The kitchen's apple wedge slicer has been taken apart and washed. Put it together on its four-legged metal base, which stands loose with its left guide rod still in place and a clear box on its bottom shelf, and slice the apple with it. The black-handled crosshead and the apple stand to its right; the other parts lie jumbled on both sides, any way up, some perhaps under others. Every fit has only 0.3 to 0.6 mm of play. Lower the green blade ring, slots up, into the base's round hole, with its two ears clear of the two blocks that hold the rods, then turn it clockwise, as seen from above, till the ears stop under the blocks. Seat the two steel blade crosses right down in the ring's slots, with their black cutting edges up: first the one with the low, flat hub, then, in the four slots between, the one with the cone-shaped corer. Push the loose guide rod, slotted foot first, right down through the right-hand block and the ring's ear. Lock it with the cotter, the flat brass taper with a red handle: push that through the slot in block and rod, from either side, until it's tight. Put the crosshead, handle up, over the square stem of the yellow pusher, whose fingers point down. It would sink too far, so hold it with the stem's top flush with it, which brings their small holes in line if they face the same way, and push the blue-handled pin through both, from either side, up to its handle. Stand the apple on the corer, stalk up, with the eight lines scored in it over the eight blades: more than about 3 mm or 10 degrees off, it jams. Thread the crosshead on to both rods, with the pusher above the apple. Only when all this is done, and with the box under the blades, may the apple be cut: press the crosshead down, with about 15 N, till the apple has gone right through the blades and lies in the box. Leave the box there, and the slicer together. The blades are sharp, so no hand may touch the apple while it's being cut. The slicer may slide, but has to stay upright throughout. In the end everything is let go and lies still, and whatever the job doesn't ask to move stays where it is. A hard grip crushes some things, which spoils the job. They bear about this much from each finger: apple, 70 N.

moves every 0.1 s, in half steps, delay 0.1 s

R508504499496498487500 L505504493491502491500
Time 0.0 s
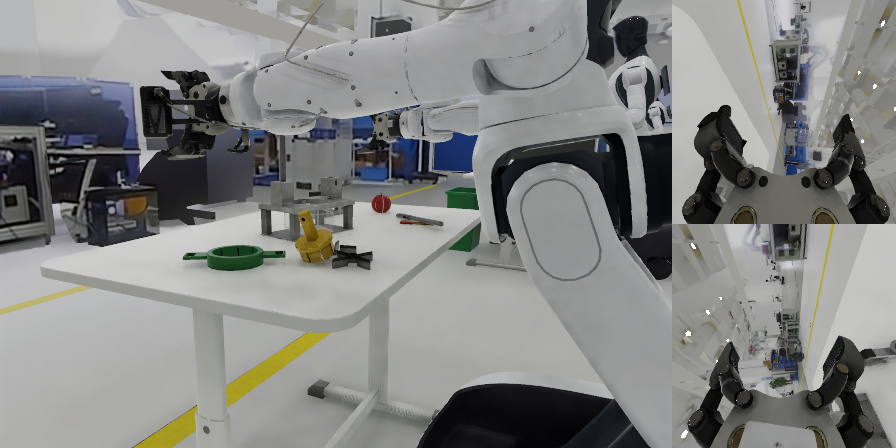C509 R507487605412509546506600493121e635470543 L427483454414511550492401508121e550463382

R519508497492496472500 L511510483483502479500
R531504499492494460500 L516506474474504470500
R535504495489492452500 L519508469469504465500
R537502496490490450500 L520504467467504464500
R537498498490490450500 L519506469468506462500
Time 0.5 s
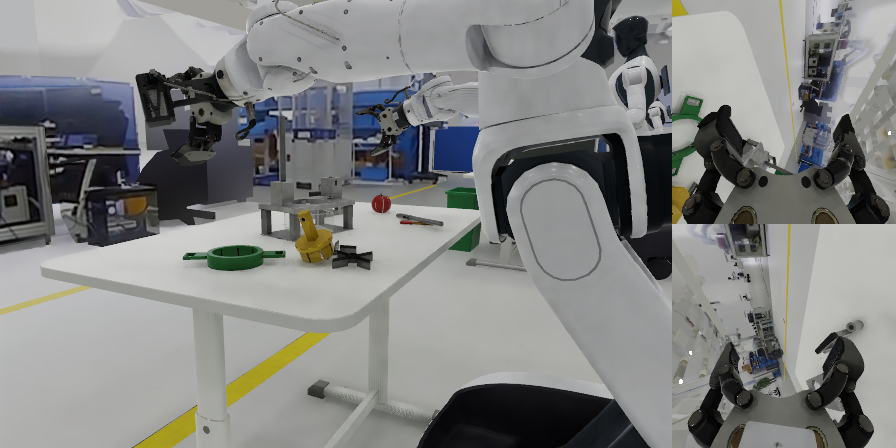C509 R515492603420547538544588484121e638465552 L432489447425548545463413532121e545458375

R534498501490492450500 L517502470468506462500
R532496501490492450500 L515500470467506464500
R530496501489490452500e498370666 L513500472469506465500
R542504505491486442500e485320684 L515504472469506463500e364348426
R553510510492488434500e457298665 L521518457458506457500e346302439
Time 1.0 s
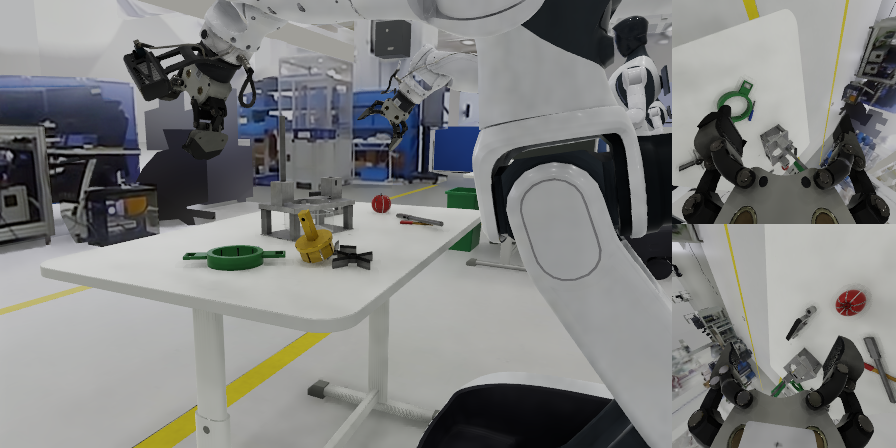C509 R522493600440576524573565478121e636453571 L437491442446577534442437551121e531448369

R562508518493490430500e432292637 L523520447453506454500e354302479
R572502534495492430500e413288604 L519516434451504454500e366302515
R561498538496498449500e435342565 L506508436465498468500e414360519
R576500543494500436500e410310555 L509508420460496461500e412340541
R585500552493504432500e392288542 L506506412458494461500e414336557
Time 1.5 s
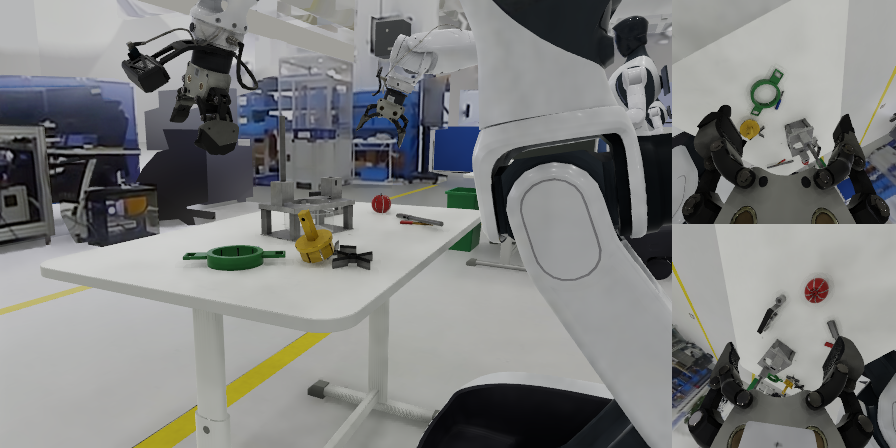C509 R525496594465593512592536486121e624425593 L443496441471594518434467568121e506419366

R594496558493504428500e372274526 L509504408454494458500e412320583
R594488574499506433500e382284516 L499498403457492465500e425332579
R596476596506510438500e394292503 L486488395458490471500e437342575
R591464618514516452500e426320496 L471478388462488482500e459364556
R575458623518518464500e455354491 L460470398471486493500e478394537
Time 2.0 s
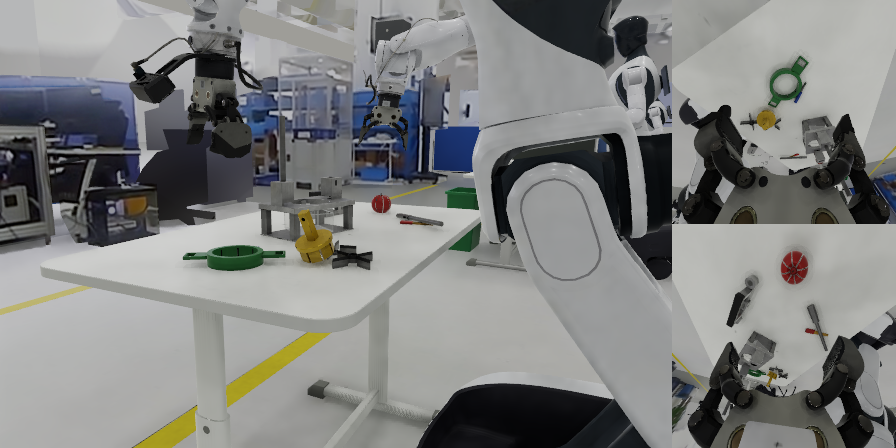C509 R530502586489599500599511491121e609409598 L450501440492600506433490574121e494404375

R554456608518516479500e479398491 L460470423480488501500e493430519
R522468566511508492500e495448493 L475480468491496503500
R501488516 L498496498
hold
R498500486510488504500 L511500508499510508500
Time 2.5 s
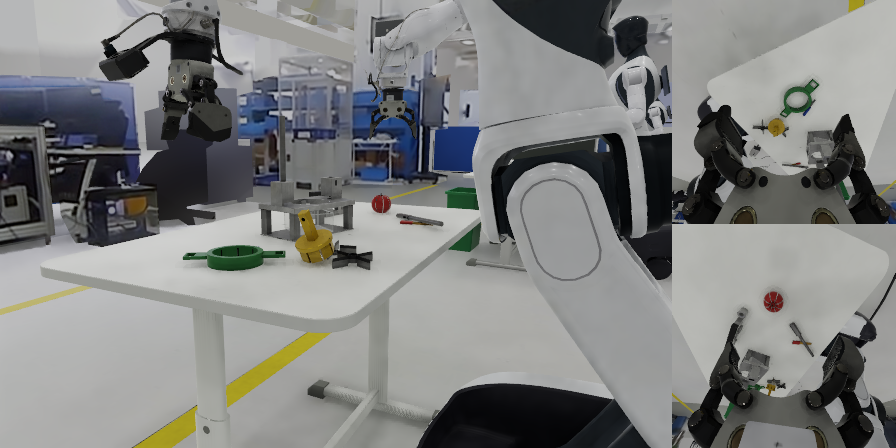C509 R538497600502600507599499485121e604392597 L445497429494600495429500571121e492392379

R496500473517478505500 L521500520496522515500
R498500451521464507500 L539500535494536523500
R495500442527456508500e481466491 L544500539492544527500e501480504
R497502433527454508500e465460488 L554500543492546527500e496476514
R496498439531450507500 L550498540489548529500
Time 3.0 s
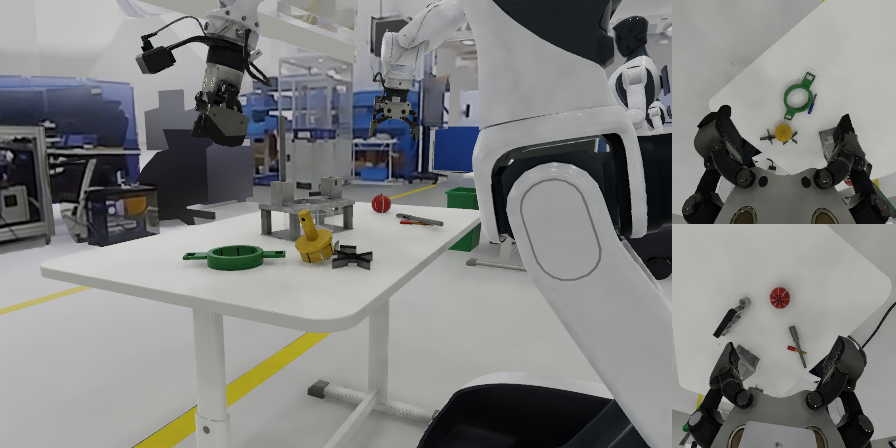C509 R536497590489596527599507516121e601389596 L452496436470595494455491589121e492391380

R496498437531452507500 L554500543491548529500
R497502433529452507500 L554502543492548527500
R499506431527452506500e430490481 L558506540490546525500e474490549
R499506431529452507500e419496477 L556504541490546527500e468490564
R501504443526458504500 L548504532490540523500
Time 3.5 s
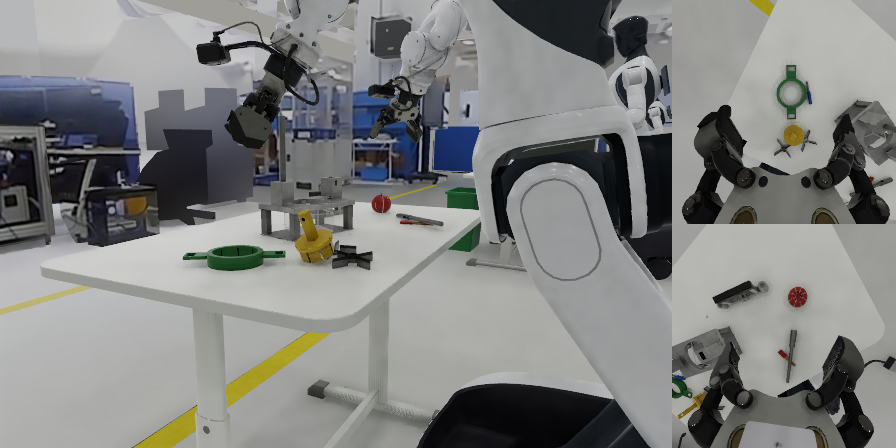C509 R533496576465583544583505556121e589386593 L463495448444583505498493600121e488389387

R504508450518466501500 L543506525493532517500
R503506468512478502500 L528506515494520511500
R501506478508486501500 L523506510497514506500e485494540
R502502490504494501500 L509504506498506502500e491490529
R503502494
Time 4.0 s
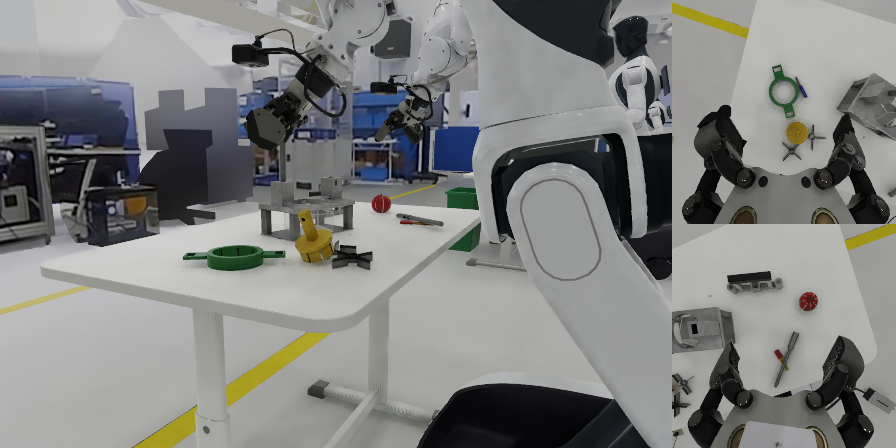C509 R533497569456577546572500570121e579388590 L469496452438577512515497599121e484389396

hold
hold
hold
L492520501495508491500
L486540502491514480500
L468558499486518471500
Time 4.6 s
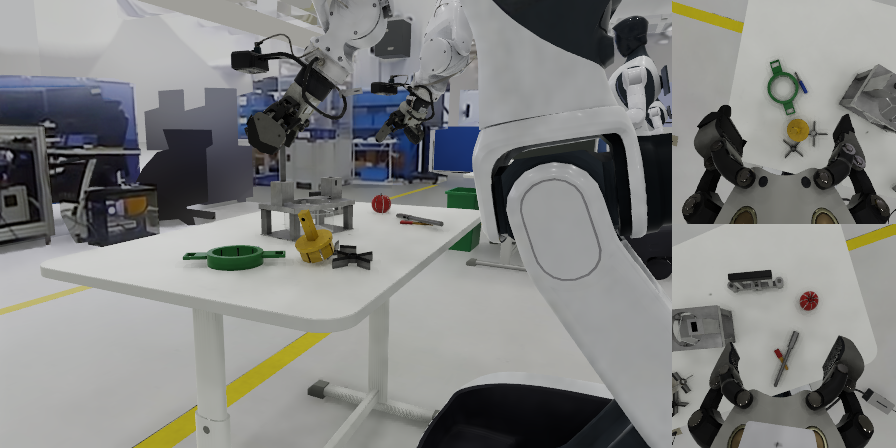C509 R533497569456577545571500570121e579388590 L469501452445583512521499598121e483387400

L461570502485522465500
L454572499483526465500
L456574499481526465500
L458578497479526464500
L462580498481526465500
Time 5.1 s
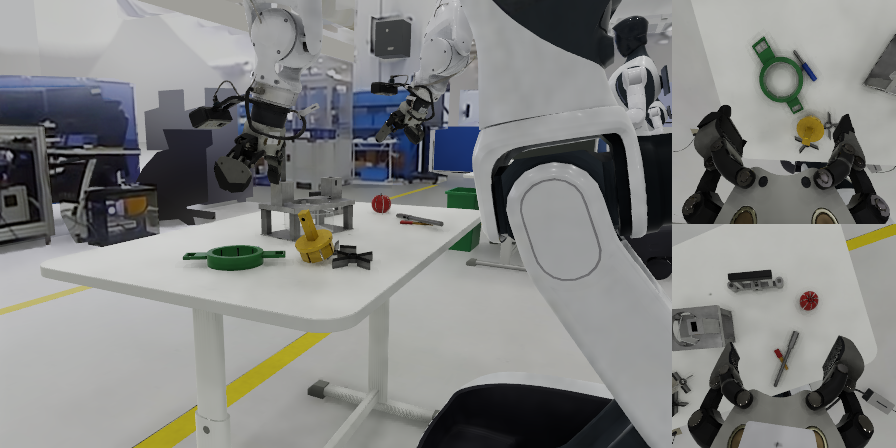C509 R534497569456577545571500570121e579388590 L461520454480598508543501590121e481387413

L466568495484520471500
L473558494486516475500
L484540497490512484500
L488526500495508491500
L498512502e498518500
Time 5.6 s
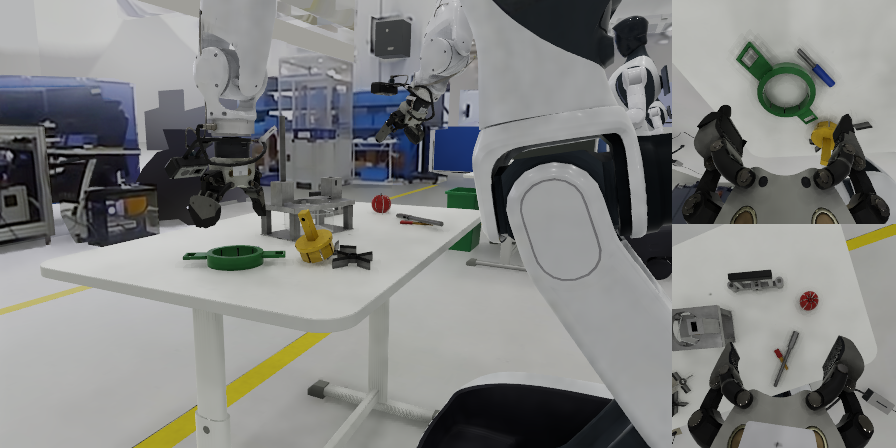C509 R534497569456577545571500570121e579388590 L455531453499600500554500584121e479396425

L498504500
hold
hold
hold
L503520496
L503536496
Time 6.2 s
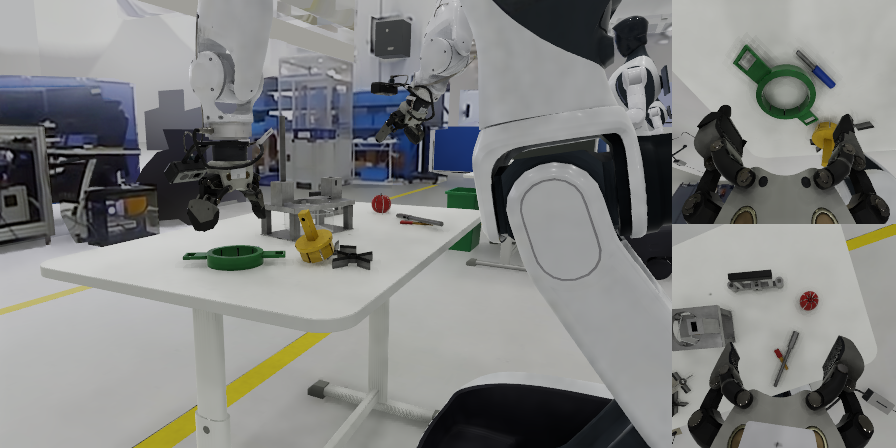C509 R534497569456577545571500570121e579388590 L455533453501600500555500583121e479400426

L506538499
L504530503500500500500
L502524502
L502520502
L504516503
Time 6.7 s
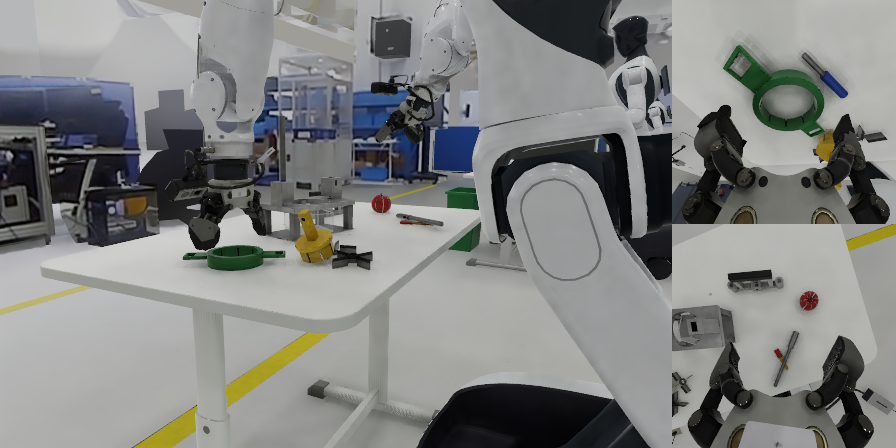C509 R534497569456577545571500570121e579388590 L455541452501600499555500584121e480406427

L501514504
L501516504
L501516504
L501514504
L501506504
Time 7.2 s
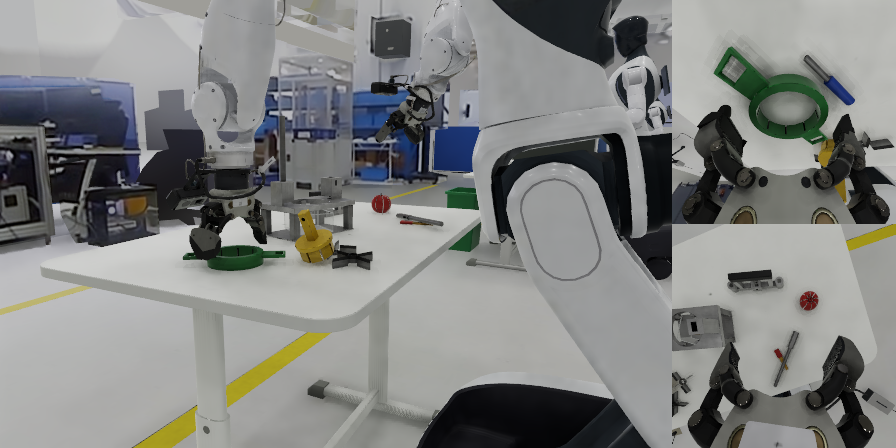C509 R534497569456577545571500570121e579388590 L455544452501600499555500584121e480409428

hold
L501500504500500500460
L501500504500500500460
L502500502500500500460
L500500500500500500460
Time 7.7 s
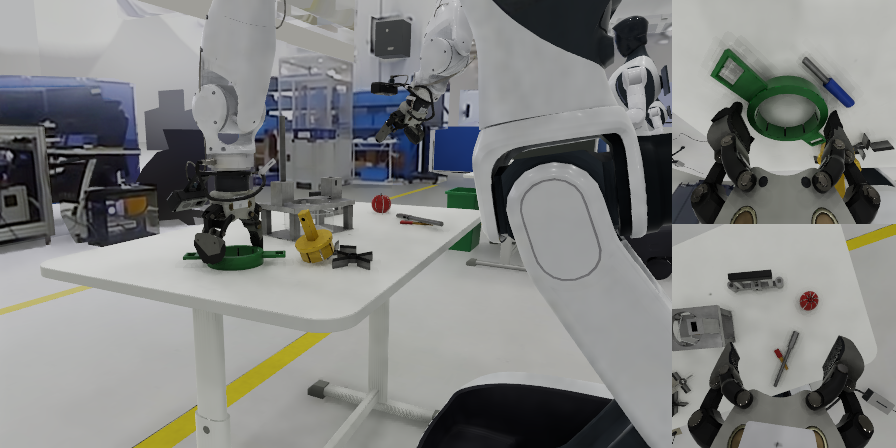C509 R534497569456577545571500570121e579388590 L456545453501600499555500584099e480410428

L500500500500500500460
L500500500500500500460
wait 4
R497498481486504498500 L500480500
R494496463472506498500 L500462500
R486488445456510499500 L505426497511498492490
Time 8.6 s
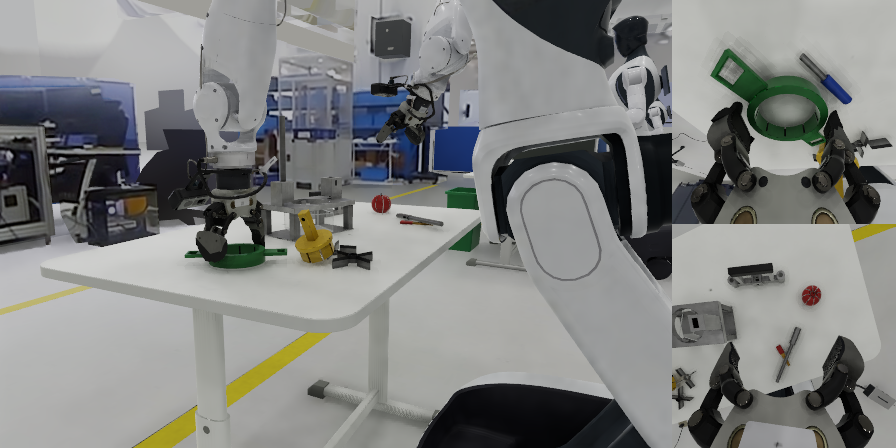C509 R534497565458582538573505569121e582387591 L456541453501600500555500584099e480405424

R484488435446512497500 L513402492523494481490
R478482432443514499500 L519382485537490471490
R478482434443514499500 L525374486544488466490e520440361
R480484432444514497500 L525374482546486465490e531462359
R482486434444516497500 L529376495548486465490
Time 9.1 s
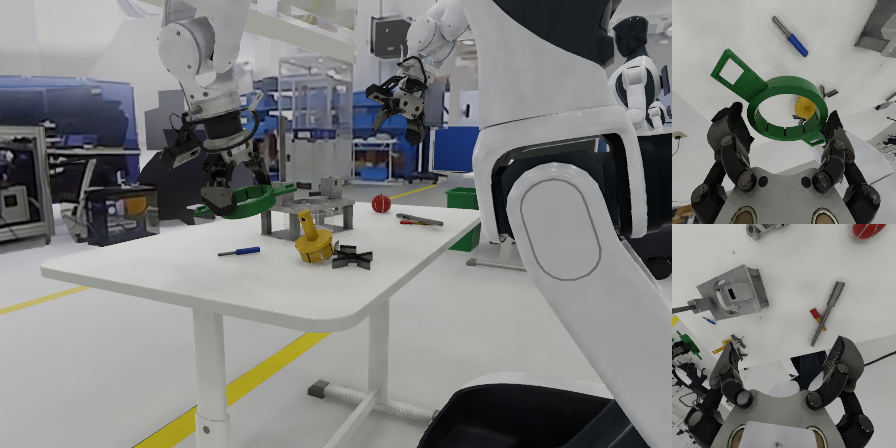C509 R531495545464593496580533551121e594387594 L464514451527591532543459580099e482393403

R480490434442516497500e538540516 L537396510548488465490
R480494434442514495500e526546514 L545414523548488465490
R476496433442514495500 L556446543546488463490
R476498435442514495500 L566470557546488463490
R474504437442514495500 L581496574545490461490e496576501
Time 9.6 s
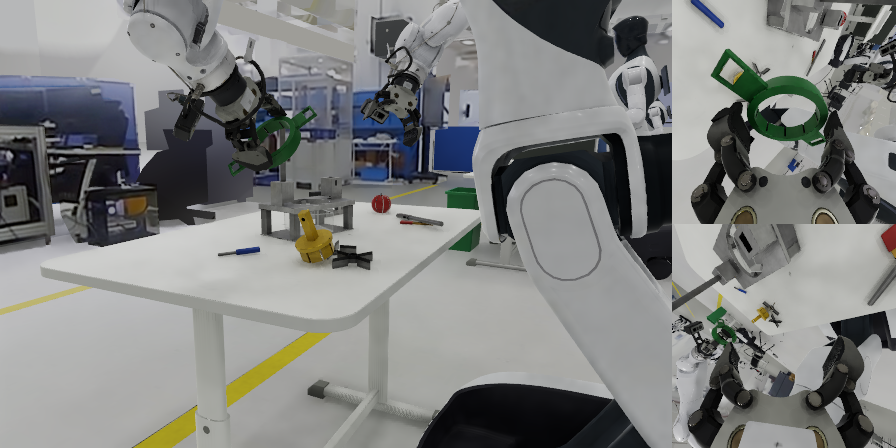C509 R525492526464581453585549519121e597396597 L477494460546556569515418556099e487398388

R474506437442514495500 L586510583545490461490e494594515
R472510437442512493500 L593514592545490461490
R470514436442512493500 L593516592545490461490
R465516438444512493500e459582487 L581516576538492468490
R466518436444512493500e460592482 L567518559529496472490e525602520
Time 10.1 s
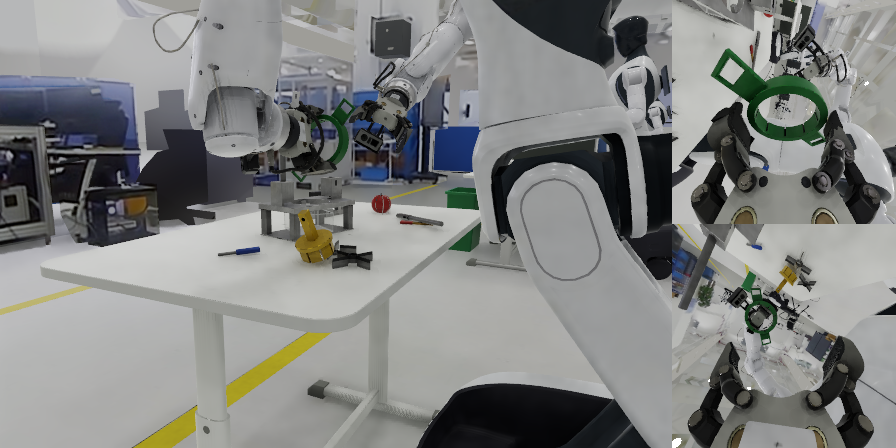C509 R518492511460552424587547487121e590408596 L496495481550512586485404522099e486417394

R464516435442512493500 L540510539519496483490e528576502
R466518434440510493500 L522504526514496490490
R470516445452510494500 L508502511507498495490
R477516454462508494500 L503500505
R483508469474504496500 Le513510482
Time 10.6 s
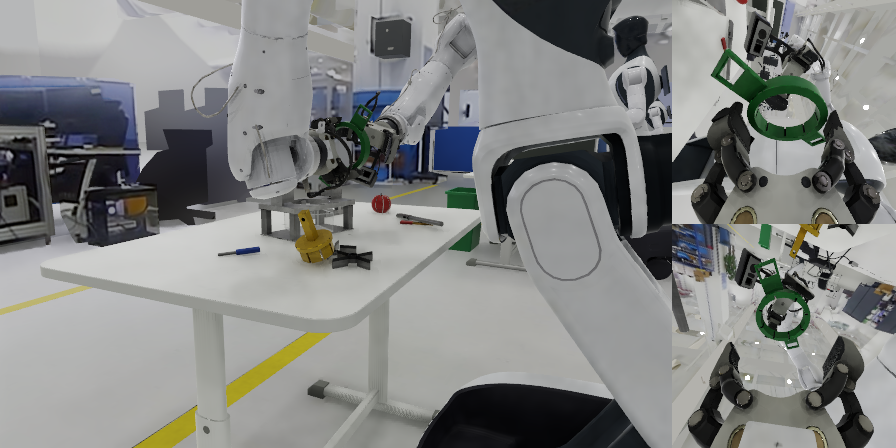C509 R509494497454514412586530459121e581429589 L504496488548494587473404509099e489432397

R489506480484502497500 Le513512480
R493502493492502501500e503520492
Re507512497
hold
R499500504
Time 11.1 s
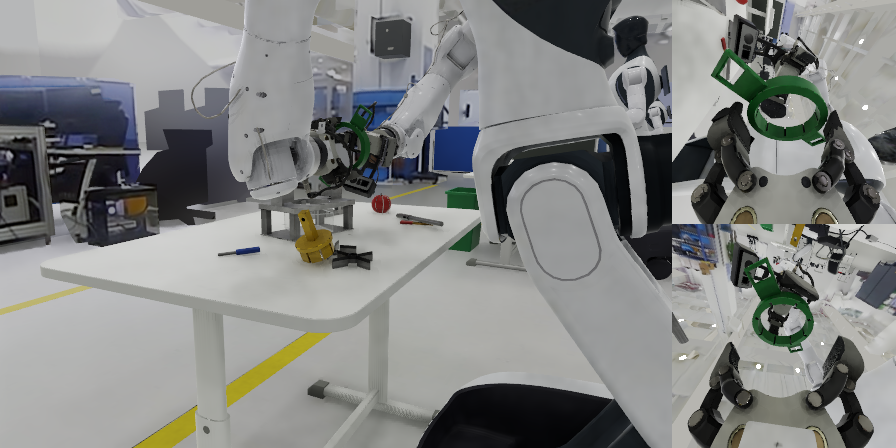C509 R507495493453506412586525455121e579436585 L504496488548494588473404509099e491433395

R499498504
hold
hold
hold
hold
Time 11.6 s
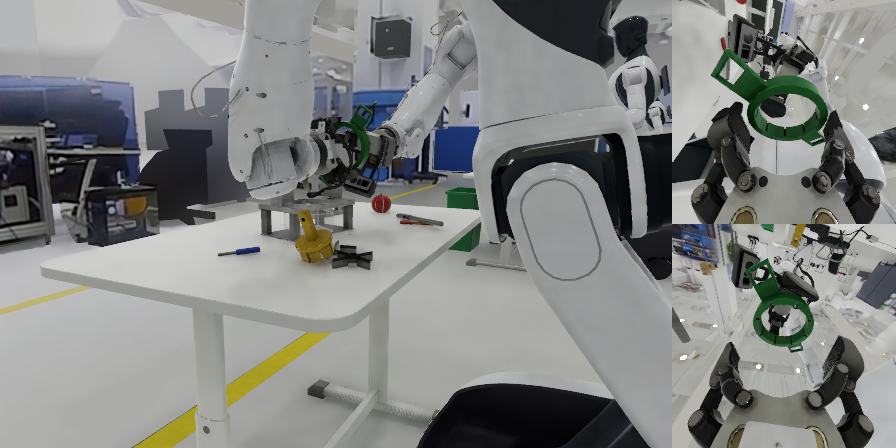C509 R507495493452506412586525455121e579436584 L504496488548494587473404508099e491433395

R492500487
R486500475
R484502471502502500500
R488502474
R493500481
R495500483
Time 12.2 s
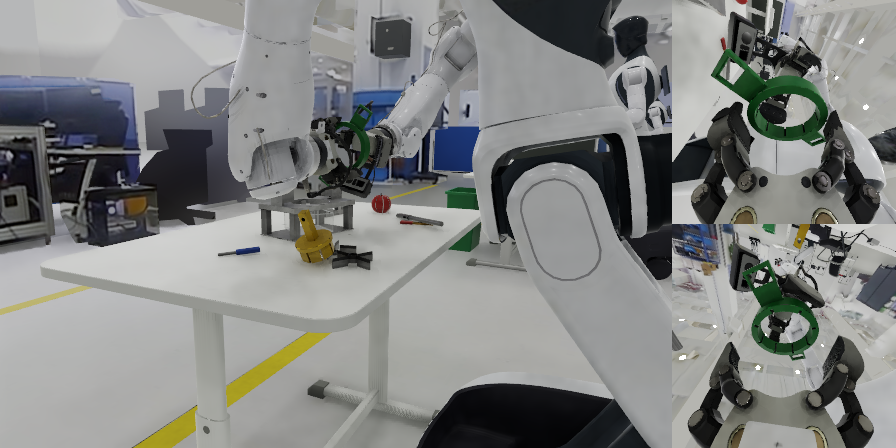C509 R504495489452507413585526455121e577437583 L504496488548494587473404508099e491433395

R494504485
R492504485
R492502485
R492502487
R495502491
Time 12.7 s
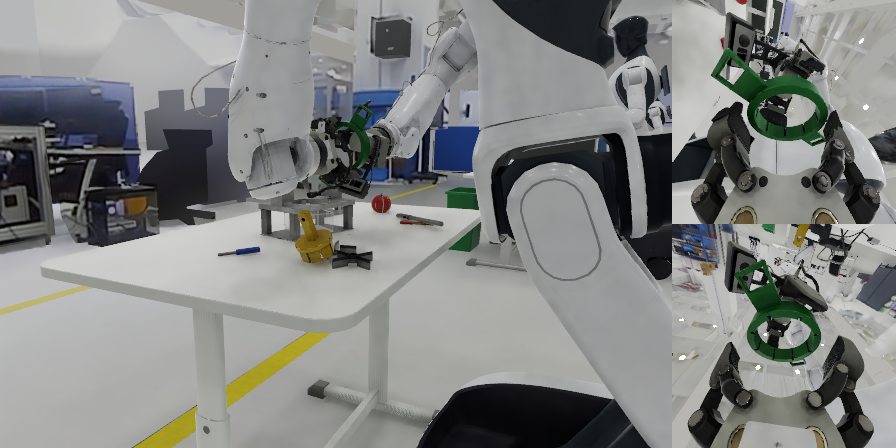C509 R503495485452506413585526455121e575438581 L504496488548494587473404508099e491433395

R499502496
R500502498500500498460
R500502498500500498460
R500502498500500500460
R498502500500500500460
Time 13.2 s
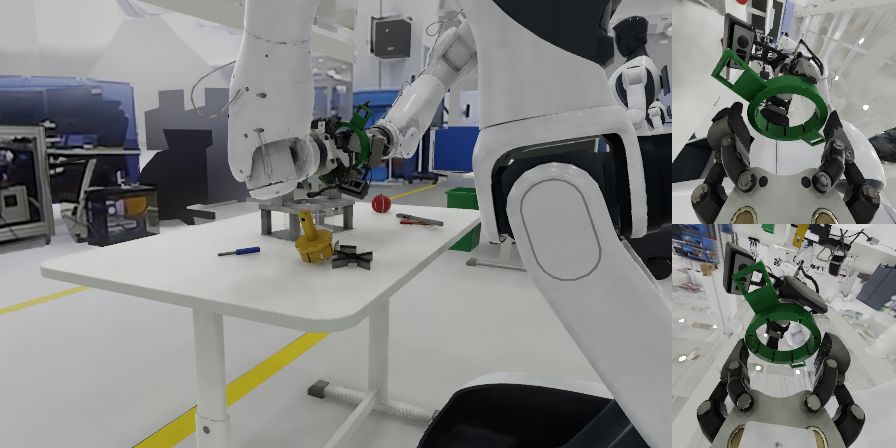C509 R503495485452507413586525455096e574438581 L504496488548494587473404508099e491433395

R498500500500500500460
R500500500500500500460
hold
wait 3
L502500500500500500514
L502500500500500500507
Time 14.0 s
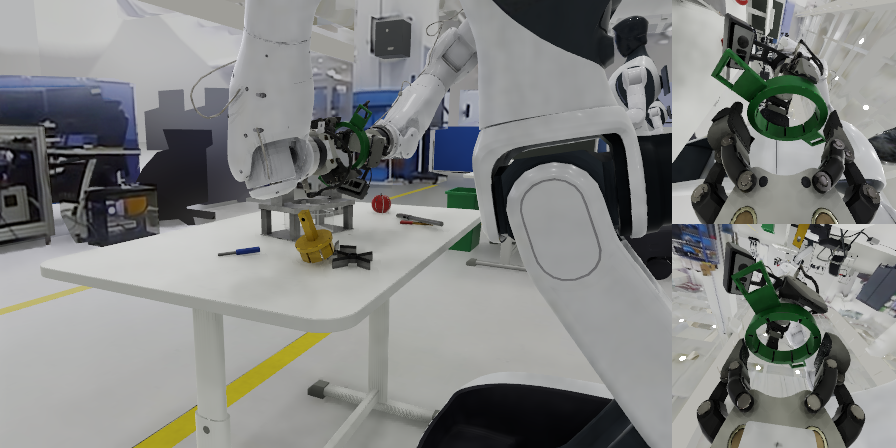C509 R503495485452507413586525455096e574438581 L504496488548494588473404509099e491433395

L502500500500500500506
hold
hold
hold
L500500500500500500512
L500500500500500500512
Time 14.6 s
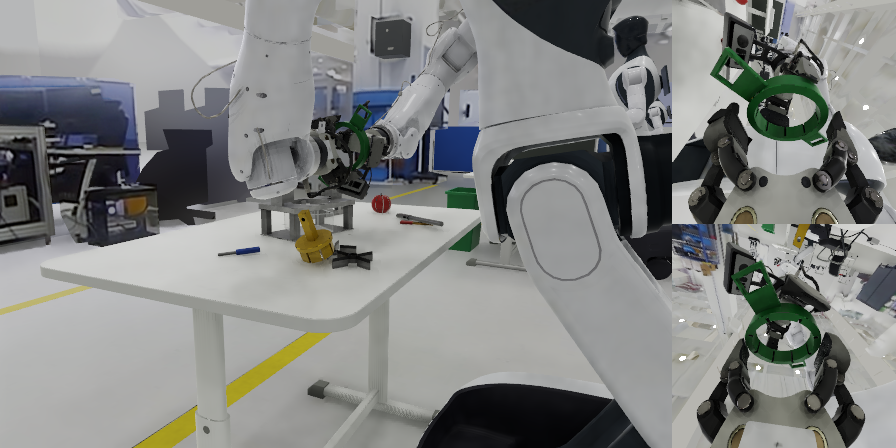C509 R503495485452507413586525455096e574438581 L504496488548494588473404509109e491433395

L500500500500500500509
hold
hold
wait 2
L488502476
L475504453
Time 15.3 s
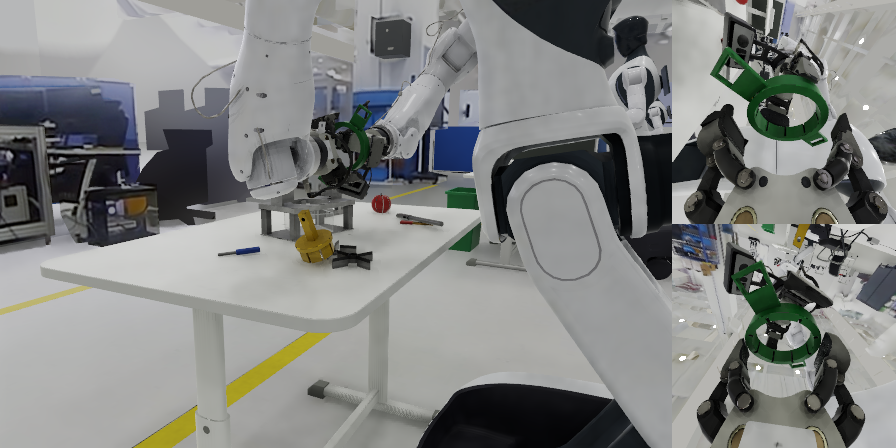C509 R503495485452507413586525455096e574438581 L504496488548494587473404508116e491432394

R498500502502500498490 L457510438488498510500
R498498502 L453512438481498517500e511468445
R483482528523504485490 L454506446474498524500e512452439
R471472552543506472490 L458506457471498530500
R459450566547506473490 L462502461466500535500
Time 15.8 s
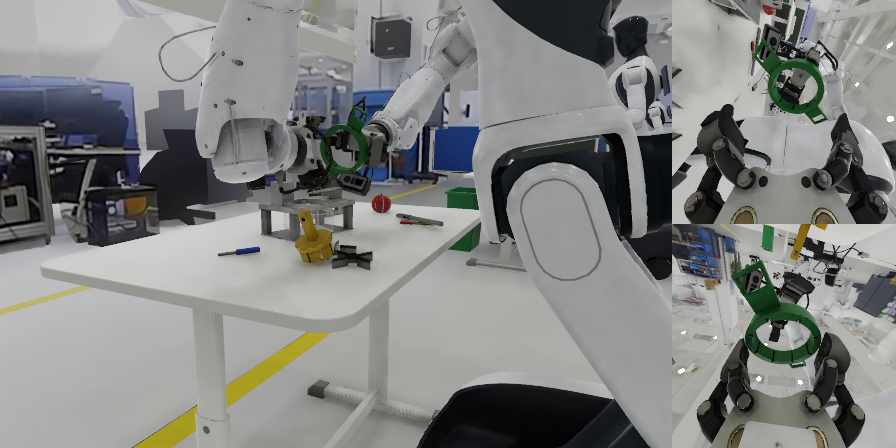C509 R500495489452527416588521457096e574431584 L495500473547518586488404527116e494424382

R460452562547506471490 L460504461461500538500
R462466561551506470490e490424513 L458502461461500538500
R460480560553504470490e474436496 L457500463463500539500
R463496553549504471490 L465500468468500533500
R464508545545504475490 L474498476476500526500
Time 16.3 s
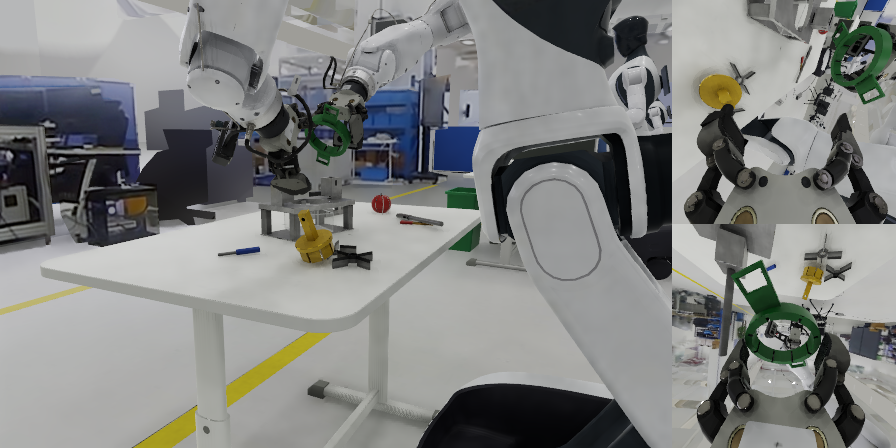C509 R492491505464573442591513460096e570412586 L485503462535561572518421558116e498410372

R469526544545504473490 L482498485485500518500
R469540544547504471490e435500449 L489496492490498511500
R469548542549502469490e431522436 L495498495495498505500
R472554536545504469490 L496498499
R475558530541504472490
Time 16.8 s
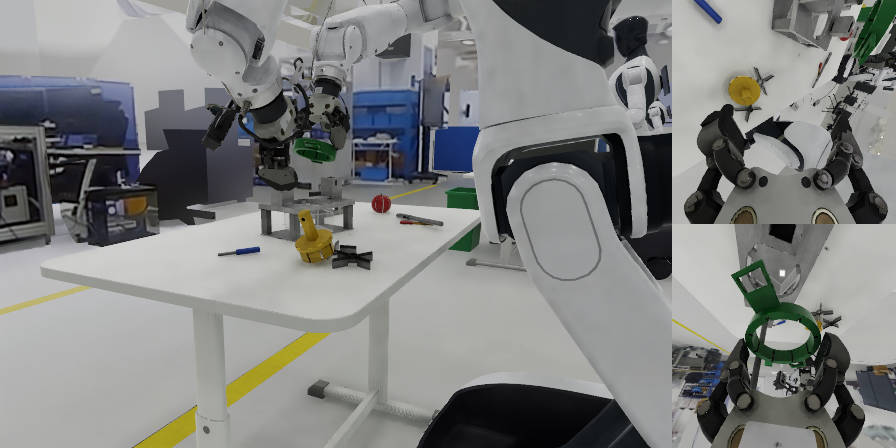C509 R486500517484596476591505459096e556410576 L483503460528569566524428565116e500407369

R477562529538504476490e445554414
R485558518527502484490e470568436
R494554499512502490490
R498550498505502493490
R500550500e503554478
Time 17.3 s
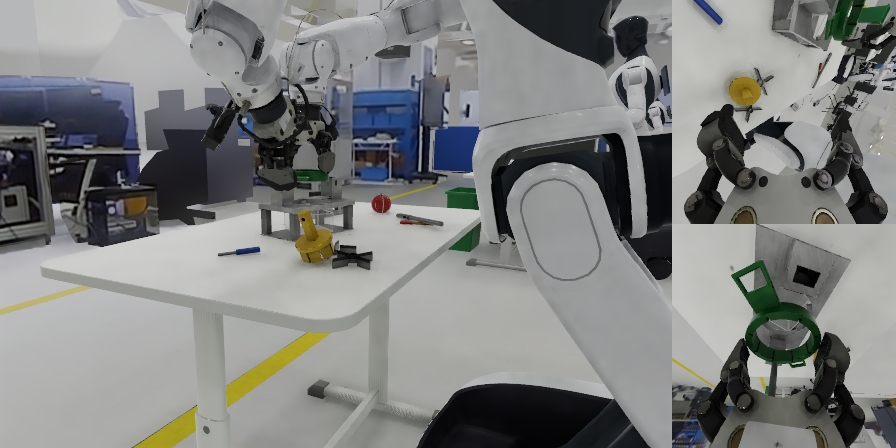C509 R482515523499600500590501457096e546421560 L483503460528569566524428565116e500407369

R502544500e510554487
R505538493
R502524500
R500514498
R502506500
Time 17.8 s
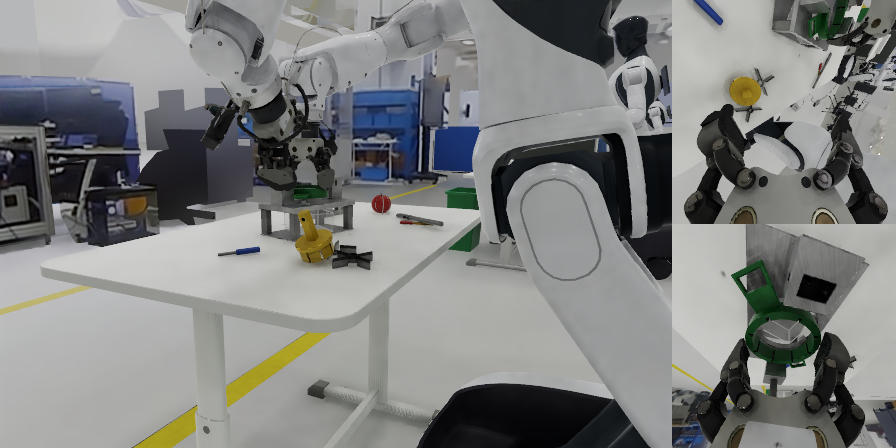C509 R482523523500600500590500457096e547428556 L482503460528569566524428565116e500407369

Re506512501
Re506512501
hold
hold
hold
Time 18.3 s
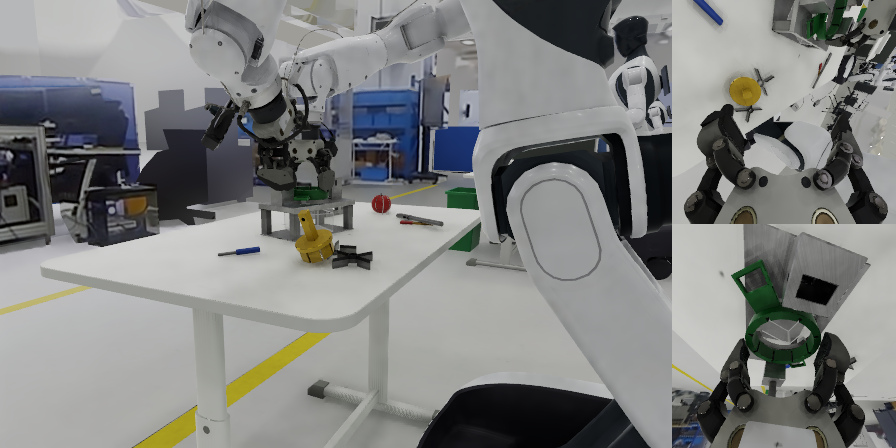C509 R482523522500600500591500457096e547430556 L482503460528569566524428565116e500407369

hold
hold
hold
hold
hold
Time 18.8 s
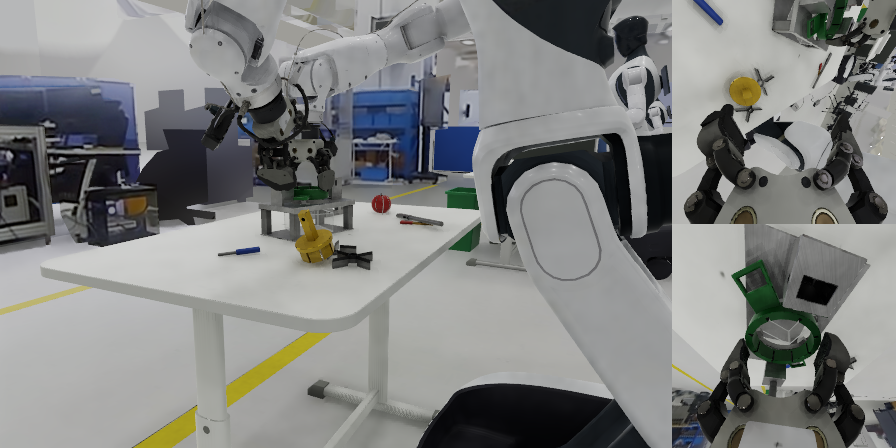C509 R482523523500600501591500458096e547430556 L482503460528569566524428565116e500407369

R500504500
R502506500
R502506498502498500490
R502506498
R503506496
R503504496
R501502496e504512501
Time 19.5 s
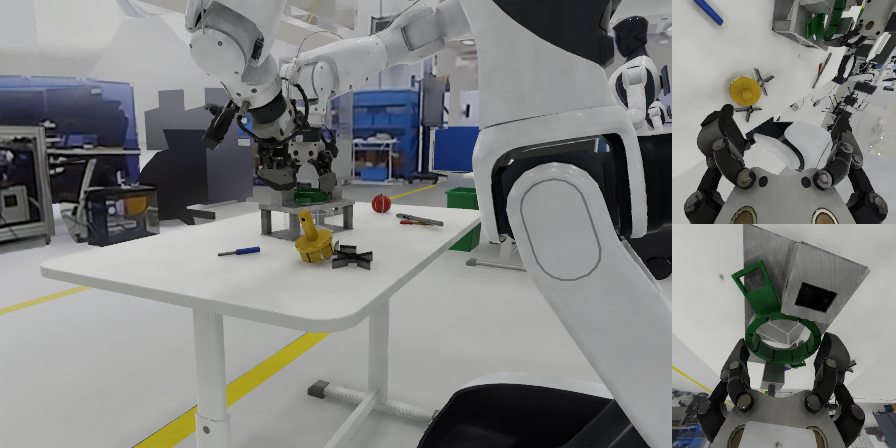C509 R483525523500600501591501458096e548431556 L482503460528569566524428565116e500407369

Re504510501
hold
hold
hold
hold
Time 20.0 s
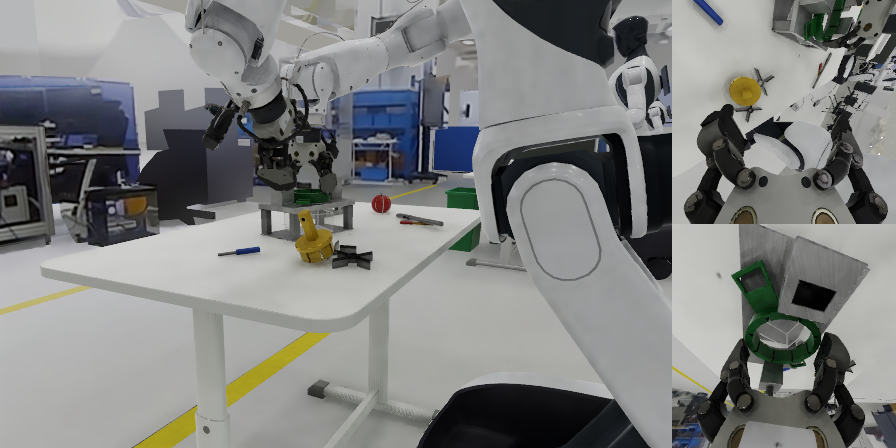C509 R483525522500600501591501458096e548432556 L482503460528569566524428565116e500407369

hold
R500502500
R500504502
R500506500
R500506498
R501506496
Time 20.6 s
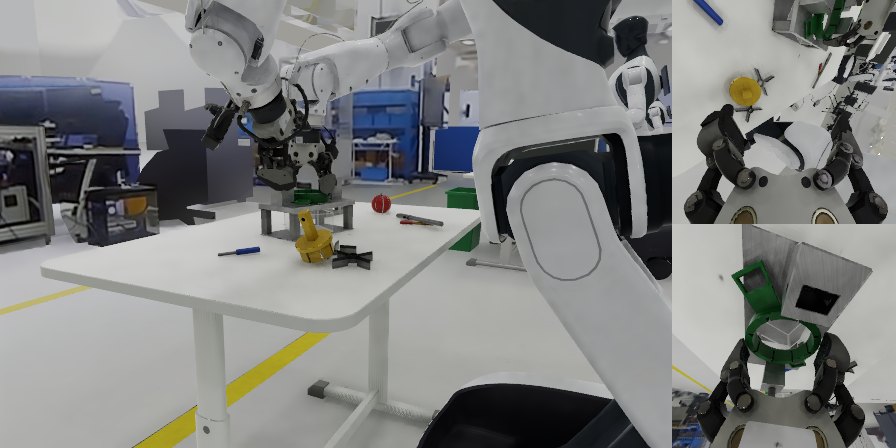C509 R482525523500600502591501458096e548432556 L482503460528569566524428565116e500407369

R501506496
R500500500
hold
R502498500
hold
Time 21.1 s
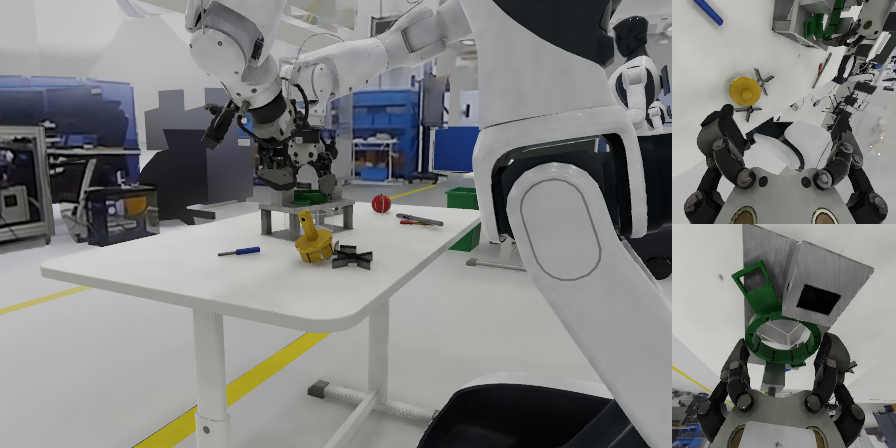C509 R482525523500600501591501458096e548432556 L482503460528569566524428565116e500407369

hold
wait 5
R499500496
R499500494
R499500494
R501500496
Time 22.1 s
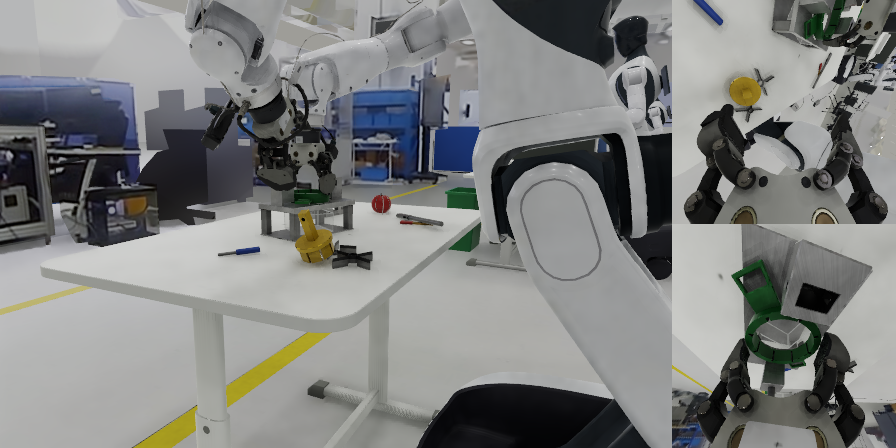C509 R482525523500600501591501458096e548432556 L482503460528569566524428565116e500407369

R500504498
R500506498
R501506496
R501508496
R501506496
R500500500
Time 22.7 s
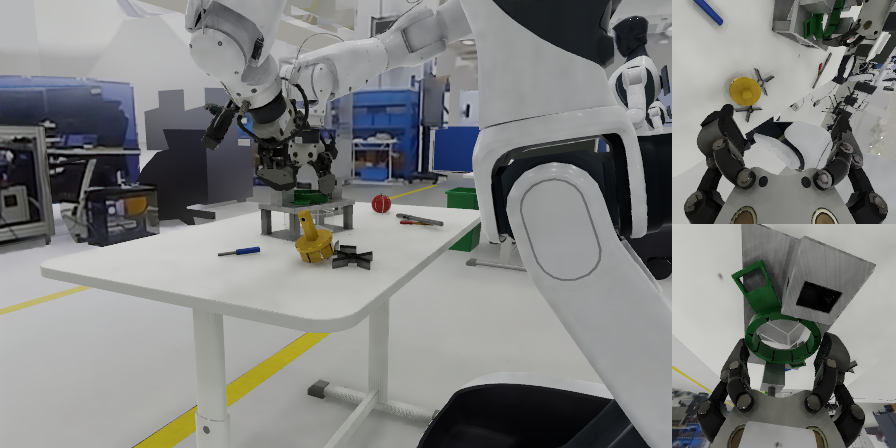C509 R482525523500600501591501458096e548432555 L482503460528569566524428565116e500407369

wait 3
R500500498
R501500496
hold
R501502496
R500502498
R500502500
hold
R500502500
R502502500
R502504500
R502504498
hold
hold
R500502498
R498502500
hold
R500500502
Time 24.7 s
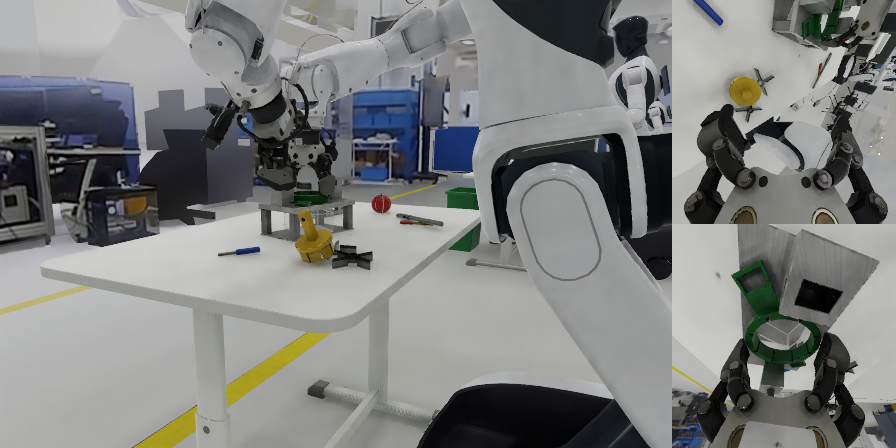C509 R482526522500600501591501458096e548433555 L482503460528569566524428565116e500407369

hold
R500500500
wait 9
R500502500498516500490
R500504500498530502490
R500502500498536500490
R502502500500538500490
R502502502500538500490
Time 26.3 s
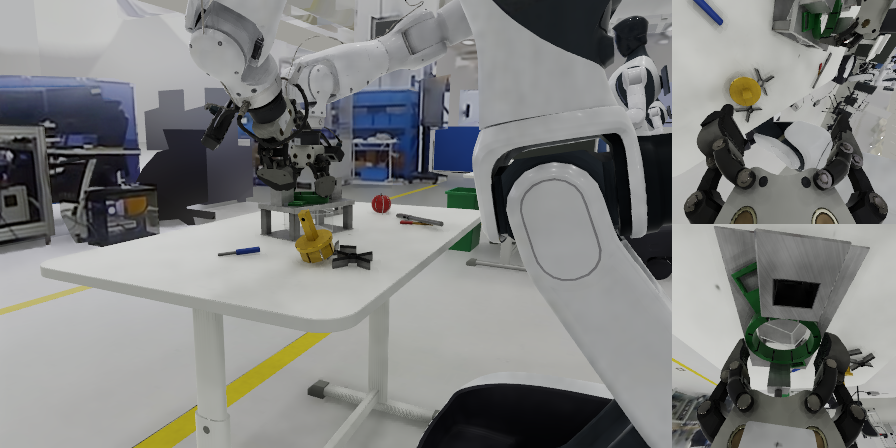C509 R482526522499600501580501441095e549434555 L482503460528569566524428565116e500407369

R502502502500536500490e510522500
R502504502500536500490e511524498
R502504500498538500490
R502504502498534500490
R502504502498530500490
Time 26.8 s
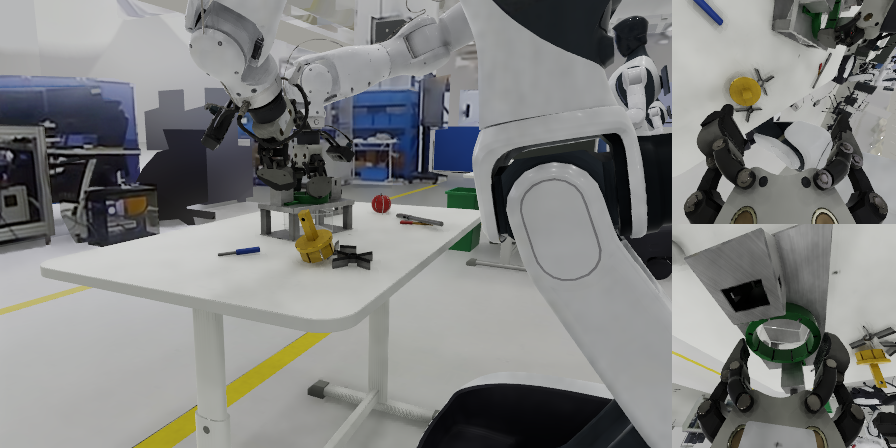C509 R481526522499600501555501416095e550437555 L482503460528569566524428565116e500407369

R502504502500520500490
R504504503500512498490
R504504503500508498490
R500500500500500500490
R500500500500500500490
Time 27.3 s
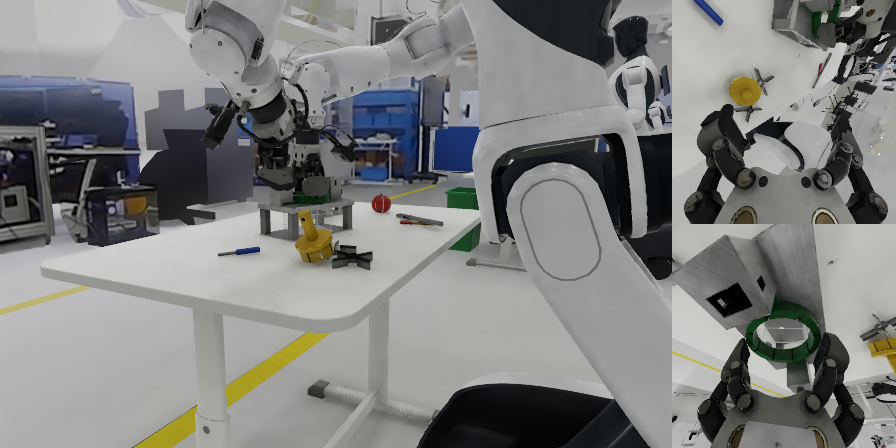C509 R481526522499600501546501411094e551438555 L482503460528569566524428565116e500407369

hold
hold
R500500500500500500527
R500500500500500500527
R500500500500500500523
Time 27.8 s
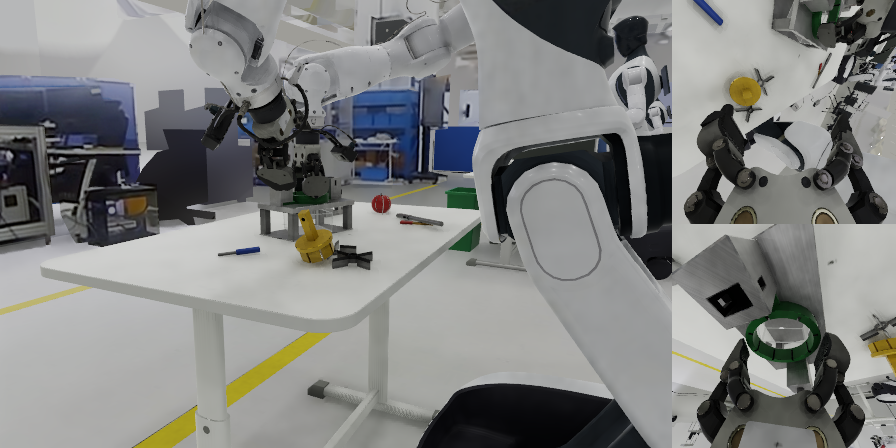C509 R481526522499600501546501411114e551438555 L482503460528569566524428565116e500407369

R500500500500500500506
hold
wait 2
R500478500
R500456500
R498440500
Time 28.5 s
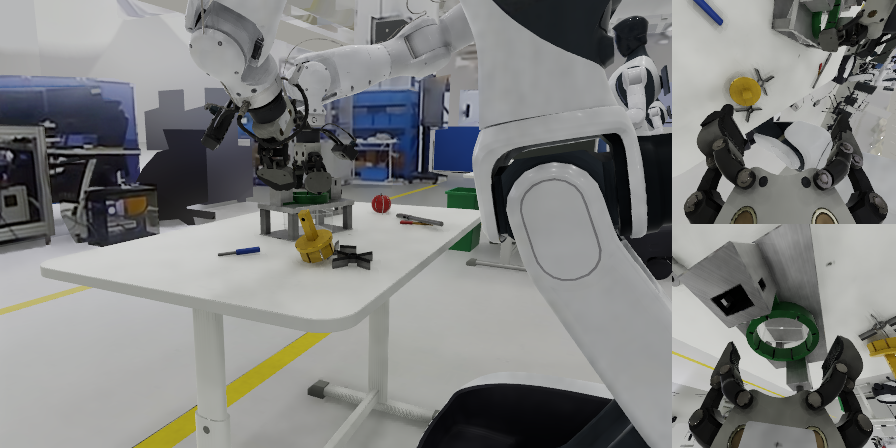C509 R482522522500600501546501411119e551437556 L482503460528569566524428565116e500407369

R498440500
R498464502
R498486502
hold
hold
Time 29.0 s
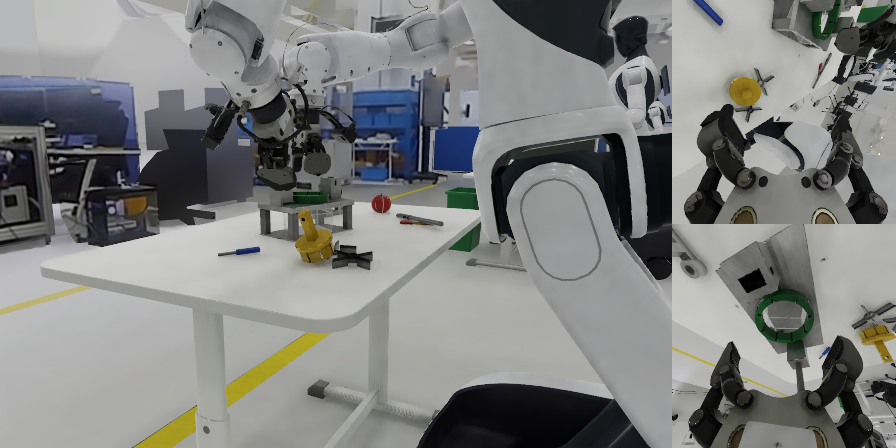C509 R481515523499600501546501411119e551434560 L482503460528569566524428565116e501407368

hold
R519482521500496500500 L505510495496494514489
R537466544500492500500 L510522487492488527489
R556450578500486500500 L527532480488482537467
R570440592500482500500 L532542477485476544473
R575434601500484500500 L540544476486476548460
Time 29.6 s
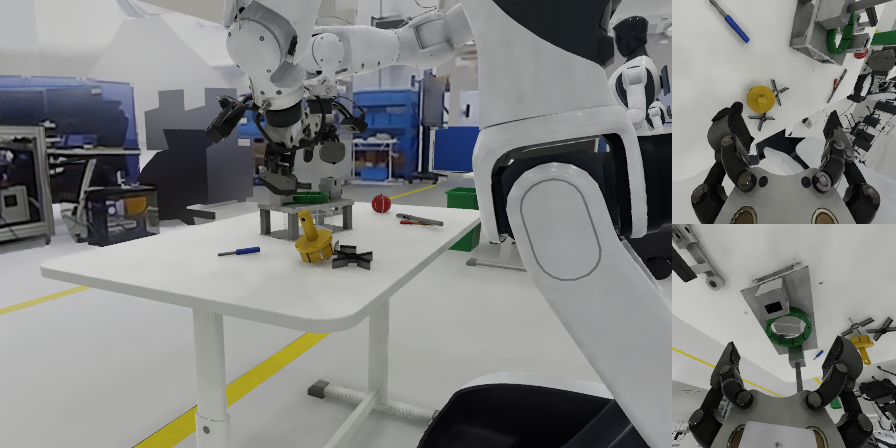C509 R492506534500600500555500417119e561430573 L482509456497579561533443575085e505407364

R577432603500484500500 L542544476484478548472
R577432603502484502500 L544538479486482536468
R577434601502484502500 L541532486491486529481
R563444585502486500500 L528524490493490519484
R551454571502490500500 L525518494495496507492
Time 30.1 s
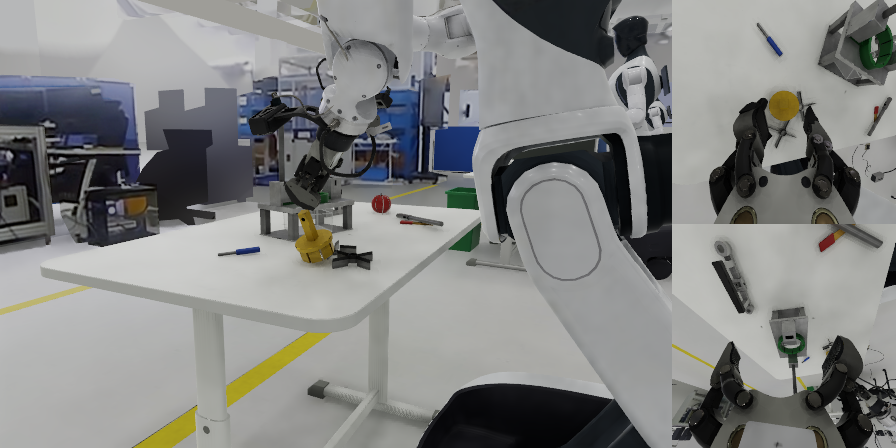C509 R510492555500600500567500426119e580421590 L487517451461577550536463585043e505410364

R533468546500494502500 L512508498
R521480532500498502500e528466515 L509506497
R508492513e509472508 L505502497
R503496509 L505502497
L504502499
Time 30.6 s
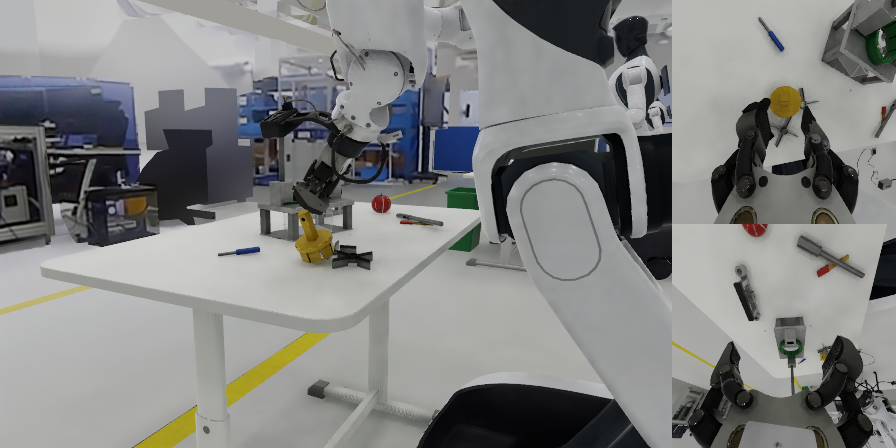C509 R516486564499600501570501428119e589415595 L489518451458577549536465586038e504413366

L502502498
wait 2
L502502498
L504502499
L502502498498500500500
L502502500
L502500502498502500500
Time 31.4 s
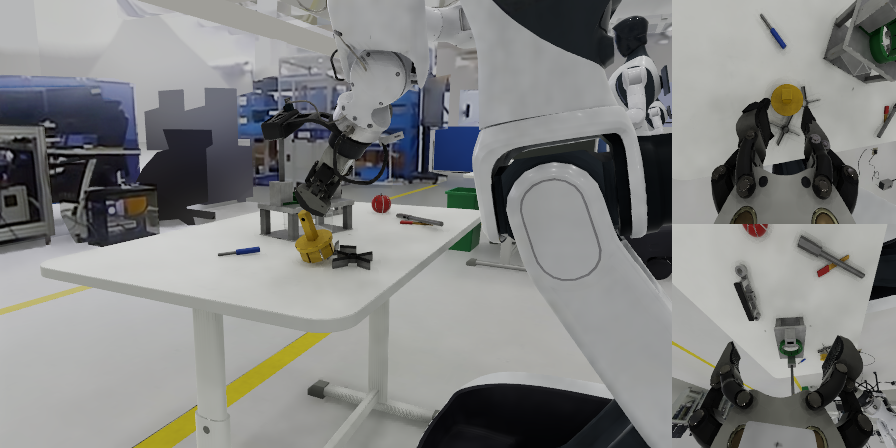C509 R516486564499600500570501429119e589415595 L490519450459577548536466587038e504413366

hold
hold
hold
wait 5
L492514509
L485524516
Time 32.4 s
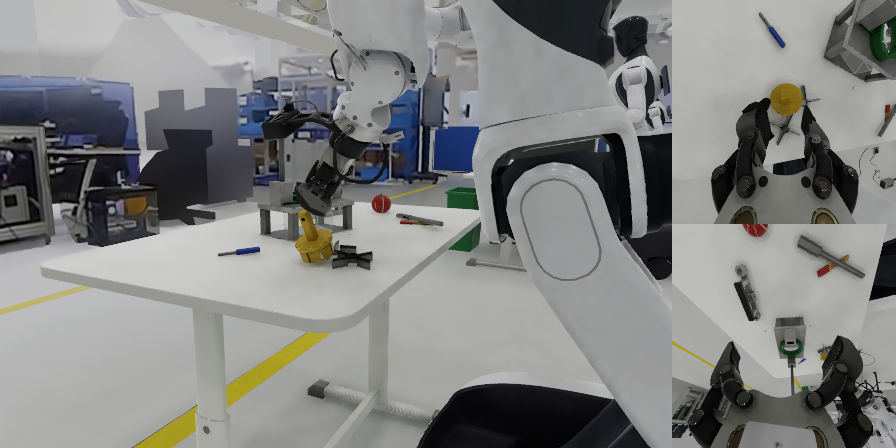C509 R516486564499600500570501429119e589415595 L490519451459578548537466587038e503413367

L483524518500500502500
L486520514
L490518513
L492516509
L495512507
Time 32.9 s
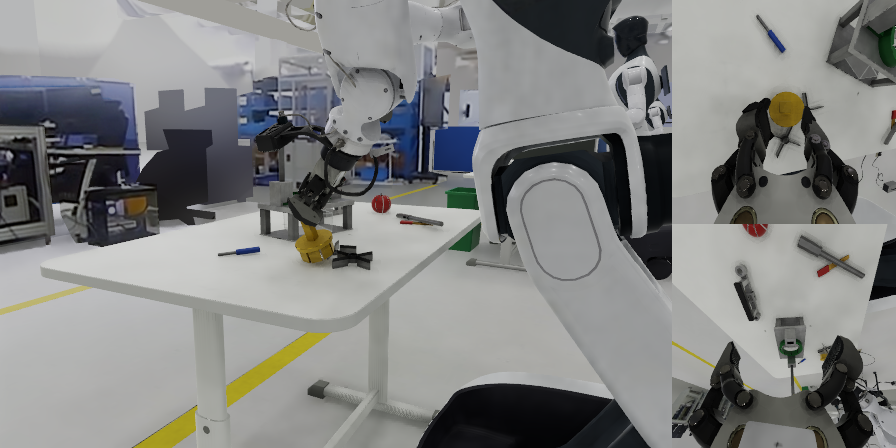C509 R516486564499600500570501429119e589415595 L486524455458578547537467587038e499417372

L495512505
L495512507
L495514507
L495510507
L497506504
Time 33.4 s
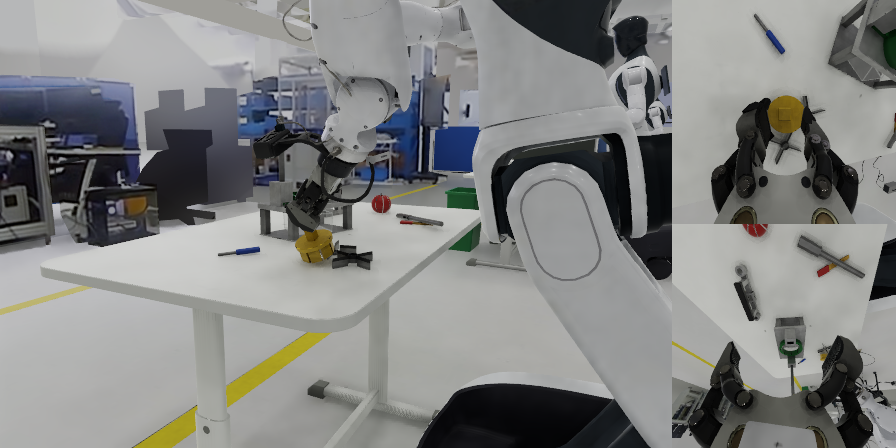C509 R516486564499600500570501429119e589415595 L485527456458578547537467587038e498419374

hold
L500502500502500500462
L500502500502500500462
L500504498500500500475
L500502498500500500484
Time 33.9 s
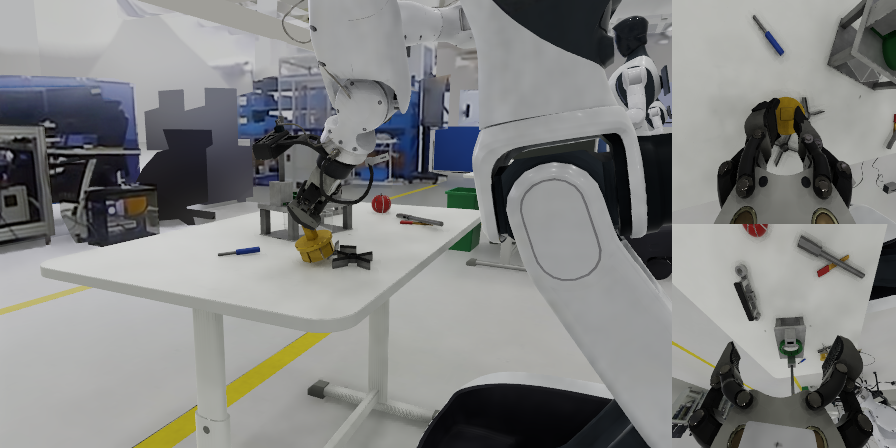C509 R516486564499600500570501429119e589415595 L485527457458577548537466586017e498419374

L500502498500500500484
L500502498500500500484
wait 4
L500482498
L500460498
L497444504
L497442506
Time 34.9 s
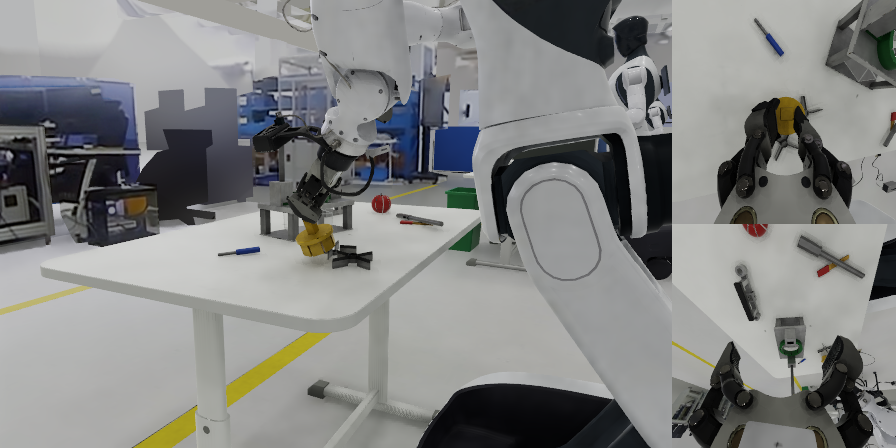C509 R516486564499600500570501429119e589415595 L485522456459578547537467587011e499417372

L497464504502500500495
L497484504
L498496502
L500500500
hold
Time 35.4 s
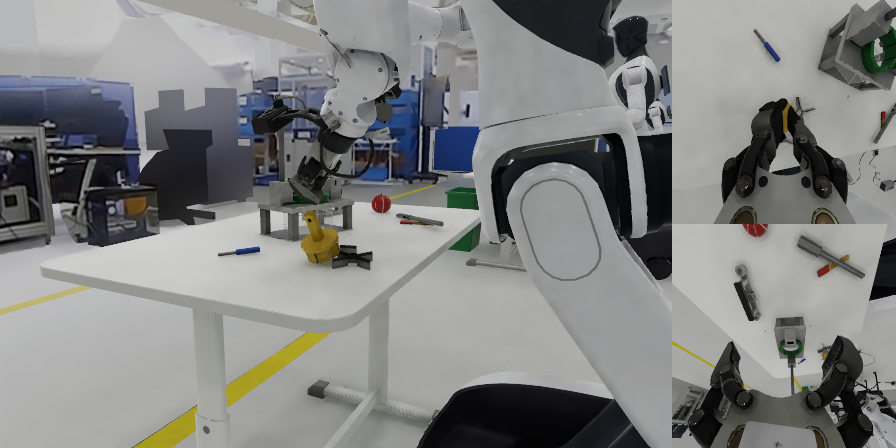C509 R516486564499600500570501429119e589415595 L485517456459577548537466586000e501414369

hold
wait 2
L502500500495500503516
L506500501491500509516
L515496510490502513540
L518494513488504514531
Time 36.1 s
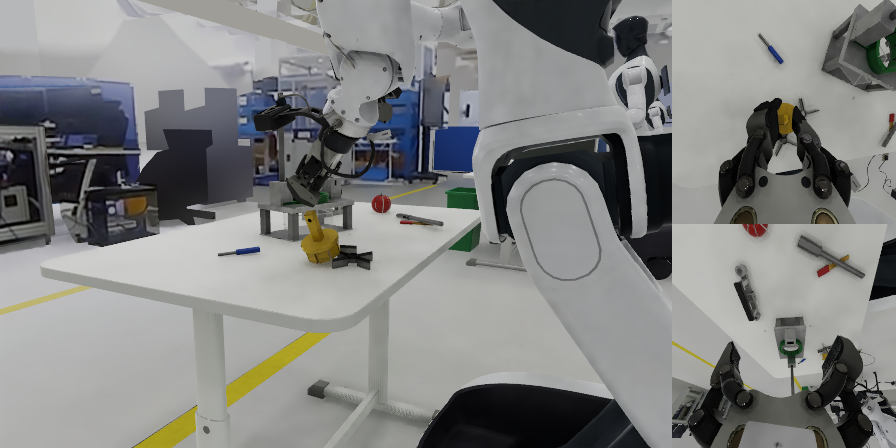C509 R516486564499600500570501429119e589415595 L485517456454577544539473588018e500415370

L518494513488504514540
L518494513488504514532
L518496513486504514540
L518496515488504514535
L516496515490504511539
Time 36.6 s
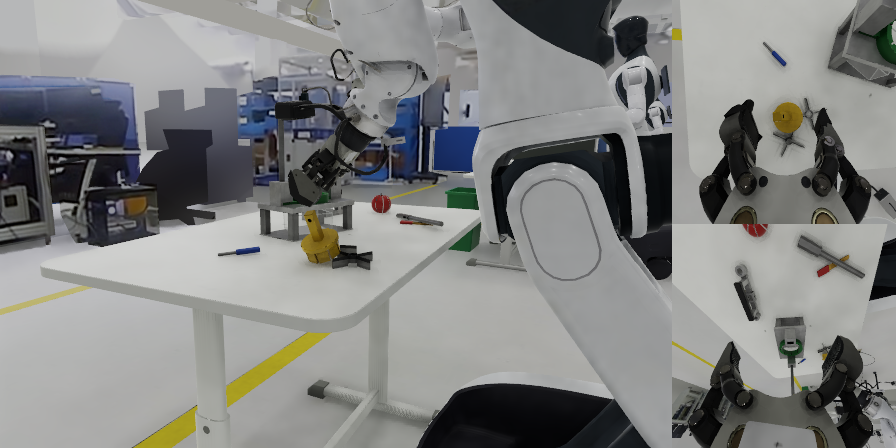C509 R516486564499600500570501429119e589415595 L487515457444575535544491590083e496421376

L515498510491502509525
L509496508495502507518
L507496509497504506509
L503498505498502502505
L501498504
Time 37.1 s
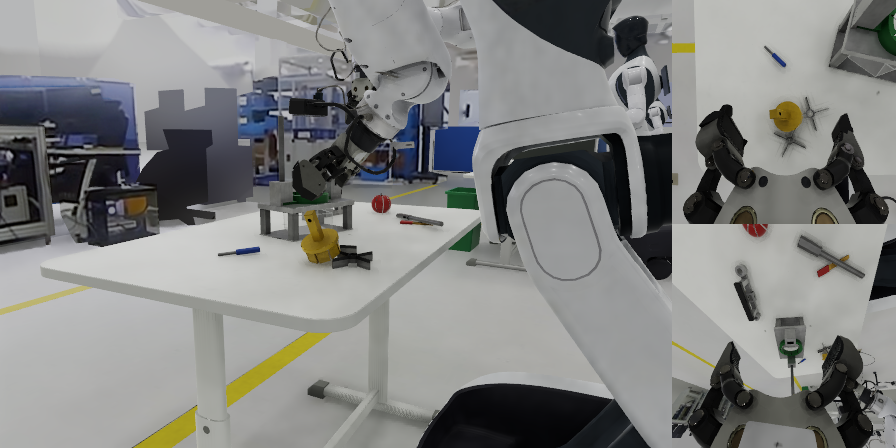C509 R516486564499600500570501429119e589415595 L489515458439573531545499589119e492424384

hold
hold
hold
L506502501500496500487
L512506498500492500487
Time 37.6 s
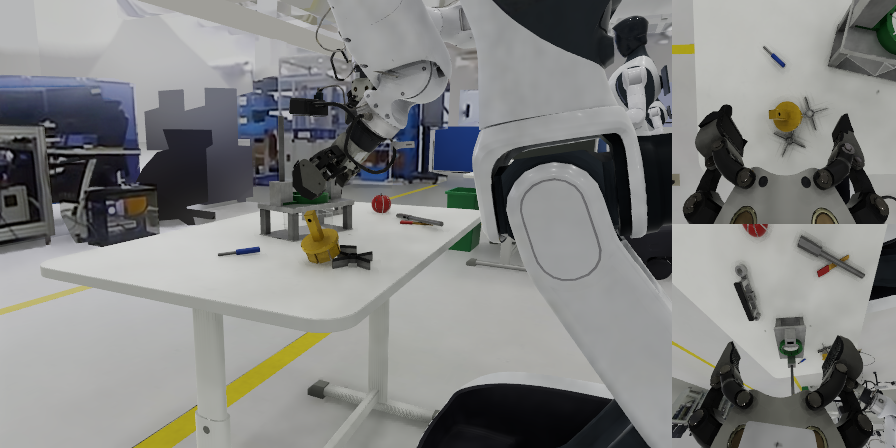C509 R516486564499600500570501429119e589415595 L489515458439573531544499590116e492425385

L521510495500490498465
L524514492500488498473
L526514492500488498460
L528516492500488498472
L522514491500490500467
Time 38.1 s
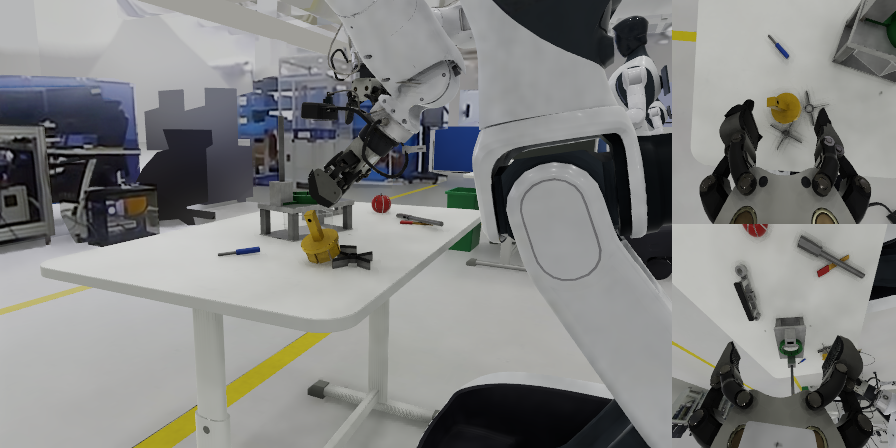C509 R516486564499600500570501429119e589415595 L495517457436573525535498594061e493430387

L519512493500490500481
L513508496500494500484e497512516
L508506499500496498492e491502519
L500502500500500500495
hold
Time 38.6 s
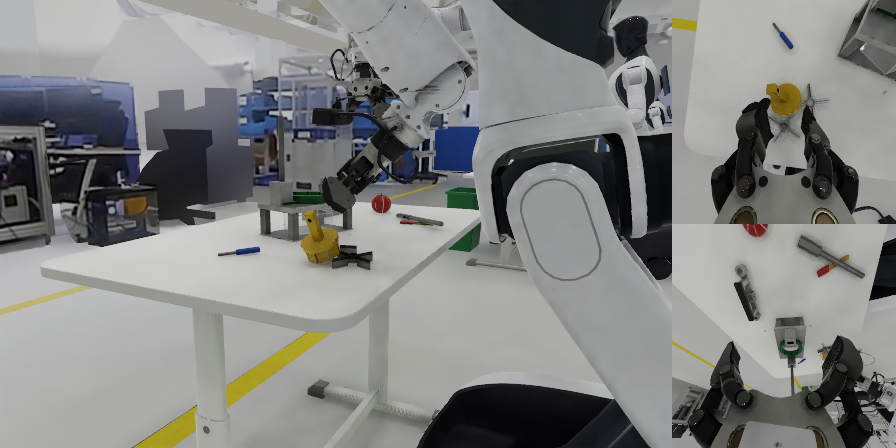C509 R516486564499600500570501429119e589415595 L498519456436573522530498595039e495434389

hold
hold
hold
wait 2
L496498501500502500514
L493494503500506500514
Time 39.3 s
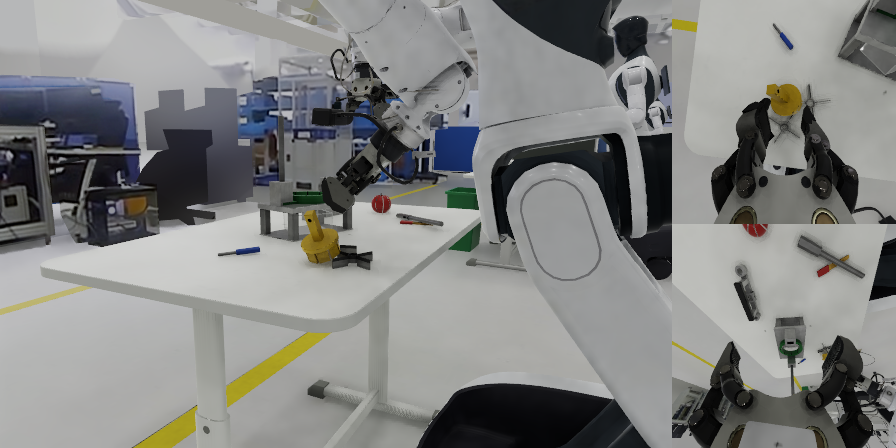C509 R516486564499600500570501429119e589415595 L498519456436573522530498595040e494434389

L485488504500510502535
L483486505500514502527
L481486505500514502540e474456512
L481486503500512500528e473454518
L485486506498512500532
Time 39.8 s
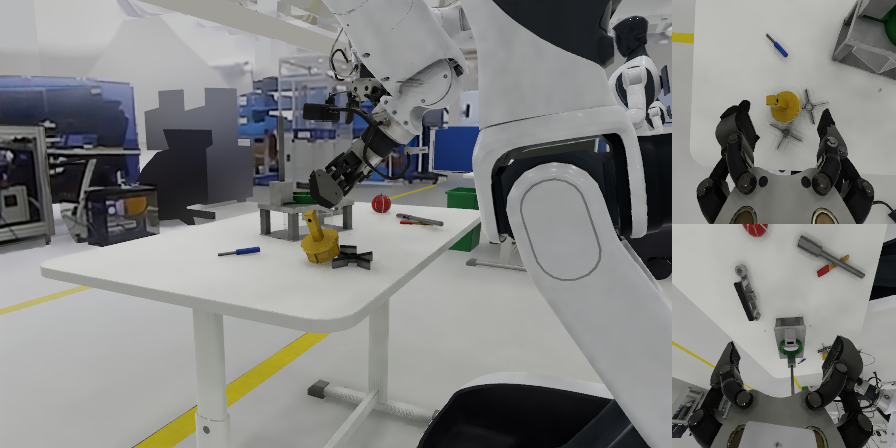C509 R516486564499600500570501429119e589415595 L494517457438573529541498591097e490426390

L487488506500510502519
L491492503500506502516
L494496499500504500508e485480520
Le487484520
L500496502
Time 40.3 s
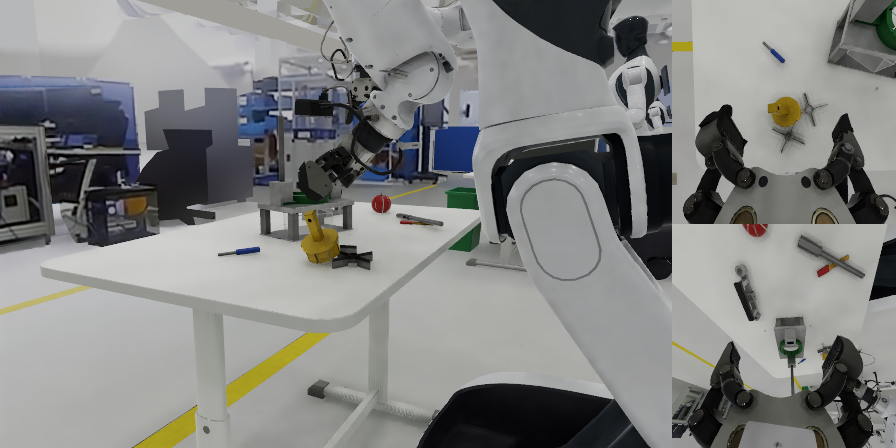C509 R516486564499600500570501429119e589415595 L491515458439573532546499589119e487421392

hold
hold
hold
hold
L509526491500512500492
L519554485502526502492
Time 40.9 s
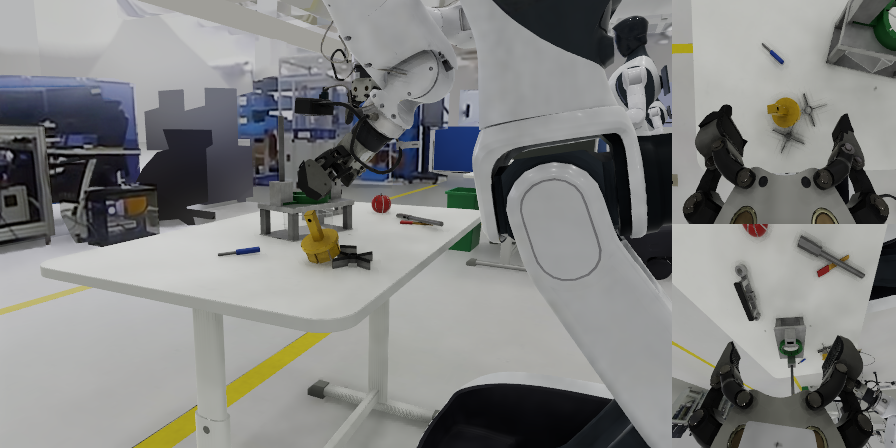C509 R516486564499600500570501429119e589415595 L492516458440573534547498588119e486420394

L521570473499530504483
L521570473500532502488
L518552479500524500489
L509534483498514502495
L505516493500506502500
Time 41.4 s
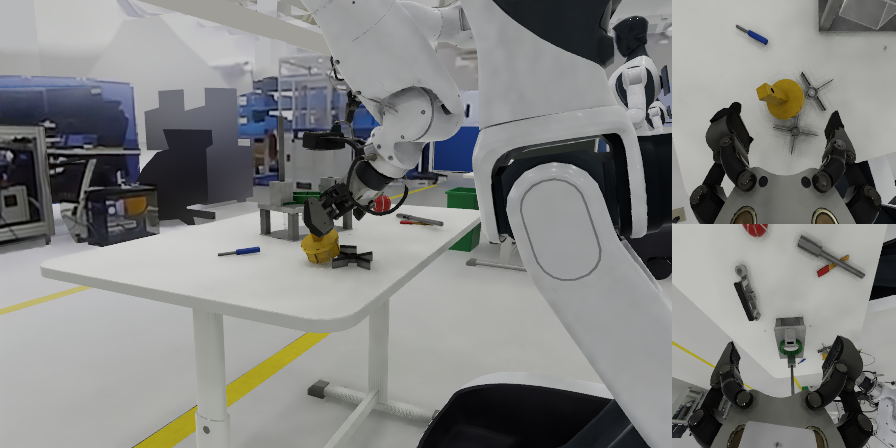C509 R516486564499600500570501429119e589415595 L497529454449571548566497575100e485423400

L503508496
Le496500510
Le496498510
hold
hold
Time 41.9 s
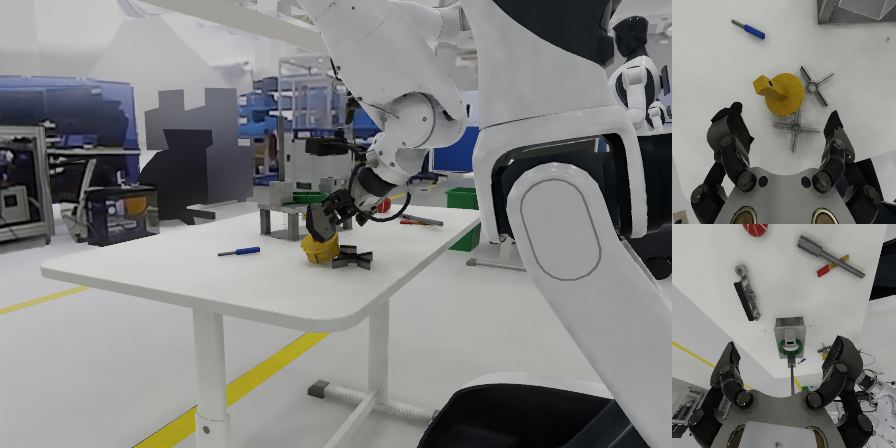C509 R516486564499600500570501429119e589415595 L498530453449571549567497574100e485424401

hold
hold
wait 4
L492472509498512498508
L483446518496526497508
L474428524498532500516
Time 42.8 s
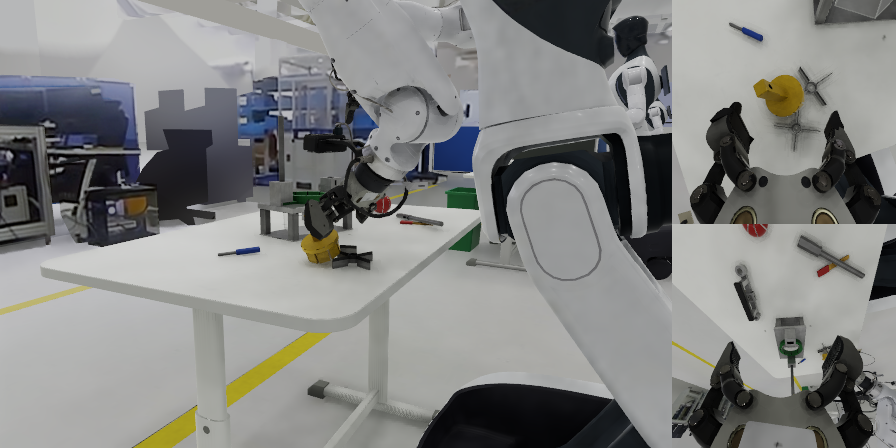C509 R516486564499600500570501429119e589415595 L497528454453572551572497570103e484420402

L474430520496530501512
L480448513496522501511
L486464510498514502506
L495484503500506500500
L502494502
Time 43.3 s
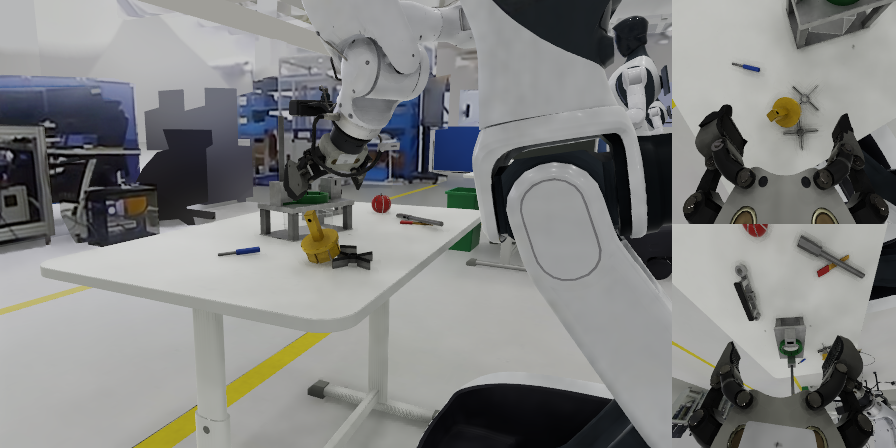C509 R516486564499600500570501429119e589415595 L492515458463573558584499555119e480400407

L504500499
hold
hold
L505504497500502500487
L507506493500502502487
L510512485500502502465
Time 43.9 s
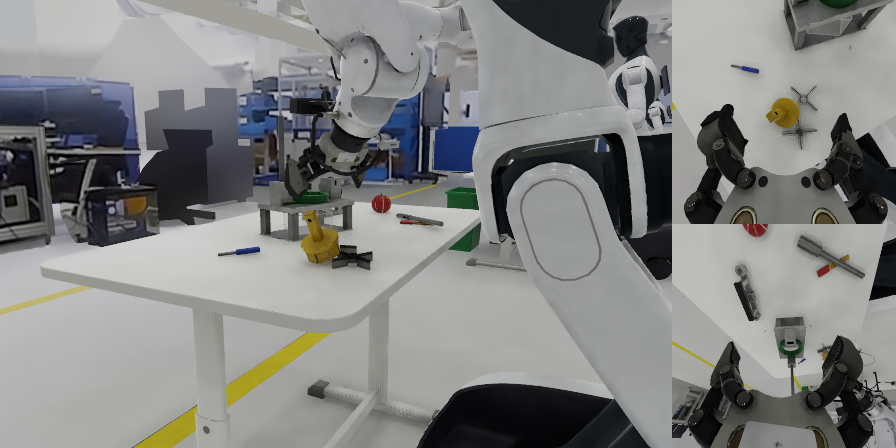C509 R516486564499600500570501429119e589415595 L493515458464573558584499554113e480400407

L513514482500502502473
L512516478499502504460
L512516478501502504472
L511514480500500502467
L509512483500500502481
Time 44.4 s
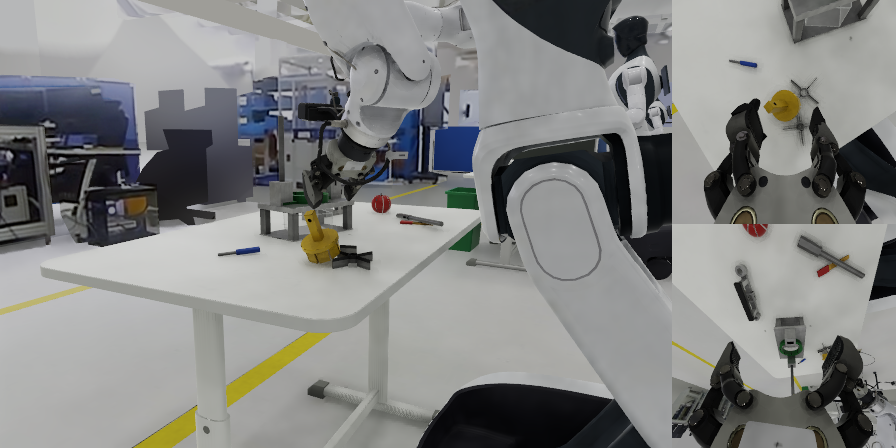C509 R516486564499600500570501429119e589415595 L496518454463571560585501552053e480405406

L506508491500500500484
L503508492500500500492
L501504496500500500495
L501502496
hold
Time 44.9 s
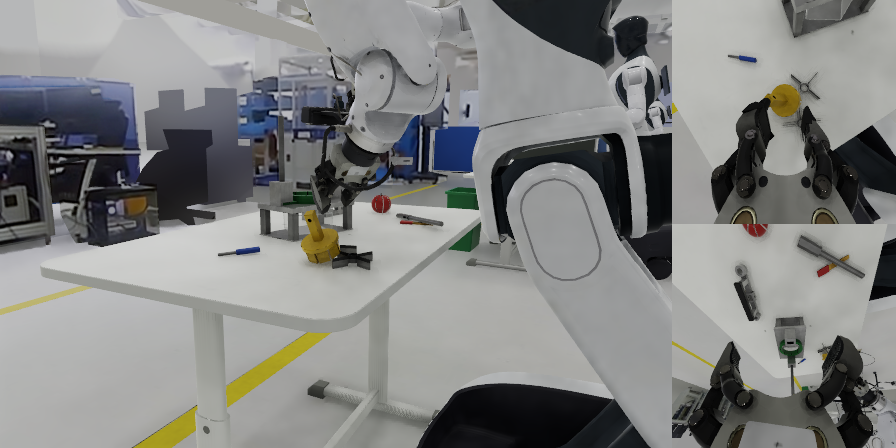C509 R516486564499600500570501429119e589415595 L496519453463571560585501552038e481406405

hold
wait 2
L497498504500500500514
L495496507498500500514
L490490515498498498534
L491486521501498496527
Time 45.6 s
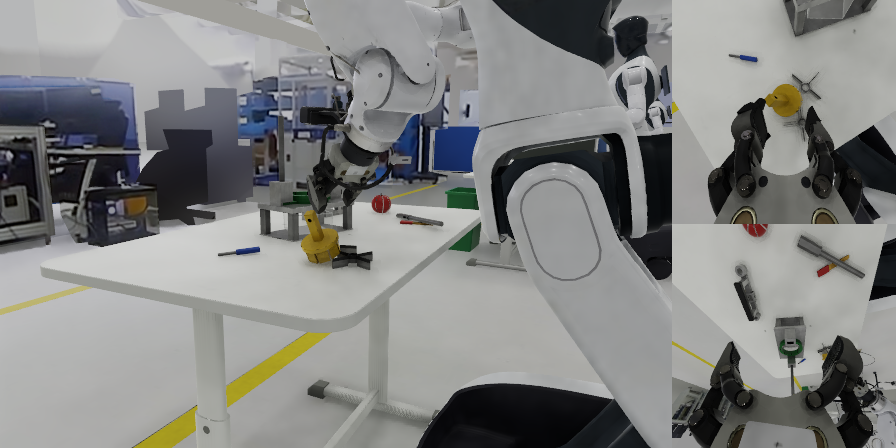C509 R516486564499600500570501429119e589415595 L496518453463572559585501553059e480405405

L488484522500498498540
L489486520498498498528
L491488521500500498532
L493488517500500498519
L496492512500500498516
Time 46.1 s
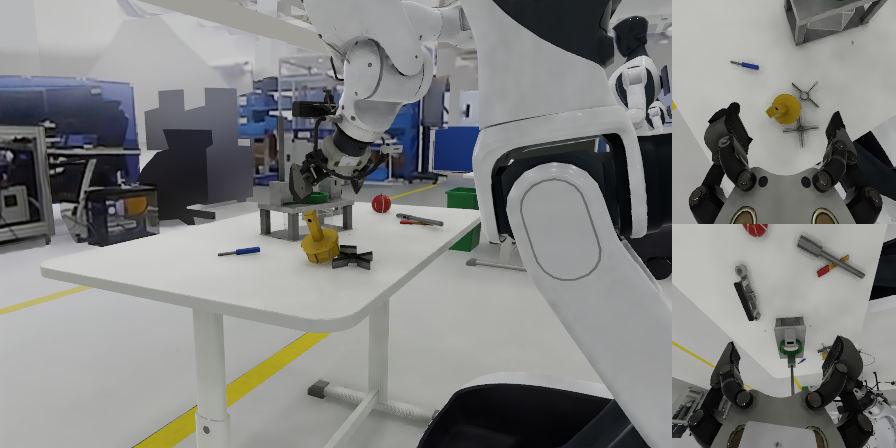C509 R516486564499600500570501429119e589415595 L493516457464573558584499554113e480401407

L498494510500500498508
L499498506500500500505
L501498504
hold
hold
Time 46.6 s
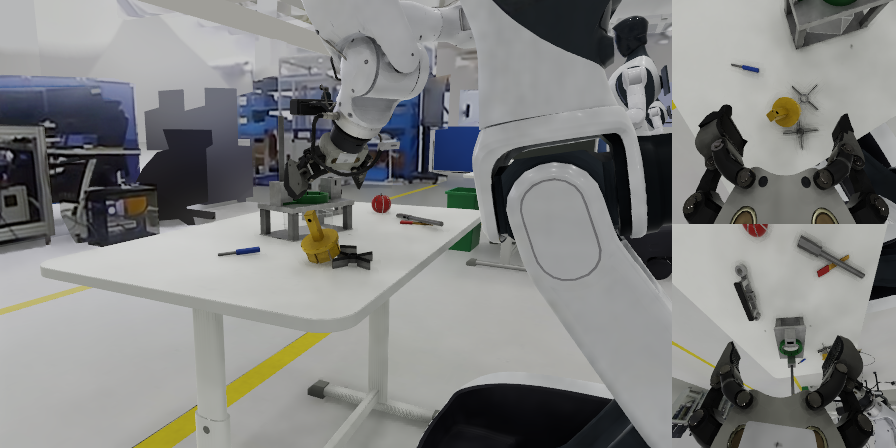C509 R516486564499600500570501429119e589415595 L493515458464573558584499554119e480402407

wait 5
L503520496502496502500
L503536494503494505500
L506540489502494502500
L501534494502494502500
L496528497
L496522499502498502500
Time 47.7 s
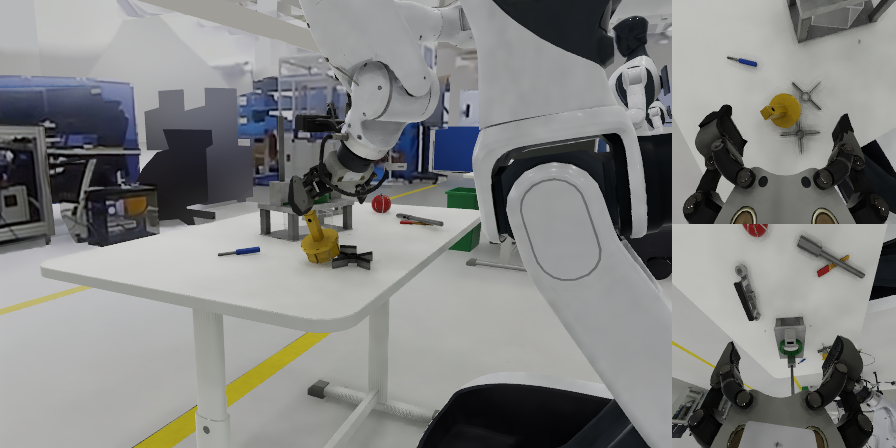C509 R516486564499600500570501429119e589415595 L494522457460571558582500557119e481410406

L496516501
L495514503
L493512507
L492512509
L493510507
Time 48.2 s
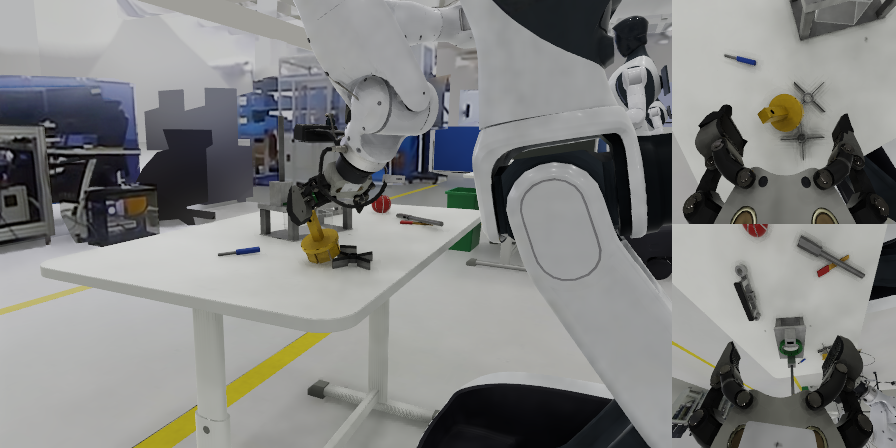C509 R516486564499600500570501429119e589415595 L493526458459570558582500558119e481414407

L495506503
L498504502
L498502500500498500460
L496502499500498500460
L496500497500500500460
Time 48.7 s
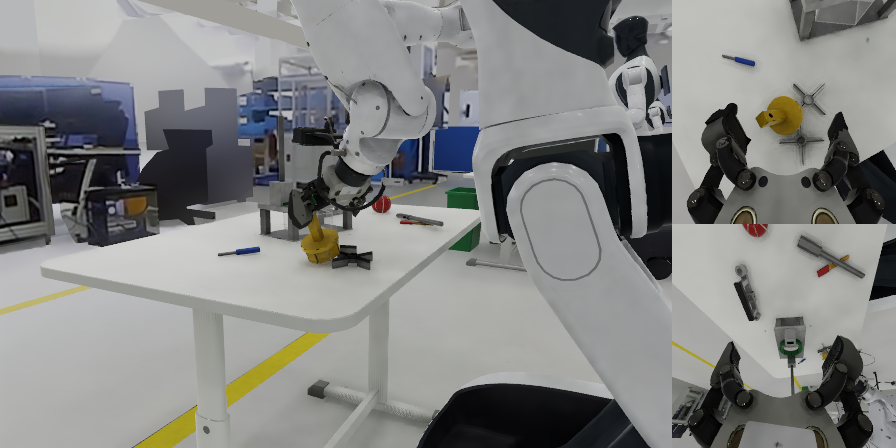C509 R516486564499600500570501429119e589415595 L492527459459570558581500558099e481414408

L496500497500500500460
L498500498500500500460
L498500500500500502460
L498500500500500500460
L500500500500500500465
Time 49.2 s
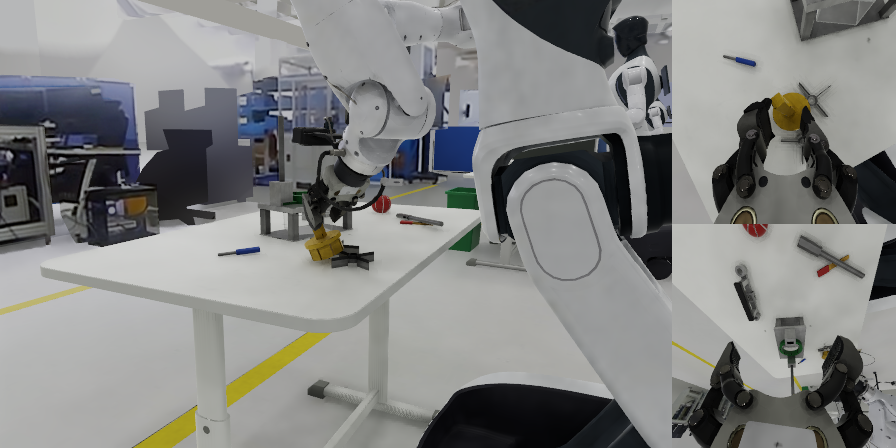C509 R516486564499600500570501429119e589415595 L492527459458570558581500558028e481414407

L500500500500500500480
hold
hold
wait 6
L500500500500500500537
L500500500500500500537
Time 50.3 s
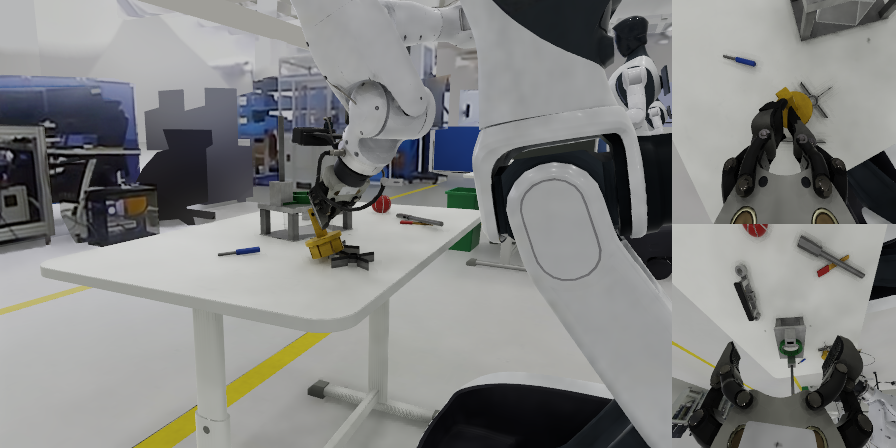C509 R516486564499600500570501429119e589415595 L492527459458570558581500558008e481414407

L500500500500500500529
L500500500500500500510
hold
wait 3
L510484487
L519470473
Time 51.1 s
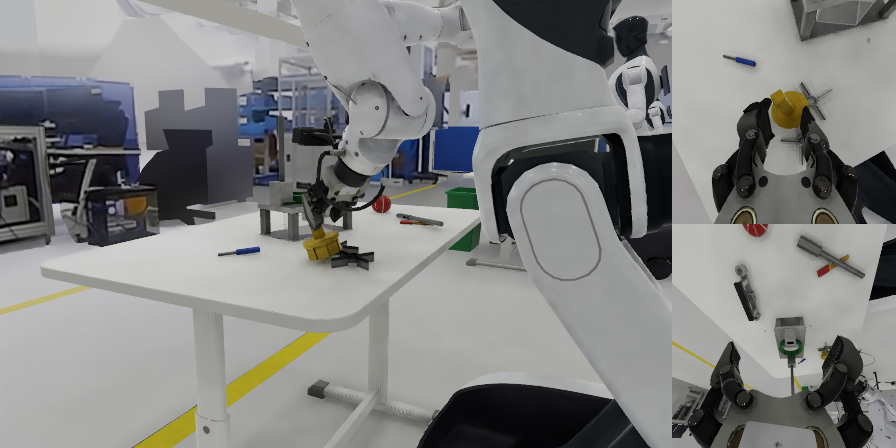C509 R516486564499600500570501429119e589415595 L492526458458570558581500558036e481413406

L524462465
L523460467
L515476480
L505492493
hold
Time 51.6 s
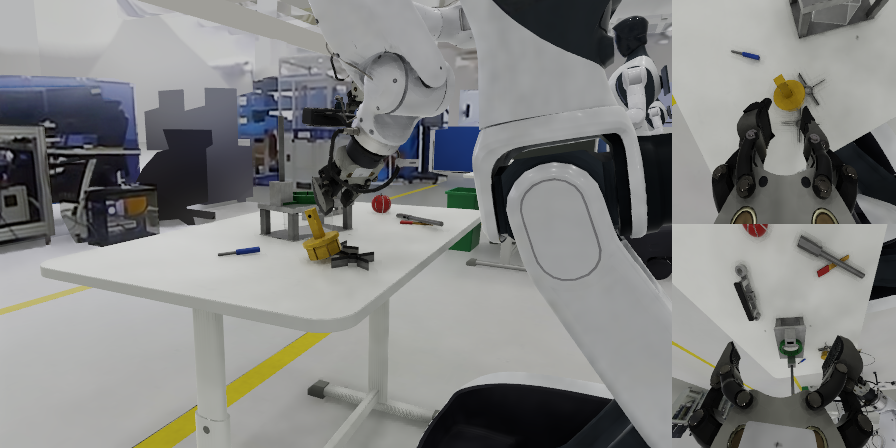C509 R516486564499600500570501429119e589415595 L497519452458570558581500558036e481409402

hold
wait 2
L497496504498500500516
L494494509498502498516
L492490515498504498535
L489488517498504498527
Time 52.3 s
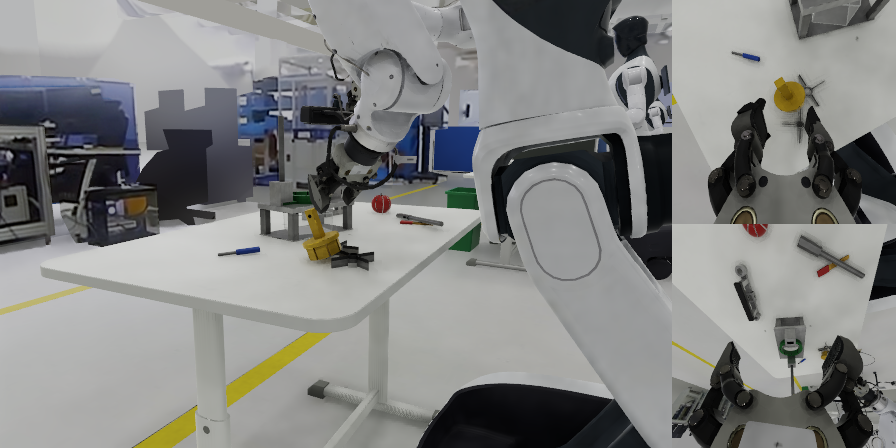C509 R516486564499600500570501429119e589415595 L496518454460571558582500557059e481406404

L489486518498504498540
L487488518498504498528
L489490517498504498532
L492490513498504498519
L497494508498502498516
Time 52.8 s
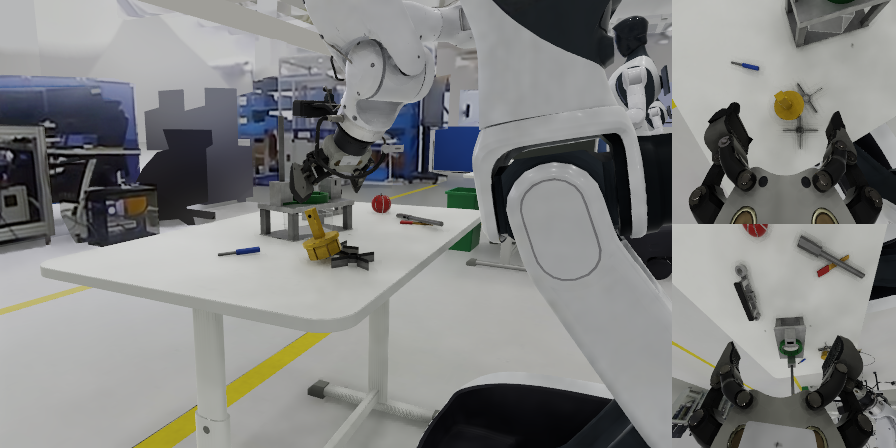C509 R516486564499600500570501429119e589415595 L493515458463573558584499555113e480401406

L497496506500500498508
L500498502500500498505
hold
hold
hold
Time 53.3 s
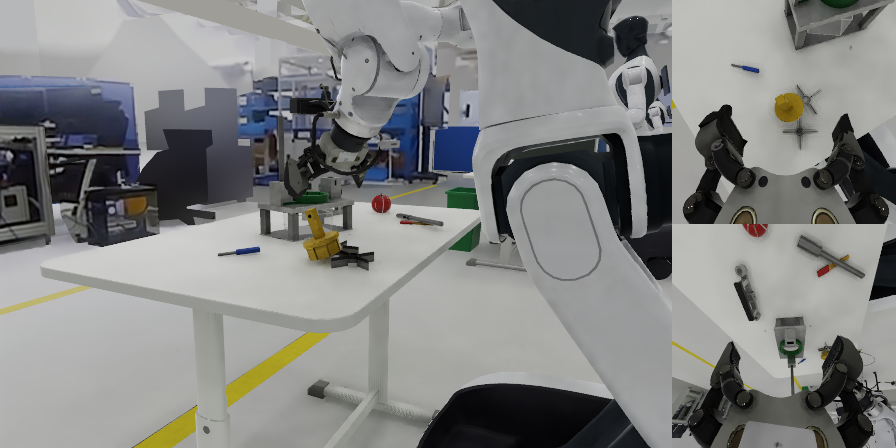C509 R516486564499600500570501429119e589415595 L492515458464573558584498554119e480400406

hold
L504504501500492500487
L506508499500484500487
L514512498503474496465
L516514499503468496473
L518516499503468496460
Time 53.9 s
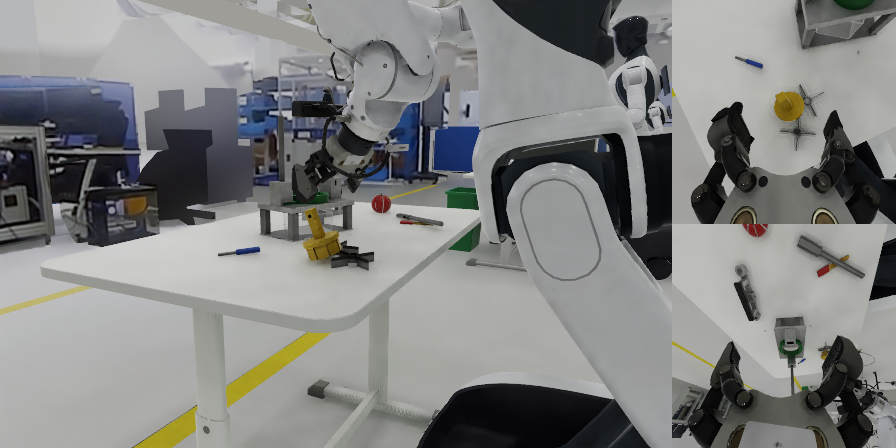C509 R516486564499600500570501429119e589415595 L493516458456573553576498565092e481405403

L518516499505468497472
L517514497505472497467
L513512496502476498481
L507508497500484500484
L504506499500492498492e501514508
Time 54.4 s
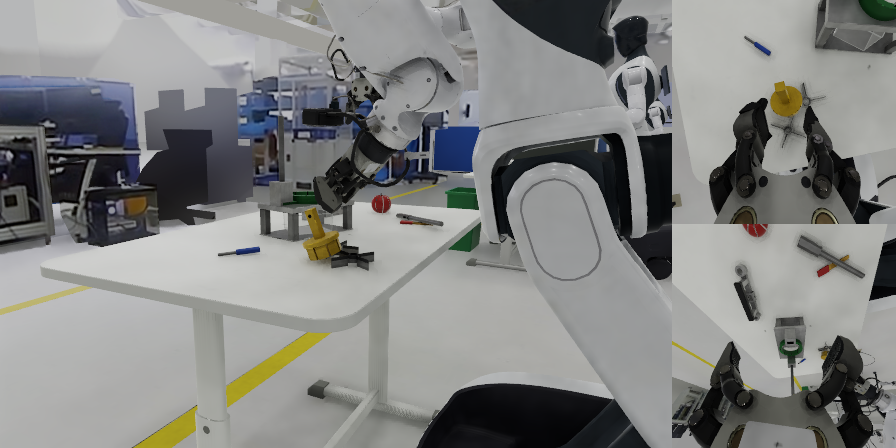C509 R516486564499600500570501429119e589415595 L497519457446573542557495582042e484418398

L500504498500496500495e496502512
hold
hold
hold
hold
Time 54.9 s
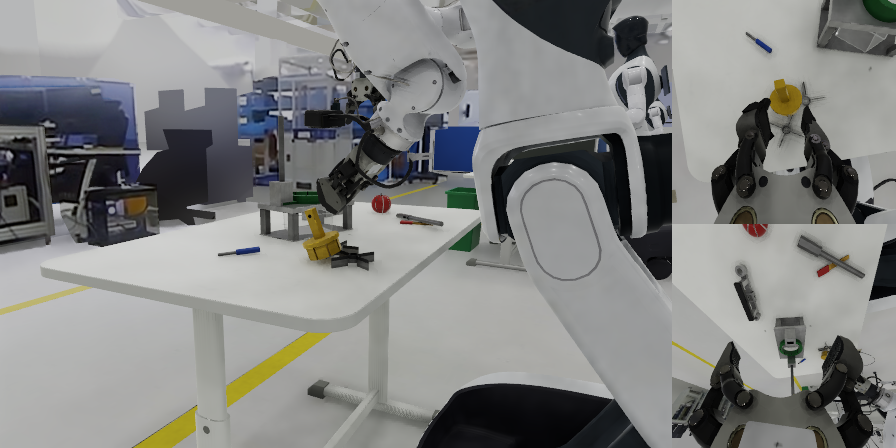C509 R516486564499600500570501429119e589415595 L497520457445573541556495583038e484420399

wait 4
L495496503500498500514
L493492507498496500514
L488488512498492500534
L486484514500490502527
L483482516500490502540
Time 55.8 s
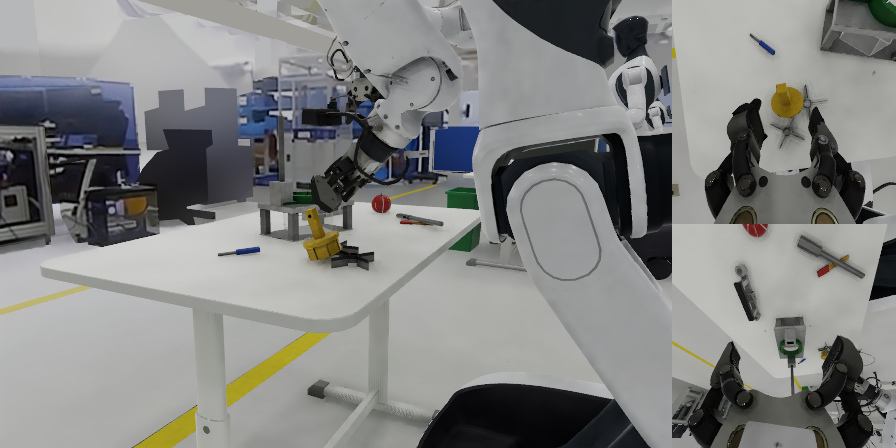C509 R516486564499600500570501429119e589415595 L495518458442573537552497585073e484419399

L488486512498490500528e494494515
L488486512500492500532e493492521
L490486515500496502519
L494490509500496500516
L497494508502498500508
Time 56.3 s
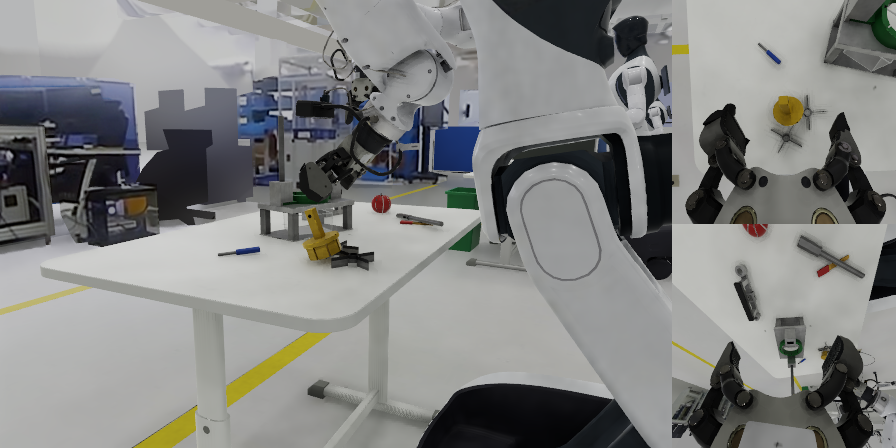C509 R516486564499600500570501429119e589415595 L492515460440573532546499589116e483419401

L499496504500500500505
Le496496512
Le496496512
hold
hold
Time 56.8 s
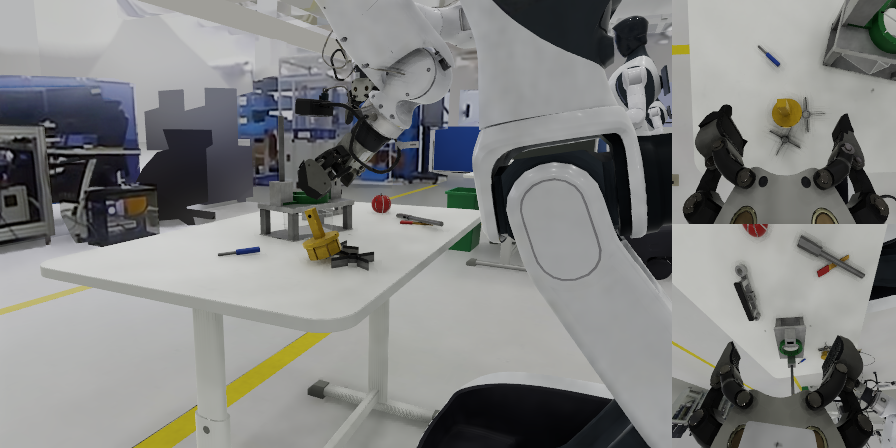C509 R516486564499600500570501429119e589415595 L492515461440573532546499589119e483418402

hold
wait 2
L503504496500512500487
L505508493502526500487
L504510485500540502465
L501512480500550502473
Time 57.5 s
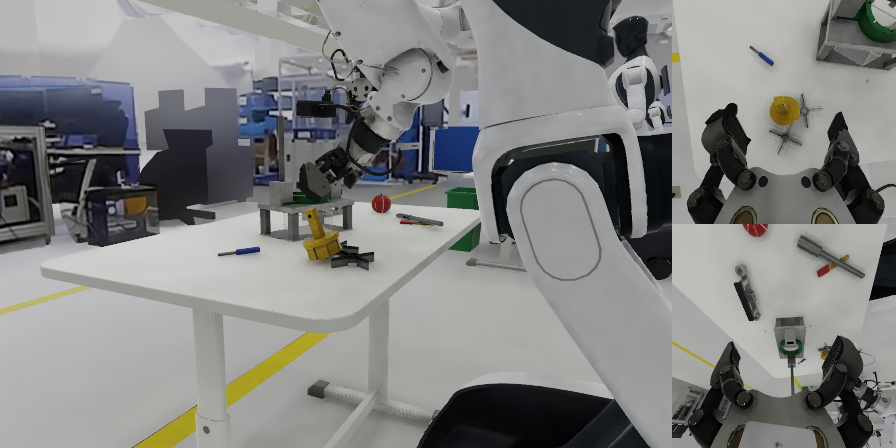C509 R516486564499600500570501429119e589415595 L493516461445573541557497582104e482414404

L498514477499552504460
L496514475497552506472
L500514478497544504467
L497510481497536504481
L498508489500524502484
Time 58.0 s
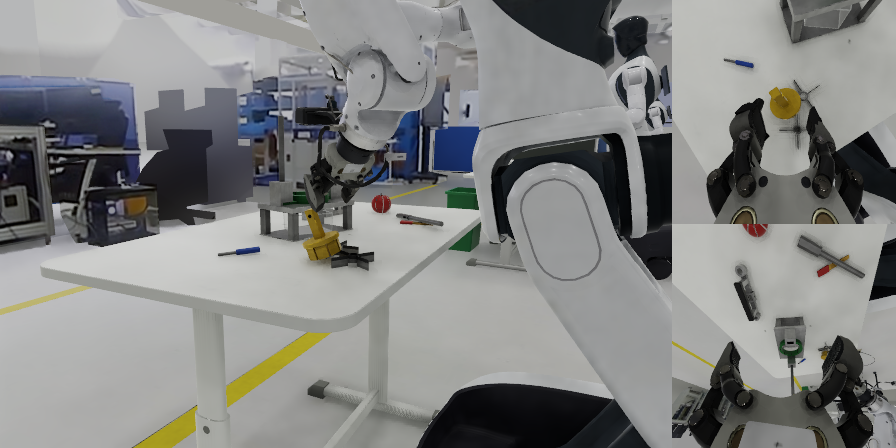C509 R516486564499600500570501429119e589415595 L495519456468572562588497548045e479404412

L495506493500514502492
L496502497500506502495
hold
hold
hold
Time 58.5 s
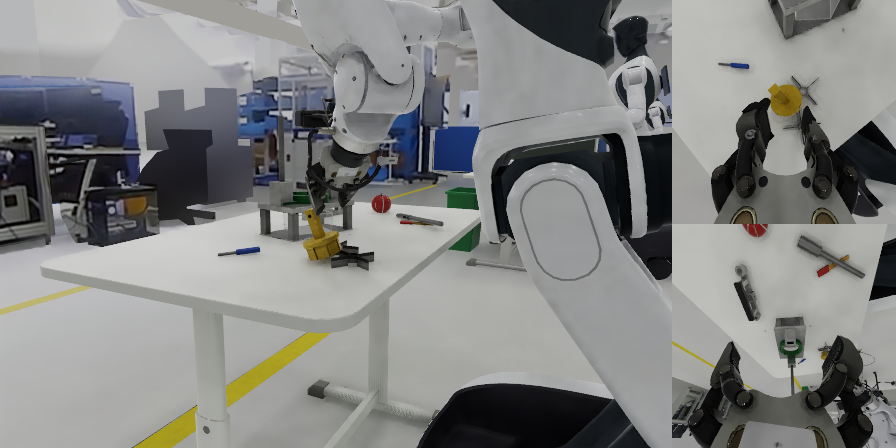C509 R516486564499600500570501429119e589415595 L495520456471572563590498543038e480405413

L498500502506488503500
L497500504510472504500
L506506503516456503500
L509504508520446503500
L512508504520442503500
L510506504522442503500e555604422
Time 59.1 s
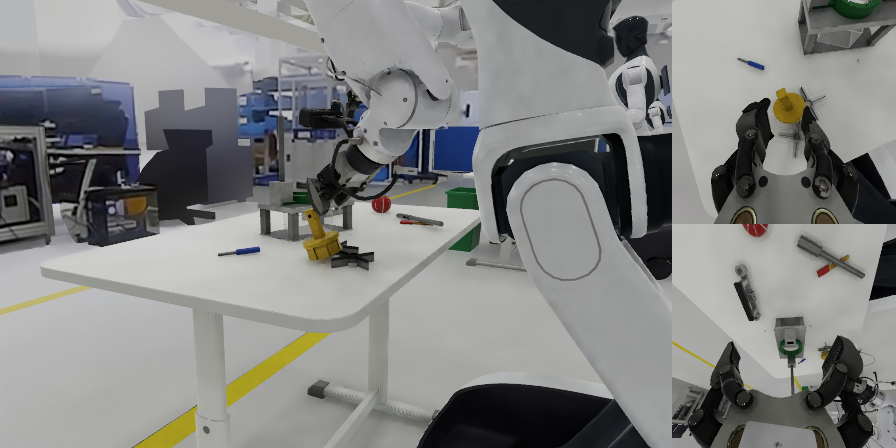C509 R516486564499600500570501429119e589415595 L494519457444561556568495573038e484419402

L508508501518452501500e557590432
L505508497514460500500
L502506498508474501500
L506506501504484499500
L504502501502492500500e522518475
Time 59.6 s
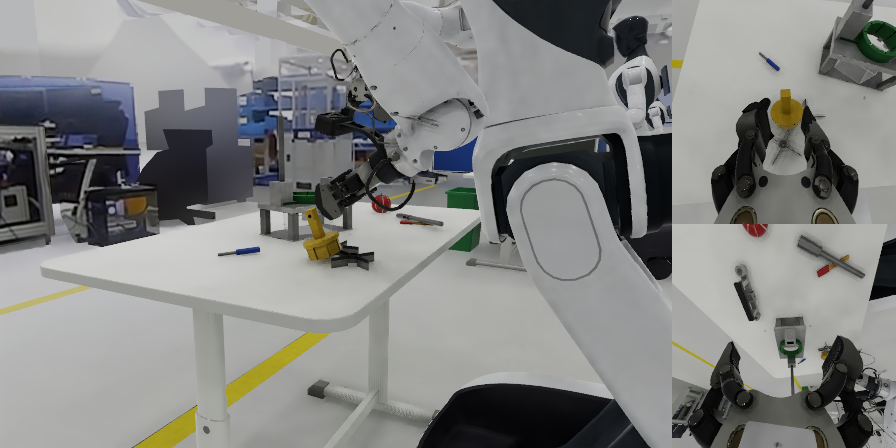C509 R516486564499600500570501429119e589415595 L495520457428554543543487589038e493435392

Le518510477
L499504494
hold
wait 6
L487512506
L478520511
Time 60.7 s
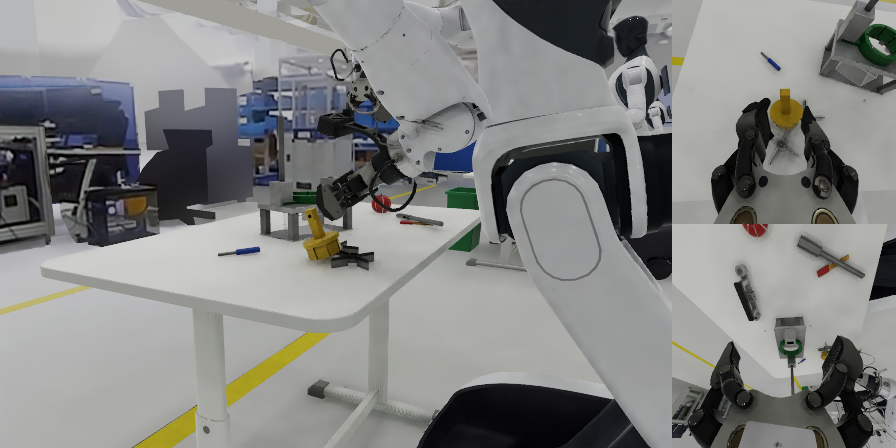C509 R516486564499600500570501429119e589415595 L494521457427554542542487590038e495437390

L473516516
L477512517e508504491
L482510513e511504483
L487510504
L491506505
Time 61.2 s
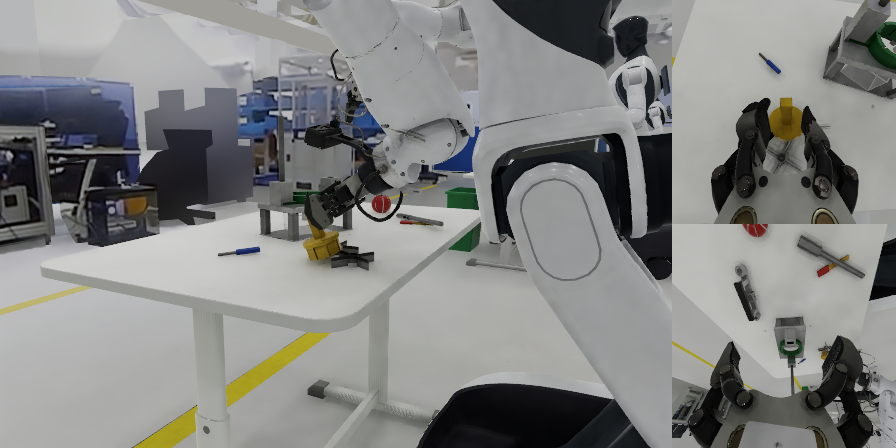C509 R516486564499600500570501429119e589415595 L489525460427554542542487590038e496438390

L492504509
L490504511
L488506512e505502493
L490504511e508502491
L496502501
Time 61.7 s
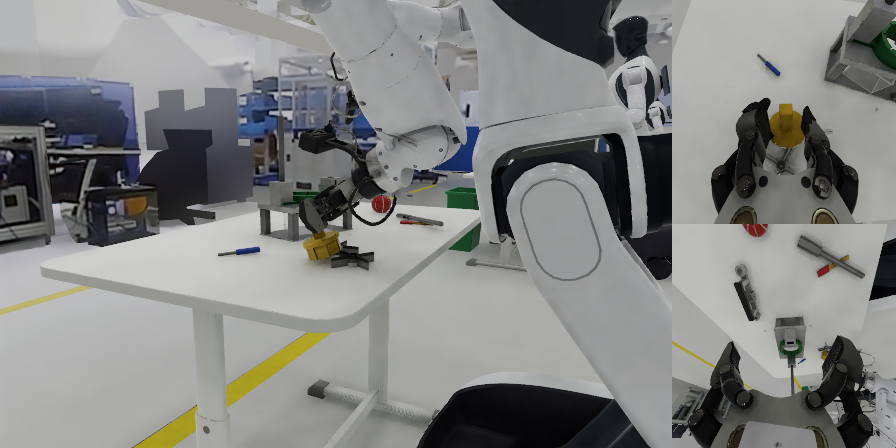C509 R516486564499600500570501429119e589415595 L487527462427554542542487590038e496439390

hold
L500498502500502498462
L500498502500502498462
L500496502502500500475
L502498502502500500483
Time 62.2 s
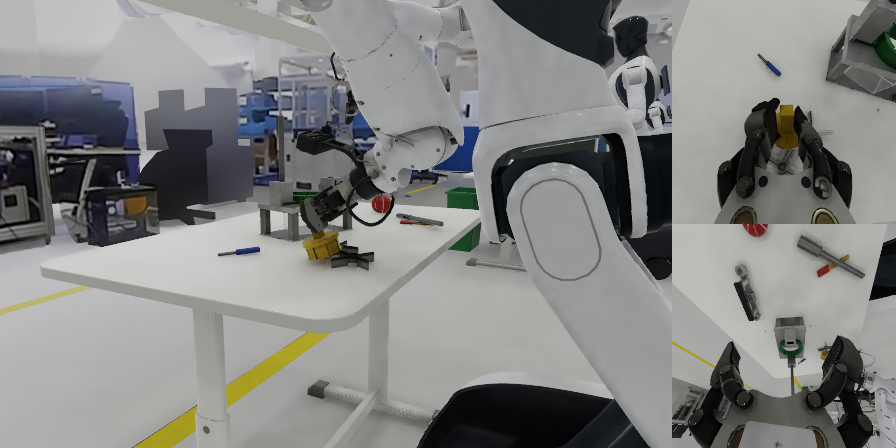C509 R516486564499600500570501429119e589415595 L487527461427554542542486590017e497439389

L502500502500500500483
L500500502500500500483
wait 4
L498482502
L498464502
L496448501
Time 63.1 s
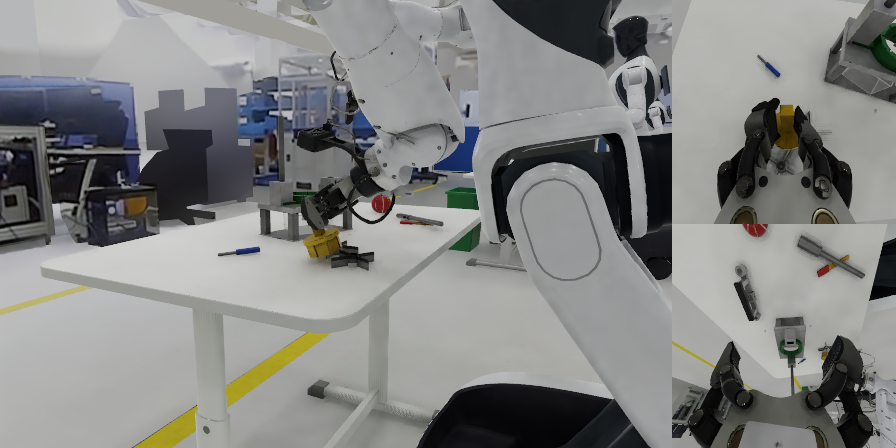C509 R516486564499600500570501429119e589415595 L487525462427554542542486590017e497438389

L498442500
L498464500
L500488498
hold
hold
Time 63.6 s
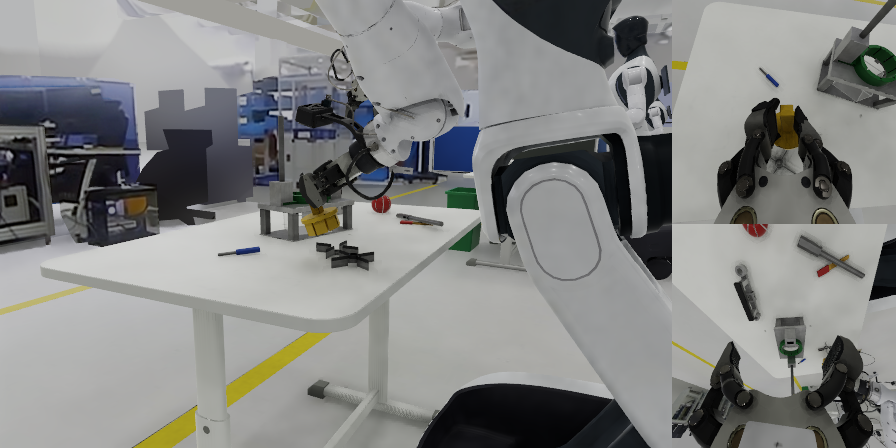C509 R516486564499600500570501429119e589415595 L486516462427554543542486590018e495433385

hold
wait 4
L518484513503522505490
L537470524506544511490
L541484537506546513490
L538502551506542511490
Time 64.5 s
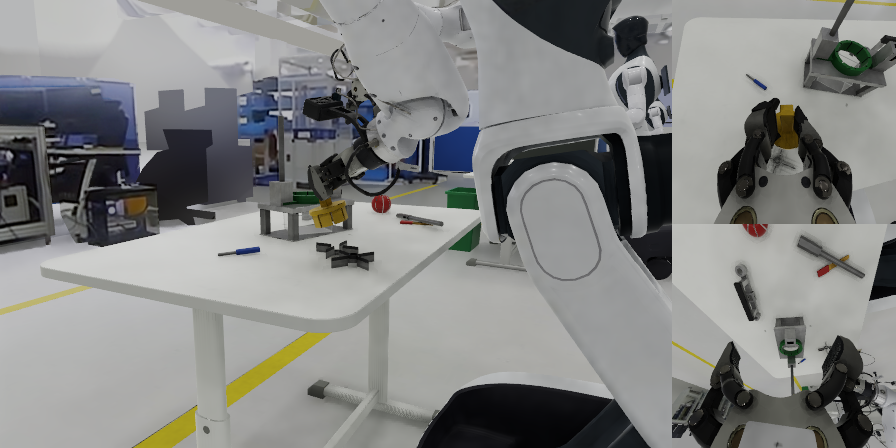C509 R516486564499600500570501429119e589415595 L491513466434549558559486579018e494430386

L545514572508548511490
L552518583508552513490
L555520590510556516490e483518570
L556520592510558516490e486518575
L555522590509556518490
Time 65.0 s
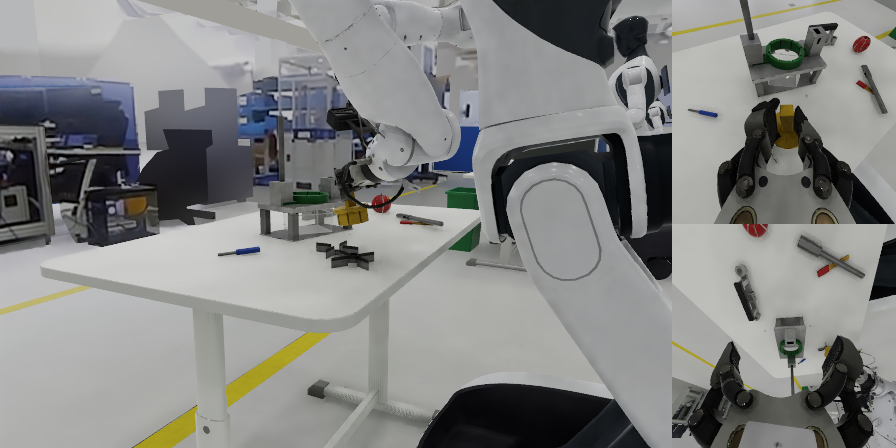C509 R516486564499600500570501429119e589415595 L505516485463537585589489544018e489432400

L554520592509556518490
L545526574508546513490
L533530558506536511490
L517534531503520507490
L509534509500506502490
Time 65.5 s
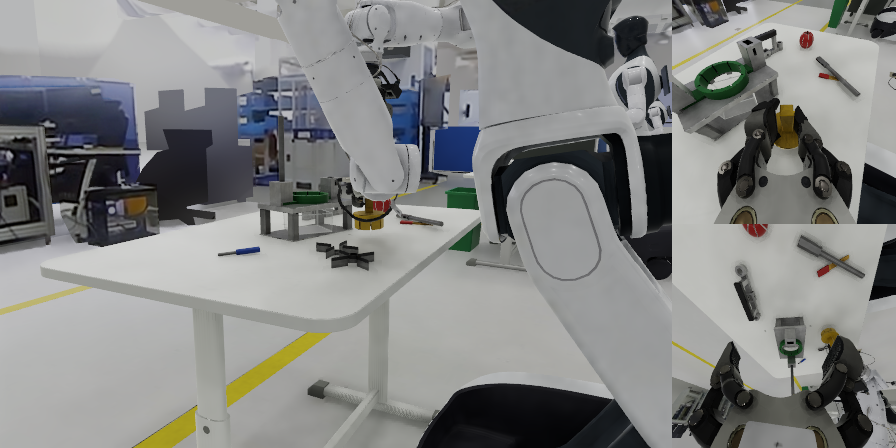C509 R516486564499600500570501429119e589415595 L516522504496528596600499504018e488436419

L504526499
L506514503
L501506504
L502502502
hold
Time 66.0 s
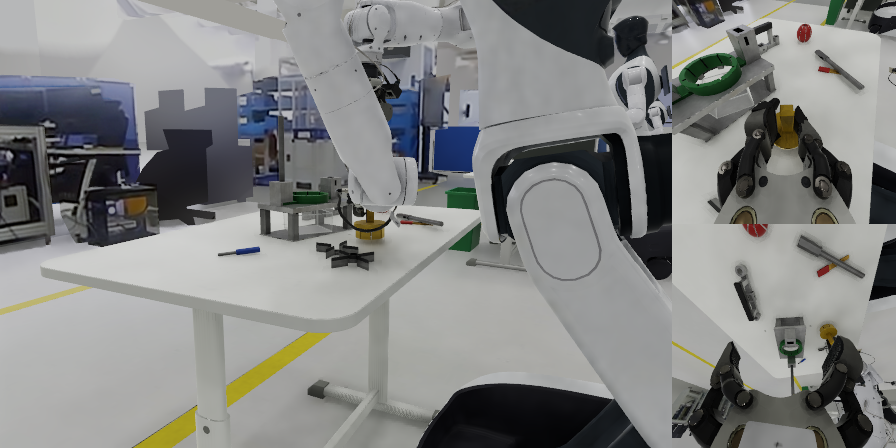C509 R516486564499600500570501429119e589415595 L516526504496528596600500504018e489438421

hold
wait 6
L500500502500500500522
L500500502500500500522
L500500500500500500519
hold
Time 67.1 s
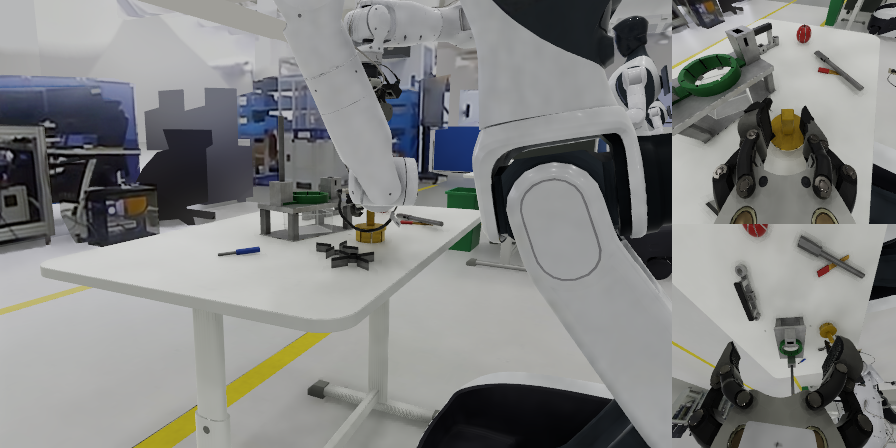C509 R516486564499600500570501429119e589415595 L516526504496528596600499504037e489438420

hold
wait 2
L501488480
L502474462
L500468451
L500466451
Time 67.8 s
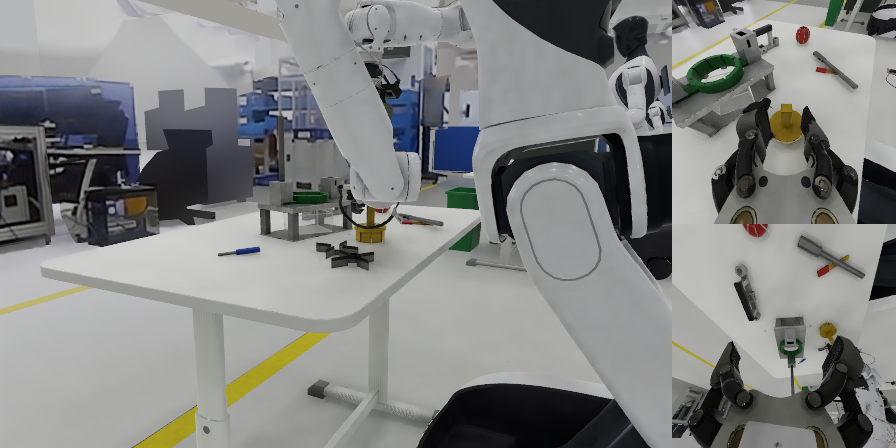C509 R516486564499600500570501429119e589415595 L517523500496528596600499504038e488436418

L499480469
L500494490
hold
hold
L495502493491492494500
L492504485480484487500
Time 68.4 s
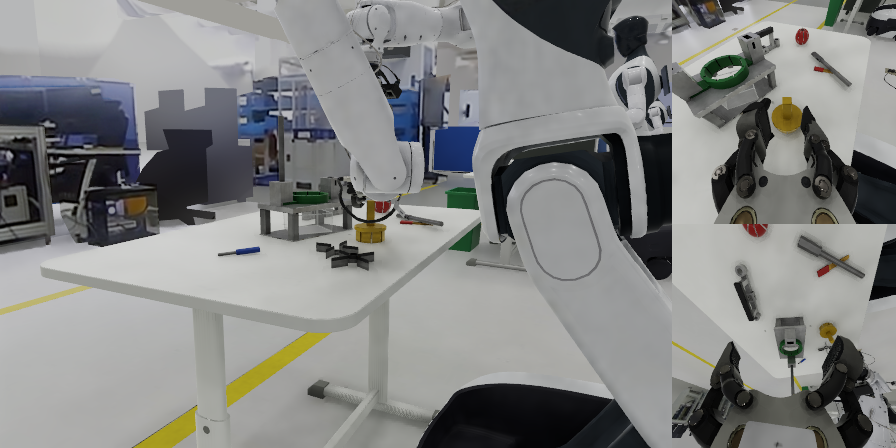C509 R516486564499600500570501429119e589415595 L516520494495531595600498506038e486432413

L488506476469474479496
L484508471462468474500
L486506471460466473494
L484504473462464474495
L486504473462464474494
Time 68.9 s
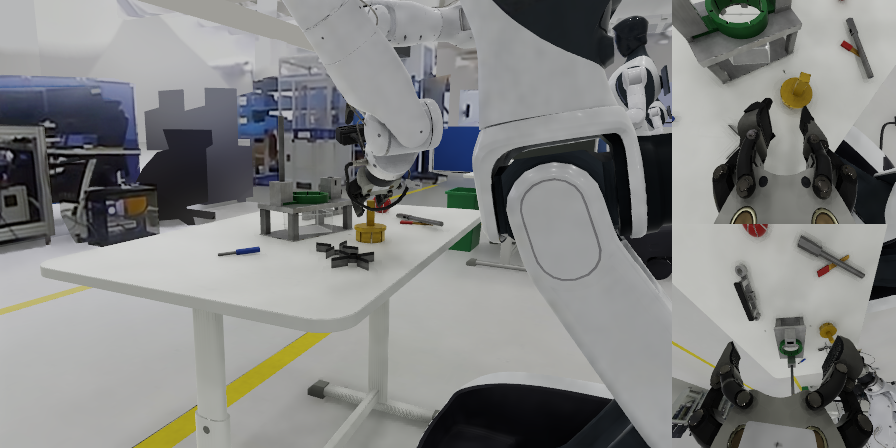C509 R516486564499600500570501429119e589415595 L513525486481564574591484537033e484424408

L486504473462466474495
L486504475462466472494
L484504475462466474495
L483504477462466474494
L485504477462466474495
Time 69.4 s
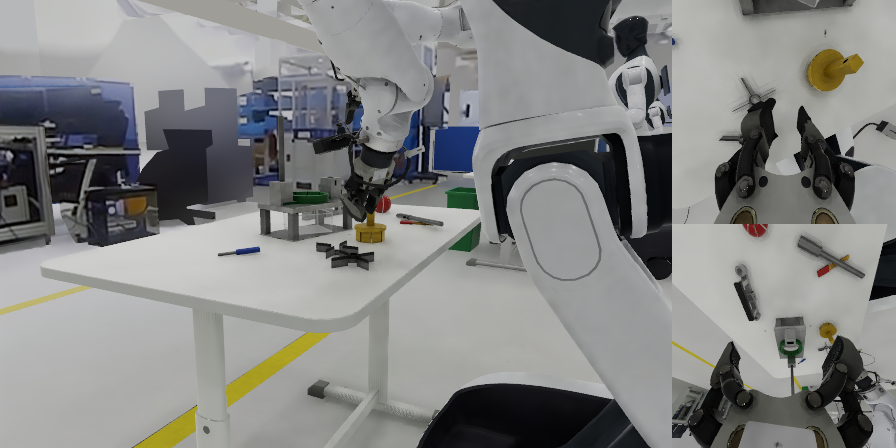C509 R516486564499600500570501429119e589415595 L510528476483591538569484570025e482419406

L481504477461466476494
L481506477463466476495
L482504483469472479495
L484504487474478484500e492480539
L487502494483486489500e491476541
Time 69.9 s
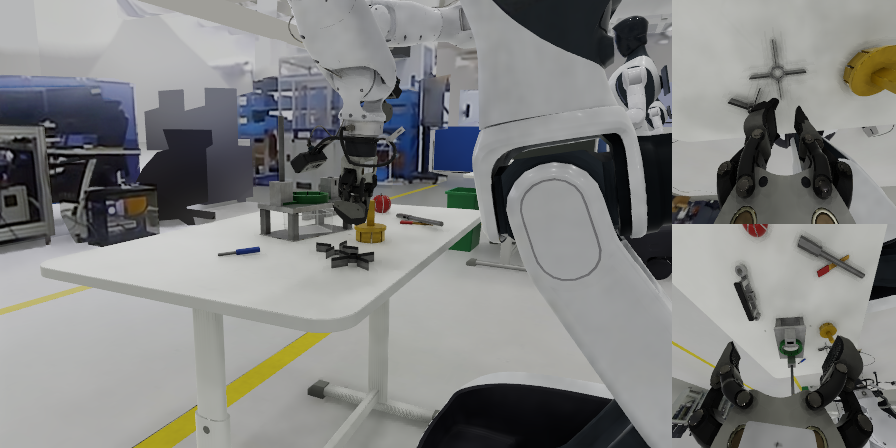C509 R516486564499600500570501429119e589415595 L508530469497600506547496588019e481417410

L488502496491492494500
L494502497496496499500
Le498492512
Le498492512
hold
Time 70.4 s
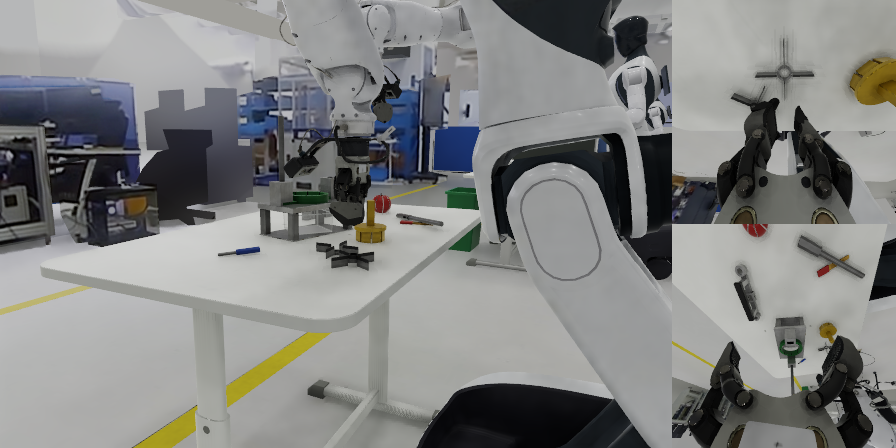C509 R516486564499600500570501429119e589415595 L506531468500600500541500591018e480414415

hold
hold
L500518498
L500532498498502500500
L501536496e500506536
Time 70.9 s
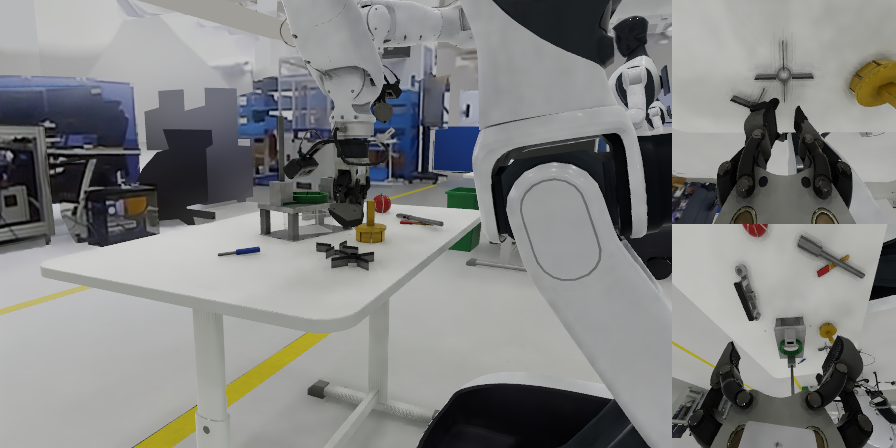C509 R516486564499600500570501429119e589415595 L506534468500600500542500591018e480415417

L502530498e500498538
L494524497
L494518499
L498514498
L502516498e500496526
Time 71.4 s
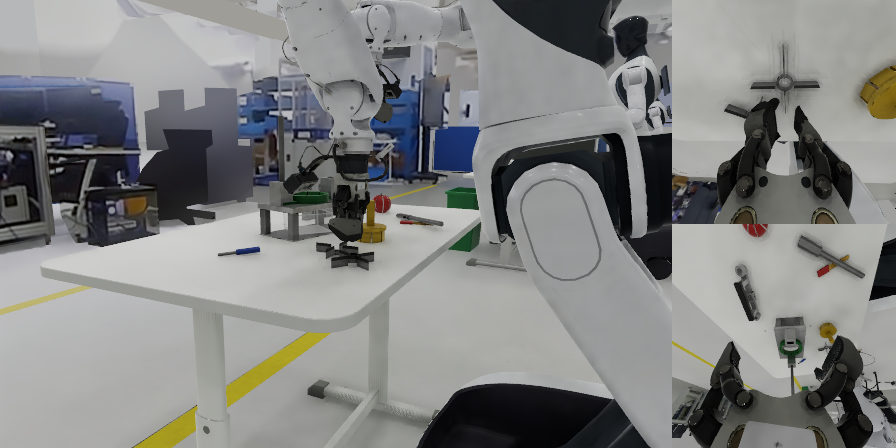C509 R516486564499600500570501429119e589415595 L506539468500600499542501591018e480416422

L500516498e501494531
L494514499
L494512499
L498508500
L500504498
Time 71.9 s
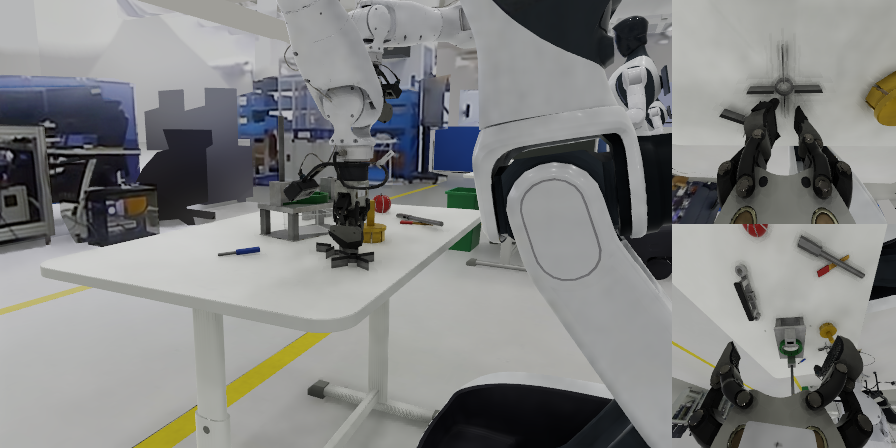C509 R516486564499600500570501429119e589415595 L506542468500600499542501591018e481416426

L500502500500500500482
L500502500500500500482
L500502500500500500491
hold
hold
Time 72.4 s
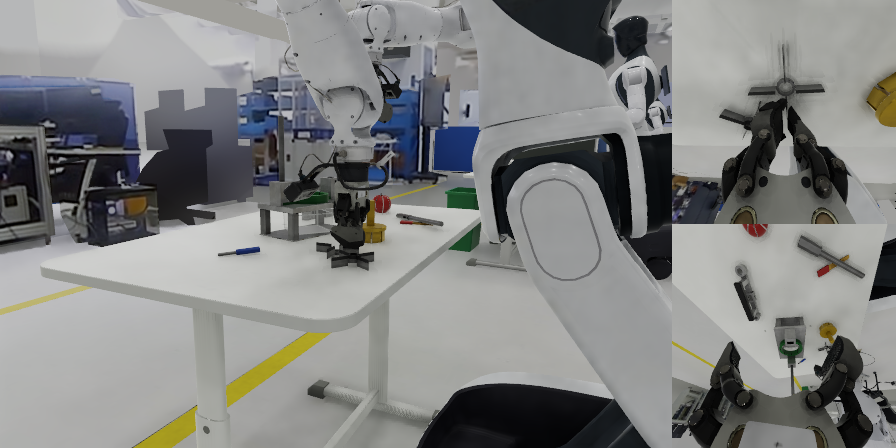C509 R516486564499600500570501429119e589415595 L506542468500600499542501591001e481415426

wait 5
L500482500
L500464500
L492430515500504502500
L485406532500506502500
L477388553504508501500e497400520
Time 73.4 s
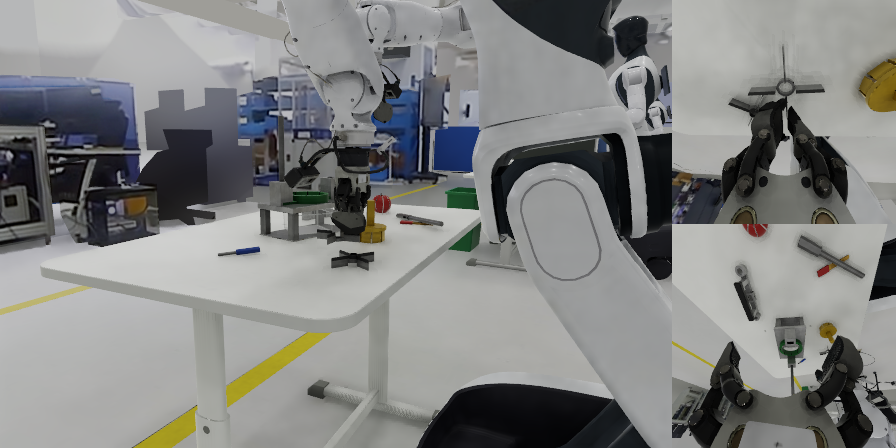C509 R516486564499600500570501429119e589415595 L506530470500600497544502590001e480407426

L474382561504510501500e503388529
L470378562502514502500
L472378560502514502500
L470384564503514505500
L472390564501512504500e535402532
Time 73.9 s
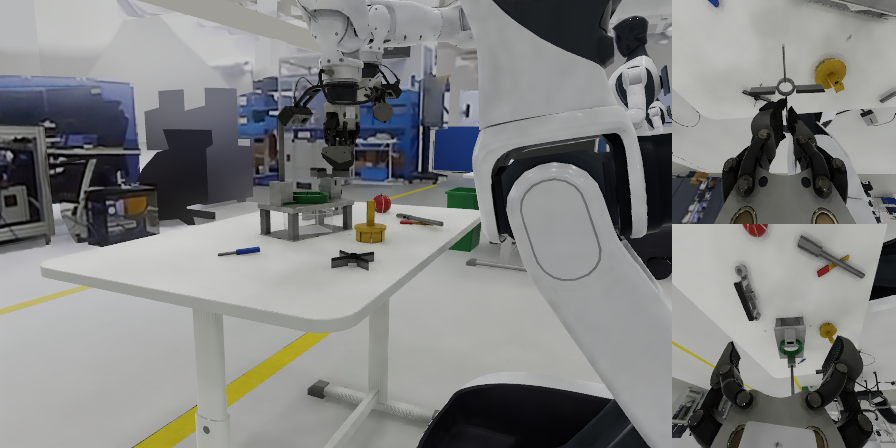C509 R516486564499600500570501429119e589415595 L501501484501600498553501585001e482385431

L469424570502512502500e537426548
L462452573503512505500
L462502573501512504500
L465536581502512502500
L469572582500512500500
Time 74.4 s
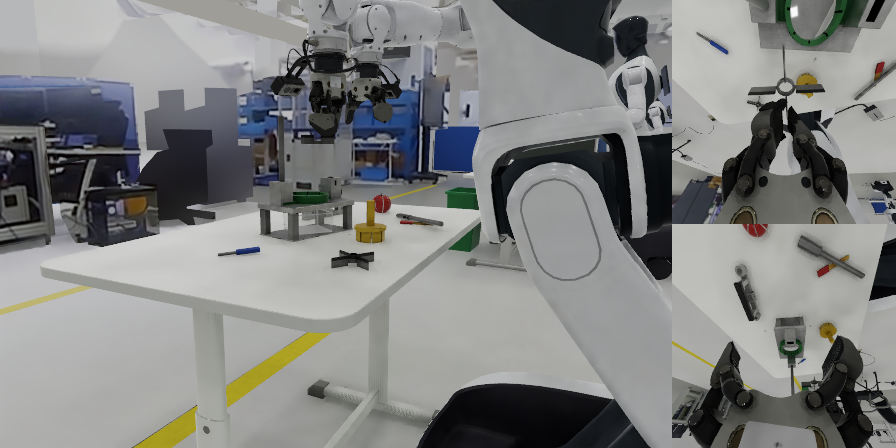C509 R516486564499600500570501429119e589415595 L493494503500600500563500578001e488378444

L467590582498510500500
L475590567498508500500
L479584553500506500500
L490562527
L497542508
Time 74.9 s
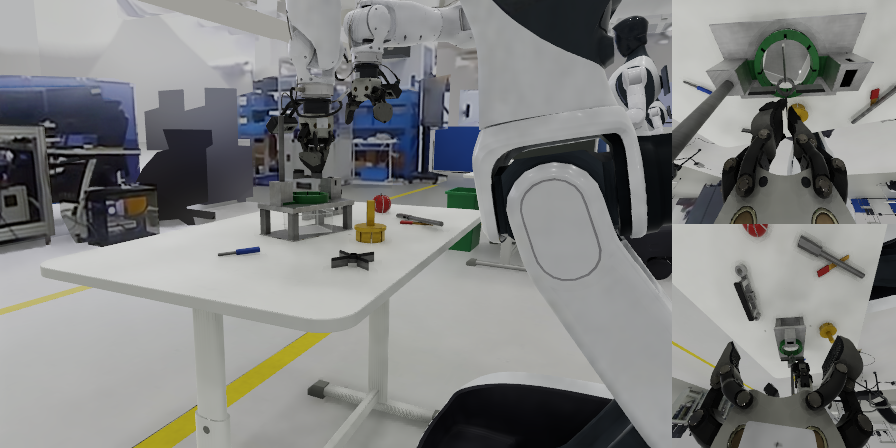C509 R516486564499600500570501429119e589415595 L487512518501600500568500574001e492393459

L500524500
L498516500
L498508502
hold
hold
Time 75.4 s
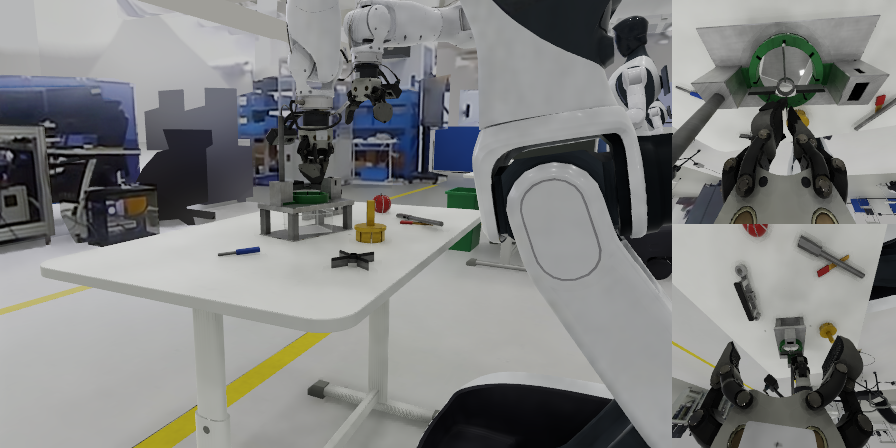C509 R516486564499600500570501429119e589415595 L487517518501600499567500574001e492398461

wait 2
L498504500
L498508500500502502500
L500510500
L500510502
L500506502
hold
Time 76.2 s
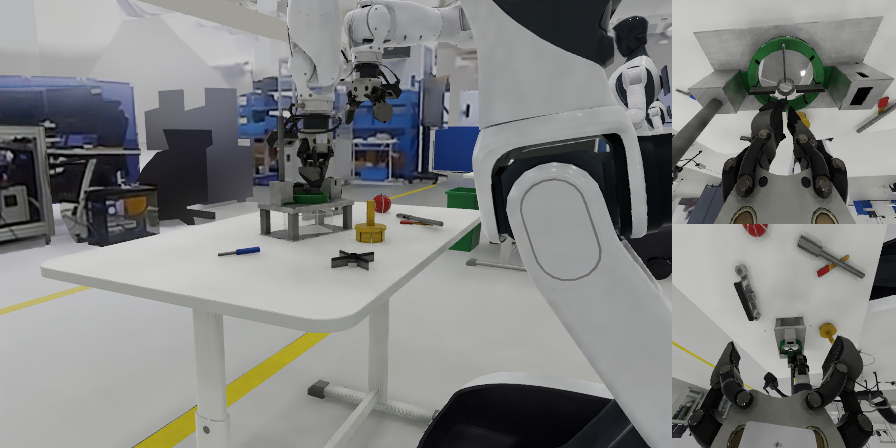C509 R516486564499600500570501429119e589415595 L487519518500600499568501573001e493400462

L500502500
L500504498
L500506498
L500506500
L500506500
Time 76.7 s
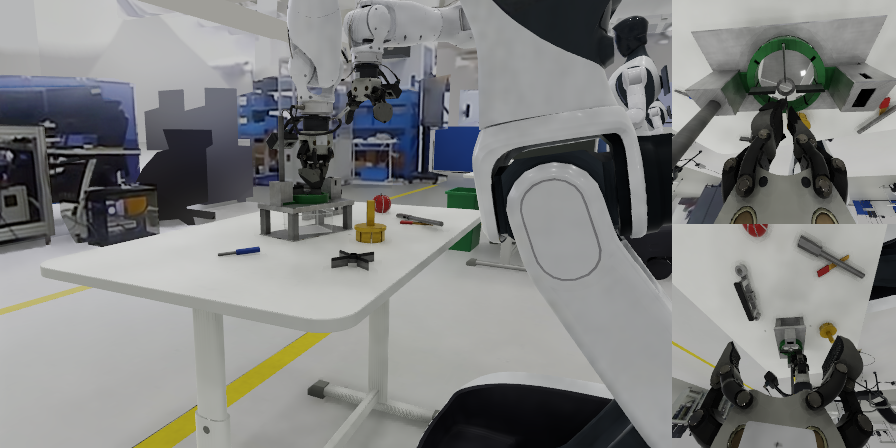C509 R516486564499600500570501429119e589415595 L487520518500600499568501573001e493400462

L500506500
L500510500
L500512502
L500508500
hold
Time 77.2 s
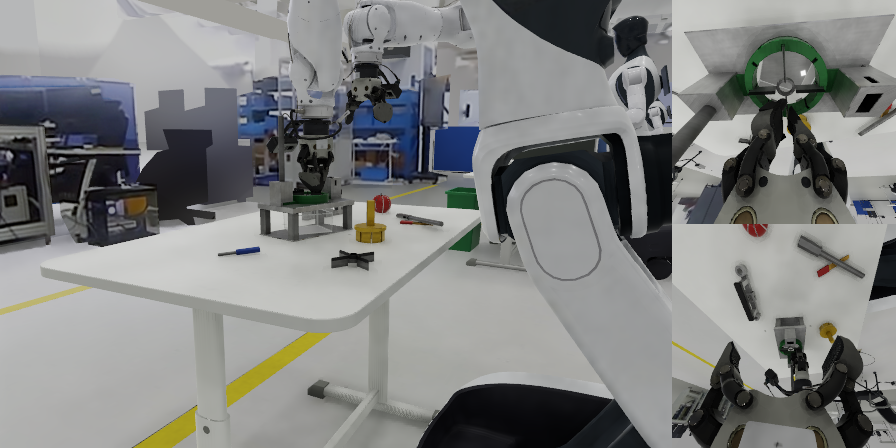C509 R516486564499600500570501429119e589415595 L487522518500600499568501573001e493402462

hold
hold
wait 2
L498500500500502500514
L498500500500502500514
L500500500500500500511
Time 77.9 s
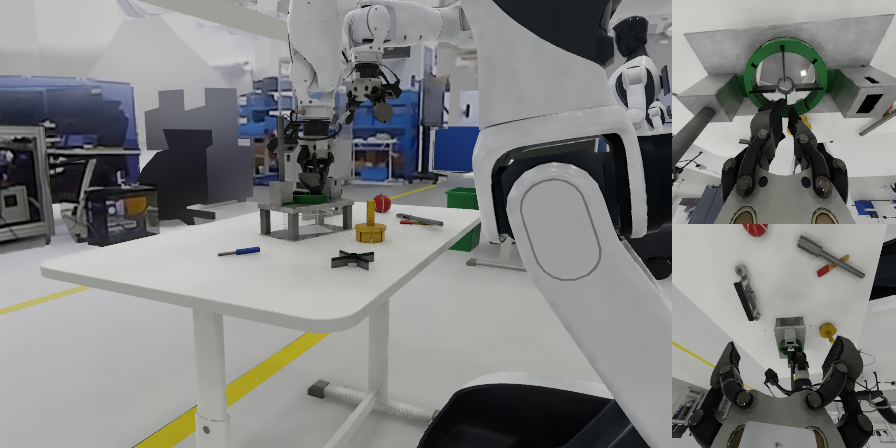C509 R516486564499600500570501429119e589415595 L487522518500600499569501573011e493402462

hold
hold
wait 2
L500478500
L500454500
L497440504
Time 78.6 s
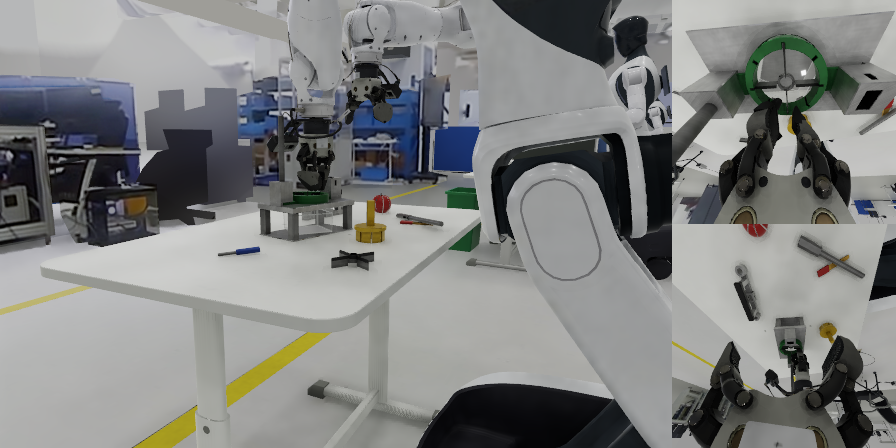C509 R516486564499600500570501429119e589415595 L487518518500600499569501573012e493400462

L497440504
L500464502
L500486500
hold
hold
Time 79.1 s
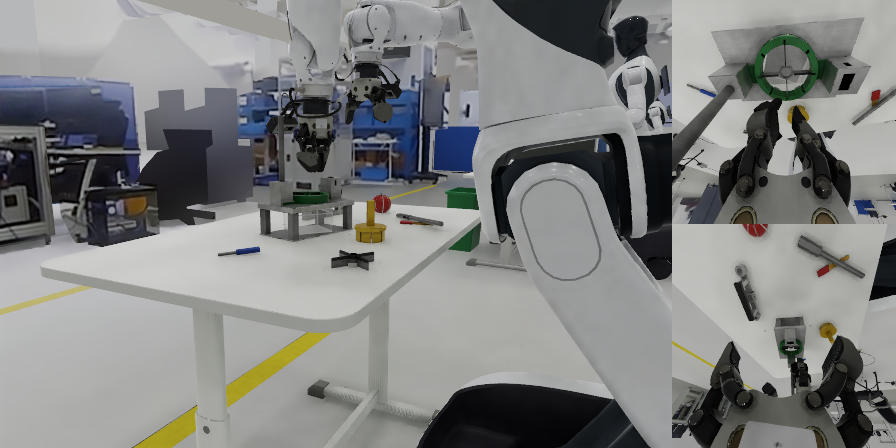C509 R516486564499600500570501429119e589415595 L487511518500600499569501573012e492393460

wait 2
L531494497
L562490492
L590482468500490498500
L596478442500476498500
L581478424500466498500
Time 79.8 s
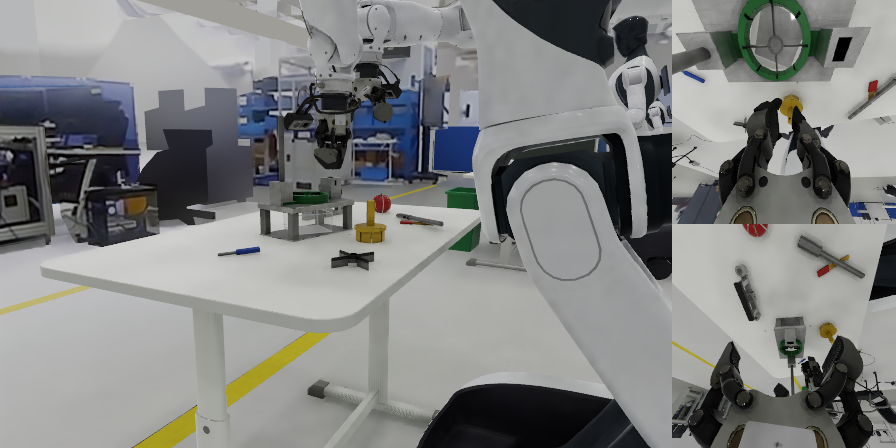C509 R516486564499600500570501429119e589415595 L501508512498600499561502579012e490391454

L562482417501460496500
L548490402501450496500
L543496393501444496500e474496423
L537512393499442496500e485486441
L517522393498444500500
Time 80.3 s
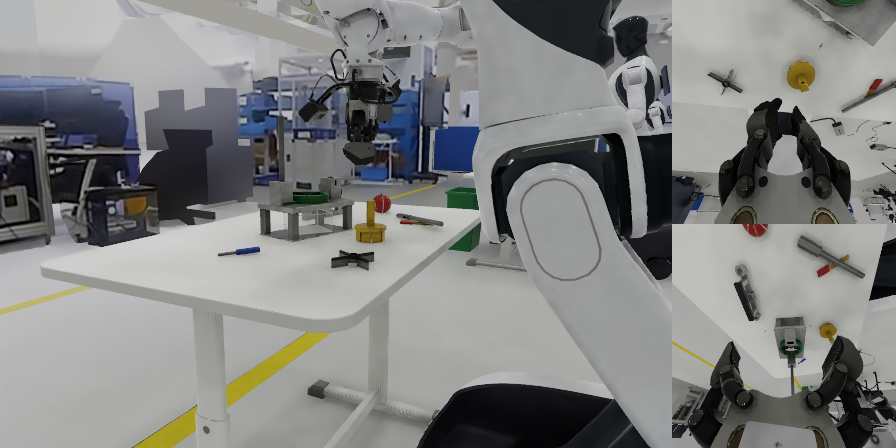C509 R516486564499600500570501429119e589415595 L512506491500600501524499597013e482393437

L510546398498442498500
L510562400496440497500
L505580404496440497500
L505588408498442498500
L503578419496452497500
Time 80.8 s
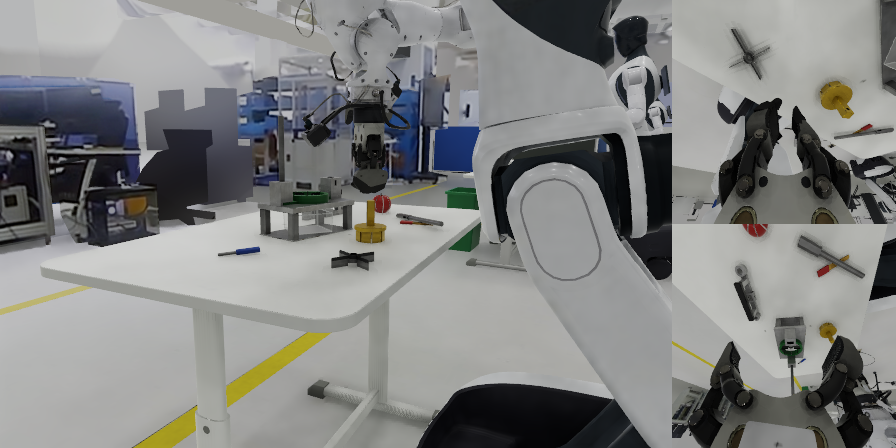C509 R516486564499600500570501429119e589415595 L513521466500600502465498594013e479401421

L501564433496460497500
L498542459498474498500e505538458
L501528470498484500500e505528468
L500512488500492500500
L501504496
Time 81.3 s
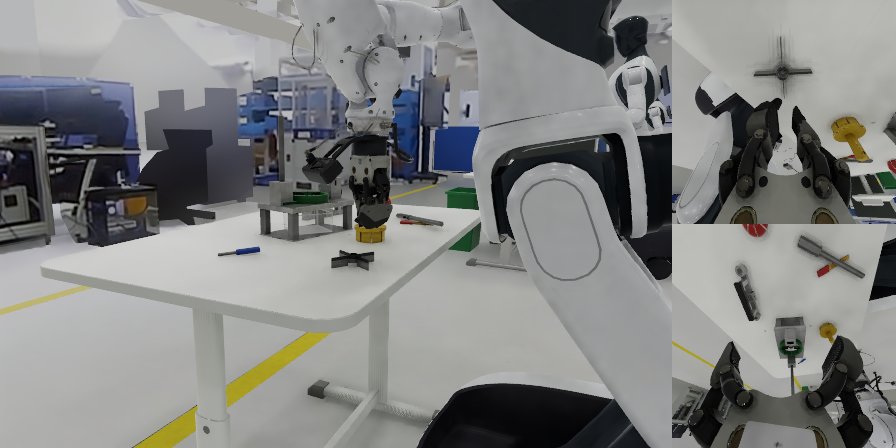C509 R516486564499600500570501429119e589415595 L513530456501600500447500585013e480410412

hold
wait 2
L498520500
L498536498
L501538496
L503530494498498498500
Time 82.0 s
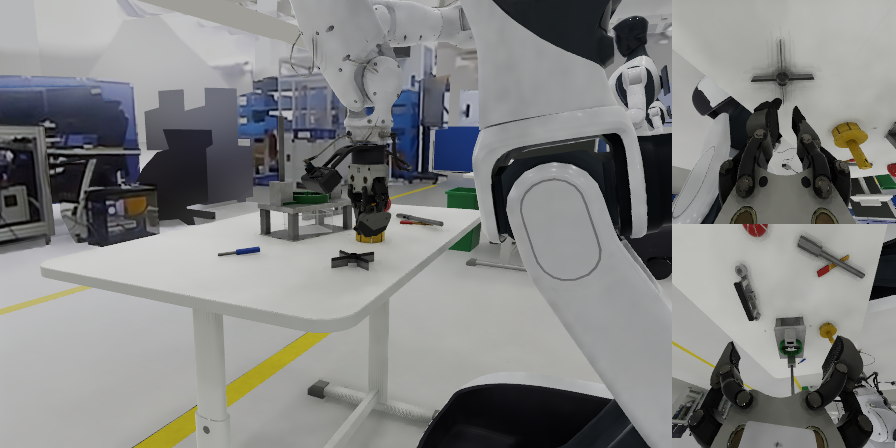C509 R516486564499600500570501429119e589415595 L512535456501600501446500584013e480413413

L503524496
L503520496
L502516498
L502516498
L502516498
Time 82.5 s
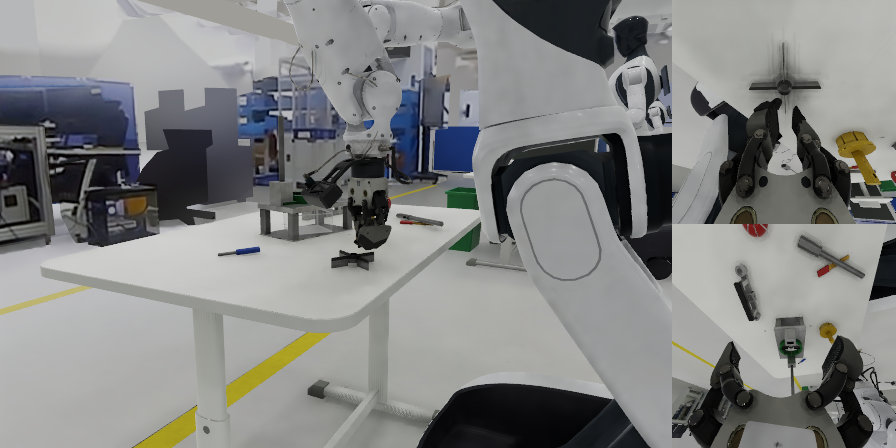C509 R516486564499600500570501429119e589415595 L512540456501600500445501584013e481417414

L502516498
L502514498
L502508498
L502504498
L500502498500500500487
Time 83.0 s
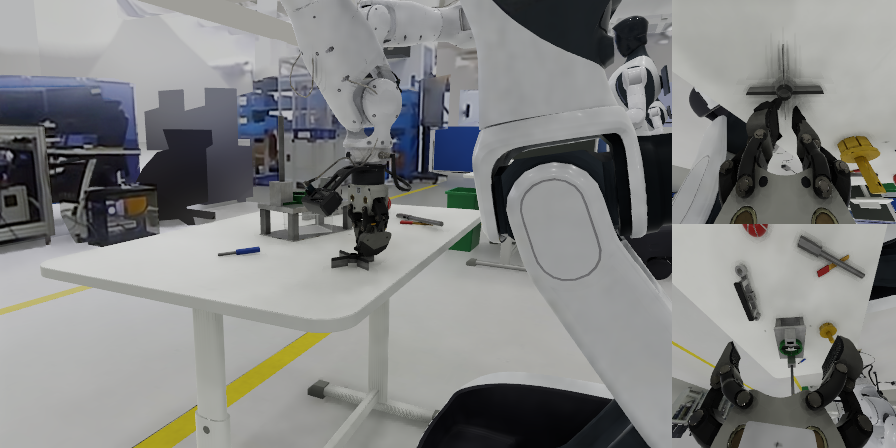C509 R516486564499600500570501429119e589415595 L513542456502600500445501584013e481418415

L502502498500500500487
L502502498500500500494
hold
hold
hold
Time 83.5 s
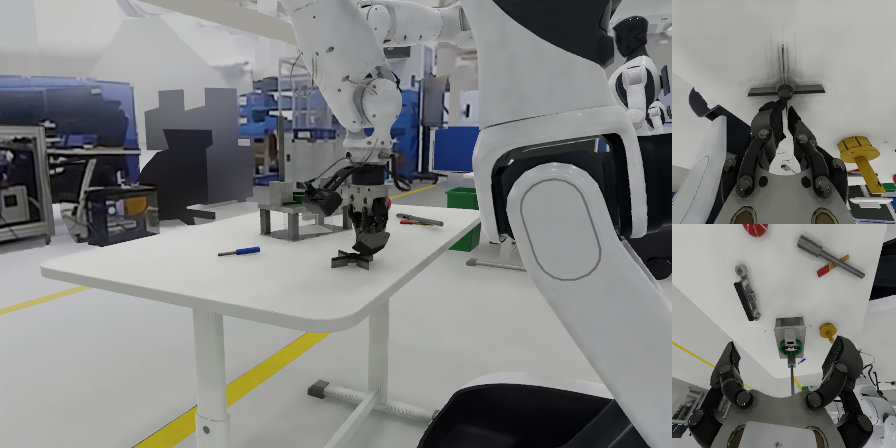C509 R516486564499600500570501429119e589415595 L513542456502600500445501584001e481418415

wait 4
L500484498
L500466498
L492440523500490500500
L486426548500482502500
L479416584502472502500
L474416597504464501500e496482512
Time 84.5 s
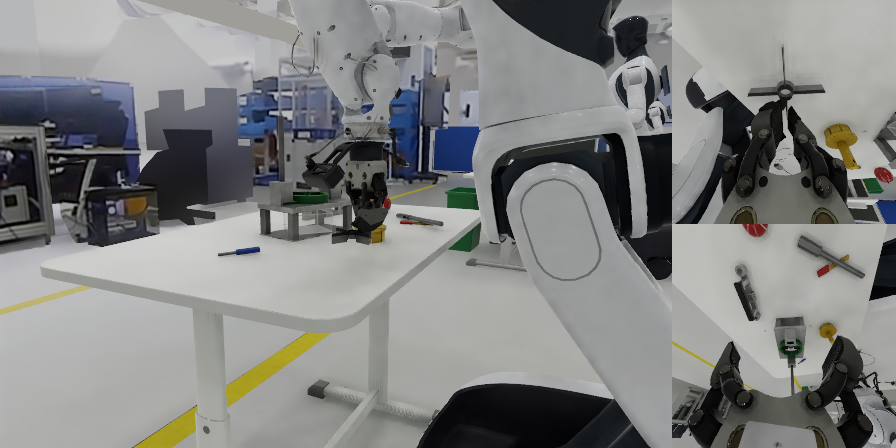C509 R516486564499600500570501429119e589415595 L511529462502600498435503576001e480412415

L471416607506464501500e497488520
L469418604504462503500
L465430608502462502500
L462442611504462503500
L454462612504462503500e508534550
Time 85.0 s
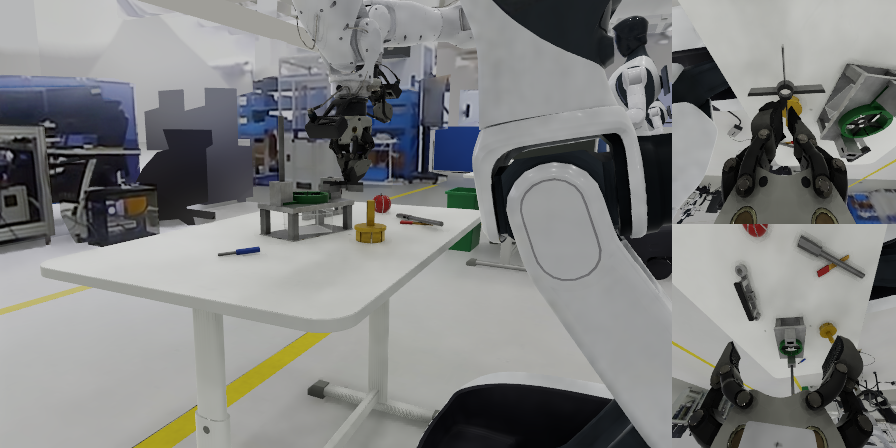C509 R516486564499600500570501429119e589415595 L504511487501600499412501548001e480410424

L449478613502462500500e514552553
L451500614502460498500
L447506615502460500500
L443510614502460500500e539558585
L441512614502460500500e551564589
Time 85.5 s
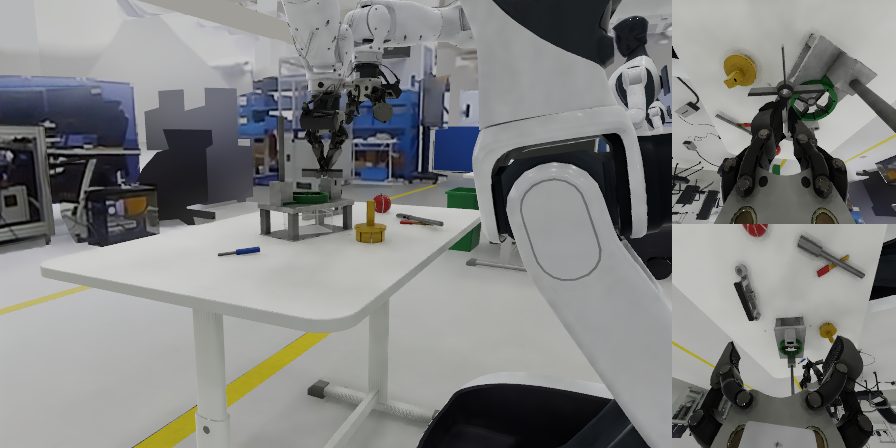C509 R516486564499600500570501429119e589415595 L489509516499600501401499516001e485418441

L461524591501466496500
L471528570500476498500
L484530536500486498500
L496528514e526536514
L500522502e516534501
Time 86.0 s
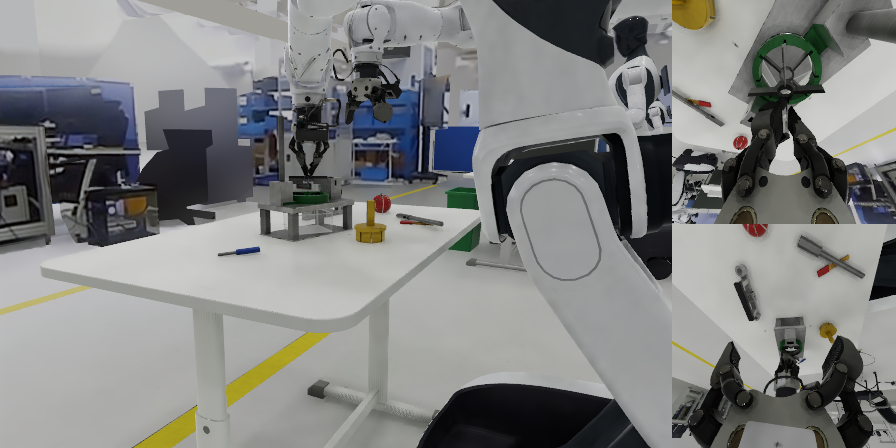C509 R516486564499600500570501429119e589415595 L481516530499600501400499498001e495427456

L510516502
L506504503
hold
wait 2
L500502502
L498506502
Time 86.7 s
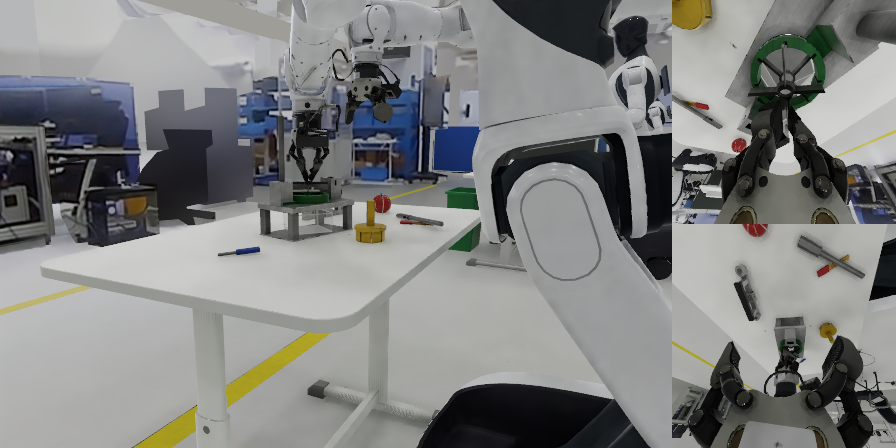C509 R516486564499600500570501429119e589415595 L482518530500600501400501497001e496431456

L496508499
L498508500
L498506500
hold
L500504498
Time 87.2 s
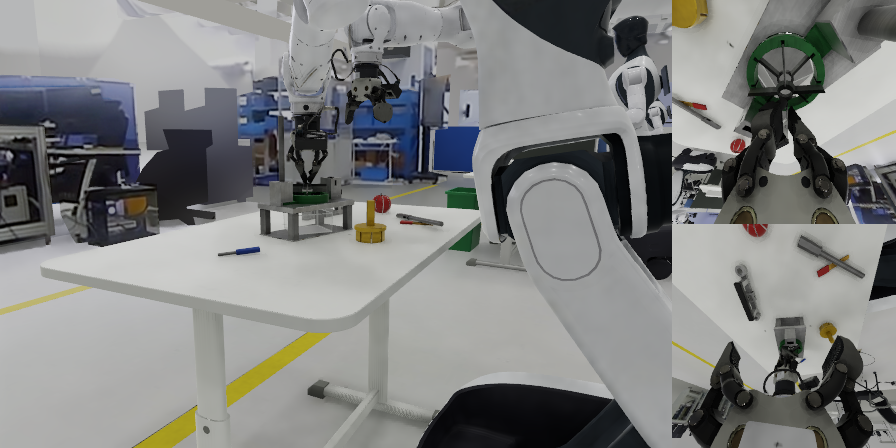C509 R516486564499600500570501429119e589415595 L482519530501600501400501497001e497431457

L502506498
L502506498
L500506500
L500506500e506512499
L500508500e506512499
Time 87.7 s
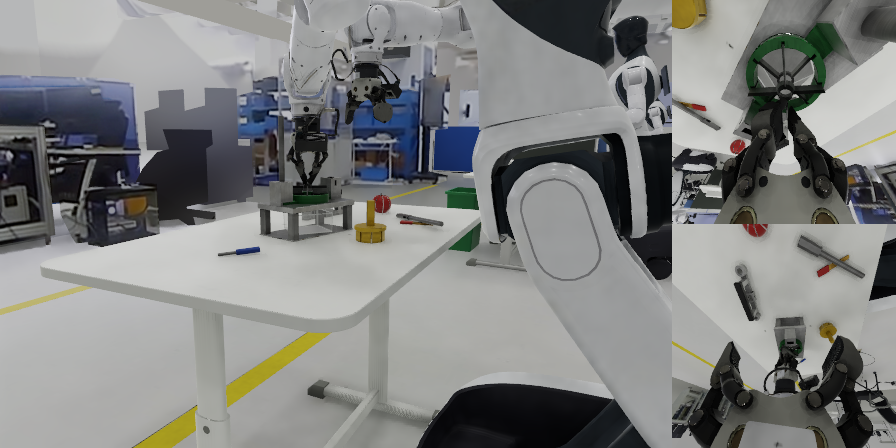C509 R516486564499600500570501429119e589415595 L481520531500600501400500498001e497432457

L502512498
L500500500
hold
L500500500
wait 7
L500498498
L500496498
L500496498
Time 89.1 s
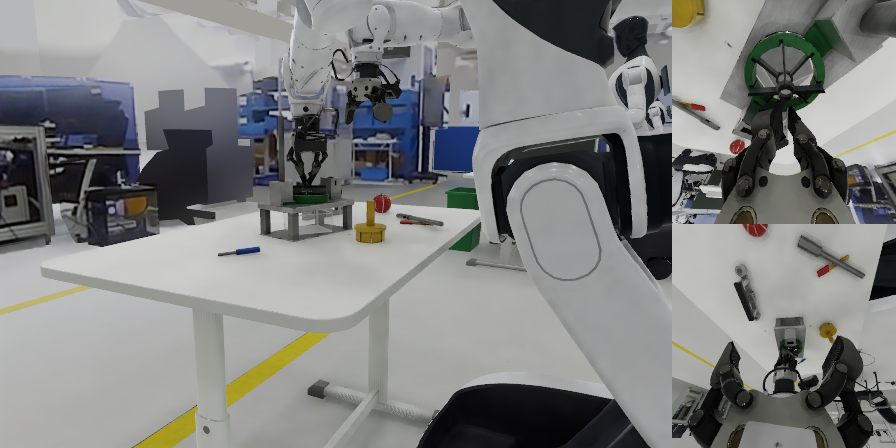C509 R516486564499600500570501429119e589415595 L481520531501600501400501497001e498433457

L500496500
L498496502
L498496502
L498496502
L500496502
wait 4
L500500498
L501500496500498502500
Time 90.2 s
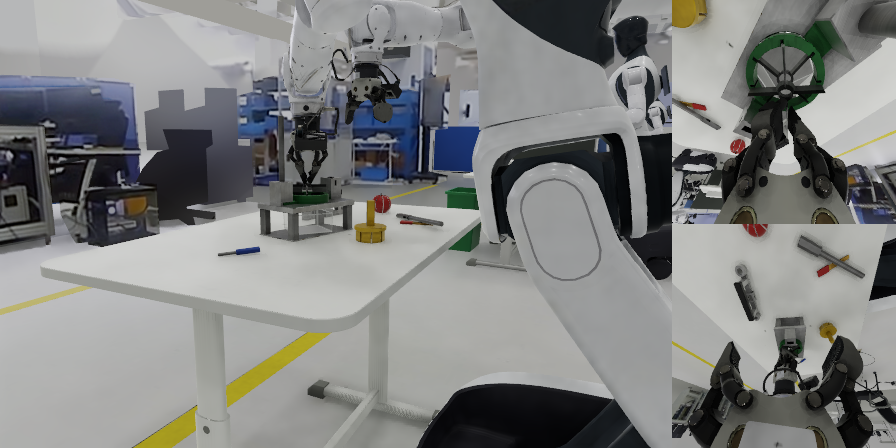C509 R516486564499600500570501429119e589415595 L482519531501600501400501497001e498432457

hold
hold
L500504498
L498506498
L500508498
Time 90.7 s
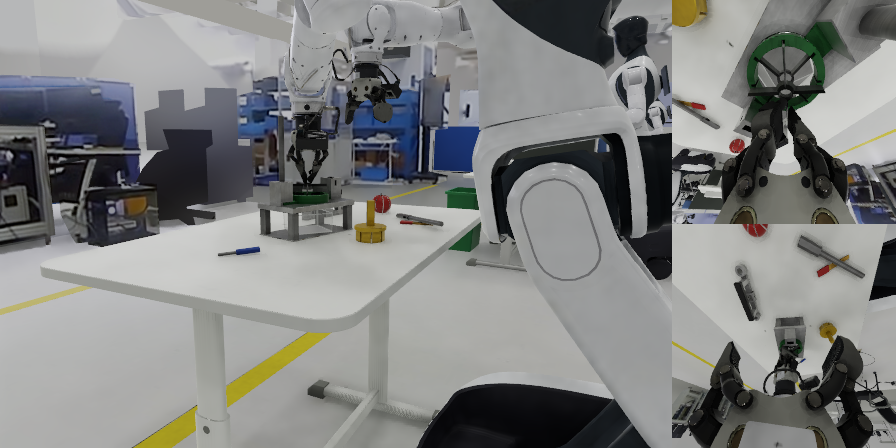C509 R516486564499600500570501429119e589415595 L482519531500600501400500496001e498432457

L502508498
L504508501
L502508500
L502510500
L500500500
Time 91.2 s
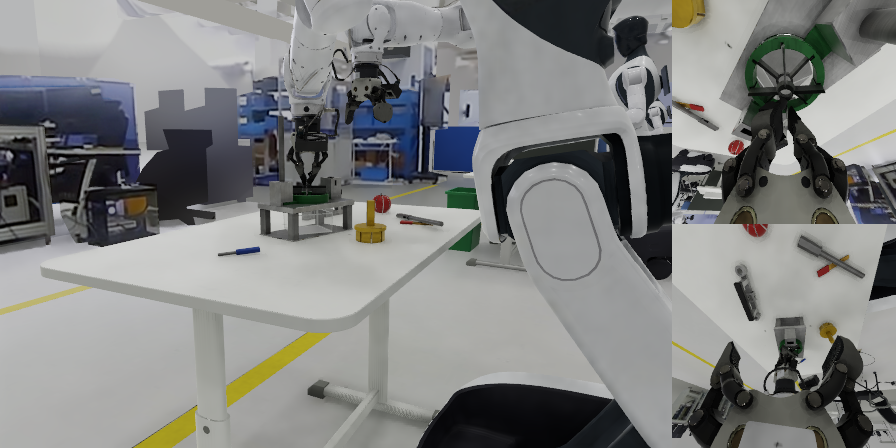C509 R516486564499600500570501429119e589415595 L481520530500600501400500496001e498433457

hold
L500500500
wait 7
L502498498
L504498499
L503500496
L501502496
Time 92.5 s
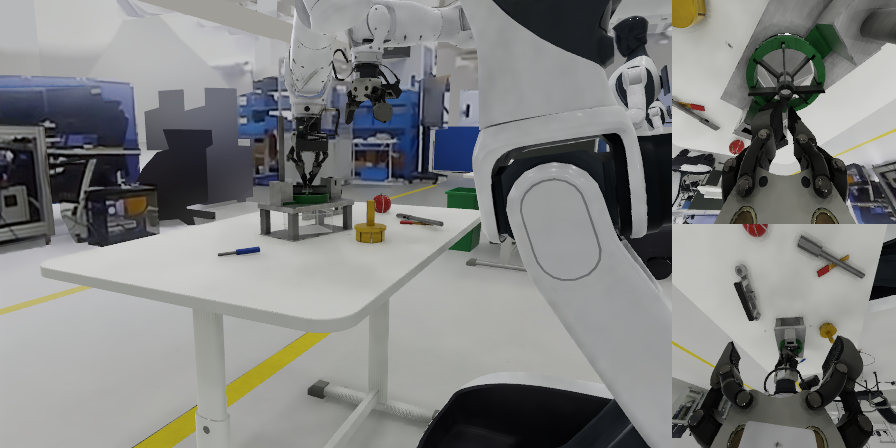C509 R516486564499600500570501429119e589415595 L482520530500600501400500496001e498433456

L498504498
hold
L502502500
L504502503
L504502501
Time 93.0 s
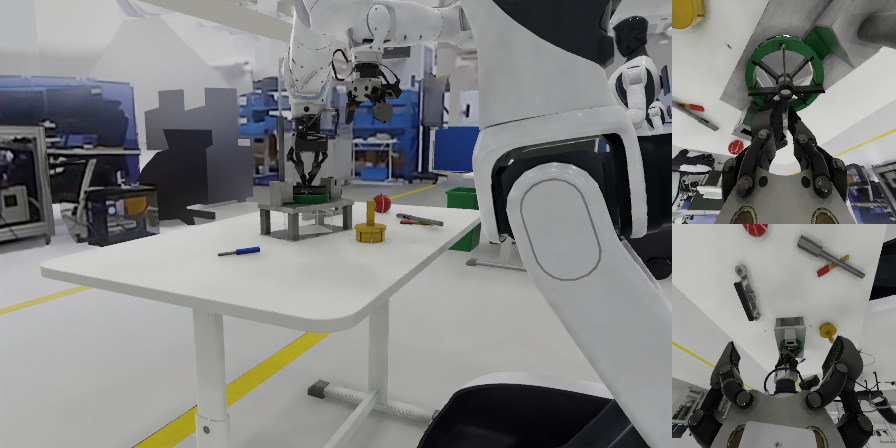C509 R516486564499600500570501429119e589415595 L482520530500600501400500496001e498433456

hold
hold
L502502498
L500502498
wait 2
L498502500
hold
L500502502
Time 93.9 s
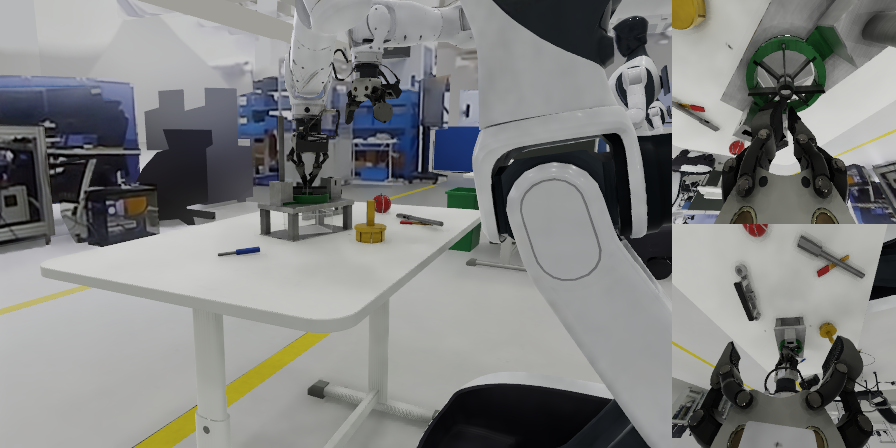C509 R516486564499600500570501429119e589415595 L482520530500600501400500496001e498433456

hold
L500500500
L500502500
hold
L500506500
L500510500
L500508500
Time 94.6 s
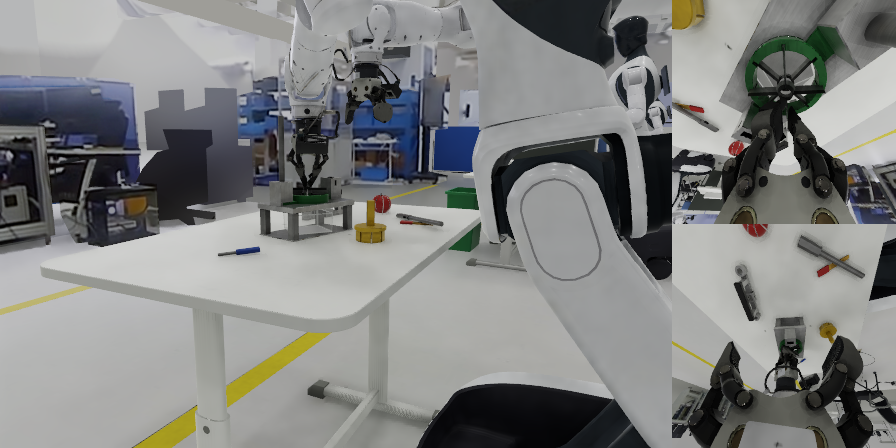C509 R516486564499600500570501429119e589415595 L482522530500600501400500496001e498433457

hold
hold
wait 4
L502500500500506500500
hold
hold
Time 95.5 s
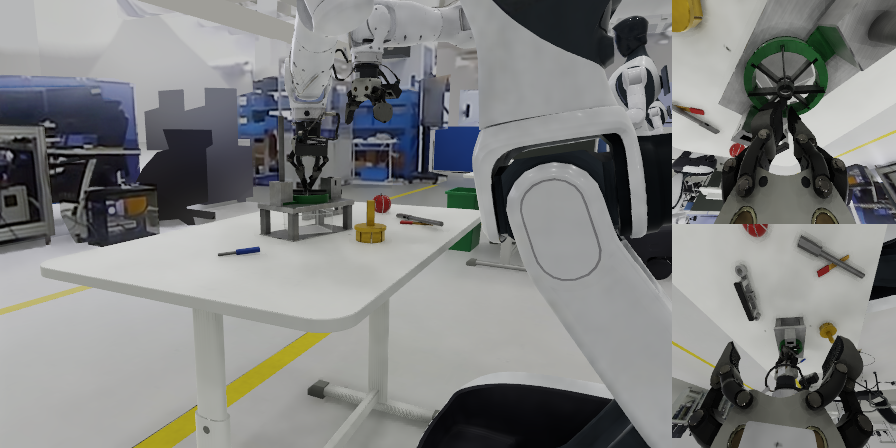C509 R516486564499600500570501429119e589415595 L482522530500600501400500498001e498434457

hold
hold
L502500500500500500514
L502500500500500500514
L500500500500500500511
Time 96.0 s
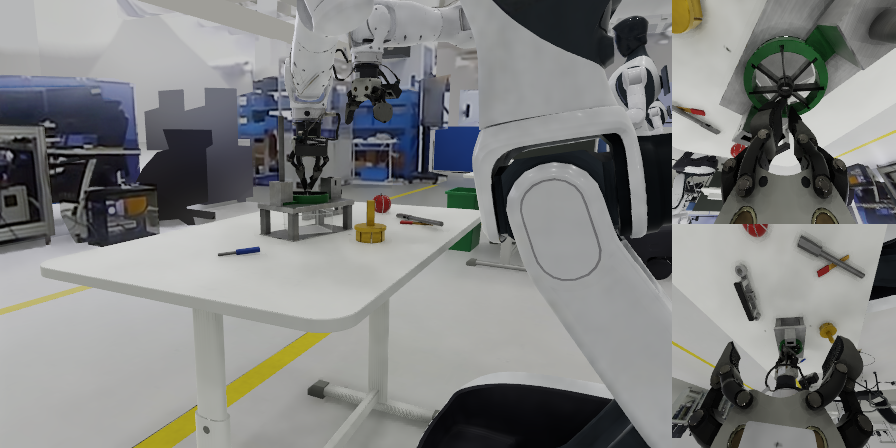C509 R516486564499600500570501429119e589415595 L482522530500600501400500499007e498433457

hold
hold
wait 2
L498476500
L500454500
L497440506
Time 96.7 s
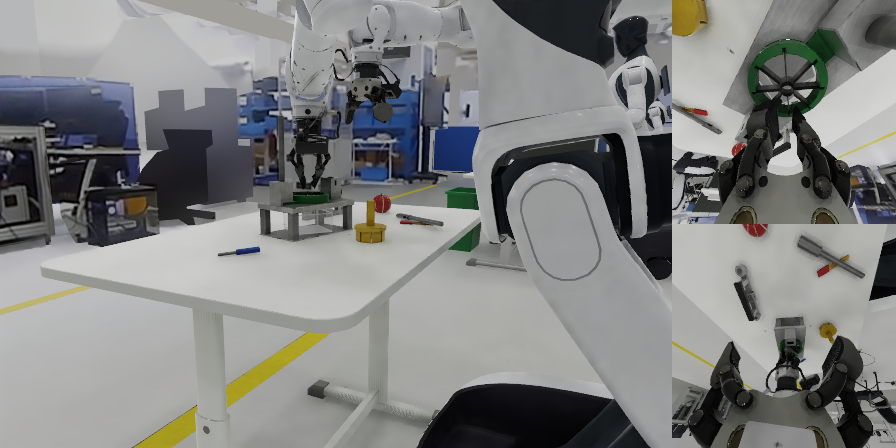C509 R516486564499600500570501429119e589415595 L482518529500600500400500499013e497432456

L497440504
L497462504
L497486504
hold
hold
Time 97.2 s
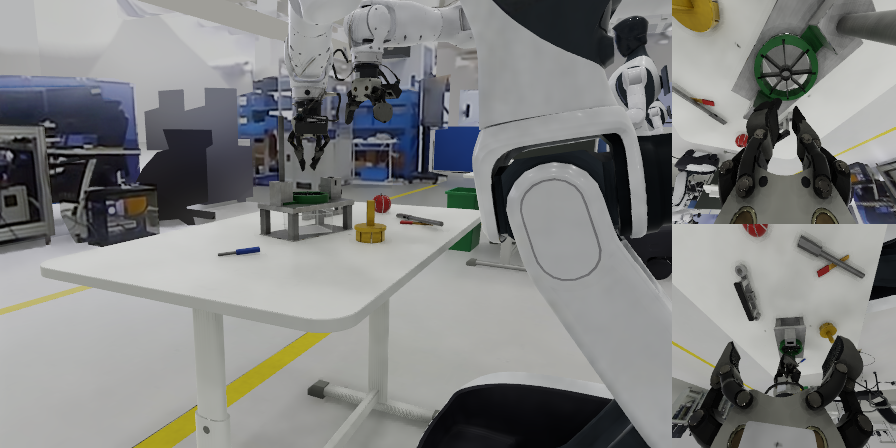C509 R516486564499600500570501429119e591416595 L482511530500600501400500499013e493430451

R515520494500484502491 L510494475
R532540491501470506491 L520488451
R557568485501456508478 L531486418
R572582481498446510483 L538482401
R580588480498442510473 L525484393500508498500
R580588480498442510481 L511486392500512498500
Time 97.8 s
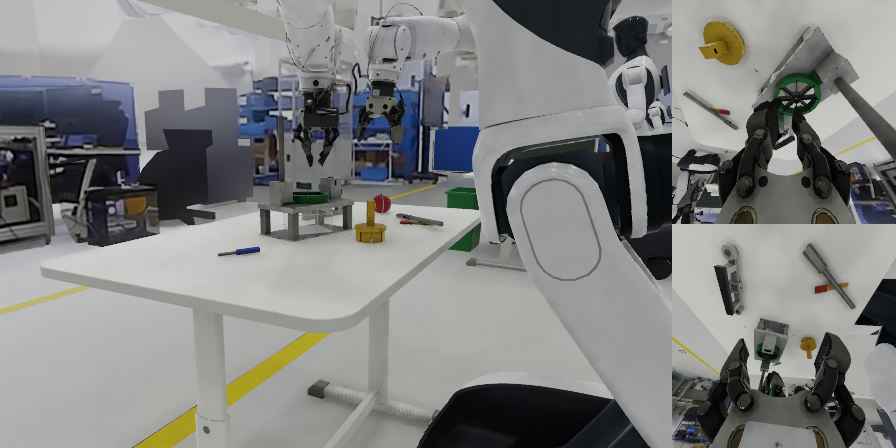C509 R527501560488599499593511464090e602419596 L489507510500600501400500500013e487429433

R582588479499444508473 L486490397500518500500
R584588479499444508482 L471492404500524500500e484464410
R584588479499444508473 L448492409500526500500e487456415
R584590479499444508482 L432490408498530502500
R572576481499452506480 L426492407500532502500
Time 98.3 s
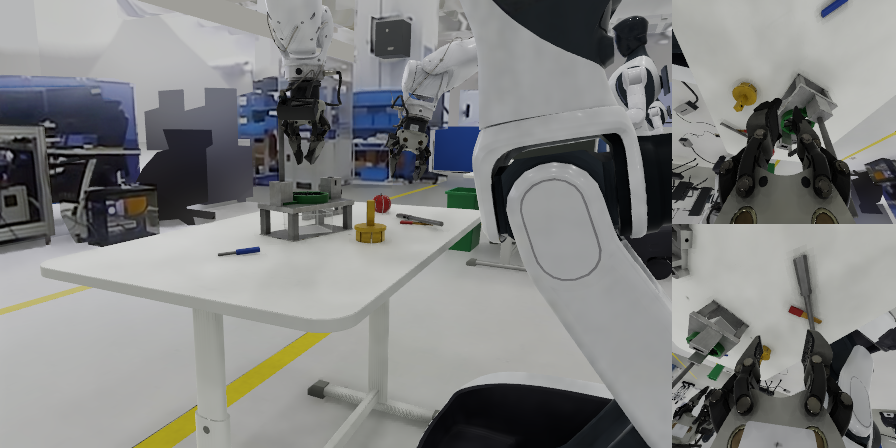C509 R544522555478597490596523517048e616422596 L480505486501600501403501523013e483423410

R561562485499462504488 L425494409500532502500
R538540492499476504490 L436494421500526502500
R529526497500488500495 L447494439500520502500
R512512500 L464496460500512500500
R506504501 L476498474500506500500
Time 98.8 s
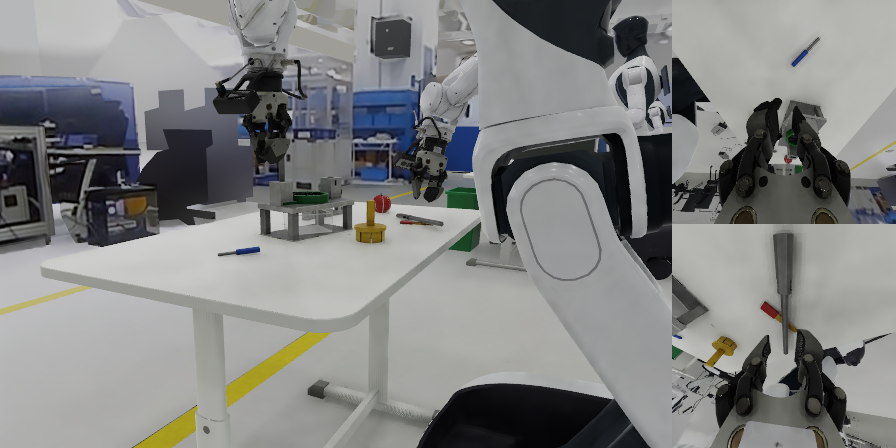C509 R553532553478597486590525536034e620422595 L466503469501600501411501545013e484417396

L488498488
L493500495e498490500
hold
hold
hold
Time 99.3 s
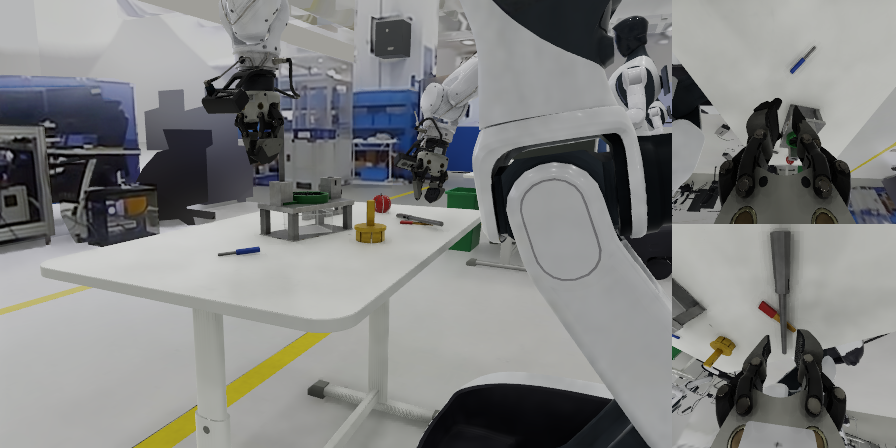C509 R553532553478597486590525536034e620423595 L465503467501600501411501546013e485415395

hold
R496518497502498500500
R493532495
R494536489
R495530491500498498500
R497524491
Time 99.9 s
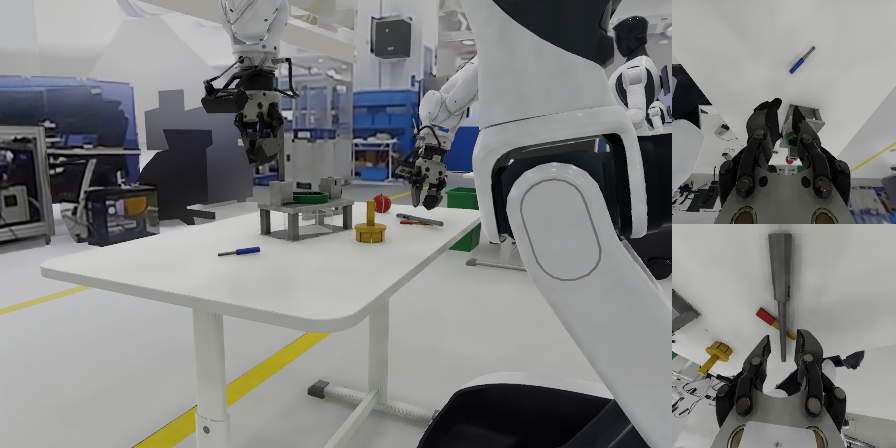C509 R552537553478597487590525537034e617425595 L464503467501600501411500546013e485415395

R495518493
R497514493
R497514495
R497516493
R497516493
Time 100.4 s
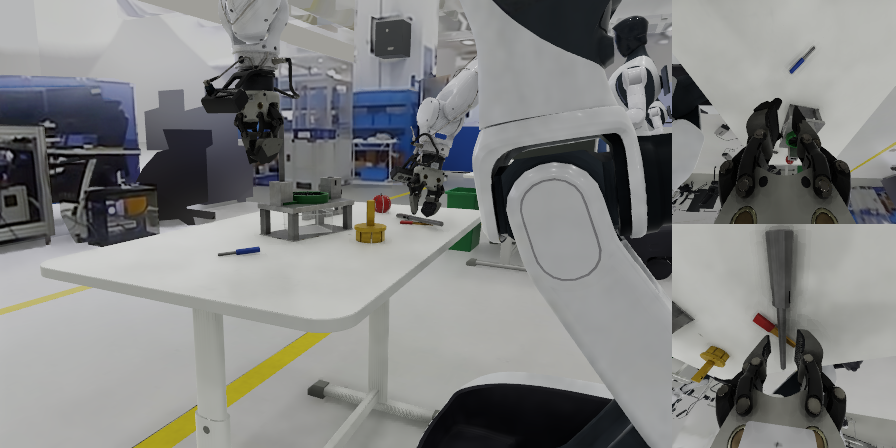C509 R551542553479597487590525537034e614428594 L464503467501600501411501546013e485415395

R499512494
R501506496
R501502496
R501500496500500500466
R501500496500500500466
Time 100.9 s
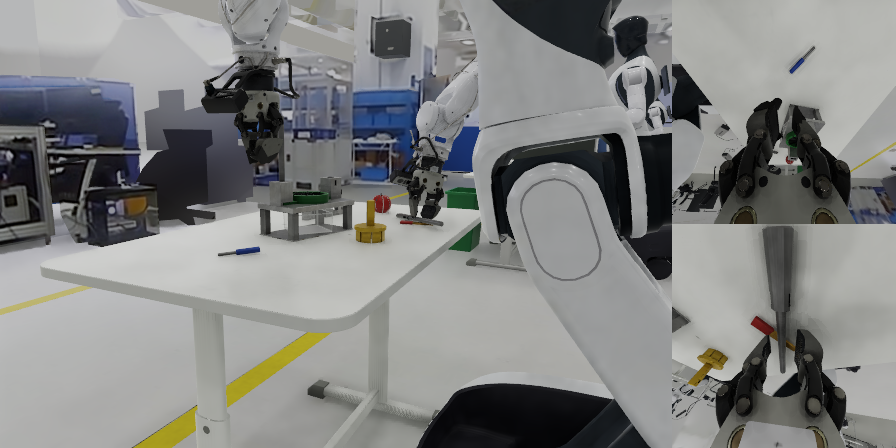C509 R551543552479597487590524537021e612429594 L464503467501600501411501546013e485415395

R501500496500500500479
R500500498500500498490
R500500498500500498490
R500500498500500500490
hold
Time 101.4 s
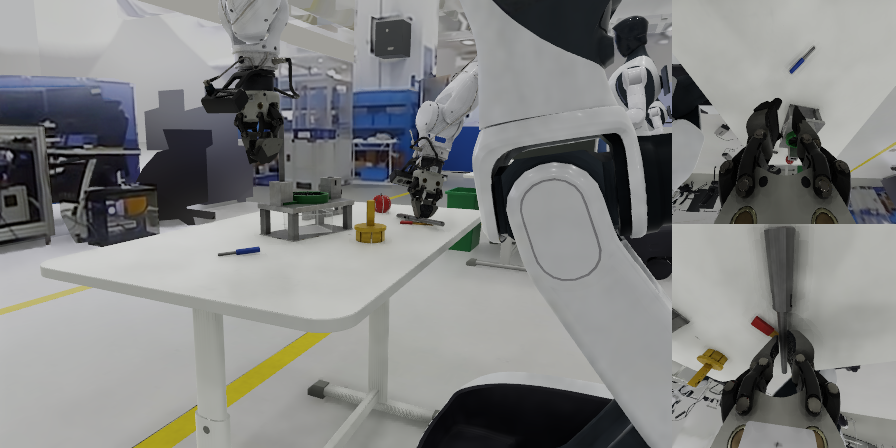C509 R551543552479597487590524537011e612429594 L464503467501600501411501546013e485415395

hold
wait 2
R500480500
R500460500
R493446505
R491442507
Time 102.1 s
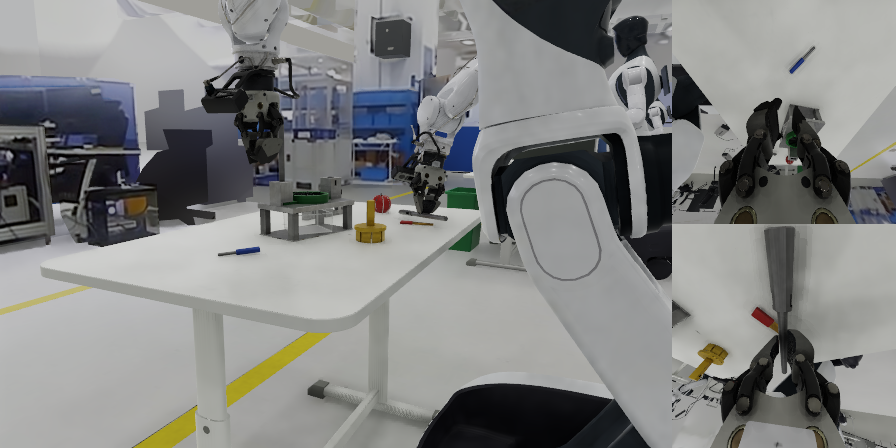C509 R552537551481597487590523538011e614427595 L464503467501600501411500546013e485415395

R491462507
R491484507
R495496505
R495496505
R495496505
R495498505
R496498501
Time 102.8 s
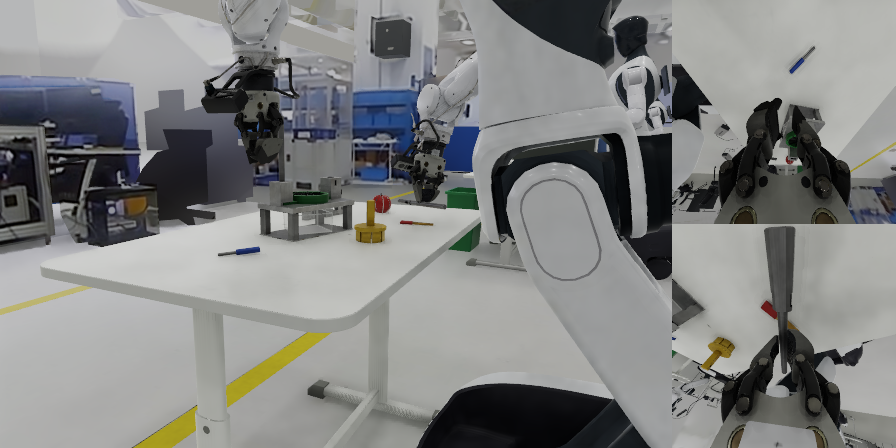C509 R551533552480597487590524537011e617424595 L464503467501600501411500546013e485415395

hold
hold
hold
hold
R486478496488508502490 L518498525509492506513
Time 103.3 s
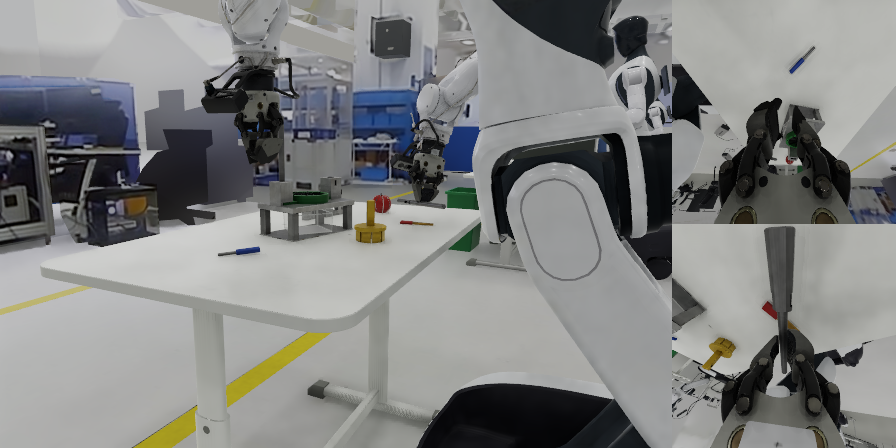C509 R551533552479597487590524537011e617424595 L464503467501600501411500546013e485416395

R475458492475514504490 L536496552518482513513
R458434495462524508490 L566496579528476517529
R452420494454530509490 L578496594533470520522
R447412500452532511490 L591496604535470520534
R448412498452530511490 L591496604537470520523
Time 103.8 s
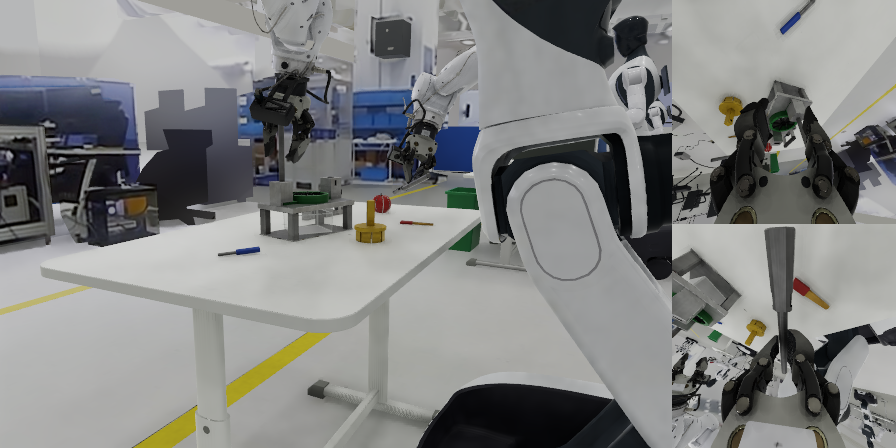C509 R541516547469585458593537507011e623419595 L476502487479595523405475517051e486422399

R450414498452530511490 L593496602535472520534
R450416496452530511490 L594500598533472520523e515580583
R450420496452532509490 L593500602535470520533e526584605
R448422494452530509490 L595502600536470518522
R447432491452528509490 L580504584528476515526
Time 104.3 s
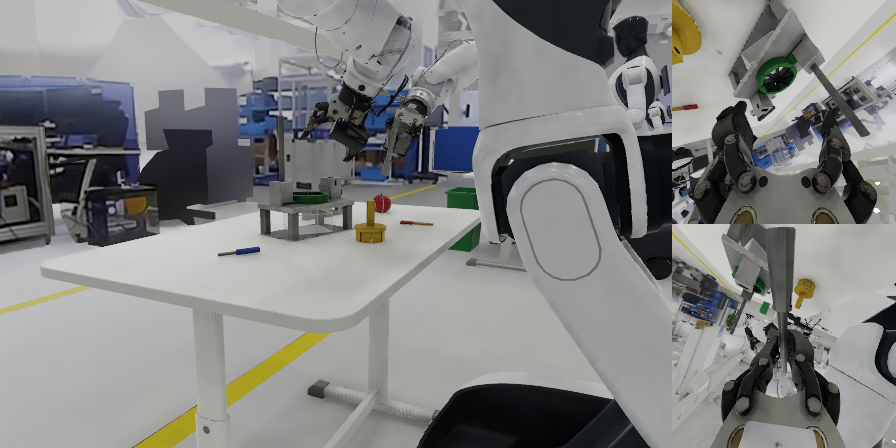C509 R528493544448557437585538464011e626417595 L495499514449575541414456475101e490438418

R445442489452528509490 L564504567520482513515e555564584
R432458481450528508490 L540504543513488510513e550556542
R423466476446530508490 L532508525508490501506
R416482470446528508490e448564494 L511504510502494500500
R410496467448528510490e439578486 L506502501e612606447
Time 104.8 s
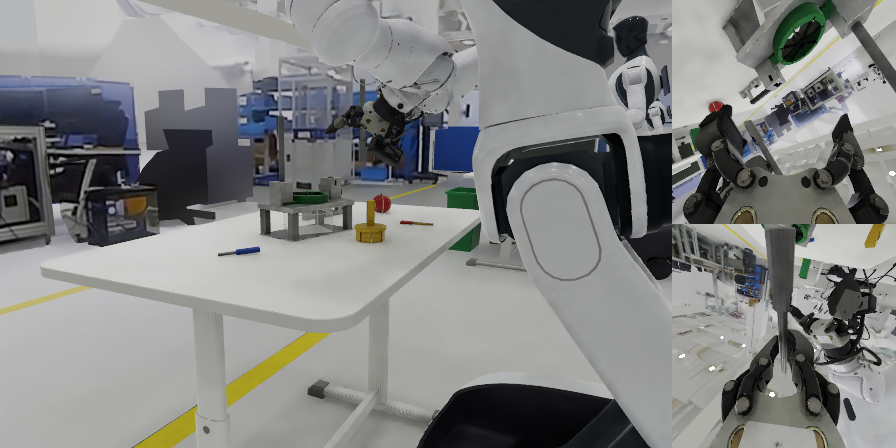C509 R511481542428526435569522431011e621422595 L504499525440566545420454462119e499450431

R418508469452526509490 Le617608442
R430516469457520505490 L507520481497490491500e588570457
R457522479475510504490 L502514488499494494500
R482528485489504502490 L502504498
R495524495 Le526516490
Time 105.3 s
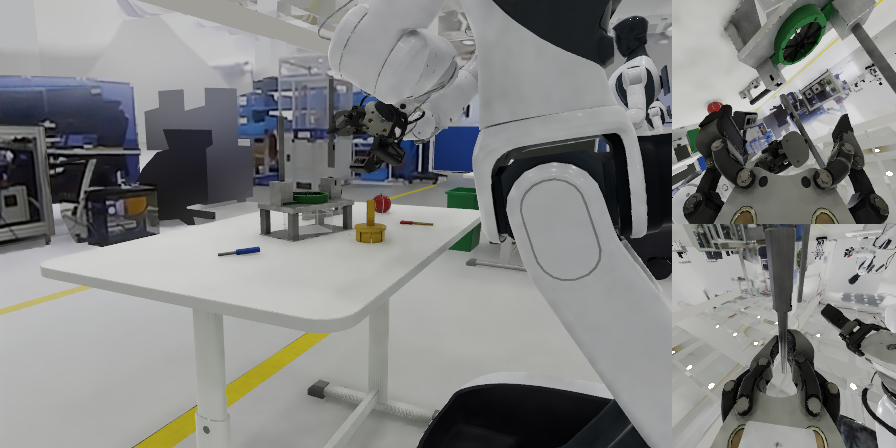C509 R494483537416501445555501416011e608436591 L505499525439566544421453461119e514464425

R501516496 Le532518489
R500506498 L503504496
R501504496
R501502496
R503500496
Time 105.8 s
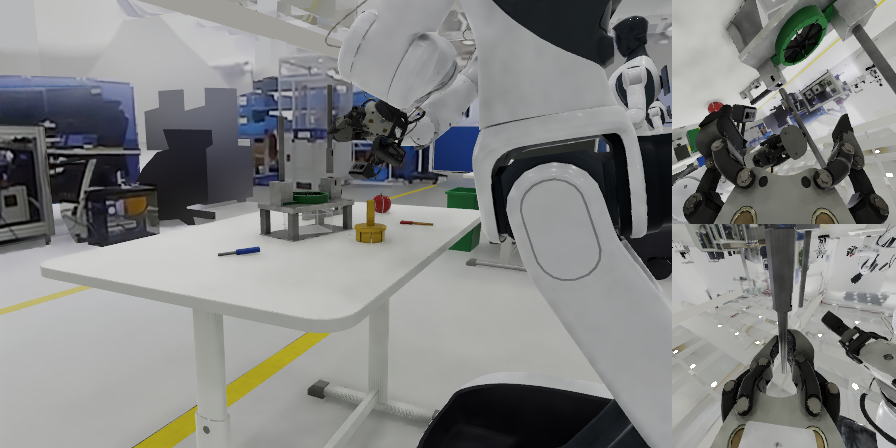C509 R494486537416500446554500416011e607438590 L505500525439567544421454461119e517465424

hold
hold
hold
hold
hold
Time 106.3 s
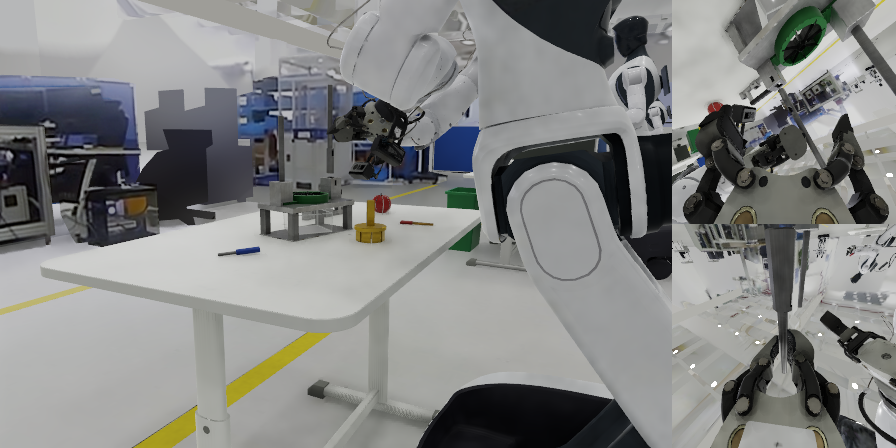C509 R494486536416500446554500416011e607439590 L505500524439567543421453461119e518466424

hold
R500504500
R500506498500498498490
R500508498
R498506498500496500490
R498504500
R496502499
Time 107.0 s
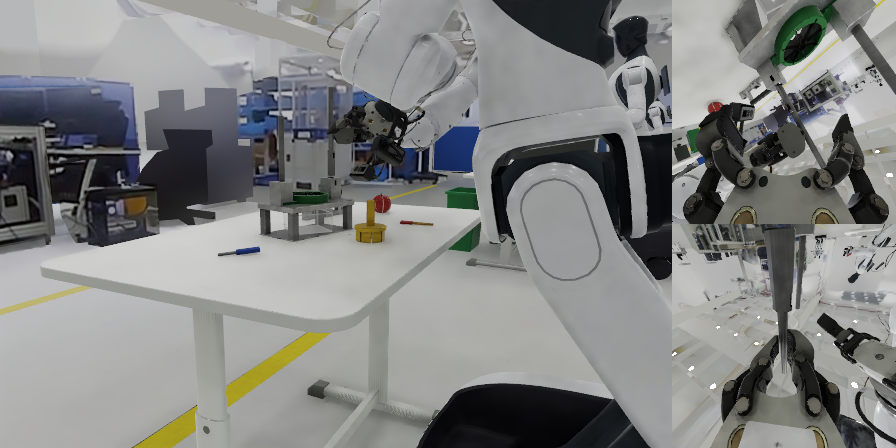C509 R494487536417501444556499417011e606439590 L505500524439567544421453461119e518466424

hold
hold
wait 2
R498500502
R498500502502502500490
hold
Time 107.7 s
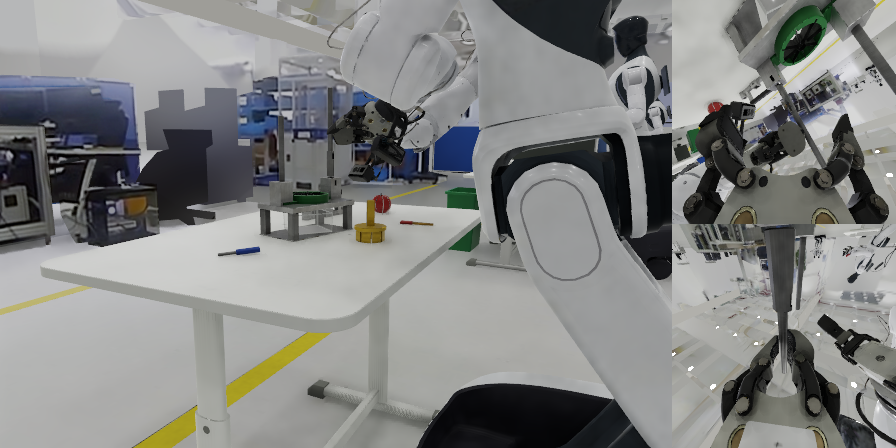C509 R494487536417501444556499417011e606439590 L505500524439567544421453461119e518466424

hold
R500504502
R500506502
R500506502
R500506500
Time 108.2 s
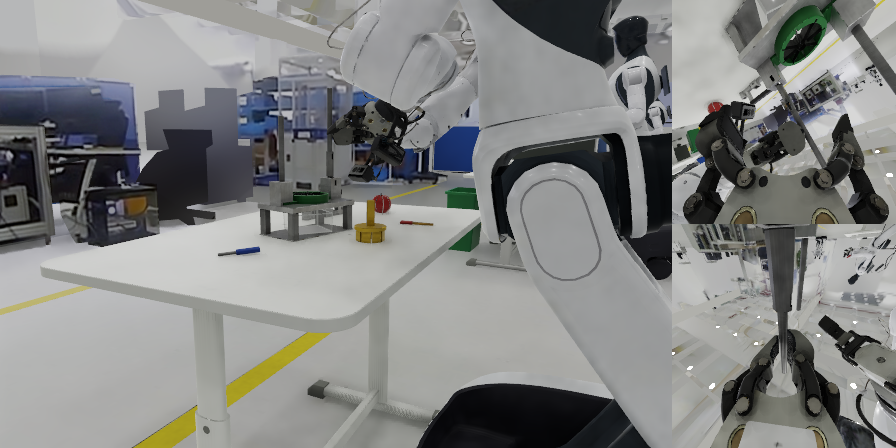C509 R494488536417501445555500417011e606439590 L505500524439567544421453461119e518466424

R500506498
R501506496
R501510496
R502512498
R500518498
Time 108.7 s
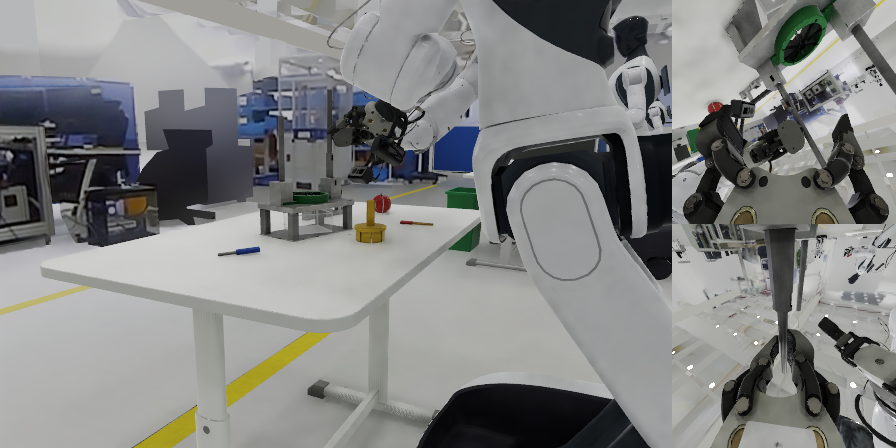C509 R493488536417500445555500417011e605440589 L505500524439567544421453461119e518466424

R500522498
R502524500
R506530501
R506534503
R504532503
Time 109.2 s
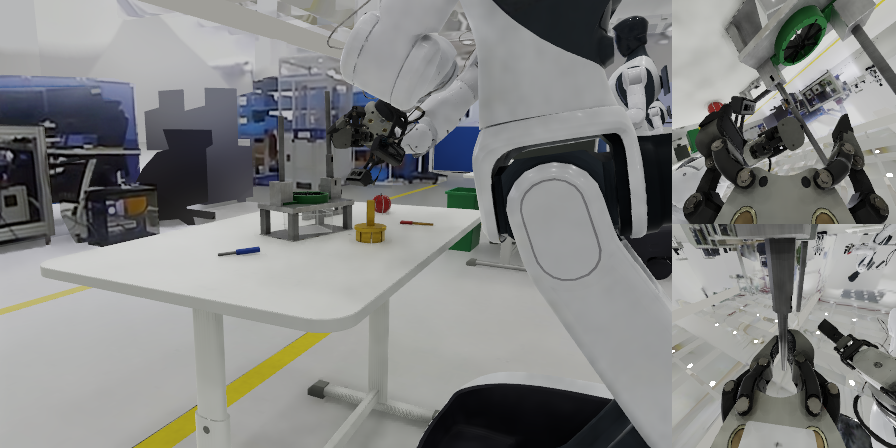C509 R493492536417500444556500417011e604441588 L505500524439567544421453461119e518466424

R502520500
R500516498
R500514498
R500514500
R500516500
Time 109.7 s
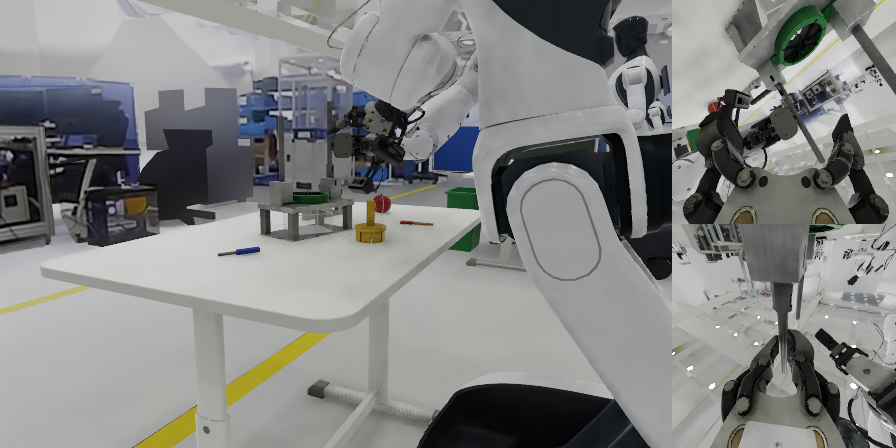C509 R494495536417501445555500417011e603443587 L505500524439567544421453461119e518466424

R500514498
R500514498
R500516498
R500514498
R500514498
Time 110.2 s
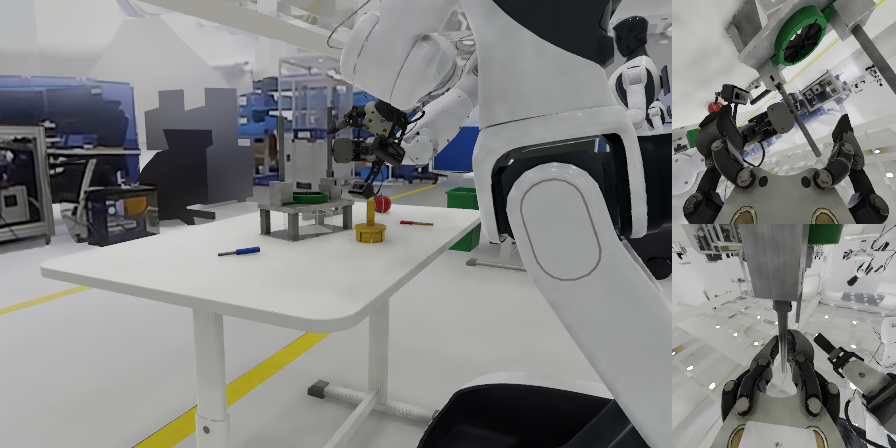C509 R494498536417501445555500417011e602445586 L505500524439567544421453461119e518466424

R500516498
R500514498
R500512498
R500512498
R500512498
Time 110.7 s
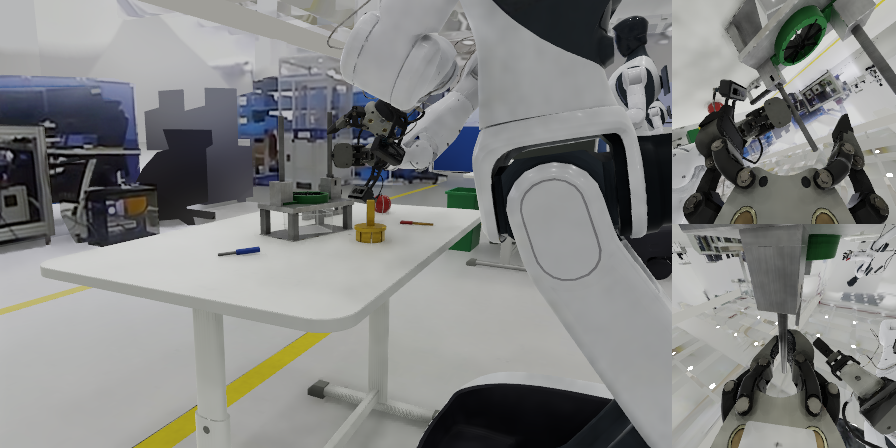C509 R494501536417501445555500417011e601446585 L505500524439567544421453461119e518466424

R500510498
R500508498
R500506498
R500504498
hold
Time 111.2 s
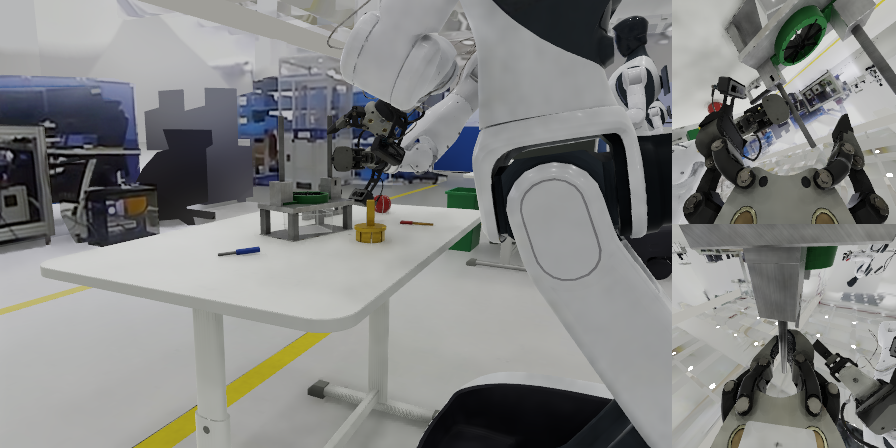C509 R494503536417501445555500417011e600447584 L505500524439567544421453461119e518466424

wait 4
R500502500500500498530
R500502500500500498530
R500500500500500500524
R500500500500500500506
hold
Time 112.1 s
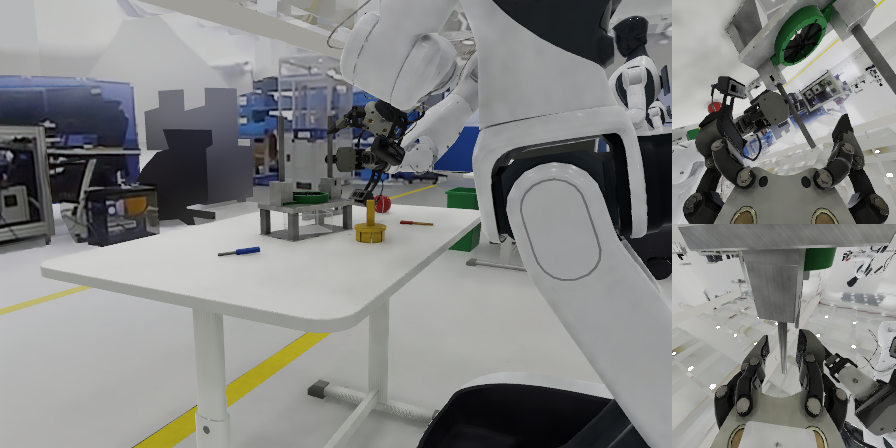C509 R494503536417501445555500417039e600447585 L505500524439567544421453461119e518466424

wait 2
R516500513
R529500521
R534502526
R522504514
R518502511
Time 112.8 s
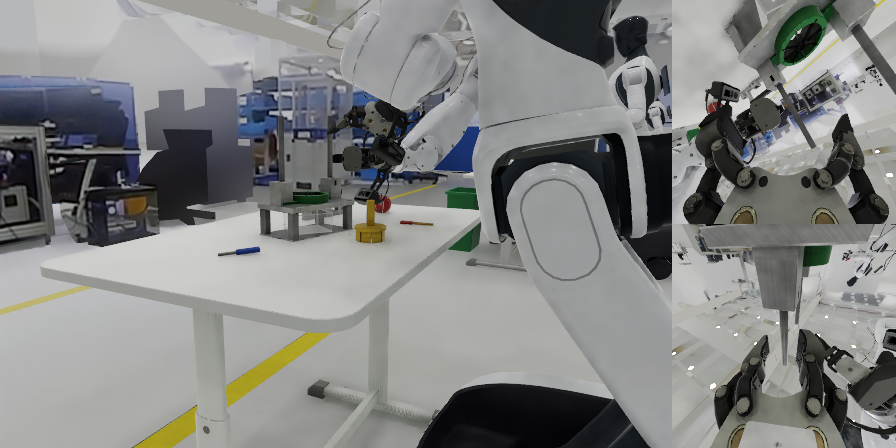C509 R498503539417501445555500417039e603445586 L505500524439567544421453461119e518466424

R519500509
R520502511
R519502509
R517502509
R515502508
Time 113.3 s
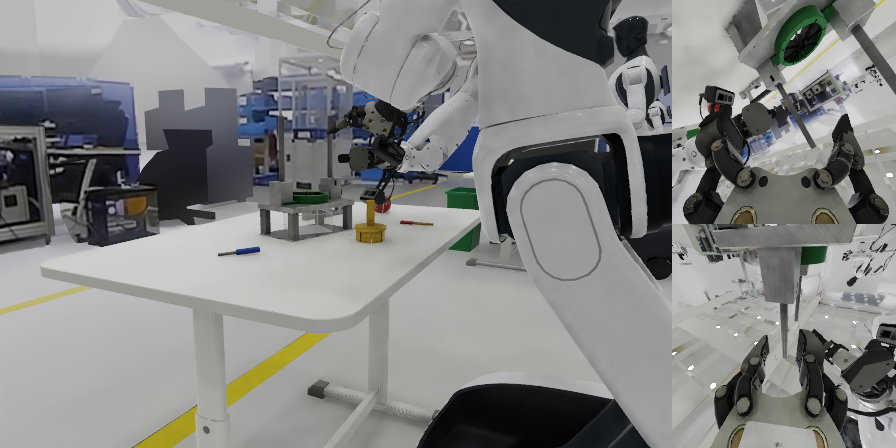C509 R502503542417501445555500417039e606444587 L505500524439567544421453461119e518466424

R515502508
R513502506
R508502503
R504500501
hold
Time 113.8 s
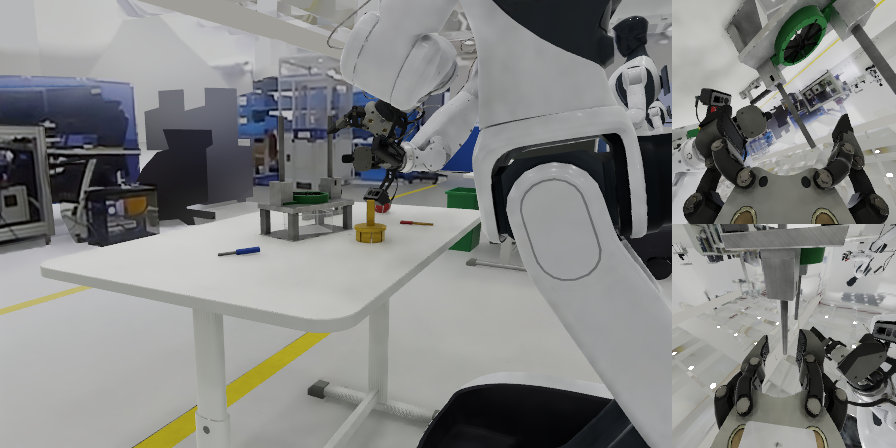C509 R504503543417501445555500417039e608442588 L505500524439567544421453461119e517465420

hold
R510508502502504486500 L489502470496504497500
R517516505504510472500 L479504442491510494500
R527520510506514461500 L463508405485514492500
R533524511506518450500 L457504388483516489500e483472378
R537522512506518448500 L449504376481514491500e489460369
R535520510508518449500 L453506375482514489500
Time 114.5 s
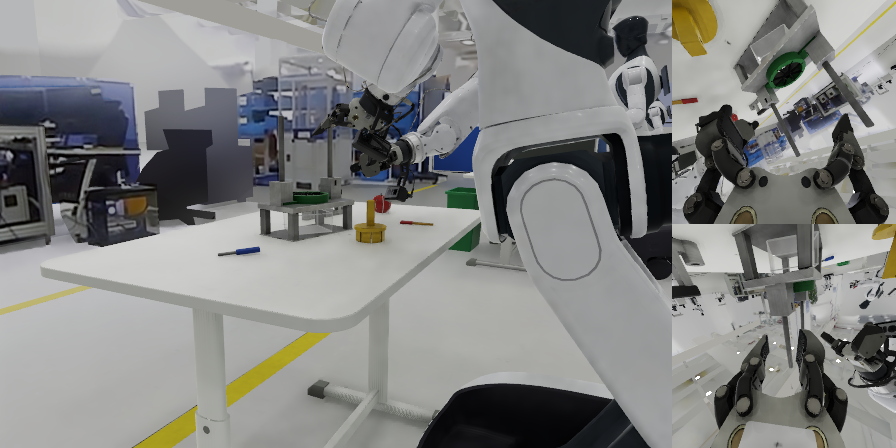C509 R509510545417532455543487411039e615435591 L498501505450575543413456476119e512459403

R533520511508518449500 L451506375482516489500
R531518509506516450500 L449504376481516491500
R531518511508516451500 L449504374481516491500
R529520509508518449500 L449502374481514491500
R527520506508518449500e488514496 L457502392483512493500
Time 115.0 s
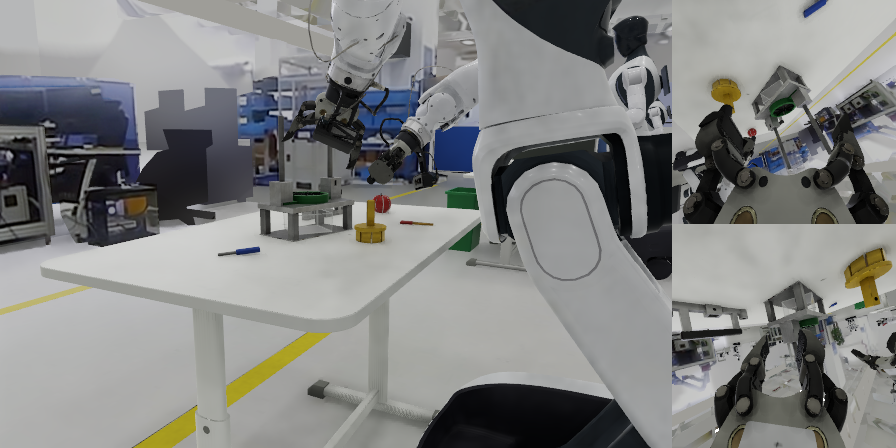C509 R519519548437572472518479404039e619429593 L488503475466586537407464498119e509439375

R526518502508516451500e479526493 L463502413487510494500
R529520498506518450500 L477502442490506496500
R529524498504518450500 L478502458494502499500
R522522501506516450500 L493502483
R521522505508516449500e441546478 L494502489e507502497
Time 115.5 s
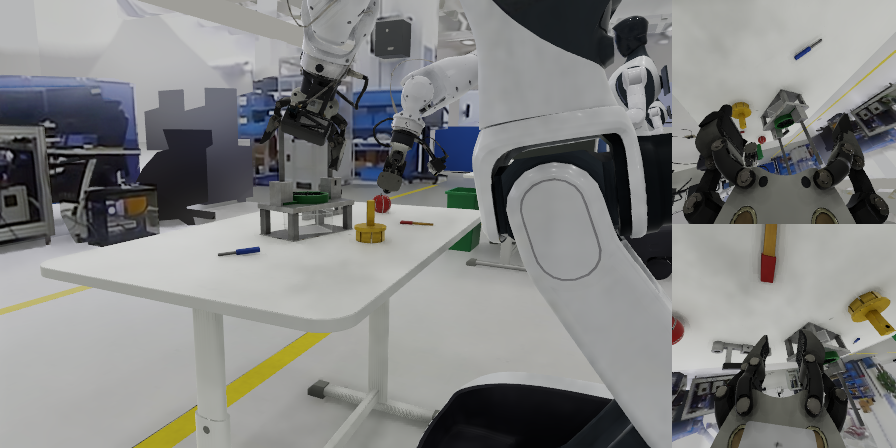C509 R530527551480597487490485402039e609435592 L482503459472591532406468507119e510423364

R522522501508516451500e440552472 L499502496
R525526498506520450500
R523524498505516456500
R510516502505510466500
R506512503503506478500e467518480
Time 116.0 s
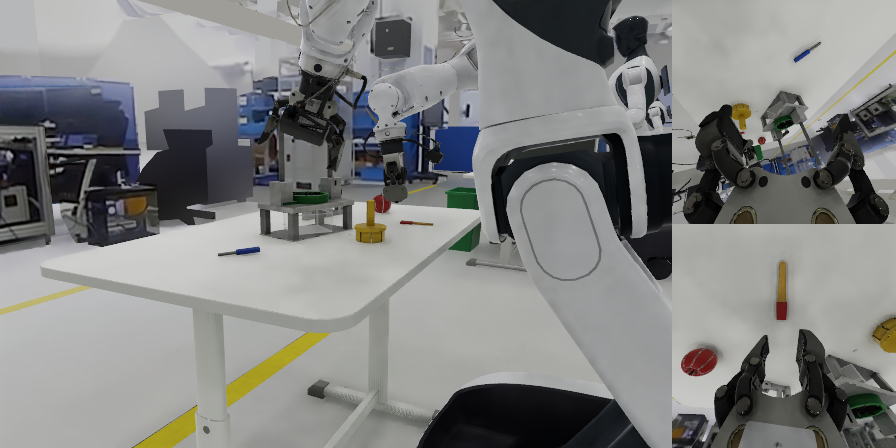C509 R537533552521598493472499404039e595442587 L482503459472591532405468507119e510423364

R502508502502504488500e482516485
R503504496499504494500
hold
hold
hold
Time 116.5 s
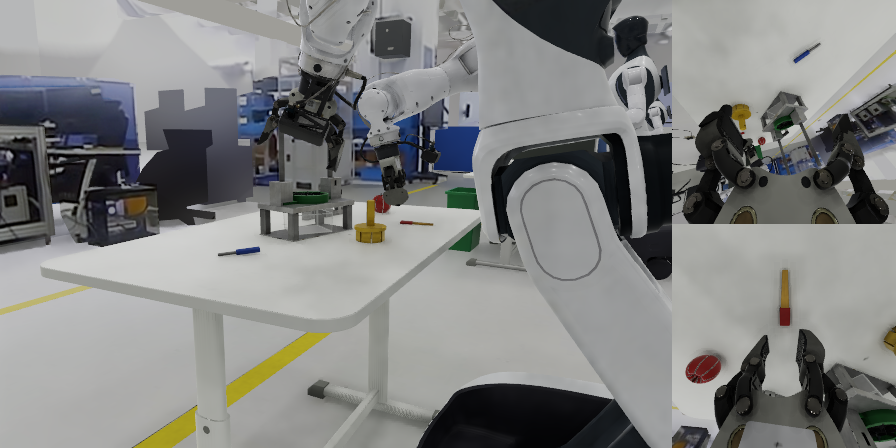C509 R538534553526596493470501404039e591444585 L482503459472591531405468507119e510423364

R501506496
R503510496
R505512497
R505512497
R505514497
R505512497
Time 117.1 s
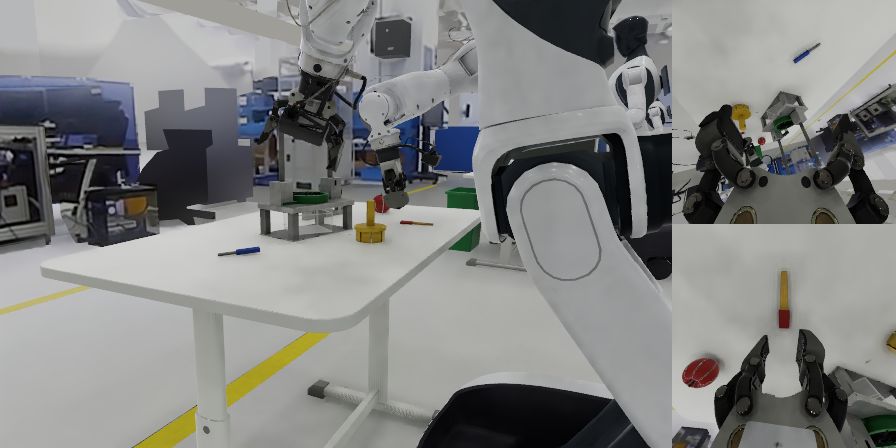C509 R538536552526596493470501405039e591445584 L482503459472591531405468507119e510423364

R505512497
R505514497
R505512497
R505512497
R505514497
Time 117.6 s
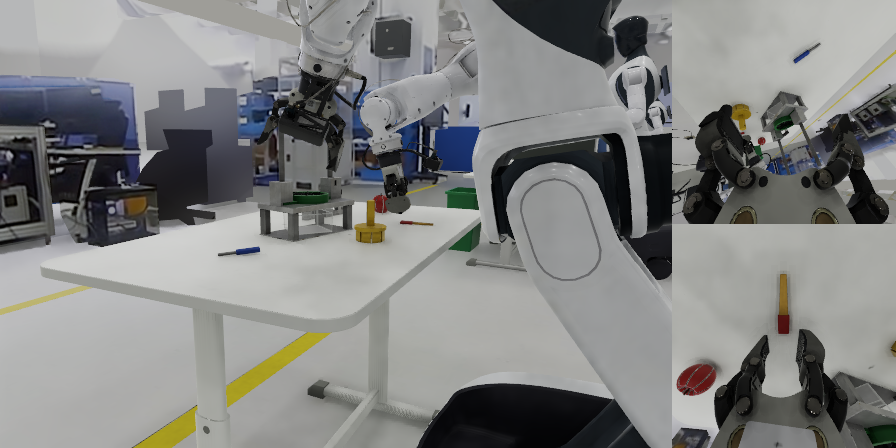C509 R539539552526596493470501405039e592446583 L482503459472591531405468507119e510423364

R505512497e509514493
R505512497e509514491
R505514495
R505512497
R502512498
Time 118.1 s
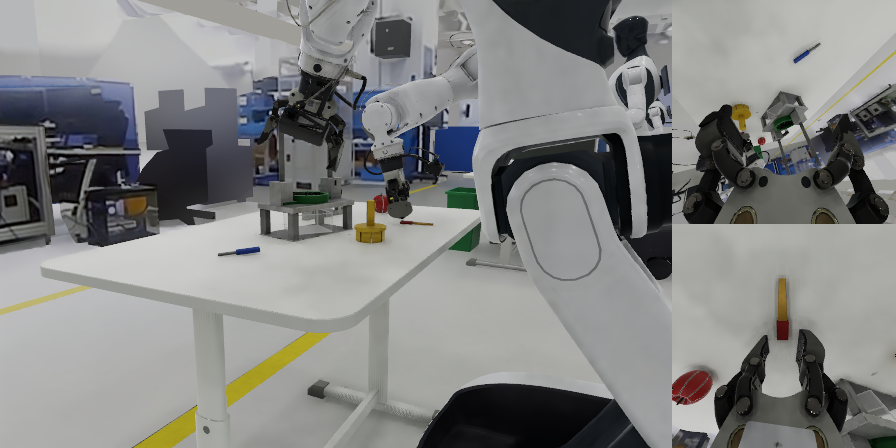C509 R541542551526596493470501405039e593449582 L482503459472591531405468507119e510423364

R502514498502502502500
R502510498
R502506498
R500504500
R498506502
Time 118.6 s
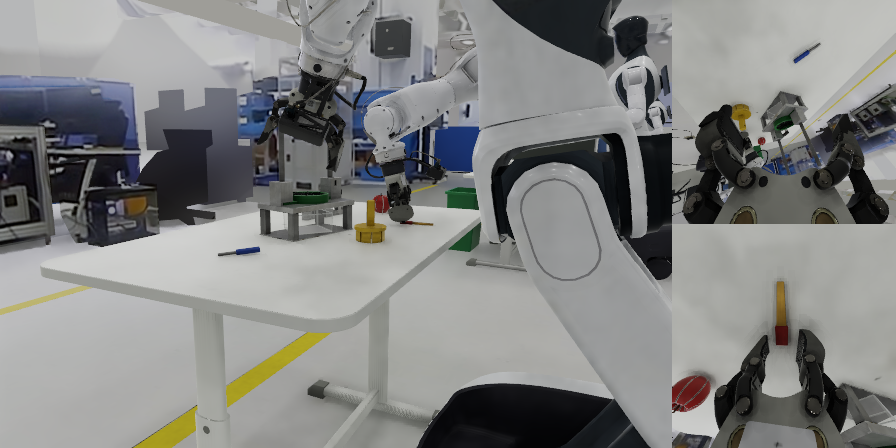C509 R541544551525596493469501405039e593449581 L482503459472591531405468507119e510423364

R498506502
R498506500
R500506500
R500504500500498500460
R498502500500498500460
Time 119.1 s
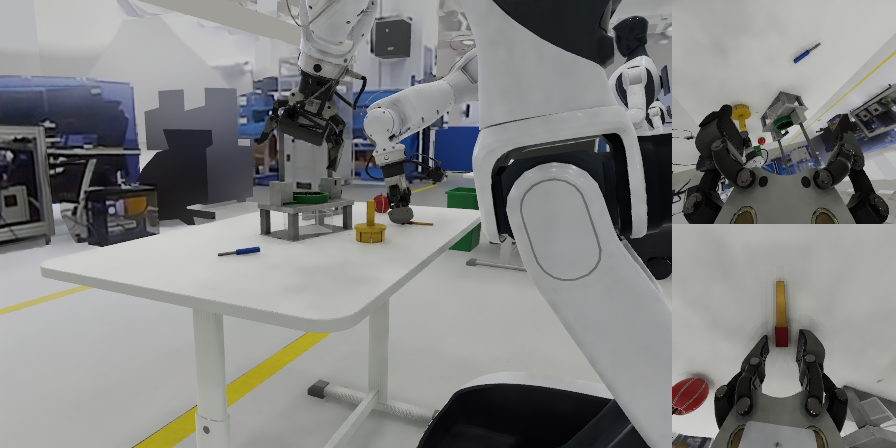C509 R541545551525597493469501405026e593450581 L482503459472591531405468507119e510423364

R500500500500500500474
R500500500500500500483
R500500500500500500483
R500500500500500500484
R500482500
R500464500
R492452499506488511490
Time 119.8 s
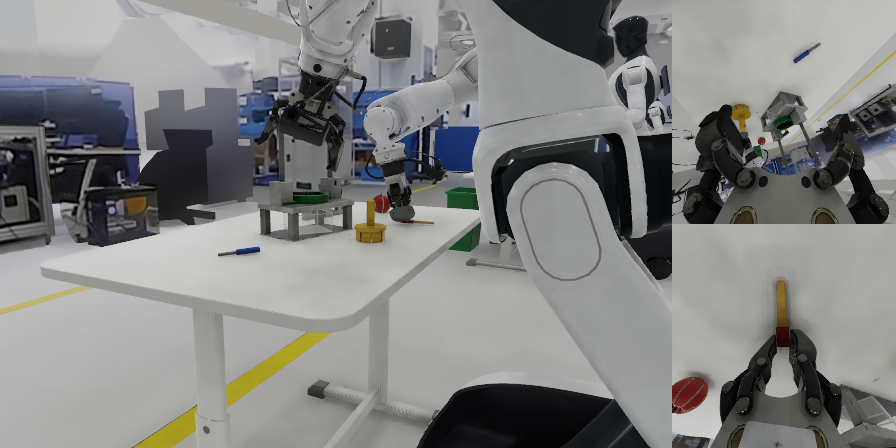C509 R541542550526596493470501405017e594449582 L482503459472591531405468507119e510423364

R488448496511478522490
R488452488516468529490
R486458488519464531490
R487462480519460533490
R487462482519458535490
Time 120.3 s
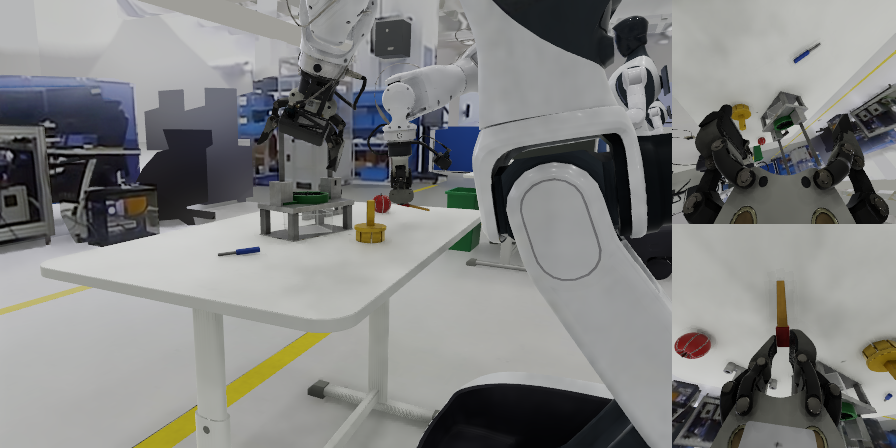C509 R537531547500599511496511401017e598443586 L482503459472591531405468507119e510423364

R489462480519458535490
R489462480519458535490
R489462478519460535490
R489462480519460535490
R491464480519460533490
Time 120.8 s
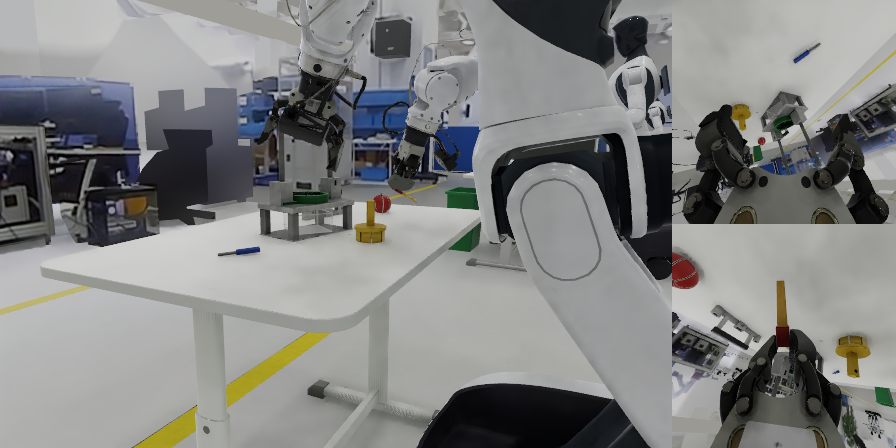C509 R532521542461589521525532409017e604440589 L482503459472591531405468507119e510423364

R491466480519460533490e542496503
R491470478519460533490e546500501
R497478479517462531490
R495482479518462529490
R493484481517464531490
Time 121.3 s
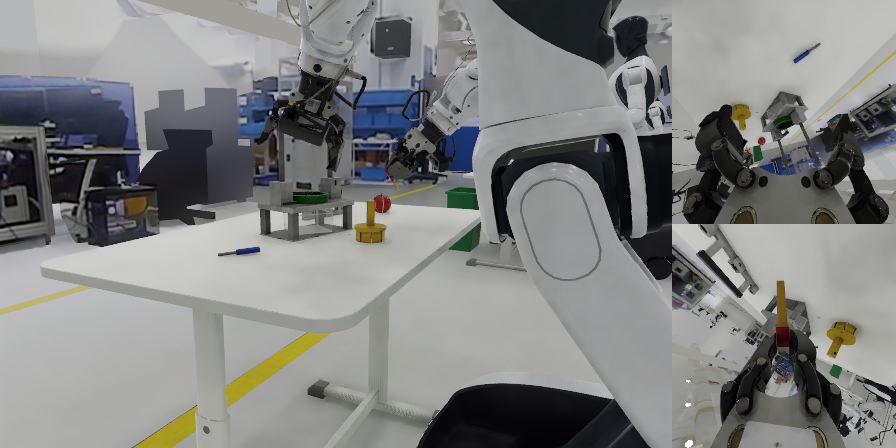C509 R528512536428568514540558429017e611438590 L482503459472591531405468507119e510423364

R491490480519462533490
R491498480521462532490
R489502478523460534490
R486506475523458536490e511512492
R484514473521458536490e506520489
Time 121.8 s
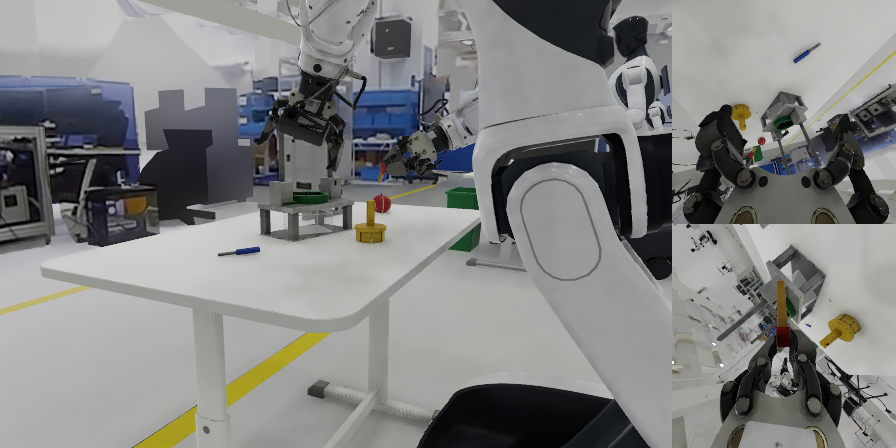C509 R524509530409542496539580454017e614438590 L482503459472591531405468507119e510423364

R482518473521460536490
R480522471521460536490
R481526469521460534490
R480528471521462534490
R478526472521462534490e474542472
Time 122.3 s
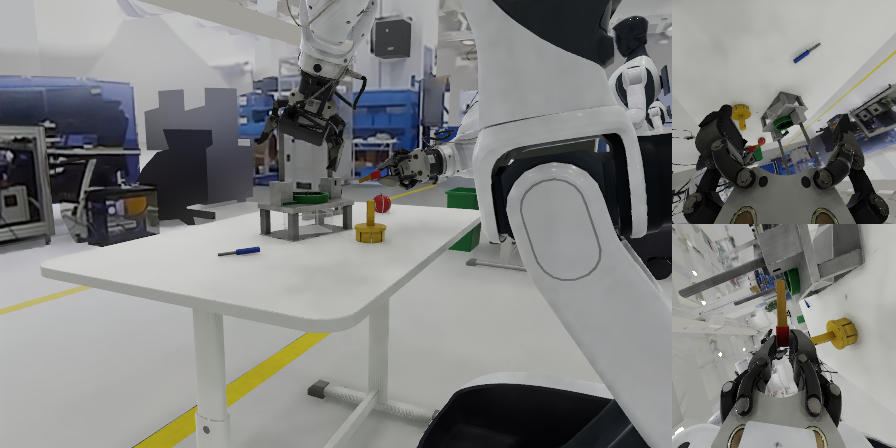C509 R519513522408512463518597484017e609445586 L482503459472591531405468507119e510423364

R476524476519466531490e478542470
R474522486516472527490
R474514496510482516490
R470506507505490509490
R478500511e506512489
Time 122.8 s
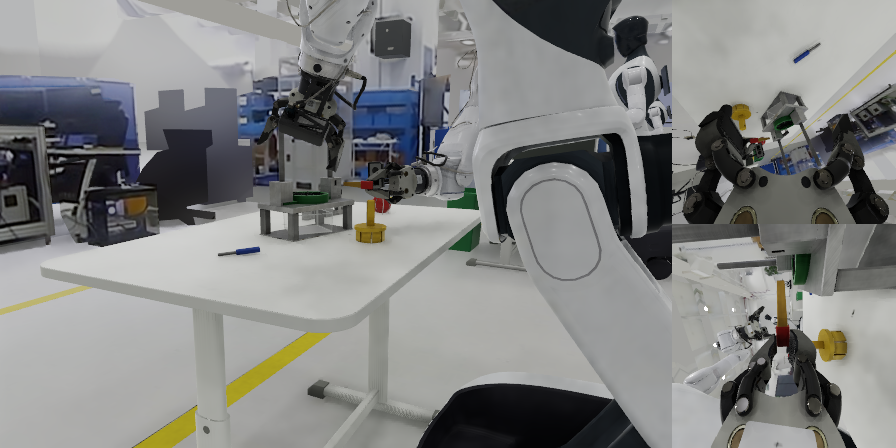C509 R514517518417500445502600498017e603451581 L482503459472591531405468507119e510423364

R484498510e518512491
R497500508
R501502506
hold
hold
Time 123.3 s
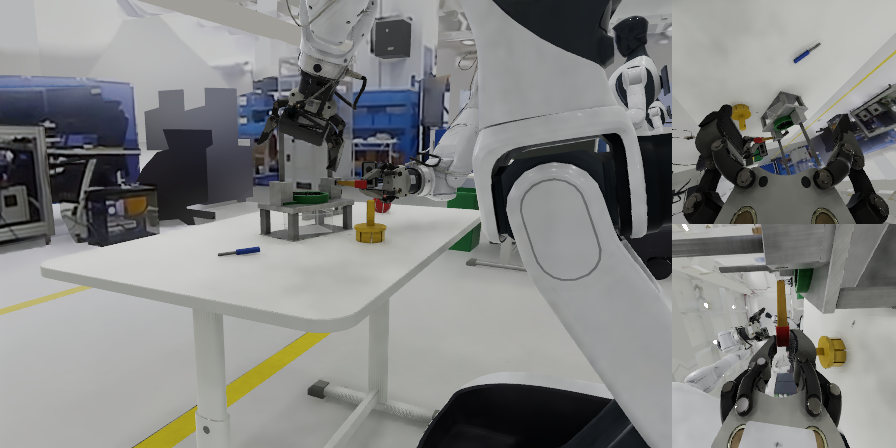C509 R512517520417499444500600498017e604453580 L482503459472591531405468507119e510423364

hold
R497502506500502498490
R497502508
R495500507500504498490
R494500509e517508495
R495500507e521510493
R499502506502502500490
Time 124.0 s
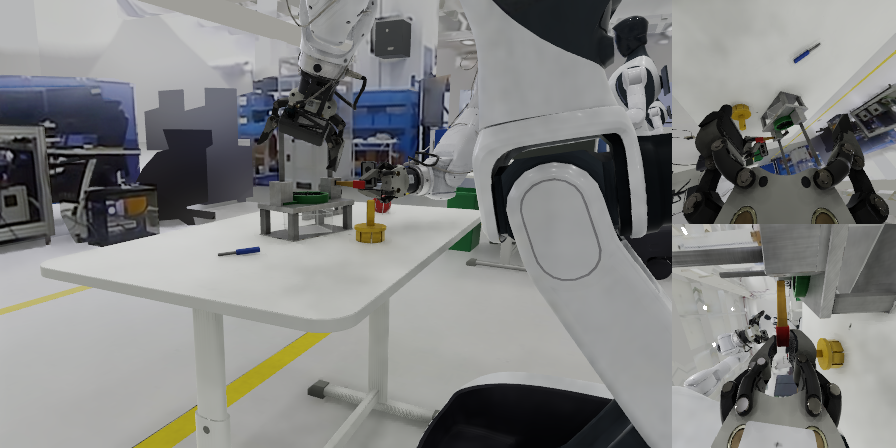C509 R511517521416500446502600498017e606453580 L482503459472591531405468507119e510423364

hold
hold
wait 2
R498498500
R498498500500502502490
hold
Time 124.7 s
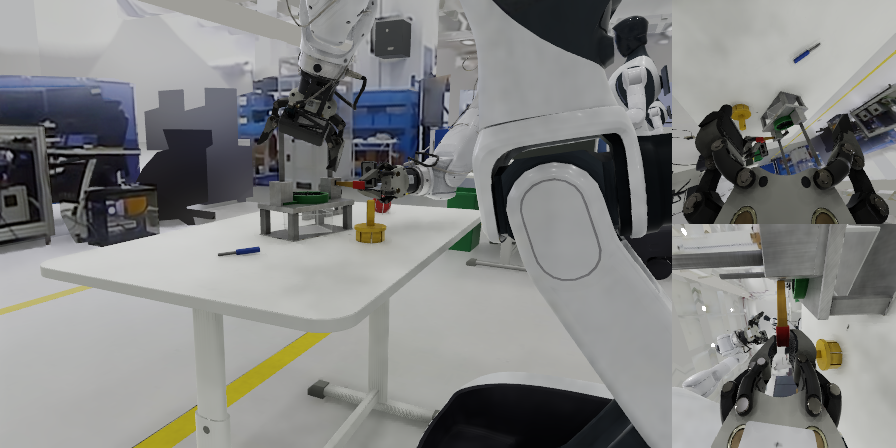C509 R511518522416501446502600499017e607454579 L482503459472591531405468507119e510423364

hold
R496500499
R496500501
R495498503e515508492
R493498505e518510491
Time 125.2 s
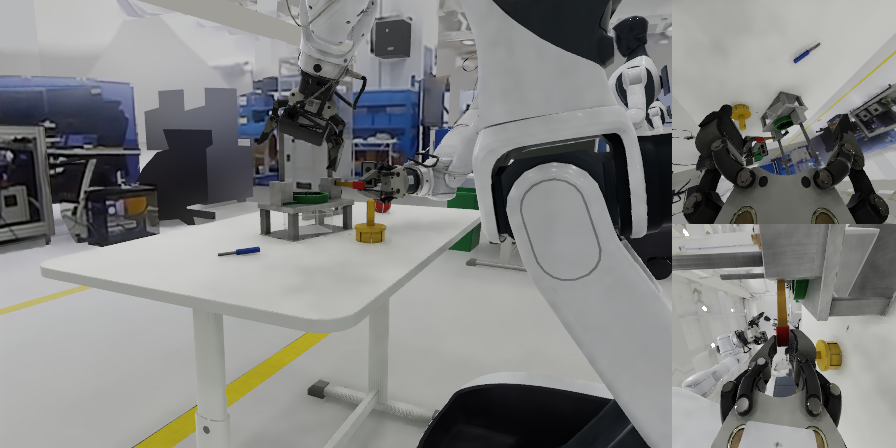C509 R510518522416501446501600499017e607455579 L482503459472591531405468507119e510423364

R497500506
R497502506
R497502506
R495502507
R497502508e511506494
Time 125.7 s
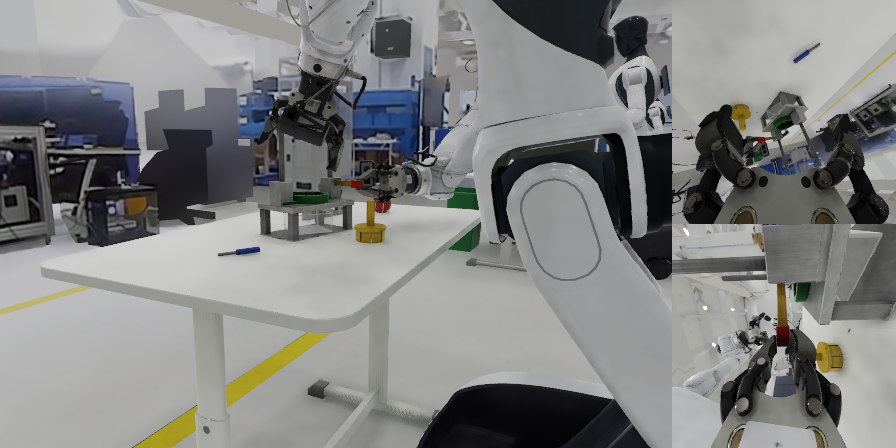C509 R510517522416500446501600499017e609456578 L482503459472591531405468507119e510423364

R497500506e511506494
hold
hold
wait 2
R495502505
R490502511
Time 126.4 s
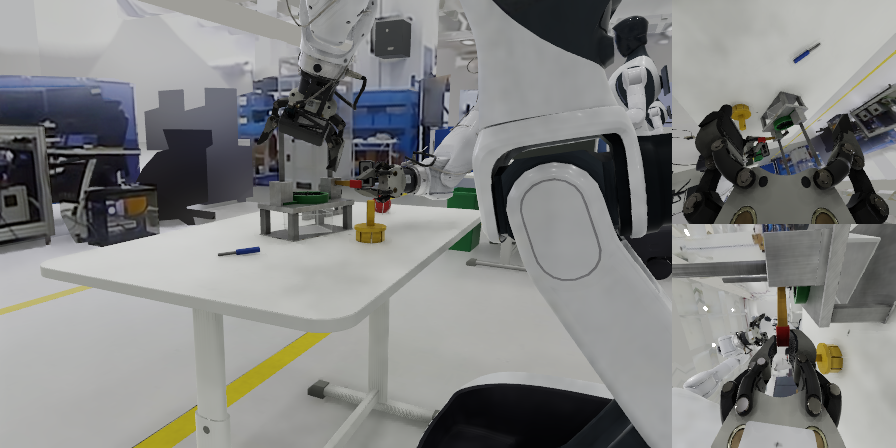C509 R509517523416500446501600499017e610457577 L482503459472591531405468507119e510423364

R490500511
R488498512
R486498512e506508491
R486498512e508510489
R488498510
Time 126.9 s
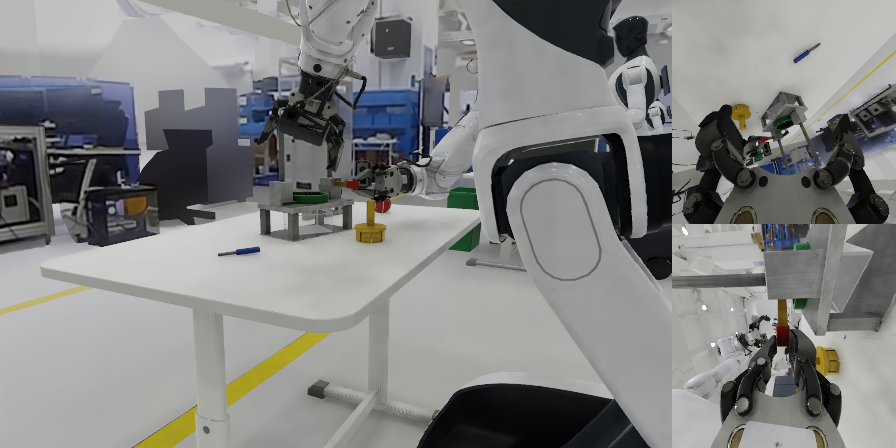C509 R507518525416500446501600499017e610457576 L482503459472591531405468507119e510423364

R486498512
R484498514
R483498516
R483498516
R483498516e506508491
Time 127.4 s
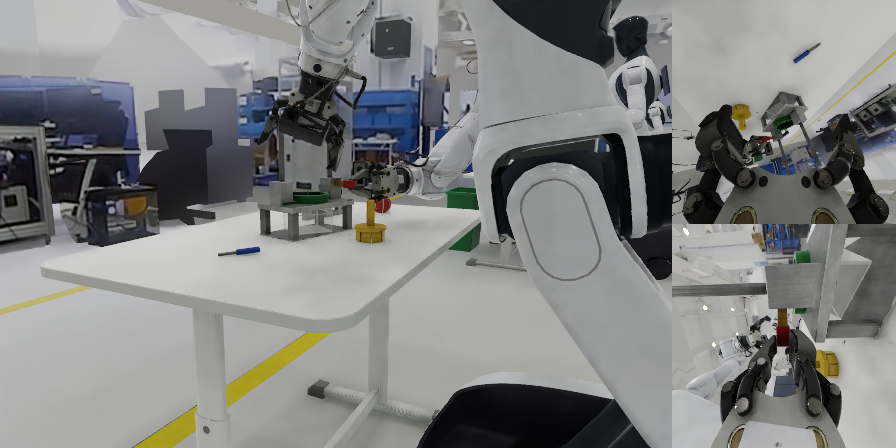C509 R505518527416500446501600499017e609458575 L482503459472591531405468507119e510423364

R483498516e506510489
R483498516
R488500510
R492500509
R497500506
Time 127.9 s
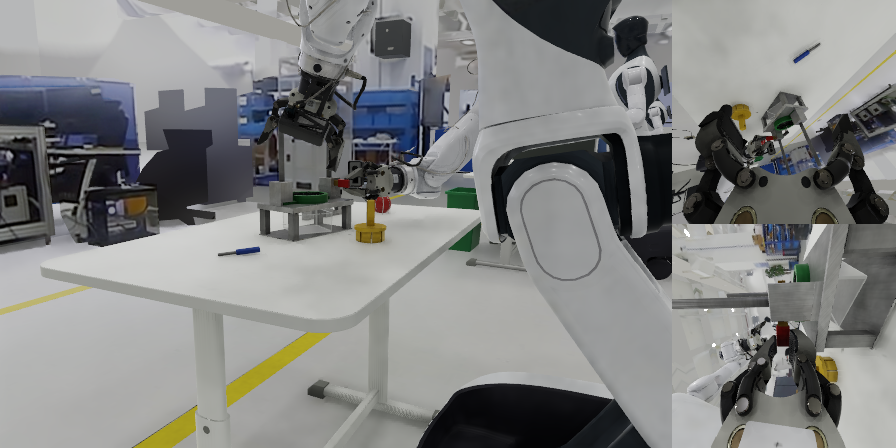C509 R502517529416500446501600499017e609459574 L482503459472591531405468507119e510423364

R497500504
R497500504
R497500504
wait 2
R497500506
R493502507
R493502507
R495502507
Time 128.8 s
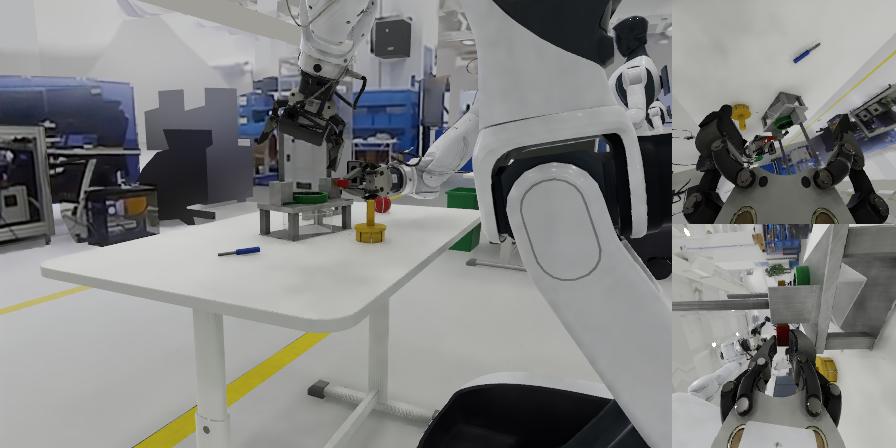C509 R502517529416500446501600499017e608460574 L482503459472591531405468507119e510423364

R500500500
hold
hold
hold
hold
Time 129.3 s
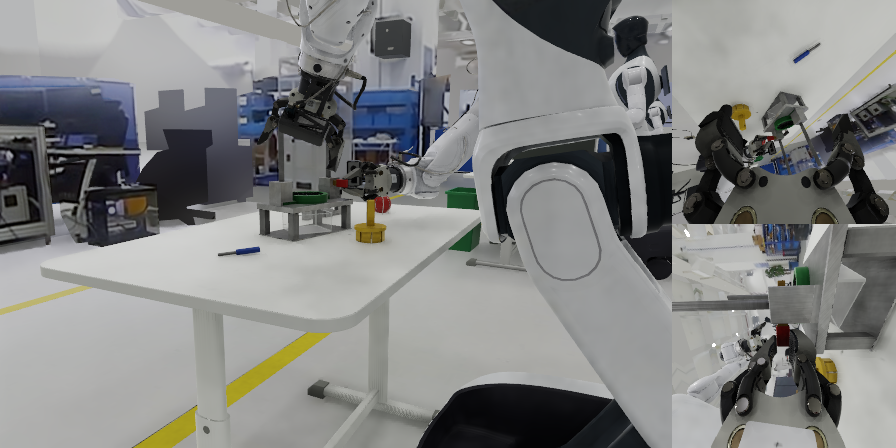C509 R501517530416500446501600499017e608460574 L482503459472591531405468507119e510423364

R500500500500498500516
R500500500500498500516
R500500500500498500513
R501498496
hold
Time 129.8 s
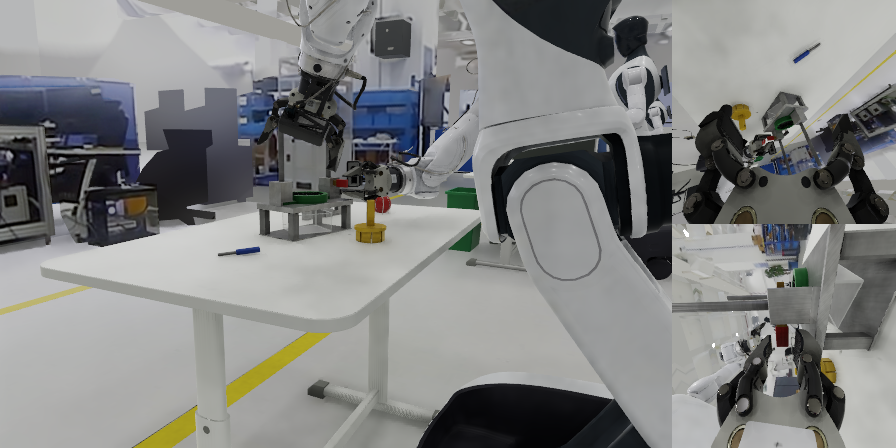C509 R501518530416500446501600499031e608459574 L482503459472591531405468507119e510423364

hold
hold
R518496501
R532492503
R538496504
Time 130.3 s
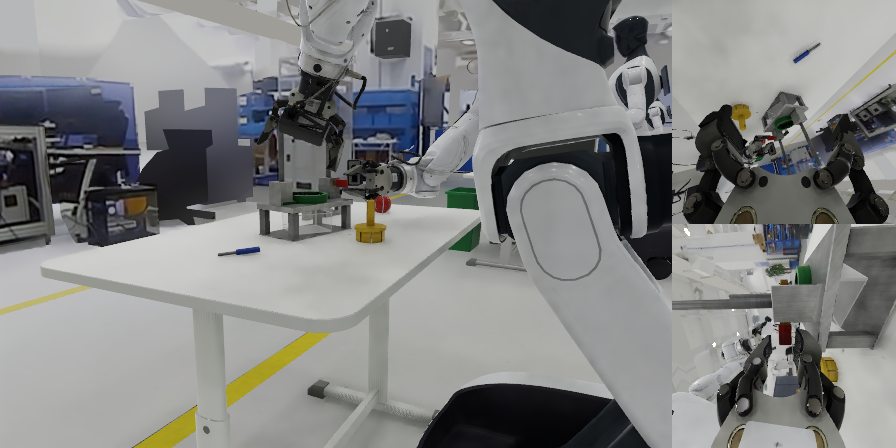C509 R503517530416500446501600499031e609459574 L482503459472591531405468507119e510423364

R524500502
R520498501e525502496
R520496501e527502494
R522498503
R520500501
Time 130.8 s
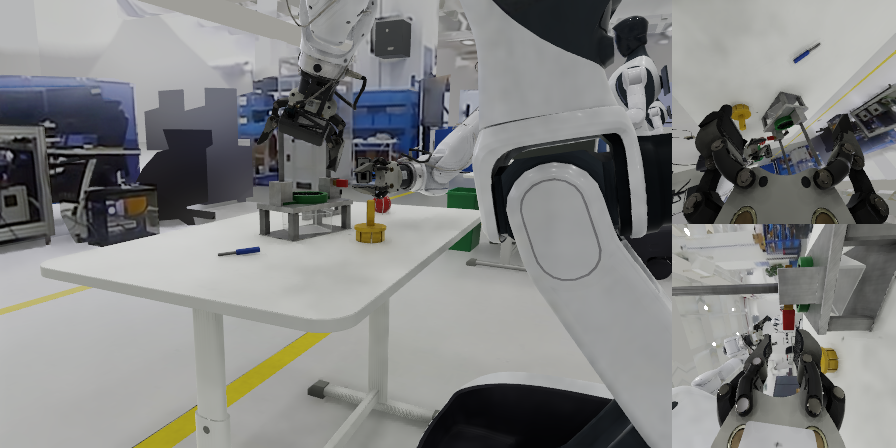C509 R509515531416500446501600499031e616458575 L482503459472591531405468507119e510423364

R518498501
R518498501
R516498503
R510500502e515502494
R506500501e511504492
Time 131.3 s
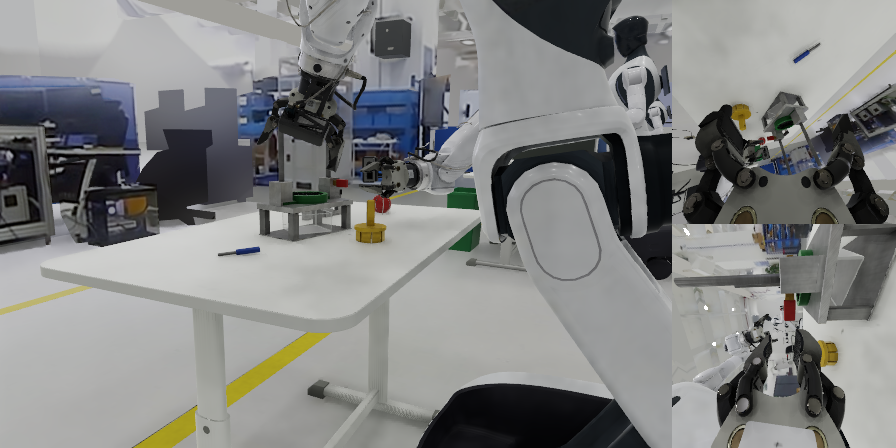C509 R512515531416500446501600499031e618457576 L482503459472591531405468507119e510423364

hold
R503500494
R501500496
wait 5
R505506519508504489506
R510512538514510476506
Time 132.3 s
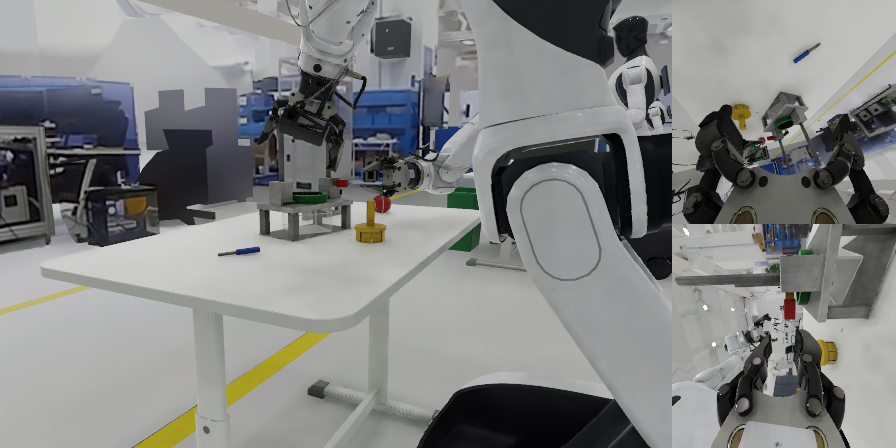C509 R513515531416502446503600500031e620455576 L482503459472591531405468507119e510423364

R520512566524514461512
R526514577530516454509
R525510585532516452514
R523508585530516452509
R521504586530518454514
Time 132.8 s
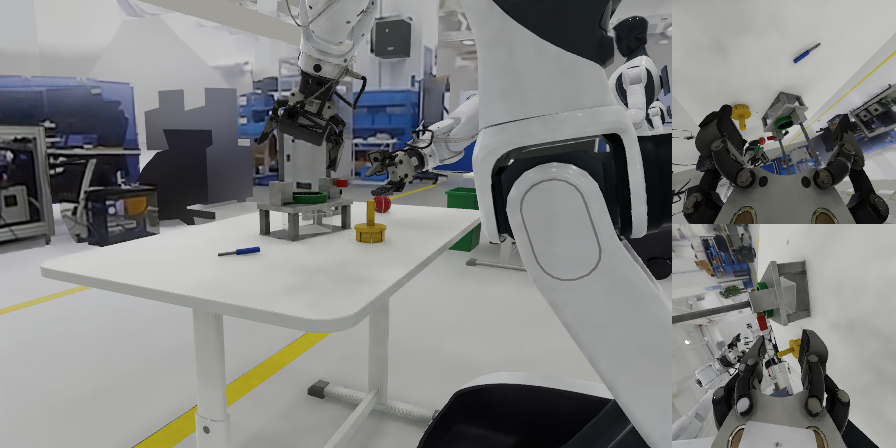C509 R518522547420546462542589518049e627442585 L482503459472591531405468507119e510423364

R521506586532518454509
R519506582532516454514
R515504581530516454510
R513504581530518454514
R510504579529518456509
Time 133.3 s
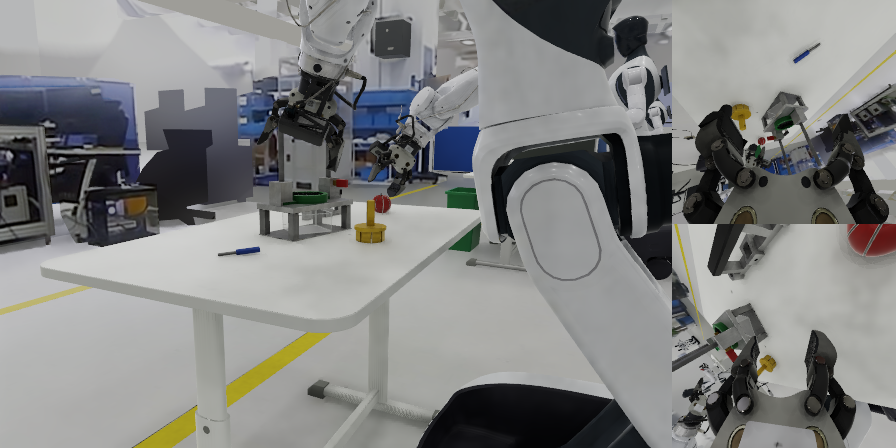C509 R526526569447585492580553529069e626434590 L482503459472591531405468507119e510423364

R508506574527516456514
R510508577528516454510
R504506563524514463511
R505502570526510466506e379416535
R500494561522506475505e408434520
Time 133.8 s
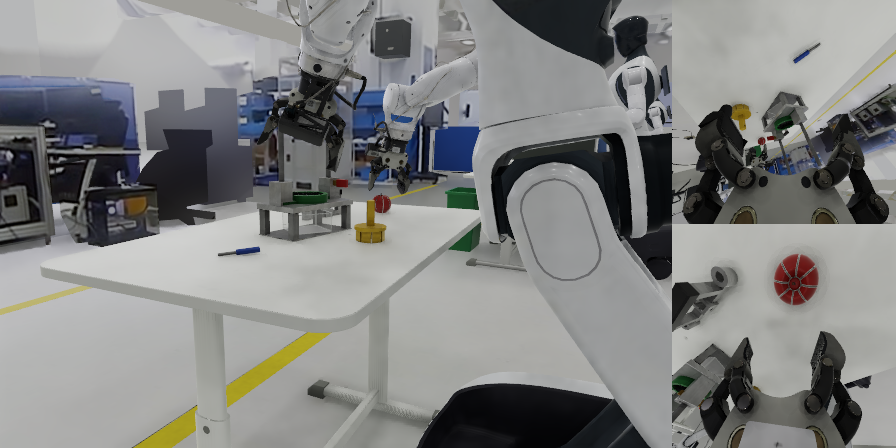C509 R532531584484598516596512524087e610433593 L482503459472591531405468507119e510423364

R493488545516504486500
R493492521507502495500
R497498508
hold
hold
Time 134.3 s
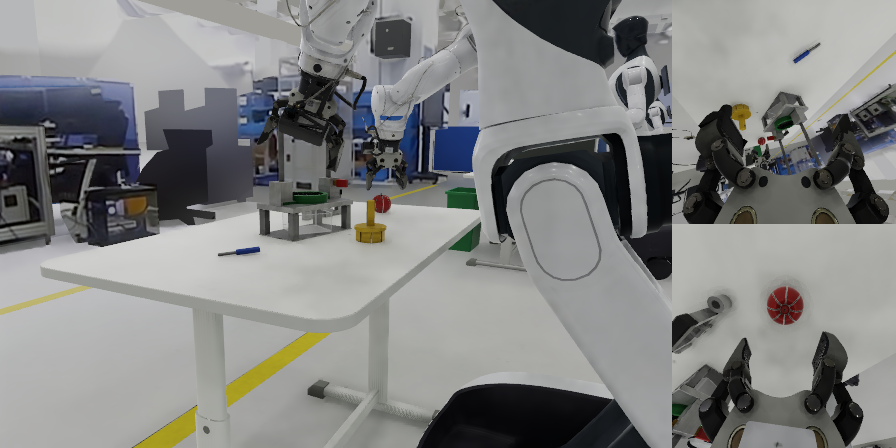C509 R531530591494597524598501522090e598425595 L482503459472591531405468507119e510423364

hold
R498500514502504500500
R496500524502510500500
R496498528502512500500
R496498528502512500500e481480503
R499500520500508500500e477474502
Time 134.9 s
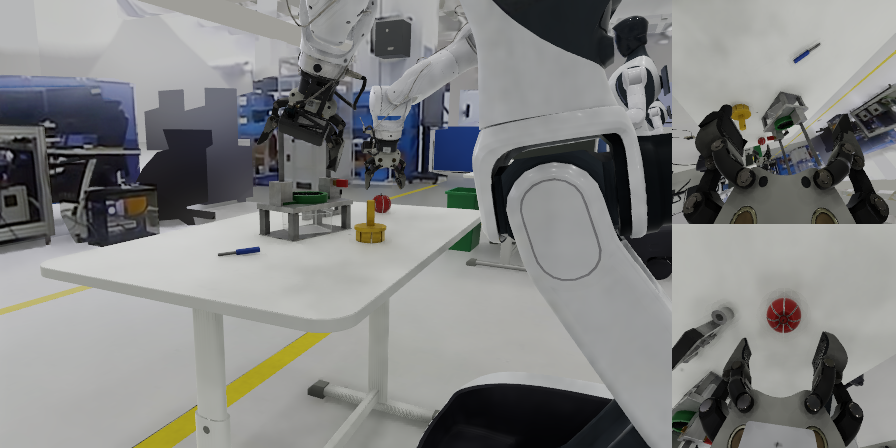C509 R531530595496597525599501514090e597425595 L482503459472591531405468507119e510423364

R495496519502504500500
R496496510
hold
hold
hold
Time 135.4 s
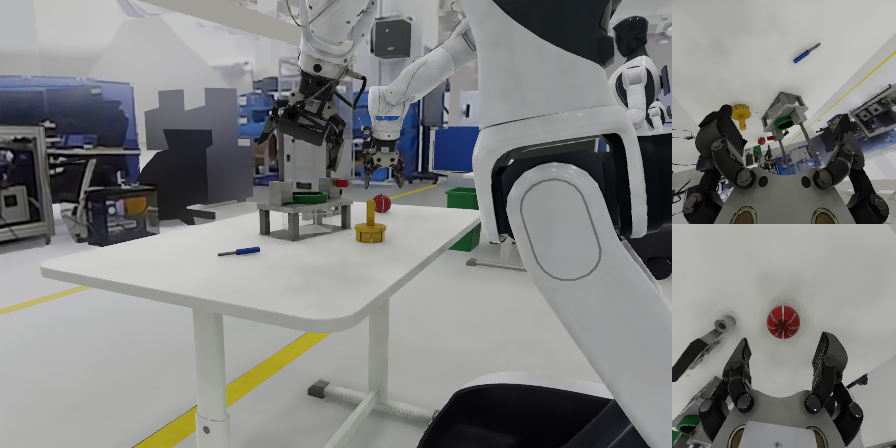C509 R531529597496597526599501513091e594422595 L482503459472591531405468507119e510423364

R499518504
R499534508502500498500
R503538507
R502530502e473496494
R501524504e472490496
R499516508
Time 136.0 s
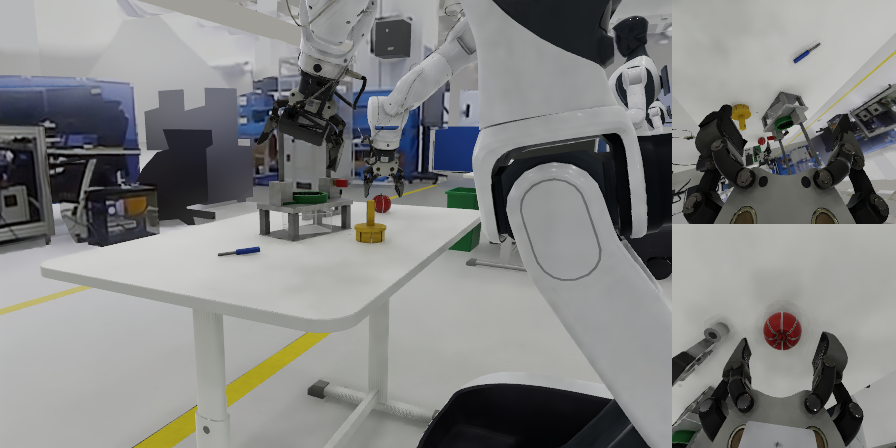C509 R531537599497596526599500512091e591423594 L482503459472591531405468507119e510423364

R497510506
R499512504
R500516502e481494495
R502518502e477492494
R499510504
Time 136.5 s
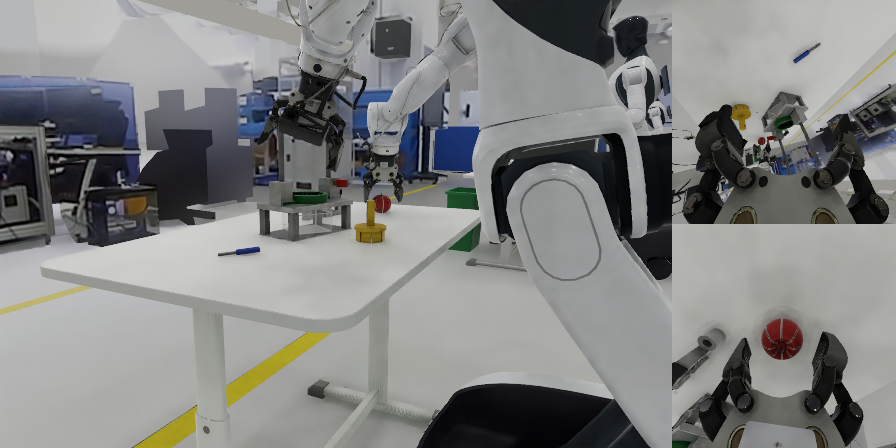C509 R530540600497596526599500512091e587423593 L482503459472591531405468507119e510423364

R497504504
hold
R500500500502500500460
R500500498502500500460
R501500496500500500470
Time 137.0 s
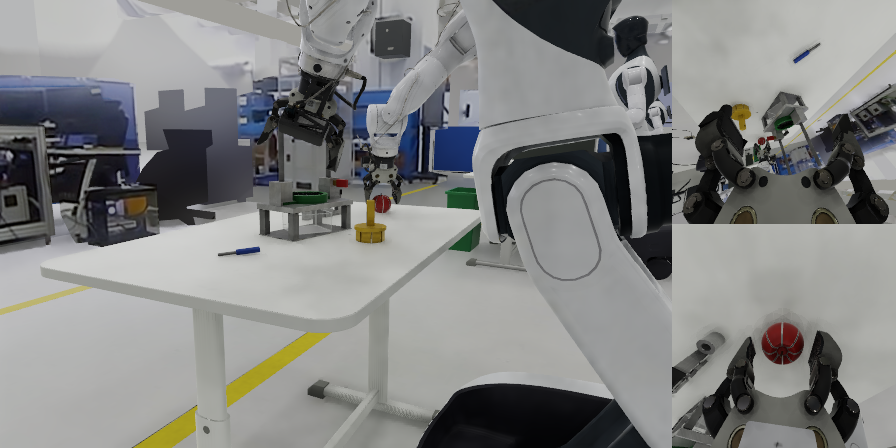C509 R530540600497596527599500513059e586422593 L482503459472591531405468507119e510423364

R500502498500500500489
R500502498500500500491
R500500498500500500491
R500500498500500500491
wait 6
R502484500
R500466500
R495446479502494502490
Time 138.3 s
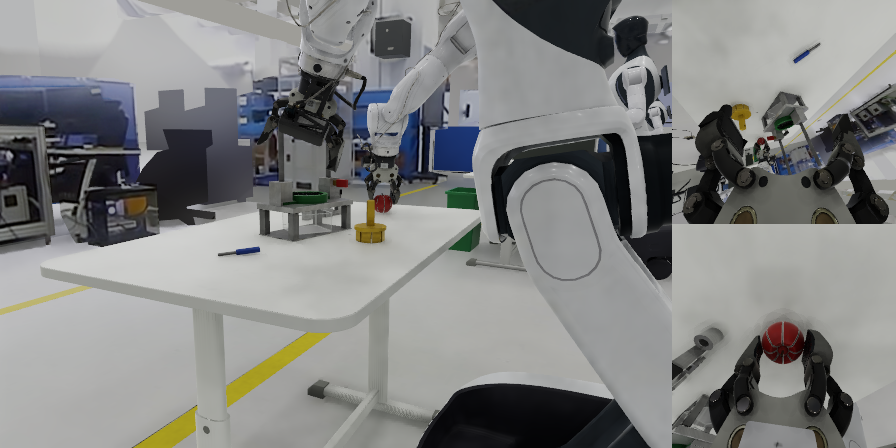C509 R531538599497596527599499513058e586421593 L482503459472591531405468507119e510423364

R489436452502486502490
R490440413498476502490e495456505
R486444397500470502490e480458501
R487444389502466500490
R484446382500466502490
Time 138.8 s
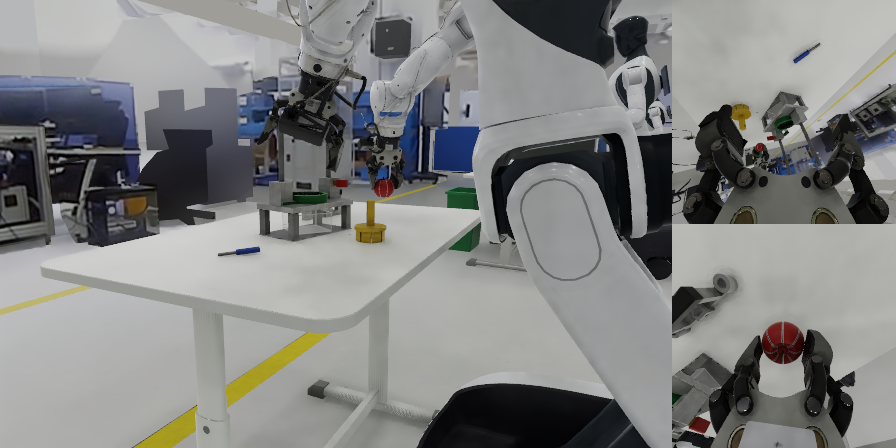C509 R530525578492596526595499532058e585413594 L482503459472591531405468507119e510423364

R484448382500468502490
R486446382500468502490e441464478
R485446380500466502490e430456471
R484444386502464502490
R482448384502466502490
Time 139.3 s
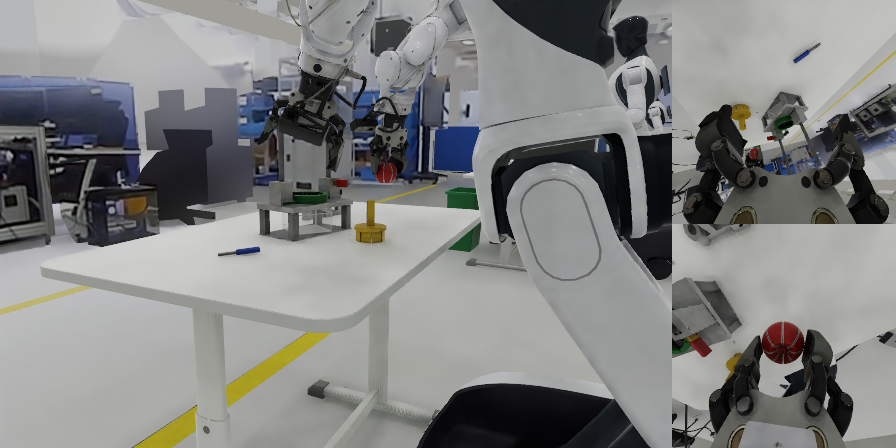C509 R528513551486596522584500554058e574407589 L482503459472591531405468507119e510423364

R482450384500466502490e420456445
R469458390500470502490e414452432
R457466402502474502490
R434482408502482502490
R417494414502488502490e425486409
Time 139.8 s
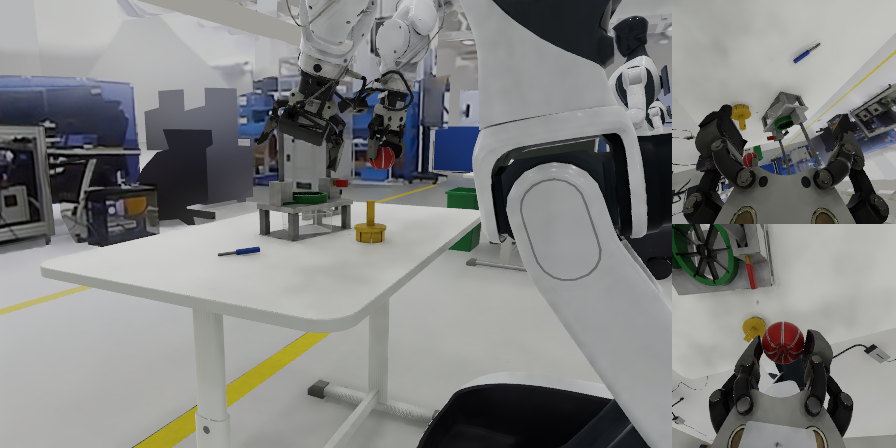C509 R520504522481597517568500574058e555400573 L482503459472591531405468507119e510423364

R401508423502494502490e431492402
R391514436503496505490
R399518476
R414518505
R423516540e490492476
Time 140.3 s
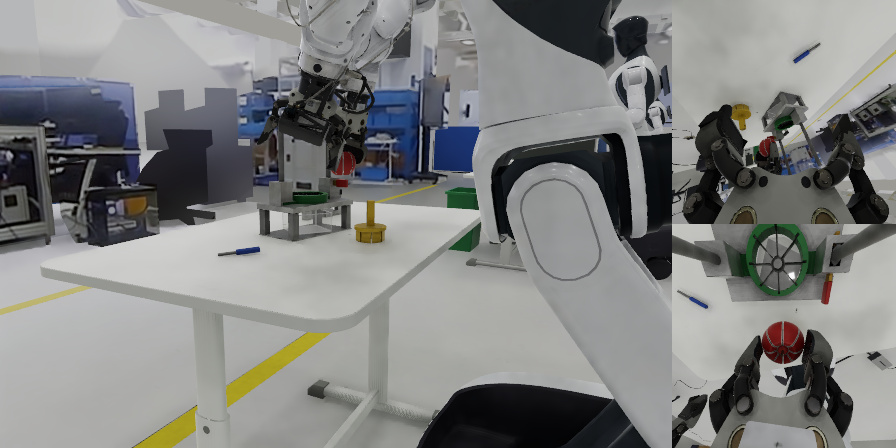C509 R497508511480596517565500576058e543402557 L482503459472591531405468507119e510423364

R427516551e490482476
R425514567
R427520563
R453524543
R474526526e489496470
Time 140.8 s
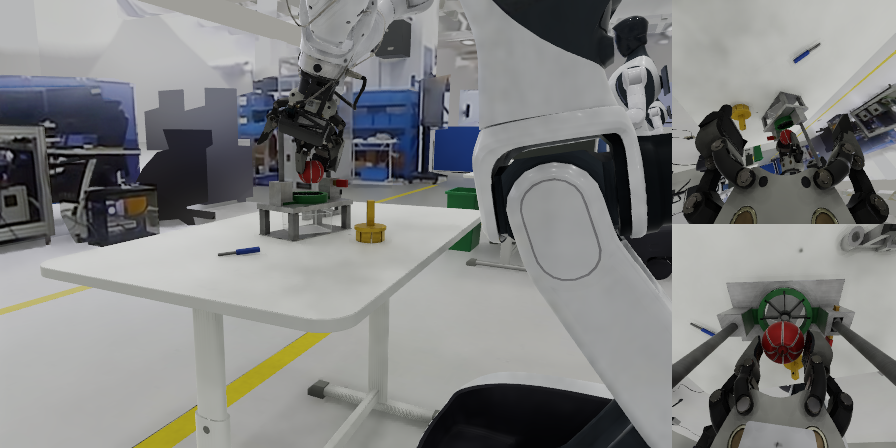C509 R482513523479596517566501575058e541403553 L482503459472591531405468507119e510423364

R488520510e487486466
R490506513
R491498507
R493498505
R495498503
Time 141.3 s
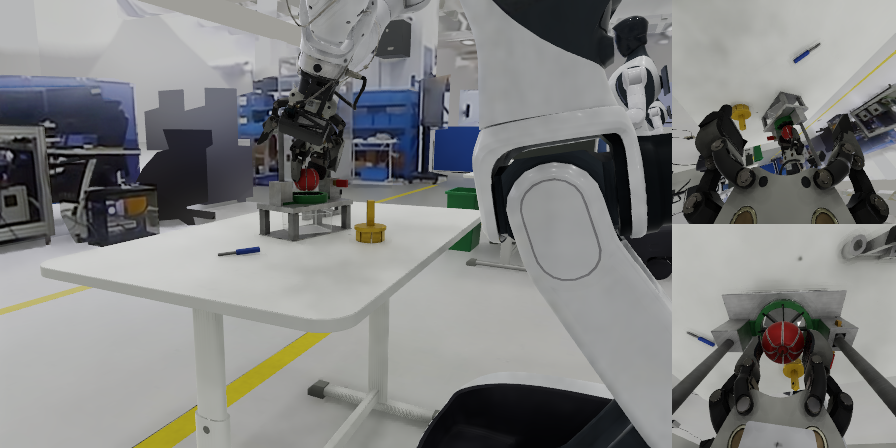C509 R481516524480596517566501575058e540402549 L482503459472591531405468507119e510423364

R495498503
R495498503
R495498503
R495498503
R498498502
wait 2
R500502502498498498490
R500506500498494498490
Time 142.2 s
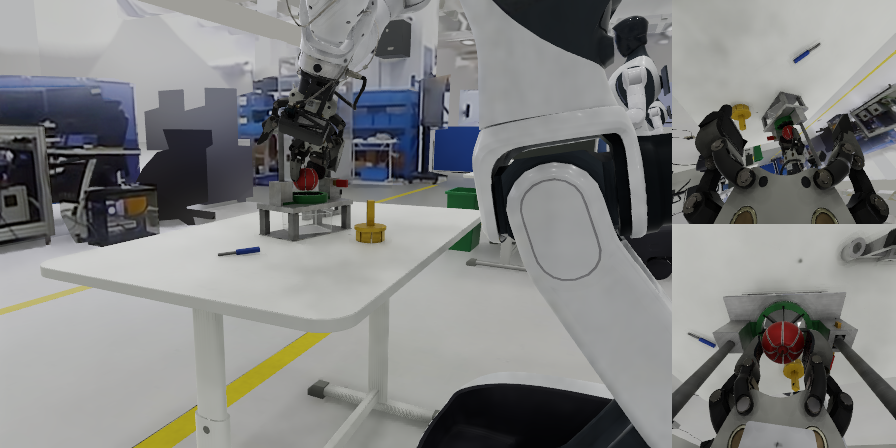C509 R481516524480596517565501576058e540402549 L482503459472591531405468507119e510423364

R500504502
Re497492491
R502504500e496492487
R500504500
hold
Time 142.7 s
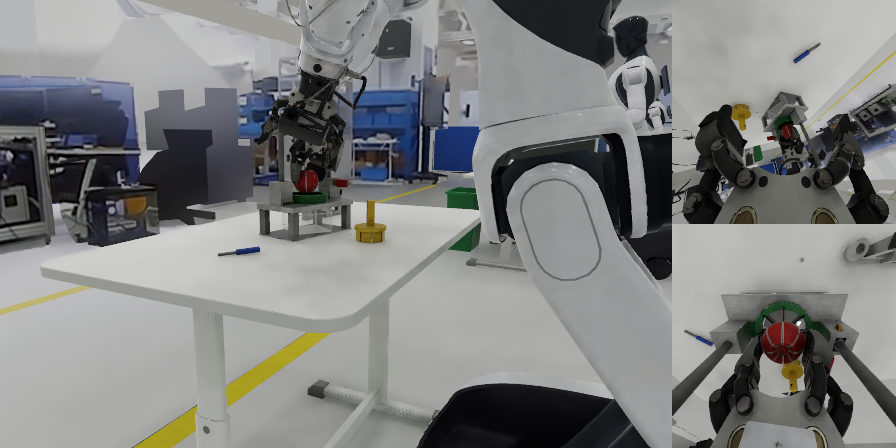C509 R481517525480597516563500577058e539402548 L482503459472591531405468507119e510423364

R500504500
R502506500
R502506500
R500506498e496494487
R500506498e496494485
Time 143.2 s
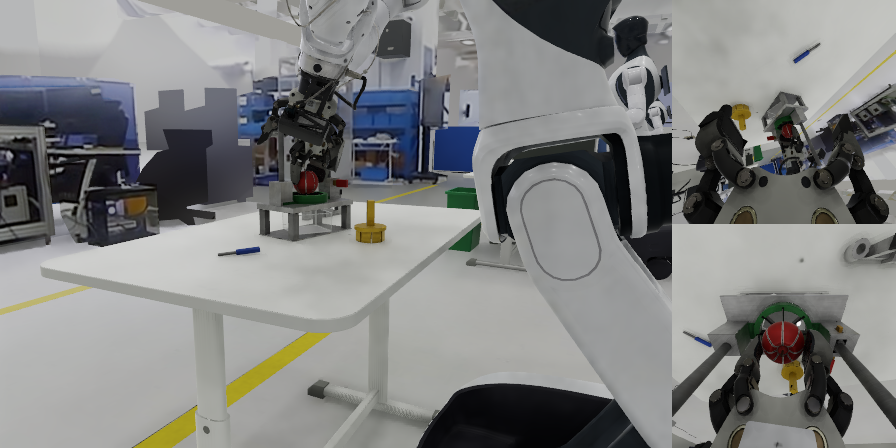C509 R481519524480597516564501577058e539402547 L482503459472591531405468507119e510423364

hold
hold
hold
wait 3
R500500500500500500514
R500500500500500500511
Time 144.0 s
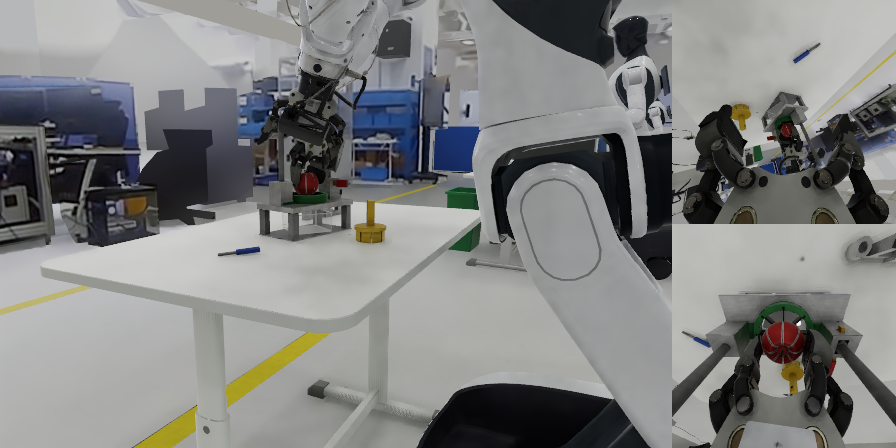C509 R481519525480597516564500577060e539401545 L482503459472591531405468507119e510423364

R500500500500500500508
hold
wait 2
R500484500
R500466500
R500454500
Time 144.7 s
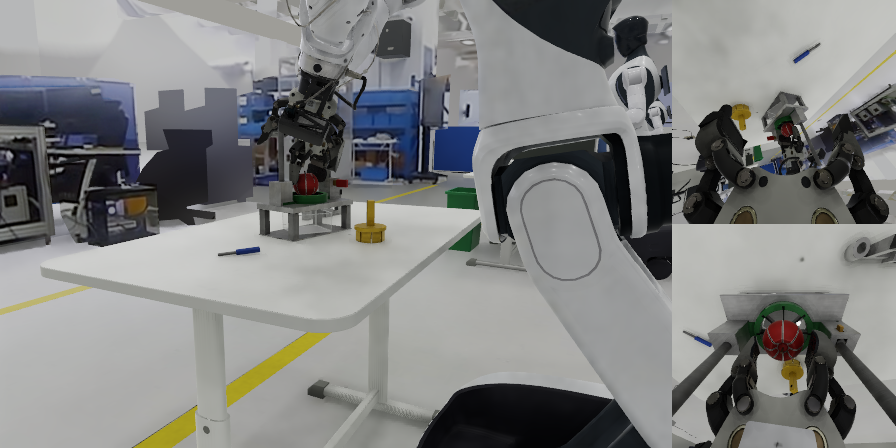C509 R481516524480597516563500577068e539399546 L482503459472591531405468507119e510423364

R500454502
R500472502
R500490502
hold
hold
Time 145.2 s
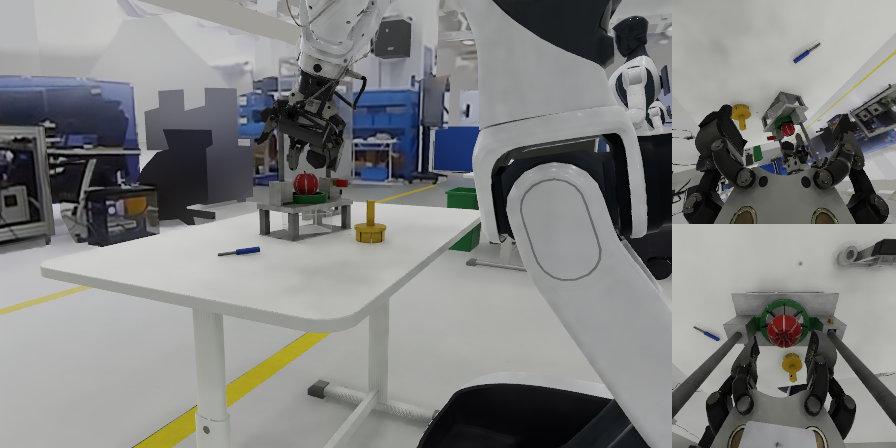C509 R480510525480597516564500577068e540394547 L482503459472591531405468507119e510425366

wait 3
R519494485 L493512505489510502493
R535488471 L488522510481522503493
R554482452 L478534523473534504481
R565478446 L472542524467540505484
R571472463498490500500 L471542530467542505476
R569466489500484500500 L471542528467544507484
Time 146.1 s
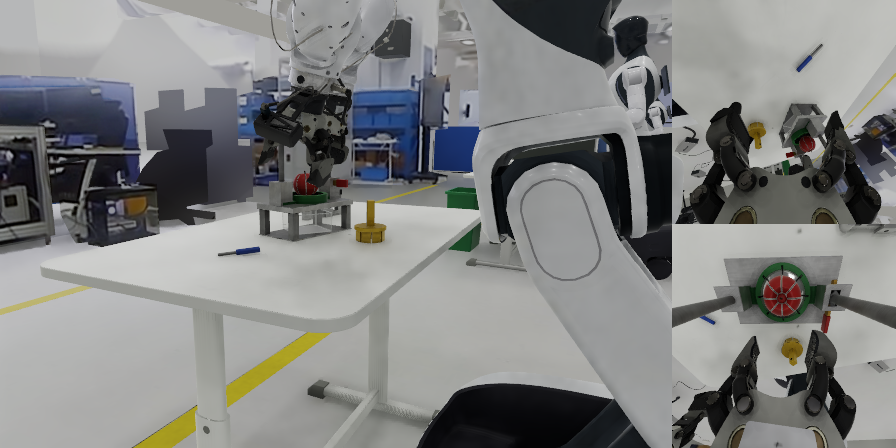C509 R493507515480597516563501578068e542389548 L478511461476596517413471540098e506435375

R564456543502472500496e539424535 L471544528467544507477
R565450573500458500500e558412554 L474544526465544505484
R564446603502456498494 L474544526465542505476
R566446604502458498500 L472544526465544506483e456500586
R564446603502460500494 L472544526465544506476e443470592
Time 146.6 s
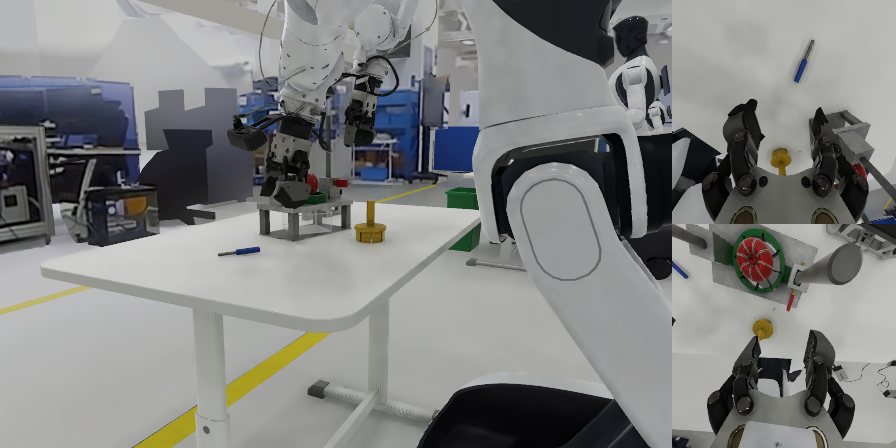C509 R510496528477597508534500594063e554372559 L471523467475597496438487578064e498443394

R565446601500458500495 L466542523462546508484
R549462599500458498494e590454545 L469532519468538507482
R533476596502460498500e573472538 L471524514474532508489
R505504586502460500494 L476514508483522507491
R485524583502458500500 L485510504487514504495e487472546
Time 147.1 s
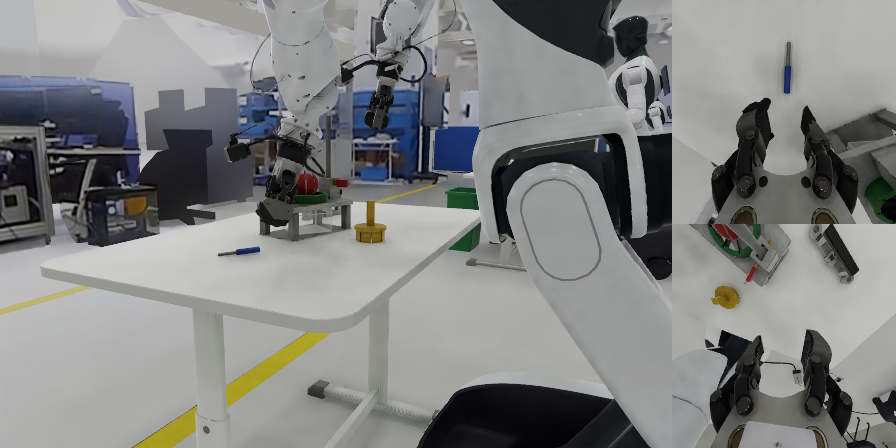C509 R521488553477597497489500599054e572361570 L466532473466592480469509595036e486433417

R459550579500458498494 L492504501494506501500e489474531
R442570574501458496500 L494498501
R432582570503456496495 L494498499
R431586566502456498500
R427588565502456498495e445610512 Le490470523
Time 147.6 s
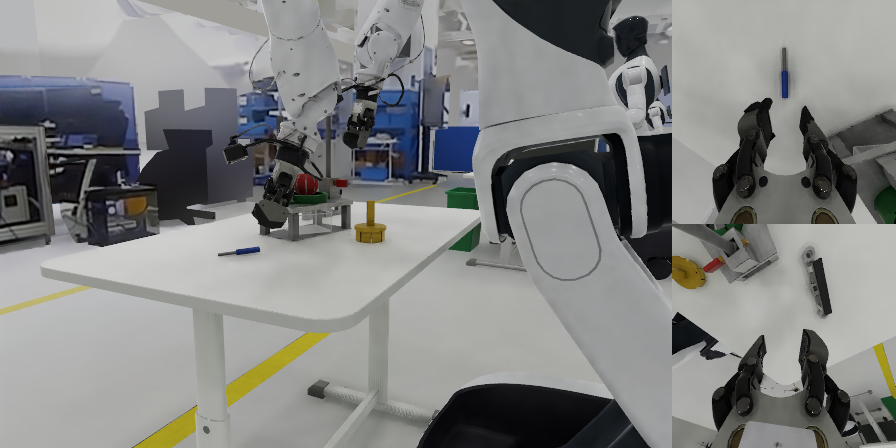C509 R507503570481597488450501587046e563376572 L465533473465591479471511595034e484429422

R429588566502456498500e450624506 Le487462530
R439574553500464498495 L492494499
R451562543502472498500
R463542527502480500500 Le494470525
R477528515500488500500 Le491462533
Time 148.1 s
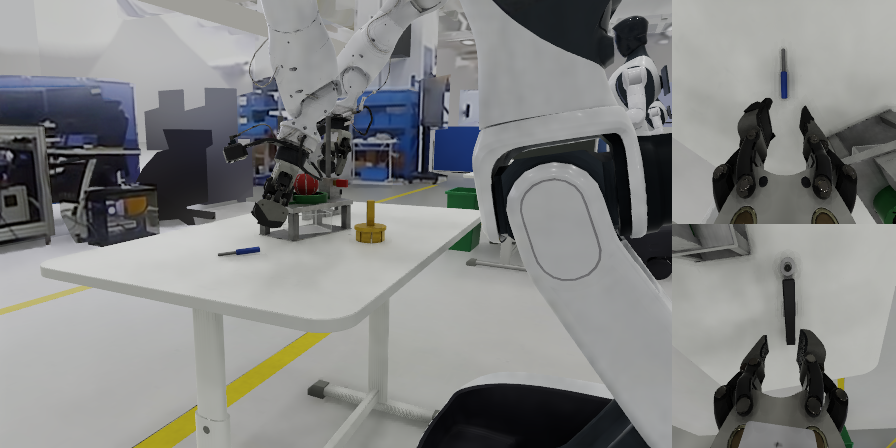C509 R493519582486598484427501568041e553398572 L465533473466592479471511595034e483425425

R489514506 L494496499
R496506501
hold
hold
hold
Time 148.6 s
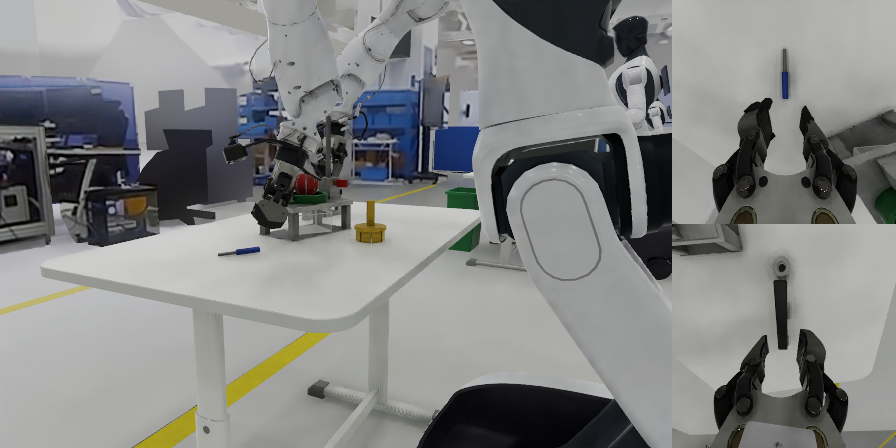C509 R491521584487598484426501567041e552403572 L465533473465591478471511595034e482422428

hold
hold
hold
hold
hold
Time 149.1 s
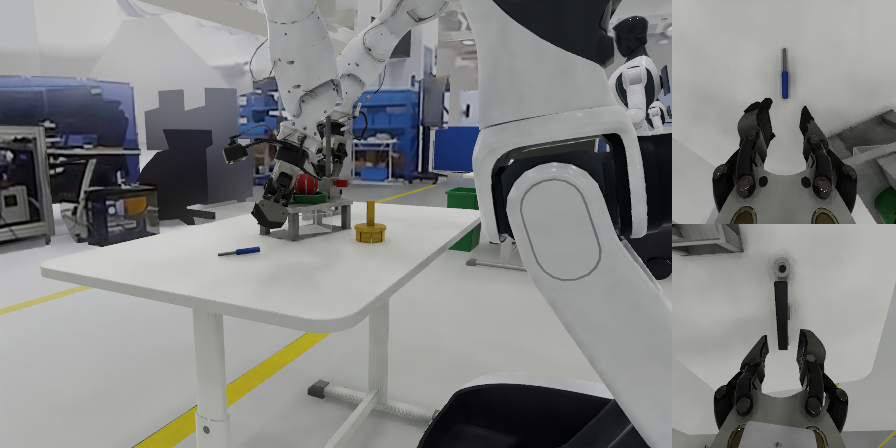C509 R491521583487598484425501567041e552403571 L465533473465591479471511595034e482421429

R497516493 L495516495
R494530489502498500500 L489530492
R494534485 L488534486
R494528489 L492528489e503496521
R495524493 L493522491e502490525
R497520495 L487512494
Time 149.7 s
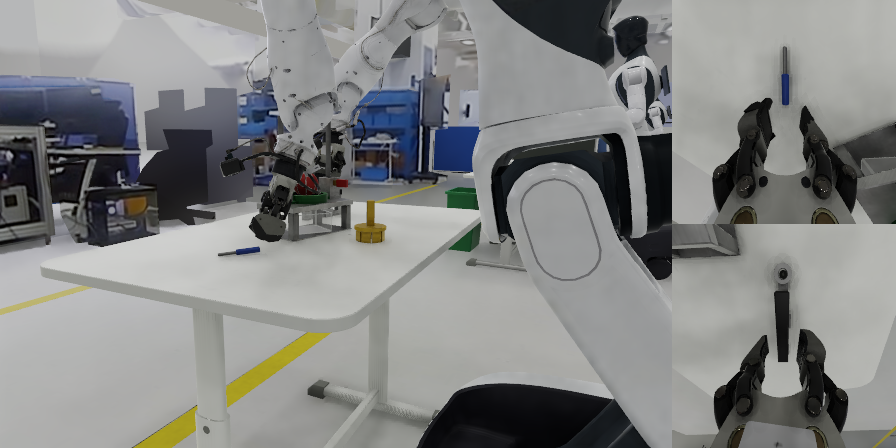C509 R490527581487598485425500566041e550409569 L463539471466592479471511595034e483423431

R499514496 L489508494
R497512495 L493512495
R497514495 L495516493e503498517
R499516496 L495516493e503496519
R498512498 L490508496
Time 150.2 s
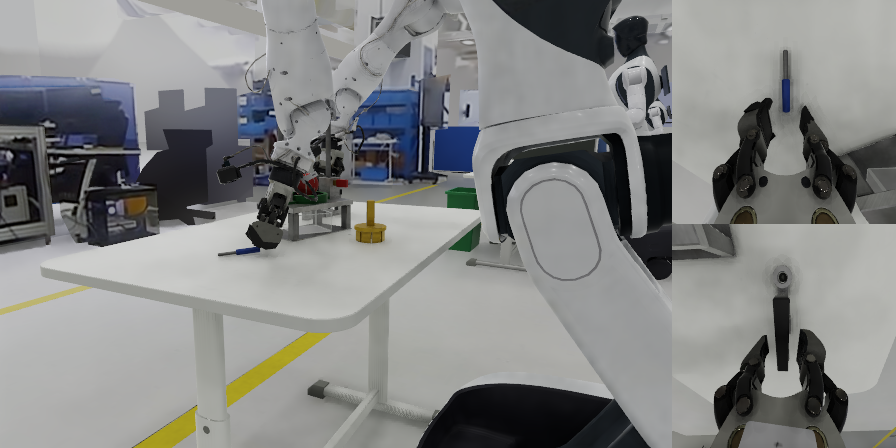C509 R489531580487598485425500566041e550412568 L462542470466591479471511595034e484422434

R498506498 L492504499
L496502499
R500500500500500502460 L498502498500500500466
R500500500500500502460 L498502498500500500466
R502500502500500500472 L498502498500500500478
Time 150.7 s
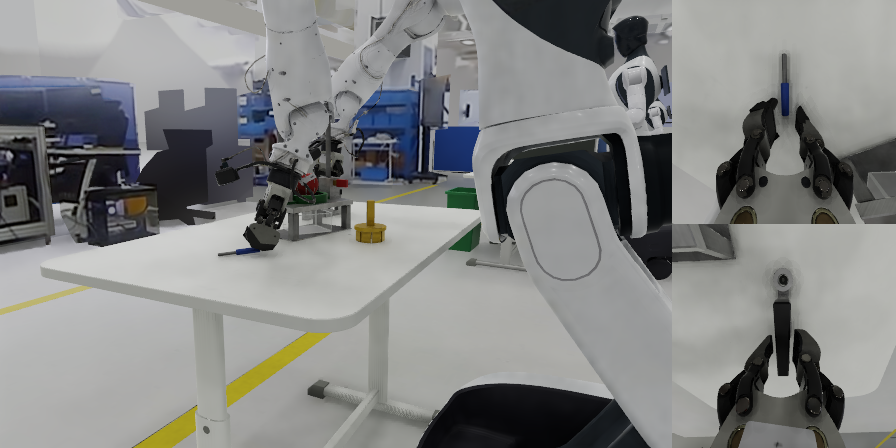C509 R489532580486598484424500566023e550414568 L461543470465591479471511595015e484422435

R499500504502500500481 L498502498500500500492
R499500504502500500481 L498500498500500500492
R500500502500500500481 L500500498500500500492
hold
hold
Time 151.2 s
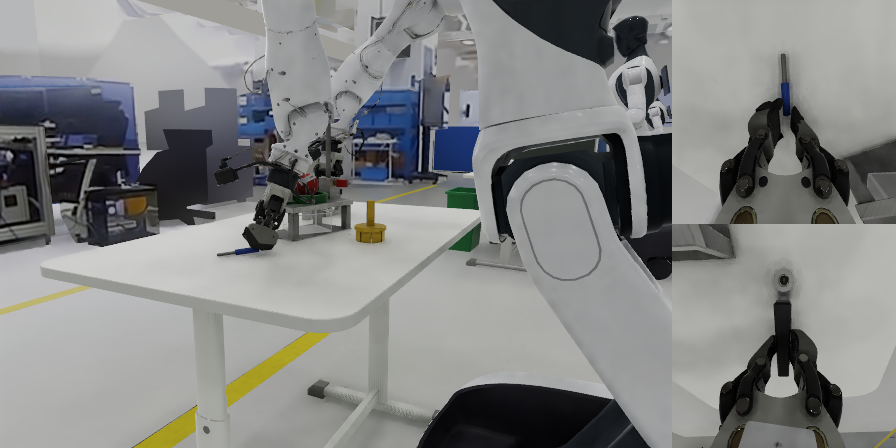C509 R489532580486598484424500565019e550413568 L461543470465591479471511595009e484422435

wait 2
R500482500 L500482498
R500464500 L500464500
R518440487502494502490 L499452508506512513492
R539428472500490502490 L501450516510522524492
R567424450498482500490 L516462515512532528492
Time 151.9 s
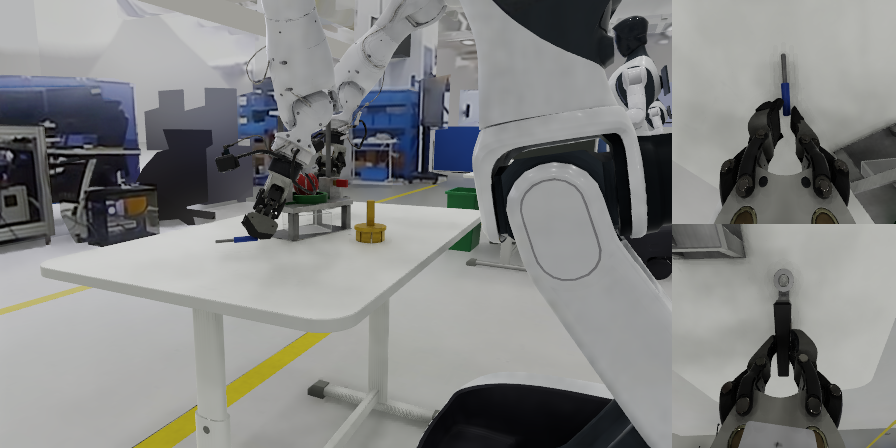C509 R492525578487598485423499563019e551403570 L461536471458589483476507597009e482418433

R578424444500476500490 L513470518515538535492
R587426435498474498490e551400520 L518476515514540537492
R587426435498476500490e558408519 L520478513514542537492
R580430430498476502490 L522480512512542536492
R576434427498476500490 L524480512510542538492
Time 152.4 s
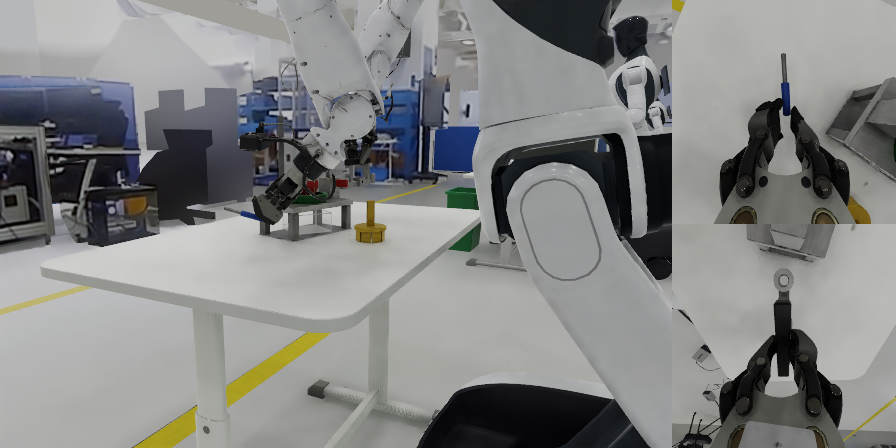C509 R513508564491598482411500546019e560379573 L463528476430570514511491599009e482419431

R559448420498476500490 L524480514510542538492
R542460414500474500490 L524480516510542538492
R519480396500472500490 L520480515510542538492
R504494387500472500490e470502471 L518480515508542540492e512550461
R491508377500472500490e455520466 L516480515506542541492e512558411
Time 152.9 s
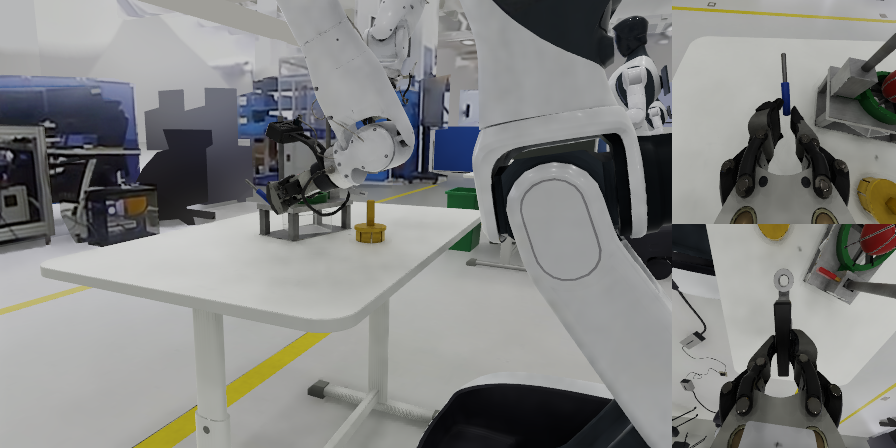C509 R523498539495598481403500523019e562368566 L469520482424536554556494583008e485428430

R485516368498474498490 L513480506508538540492
R481520365498472498490 L509480506508536540492
R478520369500472500490 L510478512506538539492e515526456
R482522382500476500490 L510478512504538541493
R484526394500478498490e453546450 L512476514501540545493
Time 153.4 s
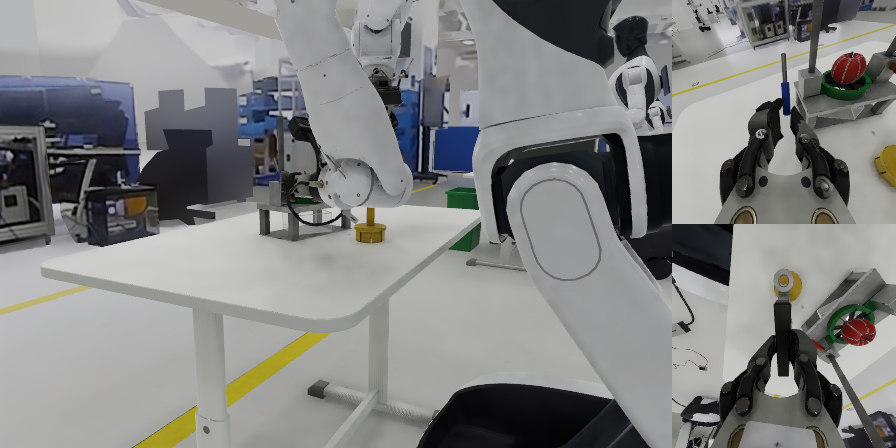C509 R518502509500598480400500502019e550375555 L474514485441507581581515557008e488437417

R494530436500486498490e470544475 L516484517499542546493
R499530467498494500490 L514496516495542546493
R501522492 L516508517493542545493
R501514496 L519512521493544545493e511518510
R500506498 L521516522491542545493e509514509
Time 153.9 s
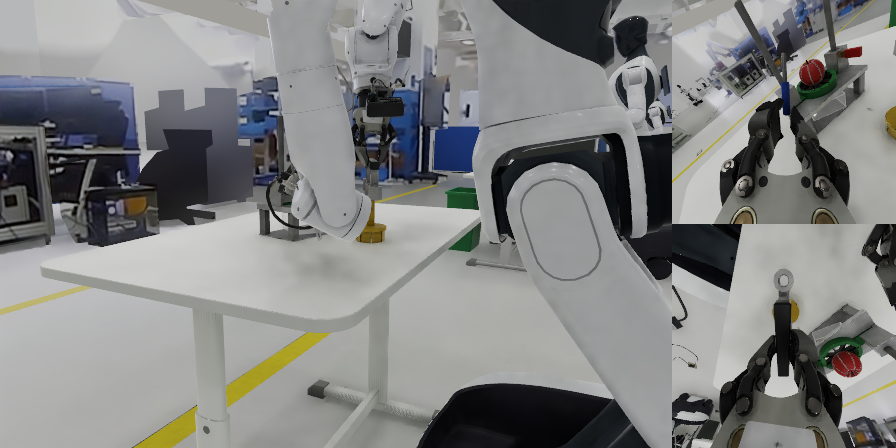C509 R517508501502598481400501496019e544381550 L480514490478495597584550521008e489439418

L515516521491536543493
L517514523489538543493
L519514523487538543493
L514512525485538544493e488478524
L519514523483540544493e484470524
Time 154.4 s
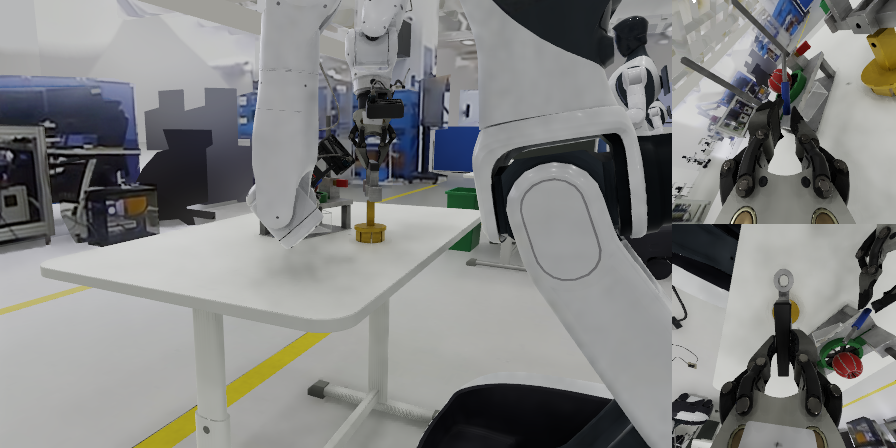C509 R517508501502598481400501496019e544382550 L487519494514505599561578487008e489438425

Re501506508 L510510524483536544493
Re500506510 L512510524481536544493
L519510523479538543493
L519512523477538543493
L515510521480532537493e499444567
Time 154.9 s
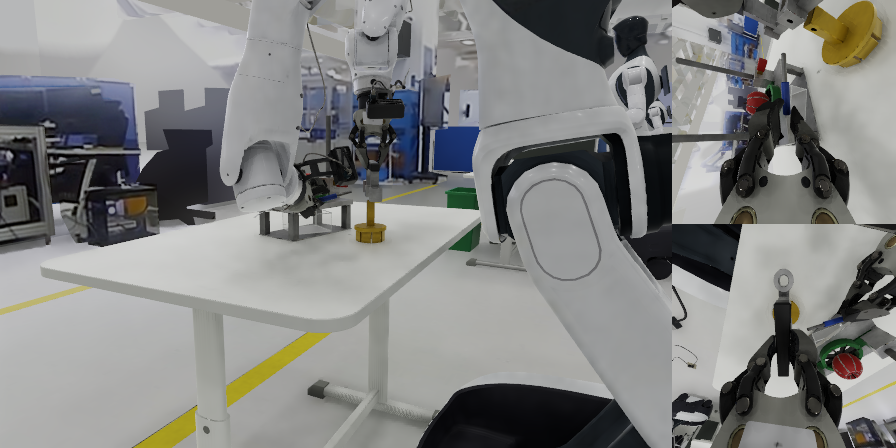C509 R517509500502598480400501495019e544383551 L491524499537533587519589458008e487428437

L514506516485526530493e501454547
L506500511491514519493
L506498511494510511493
L503498505497506506493
L501496506e497496495
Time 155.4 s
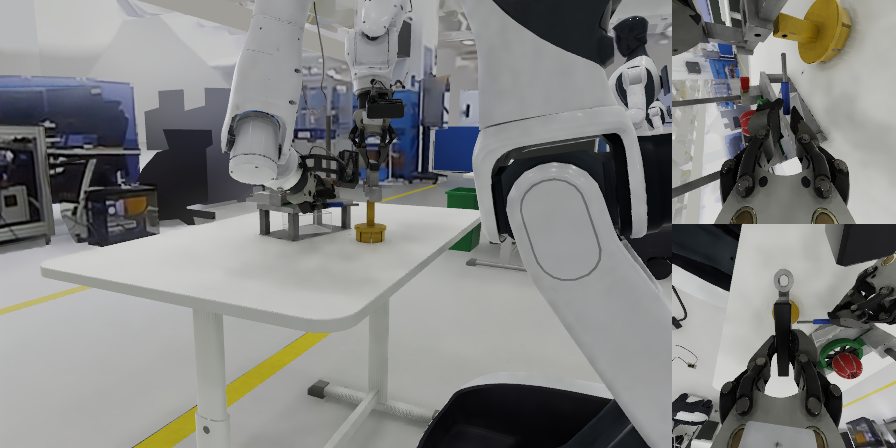C509 R517508501502598480400501495019e544383551 L493526500541546578500586449008e487420447

L499496504e495498491
L497494508
L497496506
L497496506
L500500500
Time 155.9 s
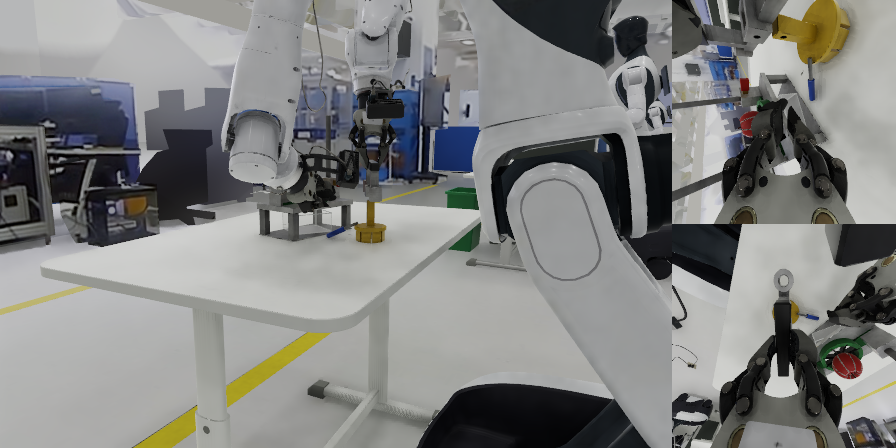C509 R517508501502598480400501495019e544383551 L494526500541547578499586449000e487419447

hold
hold
hold
hold
hold
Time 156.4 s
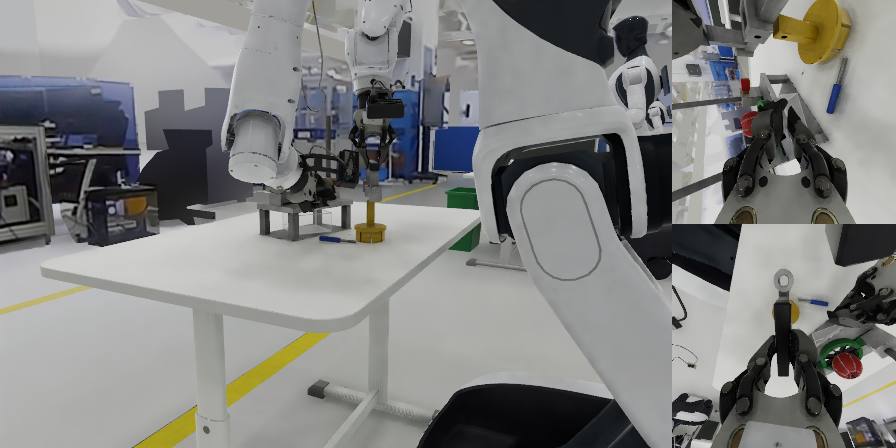C509 R517508501502598480400501495019e544383551 L494526500542547578499586449000e487420446

hold
hold
hold
hold
hold
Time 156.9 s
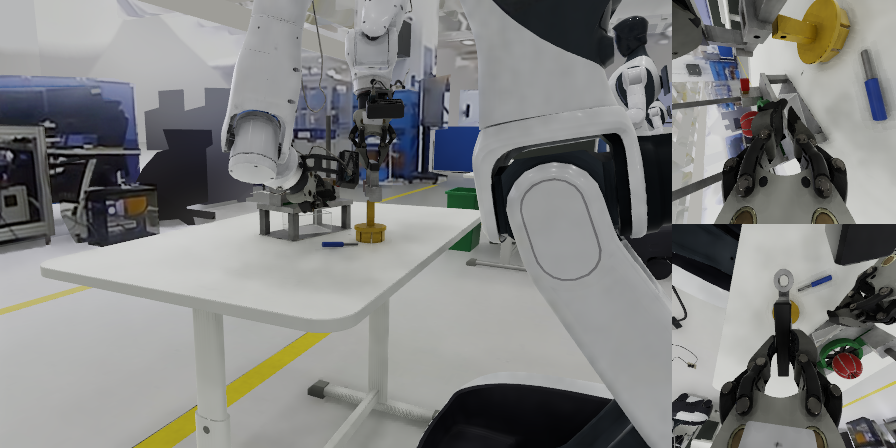C509 R517508501502598480400501495019e544383551 L494526500542547578499586449000e487420446

hold
hold
hold
hold
hold
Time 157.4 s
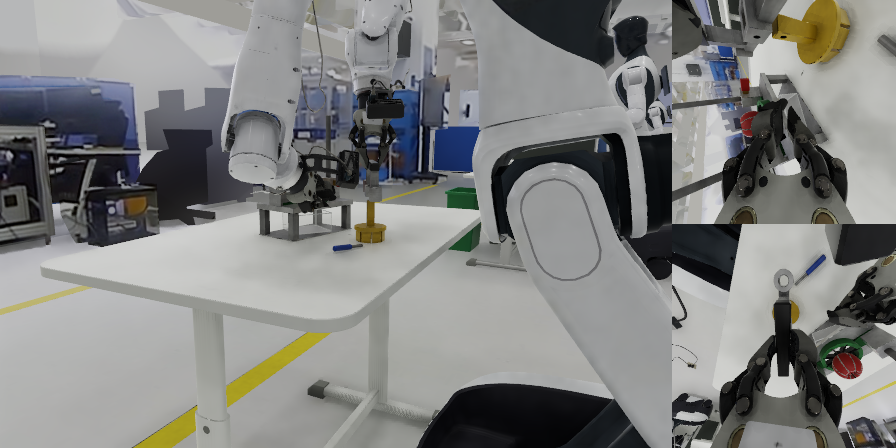C509 R517508501502598480400501495019e544383551 L494526500542547578499586449000e487420446

hold
hold
hold
hold
hold
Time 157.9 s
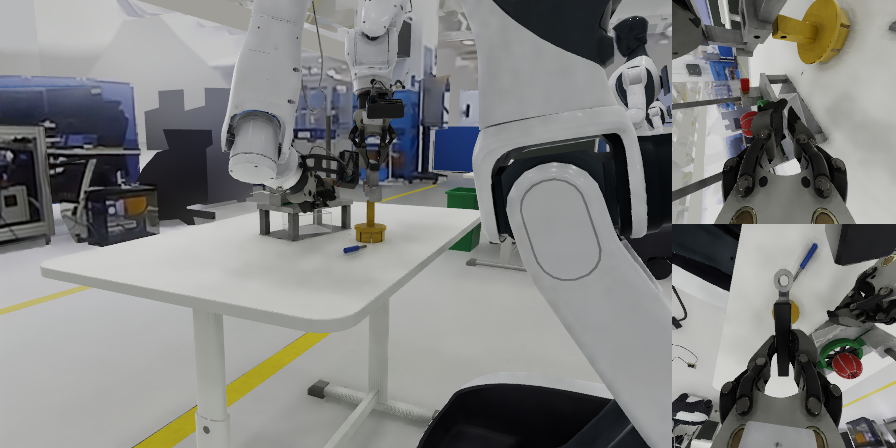C509 R517508501502598480400501495019e544383551 L494526500542547578499586449000e487420446

hold
hold
hold
hold
hold
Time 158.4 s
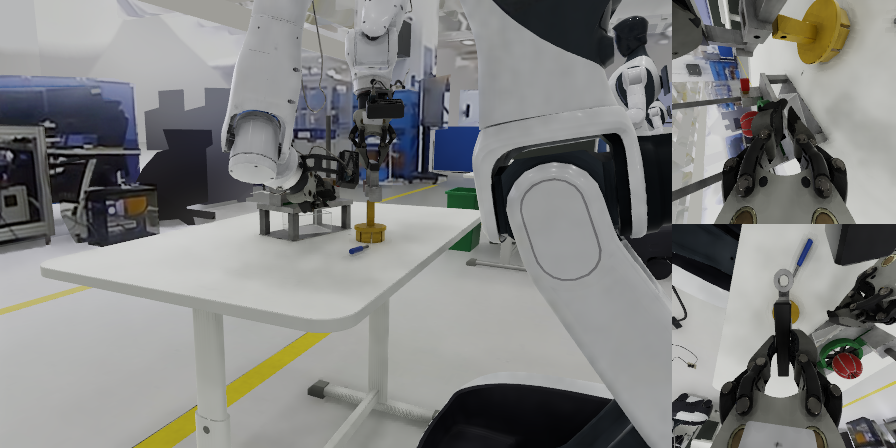C509 R517508501502598480400501495019e544383551 L494526500542547578499586449000e487419446

hold
hold
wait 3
R504494513 L494494485486494500514
R508488526 L489490470471490502506
R513488547 L481480452459486502506
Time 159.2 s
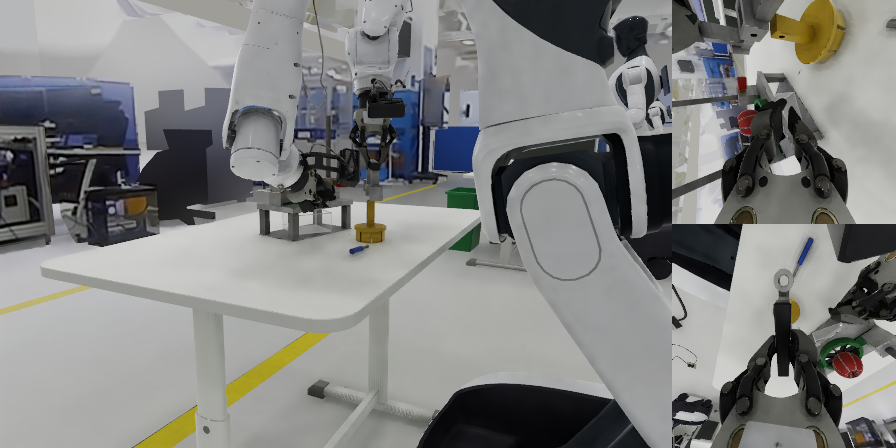C509 R518508503502598480400501495019e546382553 L493526497538554575501581441007e486413448

R517490559 L477476442451482502500e496392510
R520494568 L476474435445470499505e500392502
R521496570 L475472443448458496505
R517496555 L487478457459460493506
R512496540e523498534 L491484468470466495500
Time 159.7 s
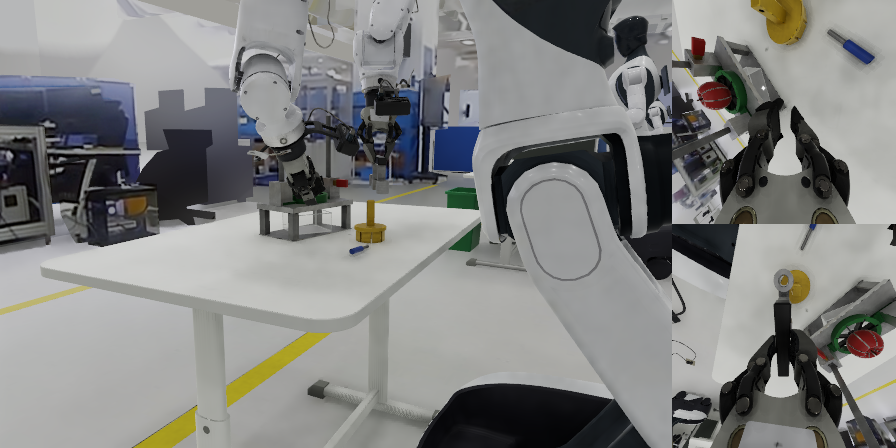C509 R522506516502598481400501495019e551378560 L487522483524581554522549416009e487393450

R505498519e513502522 L496492473475466494505
R503500507 L496494475475462494500
L496494477475458492500
L496494475475456492500
L496496475475454492505
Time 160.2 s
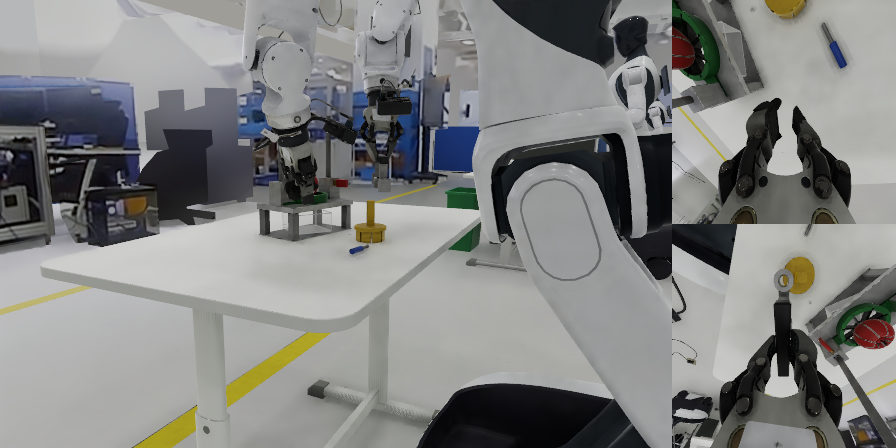C509 R523506520502598481400501495019e553378564 L485521476512592538554526420014e488385450

L500496478477452490505
L499496480479452491505
L499498480479452491500
L501498480481452491500e490492474
L503498482485452492500e489496470
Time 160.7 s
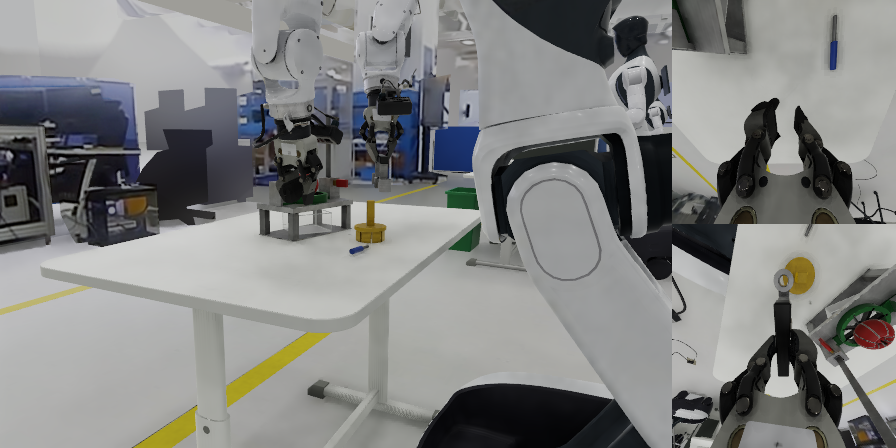C509 R523506520502598480400501495019e553378564 L484521469506597522585506448018e488381448

L507498483487448490506
L507500481487446490506
L507502481489444490506
L509502483492444489500
L513504484494444489505
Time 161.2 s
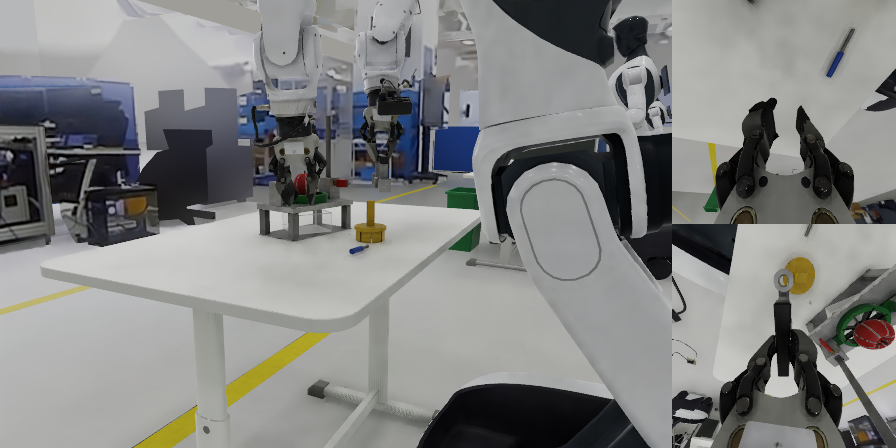C509 R523506520502598480400501495019e553378564 L484522464506599513600494500025e485381439

L512504486495444491500
L516506486495446491505e484514451
L516506486495446491500e484516447
L520506491498444489505
L519506493498444489500
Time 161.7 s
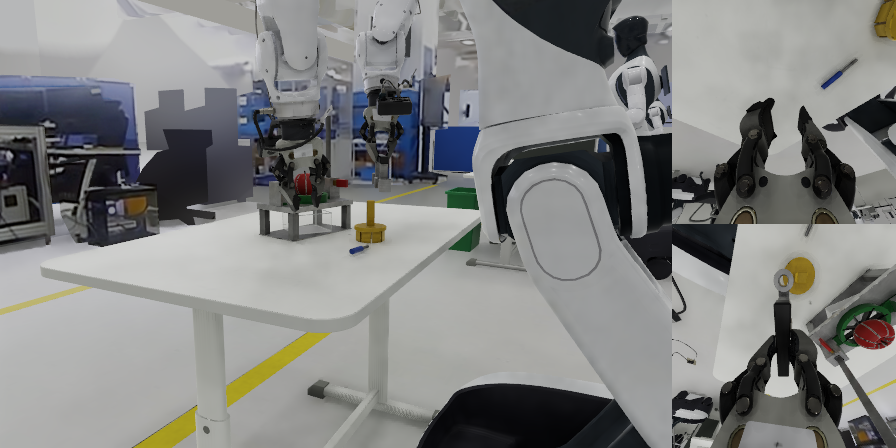C509 R523506520502598480400501495019e553378564 L486523460506599512589489545030e482384430

L519508493497444491500
L521508495497444491500
L522508500497446491500
L522508501497444491500
L524508502497444491500e496532451
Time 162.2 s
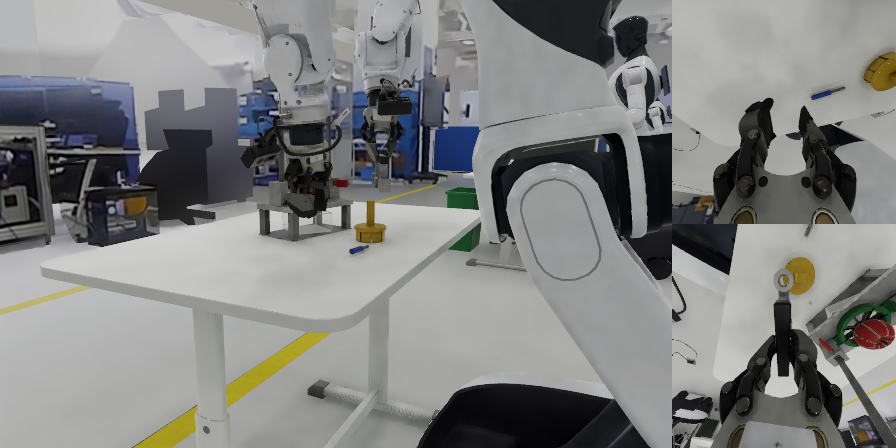C509 R523506520502598480400501495019e553378564 L489525459507599512554486583032e480389420

L524510502498444489500e496536449
L525510508500444490500
L523510508497446491500
L527508508497446491500
L525508510497444491500
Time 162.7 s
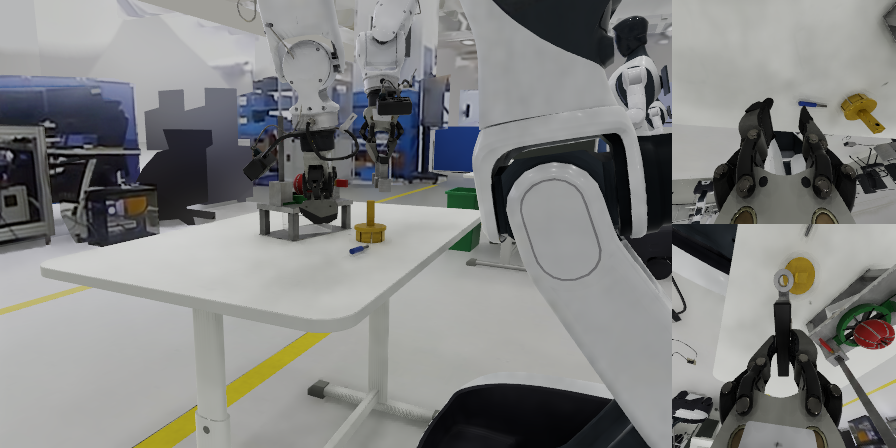C509 R523506520502598480400501495019e553378564 L494527459507599513505487599032e480397410

L527510510498444489500
L526510512500446490500e506542464
L526510514500446490500e507544467
L528508517498444489500
L525508518498444489500
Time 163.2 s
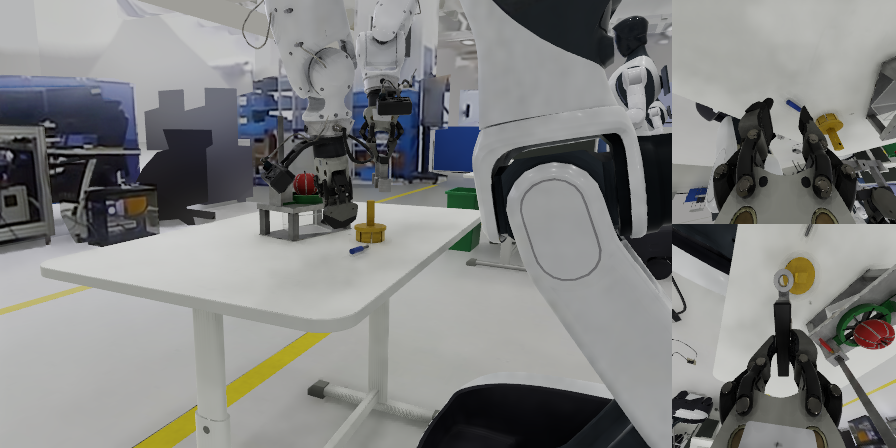C509 R523506520502598480400501495019e553378564 L500530462508599514450491586032e481407403

L527508519500444490500
L526510516500444490500
L528508517498446489500
L522506516497456491500
L520506513499464494500e510532487
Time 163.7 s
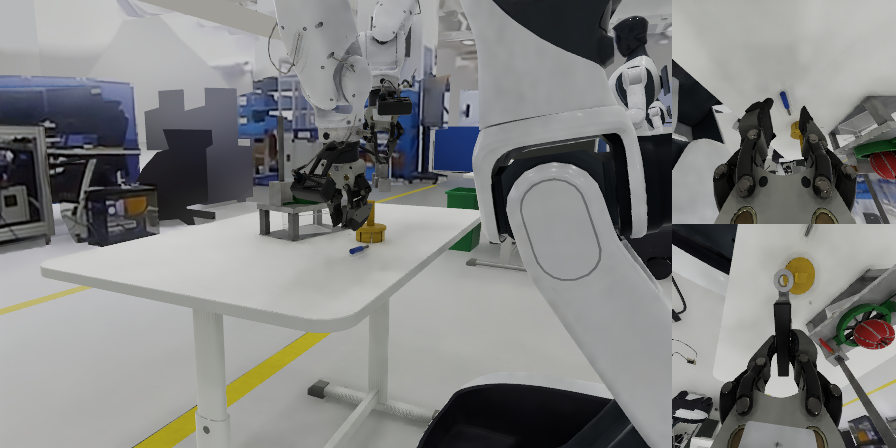C509 R523506520502598480400501495019e553378564 L505532466508598517415498553032e482414402

L515504508499476496500e508526489
L514502504499486496500
L505500505500494498500
L504500503
hold
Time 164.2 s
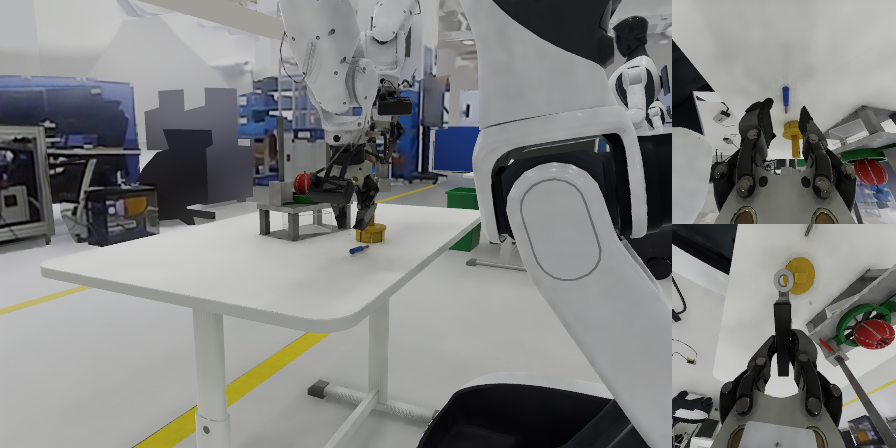C509 R523506520502598480400501495019e553378564 L507533467508598518409500542032e483418401

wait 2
L502506500
L502512502
L502516502
L500516500
L500516500
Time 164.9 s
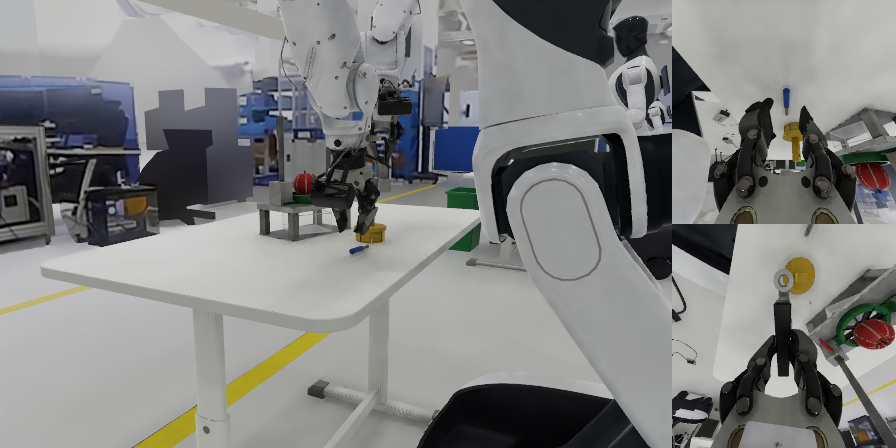C509 R523506520502598480400501495019e553378564 L507535468508598518409500542032e483419402

L500516500
L502516500
L502516500
L500516500498502500500
L500514498
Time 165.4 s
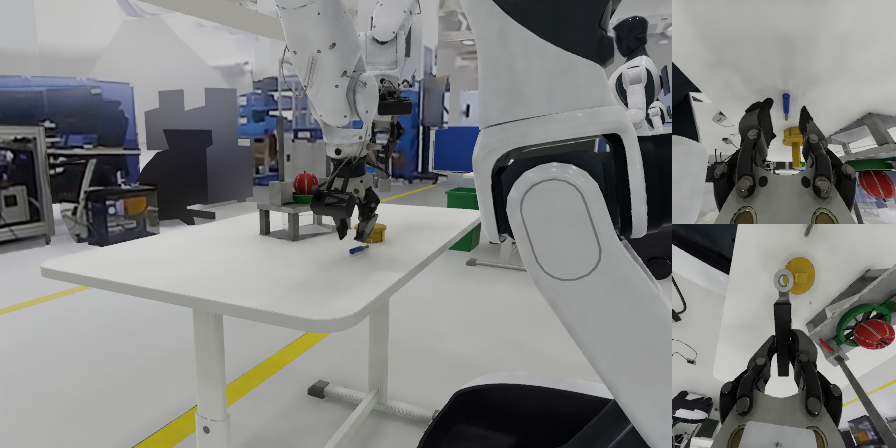C509 R523506520502598480400501495019e553378564 L507539469508598518409500542032e484421403

L502514498
L502516498
L502516500
L502516500
L502516500
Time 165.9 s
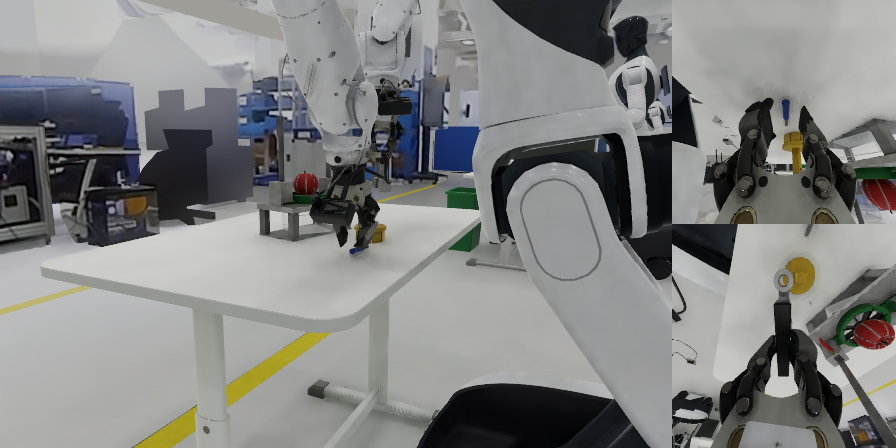C509 R523506520502598480400501495019e553378564 L508542469509598517409501542032e484423405

L500514500
L500510498
L500508498
L500508498
L500508498
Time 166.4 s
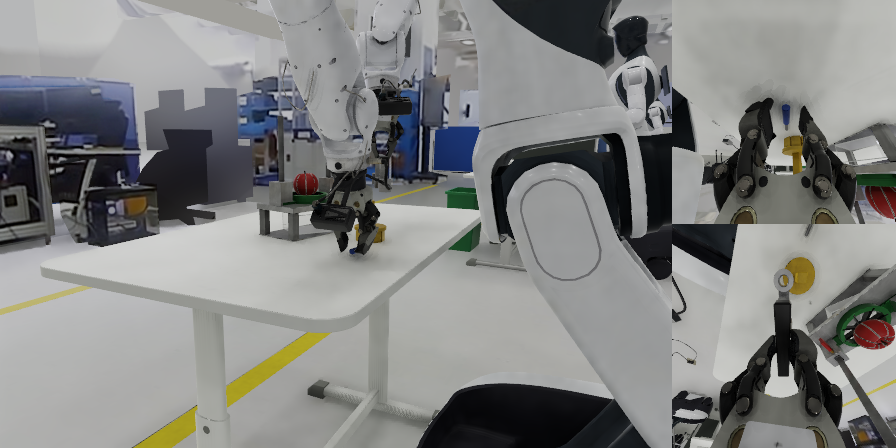C509 R523506520502598480400501495019e553378564 L508544469509598517409501542032e484425406

L500508498
L500508498
L500508498
L500500500
L500500500
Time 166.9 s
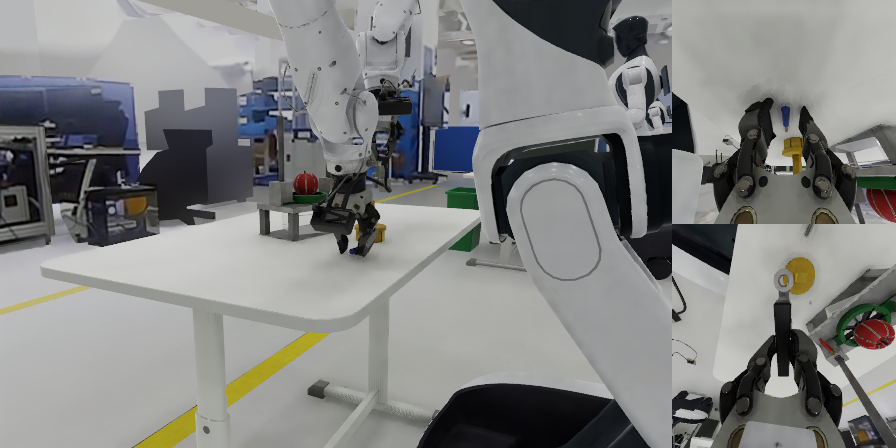C509 R523506520502598480400501495019e553378564 L508545469509598518409501542032e484426407

hold
hold
L500500500500500500468
L500500500500500500468
L500500500500500500480
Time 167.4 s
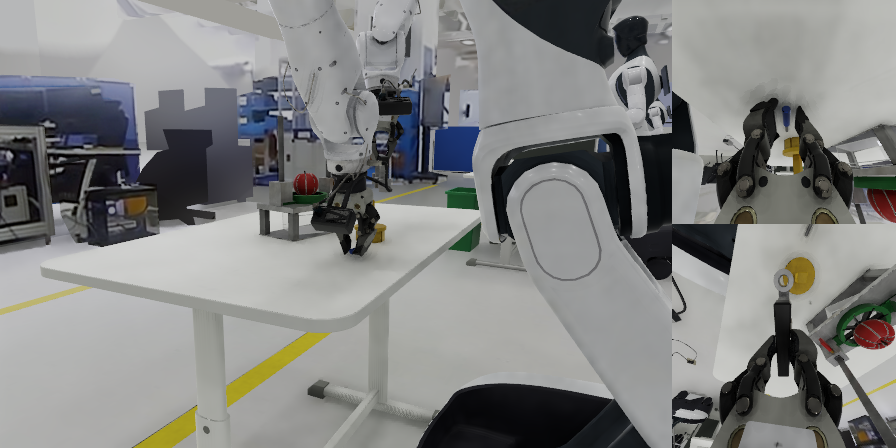C509 R523506520502598480400501495019e553378564 L508545470509598517410501543010e484425407

L500500500500500500491
L500500500500500500491
L500500500500500500491
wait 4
L500484500
L498466500
L494448511511510506491
L491438521519518509491
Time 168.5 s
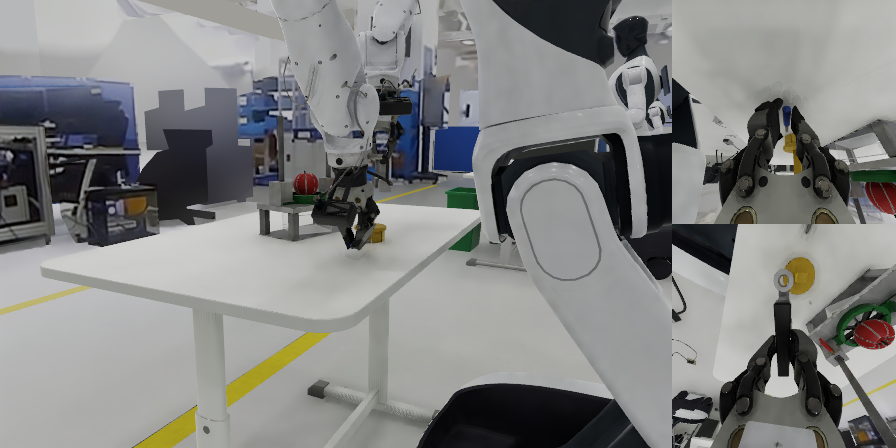C509 R523506520502598480400501495019e553378564 L507539471508598520411498545010e484422404

L488440526526528514491
L485444532534534518491
L487448530534536518491e510478453
L487450530533536520491e511482455
L484456534535536520491
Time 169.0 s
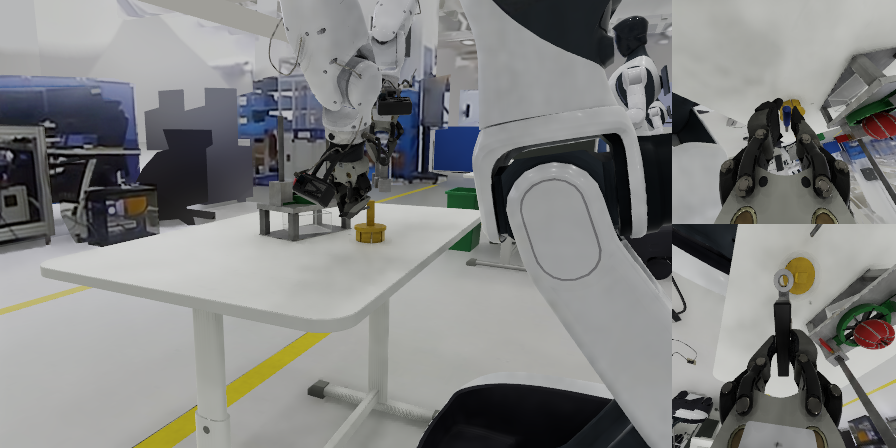C509 R523506520502598480400501495019e553378564 L504527478503591542427473563010e484416397

L485462532534536518491
L483474532532536517491
L478482535533534520491
R489496468 L478500537535536522491
R480492436 L482514540535540522491
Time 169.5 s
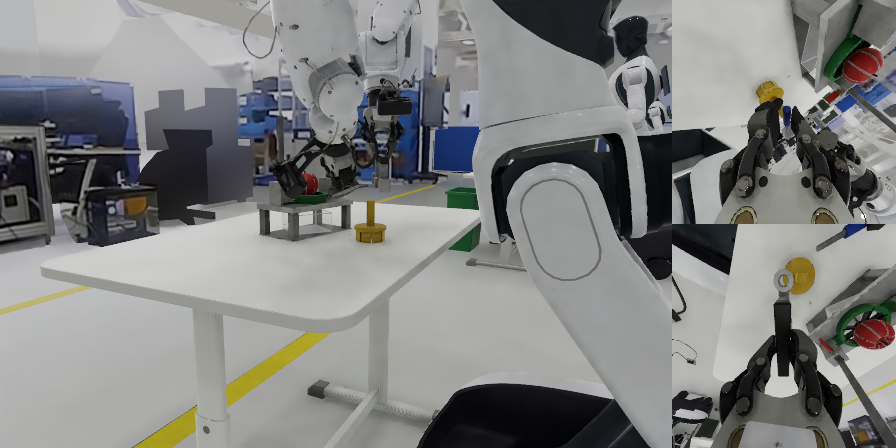C509 R522506519502598481400501496019e552379562 L499518490508570571461437567010e485416394

R471492404 L482532538533540520491
R470496396 L480542539533538520491e503562545
R481510430e472530469 L484540534526530516491e506560541
R491524466e483534489 L487534528520524513491
R499524494 L493522519515516508491
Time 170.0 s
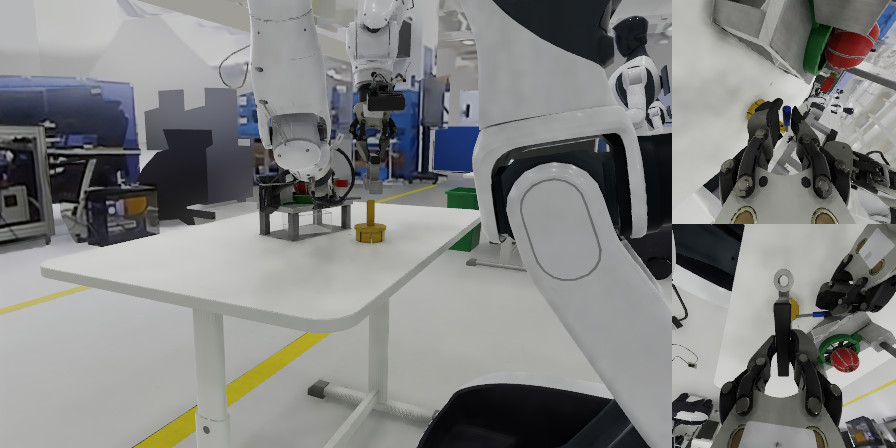C509 R517506501502598480400501495019e546382554 L496525500522552583490417555010e485425403

R499516496 L492516509507510505491
R500508500 L500508502504504503491
hold
hold
hold
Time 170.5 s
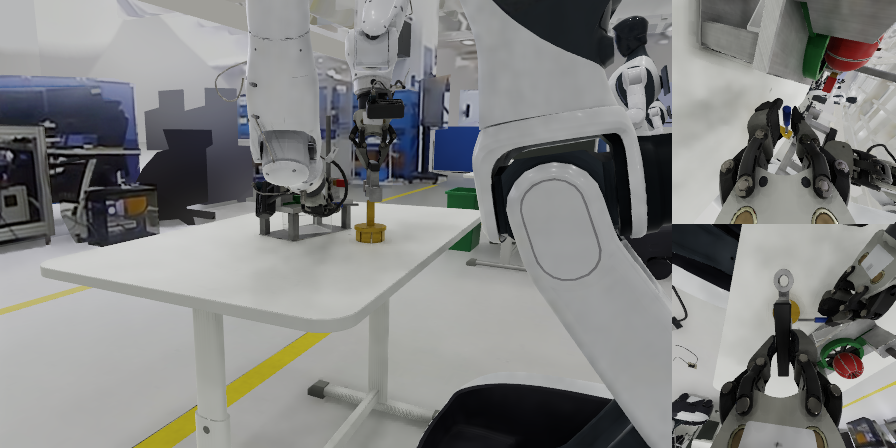C509 R517509501502598480400501496019e545385554 L495527502525548584496414550010e486429407

hold
R498502498498500500490
R496504497
R496504499
R496504497
R496504497
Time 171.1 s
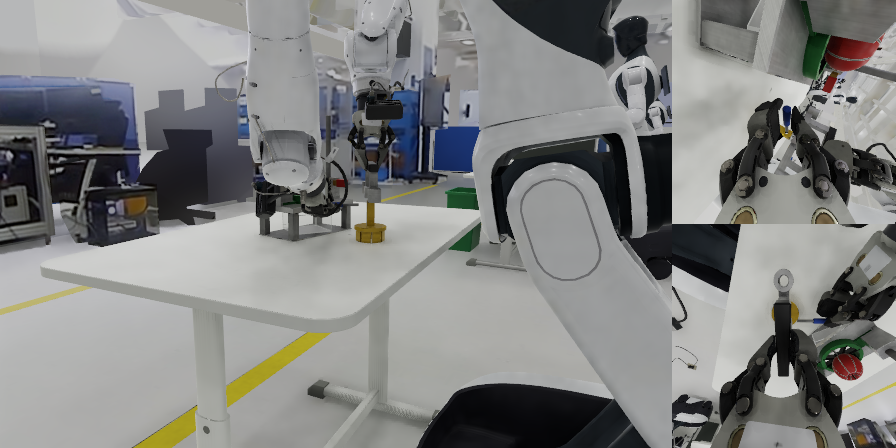C509 R516509500502598480400501496019e545386554 L495527502525548584496414550010e486429407

hold
hold
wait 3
R500502500498500498490
hold
R500504502
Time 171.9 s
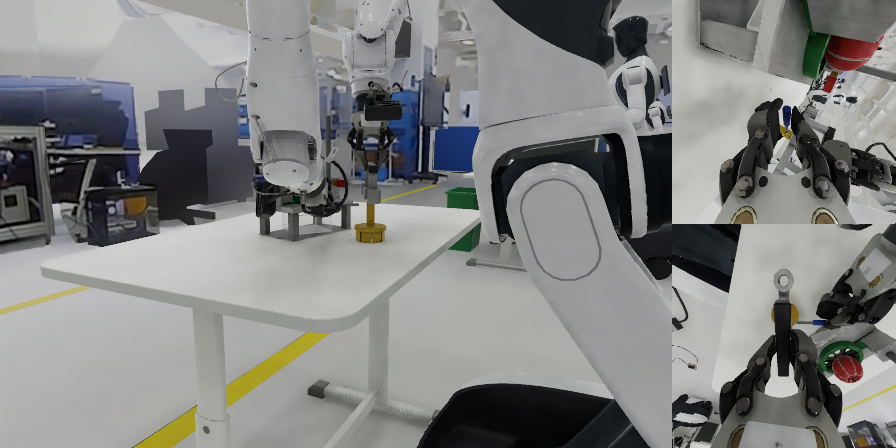C509 R516510500503598479400502495019e544386554 L495527502525548584496414550010e486429407

R500504500
R500506500
R500504500
R500506500
R500506498
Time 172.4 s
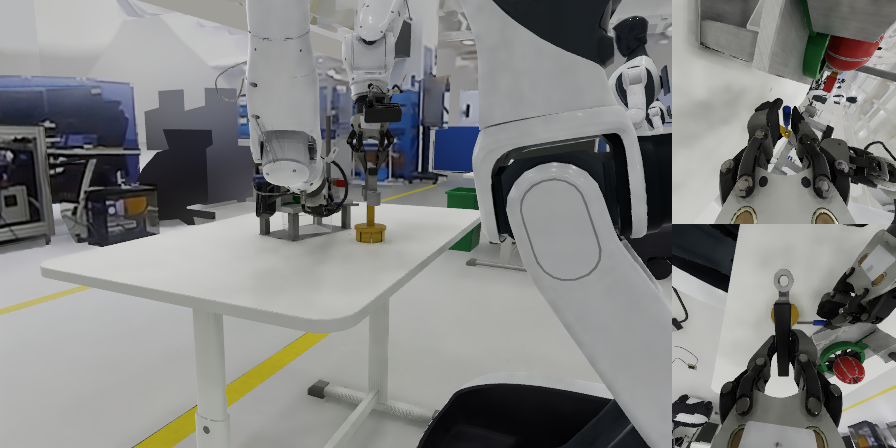C509 R516511500503598479400502496019e544387554 L495527502525548584496414550010e486429407

R500508498
R500508500
R500512500
R500514500
R500512498
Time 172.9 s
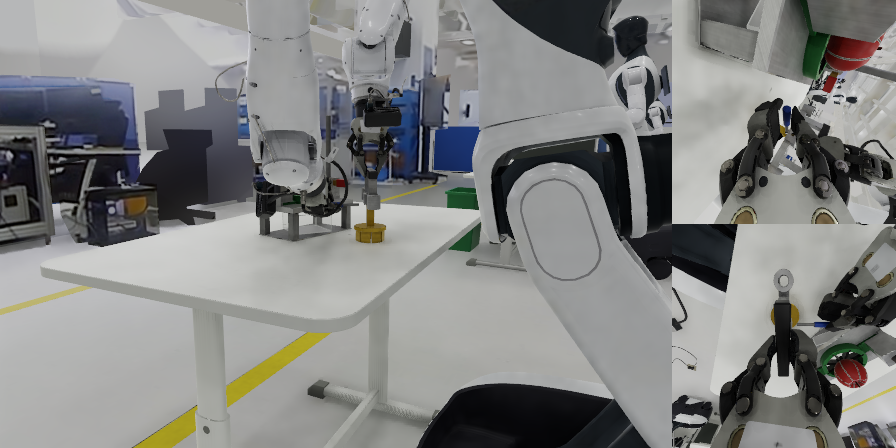C509 R516513500503598479400502496019e543389553 L495527502525548584496414550010e486429407

R500512498
R500514500
R500512500
R500506500
hold
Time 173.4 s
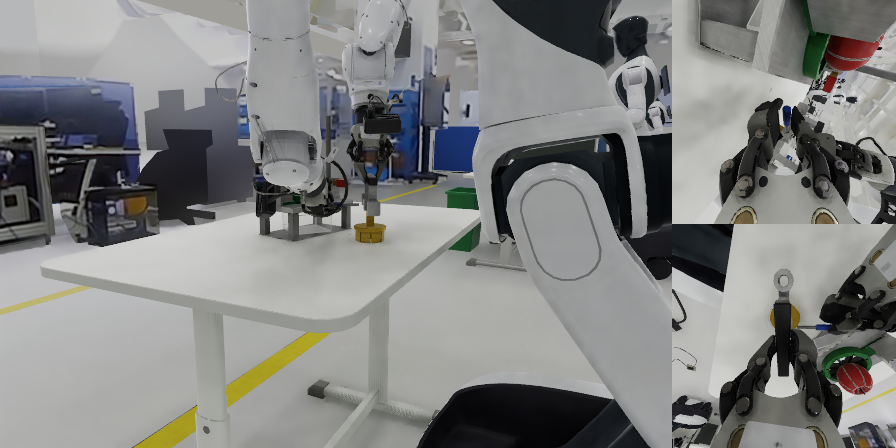C509 R516516500503598479400502496019e543391553 L495527502525548584496414550010e486429407

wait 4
L504500501
L508500503
L510502502
L512504502
L510502502
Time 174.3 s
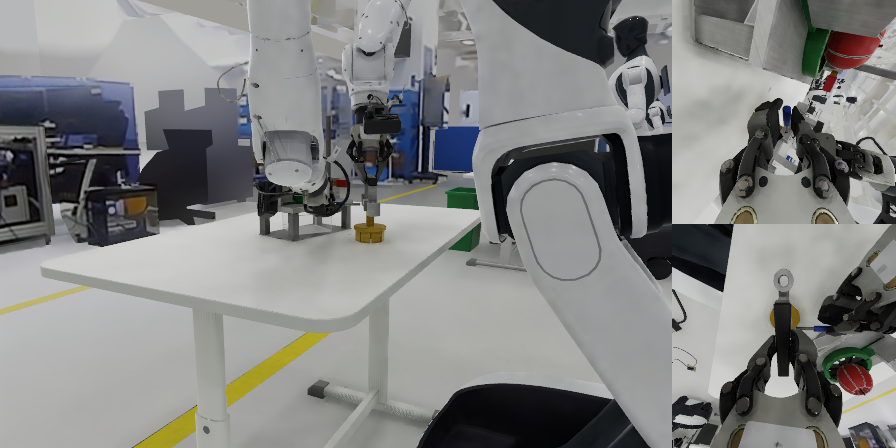C509 R516516500503598479400502496019e543391553 L496527502524548585496413550010e486430407

L506502501
L504502499
L504502499
L507502497
L507504497
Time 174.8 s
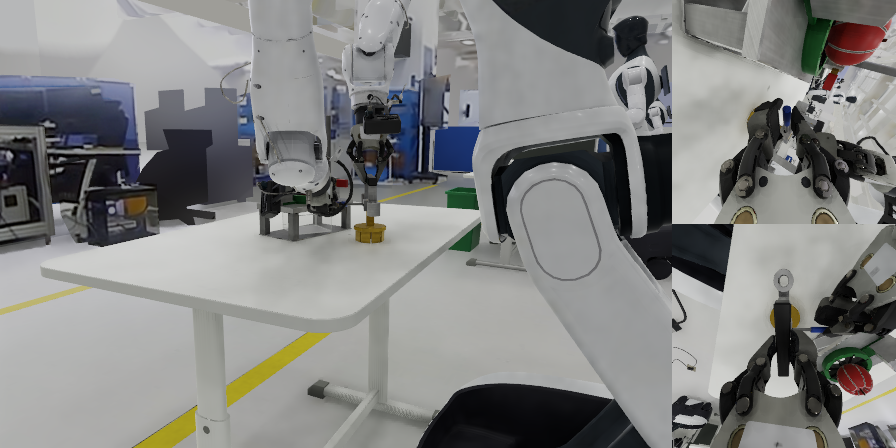C509 R516516500503598479400502496019e543391553 L497527503525547585496413550010e486430407

L507504497
L509504497
L509502497
L507502497
L507502497
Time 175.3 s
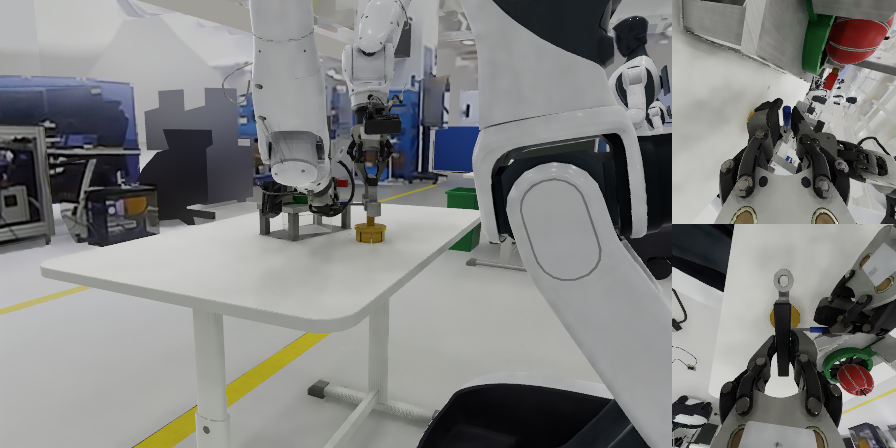C509 R516516500503598479400502496019e543391553 L497527503524548585496413550010e486430407

L507502497
L507502497
L507502497
L504502499
L504502499
hold
L500500500
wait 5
L498500500
L496500499
L496500501
L496500501
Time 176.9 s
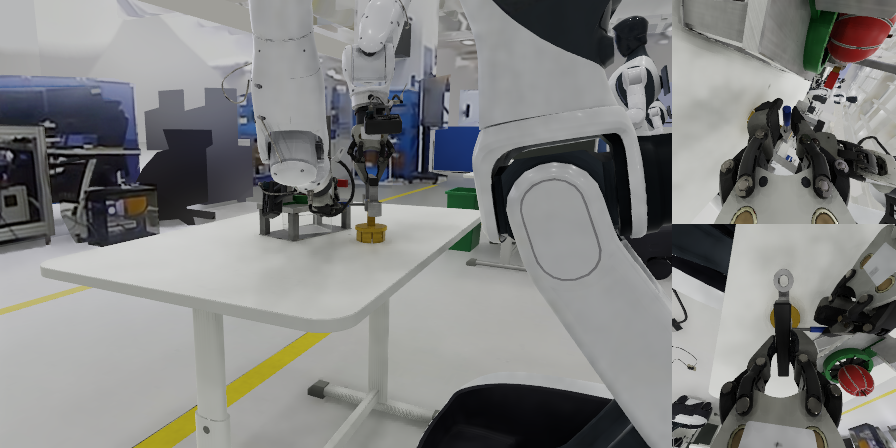C509 R516516500503598479400502495019e543391553 L498527502525548584496414550010e486430407

L494500501
L496500501
L495500503
L495498503
L496498501
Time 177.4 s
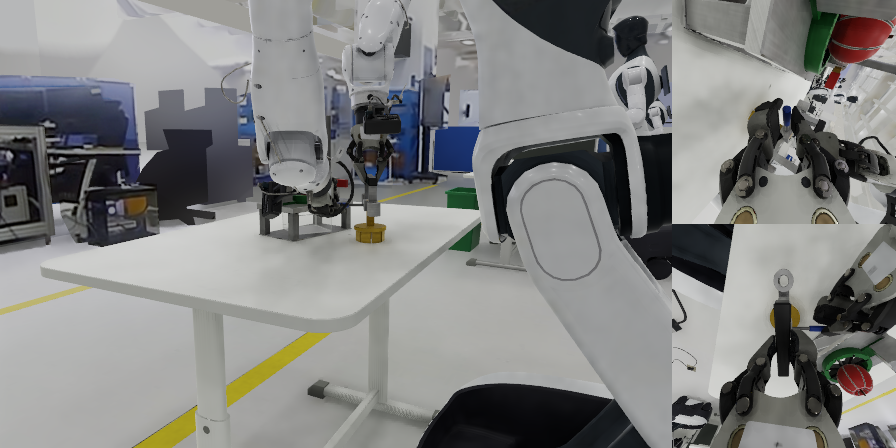C509 R516516500503598479400502496019e543391553 L497527502525548584496414550010e486430407

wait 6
L496500499
L494500499501502496491
L494500499
L496500501
L506502501
L508502501
L510502500
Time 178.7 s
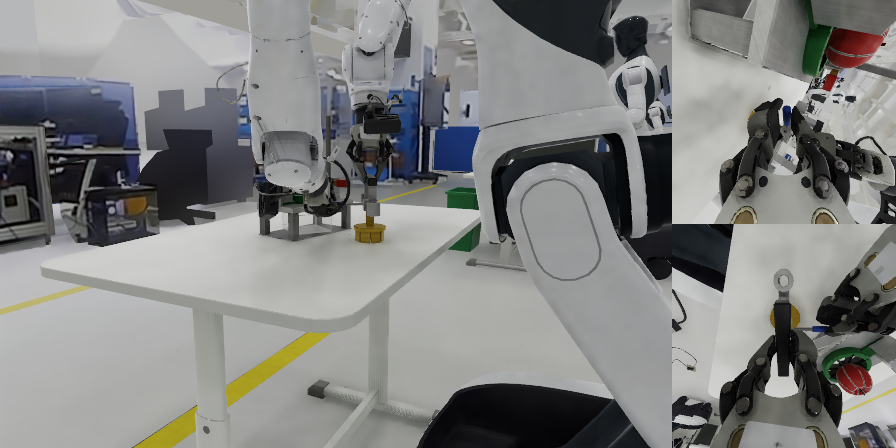C509 R516516500503598479400502496019e543391553 L496527502526547584495413550010e486430407

L508502499
L508502499
L509504497
L507504497
L505504497
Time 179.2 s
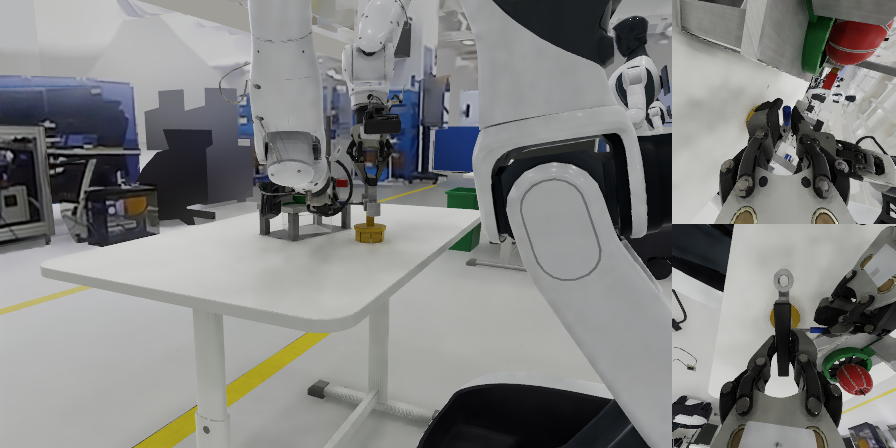C509 R516516500503598479400502496019e543391553 L497527503526547584495413550010e486430407

L505504497
L505504497
L505502497
L504502499
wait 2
L506500499
L510500500
L514502500
L518500499
L521500497
R494498497 L523500498
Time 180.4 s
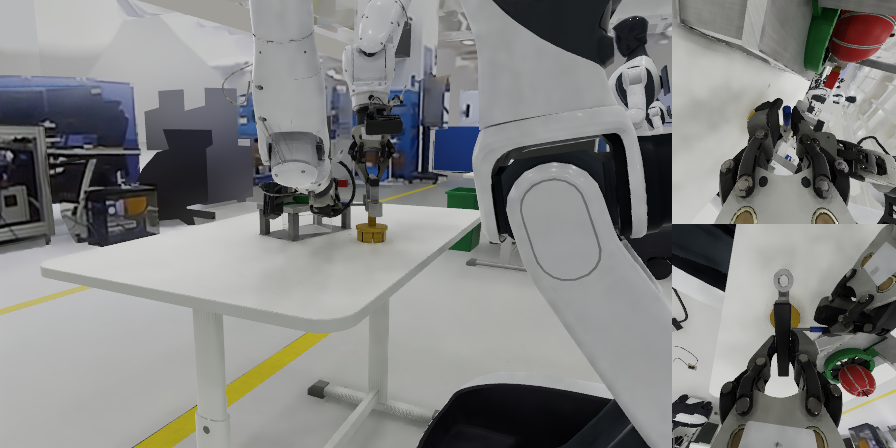C509 R517516500504598479400503495019e543391553 L498527503525547584495413550010e486430407

R494498499 L525500498
R494498499 L529500498
R492498499 L500500500500500500491
R492498499 L500500500
R492498499
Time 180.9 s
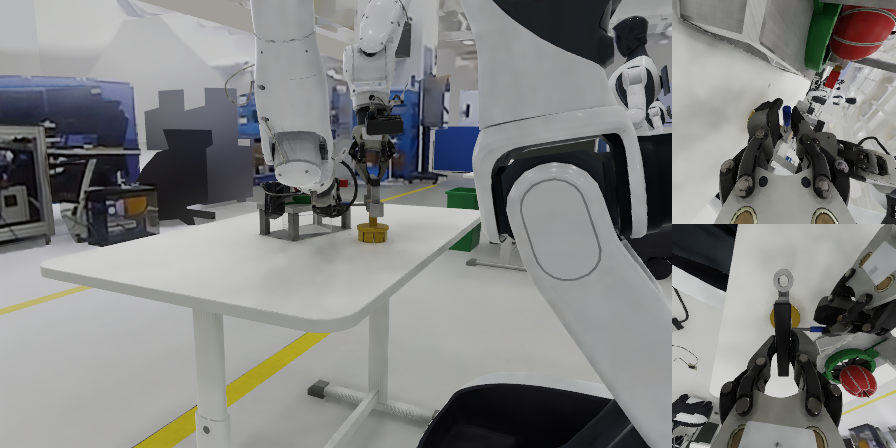C509 R517516500504598479400503495019e543391553 L499527502524548585496413550010e486430407

R492498499
R492498499
R492498499 L502500500
R492496499 L498500500500502498491
R494496499 L498500500501504496491
R498496502 L493498503501504496491
L490498500
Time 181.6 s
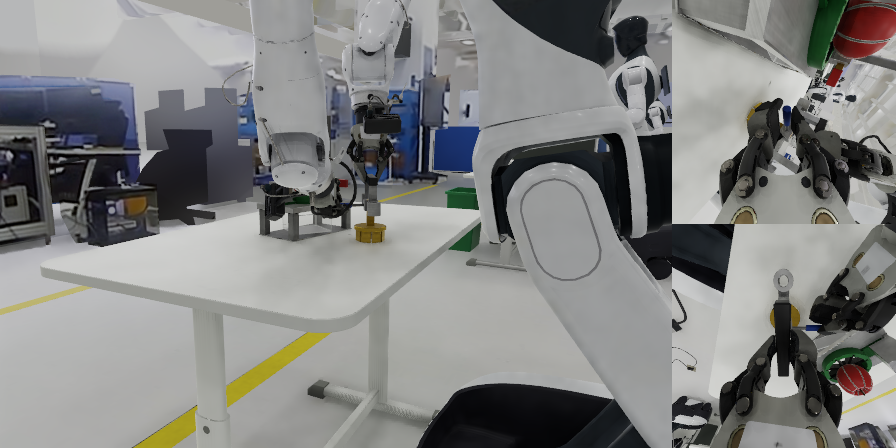C509 R516516500503598479400502496019e543391553 L499528502527547584495414550010e486430407

L492500501500502498491
L496500501
R504500503 L500500502
L502500500
L504500501
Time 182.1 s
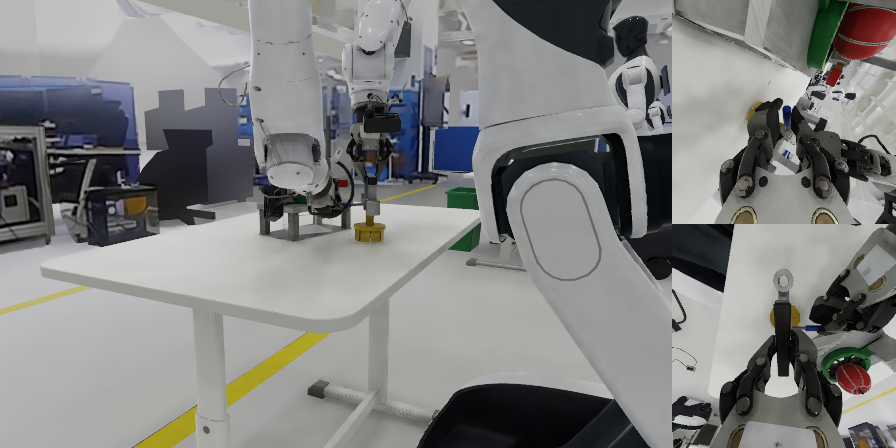C509 R516515500503598479400502496019e543391553 L499528502529547584494414550010e486430408

L504500499
L506498499
L508498499
L508498499
L510498500
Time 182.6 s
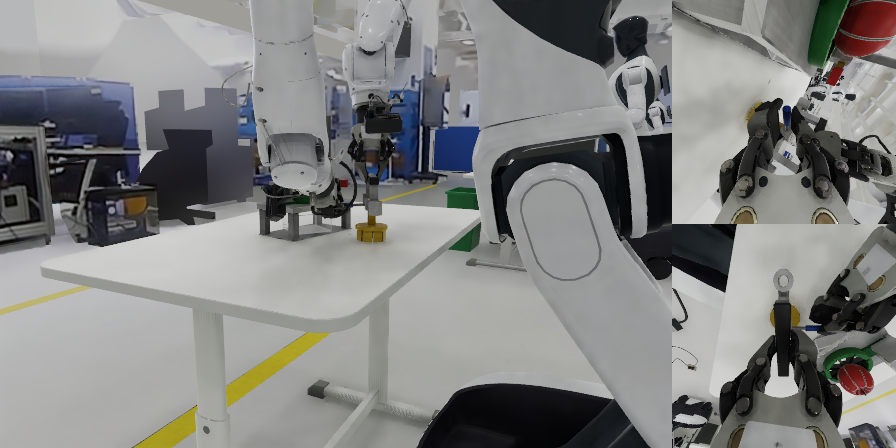C509 R517515500504598479400503495019e543391553 L500528502528547584494414550010e486430407

L512498500
R496500499 L514498500
L506500501
L506500501
L506500501
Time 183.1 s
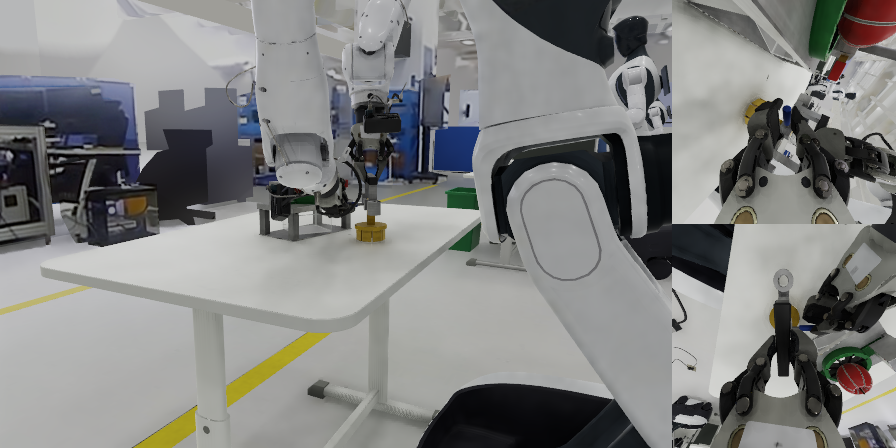C509 R516515500503598479400502496019e543391553 L503527502529547584494414550010e486430407

L506500499
L504500499
L506500499
L508500499
L508500499
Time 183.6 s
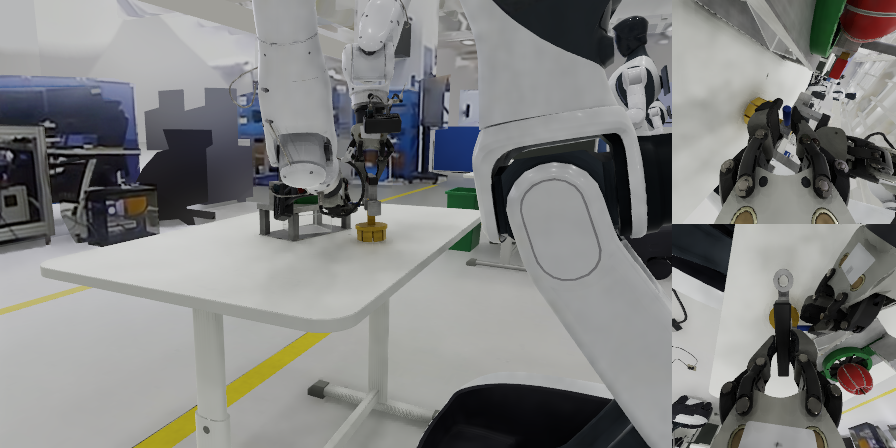C509 R516515500503598479400502496019e543391553 L504527502528547584495414550010e486430407

L508500499
L508500499
L508500499
L508500499
L508500499
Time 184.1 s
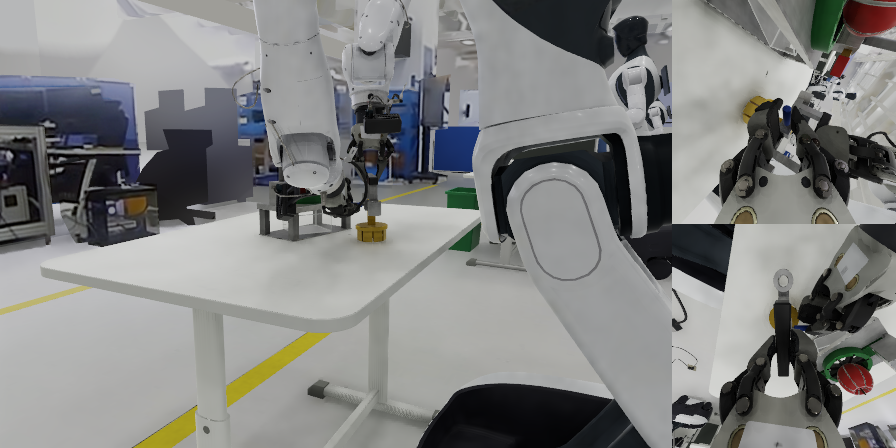C509 R516515500503598479400502496019e543391553 L505527503528547584494414550010e486431407

L508500499
L508500499
L508500499
L508500499
L512500500
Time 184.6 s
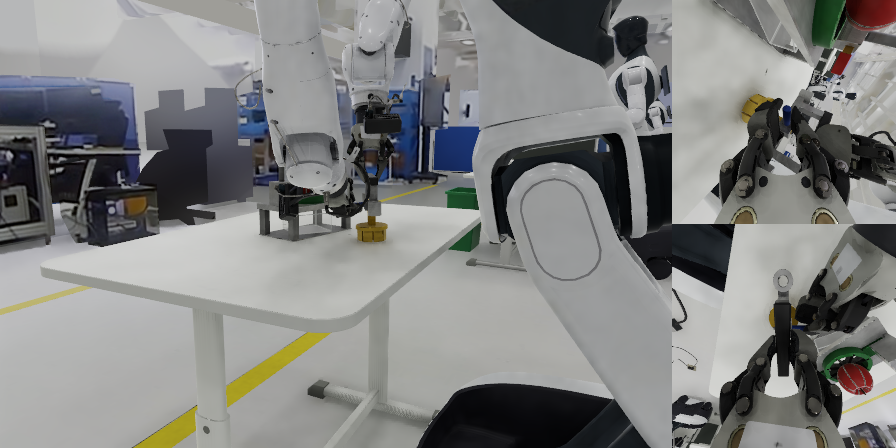C509 R516515500503598479400502496019e543391553 L506527503528547584495414550010e486431407

L516500501
L514500498
L512498498
L510498500
L510498500
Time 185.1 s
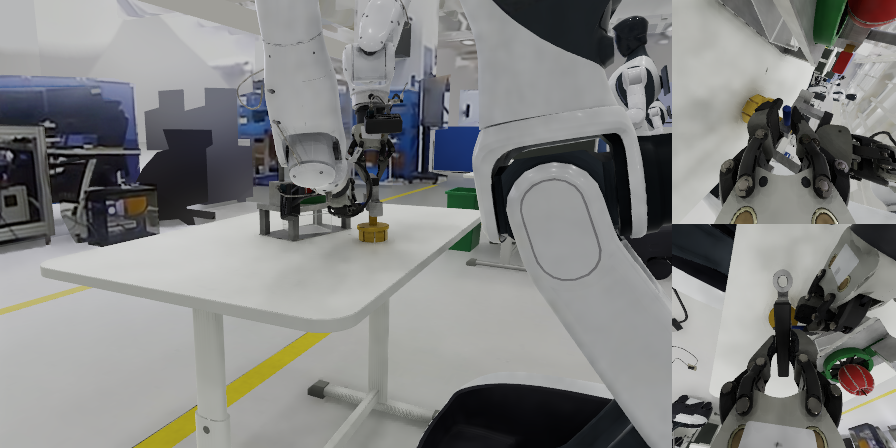C509 R517516500504598479400503495019e543391553 L507527502527547584494414550010e486431407

L510498500
L510498500
L510498500
L510498500
L510498500502502500517
L510498500502502500517
L508500501500500498514
L495498503
L495498503
L496498501
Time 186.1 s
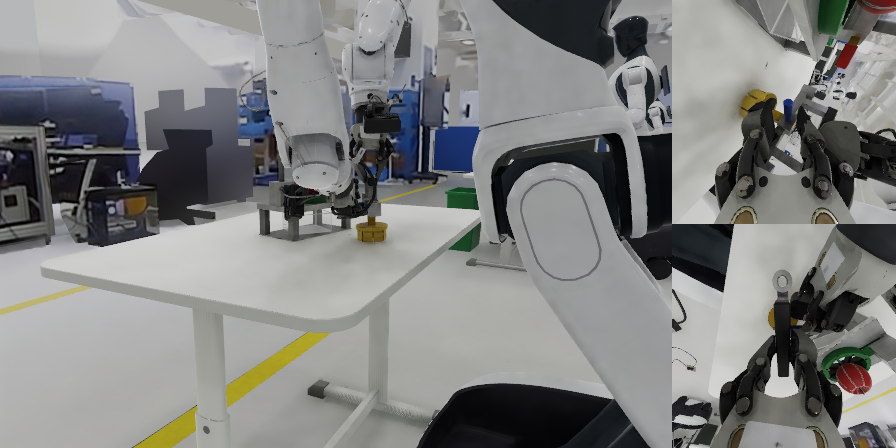C509 R516515500503598479400502496019e543391553 L509528502529547584494414550025e486431406

L496498501
L492492489
L487486478
L486484473
L490488476
L493492481
L493494483
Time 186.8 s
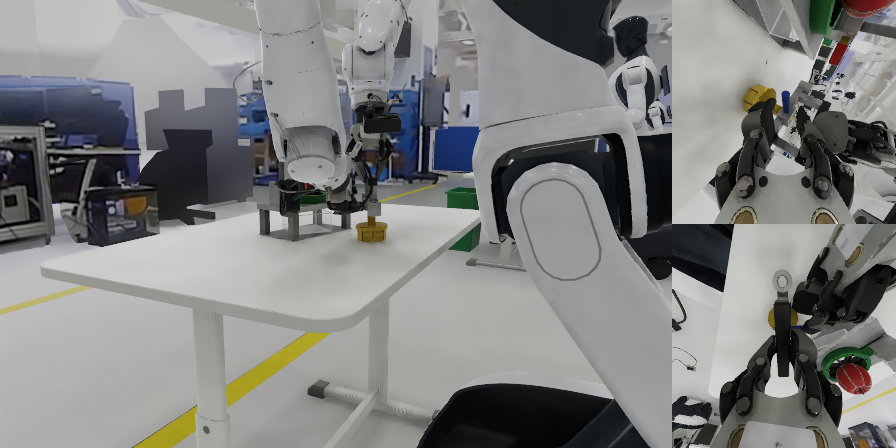C509 R516515500503598479400502496019e543391553 L507524498528546584494413550025e486428402

L495494483
L494494485
L494494485
L494494487
L495498491
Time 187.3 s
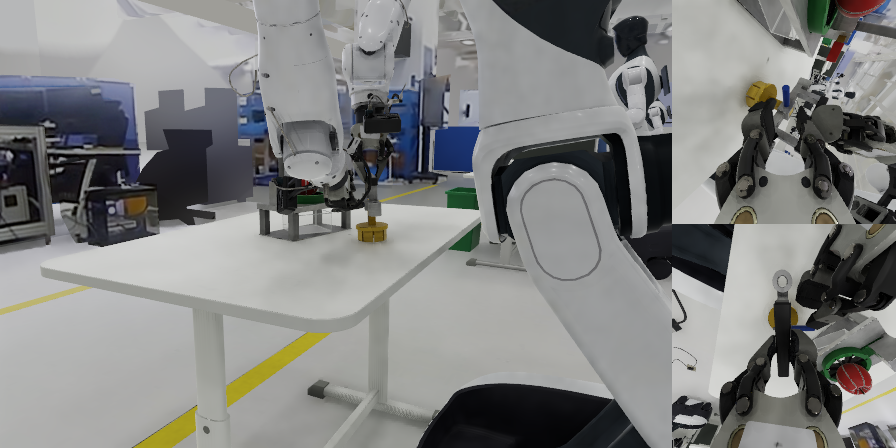C509 R516515500503598479400502496019e543391553 L506523495528546584494414550025e486426400

L499500496
hold
hold
L496502497
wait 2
R500482500 L484476501508490503514
R500464500 L471452505515480506514
R489434504500506500490 L460424512525470508531
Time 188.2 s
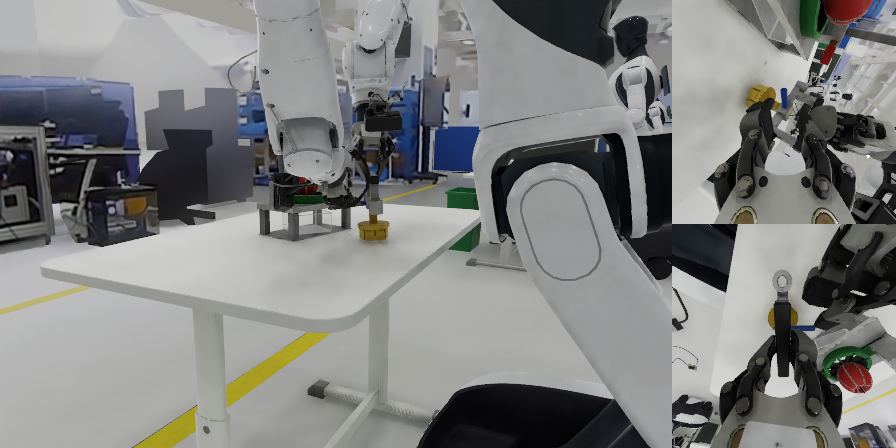C509 R517512500504598479400503495019e544387554 L503518494521543588493411545037e487425396

R482414509500512502490 L453404517531466509524
R463394518501524504490 L449400514531462509536
R453382527501532504490 L451402512531462509525e526502450
R442376531501536504490e551440536 L451402512531462509537e527510456
R442374533499538504490e551450535 L450402510531462509525
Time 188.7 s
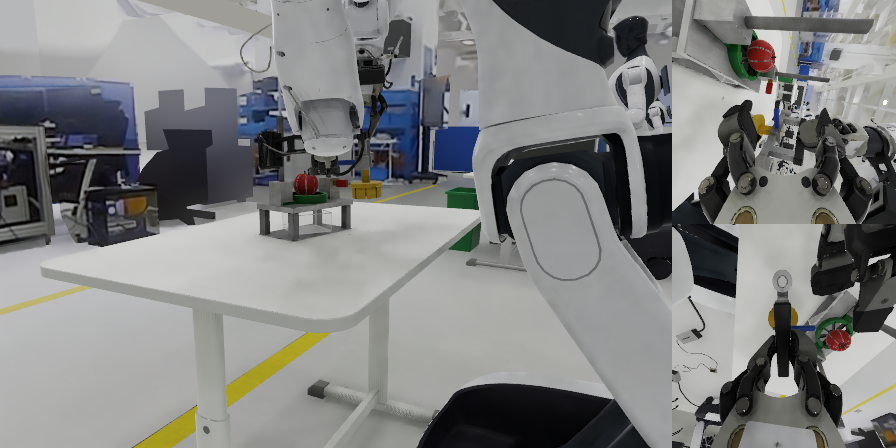C509 R510487505500598480402503518019e552373557 L488493498486517598492402516088e491423386

R440380531497538506490 L460416510527470508528
R438386533501536506490 L470434509521476505516
R429404541501536506490 L481458507514484504514
R415418547501538506490e513492508 L491472505508490501507e512514490
R403454560501538504490e491518509 L497488504e512514490
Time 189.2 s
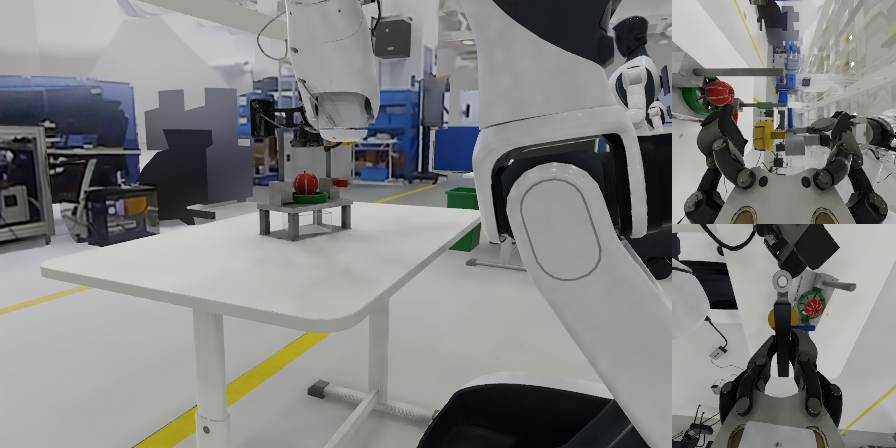C509 R497464513492598481411502546019e560365561 L481479500467500594497400499118e493424383

R397482561497536504490
R430510544500524502490
R464522523500512500490
R489520506
R495514503
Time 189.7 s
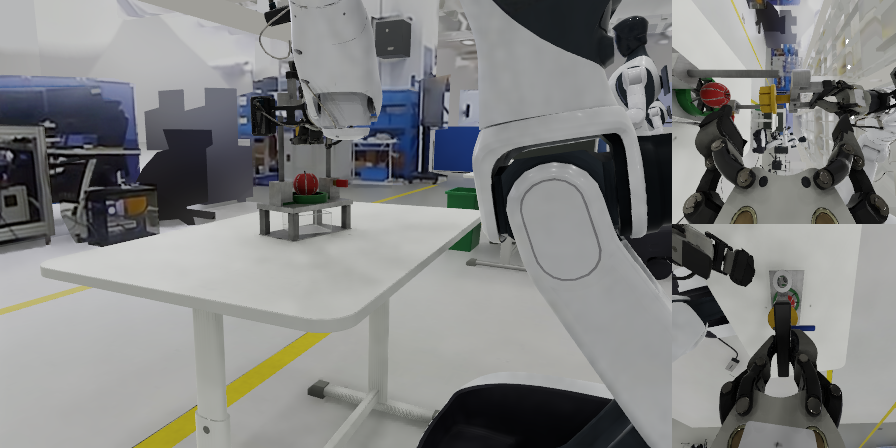C509 R481462523487598483423501563019e556369561 L480478500466499594496400498119e494426382

R498506502
R498502502 Le507506495
Le507506495
hold
hold
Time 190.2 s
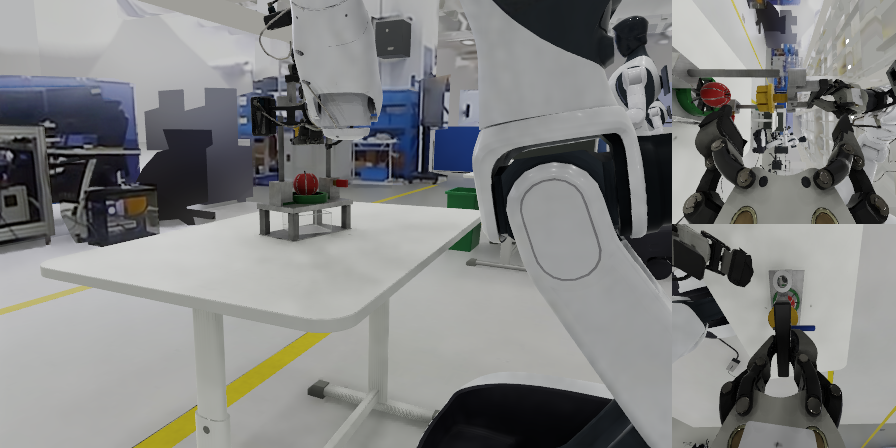C509 R481463523487598483423501564019e556370561 L481478500466499594496400498119e495427381

hold
hold
hold
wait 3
R498502500502500502490
R496504499
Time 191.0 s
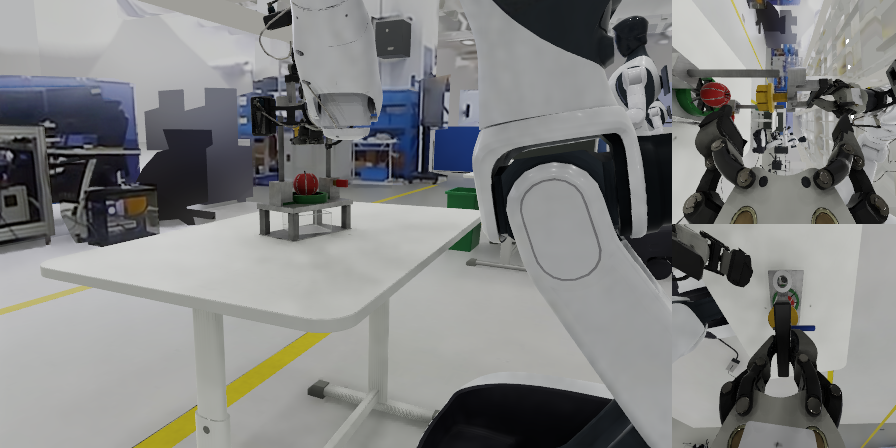C509 R480463523487598483423500564019e556370561 L481478500466499594496400498119e495427381

R498506498502500502490
R496506499501500504490
R498504500
hold
hold
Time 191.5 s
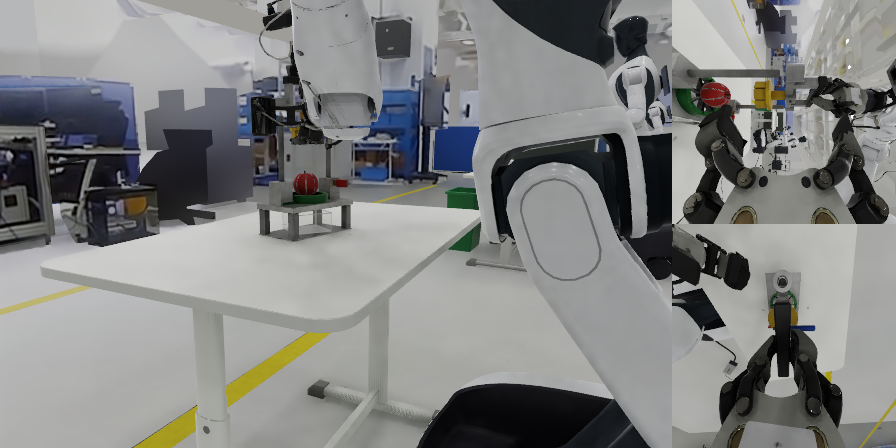C509 R480464522484597484423498564019e555370561 L481478500466499594496400498119e495427381

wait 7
R502502502
R502504502500500502490
hold
hold
R500500502
R500502502
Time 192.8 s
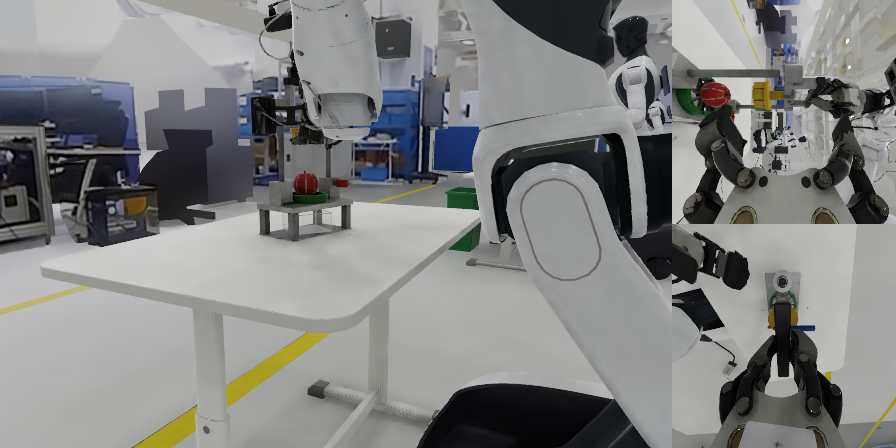C509 R480465523483597484423497564019e556370561 L481478500466499594496400498119e495427381

R500506502
R500506500
R502508500
R500508498
R500508500
R500508500
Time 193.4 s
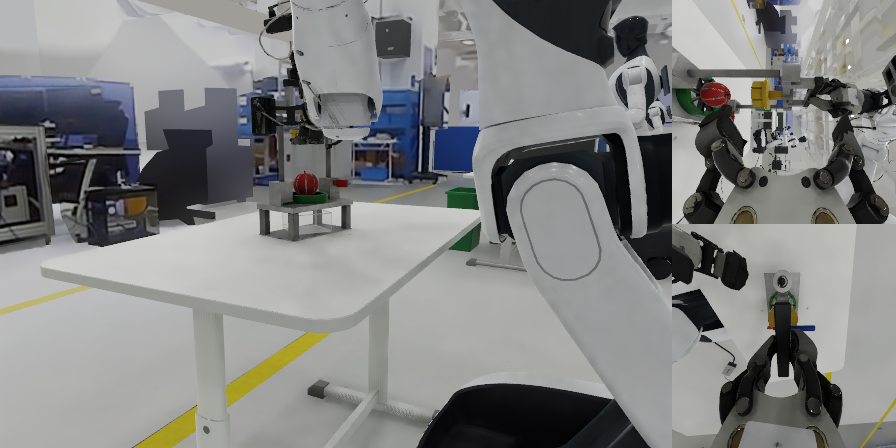C509 R480466523483597484423497564019e555371561 L481478500466499594496400498119e495427381

R500508500
R500508500
R500508498
R500508498
R500512500
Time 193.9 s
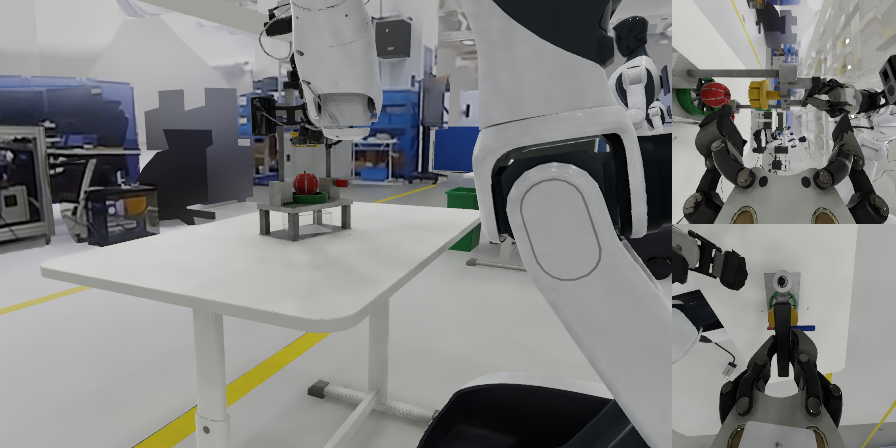C509 R480467523483597484423497564019e555371561 L481478500466499594496400498119e495427381

R500516500
R500520500
R500500500
R500500500
R502500500
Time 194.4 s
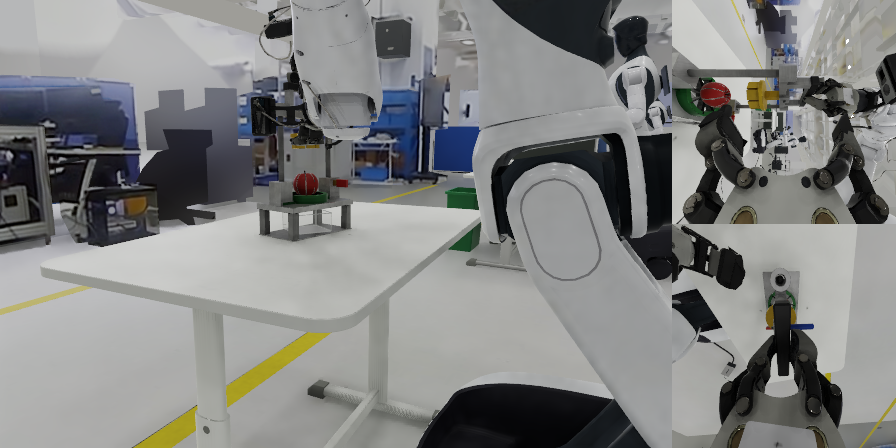C509 R480468524483597484423497564019e555371561 L481478500466499594496400498119e495427381

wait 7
R500500498504500501490
R501500496506500501490
R501500494508500499490
R501500496510500500490
R499502496506500501490
R498504498
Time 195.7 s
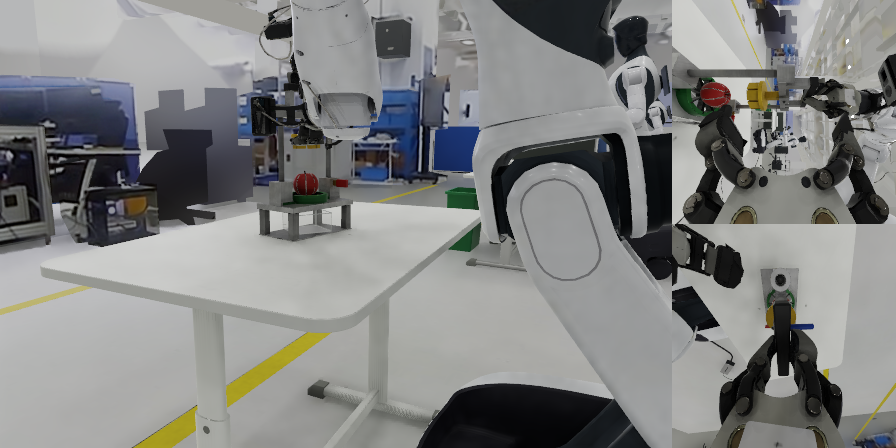C509 R480468523483598489423494564019e554371559 L481478500466499594496400498119e495427381

R500506500
R500506500
R500512500
R500516500
R500520498
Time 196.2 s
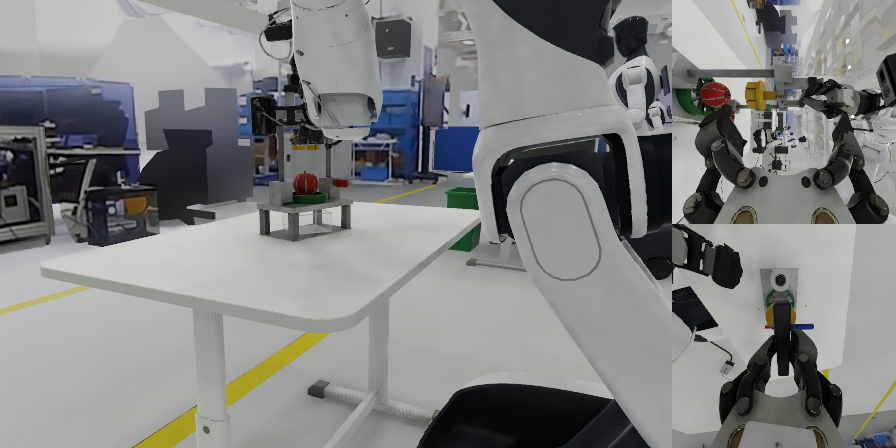C509 R480469523483598489423494564019e554371559 L481478500466499594496400498119e495427381

R500522498
R500524500
R500524500
R498514500
R498514500
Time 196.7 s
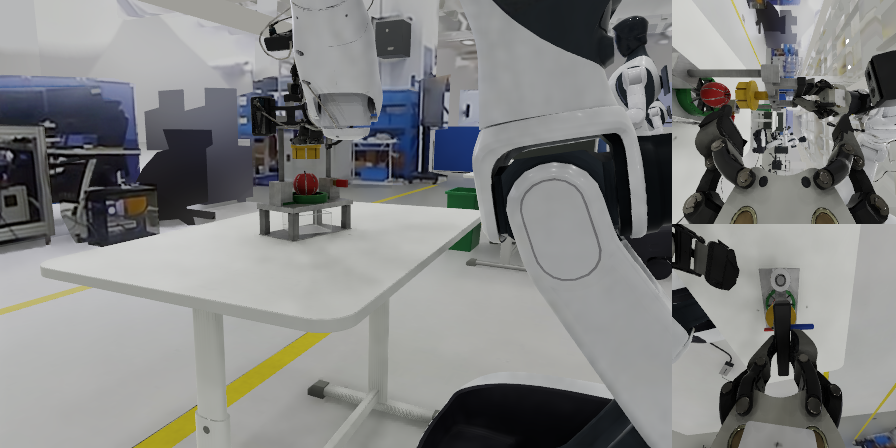C509 R480474523483598489423494564019e553373559 L481478500466499594496400498119e495427381

R500518500
R500522500
R500520498
R500516500
R500514500
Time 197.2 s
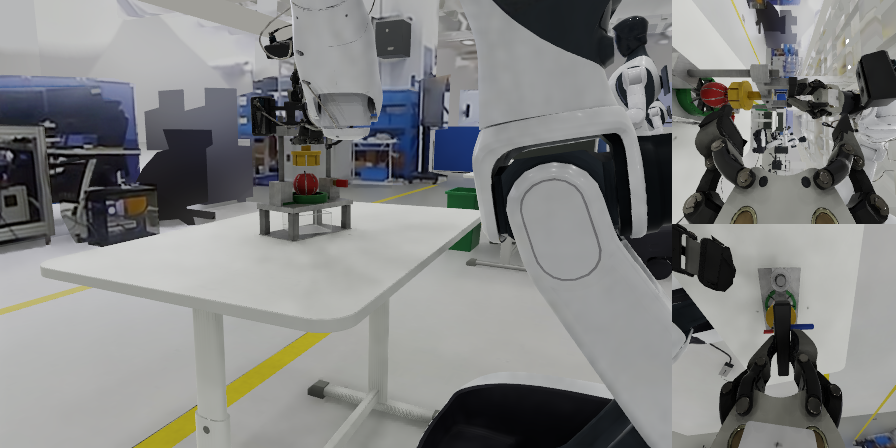C509 R480478523483598489423494564019e551375559 L481478500466499594496400498119e495427381

R498516500
R498516500
R500510500
hold
hold
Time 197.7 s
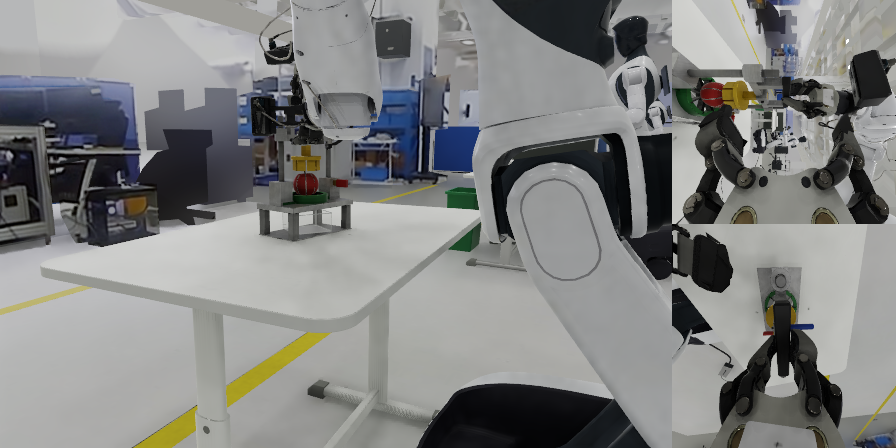C509 R480481523483598490423493564019e551377559 L481478500466499594496400498119e495427381

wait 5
R500504500
R500508500
R500508500
R500508500
R500508500
R500510500
R500510500
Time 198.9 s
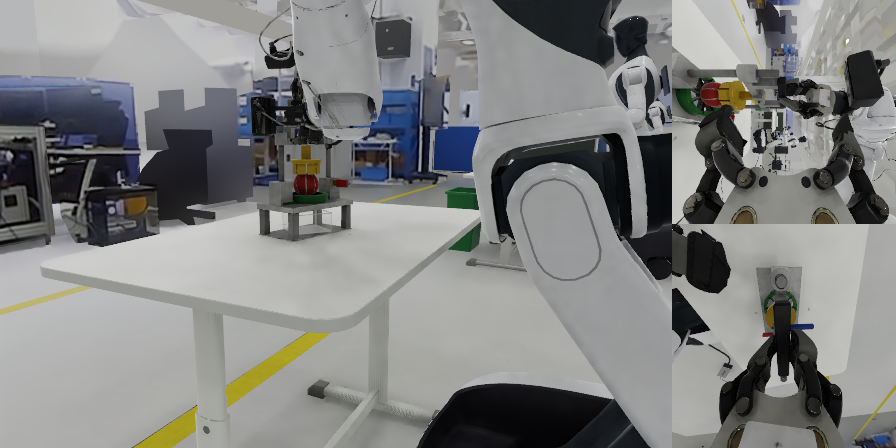C509 R480482523483598490423493564019e550378558 L481478500466499594496400498119e495427381

R500512500
R500514498
R500516498
R500516498
R500516498
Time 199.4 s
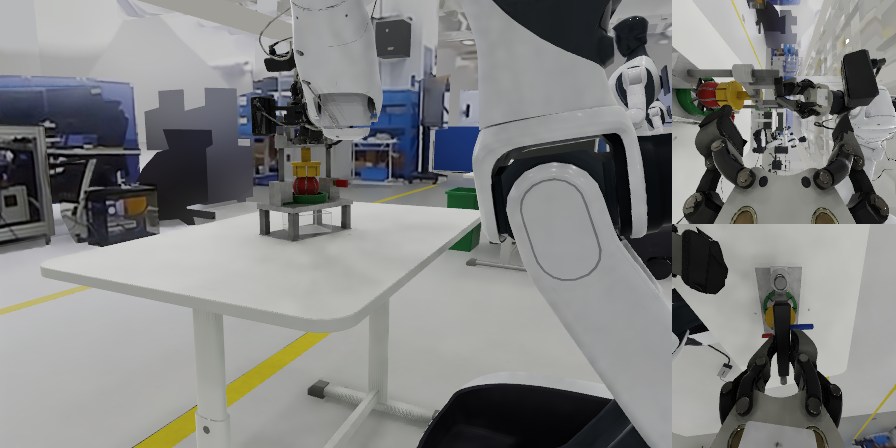C509 R480484523483598490423493564019e549379558 L481478500466499594496400498119e495427381

R500514498
R502514498
R502512500
R500512500
R500514500
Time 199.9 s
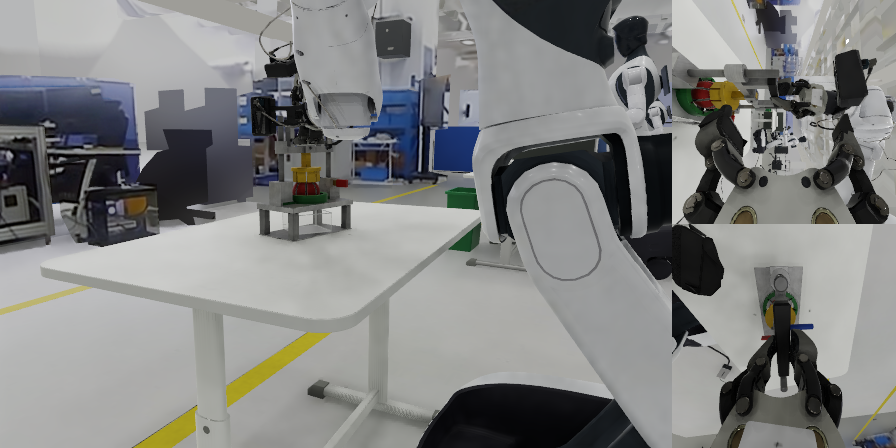C509 R480487523483598490423493564019e549380558 L481478500466499594496400498119e495427381

R500516500
R500516500
R502516500
R500516500
R500516500
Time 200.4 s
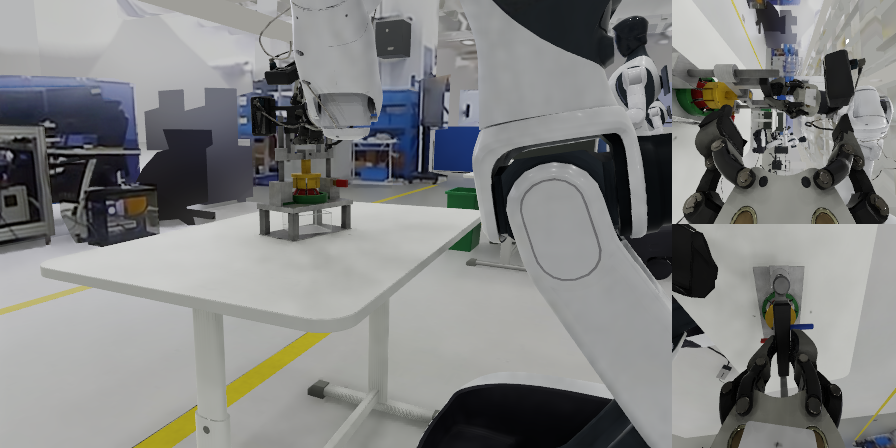C509 R480491523483598490423493564019e548382558 L481478500466499594496400498119e495427381

R500516500
R502514500
R502516500
R500516500
R500516500
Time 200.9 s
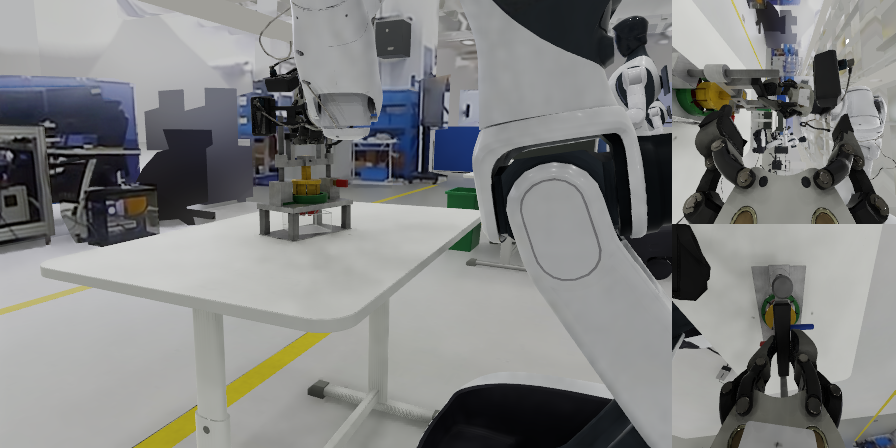C509 R480494523483598490423493564019e547384558 L481478500466499594496400498119e495427381

R500516500
R502516500
R500516500
R500512500
R500510500
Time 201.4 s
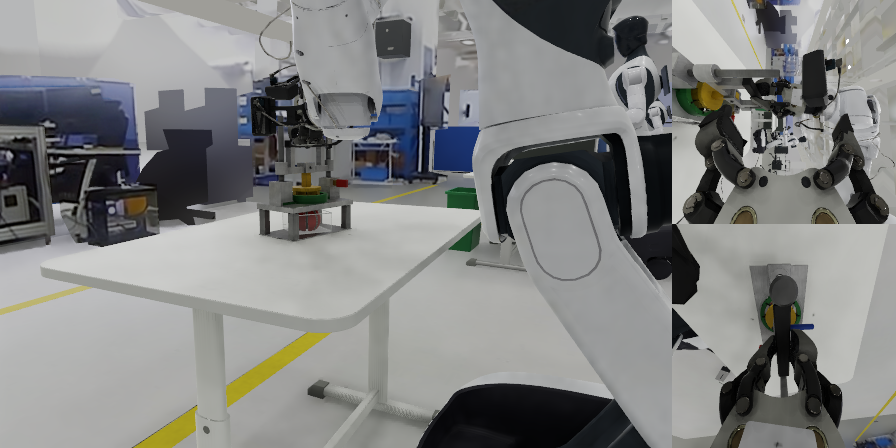C509 R480498523483598490423493564019e546387557 L481478500466499594496400498119e495427381

R500508500
R500508500
R500504500e501510506
Re501508506
hold
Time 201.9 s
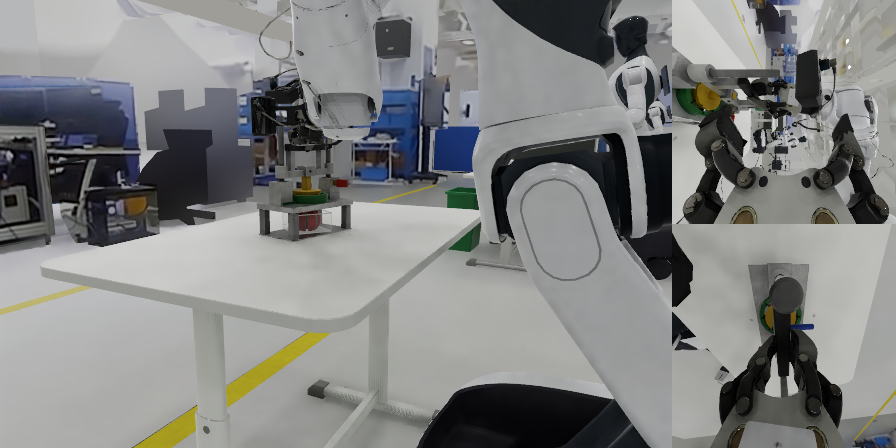C509 R480499523483598490423493564019e545388557 L481478500466499594496400498119e495427381

hold
R500500500500500498521
R500500500500500498521
R500500500500500500518
R504502499
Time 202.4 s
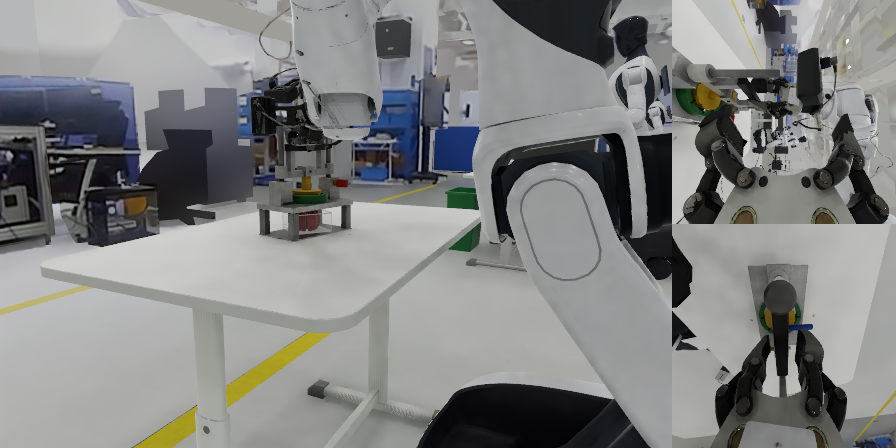C509 R479499523483598490423493564039e545388558 L481478500466499594496400498119e495427381

hold
hold
hold
R505472505
R511442508
R509422508
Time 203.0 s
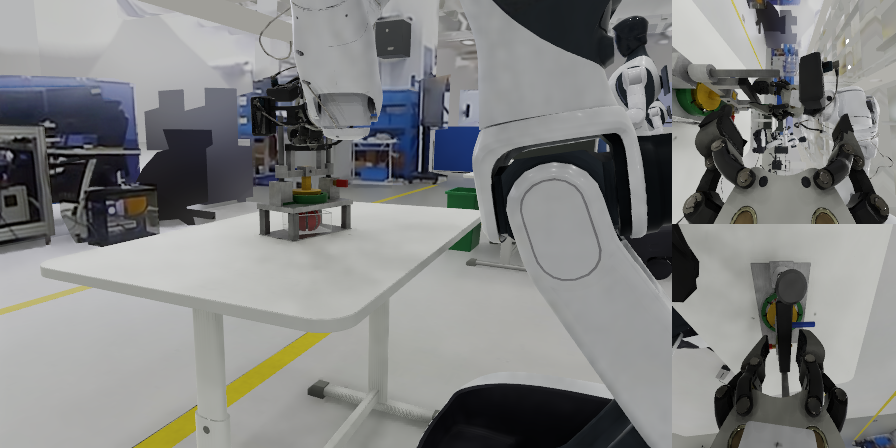C509 R481495523484598490423494564039e547386559 L481478500466499594496400498119e495427381

R509422508
R505452505
R500482502
hold
hold
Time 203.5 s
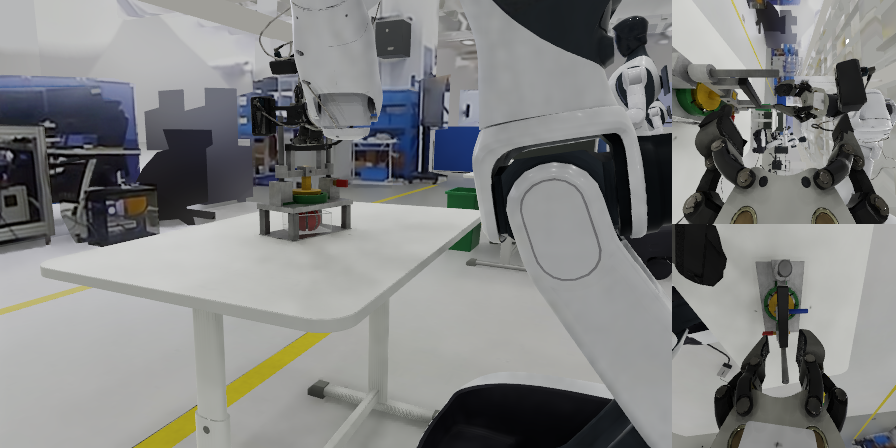C509 R482485524483598490423493564039e551379561 L481478500466499594496400498119e495427381

hold
hold
hold
hold
hold
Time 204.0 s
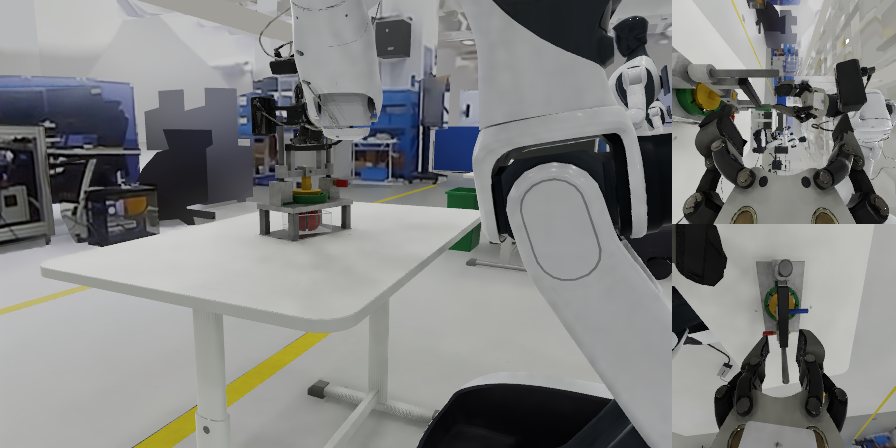C509 R482485524483598490423493564039e551379561 L481478500466499594496400498119e495427381

hold
hold
hold
hold
hold
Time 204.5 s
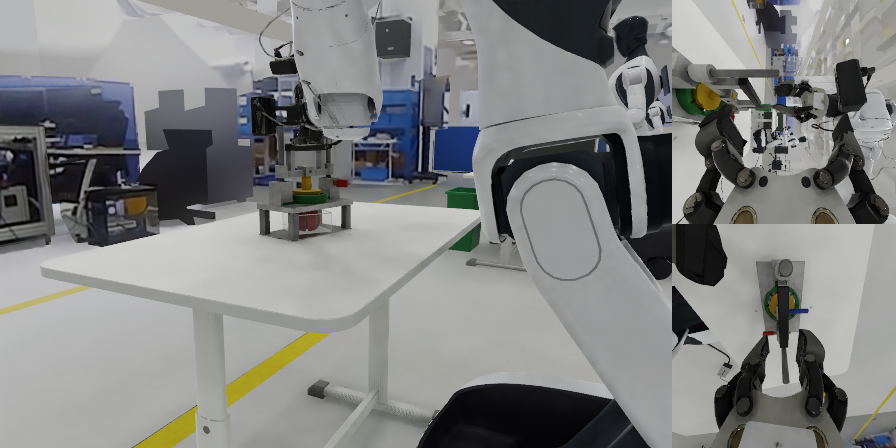C509 R482485524483598490423493564039e551379561 L481478500466499594496400498119e495427381

done
